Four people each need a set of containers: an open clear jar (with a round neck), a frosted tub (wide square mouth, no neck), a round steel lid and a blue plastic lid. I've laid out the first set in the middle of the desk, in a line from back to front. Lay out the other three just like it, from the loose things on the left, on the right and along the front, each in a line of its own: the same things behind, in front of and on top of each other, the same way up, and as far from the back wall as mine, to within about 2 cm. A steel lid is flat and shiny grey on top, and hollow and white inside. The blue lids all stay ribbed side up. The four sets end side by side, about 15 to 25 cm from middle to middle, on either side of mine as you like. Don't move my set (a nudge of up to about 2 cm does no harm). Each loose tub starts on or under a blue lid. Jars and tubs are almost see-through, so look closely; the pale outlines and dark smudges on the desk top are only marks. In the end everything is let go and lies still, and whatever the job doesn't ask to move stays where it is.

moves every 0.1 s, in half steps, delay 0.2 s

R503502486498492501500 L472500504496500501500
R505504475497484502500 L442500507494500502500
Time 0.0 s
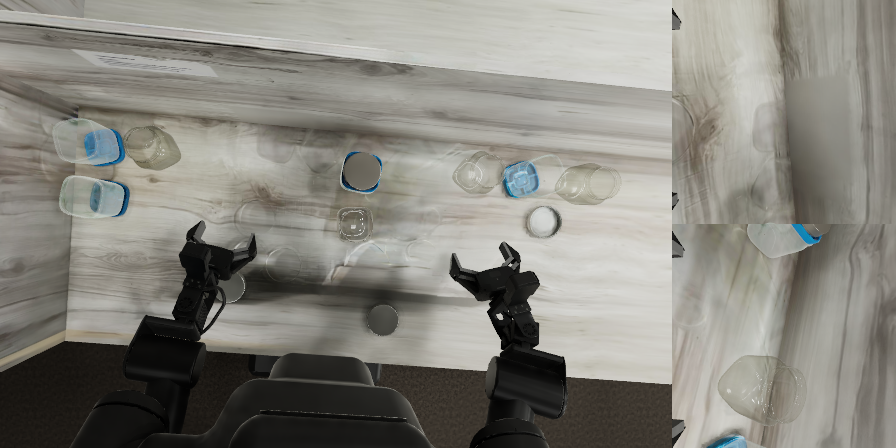C593 R583697229482559579598501521107e568636109 L447701241521561577597498475107e421636120

R511506466495482503500e562462488 L425494513493500504500e440494518
R513504465495482503500e564456489 L424496512492500503500e431490522
R514506460494480502500 L425494513492502505500
R511504462495480503500 L423498510489500505500
R513504465497482502500 L425494513491500504500
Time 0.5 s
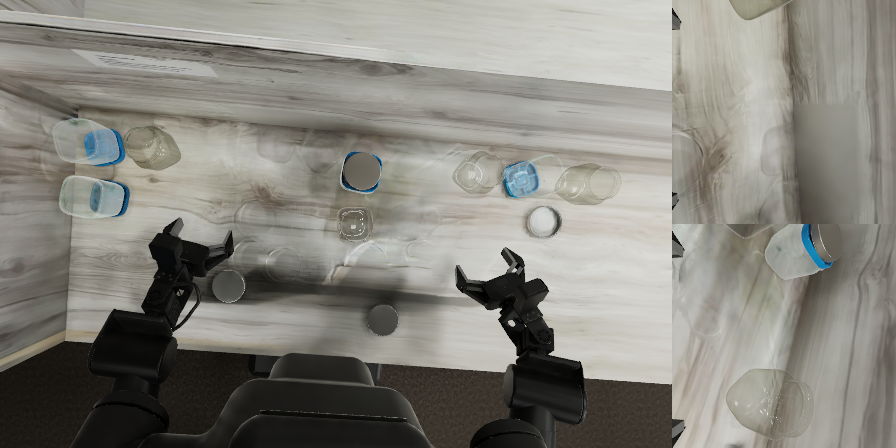C593 R584697223469560574594505535107e577630107 L433701243521566572597496476107e412635124

R514502467496482501500 L423494515491500504500e454494525
R516500466494482502500e534476501 L424496512491500504500e454494528
R514498467495480503500 L422496513490500507500
R514500467495480503500 L424496512487500506500
R514500467497482502500 L425492513489500505500
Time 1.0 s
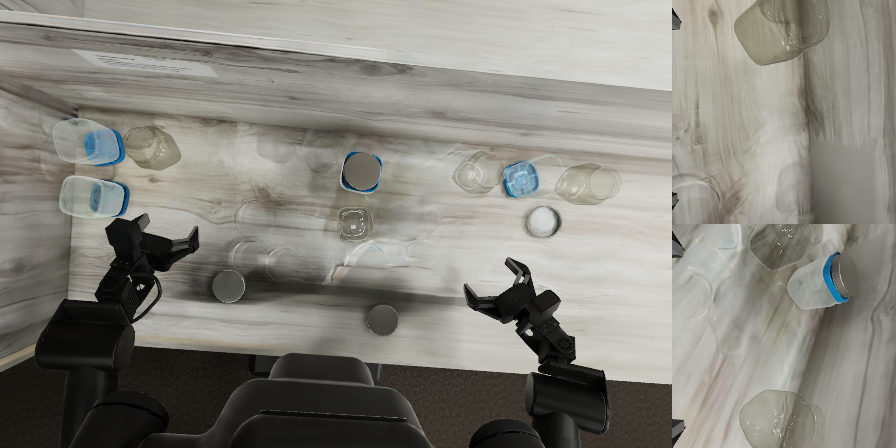C593 R587697215455561565586509551107e584625107 L415701244519574565597496476107e403634129

R514500467497482502500 L426492515489498505500
R514500467495482503500 L425494513486498504500
R515500468495482503500 L424490516484500505500
R514500470497482502500 L424490516486500507500
R514500470497482502500 L427490520486500507500
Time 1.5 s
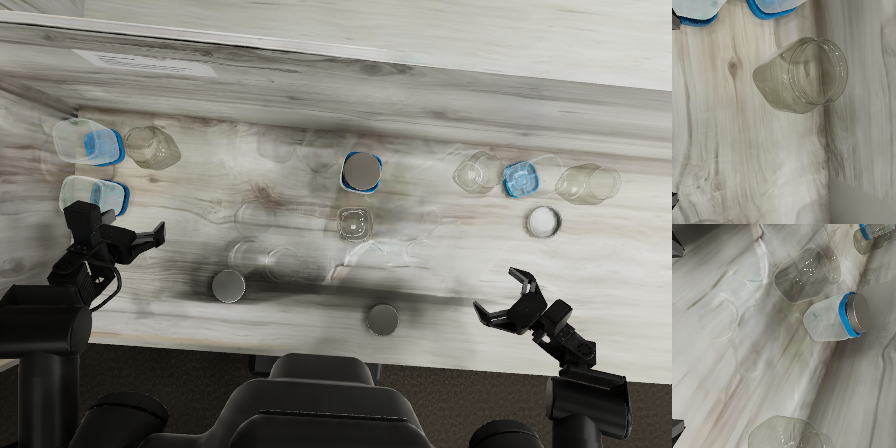C593 R590697206443561554575513565107e591621109 L397700246517582554597496477107e393633138

R514500470495480503500 L427492517484500505500
R514500470495480503500 L427492520486500507500
R515500471497482502500 L427494517484498508500
R509502485498490501500 L457494511491500504500
R508502487498492501500 L463494513491500504500
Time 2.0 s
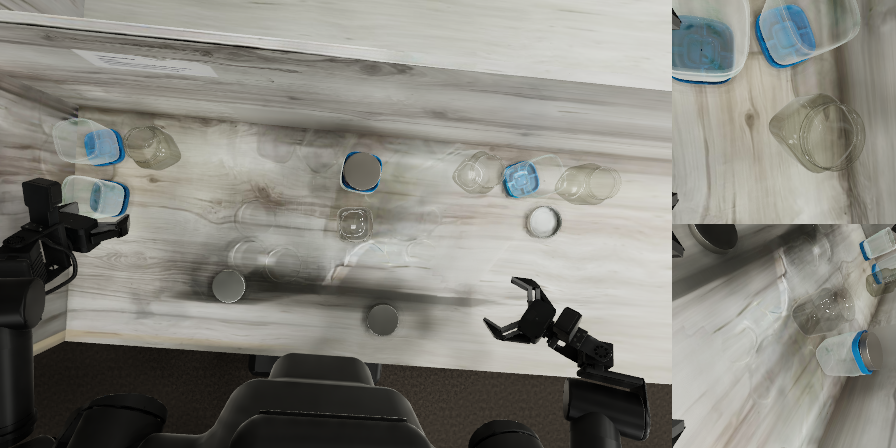C593 R592697198432561541562518576107e596619111 L378699249512590542597498478107e382629150

R506500484497488502500 L459498510488500503500
R506500484497488502500 L458494513489500505500
R502500492499494503500 L474496508493500504500
R502500492499496503500 L480498506495500503500
R501500490498494501500 L479500504494500502500
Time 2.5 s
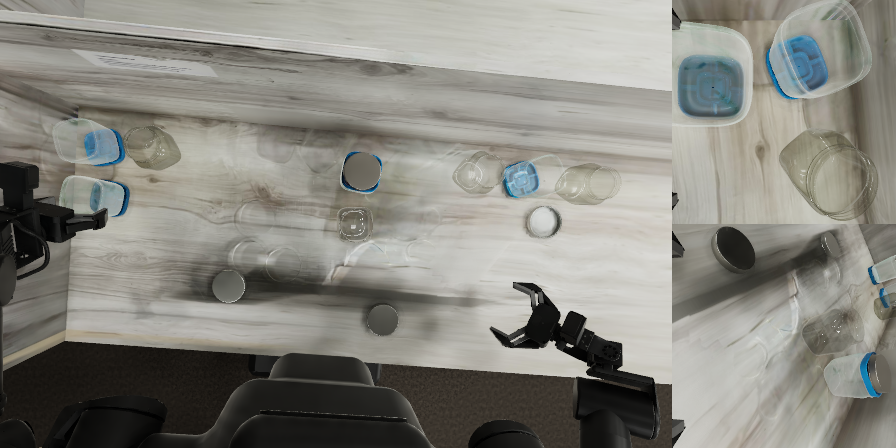C593 R594697194428561533555520581107e599618114 L368699251508594533598499478107e376624159

R503500493500494500500 L480498506494500502500
R503502493500494500500 L483498504494500502500
R503502493 L486500504
R501500494498496501500 L488500503497500502500
R501500494 L488500503
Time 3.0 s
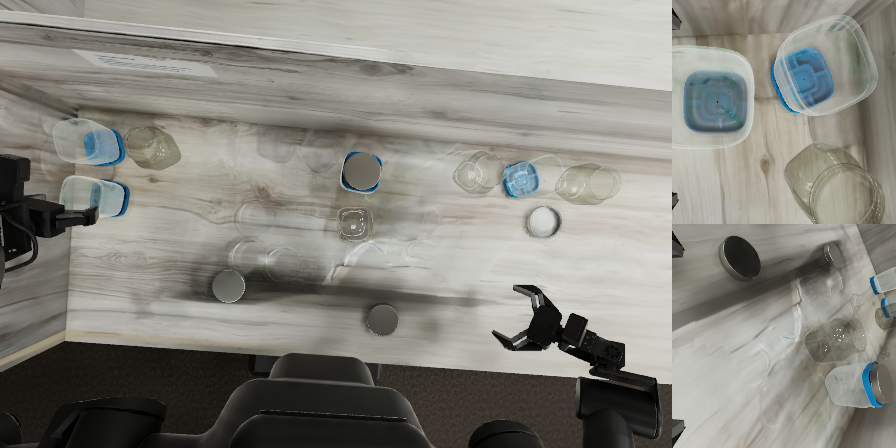C593 R595697192426561530551521583107e600618114 L363699252507596528598499478107e373621164

R499500496500496500500 L489498505497500502500
R499500496 L491498504e490482514
L495498503e492486510
L494500499
hold
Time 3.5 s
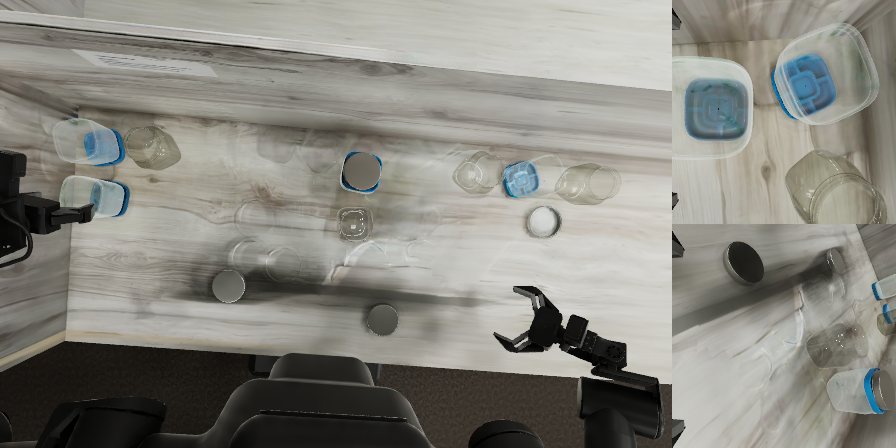C593 R595697191425561528549522584107e601618115 L361698253506596526598500478107e372619167

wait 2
L499516503
L499532506
L502534506497502499500
L501530509
L502526511
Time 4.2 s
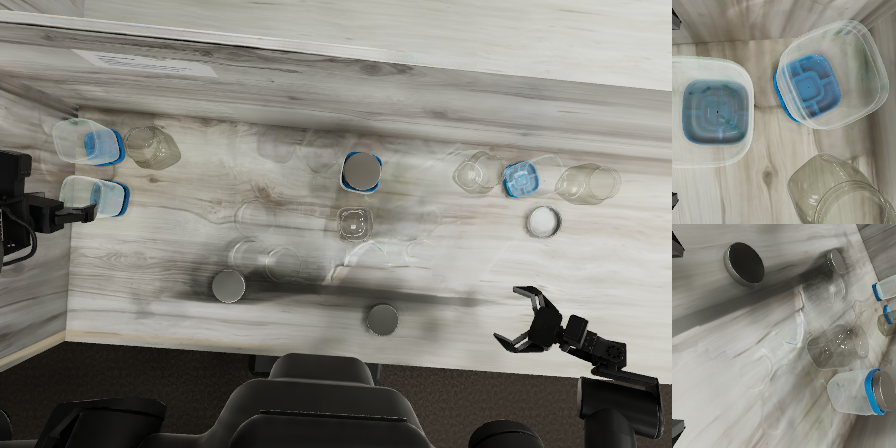C593 R595697191425561528549522585107e601618115 L361703253506597525598500478107e372620168

L501526509
L501524509
L500524507
L501522509
L503520508
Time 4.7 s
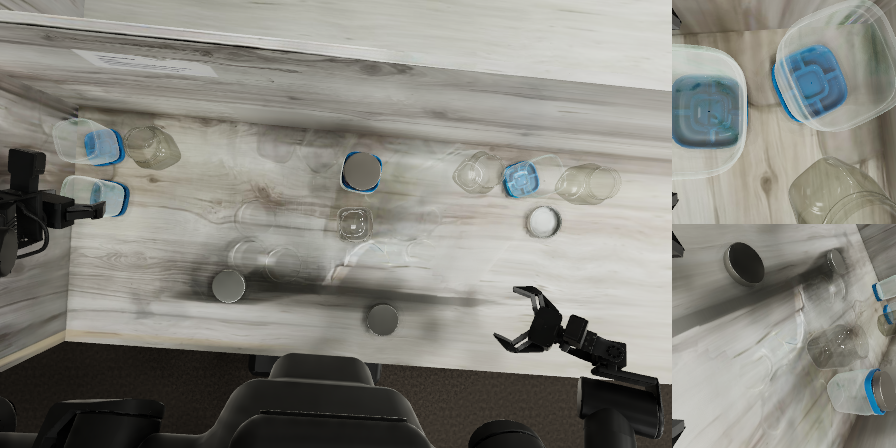C593 R595697191425561527549522585107e601618115 L361710255506597524597500477107e372621171

L503518508
L502518506
L501510504500502500471
L501504504500502500471
L499500503500500500478
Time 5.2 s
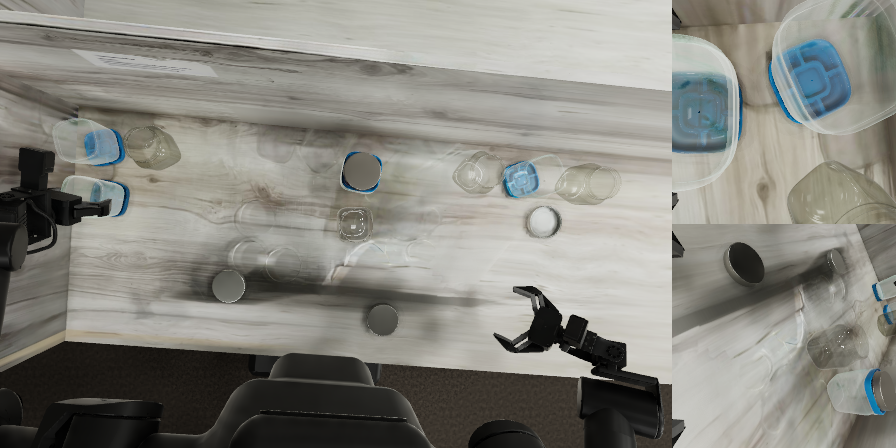C593 R595697191425561527549522585107e601618115 L361714256506597524597500477103e373623173

L501500502500500500486
L501500502500500500486
L500500500500500500486
L500480500
L500462500
L499434503
L500418500
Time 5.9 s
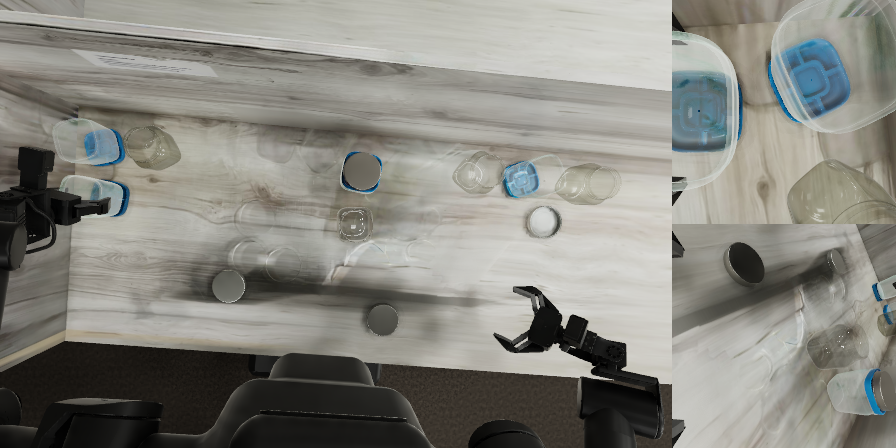C593 R595697191425561527549522585107e601618115 L361712256506597524597500477092e373622173

L498446501
L500484500
L502502496
hold
hold
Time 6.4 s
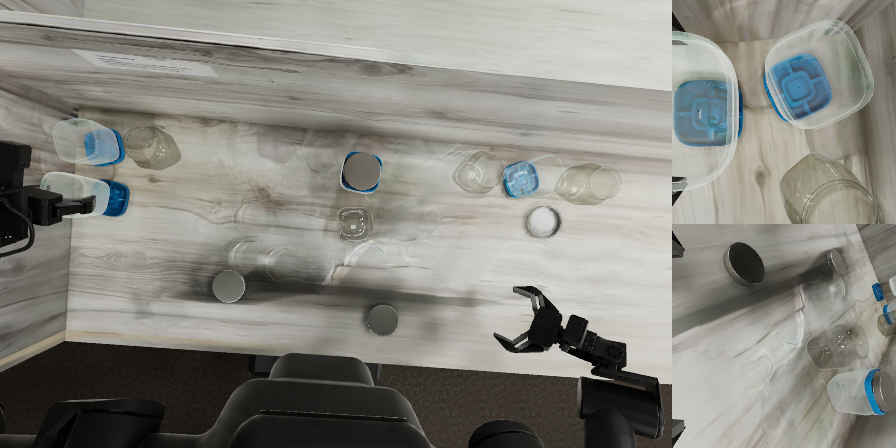C593 R595697191425561527549522585107e601618115 L361701257506597525597500476092e371618171

R512500521500506500500 L527512497499506498490
R522502541501512497500 L553524496499512498490
R525500553504516495500 L567526492499516498490
R525498553505516497500 L567522489499518496490
R526496555505516497500 L569518488499520496490
R528498553504516495500 L569516485499520498490
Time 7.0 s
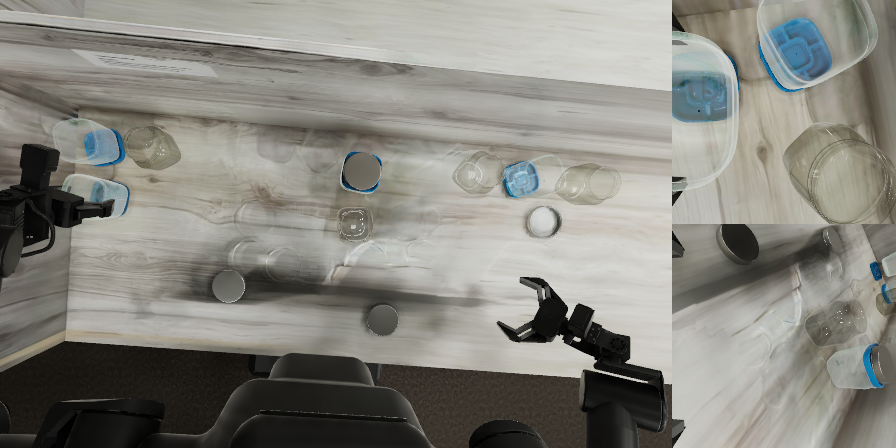C593 R599698198429562534556520580107e602620117 L371705255509597523595499468092e371619171

R528498553502516496500 L570510490497522499490
R526498555502516496500 L570508494499522498490
R526498555504514495500 L569502503500524500490
R525496553505514497500 L571500506500526500490
R527498552505516497500 L570496512502526499490
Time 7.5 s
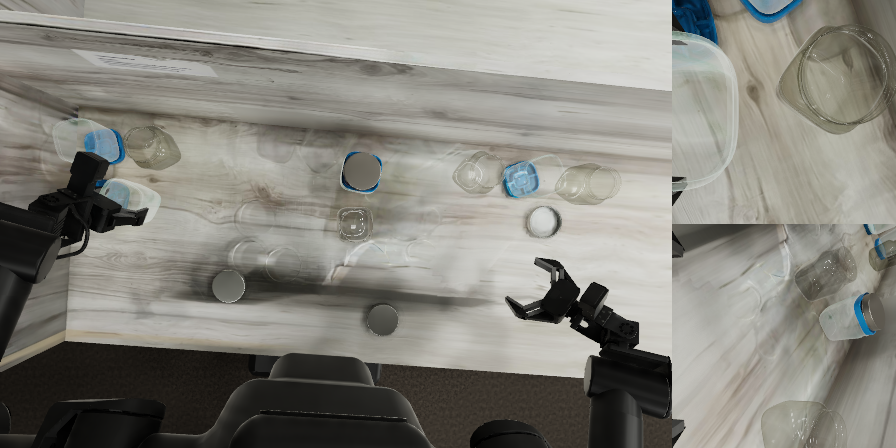C593 R606698212437564545568516572107e604623121 L389708253515597519587496451092e371619172

R527500552502516496500 L569496514502528499490
R525500553502516496500 L568494520502530499490
R526498555505516497500 L567490525502530499490
R525498553503516498500 L564488535504532499490
R525498553502516496500 L565488541504532499490
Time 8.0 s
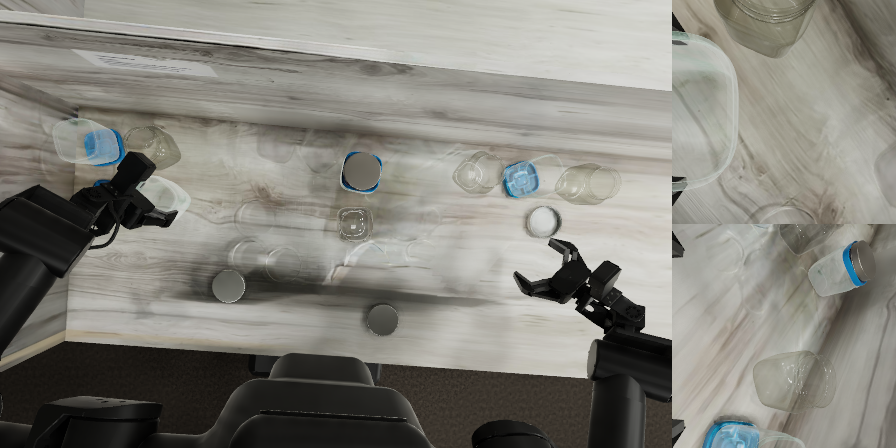C593 R613698225447565555578511562107e605627126 L406708254520597514573495432092e371618181

R525498553504514495500 L560486547504534499490
R524498551505514497500 L558484555504536499490
R527498552503516498500 L549486564504536499490
R525498553502516496500 L543488570506538498490
R525498553504516495500 L526500569506538498490
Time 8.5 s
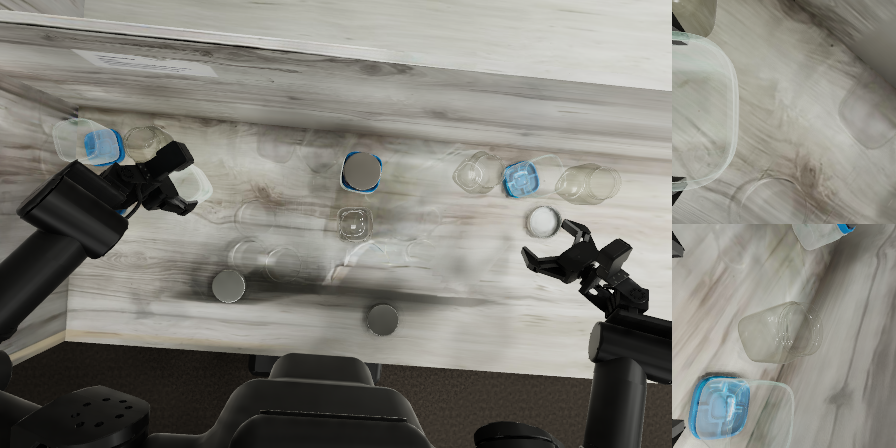C593 R620698237457565563586507551107e607631132 L421707263523597508548496412092e374620193

R524498551503516498500 L516512564506536498490
R514498532502510499500 L505510540503520501490
R511496528503508498500 L502520518503510501490
R514500529502508499500 L501532509502510499490
R514500529502508499500 L499536503500508500490
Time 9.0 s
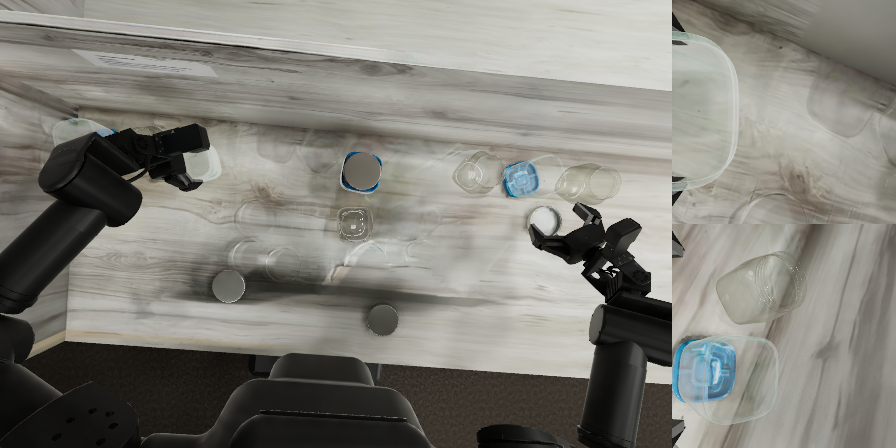C593 R626698248467565569592503540107e607634138 L425708276525597505523499403092e379624202

R512498521502506499500 L501524504500506500490
R509500518502506499500 L502516503
R509500518502506499500 L501514502
R507500514500506500500 L501512502
R506500513 L503510501
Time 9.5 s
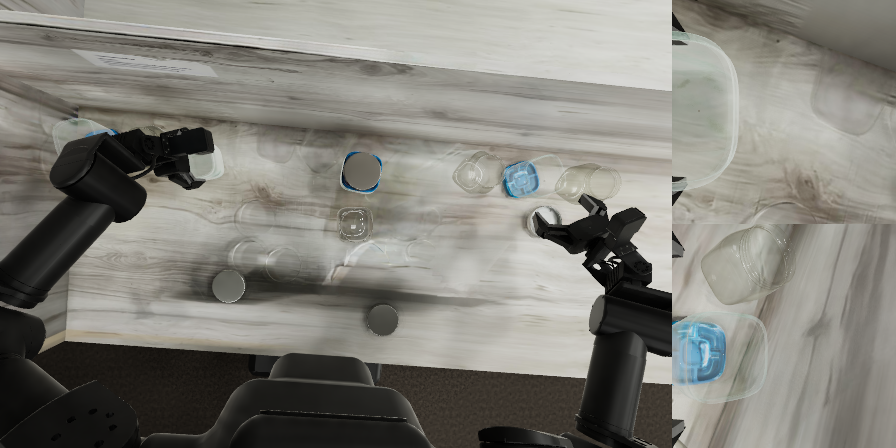C593 R629698254472564572594501535107e608636141 L425715277526596504517500402092e381627203

R505500511502504499500 L502510499
R505500511 L502510499
R505502511500504500500 L500512500
R505502508 L500510500
R502500503 L502504499
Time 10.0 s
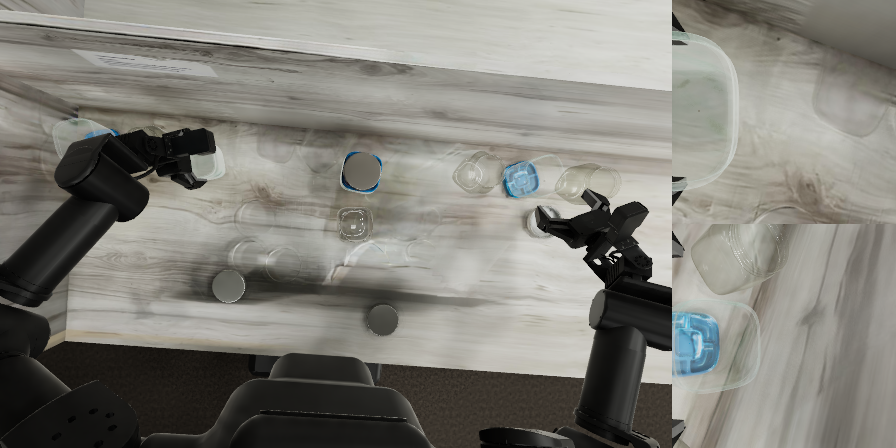C593 R630698257475564573595501532107e608637143 L425717277526596504517500401092e381628204

hold
hold
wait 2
R497510514 L500502500500500500515
R495520525 L500502500500500500515
R493524529 L500500500500500500513
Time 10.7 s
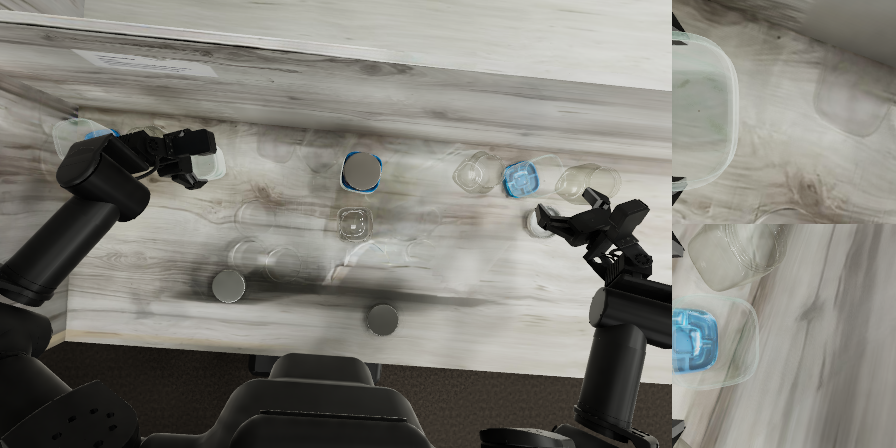C593 R631699258476564573595501531107e608637145 L425718277526596504517500401093e382629204

R494522528501498497500
R493518526
R494516523
R495516522
R494518520
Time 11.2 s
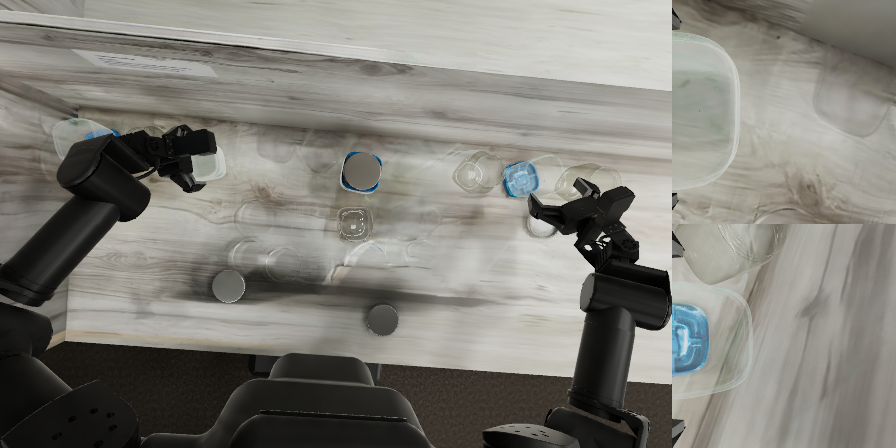C593 R629704264476565572595500532107e608640151 L426718277526596504517500401107e382629204

R493516519
R493514519
R492514517
R494514516
R497508509500498500470
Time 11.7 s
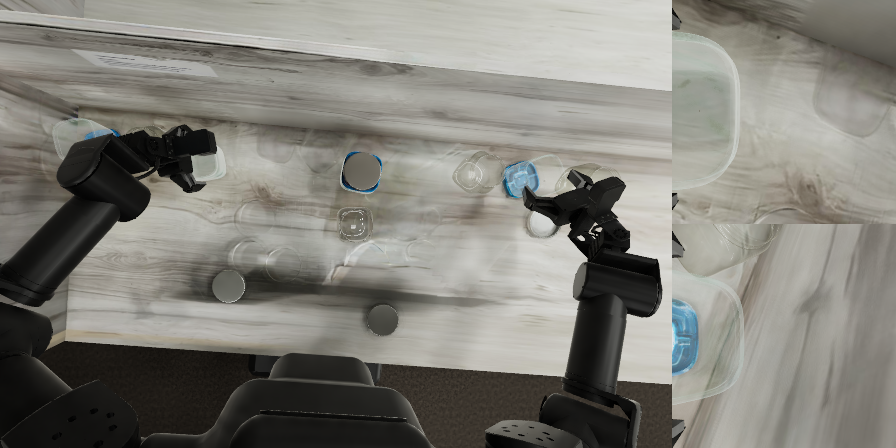C593 R628708269476565572595500532107e607642156 L426718277526596504517500401107e382629204

R498502504500498500470
R498500501500500500477
R500500500500500500486
R500500500500500500486
R500500500500500500486
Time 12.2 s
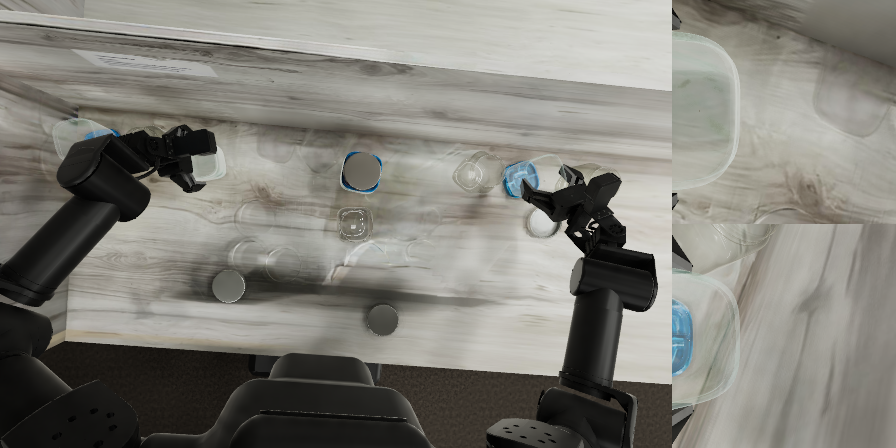C593 R627709270476564572595500532092e607642157 L426718277526596504517500401107e381628203

R500482500 L497476499
R500462500 L492450498
R501434502 L487426502
R502418499 L484416501
R503446501 L491446504
R504482499 L494482506
R499502496
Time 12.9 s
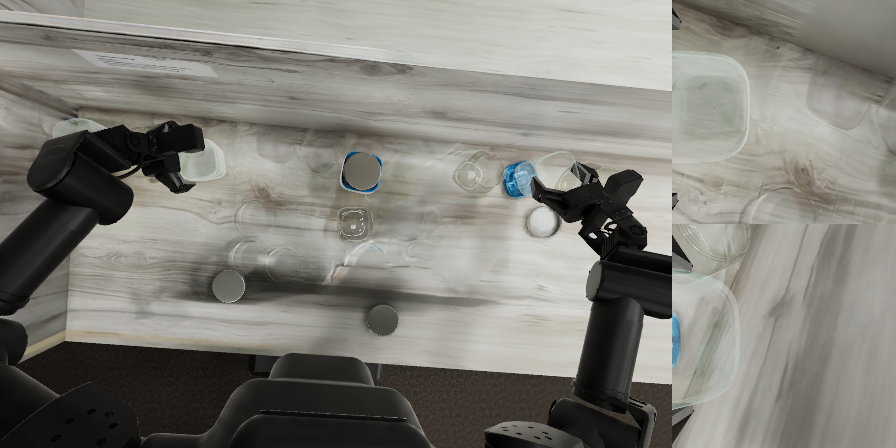C593 R627696270475564572595500532092e609639154 L424704276526596504517499401107e377622202

hold
hold
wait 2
R485476503502502506490 L495498503501498497500
R472452504503504512490 L490498507501496494500
R467436505505506511490 L482498509501496494500
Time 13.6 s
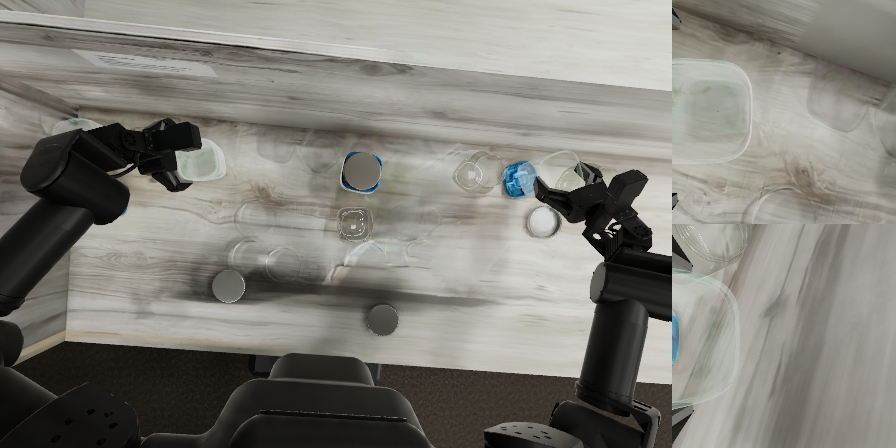C593 R627695270475564572595501532092e609638153 L423703277527596504517500402107e377621202

R469436501504506509490 L479498509501496494500
R466436499504506509490 L479498509501494494500
R467438498502506511490 L481498508500494493500
R465440497502506511490 L482498509500494493500
R465438497503508508490 L481498510501494494500
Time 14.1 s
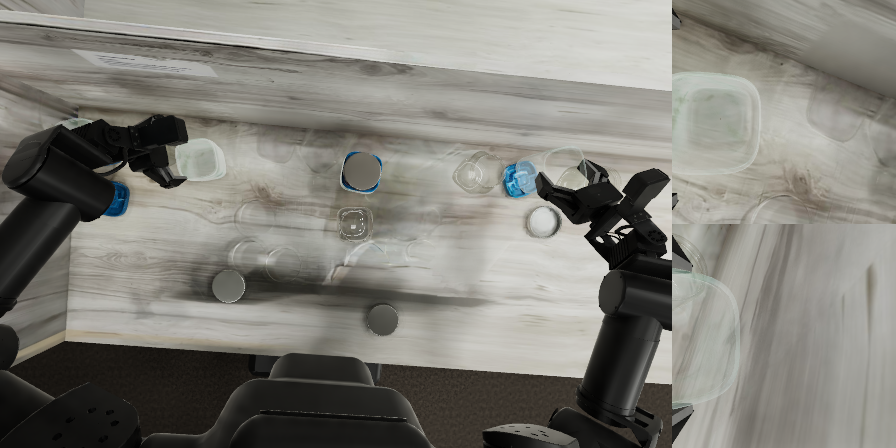C593 R618680271473560575596510527092e608639150 L420702279532595506521499402107e376620201

R458442494504508507490 L481498508501496494500
R455442494504508507490 L481498508501496494500
R450448492503508508490 L479498509501494494500
R446450495503508505490 L479498509501494494500
R441458494503510505490 L478498507501496494500
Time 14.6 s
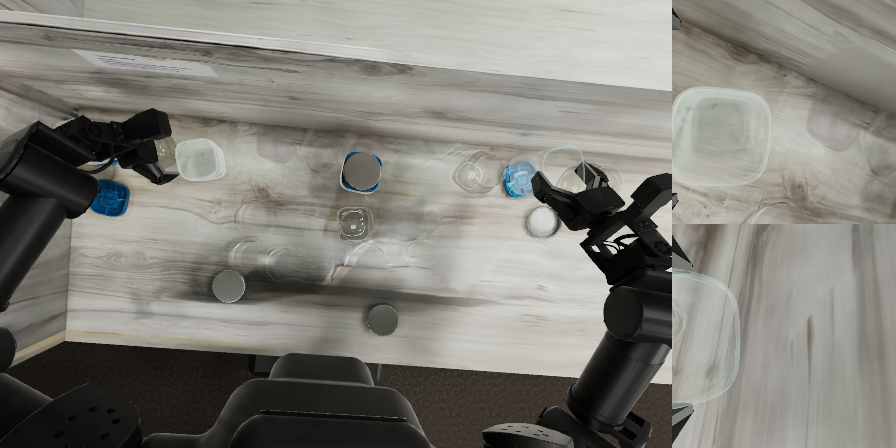C593 R608666269474557578597517519092e603643148 L416702281537592508525498403107e375619200

R438464493503510505490 L481498508501496494500
R433478493502510503490 L480498506501494494500
R432488495504510502490 L482498505503494493500
R428506497502510503490e448526494 L479498504503496493500
R430522496501510502490e456518481 L479498504501496494500
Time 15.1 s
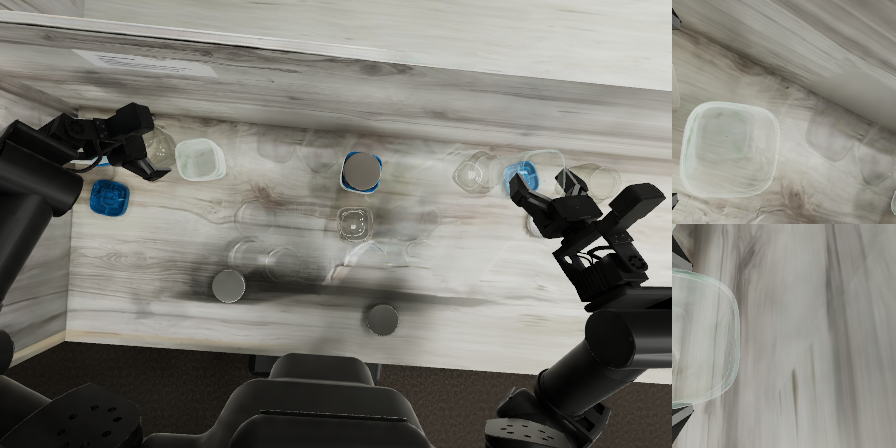C593 R593659266481556580598519510092e592652151 L412701284542590511529498404107e375619199

R439540495498510501490 L479498504501494494500
R443550497497512499490 L481498503503496493500
R450556500497512499490e471502467 L478498503503496493500
R451562501496510501490e482496466 L477498501501494494500
R461572499493512497490 L478496500501494494500
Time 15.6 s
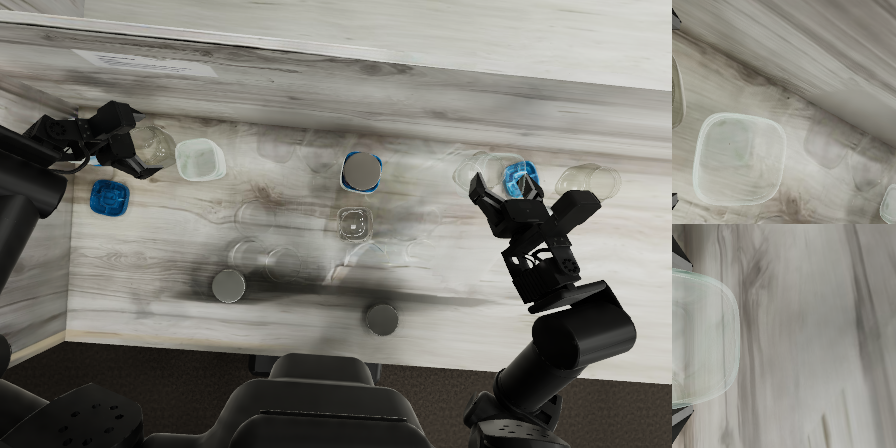C593 R579666266491556582598519498092e579657147 L408700285548587514532498405107e374618198

R465572501494514494490 L479496502503496493500
R467572500492514496490 L478498500504496495500
R471572503492514496490e488502493 L477498498503494493500
R477572505494514494490e496500498 L479498497503494493500
R482576502492514491490 L479498497504496495500
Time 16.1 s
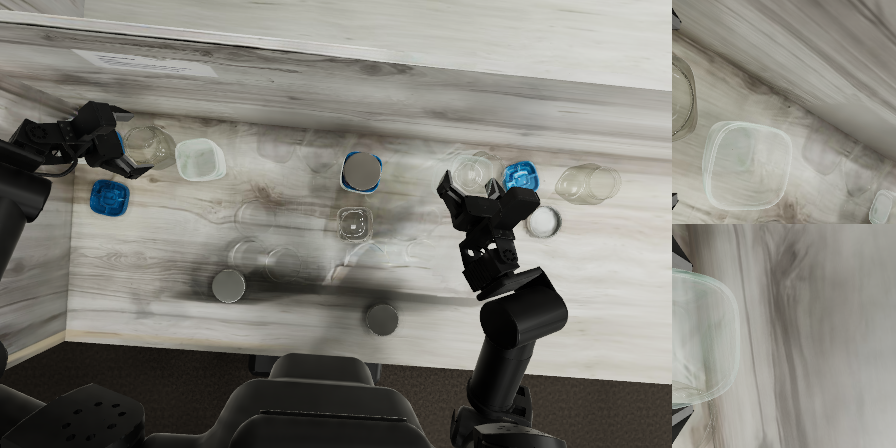C593 R572683267505560580598513484092e572658142 L403699285552583518535499407107e373618196

R487574502491516489490 L479498497504496495500
R486566504493516490490 L479498497503494493500
R488542503497510495490e510502512 L485498495
R489534502497504499490e527498511 L488500496
R501532504498502494490 L490498499503498498500
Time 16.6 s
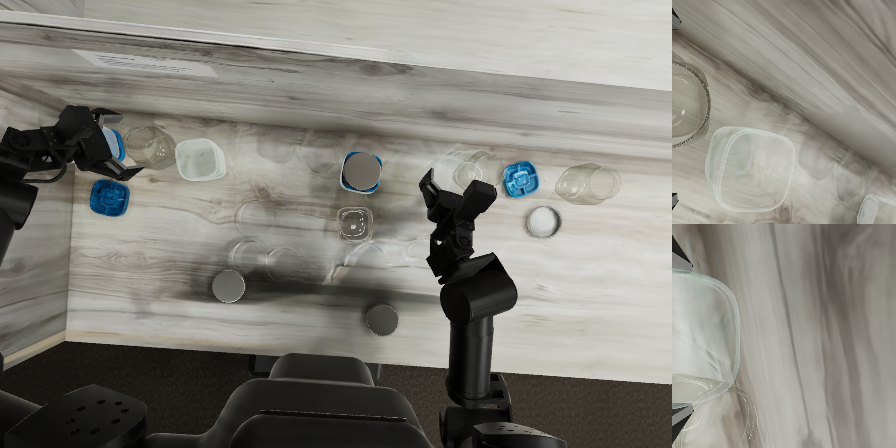C593 R570700267522563574595503469092e568659144 L399698285556580523539499408107e373617195

R497534502 L490498499
R496528501499502498490 L489500498501498497500
R496518501e518498510 L493498497
R497514502e527496511 L494498499
R499512503 L496498501502498499500
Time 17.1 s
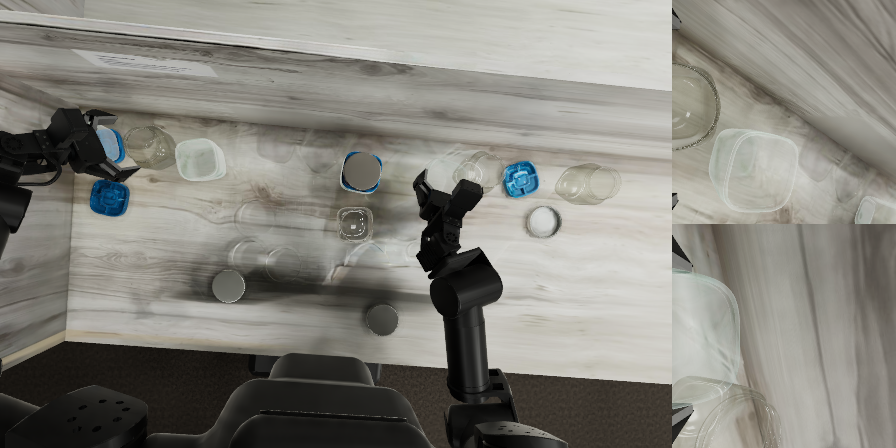C593 R569708267526564573594501466092e571659145 L397698284557578525540499408107e372617194

R498514501 L494498502
R499512503 L494500499502498499500
R499510503e517498508 L494498499
R497510502e520496508 L492498498502500499500
R499508503 L494498499
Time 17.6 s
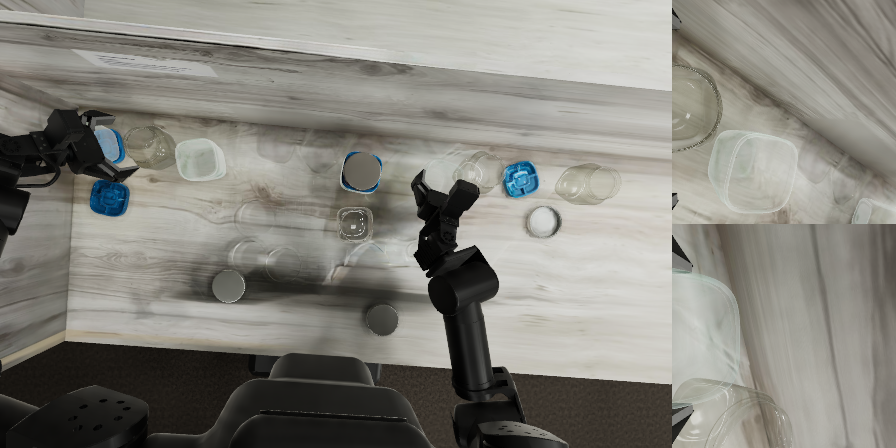C593 R569711267526564572594501466092e574659146 L396698284558577526541500409107e372617193

R498504501
hold
hold
hold
R498500501500500500515 L501516504502496499500
R498500501500500500515 L503532508501494497500
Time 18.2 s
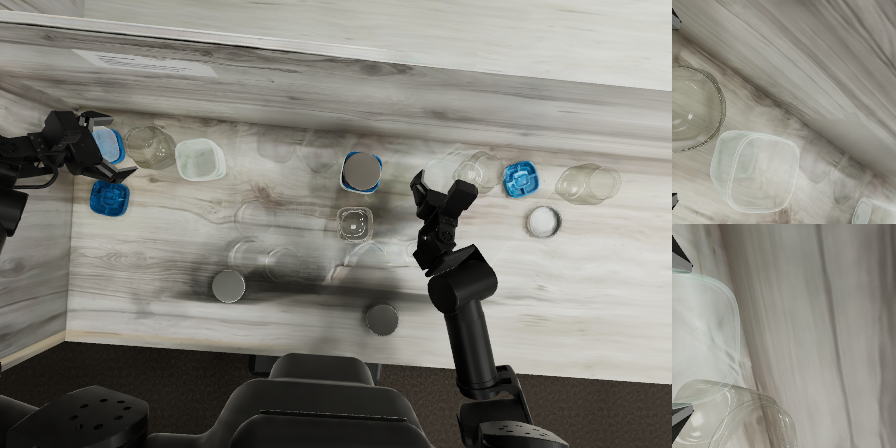C593 R569712268526564573594501466092e576658147 L395698284558577527541500409107e372617193

R498500501500500500513 L506538506499494498500
R500500500500500500505 L507532507500494500500
L504530507
Re513496506 L505530504499496498500
Re516496506 L505526504499494498500
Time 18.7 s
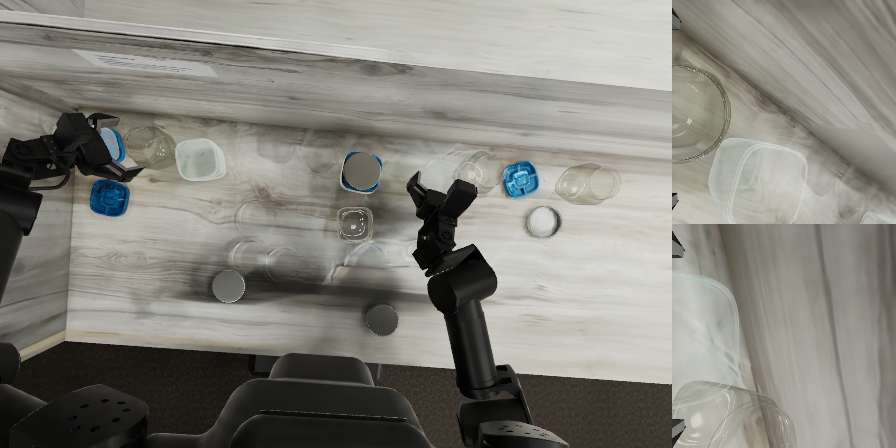C593 R569712268526564573594501466106e576658147 L396705286557577530545501411107e375622194

L505524504
L505524504
L507524503
L507520503
L504520502
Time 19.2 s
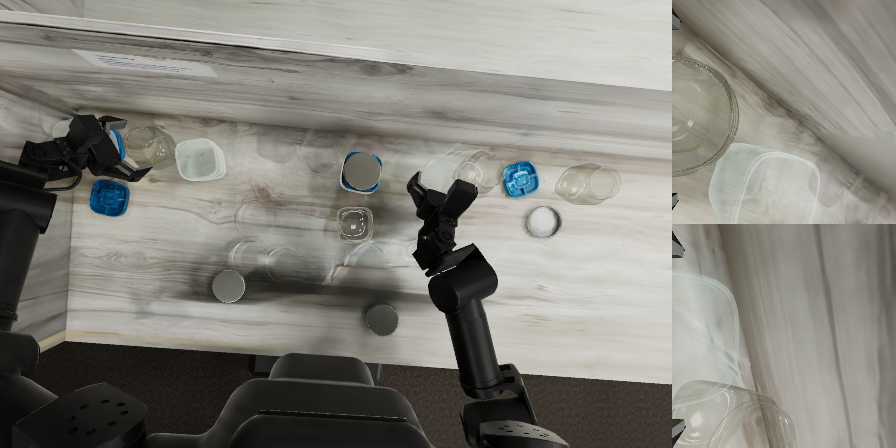C593 R569712268526564573594500466106e578658147 L396711286556577531548500412107e378627195

L504512502502500499465
L504504502502498499465
L501500502500500500474
L501500497497500499485
L500500500500500500485
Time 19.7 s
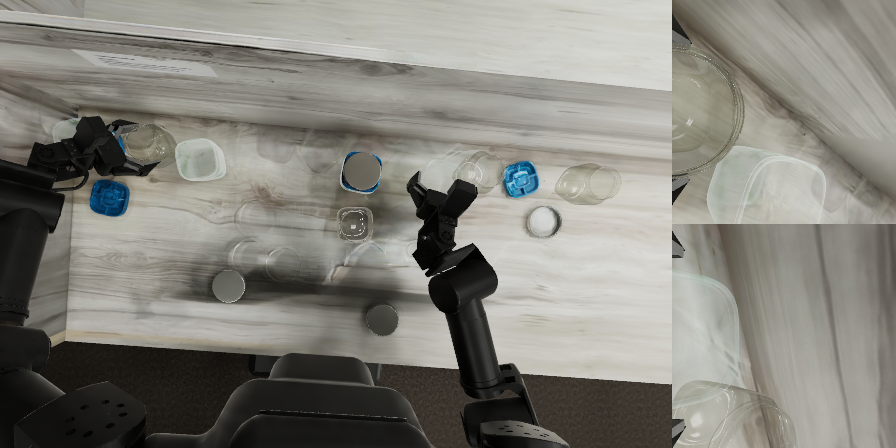C593 R569712268526564573594501466106e578658147 L397714287557576532548500412088e380630196

L500502500500500500485
R495478489 L500482500
R492454477 L500462500
R488436467 L497434499
R489428462 L496420498
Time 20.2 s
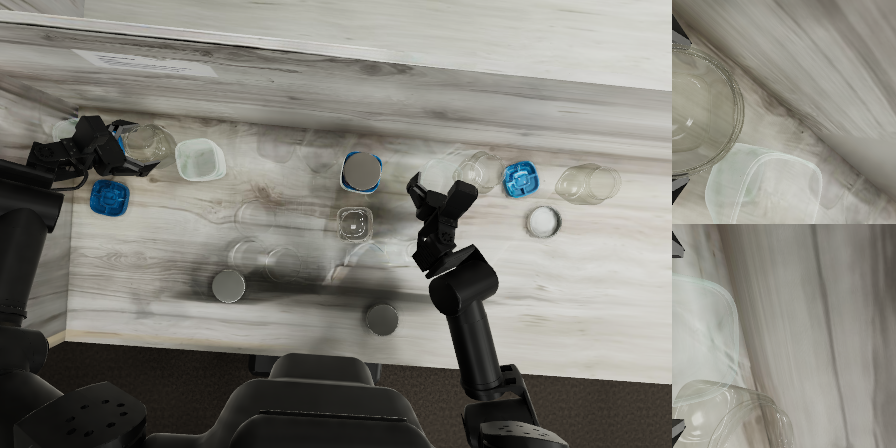C593 R568709266526564573594501466106e578657146 L398712287557576531548500412088e379628196

R493456476 L496448498
R500486493 L496486498
R502502496 L499504496
hold
hold
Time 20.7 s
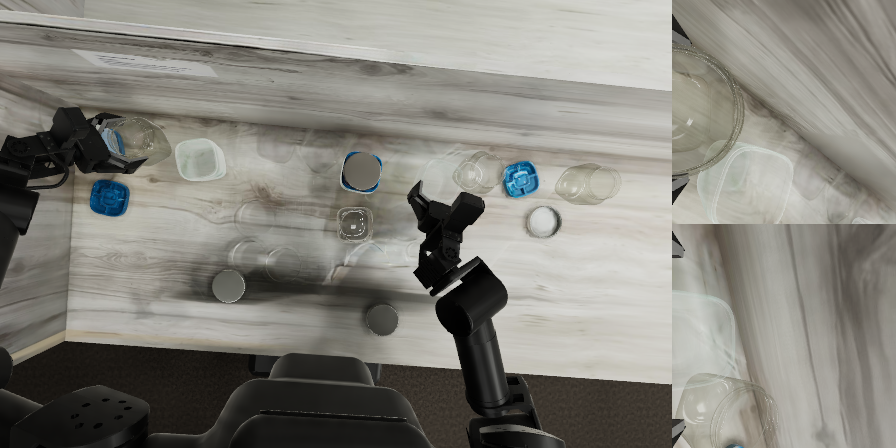C593 R567699261526564573594501466106e580655141 L397700287557576531548500412088e373619192

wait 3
R528500499500502500500 L498506482503492498490
R557500496500504500500 L495514463505484497490
R573498495499506498500 L490522444503482498490
R572500493499506498500 L490524442502482499490
R572498493500506500500 L493526438499484498490
R574500492500506500500 L497524437499484498490
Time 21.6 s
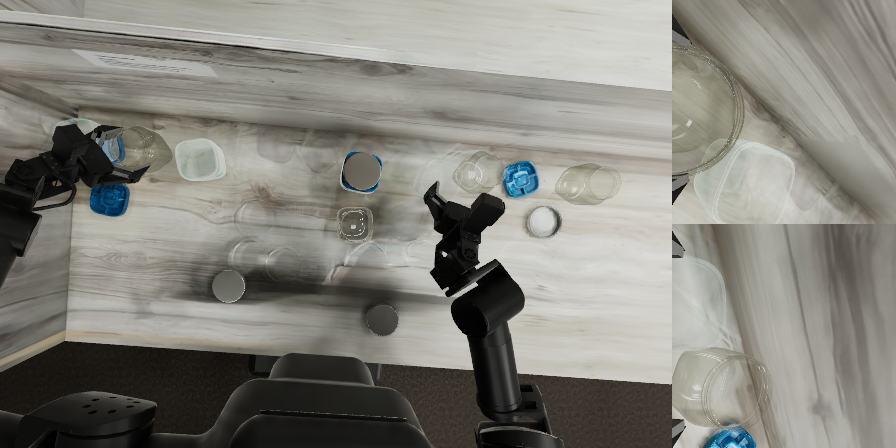C593 R577698260528564572593501463106e583653139 L396702281554573542559503419088e370614187

R575498494499506498500 L503524438497484499490
R572498493499506498500e510492493 L509522437497486499490
R572498493500506500500e509492492 L517520439496486501490
R574500492500506500500 L521520438494486502490
R574500492500506500500 L530518440494486502490
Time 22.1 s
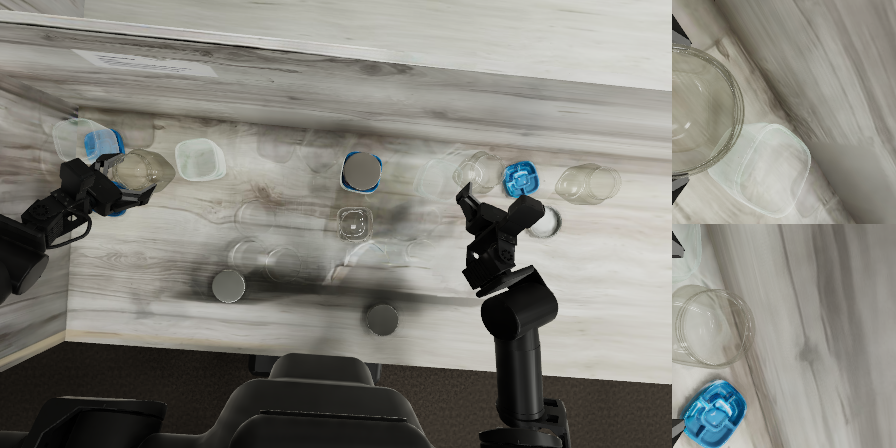C593 R595698259531564571591501459106e588649137 L396705270547570553573503431088e367601186

R574498492 L533514440493486500490
R573500490499506498500 L537504451494486499490
R574500492499506498500 L539500460496484501490
R569502493500504500500 L544496469497484499490
R574502492500506500500 L548494471497486499490
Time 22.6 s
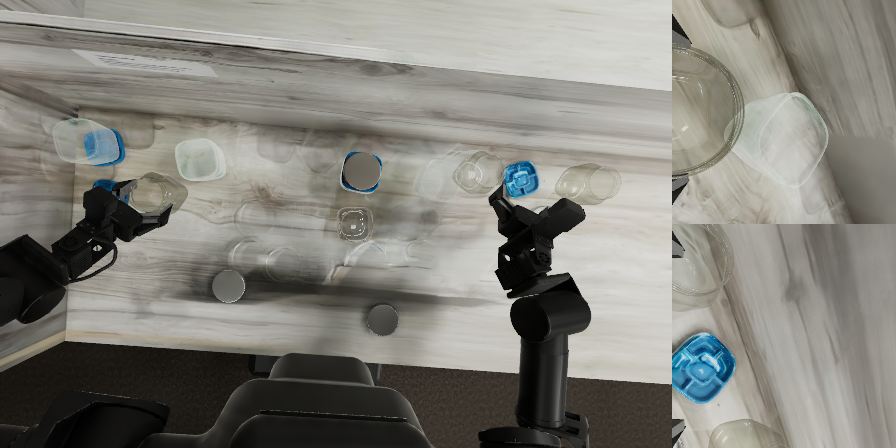C593 R613697257534564569590500455106e592646136 L403708257538573558583502444088e367591196

R573506490 L548492475496486498490
R572506493499504498500 L548492478494486499490
R572508493499506498500 L548490483496484501490
R570508494 L552486485497484499490
R572508496500504500500 L548496490496486498490
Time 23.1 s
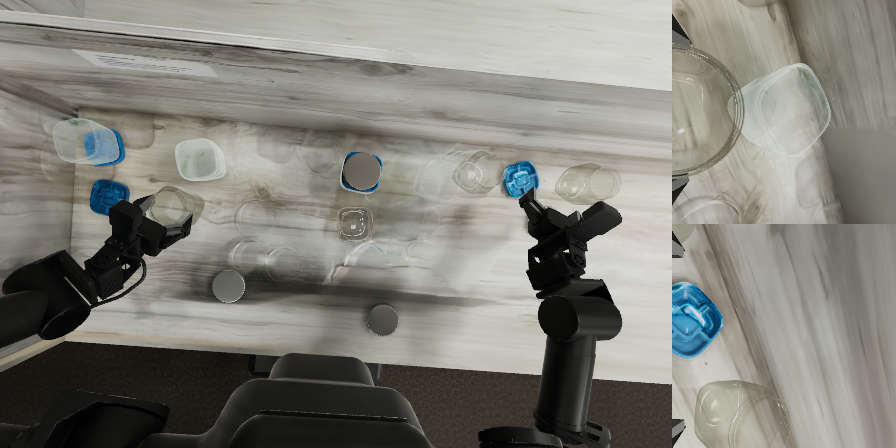C593 R631699255537564567588500452106e597644137 L414707250528575560590501456088e368590197

R573508495e509500518 L542506494494488499490
R545502499e502504511 L524504501499492498490
R538504499500504500500 L512512504
R538508499 L501524502
R544506497500504500500 L499524503
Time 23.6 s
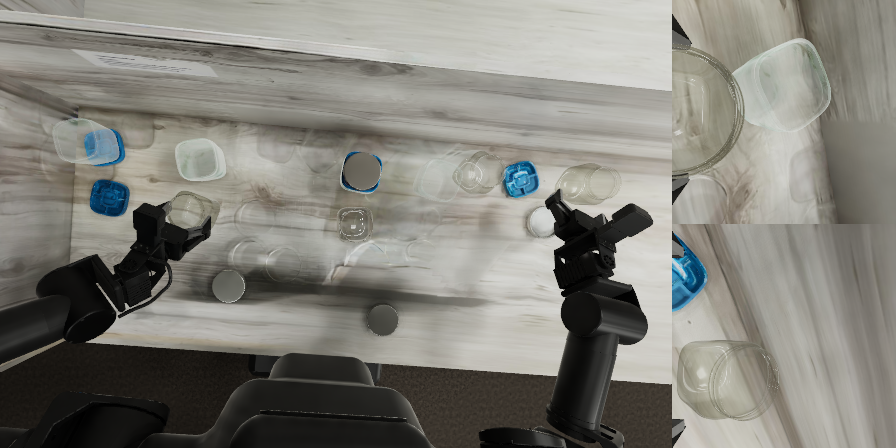C593 R646701254538564566587500450106e600642140 L423708248522577560594500465088e367596191

R529500500 L500512507
R522500500 L500506507
R523500502 L500506507
R522502500 L501506504
R517500501 L501504504
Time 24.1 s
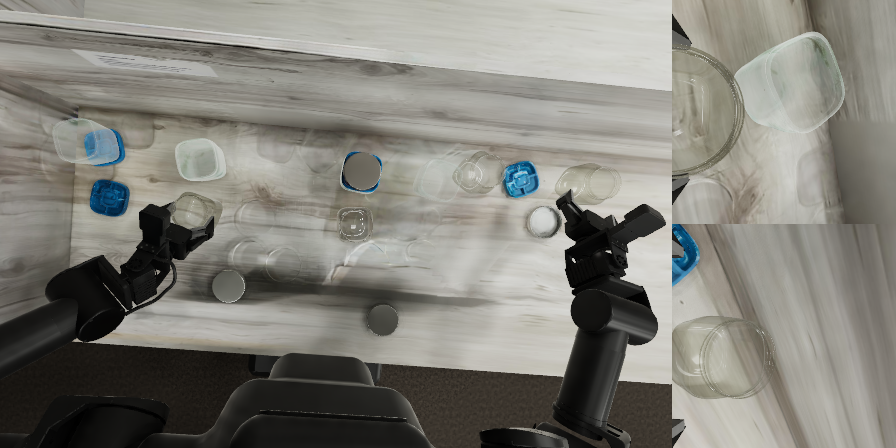C593 R653702253539565565586500449106e602642142 L423712248522577560594500466088e366604182

R514500500 L499504503
R516500502501502497500 L499504503
R516500502 L499504503
R513502501
R508500502 L499502503
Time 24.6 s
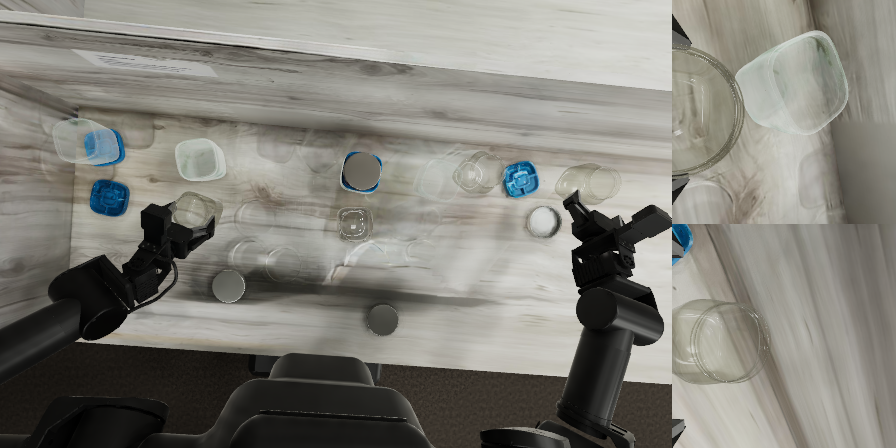C593 R657703253540564565586499448106e603641143 L423714248522577560594500466088e367606179

R504500502
hold
hold
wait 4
R505510511 L500500500498500501520
R513522523501502502500 L500500500498500501520
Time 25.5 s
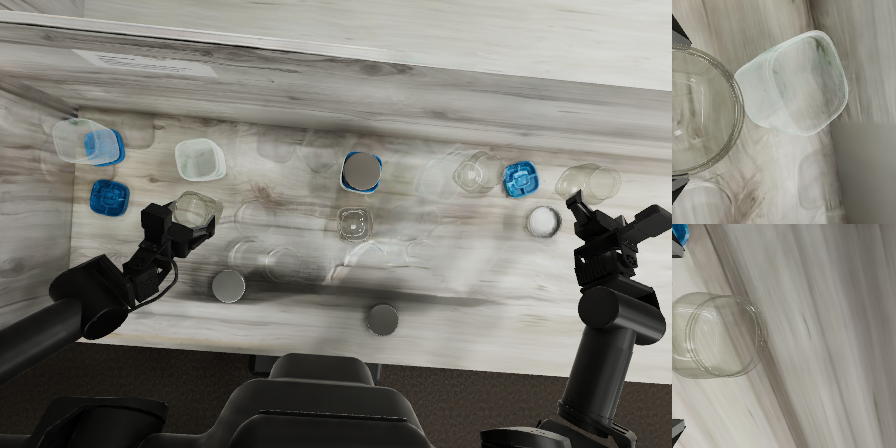C593 R659703253540564565585499448106e603642144 L423714249522576561594500466088e367607179

R513524527 L501498502500500500516
R511520528 L501498502502500499505
R512516526
R510516522
R509516521
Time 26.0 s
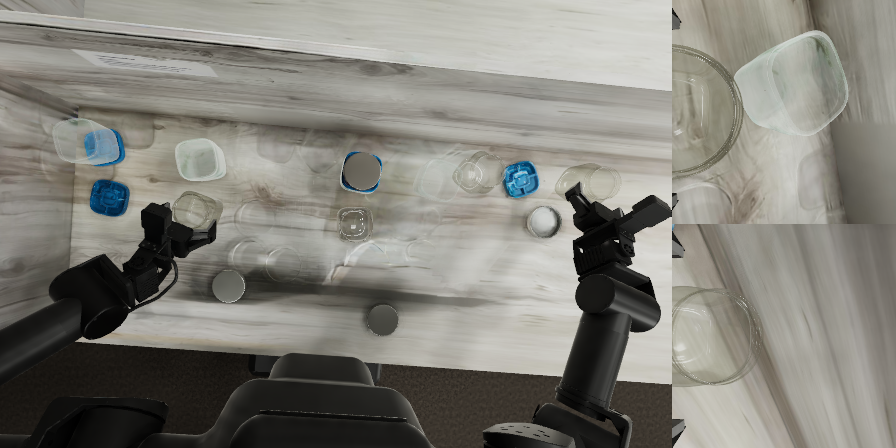C593 R662708258540564565585500447106e604643150 L423714249522576560594500466107e367607179

R509516521
R510514519
R509514518
R508512516
R507512514
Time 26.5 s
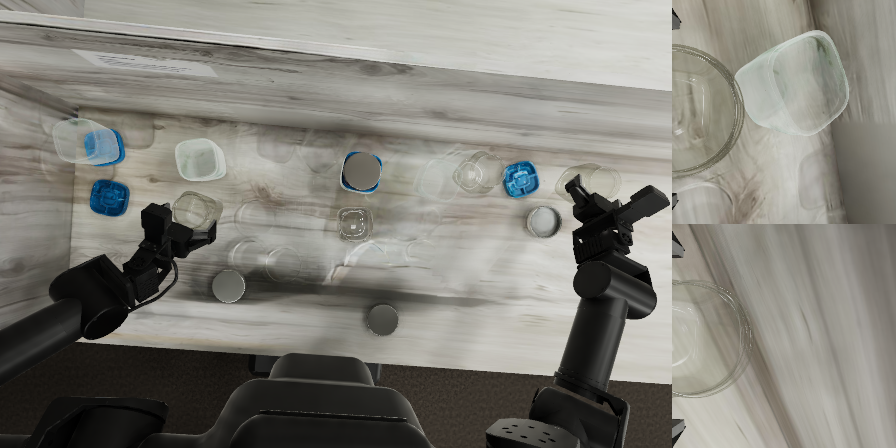C593 R664712263540564565585500447106e604644157 L423714248522577560594500466107e367607179

R504506509501502502465
R499502503501502502465
R498502501500500500473
R499502498500500500485
R499502498500500500485
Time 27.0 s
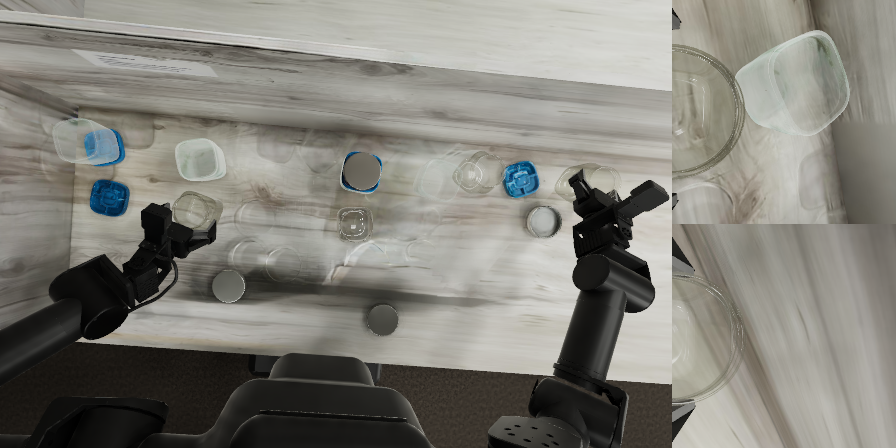C593 R666713266540564565585500447088e604645160 L423714248522577560594500466107e367605181

R499502498500500500485
R499482498 L497476492
R499464498 L495452482
R503432501 L494436468
R504414499 L491434453495506503500
R506442501 L491464465494506506500
R506480501 L495490489
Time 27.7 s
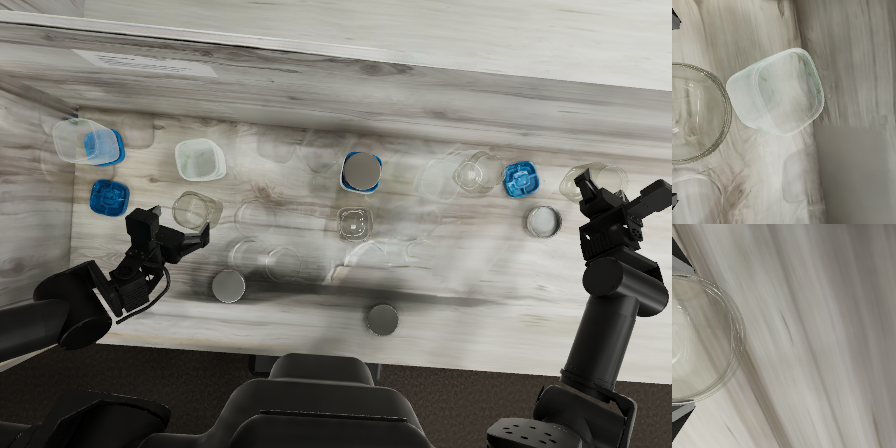C593 R665705265540565565585501447088e606643158 L421703246522575562595499468107e368591197

hold
hold
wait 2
R473500492500498500490 L480498499502500499500
R444502484499494498490 L462500496504500499500
R428506478499490498490 L448504494506500501500
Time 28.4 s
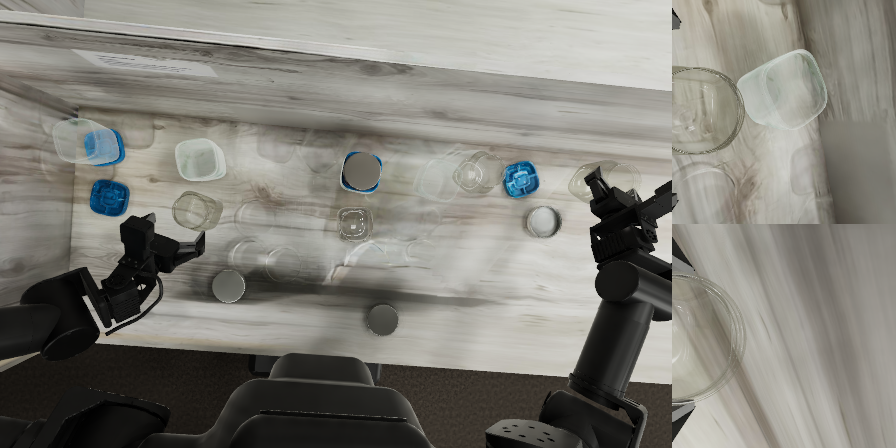C593 R665700265540564565585500447088e607642155 L420700243522576561594500466107e370584205

R430506474499490498490 L448504491504500499500
R433504475499492498490 L447508492506500501500
R435504474499492498490 L450510492507500500500
R434504472500490500490 L451514494509498499500
R435504471500490500490 L451518494507498500500
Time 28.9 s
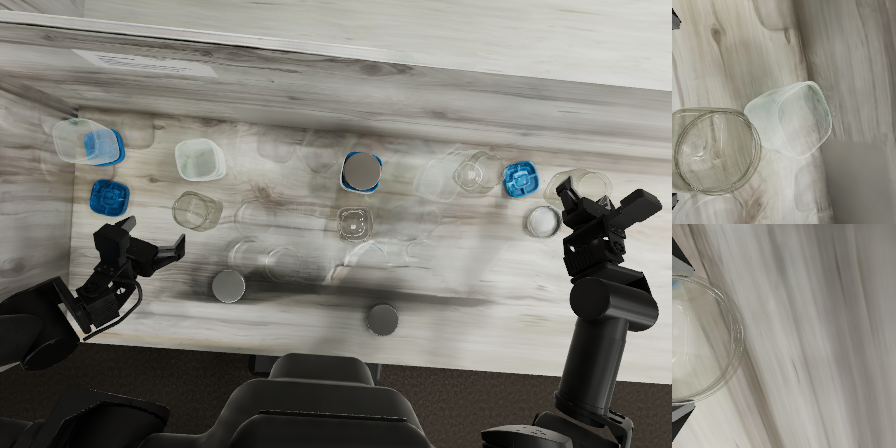C593 R648700260536564568589498454088e603642145 L409701241523573564594501465107e370584202

R435504471499492498490 L452524496507498500500
R434502472499492498490 L454526499507498500500
R431504471500490500490 L456528503507498500500
R433504470500490500490 L459528508
R431504469498492501490e473498463 L460530512503496501500
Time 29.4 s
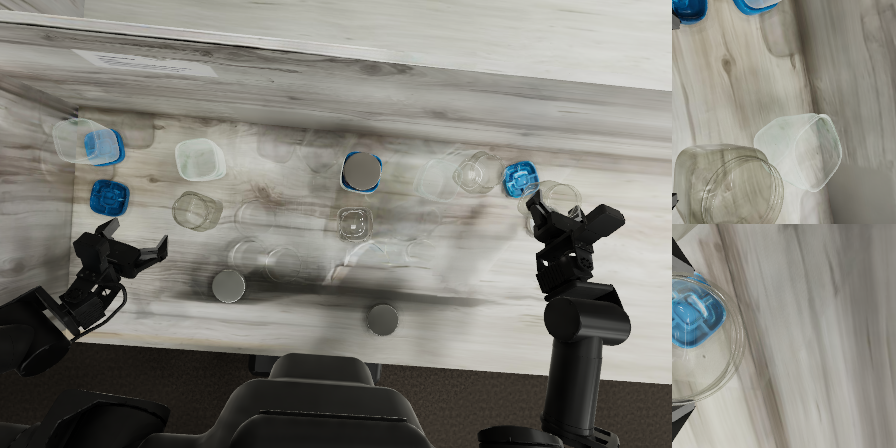C593 R631701254531564570592497461088e598642135 L397706241523568569594503466107e367591194

R431504471498492501490e471498464 L459530515
R429504472500492500490 L460526519
R432502473500490500490 L459524522499496503500
R429502472498490501490 L459520525493496504500
R430502474500492500490 L460518526491496504500
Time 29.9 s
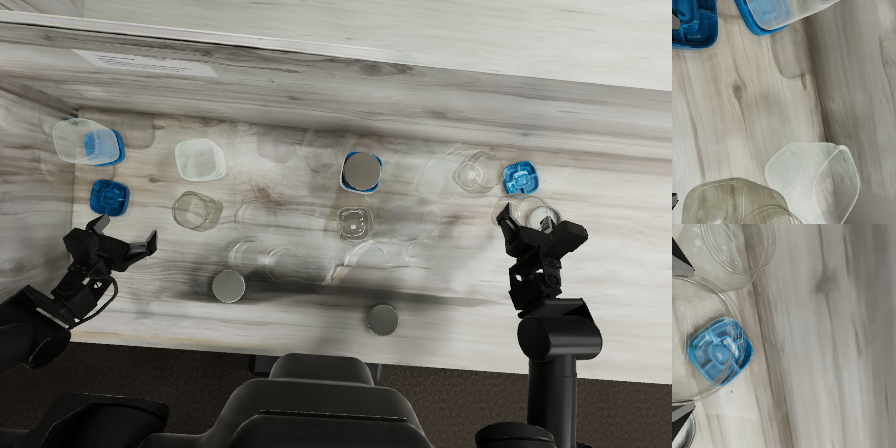C593 R614701247526564572595497469088e593640126 L387714244521568570595504468107e366597187

R429502475501492502490 L457512529486496504500
R429502475499490503490 L457508529482496505500
R429500480499490503490 L460502526478498507500
R429500480499492503490 L462500525476498507500
R427500481501492502490 L468498521476498507500
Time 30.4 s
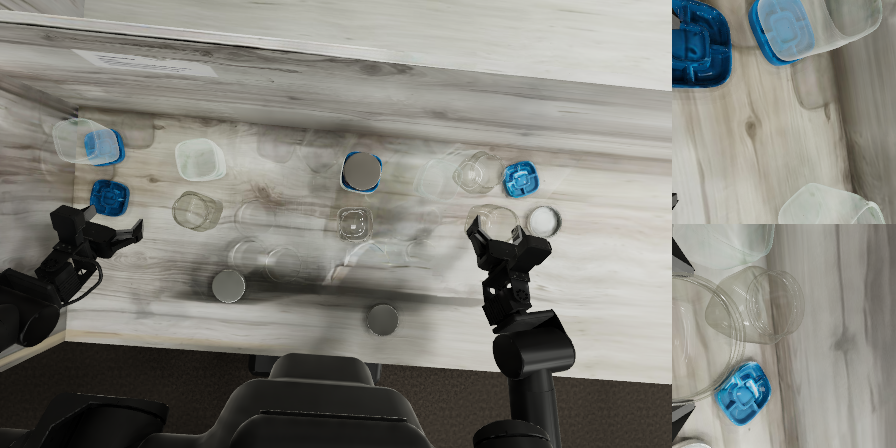C593 R597702241519564574597498477088e589637120 L376718249516578560596503471107e366596189

R427500483501490502490 L471494521477498505500
R425502487499490503490 L476494518476498507500
R427502491499492503490e478508493 L473494518476498507500
R426506493499492503490e476512497 L478494517476498504500
R432508499501492504490 L479496512477498505500
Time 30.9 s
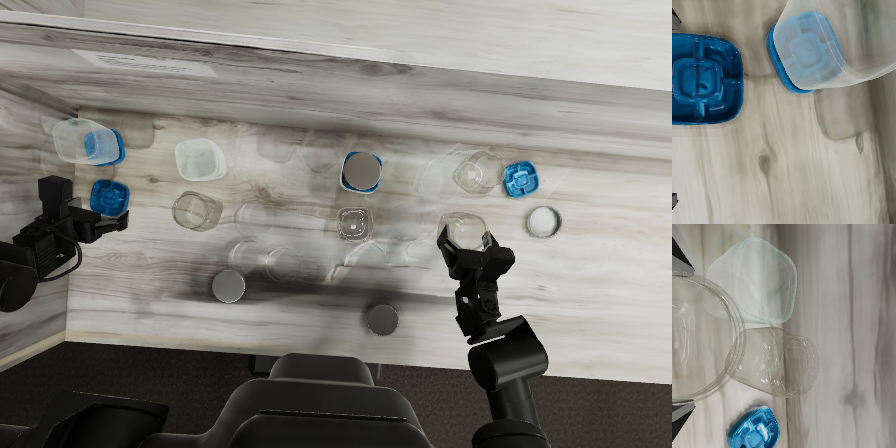C593 R579702237513565575599498485088e586636117 L368719252510591540597501474107e368589198

R454504504 L489496509486498504500
R476514504 L490498507488498503500
R488526503502498499490 L488502500485498503500
R489530502 L489500505488500503500
R489524502 L493502500488500503500
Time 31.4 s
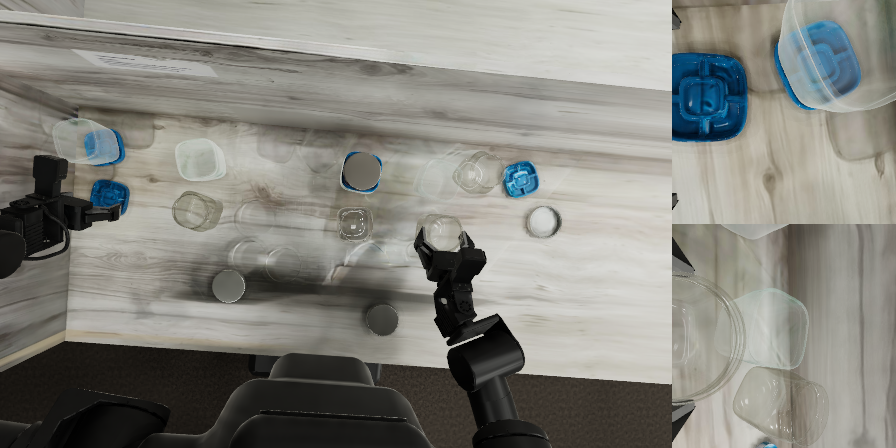C593 R567705237508565576599500489088e583638117 L364718254506597525597500476107e370587203

R492512503 L494502499492500503500
R495510503 L496502501494500502500
R498510504 L493502497491498501500
R499512503 L493500500491500501500
R499510503 L493500500491500501500
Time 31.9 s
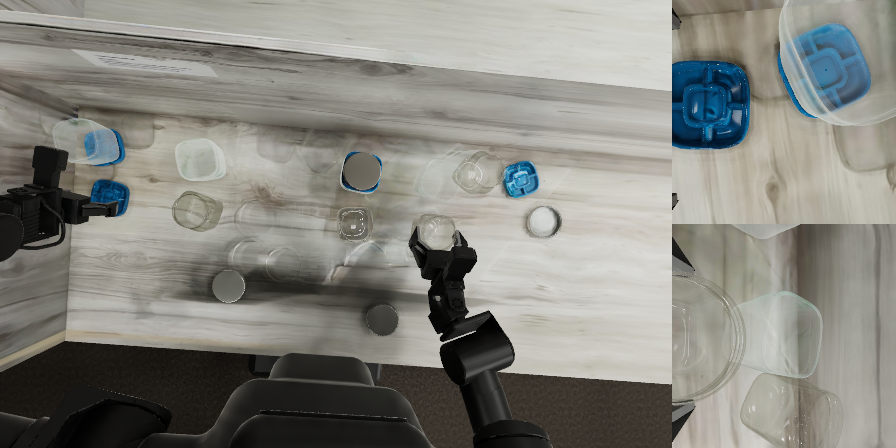C593 R566710237508565576600500490088e582640118 L363718254504599516597500477107e372587208

R499510503 L493502500491500504500
R498510501 L494502502492500503500
R499506503 L496502501494500502500
hold
hold
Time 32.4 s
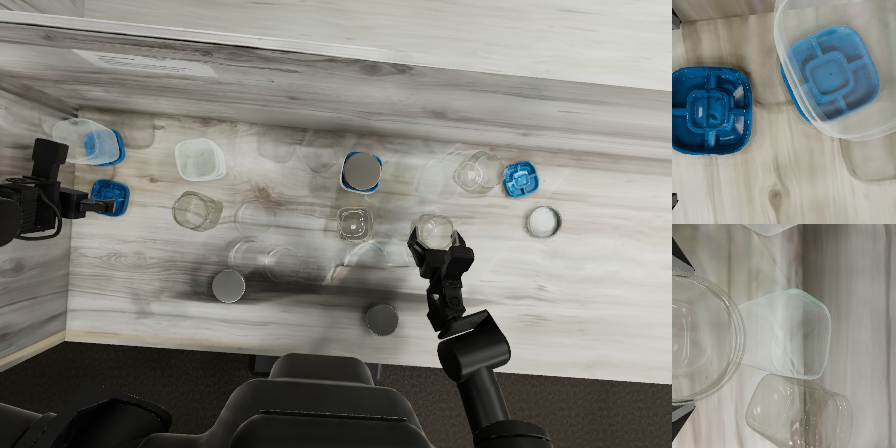C593 R566713237508565576599500490088e581641119 L361718255502600509597500477107e374587213

hold
hold
hold
R497502499500498500520 L501516502
R497502499500498500520 L502534503
R500500500500500500516 L502548499
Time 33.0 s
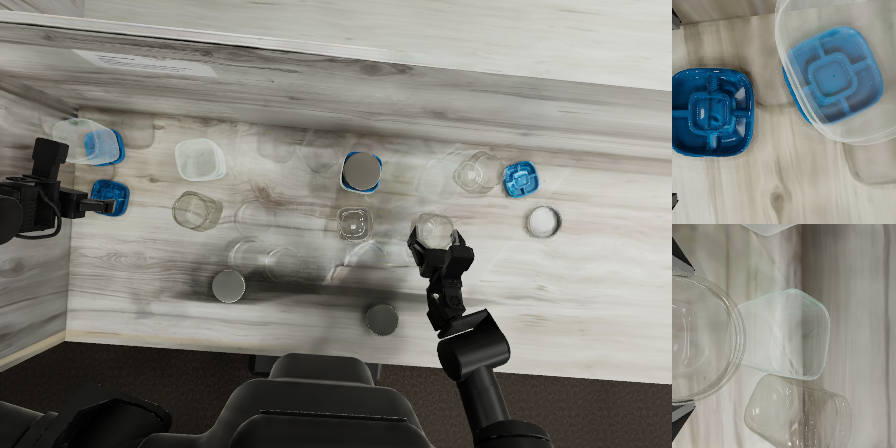C593 R566713237508564576600500490089e581641119 L361719255502600509597500477107e375588214

R501498502500500500505 L501556494
L500552493
L500546493
L499534496
L501526497
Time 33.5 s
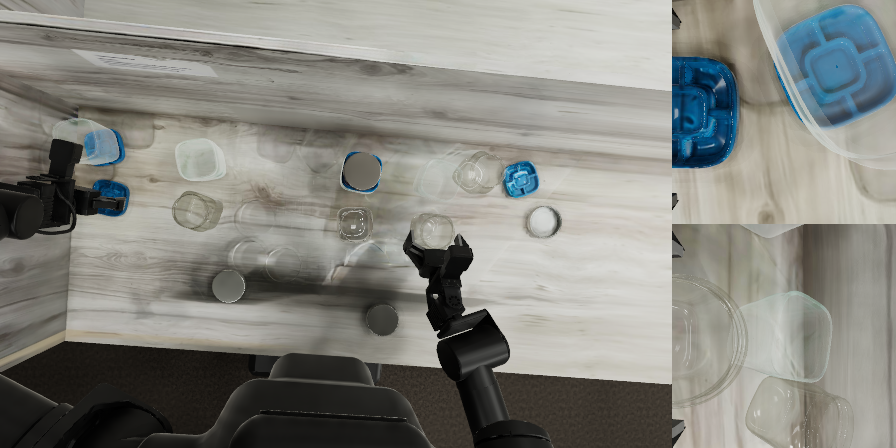C593 R565714237507565576600500491107e581641119 L361729256502600509597500478107e378596219

L501514497500502500467
L502506499500502500467
L500502500500502500475
L502502499500500500485
L502502499500500500485
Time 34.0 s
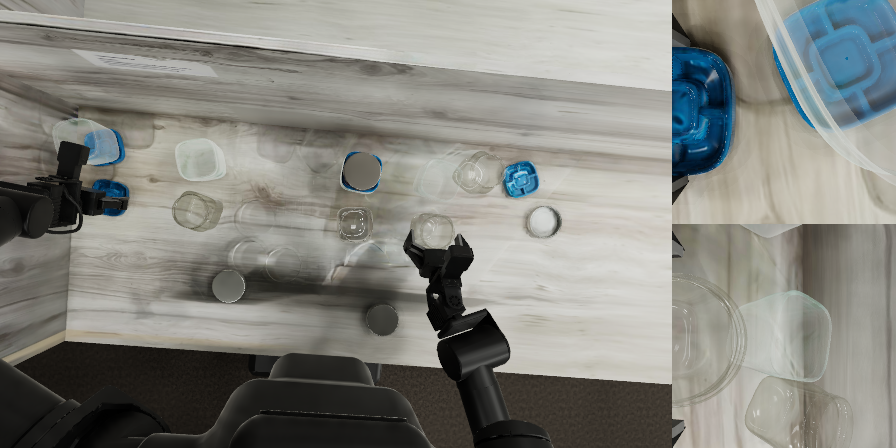C593 R565714237507565576600500491107e581641119 L361734256502600508597500477089e380600221

L502502499500500500485
R500476488 L502482499
R498454475 L502462499
R497438463 L499434506
R495432456 L499416510
R497458471 L503442515
R498490487 L505476518
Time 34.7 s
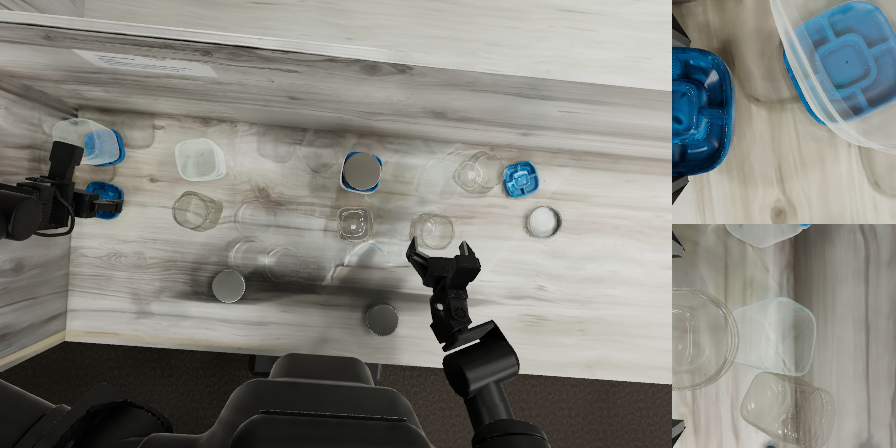C593 R565703233507564576600500490107e583636115 L361725254502600506597500476089e377594218

R501502494 L501496504
hold
hold
hold
hold
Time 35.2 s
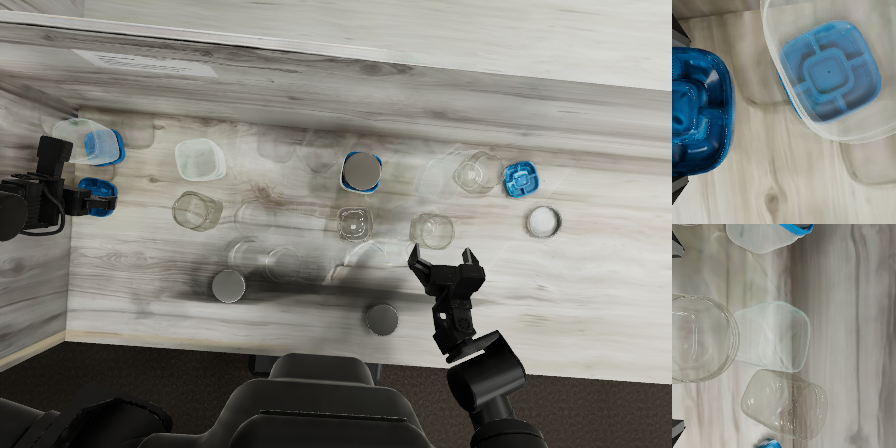C593 R565700230507564576600500491107e584632112 L361720256502600508597500477089e374589213

hold
L517478496503506493490
L533456495508512487490
L546446501512514482490
L552444506514516481490
L557450510516518480490
L560454515516520480490
L559462514515522483490
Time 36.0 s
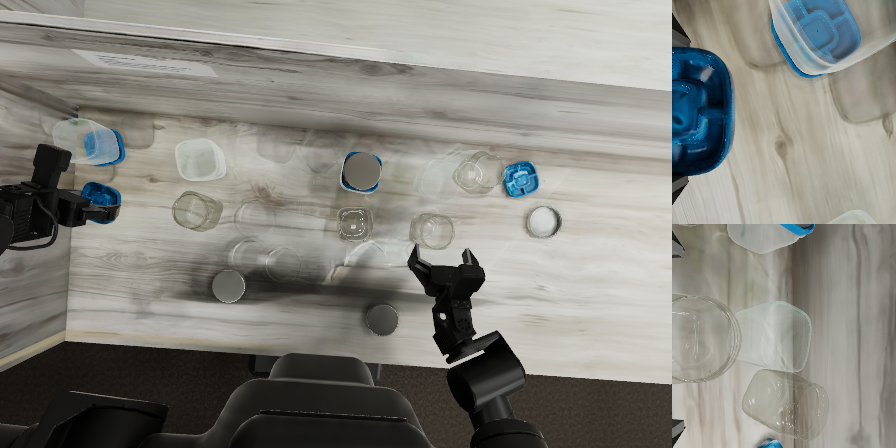C593 R565700230507565576600500491107e584632112 L371711253515598513593490464089e370583203

L561470513513524484490
L563478511511526483490
L561482517512528485490
L563486523512528485490
L566488524510528486490
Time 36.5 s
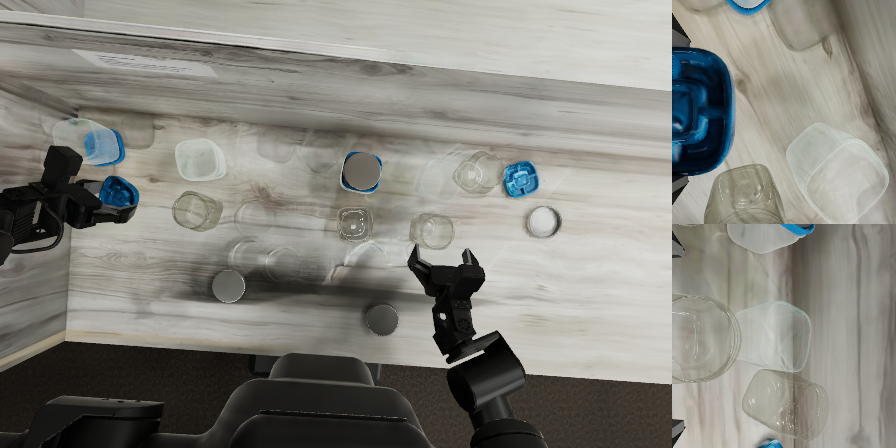C593 R565700230507565576600500491107e584632112 L387703255534592519580482443089e369579200

L565492526511530491490
L564492528510530493490
L564494528506530498490
L562496529506532501490
L561496527504532507490
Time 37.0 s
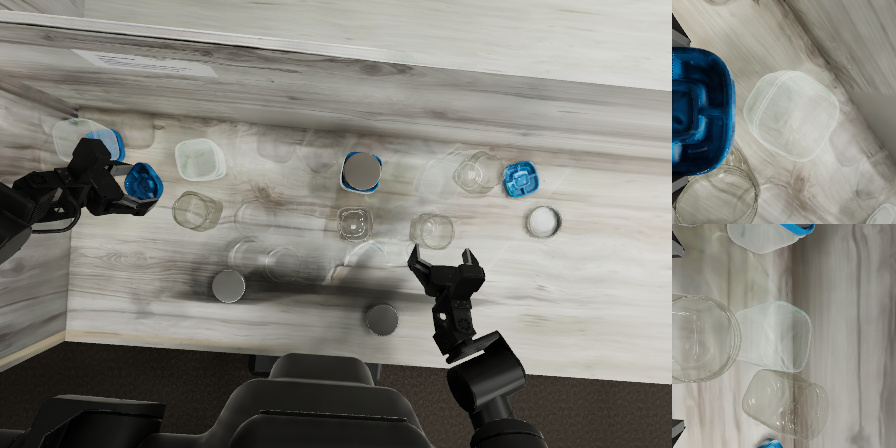C593 R565700230507565576600500491107e584632112 L402700262546588515559483421089e369584201

L558502522501532516490
L555500526502532521490
L551498526501532523490
L544498524499528527490
L540498524500526529490
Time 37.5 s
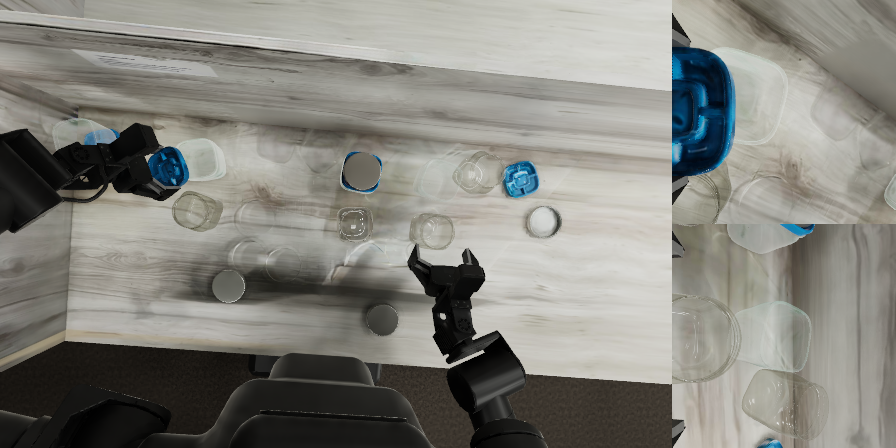C593 R565700230507565576600500491107e584632112 L416699271538592507537492408089e376581215

L539502522501524531490
L535504520499522532490
L525518512500516522490
L515528505499510510490
L502532496497504507490
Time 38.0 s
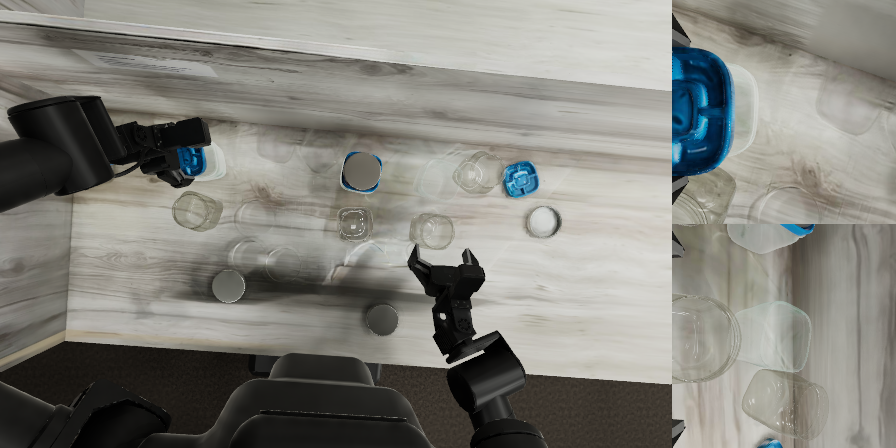C593 R565700230507565576600500491107e584632112 L424699277514599503519500402089e391575232

L502524499499502506490
L502520499
L502516499
L503514498
L504514499
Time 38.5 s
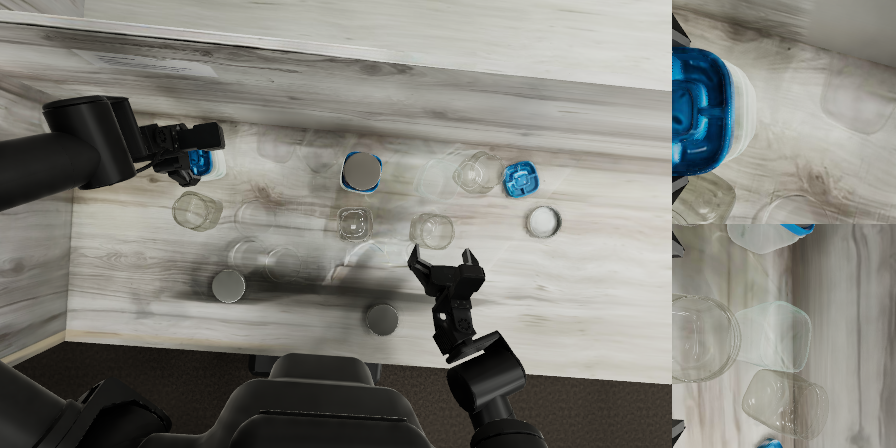C593 R565700230507565576600500491107e584632112 L425705277508600502516500401089e396578237

L504514499
L503512501
L503508501
L503504501
L506502501
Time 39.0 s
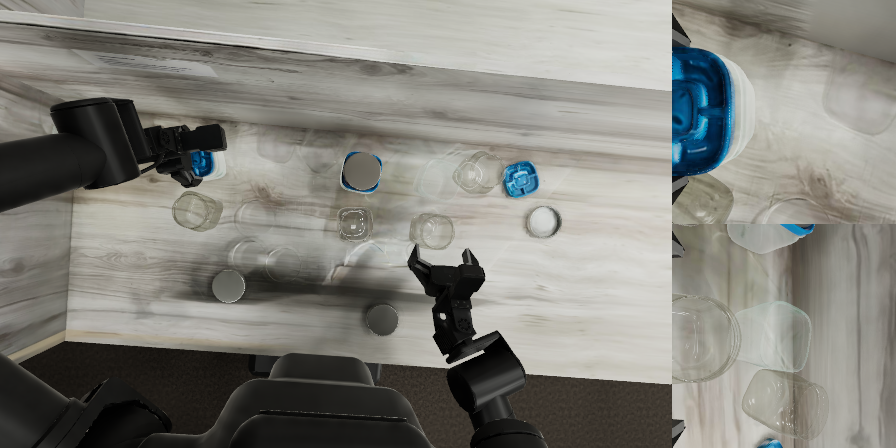C593 R565700230507565576600500491107e584632112 L425708277508600501517500401089e396580238

L506500501
hold
hold
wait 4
L500500500500500500518
L500500500500500500518
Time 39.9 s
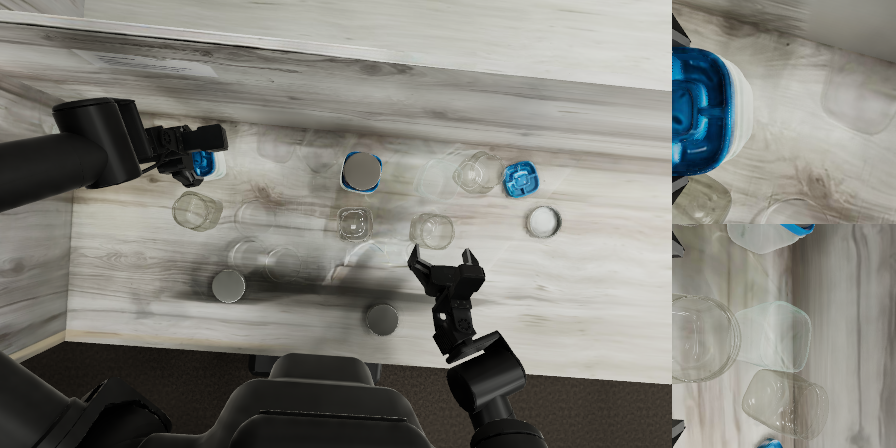C593 R565700230507565576600500491107e584632112 L425708277509600502516500401089e396580238

L500500500500500500515
L500500500500500500505
hold
hold
hold
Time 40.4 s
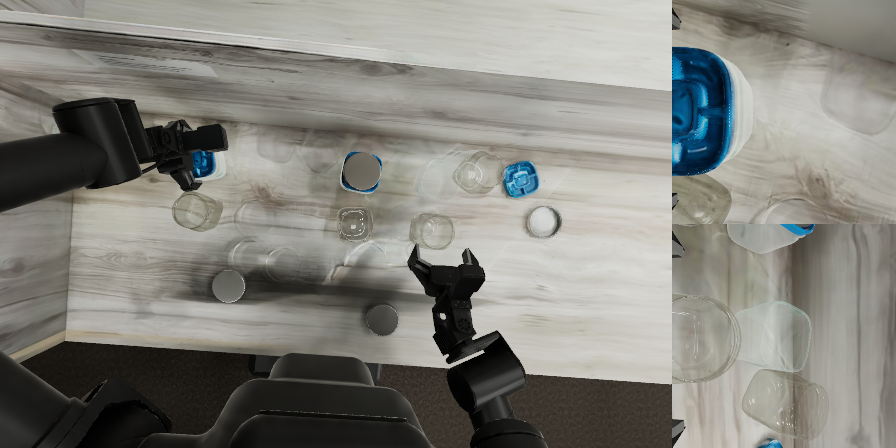C593 R565700230507565576600500491107e584631112 L426708277509600502516500401107e396580237

R523494513499496503500 L497472499
R548488526501492504500 L497442499
R566482535503490501500 L492438505506496494500
R570486533502490499500 L489446509509490489500
R570490533500492500500 L476474504512480482500
R570496530500492500500 L471494507517474479500
R572502529502490499500 L463506498516470477500
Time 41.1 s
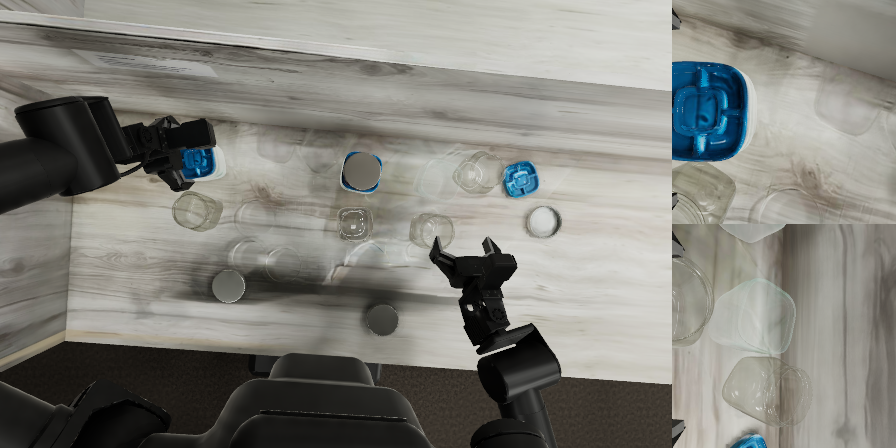C593 R576697236498565576600504499107e592630115 L424697277514599506521503402107e389575230

R573508527502490499500 L463504498516470477500
R570516526502492499500 L458502499516468480500
R569522524502492499500 L458498499515468483500
R566528524499492498500 L458494501515466483500
R566532524499492498500 L456492503516464485500
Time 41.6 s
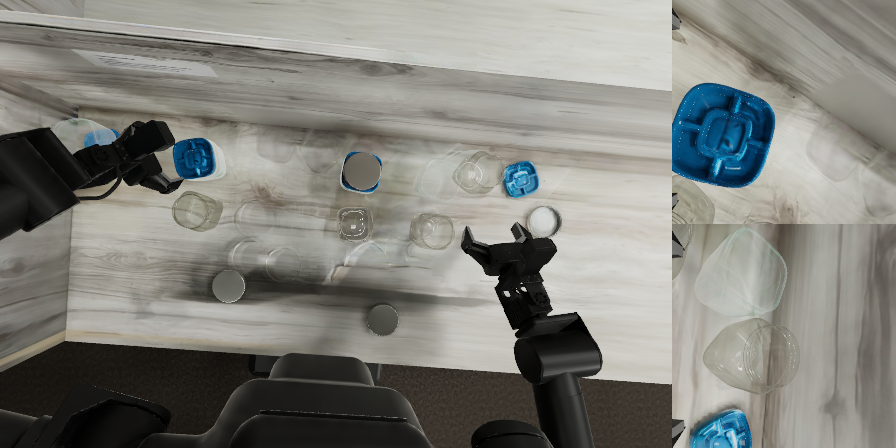C593 R593699242491564576600505508107e600629122 L415698278527593526546511412107e375583212

R563534526501490497500 L453490505515464486500
R559538524501490497500 L454486506513464487500
R557538525501490497500e511522543 L454480514514462488500
R555540526501492497500e508526545 L456472520516460487500
R554536531501492497500 L444472517512460492500
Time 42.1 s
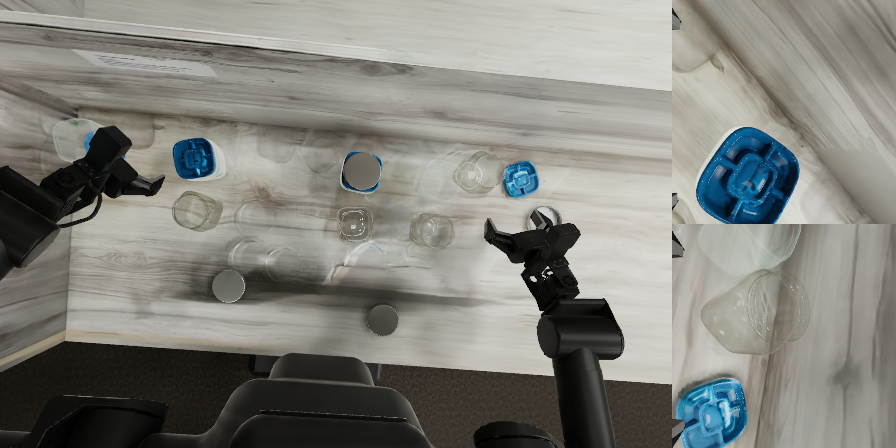C593 R608708248484564575598504517107e606631131 L402696278525586545572514432107e367599188

R555534533501490497500 L439478513507460493500
R534520523 L466486510505478497500
R529516522501496497500 L470484513503484498500
R530516523500494500500 L464482514503482498500
R535516525499496498500 L462480518504482499500
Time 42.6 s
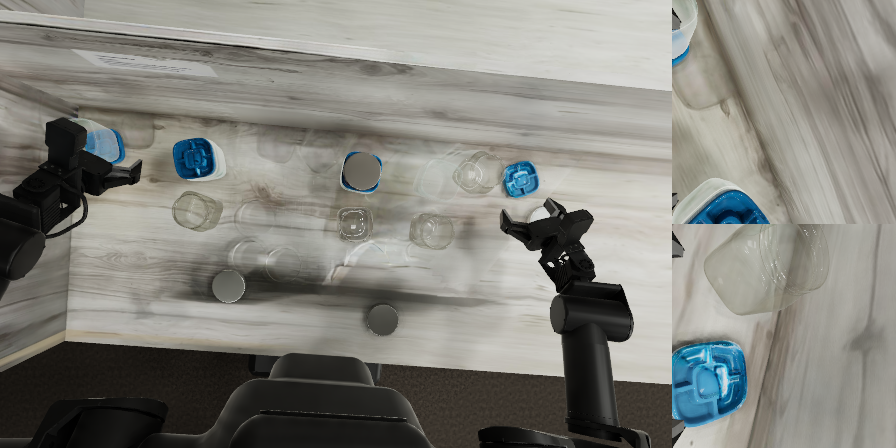C593 R620716254480564574597502524107e608636142 L391691282515580558589514457107e368610176

R523508516 L478488510502488499500
R516506513502496499500 L482490509502492499500
R516508513 L479492509502492499500
R518508512 L481492508500492500500
R512506511499498498500 L484494505
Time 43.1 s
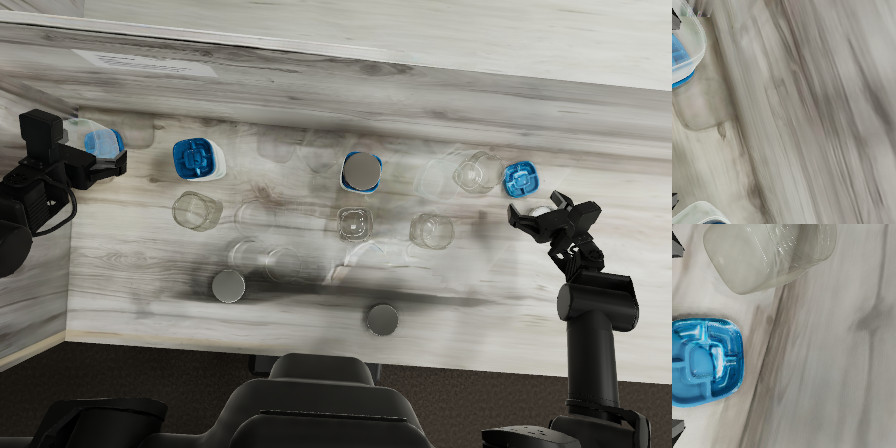C593 R626718258478564574596502528107e609638149 L384687285509579561594514468107e368612175

R510506508 L487494506503496501500
R510504508 L487494506
R510504508502498499500 L490494507500496500500
R509504506 L490494507
R506504506 L492496505500496500500
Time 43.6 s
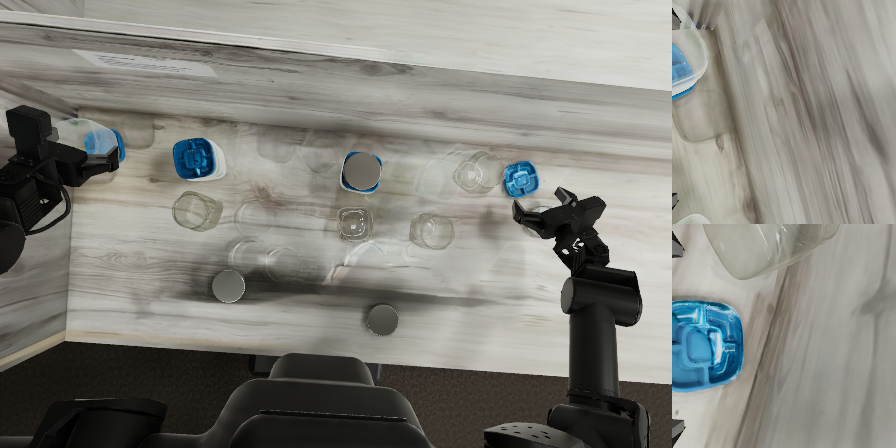C593 R629720260477564573596501529107e609639154 L380686286506579562595514472107e368612175

R501504504 L494498502
R498504501
R497504499
R497504499
R496502501
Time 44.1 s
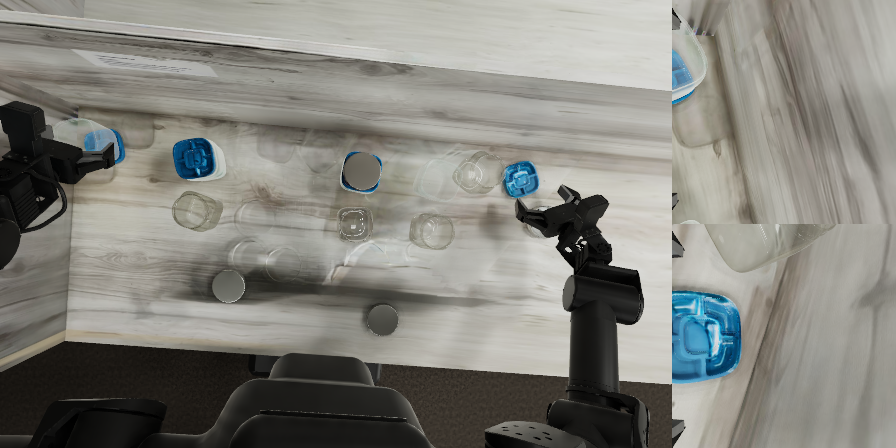C593 R631720261477564574596500529107e609640155 L379685287505578562595515474107e368612176

R496502501
R497502499
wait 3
R495512511500496500500
R491524523
R489530534500496500500
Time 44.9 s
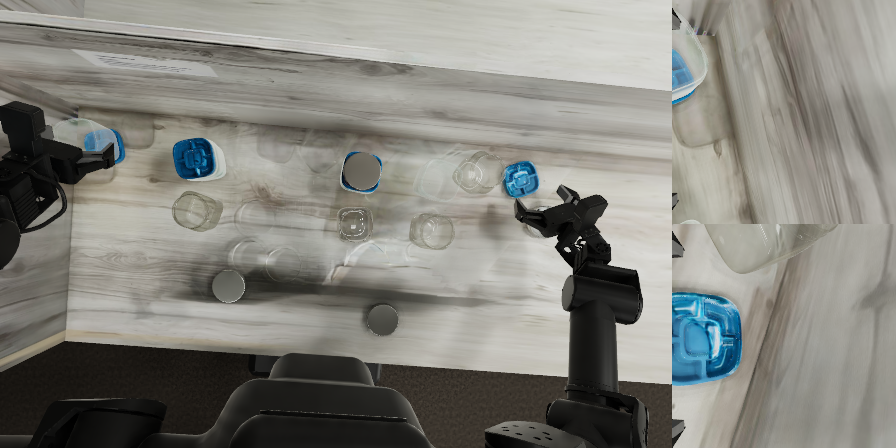C593 R630721261477564573595500530107e608640156 L379685287505579562595514474107e368612176

R488530539
R489524538500498500500
R490522535
R494514528
R494512520
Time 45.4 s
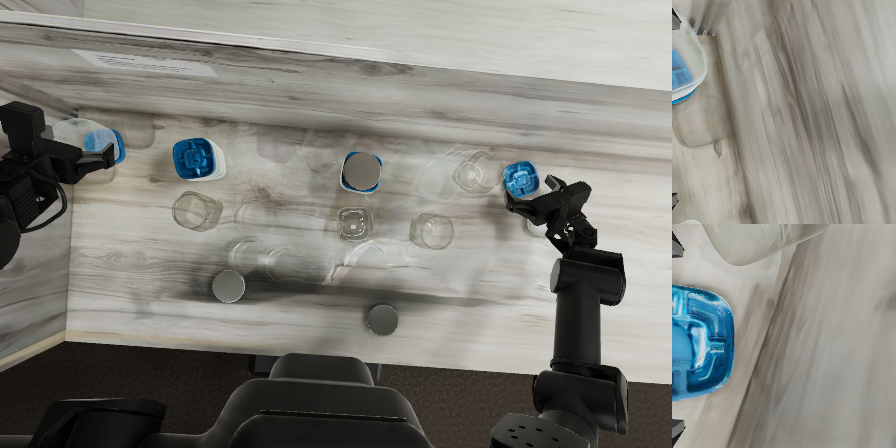C593 R627728268474565572594500533107e605645167 L379685287505579562596514474107e368612176

R498504511502498499467
R499500506500498500467
R501498502500500500474
R503502498500502500485
R503500498500500500485
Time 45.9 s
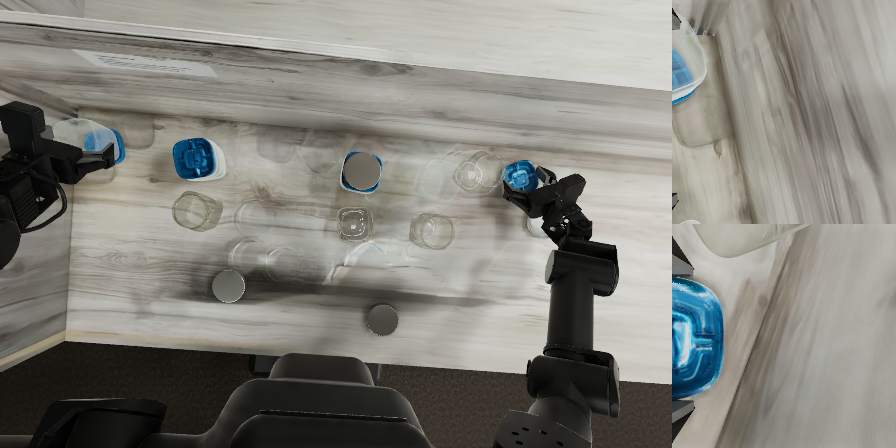C593 R626730271474565572594500534089e603646172 L379685287505579562596514474107e368612176

R502500499500500500485
R502480499
R502462499
R504434499
R503418498
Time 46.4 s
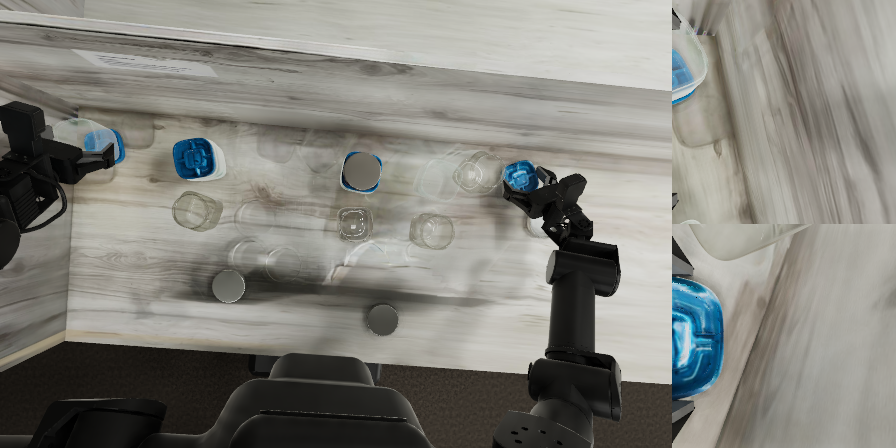C593 R626728271474565571594501534089e604645170 L379685287505579562595514474107e368612176

R503446498
R502484496
R499504496
hold
hold
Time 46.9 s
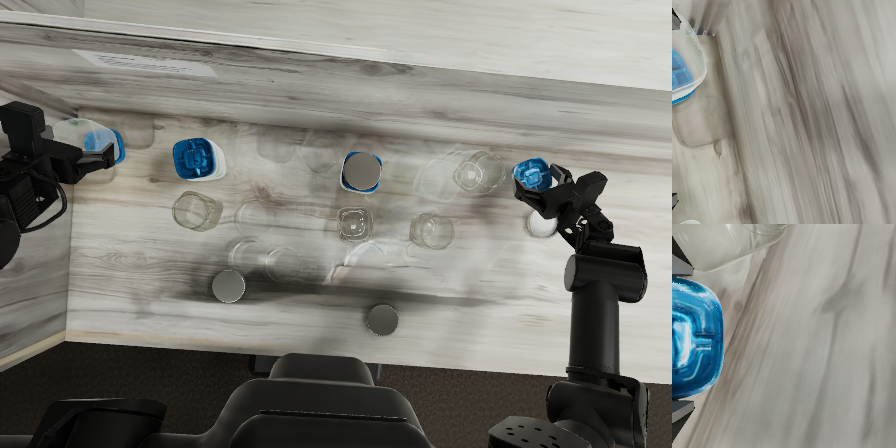C593 R626717271474565572594500534089e609640162 L379685287505579562595514474107e368612176

R494472494502508503490
R488444486503516505490
R485432481505516504490
R482436476502516503490
R471442478502516503490
R462442482502516503490
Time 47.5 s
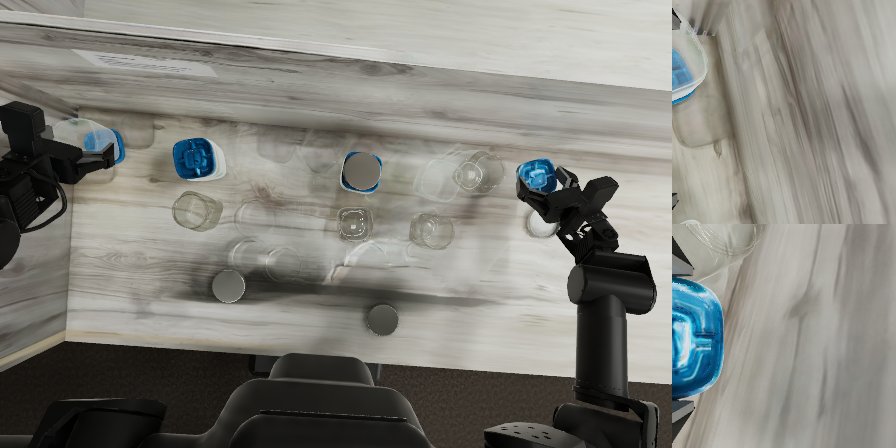C593 R624706269480562576597503523089e610637153 L379685287505579562595514474107e368612176

R449454484502518503490
R444460487502518503490
R434470491502516503490
R433474496501516502490
R428482500501516502490
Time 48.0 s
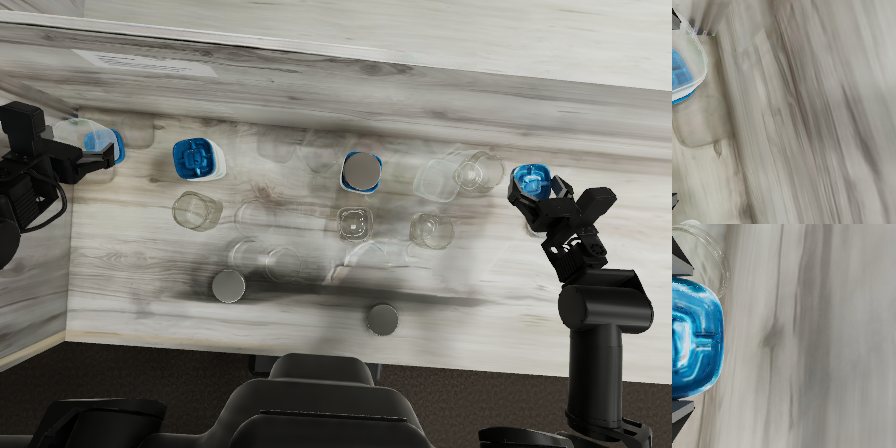C593 R613694266492561579600505507089e606637141 L379685287505579562595514474107e368612176

R425486502501516502490e445544493
R422490506501516502490e441548501
R425488509501518502490
R423492510501518502490
R421494511501516502490
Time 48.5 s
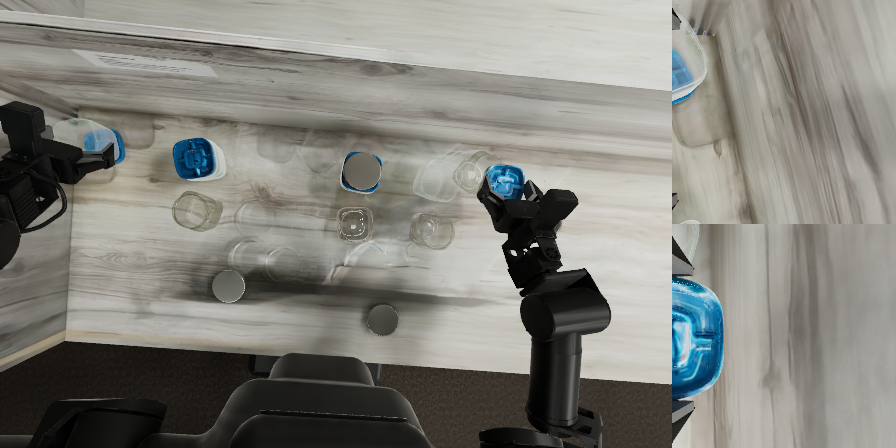C593 R596691265505561579599504490089e594646139 L379685287505579562595514474107e368612176

R422498513497516499490
R423498515497516499490
R426506518499516498490
R432514516499516498490
R452512510498510501490
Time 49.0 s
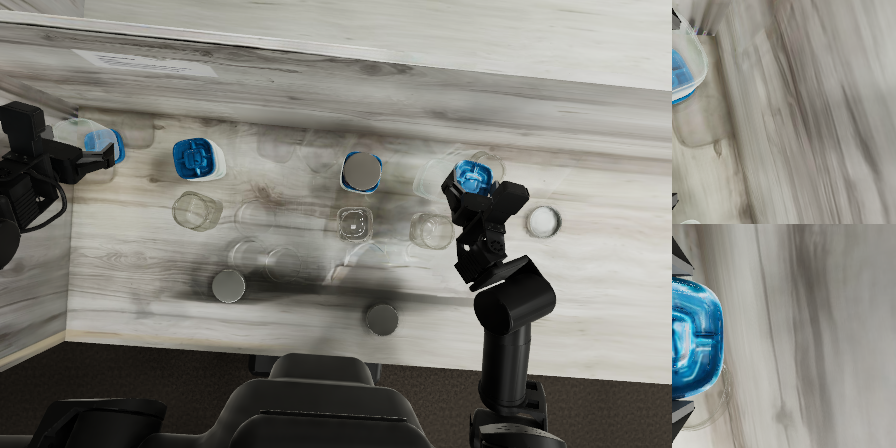C593 R578691267520563575596502473089e580656143 L379685287505579562595514474107e368612176

R476520507498504501490e500502512
R493532504499504498490e517498508
R494536502499502498490
R496528501499502498490
R497518502
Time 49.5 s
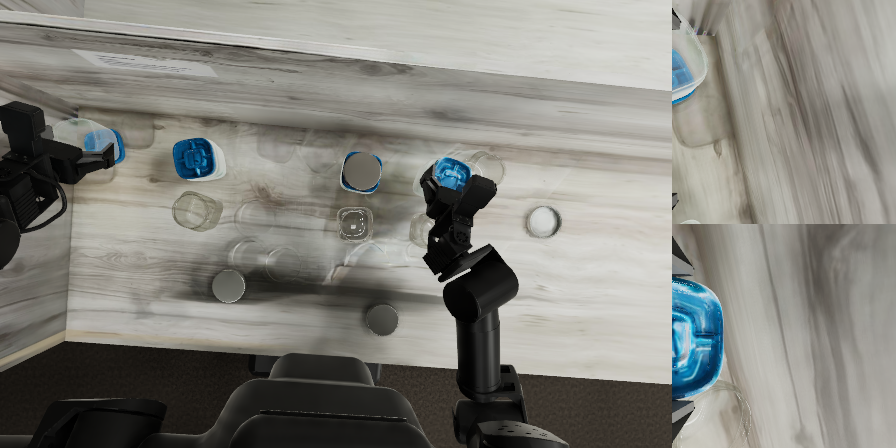C593 R570697268526564573594501466089e574659147 L379685287505579562595514474107e368612176

R497514502
R498512504e520496506
R499514503e523494506
R501512502
R500512500
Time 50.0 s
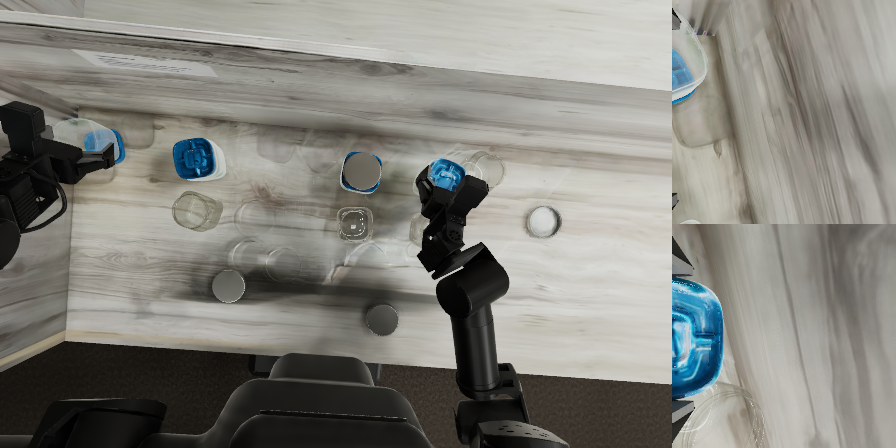C593 R570702268527564572594500465089e575659147 L379685287505579562595514474107e368612176

R501510502
R501510502
R501504502
Re512498504
Re512498504
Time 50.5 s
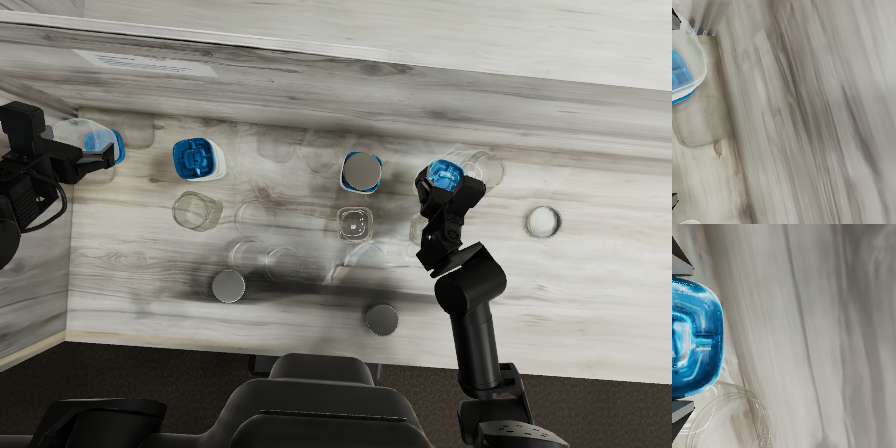C593 R570704268527564572594500465089e576658148 L379685287505579562595514474107e368612176

hold
hold
hold
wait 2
R497500499500502500518
R500500500500502500518
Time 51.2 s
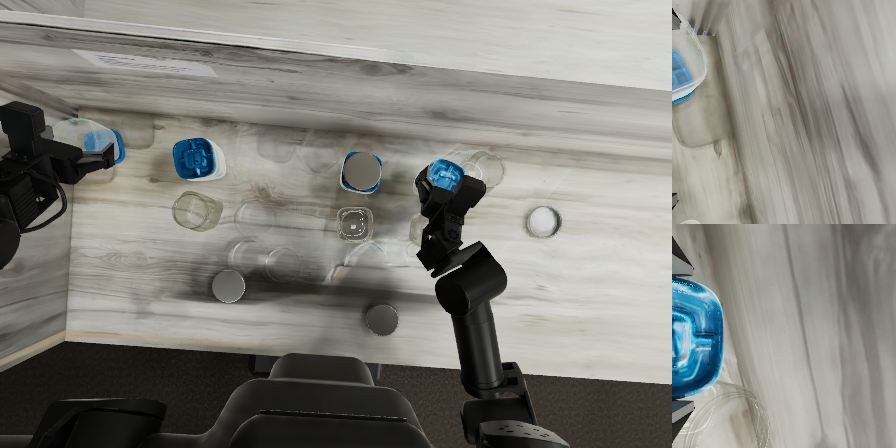C593 R570704269527564572594500465089e577658148 L379685287505579562595514474107e368612176

R500500500500500500515
R500500500500500500505
hold
hold
hold
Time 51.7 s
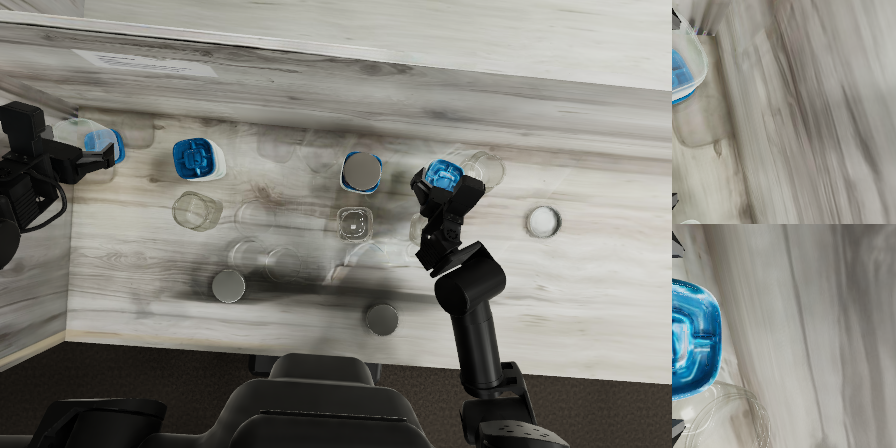C593 R570704269527564572593500464106e577658148 L379685287505579562595514474107e369613175

R496474486 L489510495505492497500
R491450475 L478522488508484495500
R491444472500492500500 L471530481510478493500
R493450476500484500500 L471528481510478493500
R508456483501472497500 L471526481509480492500
R515462490499464498500 L471524481509478492500
R532470498499462496500 L469524482509478492500
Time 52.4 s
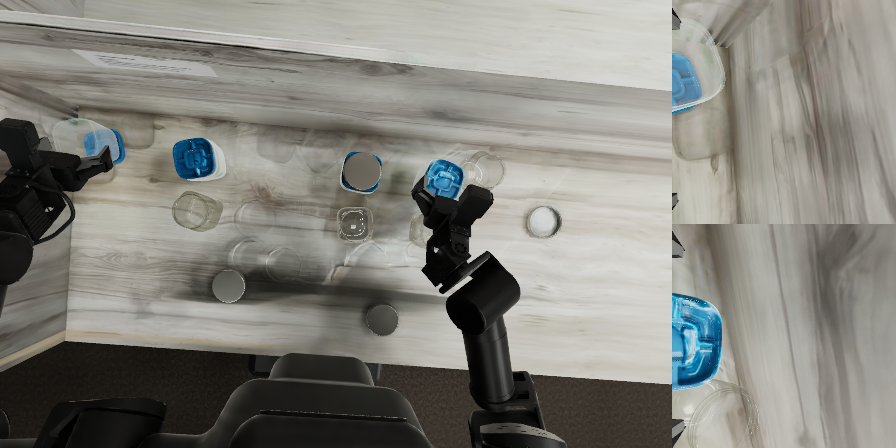C593 R567693264520564574596501473106e582655144 L373690284499573568599511490107e372620168

R539474505501462497500 L472524483509478492500
R542486509501466497500 L473520484510480493500
R538496511499472496500 L481518489508484495500
R532502508498476497500 L483516489507486496500
R520500506499488498500 L492508496503492498500
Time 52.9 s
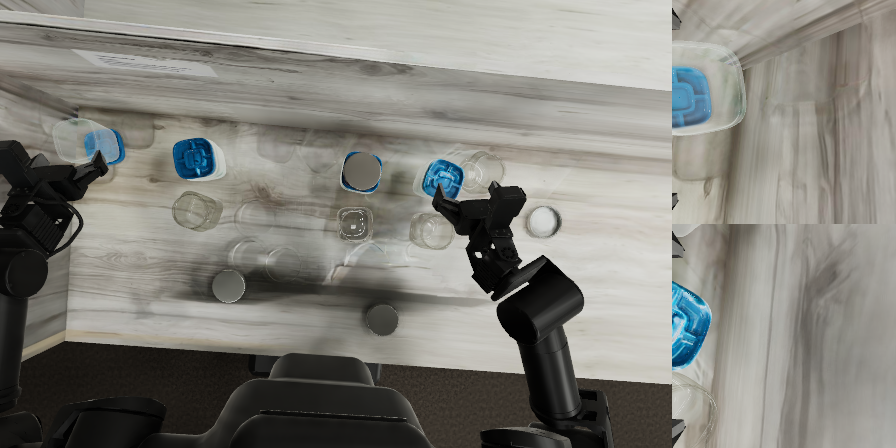C593 R573687265494564577600501506106e602643144 L366695280490568573599505509107e377627161

R518500505501492497500 L495506496503494498500
R511502505499488498500 L493504497503494498500
R516502506499490498500 L491508494502494496500
R514500507502490499500 L493506497503494498500
R514500507502490499500 L493504497503494498500
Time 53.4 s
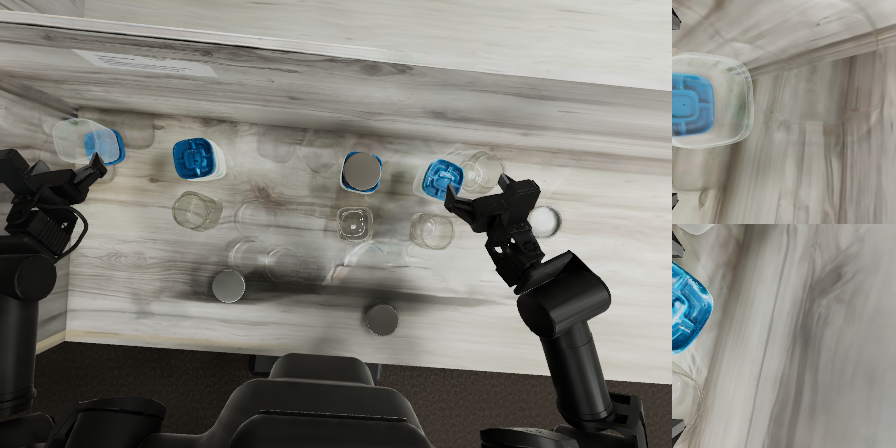C593 R577687266485564575598501519106e609636146 L363697279487565574599502516107e380631159

R515502505499490498500 L493504497502494499500
R513502506499490498500 L493506497502494499500
R511500505
R506500501
hold
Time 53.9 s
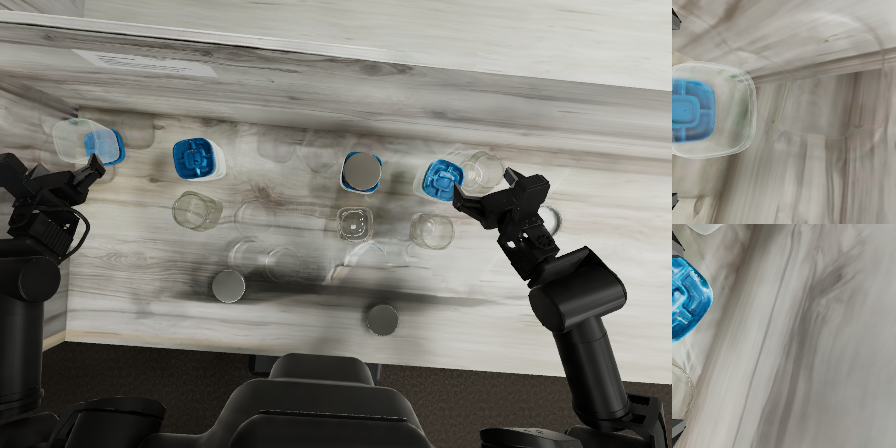C593 R580687268478564574596500528106e613633148 L361699278484564575598500521107e381633158

hold
L496510512
L495520525
L494520530
L494516530
L494516528
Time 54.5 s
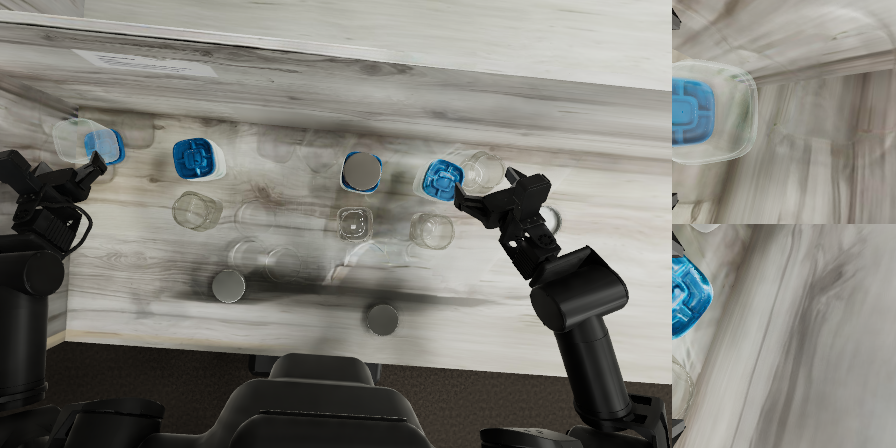C593 R580687268478564574596500528106e613633148 L360702280483564575598500521107e382634161

L498514526
L497512524
L495512522
L495512522
L497512521
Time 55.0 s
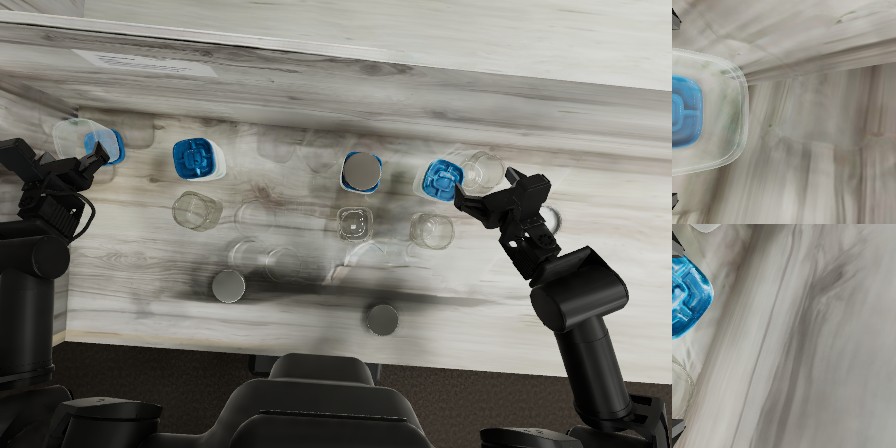C593 R580687268478564574596500528106e613633148 L359706286483564575598500521107e383637168

L498510518
L497510517
L499504510502500499470
L502500506501500497470
L501500502499500498478
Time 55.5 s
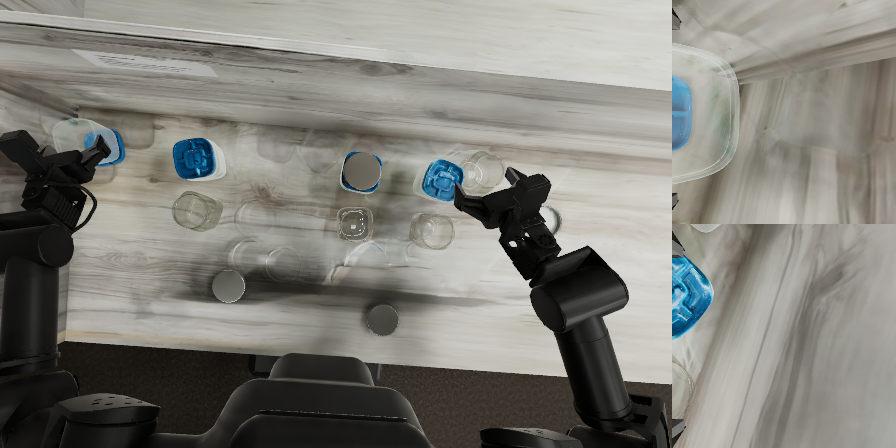C593 R580687268478564574596500528106e613633148 L358709290483564575598501521103e384639172

L500500500500500500486
L500500500500500500486
L500500500500500500486
L500482500
L500462500
L498432501
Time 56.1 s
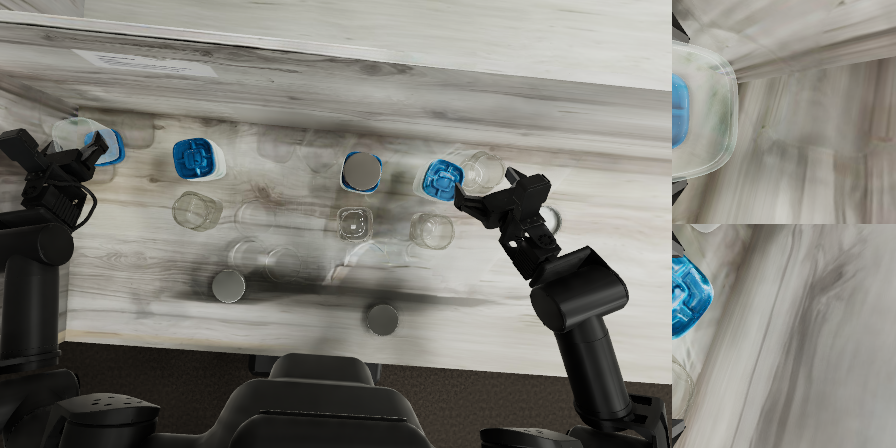C593 R580687268478564574596500528106e613633148 L358709291484564575598499521092e383638172

L497416499
L496444501
L497482499
L499504496
hold
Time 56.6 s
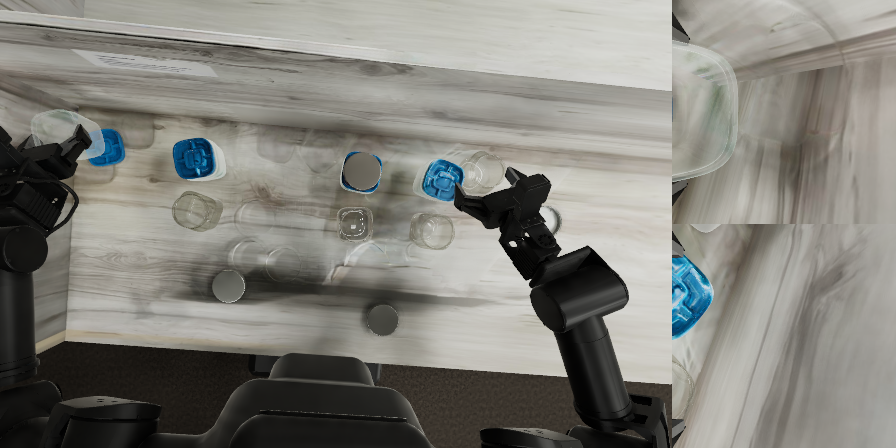C593 R580687268478564574596500528106e613633148 L358695291484564575598500521092e380634170

hold
R504504499500496500500 L528490496
R507506500500494500500 L555482493
R514512500499494498500 L567474492500504500490
R513512498500492500500 L564472492
R513512498500492500500 L562468493
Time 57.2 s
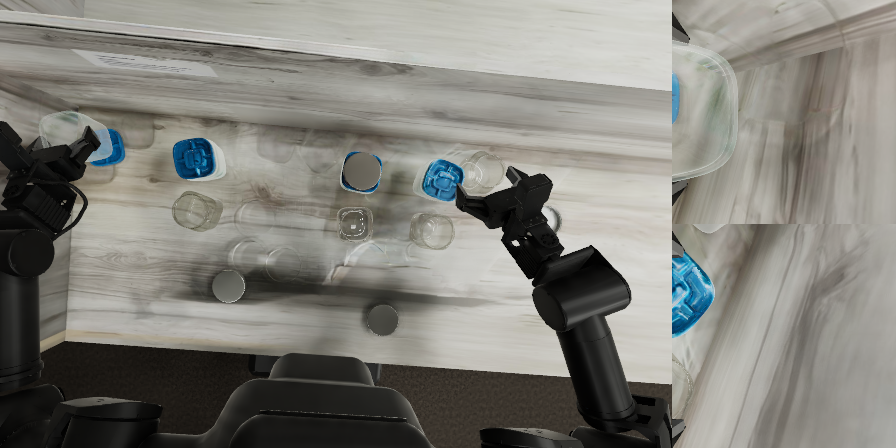C593 R581687268476564573595500531106e614631148 L365693290484564575598500521092e381635168

R514514496499492498500 L564470492502502499490
R512514497499492498500 L564470492
R512514497498492501500 L564470492502504499490
R513512498498492501500 L566470490
R515512497499492498500 L564474492
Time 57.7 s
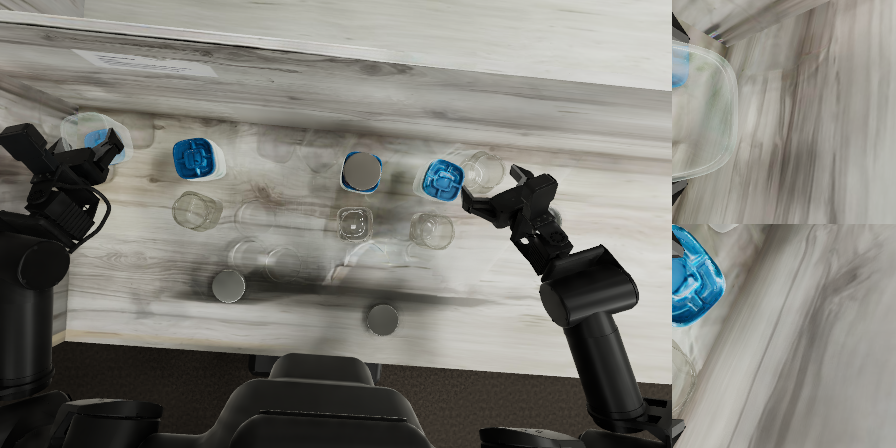C593 R584689268470564571592500539106e616629149 L381686288485564575598500520092e383637164

R513510498499492498500 L567476492500504500490
R513510498500492500500 L569476493
R513510498500492500500 L569476493503504501490
R513512498500492500500 L571480492
R514510500500492500500 L571484492502504499490
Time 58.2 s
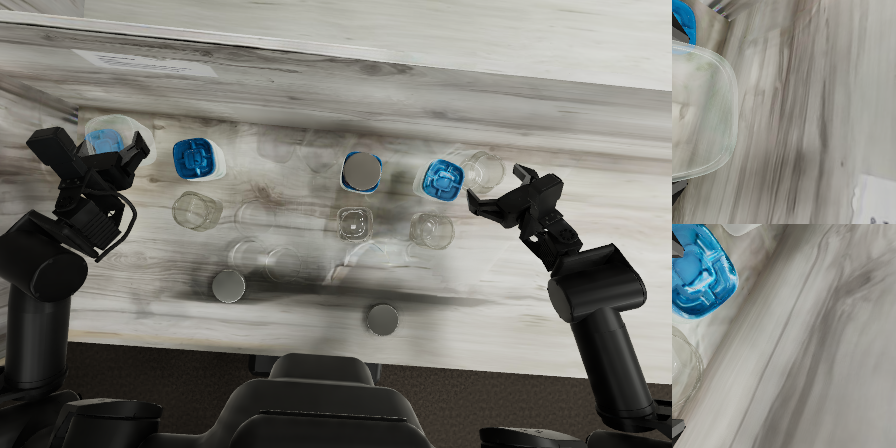C593 R587692267465564568589500546106e617627150 L397680285486564576598501517092e386639163

R514510500500492500500 L572484493
R513508498500492500500 L572488493502506499490
R513510498499492498500 L575490494502506499490
R513510498499492498500 L571494492500504500490
R514508500500492500500 L574494492501506497490
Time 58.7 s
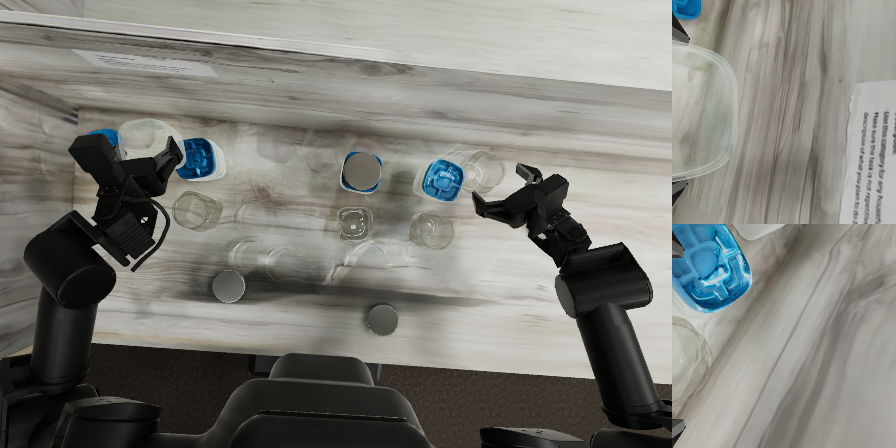C593 R590694267459564565585500553106e619625152 L415677282488563576599501514092e390644164

R514508500500492500500 L575498494501506497490
R513508498500492500500 L574500492500506500490
R513508498500492500500 L575504494502506499490
R513508498500492500500 L573506495502506499490
R514508500500492500500 L572510493501506497490
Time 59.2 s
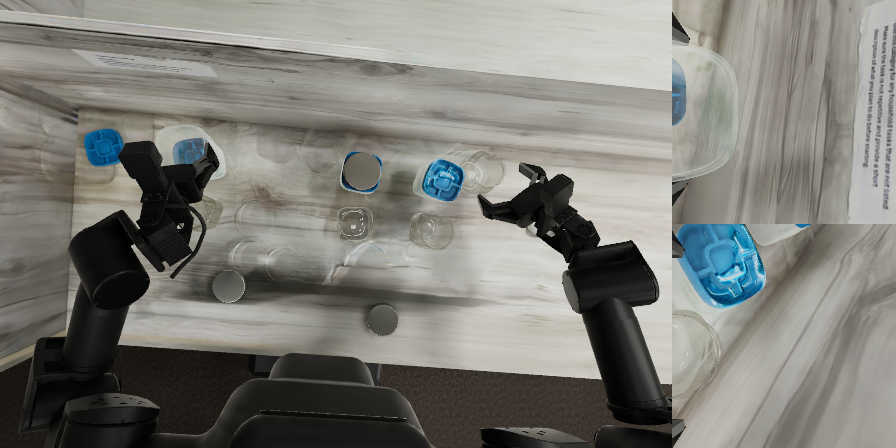C593 R593696266454564561580500560106e619625154 L432677280491564577599501510092e396649167

R514508500500492500500 L573512495502508499490
R513508498500492500500 L572518493500508500490
R512508500500492500500 L570522494499506498490
R513508501500492500500 L567526497499506498490
R513508501500492500500 L567528497501508497490
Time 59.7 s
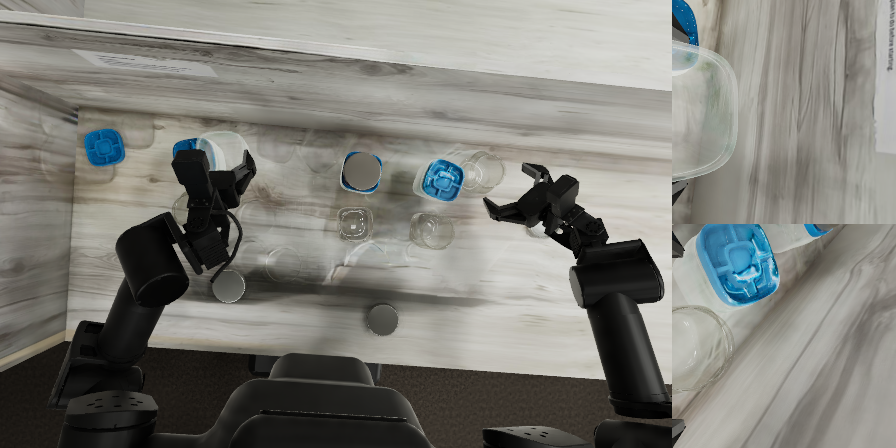C593 R596698265449564557575500567106e619625156 L450681278495563577600501505092e403655170

R512508500500492500500 L564534496501508497490
R512508500500492500500 L562540495499508498490
R512508500500492500500 L555546497499508498490
R510508501500492500500 L549550499499508498490
R510508501500494500500 L538558496498508501490
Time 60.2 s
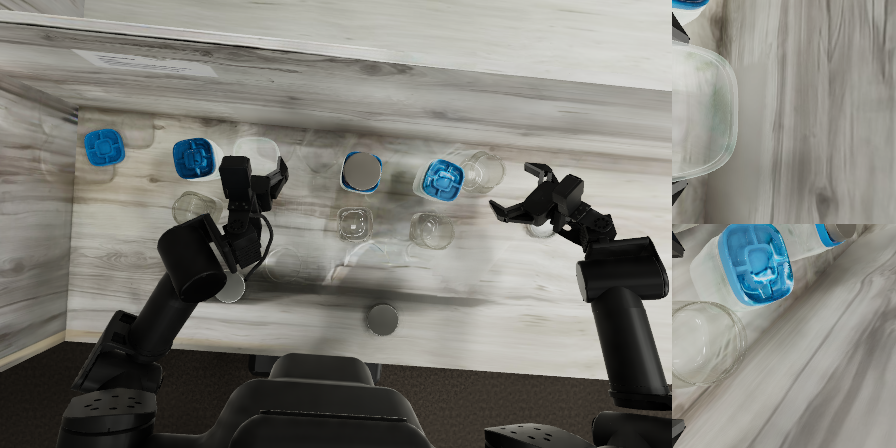C593 R599700264444565552569500573106e619626159 L465690277501564577600501498092e410658172

R510508501501494502500 L528558499498508501490
R506506501 L516538499499506498490
R504504502500498500500 L506530501
R503504501500496500500 L502532503500502500490
R503504501500496500500 L502536499
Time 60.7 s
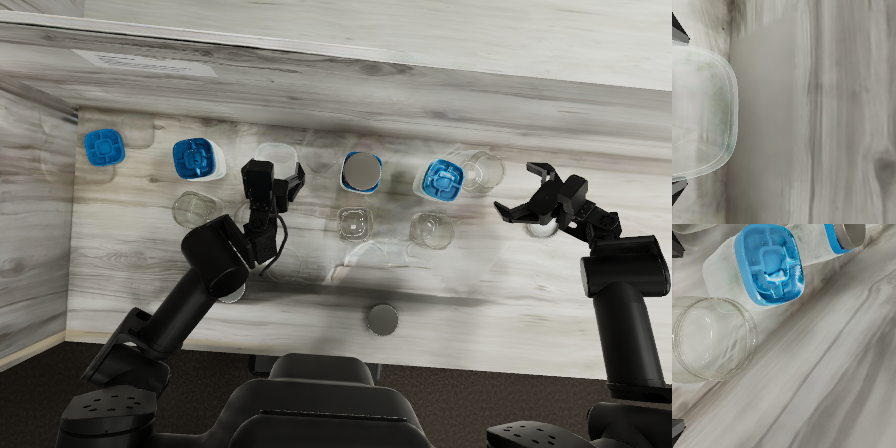C593 R601701264442564549564500576106e618628161 L472702276506564576600500492092e413659172

R503504501501496502500 L502526499
L503516501
R503504501 L503514501
R501504502500498500500 L501514502
R500504500 L501512502
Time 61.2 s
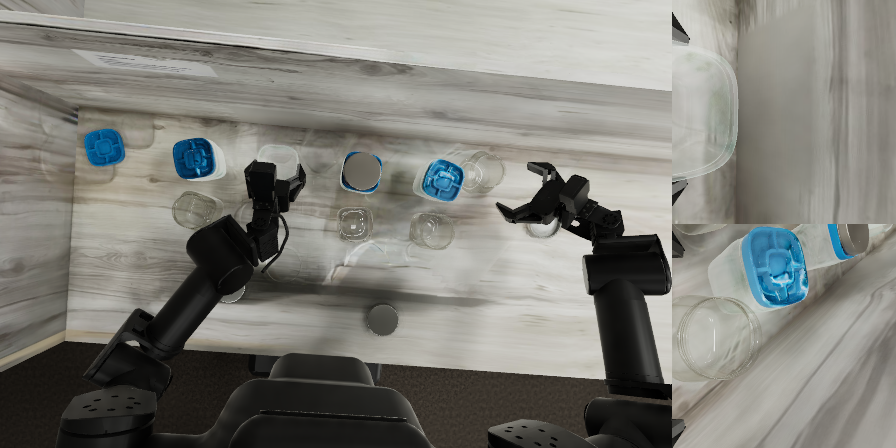C593 R602702264440564547562500579106e618629163 L472709276506564576600500491092e413659172

R501502502500498500500 L501512502
R502504499 L501510502
R501504502501498502500 L501510502
L501506502
hold
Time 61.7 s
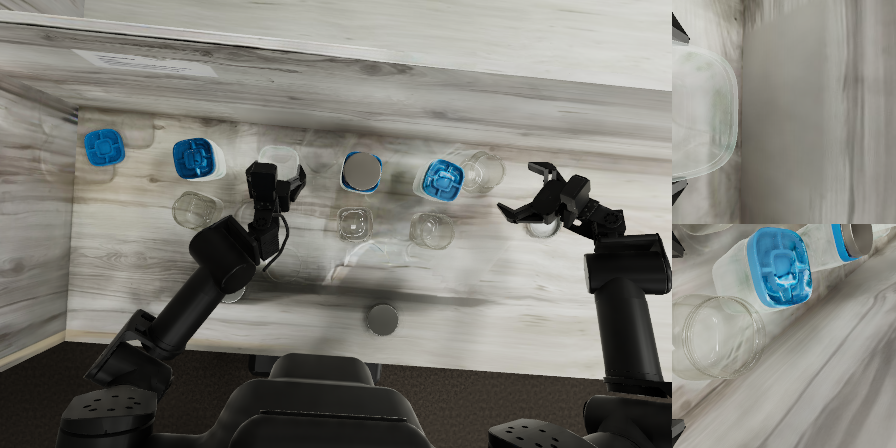C593 R603702263439565546560500580106e618629164 L472712276506565576600500491092e414660172

hold
hold
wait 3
R490510507 L500500500500502500516
R481520515 L500500500500502500516
R476524518 L500500500500500500513
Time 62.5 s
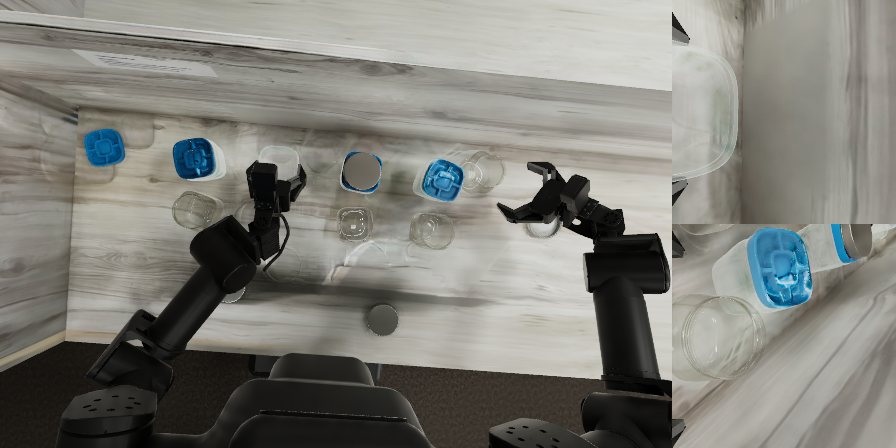C593 R603703264438564546560500580106e617630164 L473713276507564576600500491093e414660172

R479522519
R481518515500502500500
R483516514
R484516513
R484516513
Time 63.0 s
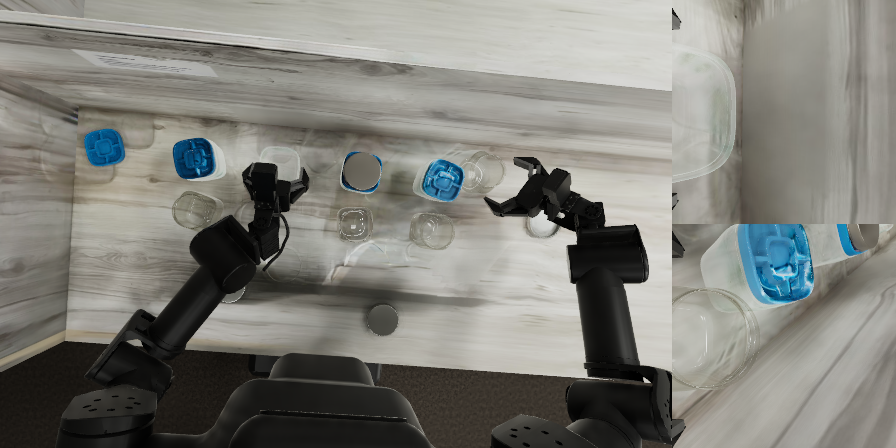C593 R597709267439564546560500580106e614635168 L473713276507564576600500491107e414660172

R487516513
R487516513
R486512512
R488510510
R494506506500502500465
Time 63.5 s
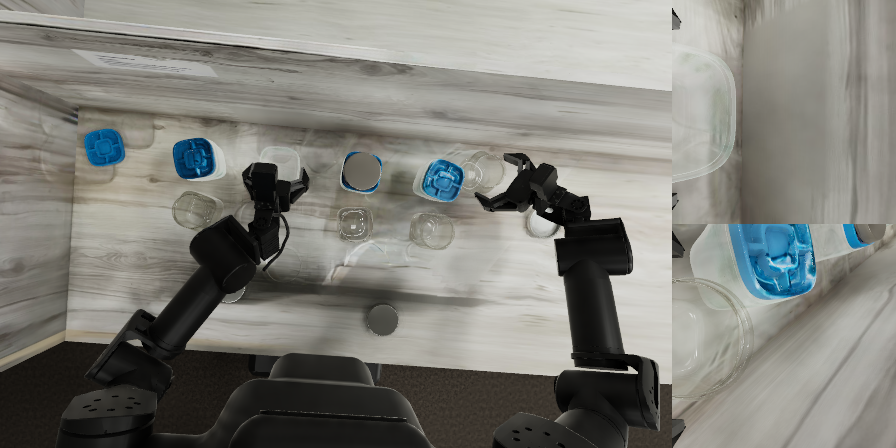C593 R594713270439564546560500580106e611638171 L473713276507564576600500491107e414660172

R499502503500502500465
R500500500500500500473
R500500500499500498485
R500500500500500500485
R502500499500500500485
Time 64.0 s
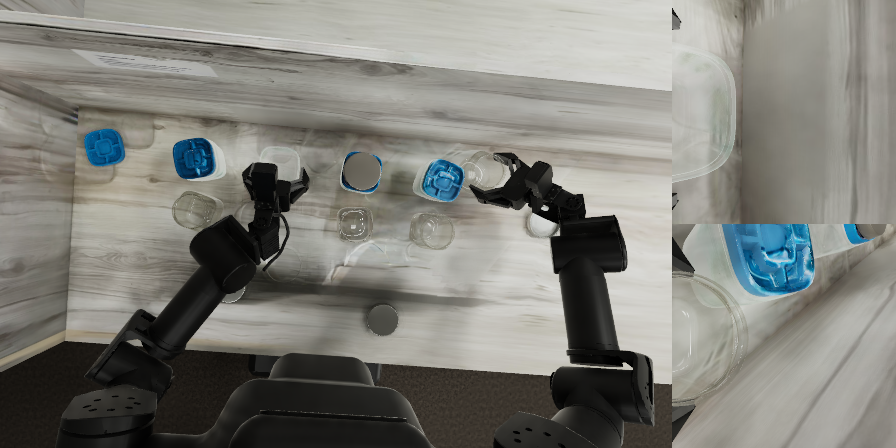C593 R592714271439564547561500579088e610639171 L473713276507564576600500491107e414660172

R502482499 L497478488
R500462500 L496454476
R503434501 L494436466
R503418501 L494430461
R503446501 L495458474
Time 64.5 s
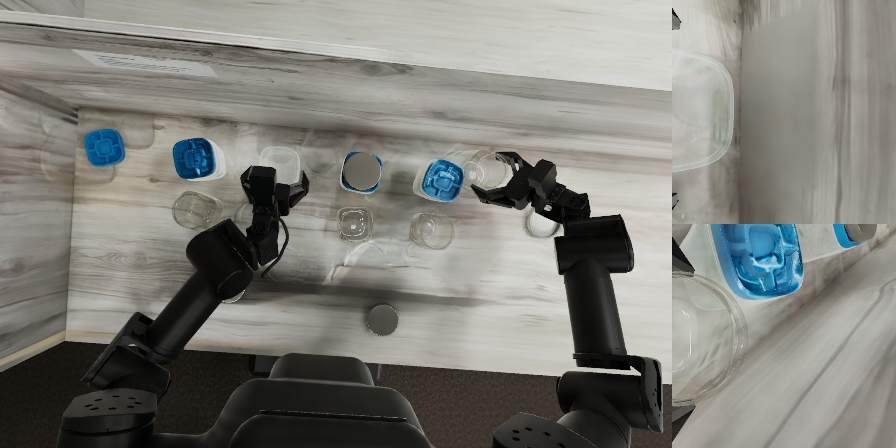C593 R592709271439564546561501579088e612637170 L473706273507564576600500491107e412659170

R502484499 L496488491
R501502497 L496502498
L496500501
L496500501
hold
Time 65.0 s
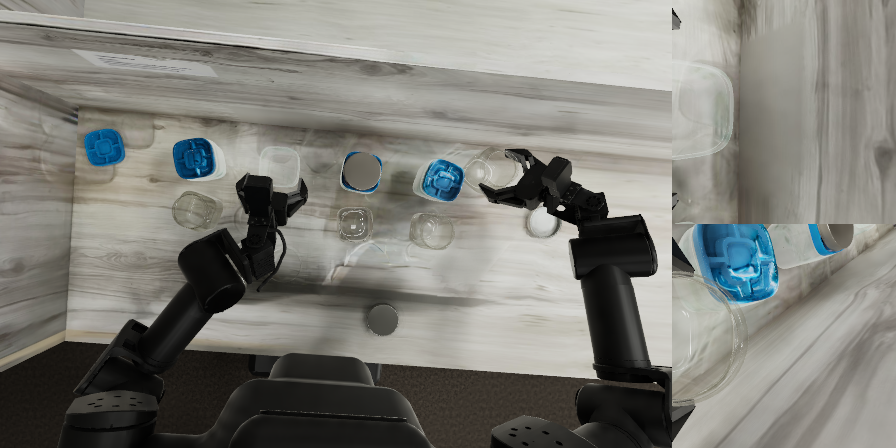C593 R593700271439564546561500580088e617631167 L472699269507564576600499491107e410658166

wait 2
R496474505493494493490 L494504487
R492446510487488487490 L488508474
R490424518491484487490 L485510467
R492426517491484487490 L485510467
R487428513492486488490 L485510467
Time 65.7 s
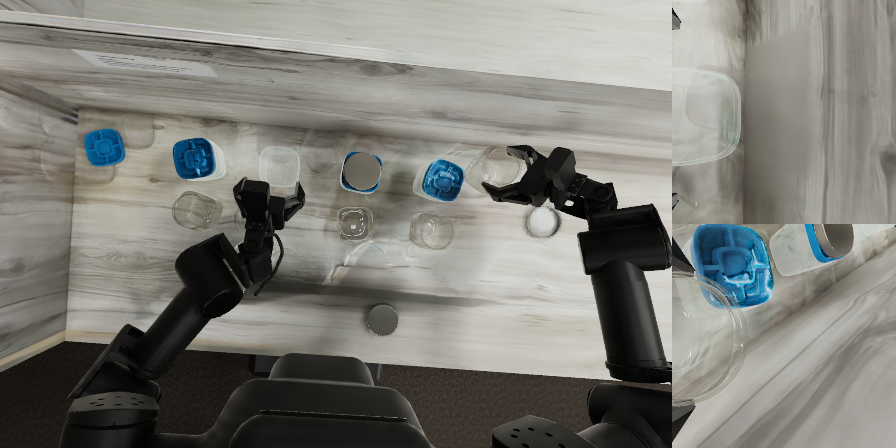C593 R592694272441571539557502582088e619627169 L470700266507564576600500491107e408656164

R483426514493488490490 L485512467
R476432507495488492490 L487512466
R467434505495488492490 L487510466
R457442497496490493490 L487510466
R449446495499490496490 L485510467
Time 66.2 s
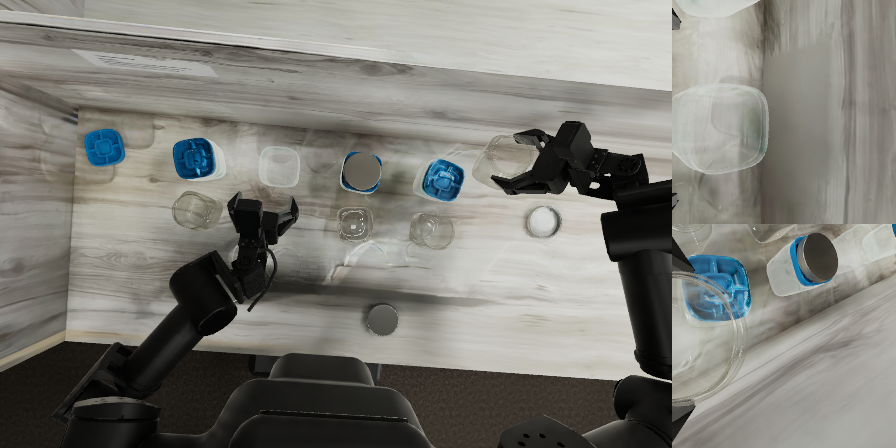C593 R587677273444579526548505588088e623619175 L467702258507564576600500491107e404652157

R444458487498490497490 L485510467
R440464485499492498490 L485510467
R434472484500492500490e492514510 L487510466
R433480482500494500490e489520512 L487510466
R430486481501494502490 L487510466
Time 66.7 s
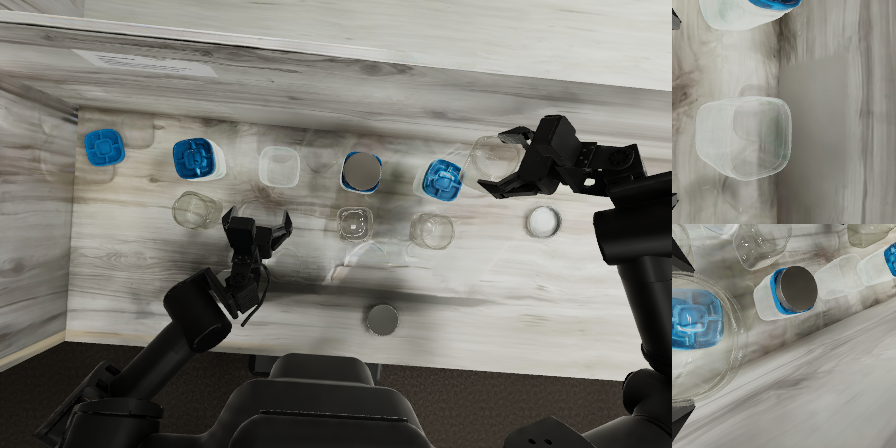C593 R574667270445581520542506591088e623617179 L463704251507564576600500491107e400647151

R430490481501494502490 L487512466
R429496480501494502490 L487512466
R428498478502494503490 L486512464
R428500478502496506490 L484512465
R430504477502496506490 L485512467
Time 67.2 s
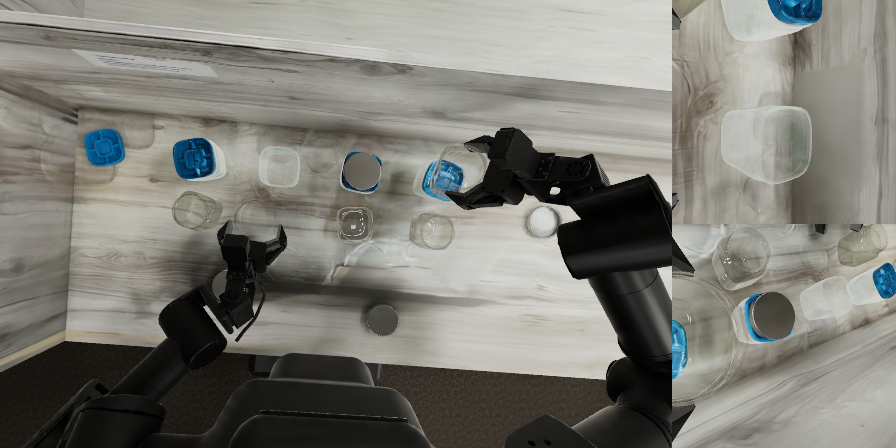C593 R557664265444581518538506592088e620622181 L460706243507564577600500491107e397642145

R429508475503496505490 L487510466
R429510475503498505490 L486510464
R429512475502498506490 L486512464
R429514475502496506490 L486512464
R430516477502496506490 L487512466
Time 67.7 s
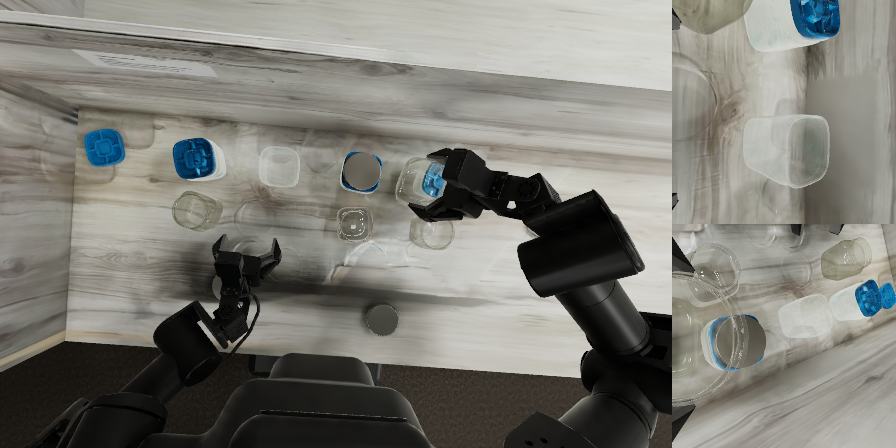C593 R540666260441578519536505593088e615630183 L457708235507564576600500491107e394636141

R431516478503498505490 L484512465
R431516478504498507490 L484512465
R430518477503498508490 L486512464
R431520476502498506490 L487510466
R430520477502498506490 L485510467
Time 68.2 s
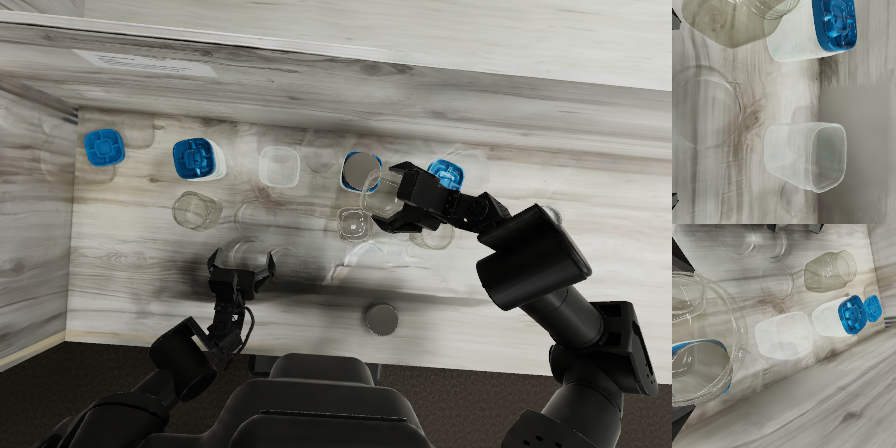C593 R524670255437575521535503594088e608639184 L453710227507564576600500491107e392631137

R431520478504500507490 L485510467
R431522478504500507490 L484512465
R430524477502498506490 L484512465
R431524478502498506490 L484512465
R433526482502498506490 L485510467
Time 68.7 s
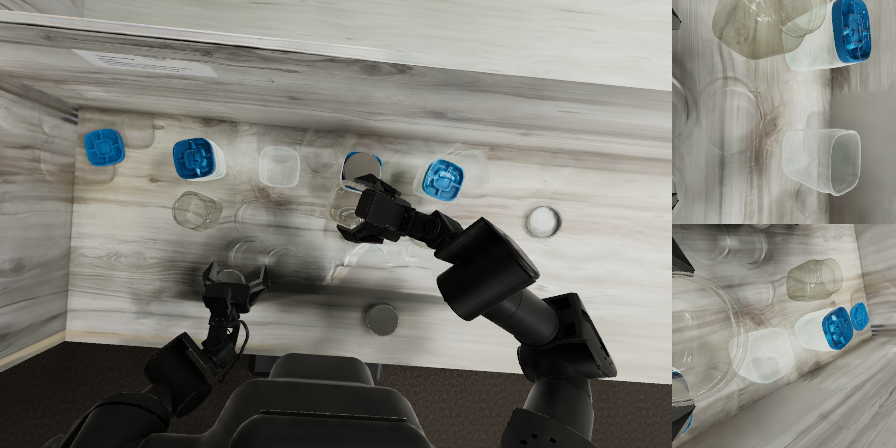C593 R507676250434571523535502594088e599647183 L449712219507564576600500491107e391626134

R432528480502498506490 L485510467
R433528482503500505490 L485510467
R433530482 L484510465
R434532484501498504490 L484510465
R434532486 L484510465
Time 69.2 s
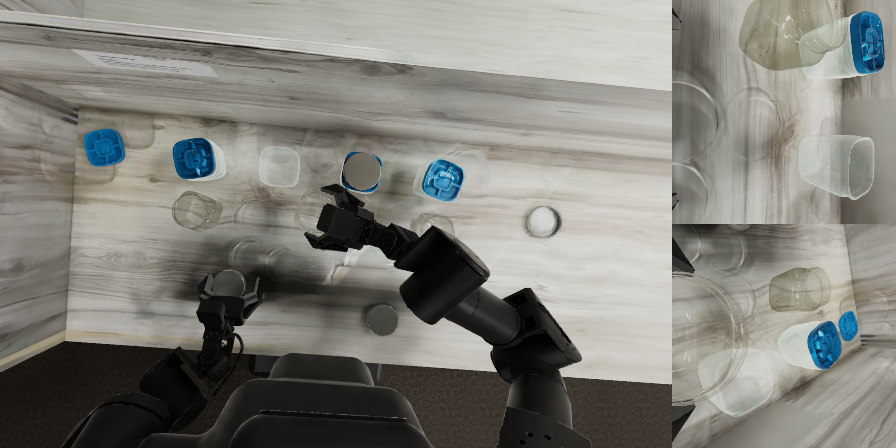C593 R491682246431568525535500594088e589654182 L446714211507564576600500491107e390622131

R437536489501500504490 L485510467
R437538489 L485510467
R443546490 L484510468
R442546492501500502490 L484512468
R453554497 L484510468
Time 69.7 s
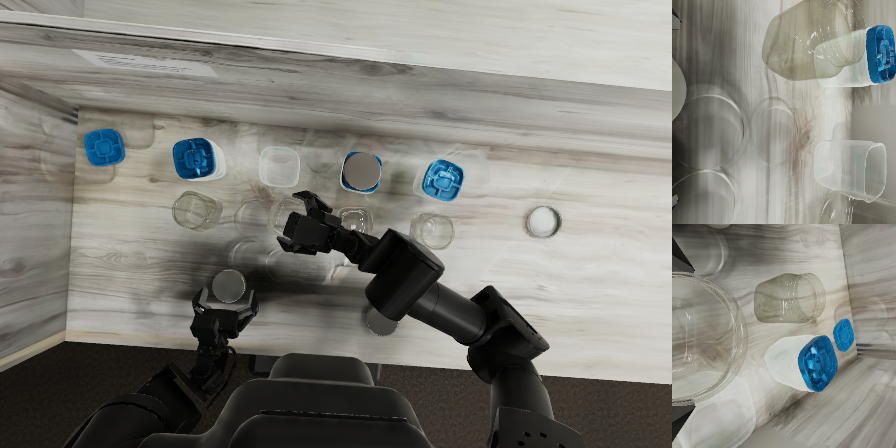C593 R476692244429566526535500594088e579658181 L442716203507564576600500491107e390619129

R463556495 L485510469
R482538498 L491506479
R489530498 L493504483
R494532502 L493504486
R496536498 L492506484
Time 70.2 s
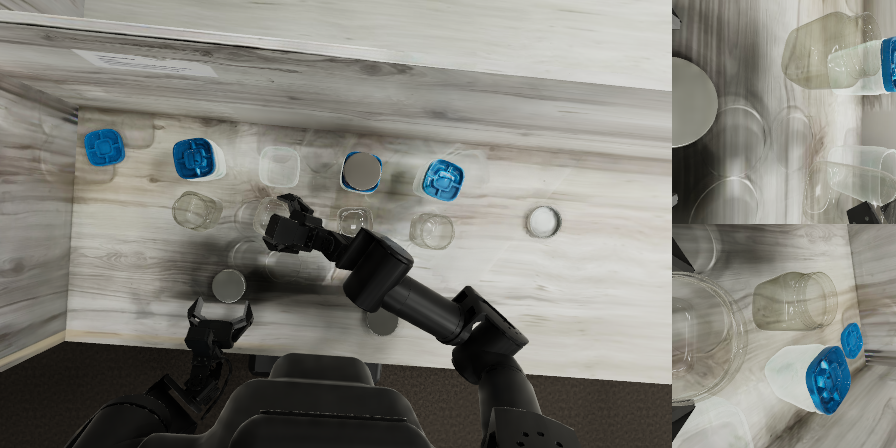C593 R467703243429565527535500594088e573660180 L438718197507564576600500491107e390617127

R497528499 L494504487
R496518498 L496502491
R497514499 L496502491
R496512501 L496502491
R497512499 L498504489
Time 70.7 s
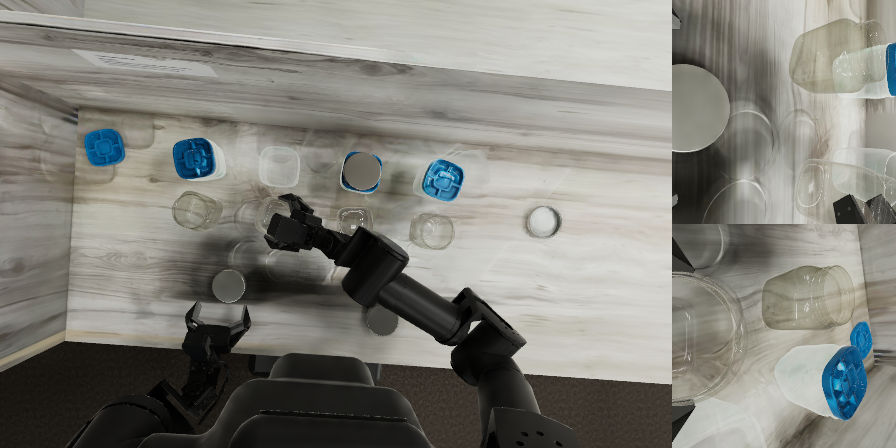C593 R467710243429565527535500594088e573661180 L437719194507565576600500491107e391616127

R496510498 L497502492
R496512498 L497502492
R496512501 L498502489
R496508501 L497502492
R496502501 L499502496
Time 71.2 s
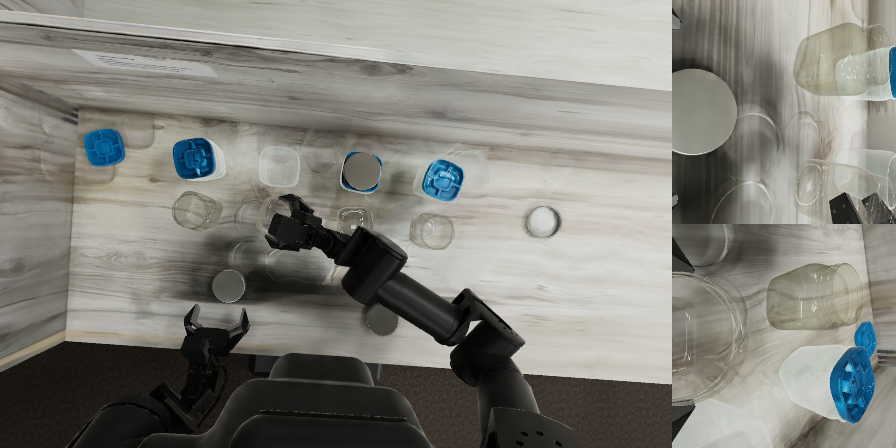C593 R467713243429565527535500594088e572661179 L436720192507564576600500491107e391616126

Re504498507
Re504498507
hold
hold
hold
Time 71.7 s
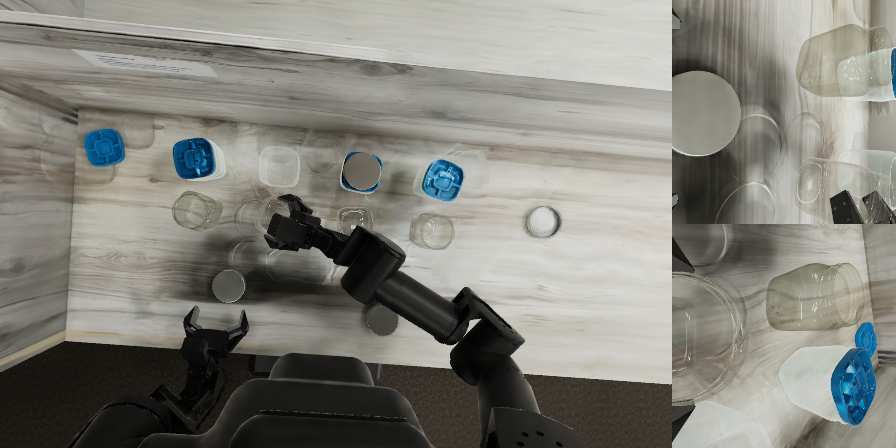C593 R467714243429565527535500594088e572661180 L435720191507565576600500491107e391616126

R500500500501500502520 L503510512
R500500500501500502520 L505520526
R502500499500500500516 L505528537
R501500497500500500505 L506532542503500501500
L505528537
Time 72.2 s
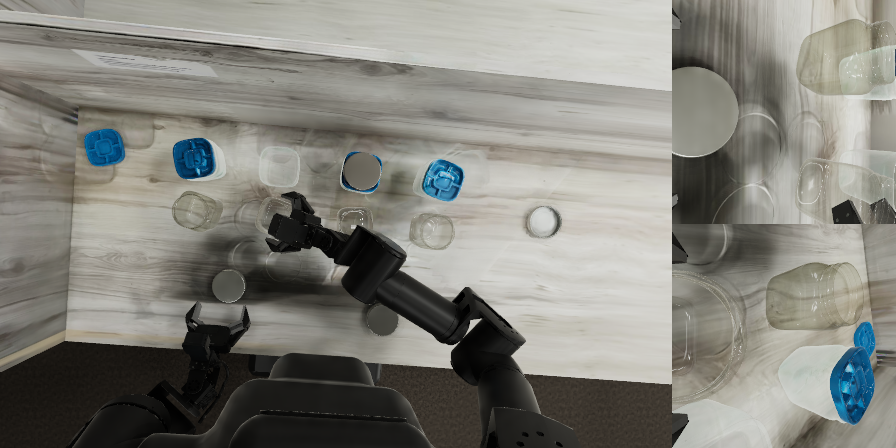C593 R467714244429565527535500594104e572661180 L436723194507565576600500491107e393619126

L503526534
L503520527
L503514522
L502508511500500500462
L501504504500500500462
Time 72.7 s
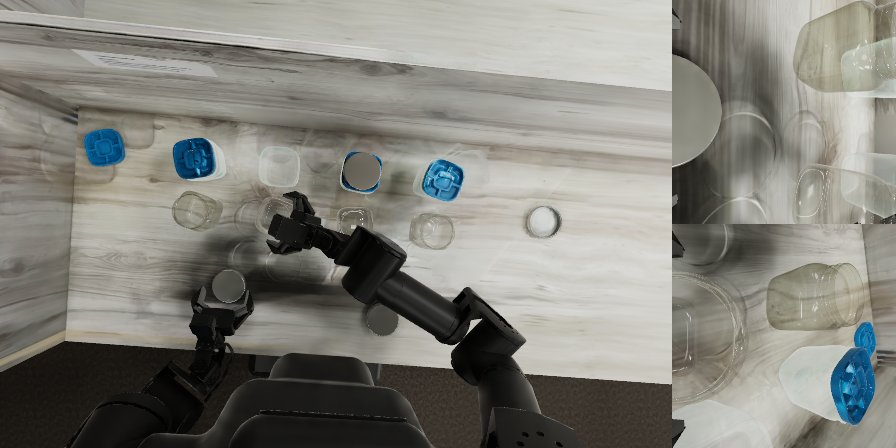C593 R467714243429565527535499594107e573661180 L437729201507564577600500491107e395625128

L500502500500500500471
L500500500500500500484
L500500500500500500484
L500500500500500500484
R509478496 L500482500
R522454493 L500462500
R533434492 L499436498
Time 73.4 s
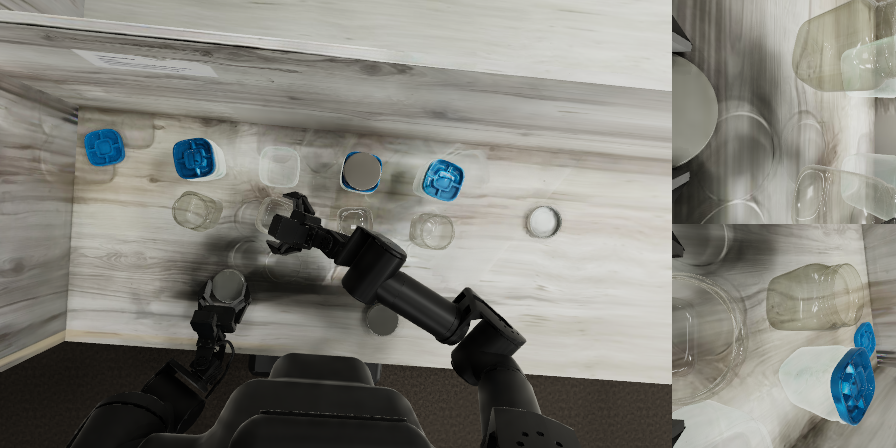C593 R467713243429565527535500594107e573660180 L437729202507564577600500491086e395625129

R538426489 L499420496
R523454495 L499448496
R507484500 L498484494
L498500497
hold
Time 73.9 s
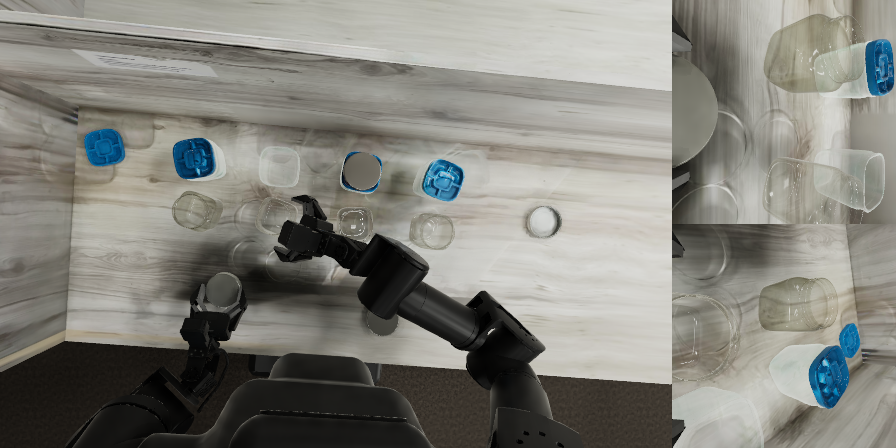C593 R473700241428564527535499594107e580659178 L437716202507563577600500491086e389617128

hold
R519488485493504507500 L500484522
R538476470488510515500 L501468542501498502490
R551474464489514512500 L502456554
R554476462489514509500 L504456550
R555480464491512508500 L504454553503500501490
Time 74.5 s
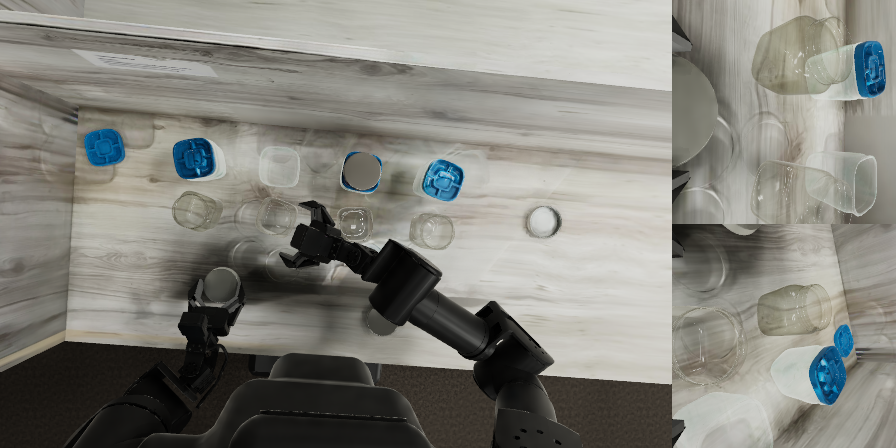C593 R478697237425561527539507592107e584658172 L437712207506564577600501492086e387616130

R558486464490510507500 L505456554
R557490463491510504500 L503458555503500501490
R558494464494510502500 L501460557
R558500462493508500500 L497462562506500501490
R559504459493508497500 L497464564
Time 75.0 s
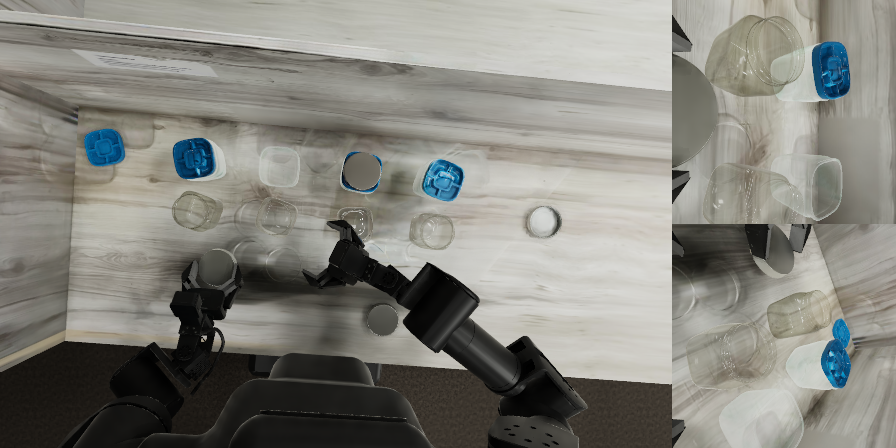C593 R493692227424558529547517587107e596650155 L438701221505563577600501493086e383614135

R557508460495506496500 L495468565
R555512457495504496500 L493470569
R557516455496506493500e531450453 L488474570
R554520455495504492500e528448455 L488474570
R551524454495504492500 L488476570
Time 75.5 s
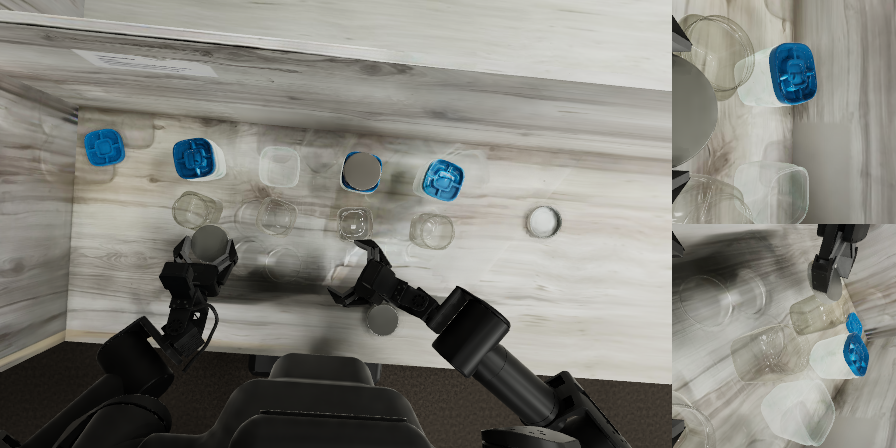C593 R506693218427561531551519584107e605640145 L436696235505563578600502493086e380617141

R551524454496504491500 L488478573
R548528449495502489500 L485480572
R545530449497500488500 L482482571501500502490
R542532451497500488500 L482484571
R542534448496502486500 L482482574
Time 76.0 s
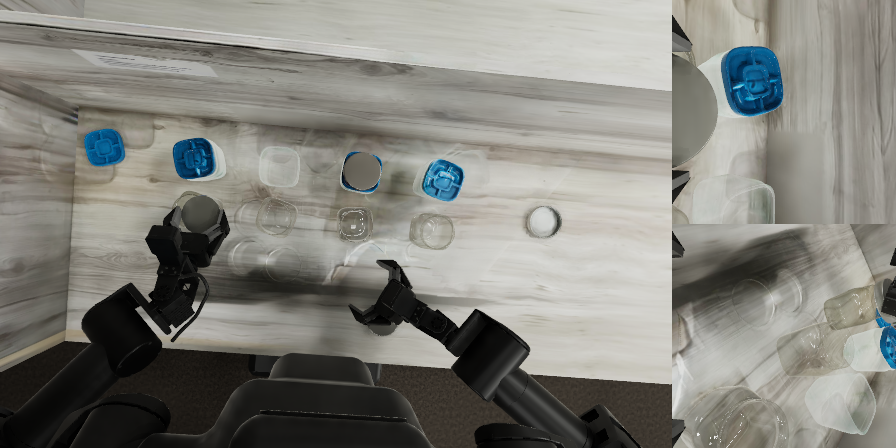C593 R518698206433568530555518581107e612627137 L433692251505563577600502493086e378622149

R540534448497502485500 L481484573502502499490
R536534445497500485500 L481486573
R535534444497498485500 L479488574
R532534443498498487500 L481492573502500499490
R531534441498498487500 L481500570
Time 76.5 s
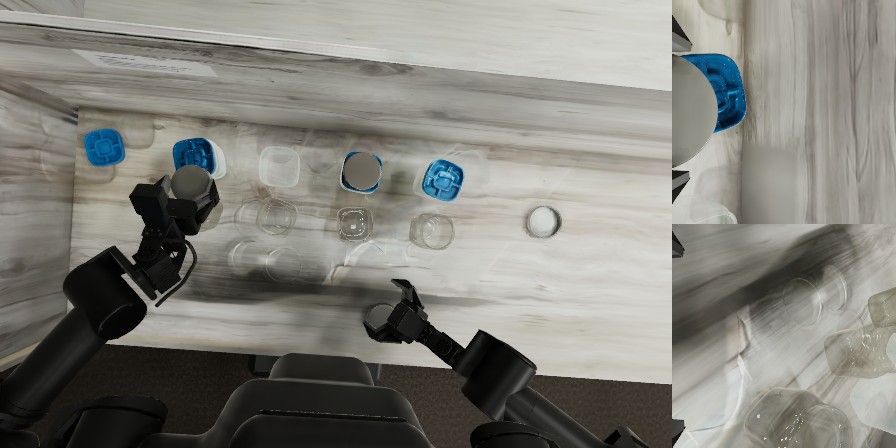C593 R528706194442576530558512581107e617617135 L429690267506564577600501492086e377626160

R531534439497500485500 L481506570500502500490
R518520462496500491500 L491504542
R513516465497498492500 L495514522
R517516467501498490500 L500534507
R518518462499500491500 L499538506
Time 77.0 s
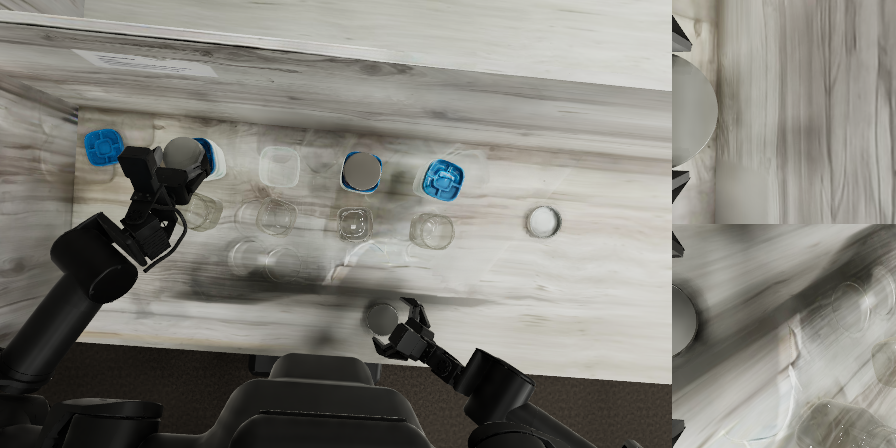C593 R535713183451582529558506581107e618612134 L425691280507564576600501491086e378631169

R511512476 L501520504
R511510481499498496500 L502512503
R512508482 L502510503
R510508482499500496500e495494489 L501510502
R509508485e494496487 L499508503
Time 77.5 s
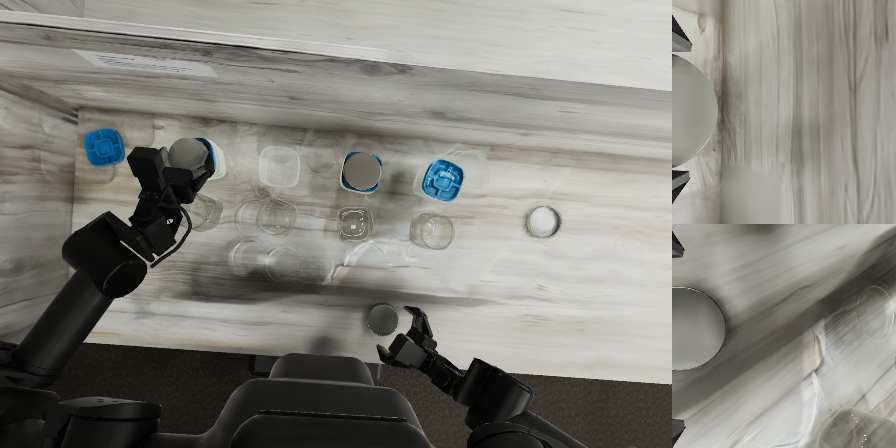C593 R538716176455585528558503582107e618610133 L425698281507564576600501491086e380634170

R507506488501500497500 L501506502
R508506490 L501506502
R506504491499500496500 L501506502
R508504490 L501506502
R503502493 L501504502
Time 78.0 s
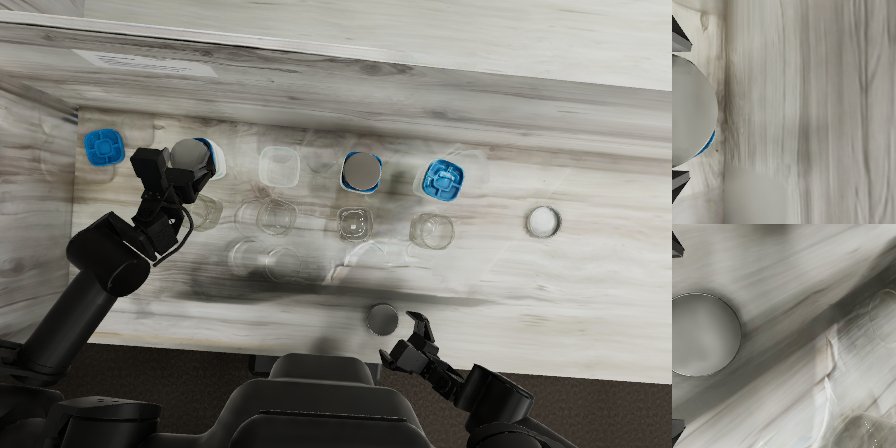C593 R540718173458586528558502582107e618609132 L425700281507564576600501491086e381635169

R502502496
hold
hold
hold
R493516504 L500502500500500500522
R486530507 L500502500500500500522
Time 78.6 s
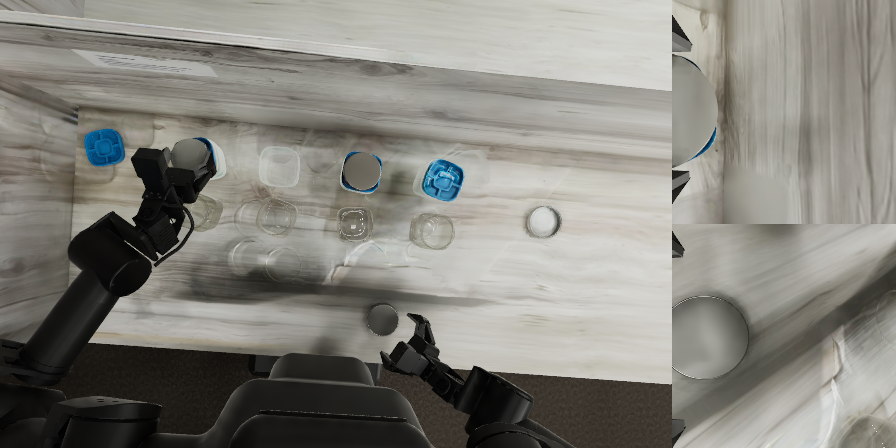C593 R541718172458587528558501582107e618609131 L425701281507564576600501491086e381635169

R478540514502502499500 L500500500499500498517
R476544518 L501498502500500500505
R476540518
R480534518
R485526514
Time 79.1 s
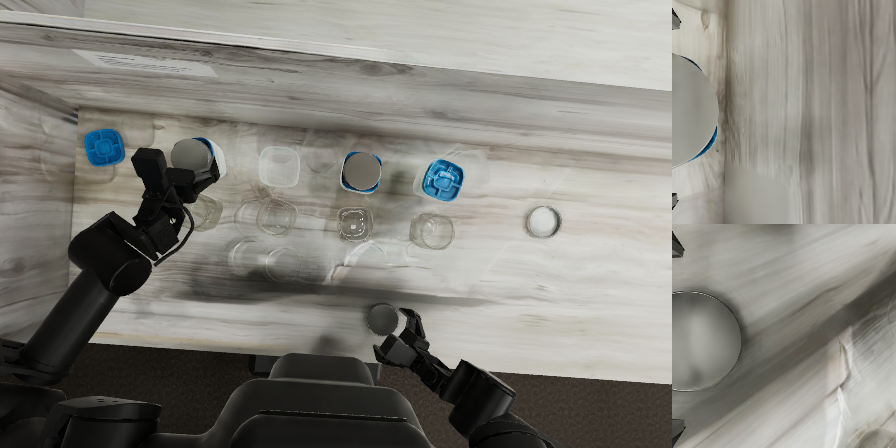C593 R537727173459587528557500582107e612617127 L425701281507564576600500491107e381635170

R488520510
R494510506502500499462
R498504504502500499462
R498502501500500500470
R498500501500500500485
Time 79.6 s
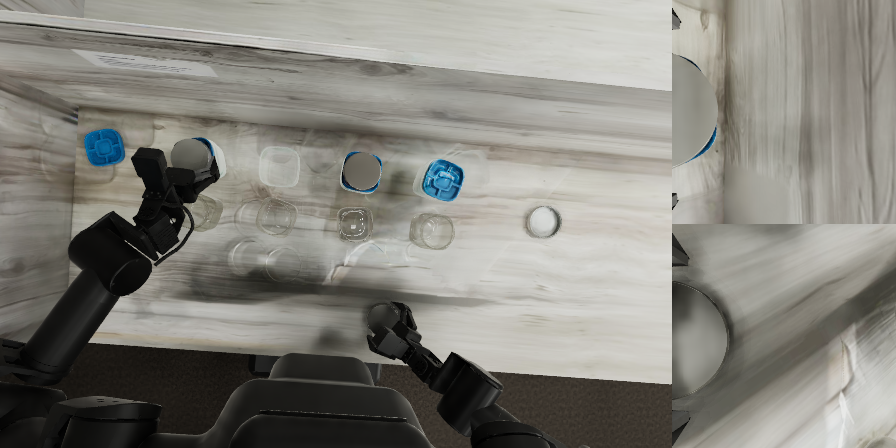C593 R534732176460587529557500582092e608623126 L425701281507564576600501491107e381635169

R498500501500500500485
R498500501500500500485
R498482501 L499484491
R498462501 L498468482
R498434501 L495454474
R500418500 L495450470
R499448498 L495472482
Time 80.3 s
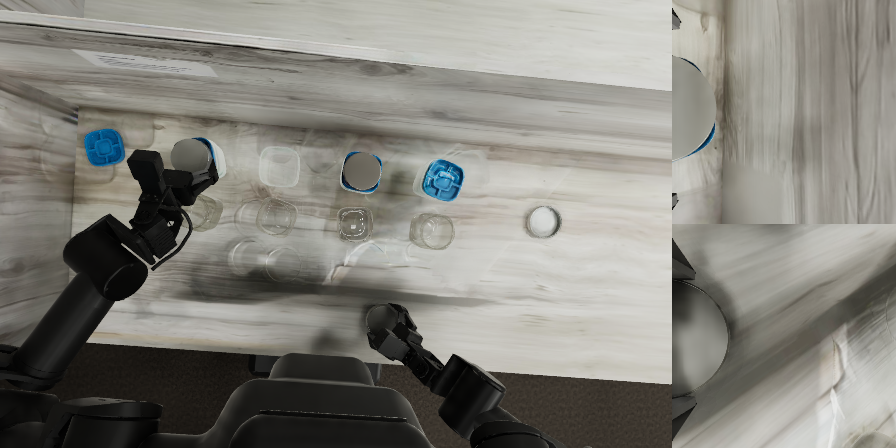C593 R534726176460587529558499582085e610621126 L425696279507564576600500491107e380633168

R499484496 L496494491
L498502497
hold
hold
hold
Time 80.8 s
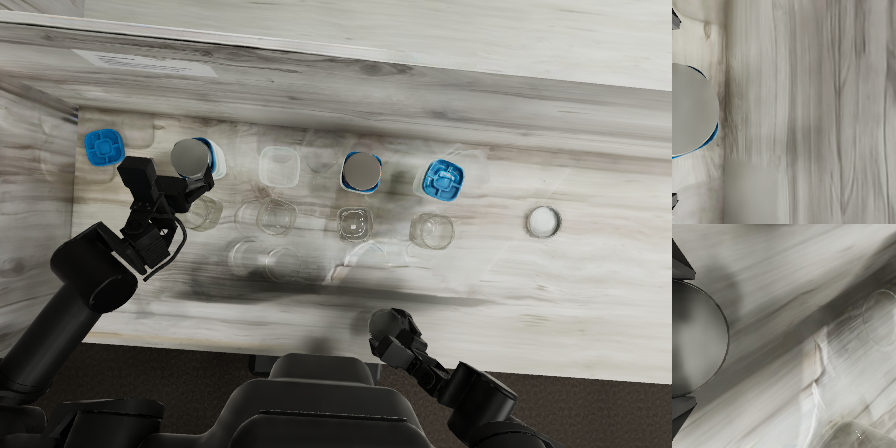C593 R534718176460587529557499582085e614615128 L425691276507564576600500491107e377629166

R509488525498498504490
R519478550496496508490
R525470567497494507490
R525468567498494504490
R523466568499496503490
R521464568501496504490
R521464568501496504490
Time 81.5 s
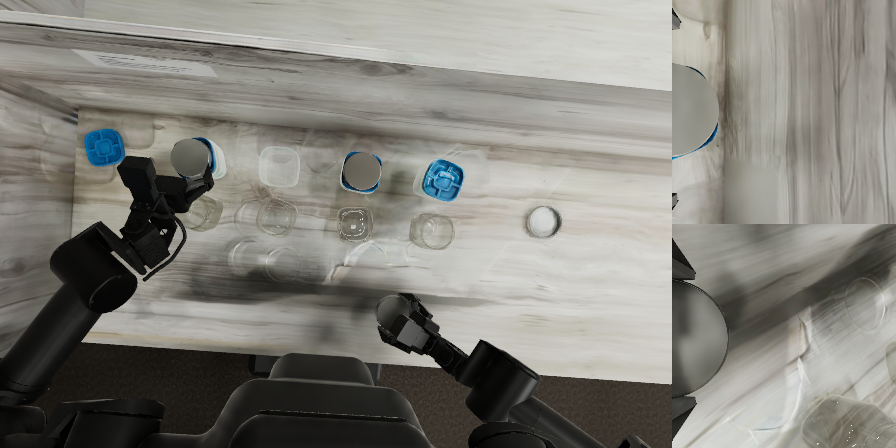C593 R538712187454586523554507584085e618613135 L425691276507564576600500491107e377629166

R521466568
R521466568501498502490
R519464569
R521466572
R518466572503498501490
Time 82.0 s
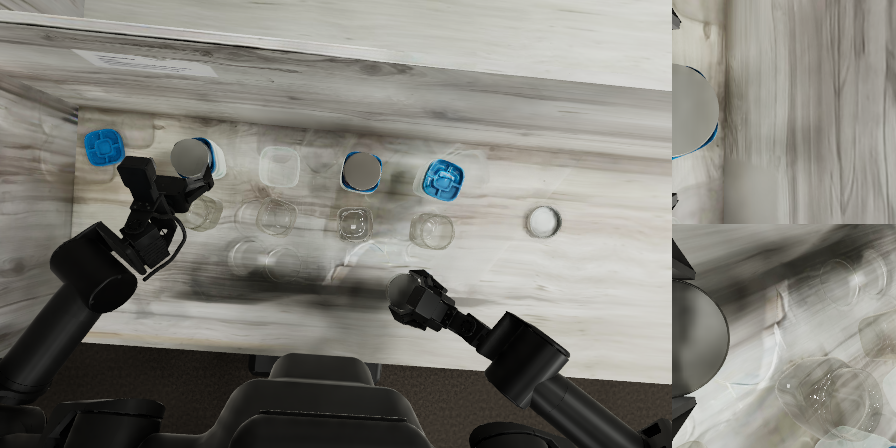C593 R543704202451585520552511585085e622612142 L425691276507564576600501491107e377629166

R520468573
R522470574e500520529
R521470572e500522529
R520470573503502498490
R521472572
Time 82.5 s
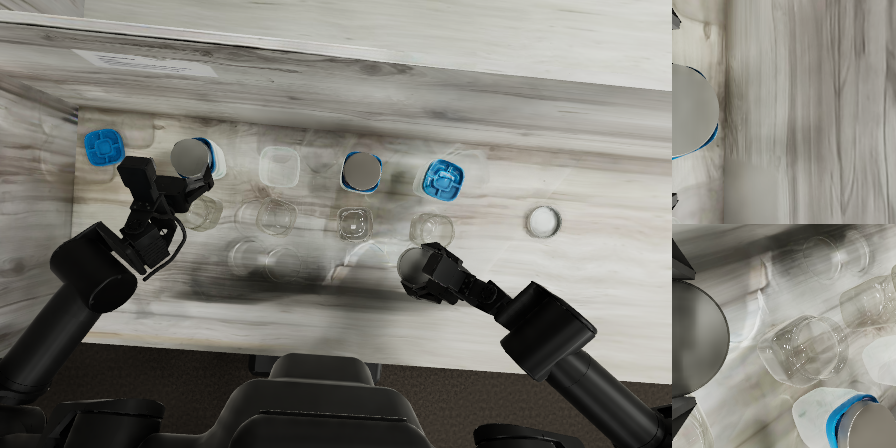C593 R548696218450585519551511585085e623615149 L425691276507564576600501491107e377629166

R520472573504502499490
R521474575
R520476573503502498490
R522478574505504497490
R522480574506504498490
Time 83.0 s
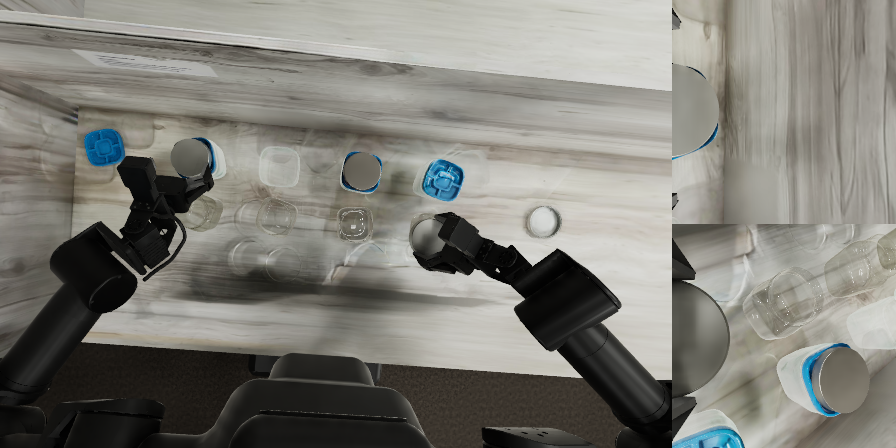C593 R554690235452585521553509585085e623619158 L425691276507564576600501491107e377629166

R524486573505502497490
R524490573505502497490
R524494573505504497490
R526500572505504497490
R524514566503504498490
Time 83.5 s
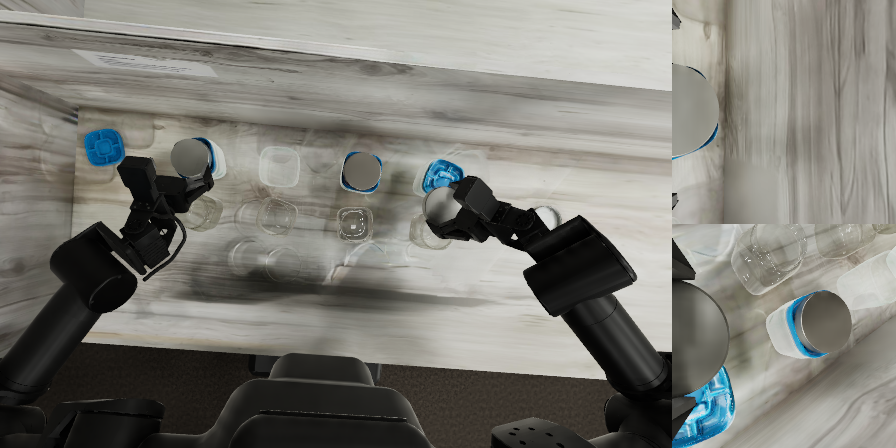C593 R560687252455586525555505583085e621623168 L425691276507564576600501491107e377629166

R520524556503504498490
R510518534
R501524516
R499532510502500499490
R499534503
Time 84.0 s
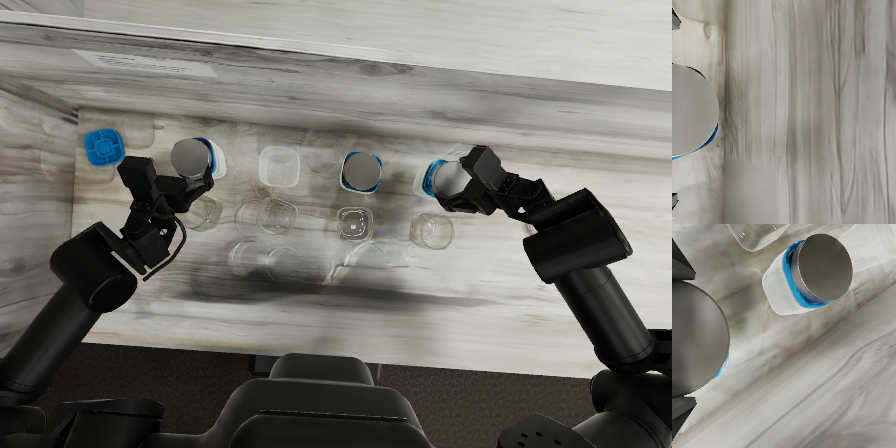C593 R566691265458586528558501582085e619627175 L425691276507564576600501491107e377629166

R499526503
R499520503
R497518499
R497514499
R497514499
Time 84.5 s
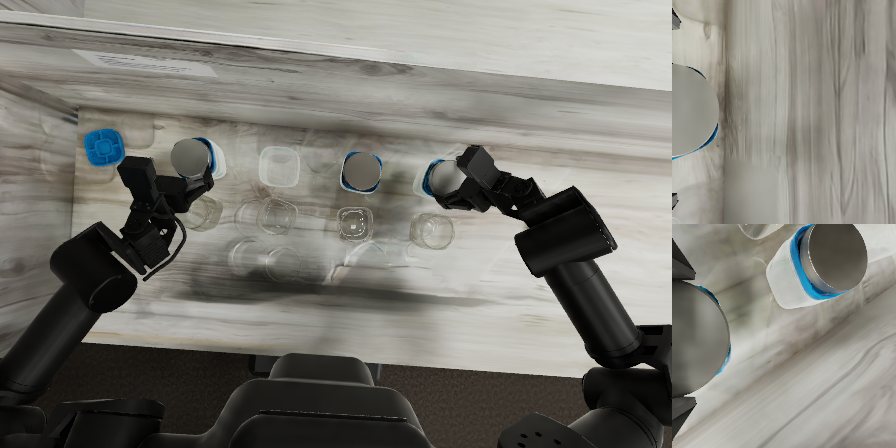C593 R566698266459587529558501582085e617629176 L425691276507564576600501491107e377629166

R498514501
R497514499
R497514499
R497512499
R497506499
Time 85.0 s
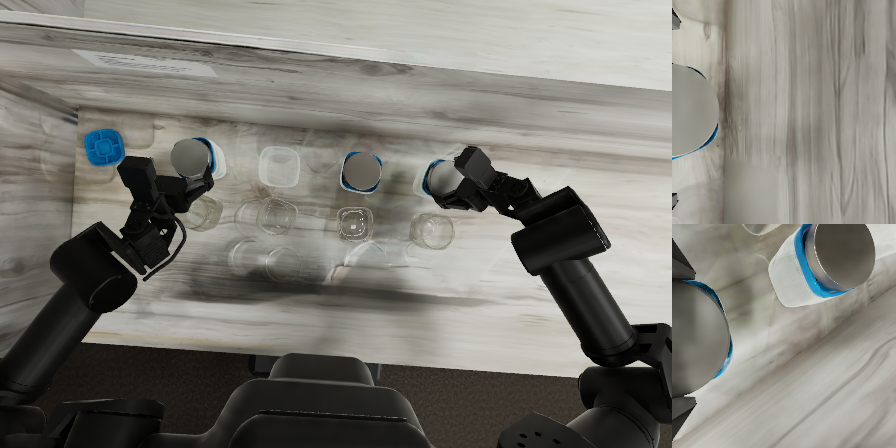C593 R566701266459587529558501582085e616631176 L425691276507564576600501491107e377629166

hold
hold
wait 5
R500500500500500500523
R500500500500500500523
R500500500500500500518
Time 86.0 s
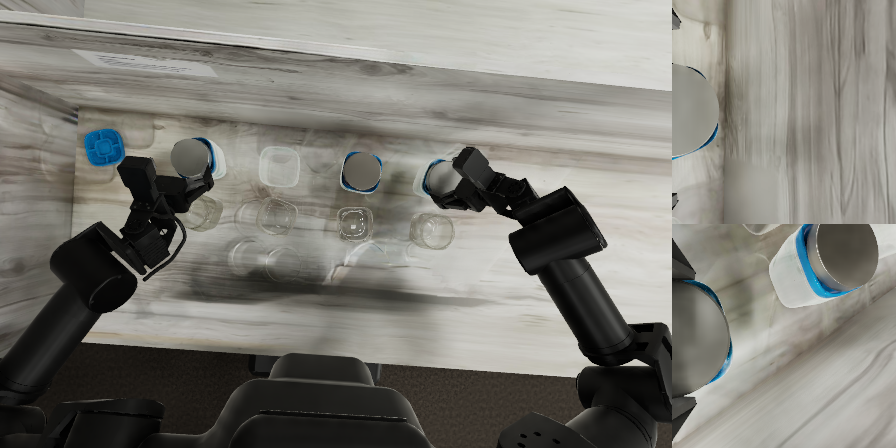C593 R566702266459586529558501582086e616631176 L425691276507564576600501491107e377629166

R500500500500500500506
hold
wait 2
R502494499 L471504500502496499500
R503488498 L443506501503492501500
R506482498 L426508501503490501500
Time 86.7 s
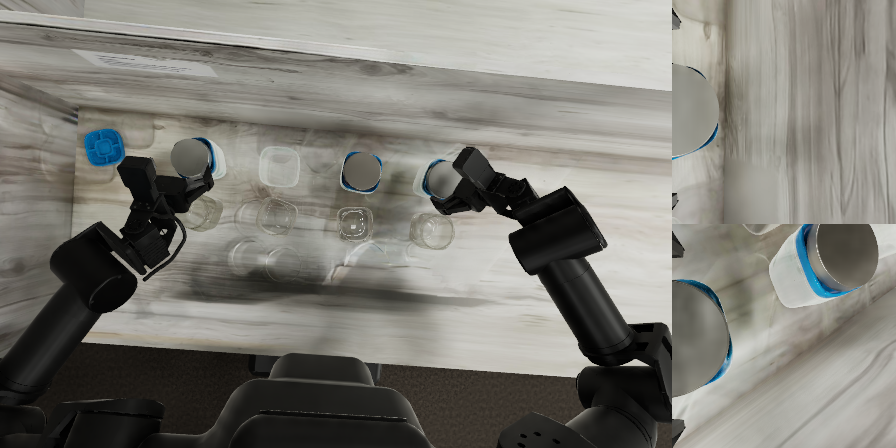C593 R566702266459586529558501582107e616631176 L424691276507564577600500491107e377629165

R508482497 L427508498504490499500
R507482496 L426512496503490501500
R507482496 L427516495503490501500
R507482496 L430518498506490501500
R507482496 L431526497504490499500
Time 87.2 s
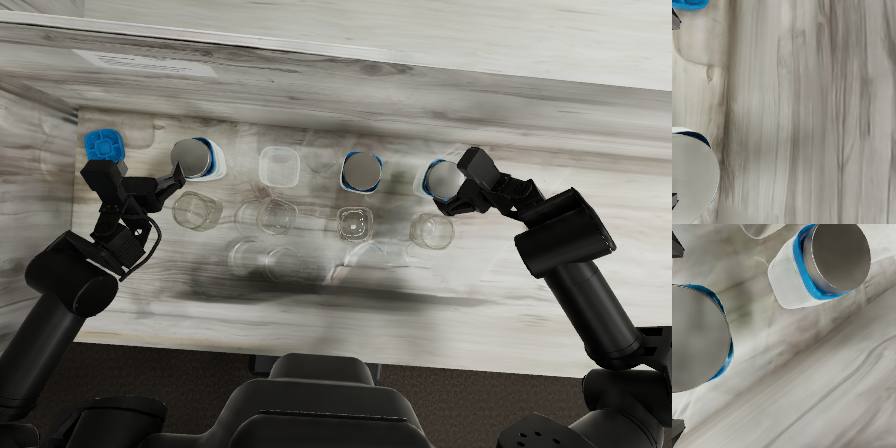C593 R567698265459586529558500582107e617629175 L405693277500561579600501499107e377626159

R505482497 L434532498502492499500
R505482497 L435534500503492501500
R507480496 L437536503506490501500
R507480496 L442540502504490499500
R505482497 L445542503503492498500
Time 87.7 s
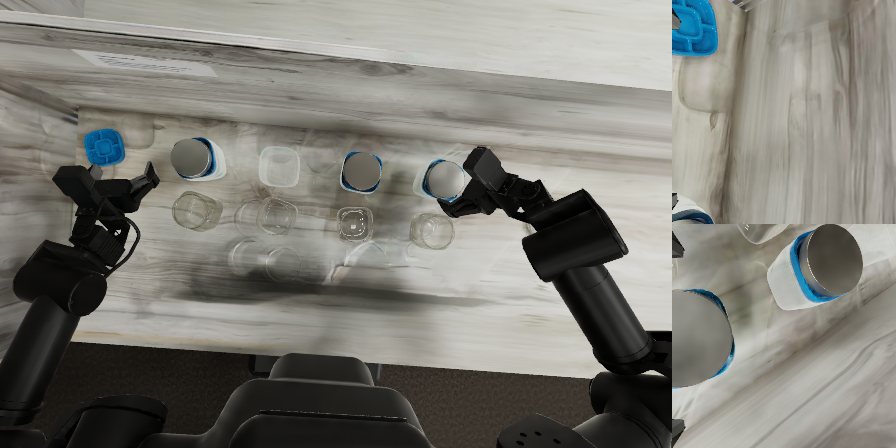C593 R567694265459586529558500582107e619627174 L389700277494559581600501506107e379628157

R505482497 L445542507504492499500
R503482498502500499500 L446544509504490499500
R502482499 L449544510504492499500
R502488499 L471524507504496499500
R503490501 L474520508503494498500
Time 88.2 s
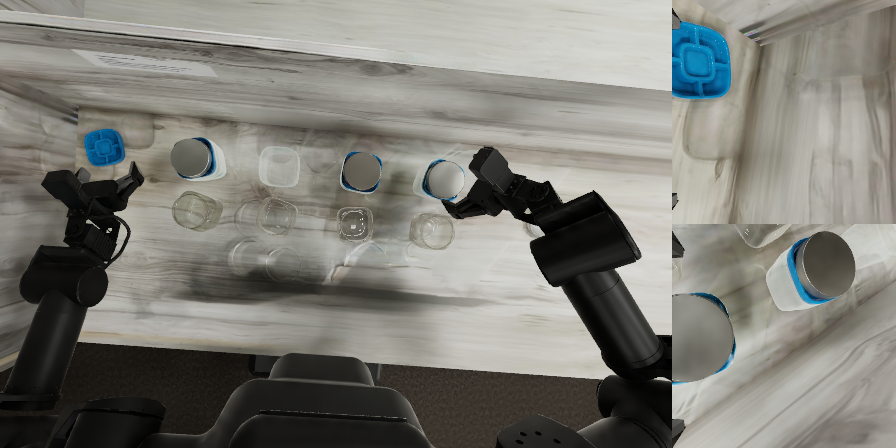C593 R568689264459586529558500582107e620625174 L374711277488556582599501513107e383635158

R503488501 L472522509
R501486502 L469524508503496501500
R501490502 L481514508
R500492500 L487512506502498499500
R502492499 L487510506502498499500
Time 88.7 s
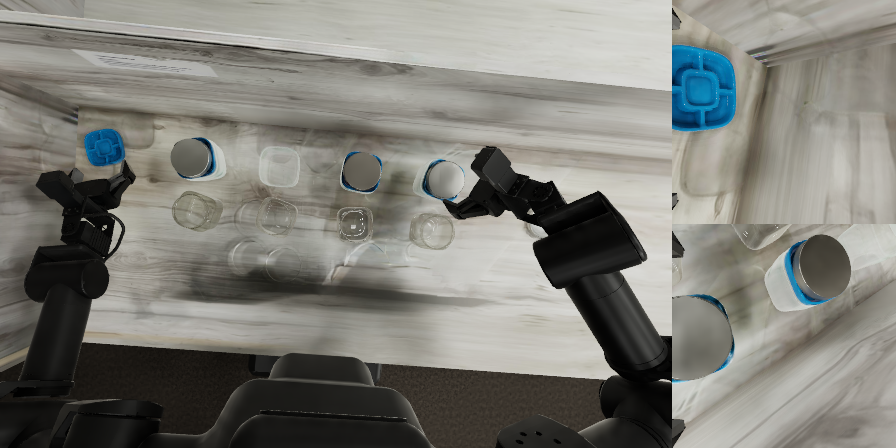C593 R568687264459586530558500582107e620624174 L366717278485555582599501517107e386639162

R503492501 L487510506
R503494501 L492508505502498499500
R500494500 L492506505
R500494500 L493506504
R501494502 L493504504503498501500
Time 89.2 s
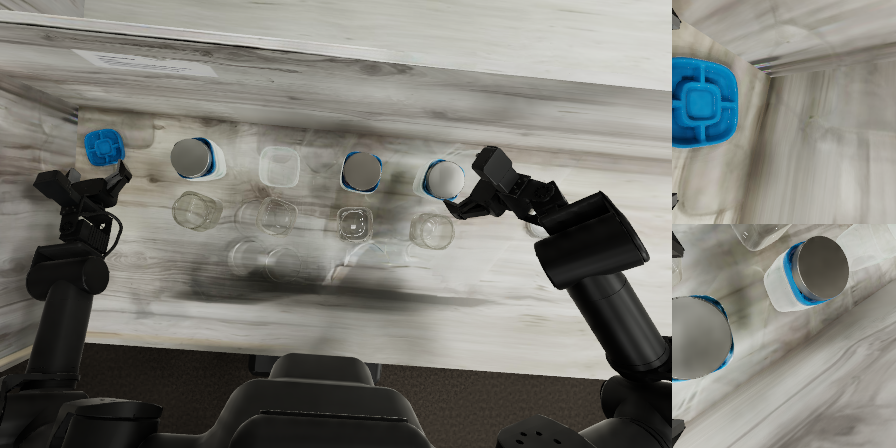C593 R568686264459586530558500582107e621624174 L363720279484554582598500519107e387641164

R503494501 L495506503
R502496499 L497506502
L499502503
L502498503
L502498503
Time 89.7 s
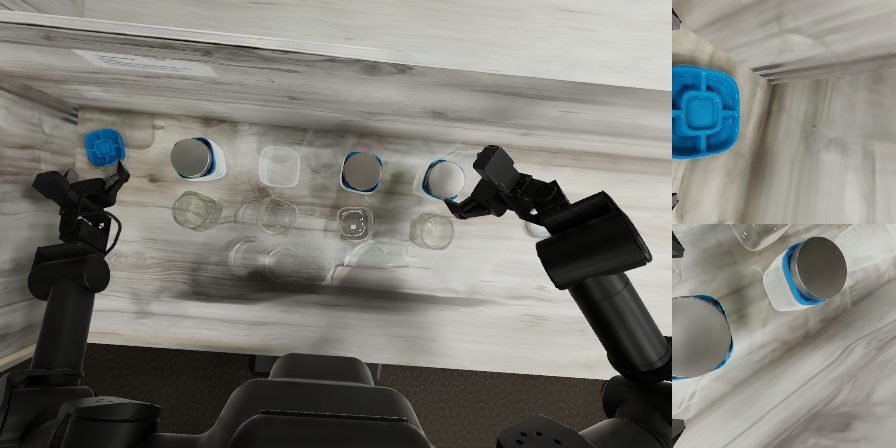C593 R568685264459586530558499582107e621623174 L360722279483554583598500520107e388642165

L502500503
hold
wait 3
L497508514
L494518528
L494522542502498499500
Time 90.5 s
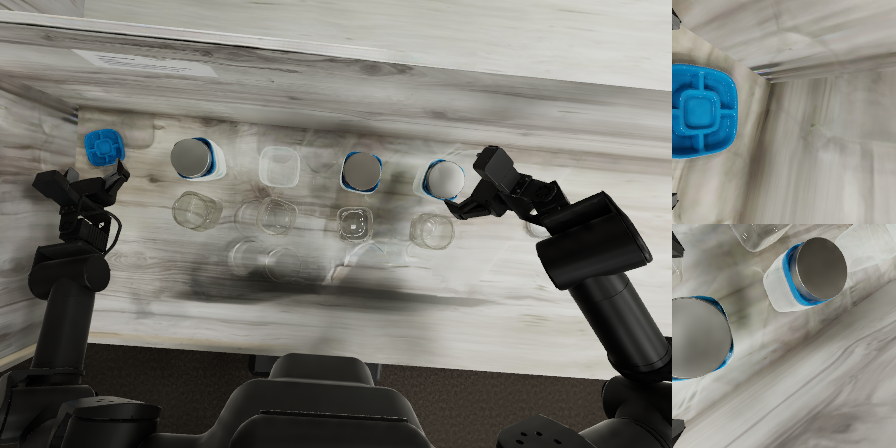C593 R568685264459586530558500582107e621623174 L361722280483553583598500520107e389643167

L493522548
L494520545
L493516540
L495512532
L495508525
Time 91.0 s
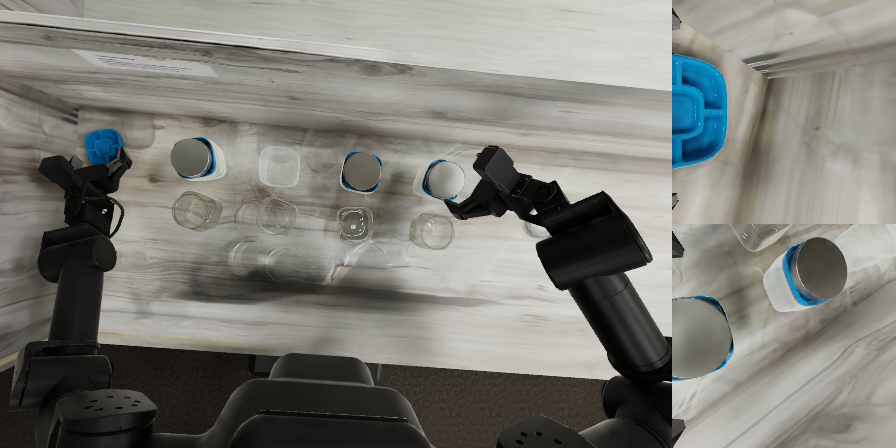C593 R568685264459586530558500582107e621623174 L359728288483553583598500520107e393648177

L497502514501498502467
L499500506501498502467
L501500502500500500475
L500500500499500498485
L500500500500500500485
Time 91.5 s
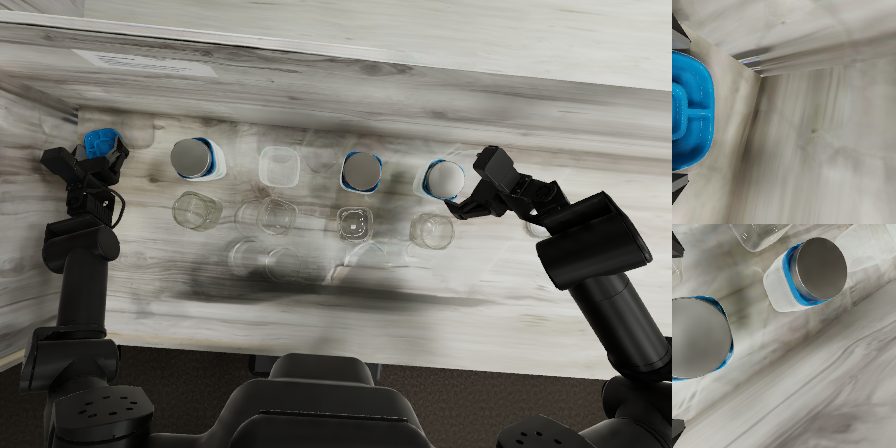C593 R568685264459586530558500582107e621623174 L358730292482553583598500521089e395649183

L499500498500500500485
L499482498
L500462500
L497434499
L498420497
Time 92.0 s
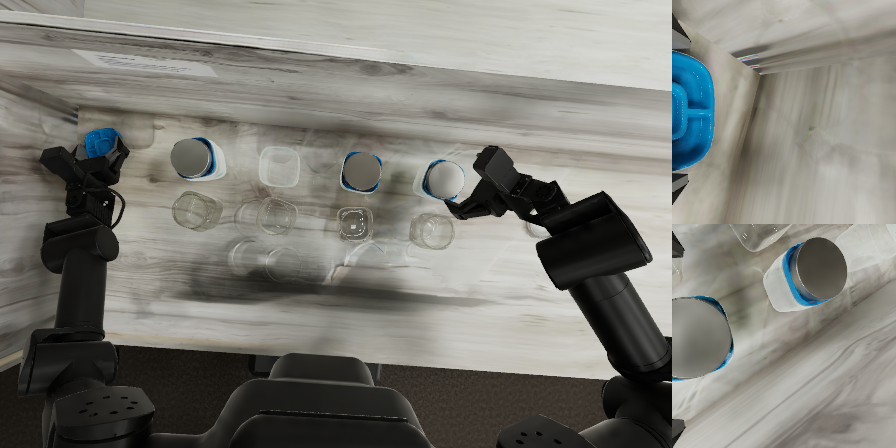C593 R568685264459586530558500582107e621623174 L359727293482553583598499521089e394648181

L497448495
L497484495
L498504494
hold
hold
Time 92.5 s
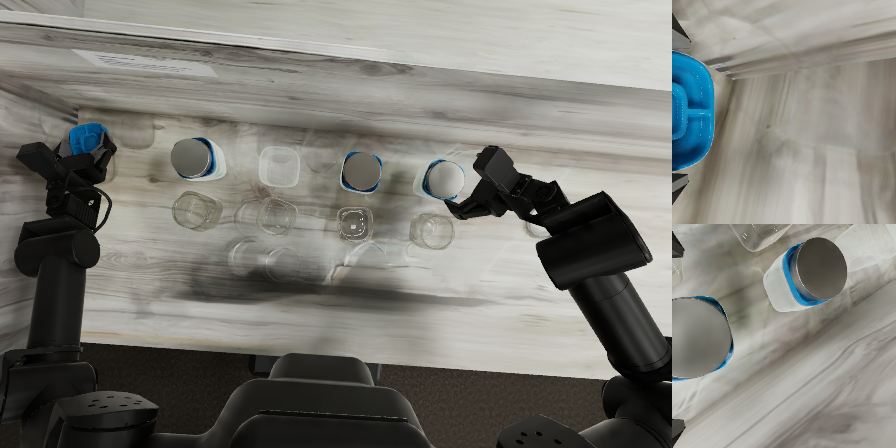C593 R568685264459586530558500582107e621623174 L358716293482553583598500521089e388643174

R515508497499504503500 L524484496
R532518494501508504500 L548468493500504500490
R545526492501512504500 L558458490502508499490
R544528488499512503500 L555460485
R544528488501510502500 L556460487500504500490
R543526489501508502500 L557460489500506500490
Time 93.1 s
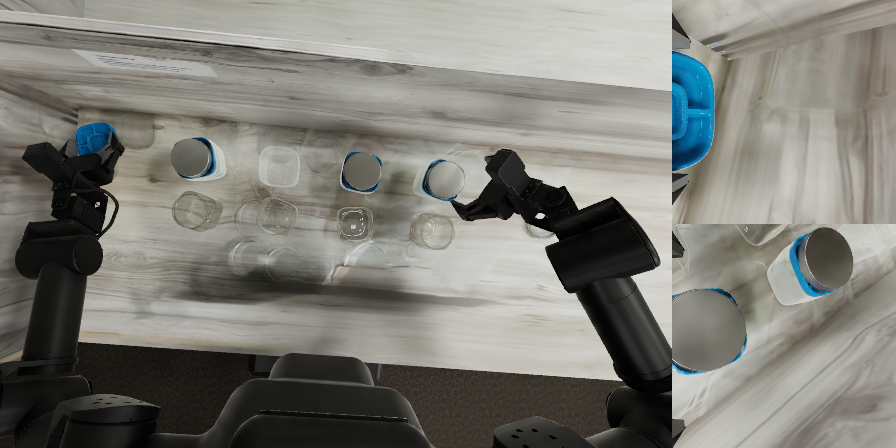C593 R574688263458585532562501578107e622622169 L367710291484552584598499519089e386641169

R545526485499508503500 L558460490500506500490
R543524486499508503500 L558462490500506500490
R546526486500508500500 L561464491500506500490
R543524486500508500500 L561466491500506500490
R545524485500508500500 L564468492502506499490
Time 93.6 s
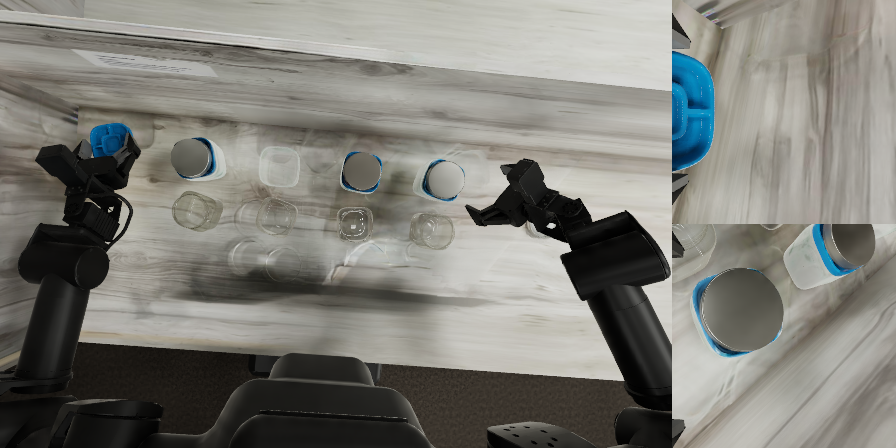C593 R584694260458583536567502574107e623619163 L382700289488552584599499515089e385638163

R545522485500506500500 L564470492502506499490
R545522485500506500500 L567474489
R544522483498506501500 L568478491499506498490
R544522483497506499500 L573482490499506498490
R545520485 L569482493500506500490
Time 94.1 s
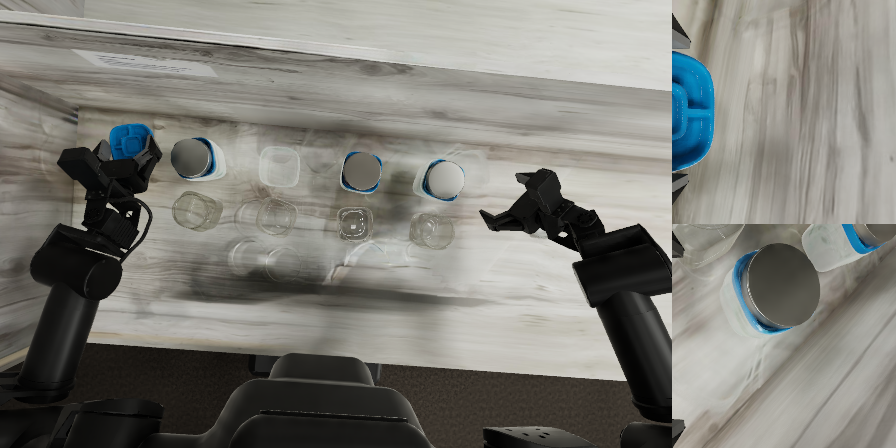C593 R595699257459583539571502570107e624618159 L398692287491552585599499511089e385638160

R545520485499504498500e495506484 L573484495502506499490
R544520483e495508484 L572484496502506499490
R539520484500504500500 L575488494
R544520483 L573488495502506499490
R544520483499504498500 L576490495502506499490
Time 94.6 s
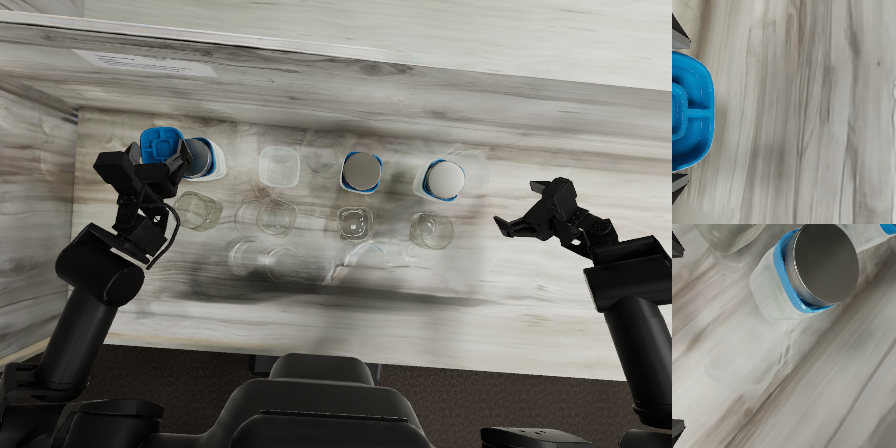C593 R605704253461584539573503568107e623618156 L416688285495552585600499506089e387640160

R544518483 L573492495500504500490
R543516481499504498500 L576492495499506498490
R544518480 L574492497502506499490
R542518480 L573494495502506499490
R543518481499504498500 L577498493
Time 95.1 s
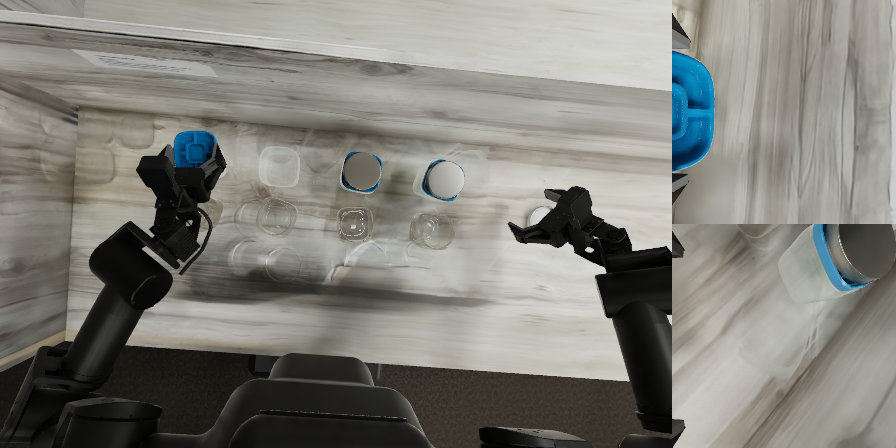C593 R616708249463584539575502566107e623618155 L434687283499553585600499502089e392646163

R543518481 L576496495502504499490
R542518480 L578496494502506499490
R542518480499502498500 L575500494500506500490
R543516481 L575500494500506500490
R541514483499502498500 L575504494
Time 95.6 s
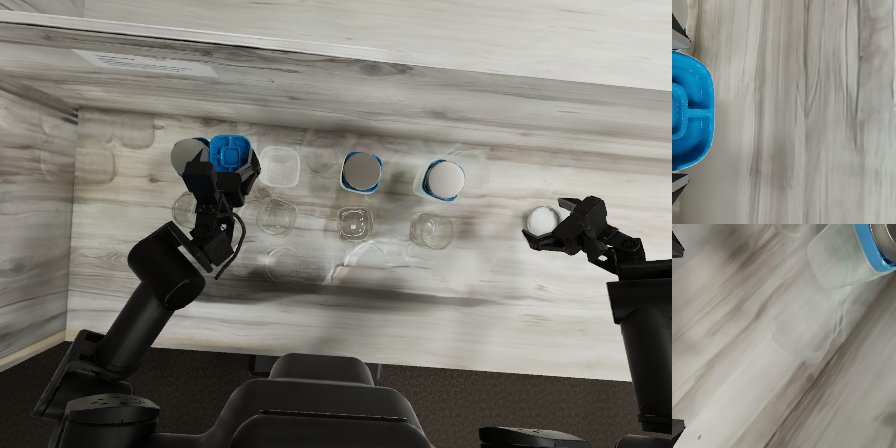C593 R627711244464585539576502565107e622619154 L452687280502553585600500498089e400652166

R543514481 L572510493500506500490
R541514483498500497500 L567524492499506498490
R539516484 L556532494500504500490
R522510490 L537524495
R521508491 L518526498
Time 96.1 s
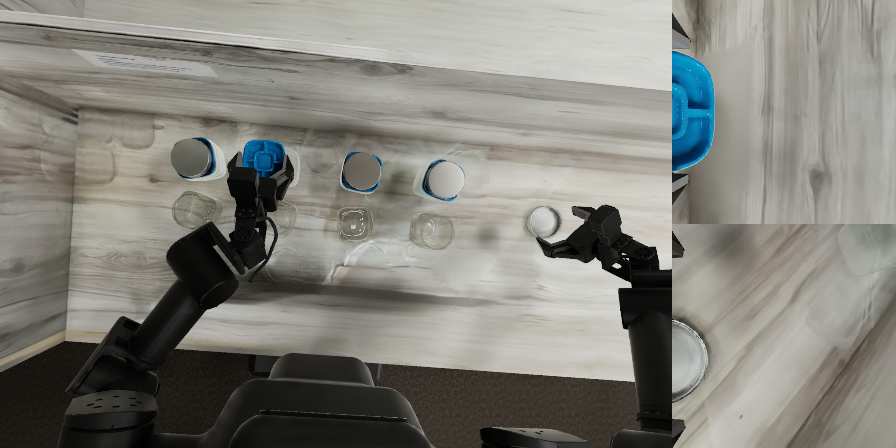C593 R638715239466586538576501565107e622620155 L469691278505553585600500494089e409657168

R521508491 L507532503502502499490
R521510491 L504536499
R514508493 L503530498
R509504496 L503518498
R509506496499502498500 L502514499
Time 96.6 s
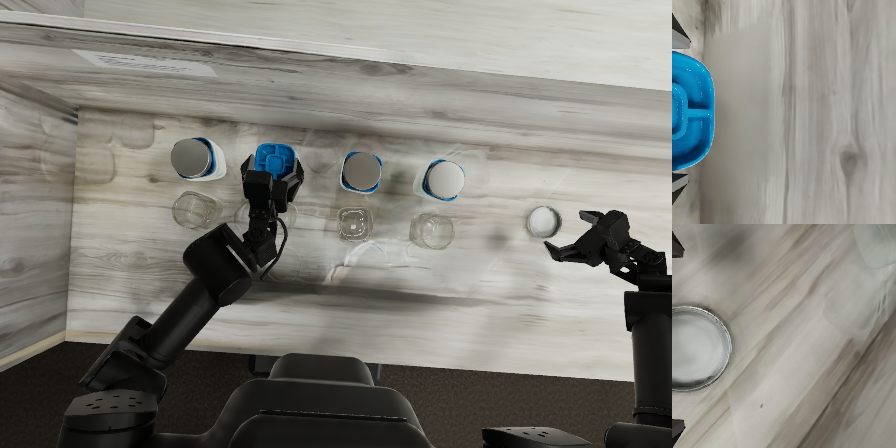C593 R643716237466586538576501565107e621622157 L472698278507552585600500492089e412658168

R509506496 L500512500
R511508495 L502514499
R509506496 L502514499
R509506496 L502512499
R509506496 L502512499
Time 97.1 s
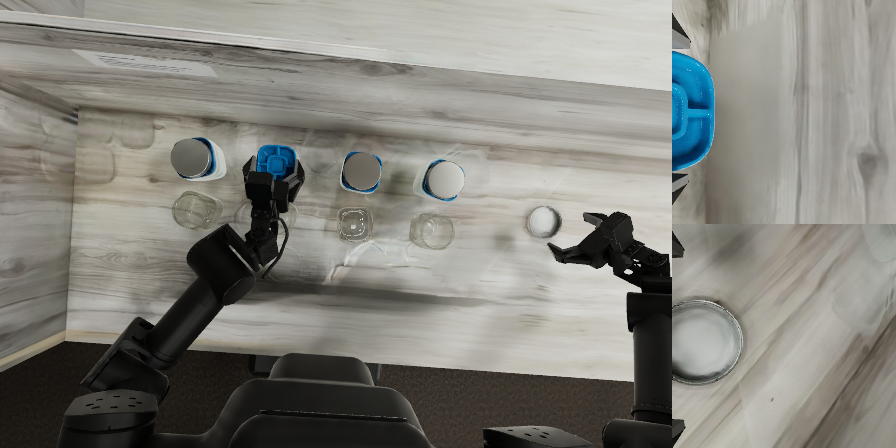C593 R646717236467587538577501564107e621623157 L472702278507552585600500492089e412659168

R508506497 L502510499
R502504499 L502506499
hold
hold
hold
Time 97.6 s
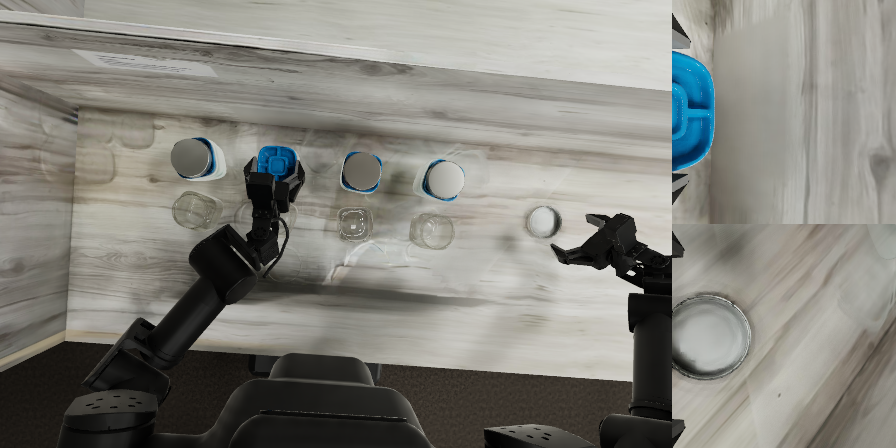C593 R648718235467587538577501564107e620624159 L473704278507553585600500492089e413659168

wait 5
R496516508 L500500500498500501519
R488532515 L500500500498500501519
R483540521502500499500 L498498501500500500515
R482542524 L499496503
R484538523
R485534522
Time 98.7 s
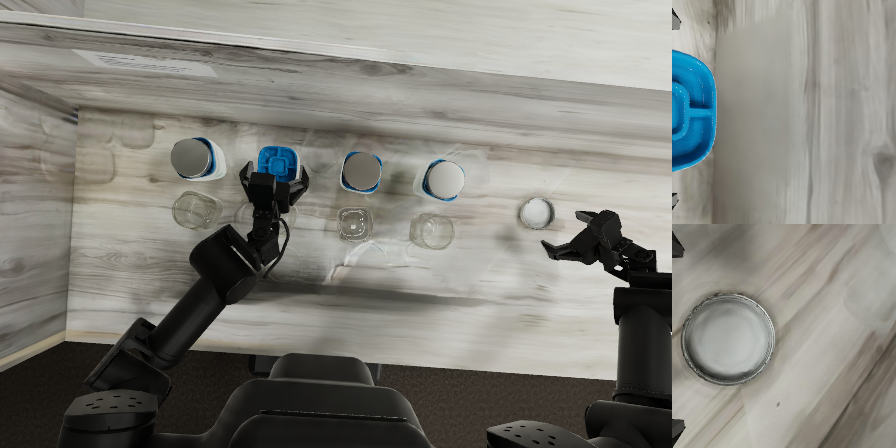C593 R645725237468587538577500564107e618629162 L473704278507553584600500492107e413659168

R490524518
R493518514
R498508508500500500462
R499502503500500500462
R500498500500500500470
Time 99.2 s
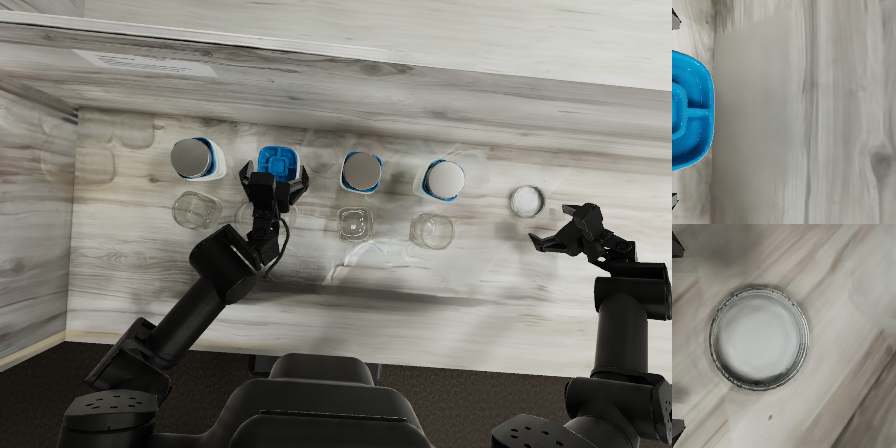C593 R643732241468587538577500564103e614635168 L473704278507553585600500492107e413659168

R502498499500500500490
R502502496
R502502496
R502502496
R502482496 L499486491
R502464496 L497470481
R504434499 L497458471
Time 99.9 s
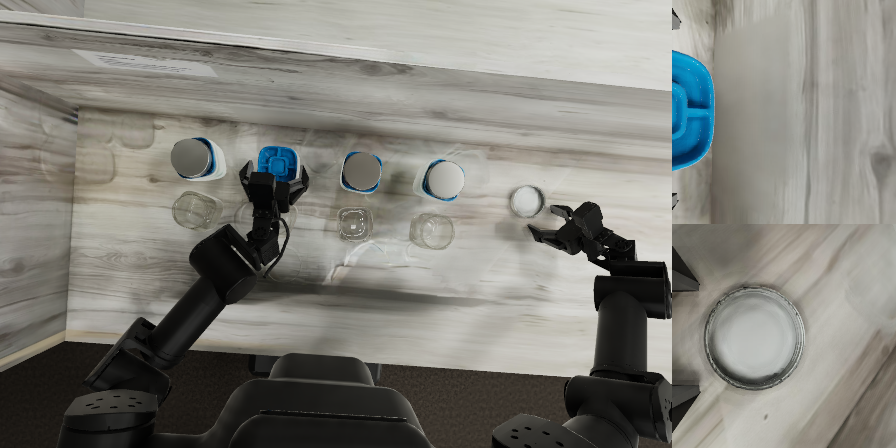C593 R642731241468587538577500564071e614634168 L473703278507553585600500492107e413659168

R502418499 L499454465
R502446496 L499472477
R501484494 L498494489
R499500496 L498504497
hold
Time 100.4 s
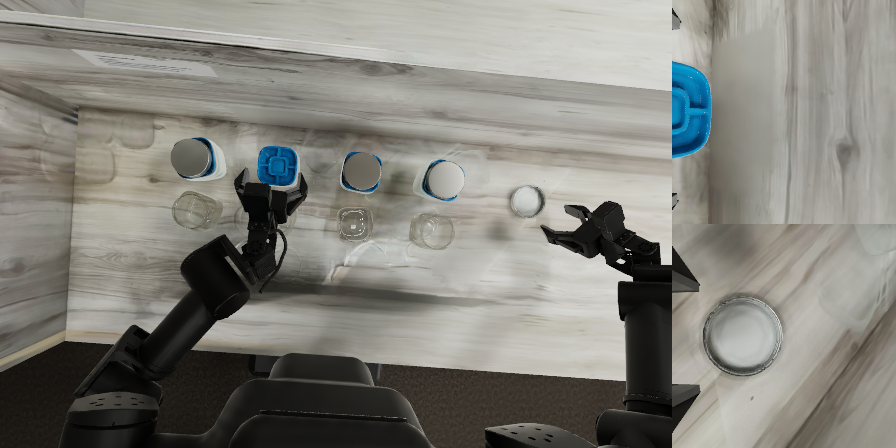C593 R643718241468587538577500564070e620625160 L472694272507553585600500492107e410657164

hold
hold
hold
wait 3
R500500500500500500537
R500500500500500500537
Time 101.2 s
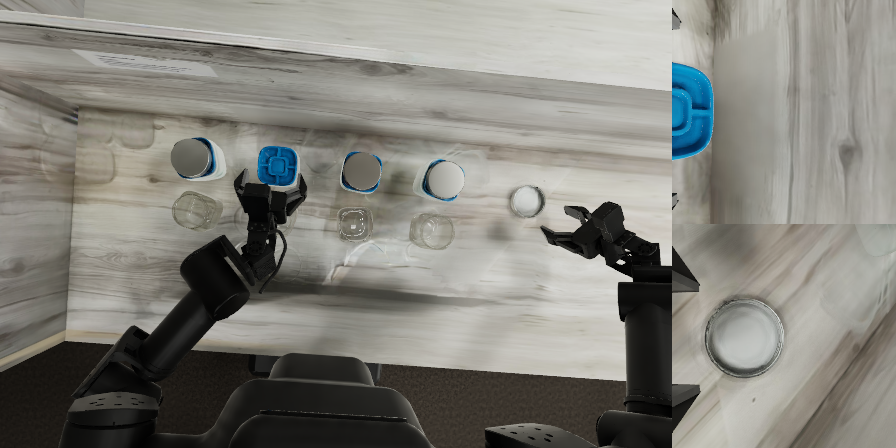C593 R643718241468587538577500564070e620625159 L472695272507553585600500492107e410657164

R500500500500500500526
R500500500500500500508
hold
hold
hold
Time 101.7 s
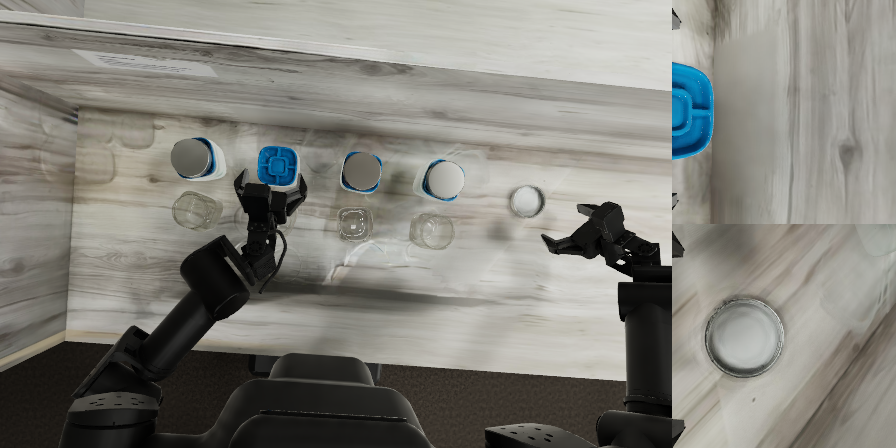C593 R643718241468587538577500564107e620625160 L472695272507553585600500492107e410657164

R480502520501500502500
R461504540502500503500
R453516548
R458530545
R466544539
R473554535
R477546527
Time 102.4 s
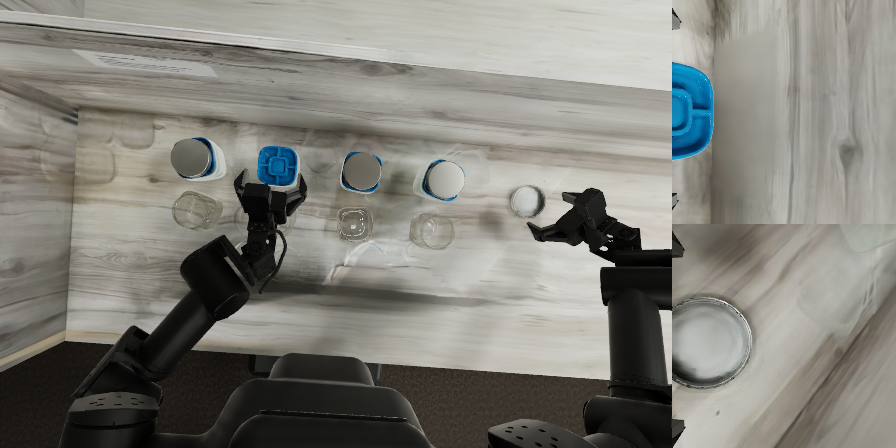C593 R635723249467586538577500564107e617630164 L472695272507553585600500492107e410657164

R482534524
R491518515500500500462
R493506507500500500462
R497500502499500498470
R500502500499500498486
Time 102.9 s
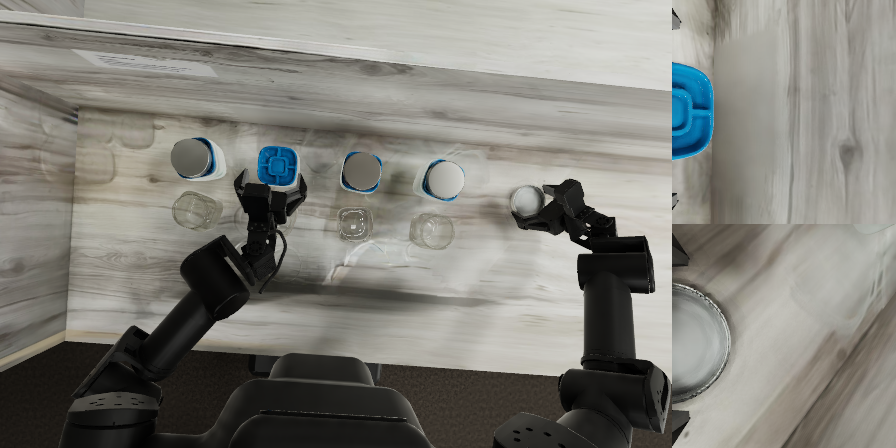C593 R631731254467586539577500564092e612637171 L472695272507553585600500492107e410657164

R502500499502500499485
R500502500502500499485
R500482500
R500462500
R503434501
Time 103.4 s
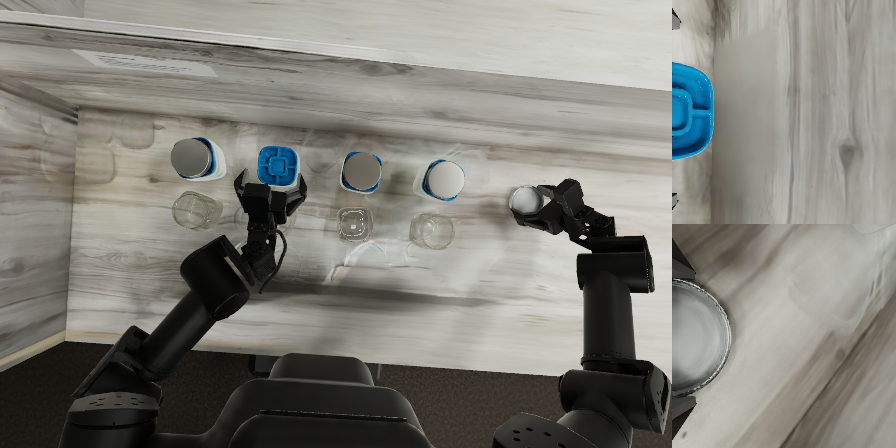C593 R630731254468586539577500564084e613636170 L472695272507553585600500492107e410657164

R502420499
R502448499
R501486497
R498504497
hold
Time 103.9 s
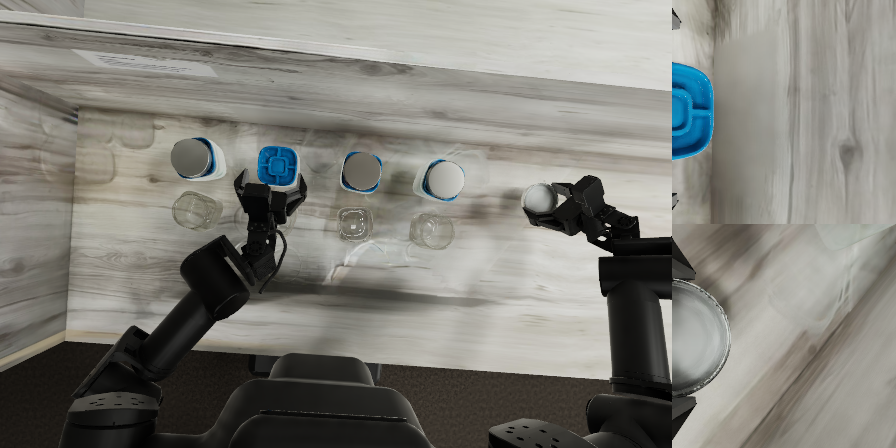C593 R631717255468586539577499564084e618628164 L472695272507553585600500492107e410657164

hold
R472490497502500511490 L504496492495500489500
R445480493505502518490 L509494485491500479500
R435474488506502520490 L510490482492498477500
R436474487506500520490 L511490481491498475500
R439474487506500520490 L511490481491498475500
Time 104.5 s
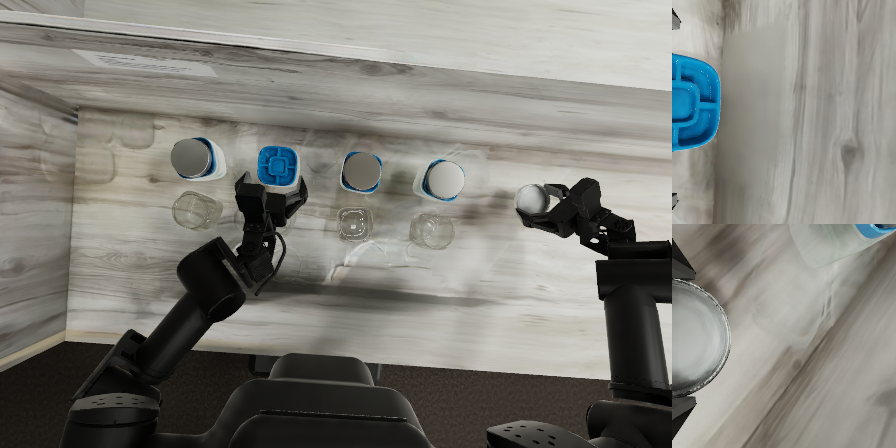C593 R623715254461582542577505563084e618628161 L474694270512556582599490492107e410656162

R439472487506500520490 L508490483493498476500
R436472487507502522490 L510490482492498477500
R437472489507502522490 L510492482489498476500
R437472489504502521490 L512488482491500475500
R437470491506502520490 L511488483492500477500
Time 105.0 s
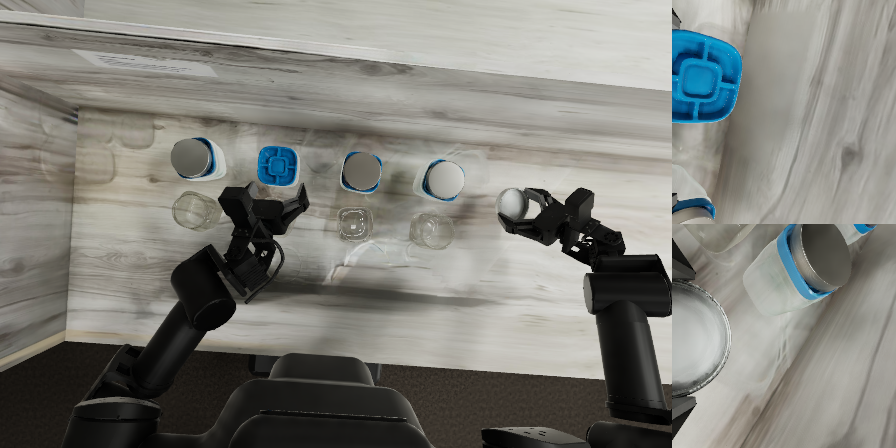C593 R606707251445569547576517563084e617627152 L477692264526559577594465495107e410655155

R437468491506500520490 L511488483492498477500
R437468489507500522490 L511488483492498477500
R438468490507502522490e477518469 L512488482491498475500
R437470491504502521490e475520469 L512488485491498475500
R435468492507502522490 L512488485492498477500
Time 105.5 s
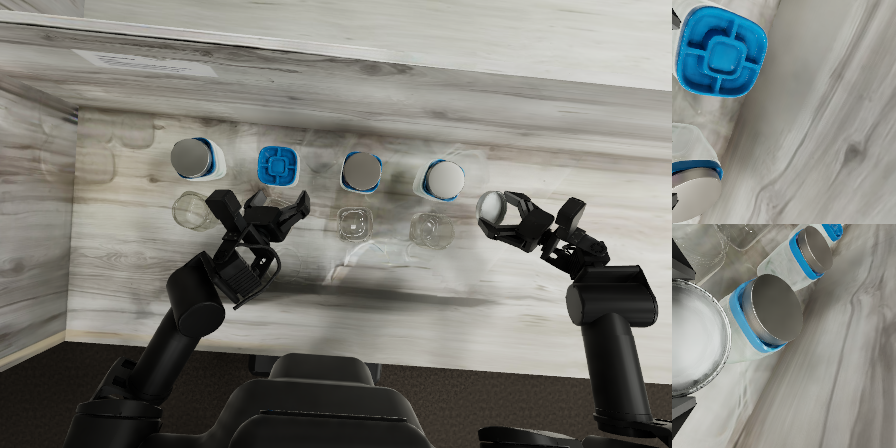C593 R591700249435557551573526563084e615629146 L481690260538558572585447498107e410653151

R436466494507502522490 L512488485492498477500
R437470491506502520490 L513488484491498475500
R438468493506502520490 L512486485489498476500
R435470492507502522490 L512486485490498478500
R436472494507502522490 L515486486492500477500
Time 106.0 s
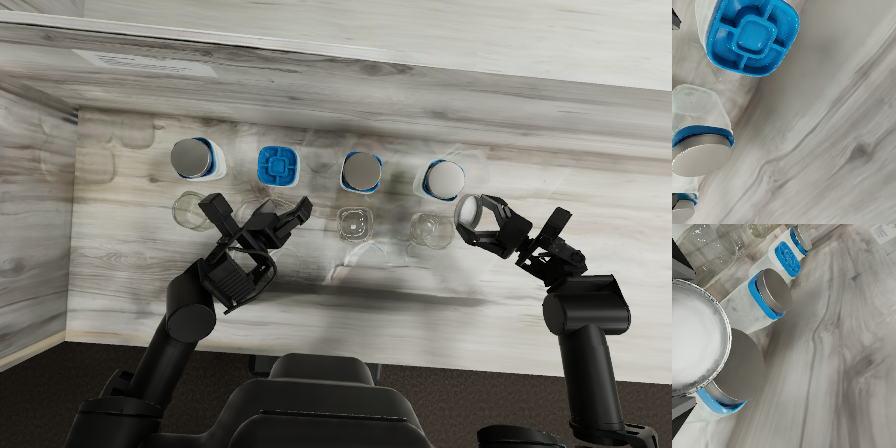C593 R573691247426539555567537564084e608634139 L485687255552554567569427505107e411652146

R433474493506502520490 L515488486491500475500
R433474493506502520490 L512490485490498478500e493492493
R431474493507500522490 L513490484490498478500e490492492
R432476495505500523490 L517490482492500477500
R432476495505502523490 L515490483492500477500
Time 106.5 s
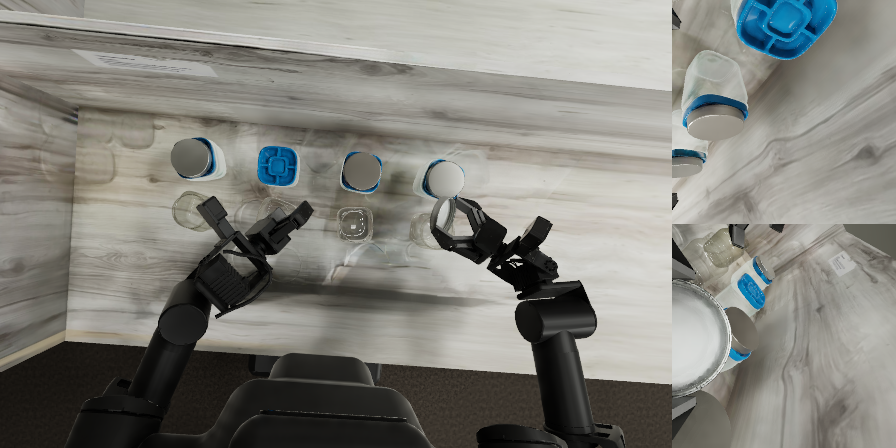C593 R558685246422524558562544565084e602638135 L489683252562547563553416511107e412651144

R433474496506502520490 L512490485489498476500
R430476496506502520490 L513488487489498476500
R431476497507502522490e450528490 L515488486490500478500
R430478496507502522490 L516488485490500478500
R431478497507502522490 L516488485492500477500
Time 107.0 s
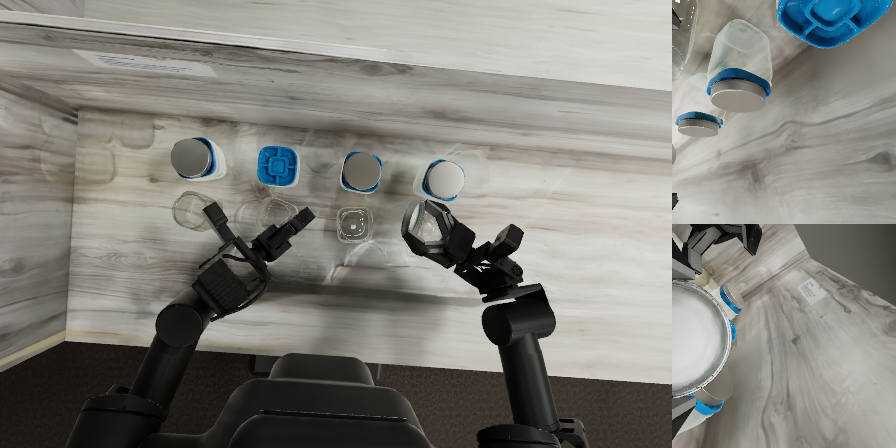C593 R541679245420506559554552567084e593644132 L493680248571537560533407519107e412649141

R430480496506500520490 L515488483491500475500e492494496
R430482496506500520490 L515490483489498476500e489494498
R458488499505500511490 L509496489494500487500
R465490497505502511490 L509496489495500489500
R463488498505502511490 L509492492494500487500
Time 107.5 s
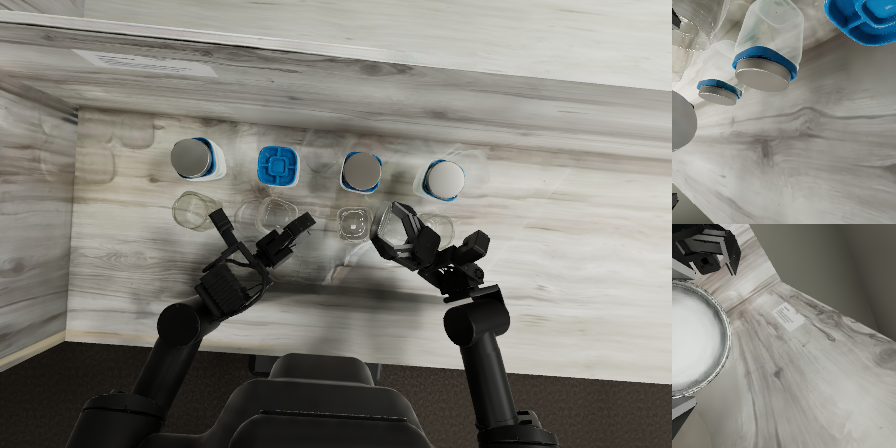C593 R525675244421490560545557569084e581650131 L497676244577526558513404527107e411648140

R456490495502500513490 L511494488494500487500
R476490499503500508490 L507496493497500492500
R480492499502500506490 L507498493497500492500
R478492500503500505490 L506494494496500491500
R478494500503500505490 L506496494497500492500e492498503
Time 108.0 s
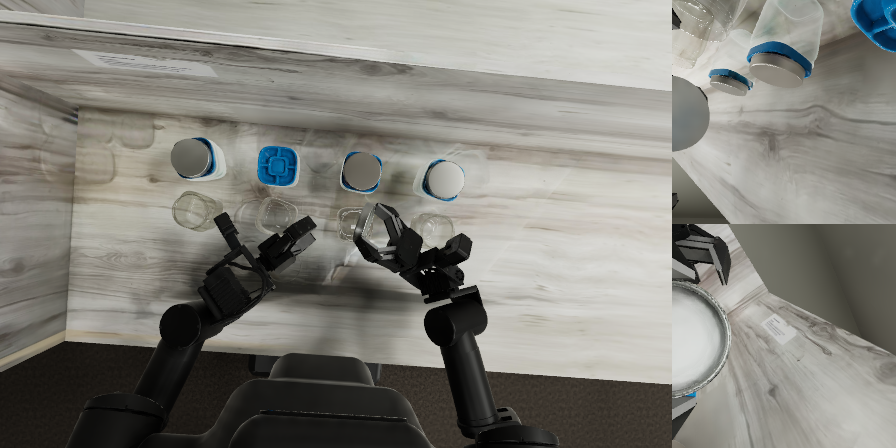C593 R517673243423482561541559570084e575652131 L498675242579521557504405530107e411648139

R484494501502500506490e505502508 L505496497498500494500e491498504
R487494499e513500508 L504500495497502495500
R486498497502500503490 L503498498
R487496499 L505496497499500496500
R487496499502500503490 L505496497
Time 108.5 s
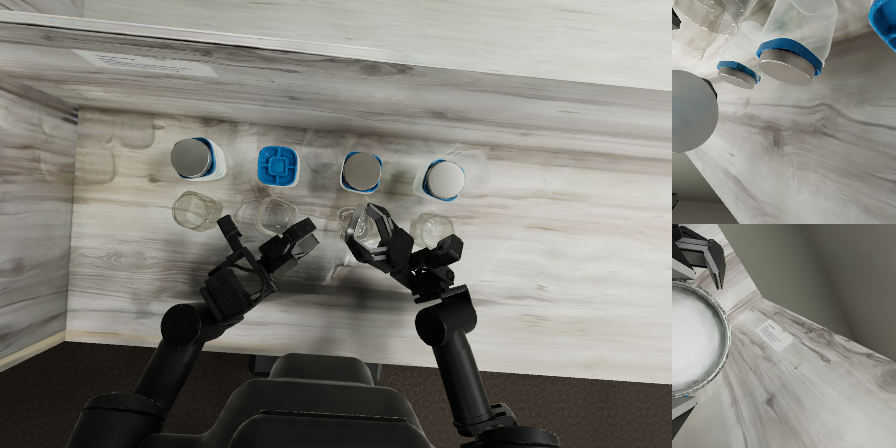C593 R513672243424478561539560570084e574653132 L499674241581518556498406533107e410647139

R491494501e510502508 L505498497498500497500
R496496501e512500507
R497500499
hold
hold
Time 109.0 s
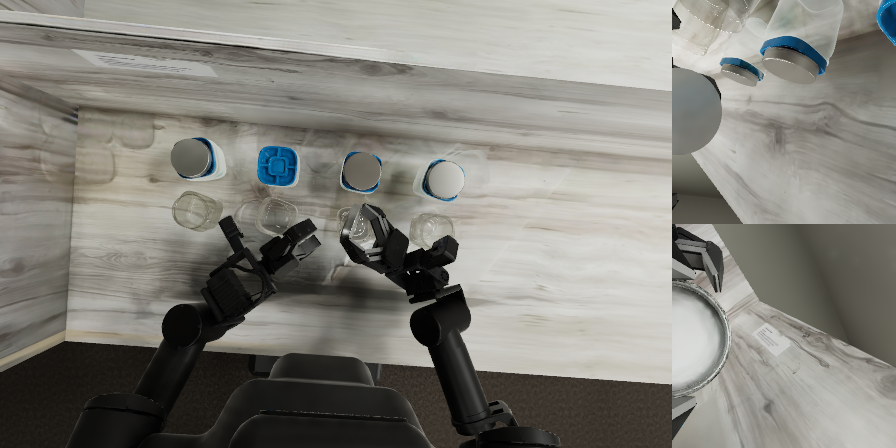C593 R511671243424476561538560571084e574653132 L500674240581516556495406534107e411648139

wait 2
L516502506
L531504511
L539502515
L537500516
L530498514e505516523
L524498511e497512524
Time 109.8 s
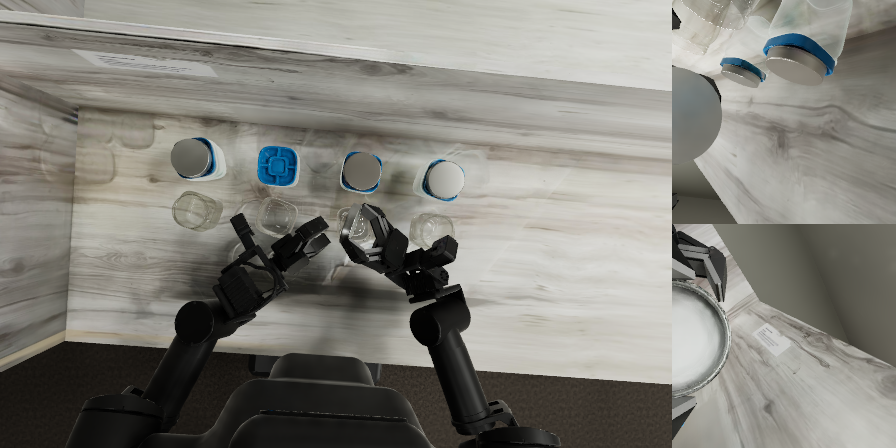C593 R511671243424476561538560571084e574653132 L506675241581517556496406534107e415650141

L520500506
L517500508
L513500508
L509500506
L509500506e489504517
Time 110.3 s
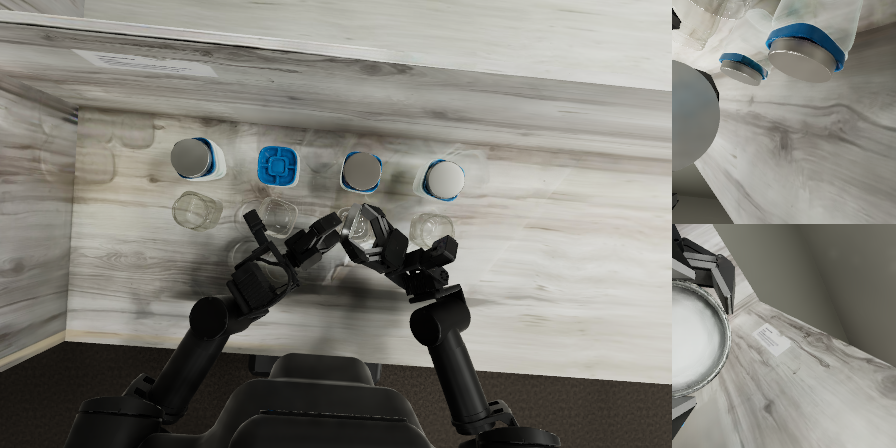C593 R511671243424476561538560571084e574653132 L512675243581516556495406534107e416653144

L510500508e487506520
L511500505
L508500504
L502498503502500499462
L499498503502500499462
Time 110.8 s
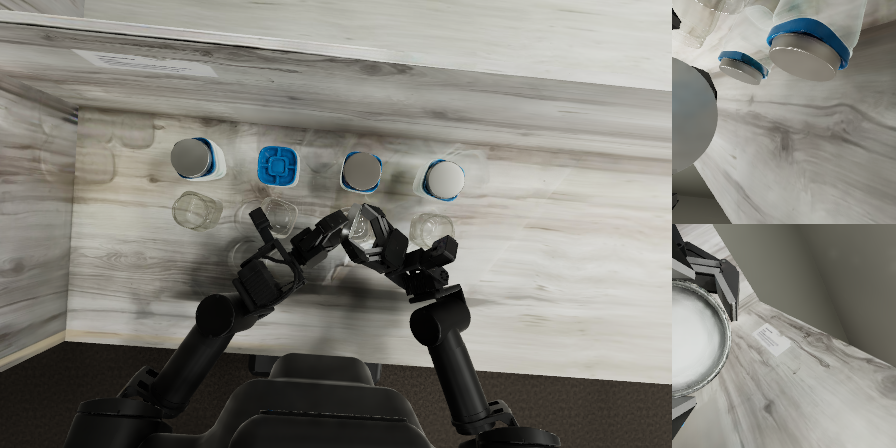C593 R511671243424476561538559571084e574653132 L514675244581516556495406534107e416654147

L498500504500500500471
L498502501500500500484
L498502501500500500484
L498502501500500500484
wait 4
R500498500499500503523
R500498500499500503523
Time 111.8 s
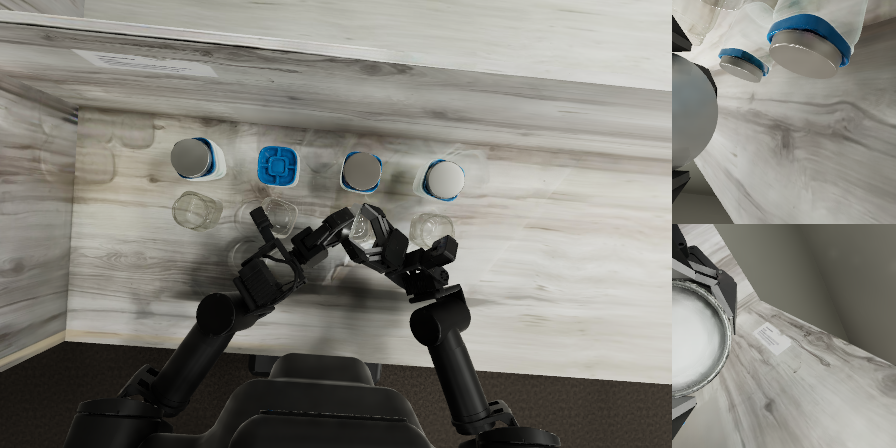C593 R511671243424476561538560571084e574653133 L515675244582515556494406534086e416654147

R501500502500500500518
R504504502499502498505 L501496502
R504504502
R503504501
R503504501
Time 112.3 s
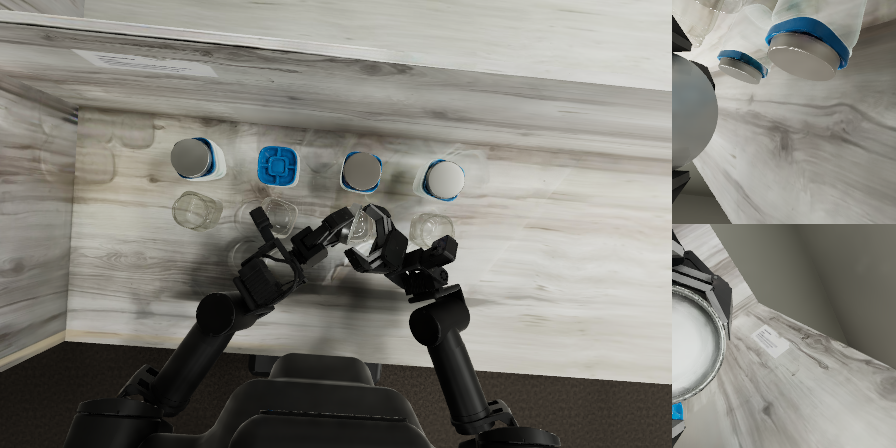C593 R510670243424475560537560571107e574653132 L514675244581516556495406534086e416654148

R518506488 L477502508501500502490
R533506478 L452508517
R542508473 L446512524507500517490
R542506473 L456516524512500533490
R542506473498500497500 L464506529516500535490
R540506474497500495500 L467506529515500533490
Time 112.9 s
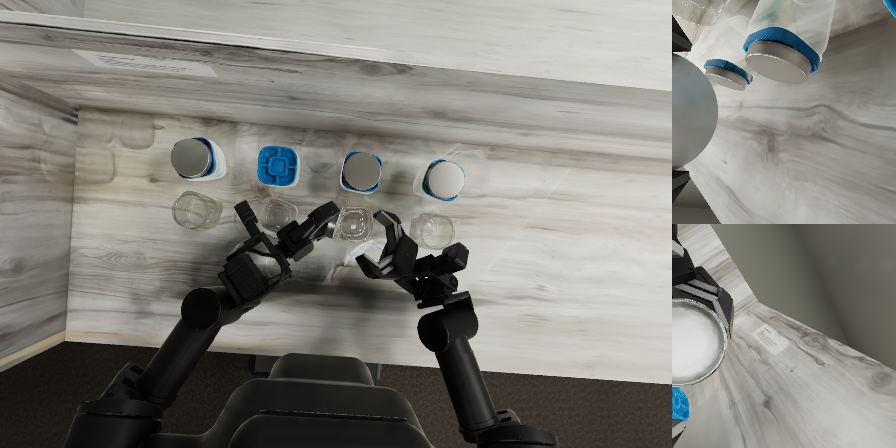C593 R517672239425475561538560571107e577650129 L506677248580521556503405531086e411653150

R541508478496504486500 L468506531513502534490
R538512482493506478500 L470506531513502534490
R539512486491506475500 L470502534516500535490
R538514489490506473500 L470504531516500535490
R539516494491506475500 L472504530515502533490
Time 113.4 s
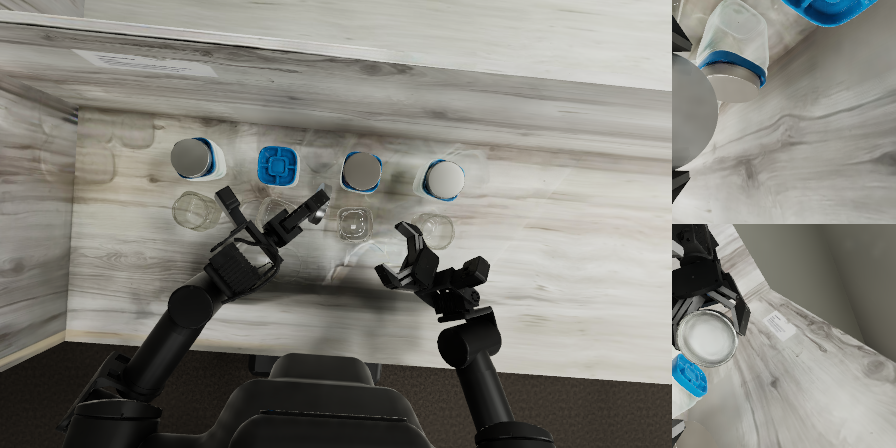C593 R527674234425487564547558567107e584643124 L498680255570539560535408519086e406653155

R538518496489504476500 L473504528515502533490
R538520499491504475500 L474504526515502533490
R536518500491506475500 L475504524515502533490
R536520500491506475500 L473504525515502533490
R536518500491506475500 L475504524513502534490
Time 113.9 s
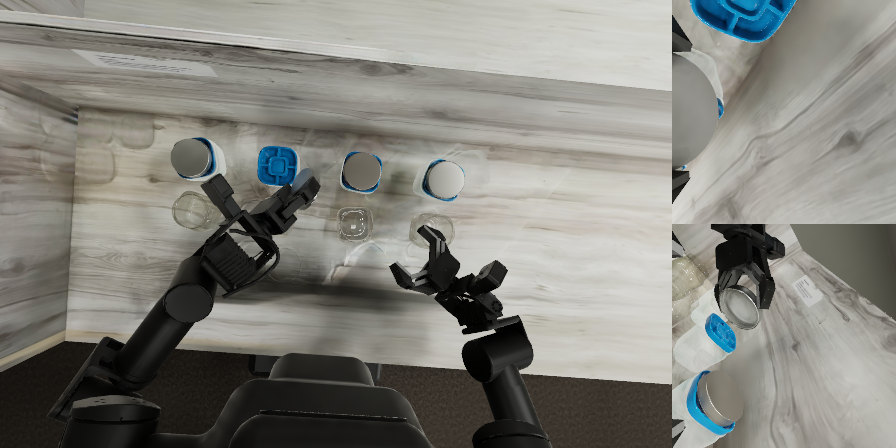C593 R537679233428510569563551559107e592635120 L489682263556551566562422507086e403653161

R537518502491506475500 L475504524514502536490e500504522
R535518503491504475500 L476504525515502533490e502504521
R535518503491504475500 L476506525514500532490
R535518503491506475500 L477510523513502534490
R536518500491506475500 L477512520514502536490
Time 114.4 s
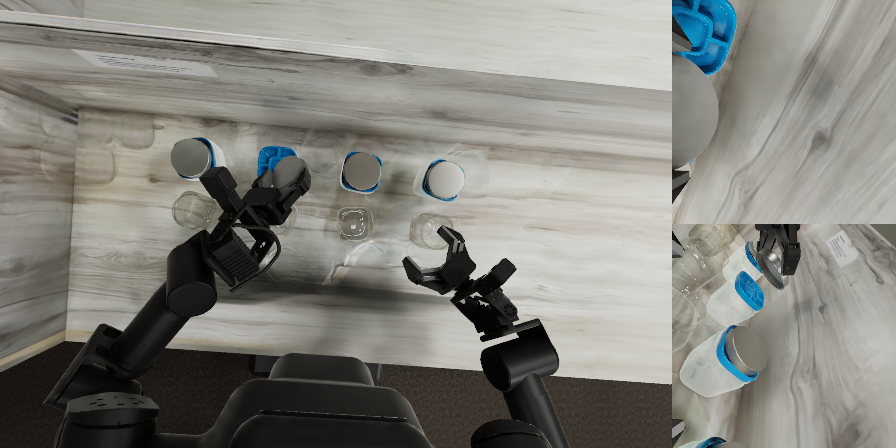C593 R547684234437532571577540550107e598629119 L482684270538557573584446498086e402653167

R536516500491506475500 L477512523514502536490
R536516500491506475500 L480518520513502534490
R534516501491504475500 L480518520513502534490
R536516500491504475500 L485526514511502536490
R536514500492506477500e506496501 L487528513513500534490
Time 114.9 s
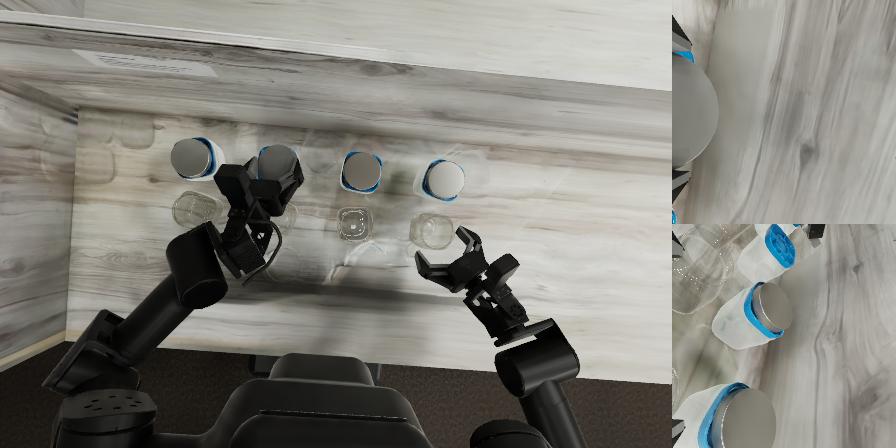C593 R557689235451551571587525542107e602625120 L475687276520556580597476493086e401654173

R531512499493504478500e503498501 L496534505508500523490
R523508499495504484500 L502536499502502511490
R517504501497504488500 L502530499502502506490
R514504500496502491500 L502524499502500506490
R513504501496502491500 L503520498
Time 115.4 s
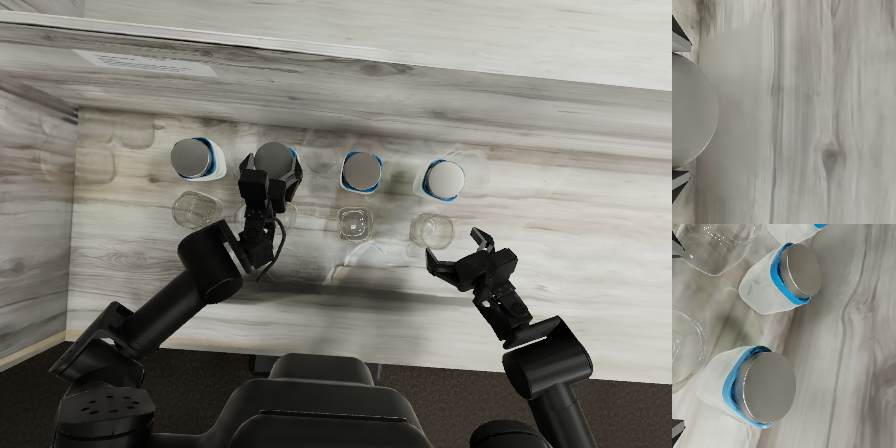C593 R565693235465564569592511537107e603623121 L472694278508552585600498491086e403655176

R513504501496502491500 L502516499
R508502502497500492500 L502514499
R511502502497500492500 L502514499
R511502502497502492500 L502516499
R510502501500502493500 L502516499
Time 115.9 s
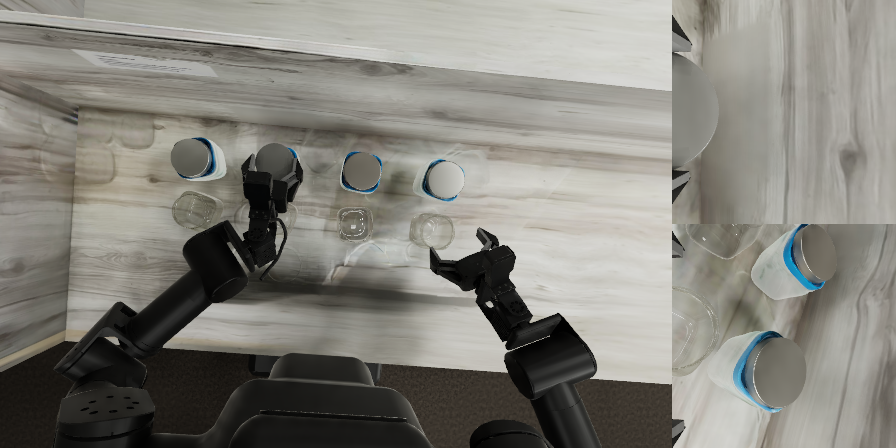C593 R569694234472569567594504535107e605623122 L472698278507552585600501491086e404655176

R504500502 L503510498
L503504498
L502502499
hold
hold
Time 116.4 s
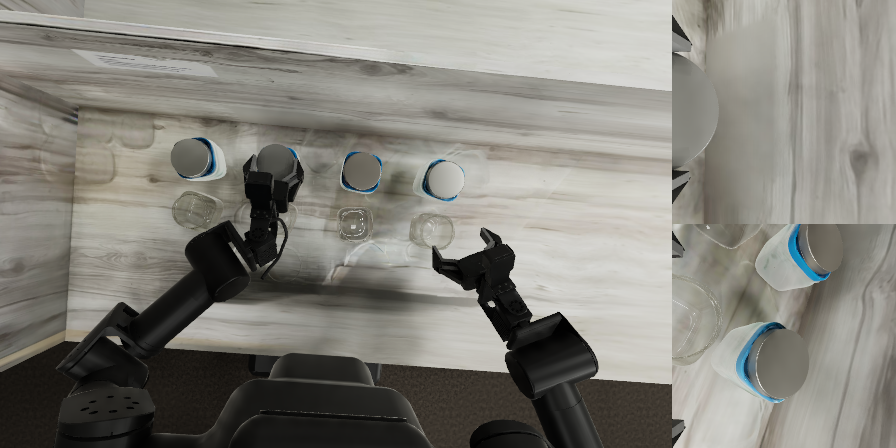C593 R570695235475570567594501534107e605623122 L472700278507552585600501491086e405656176

L502502499499500498522
L500502500500500500522
L499502498500500500518
L499500498500500500505
hold
hold
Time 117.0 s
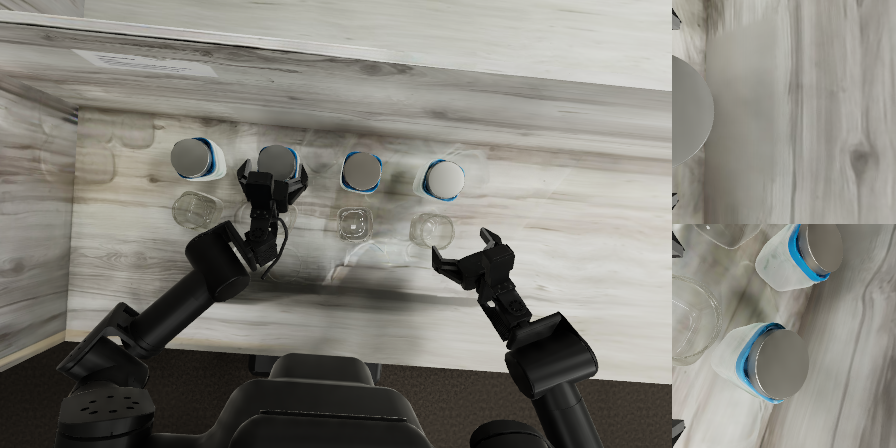C593 R570695235475570567594501534107e605623122 L473700278507552585600500491107e404656175

hold
L498480487
L497460473
L497450471
L496450469
L498448482
L499448496
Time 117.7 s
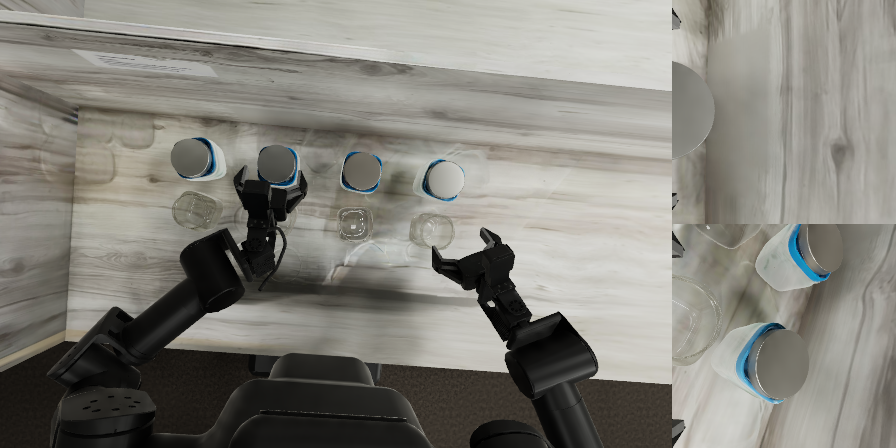C593 R570695235475570567594501534107e605623122 L472692273507552585600500491107e402654174

L498466504
L497484507
hold
hold
hold
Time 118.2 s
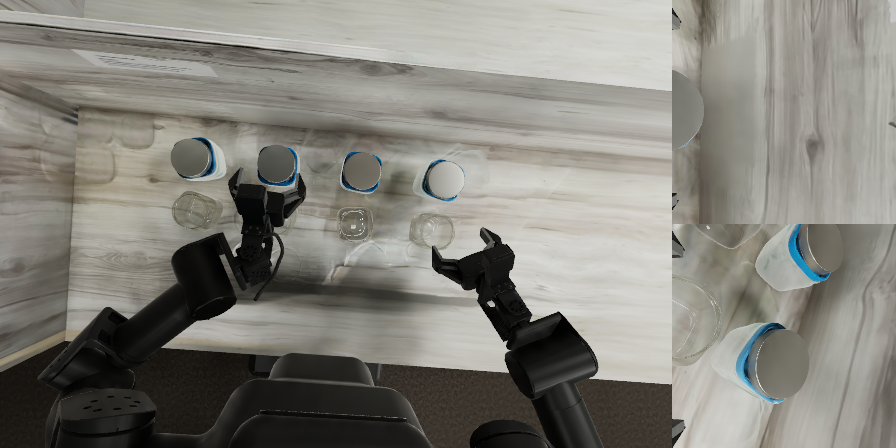C593 R570695235475570567594501534107e605623122 L472684271508552585600500491107e400653174

hold
hold
hold
hold
hold
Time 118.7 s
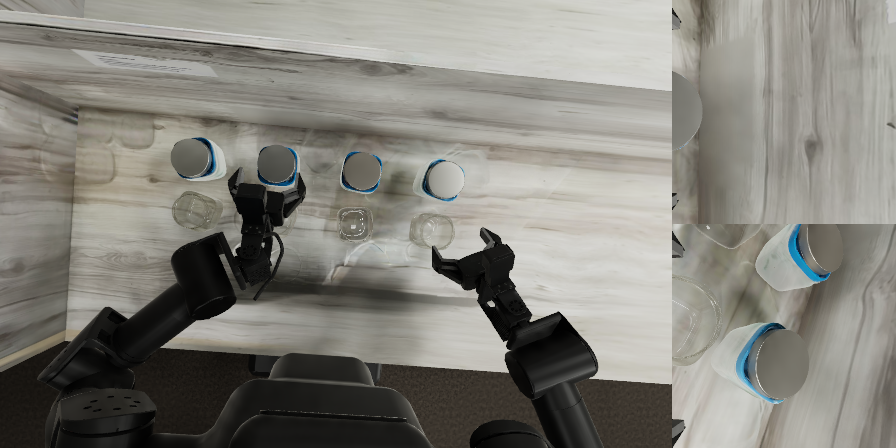C593 R570695235475570567594501534107e605623122 L472684272507552585600500491107e400653174

hold
hold
hold
hold
hold
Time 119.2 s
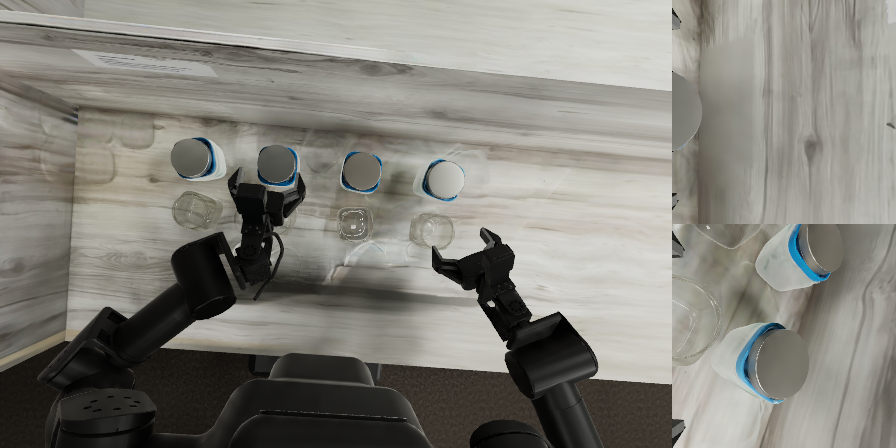C593 R570695235475570567594501534107e605623122 L472684272507552585600500491107e400653174

done
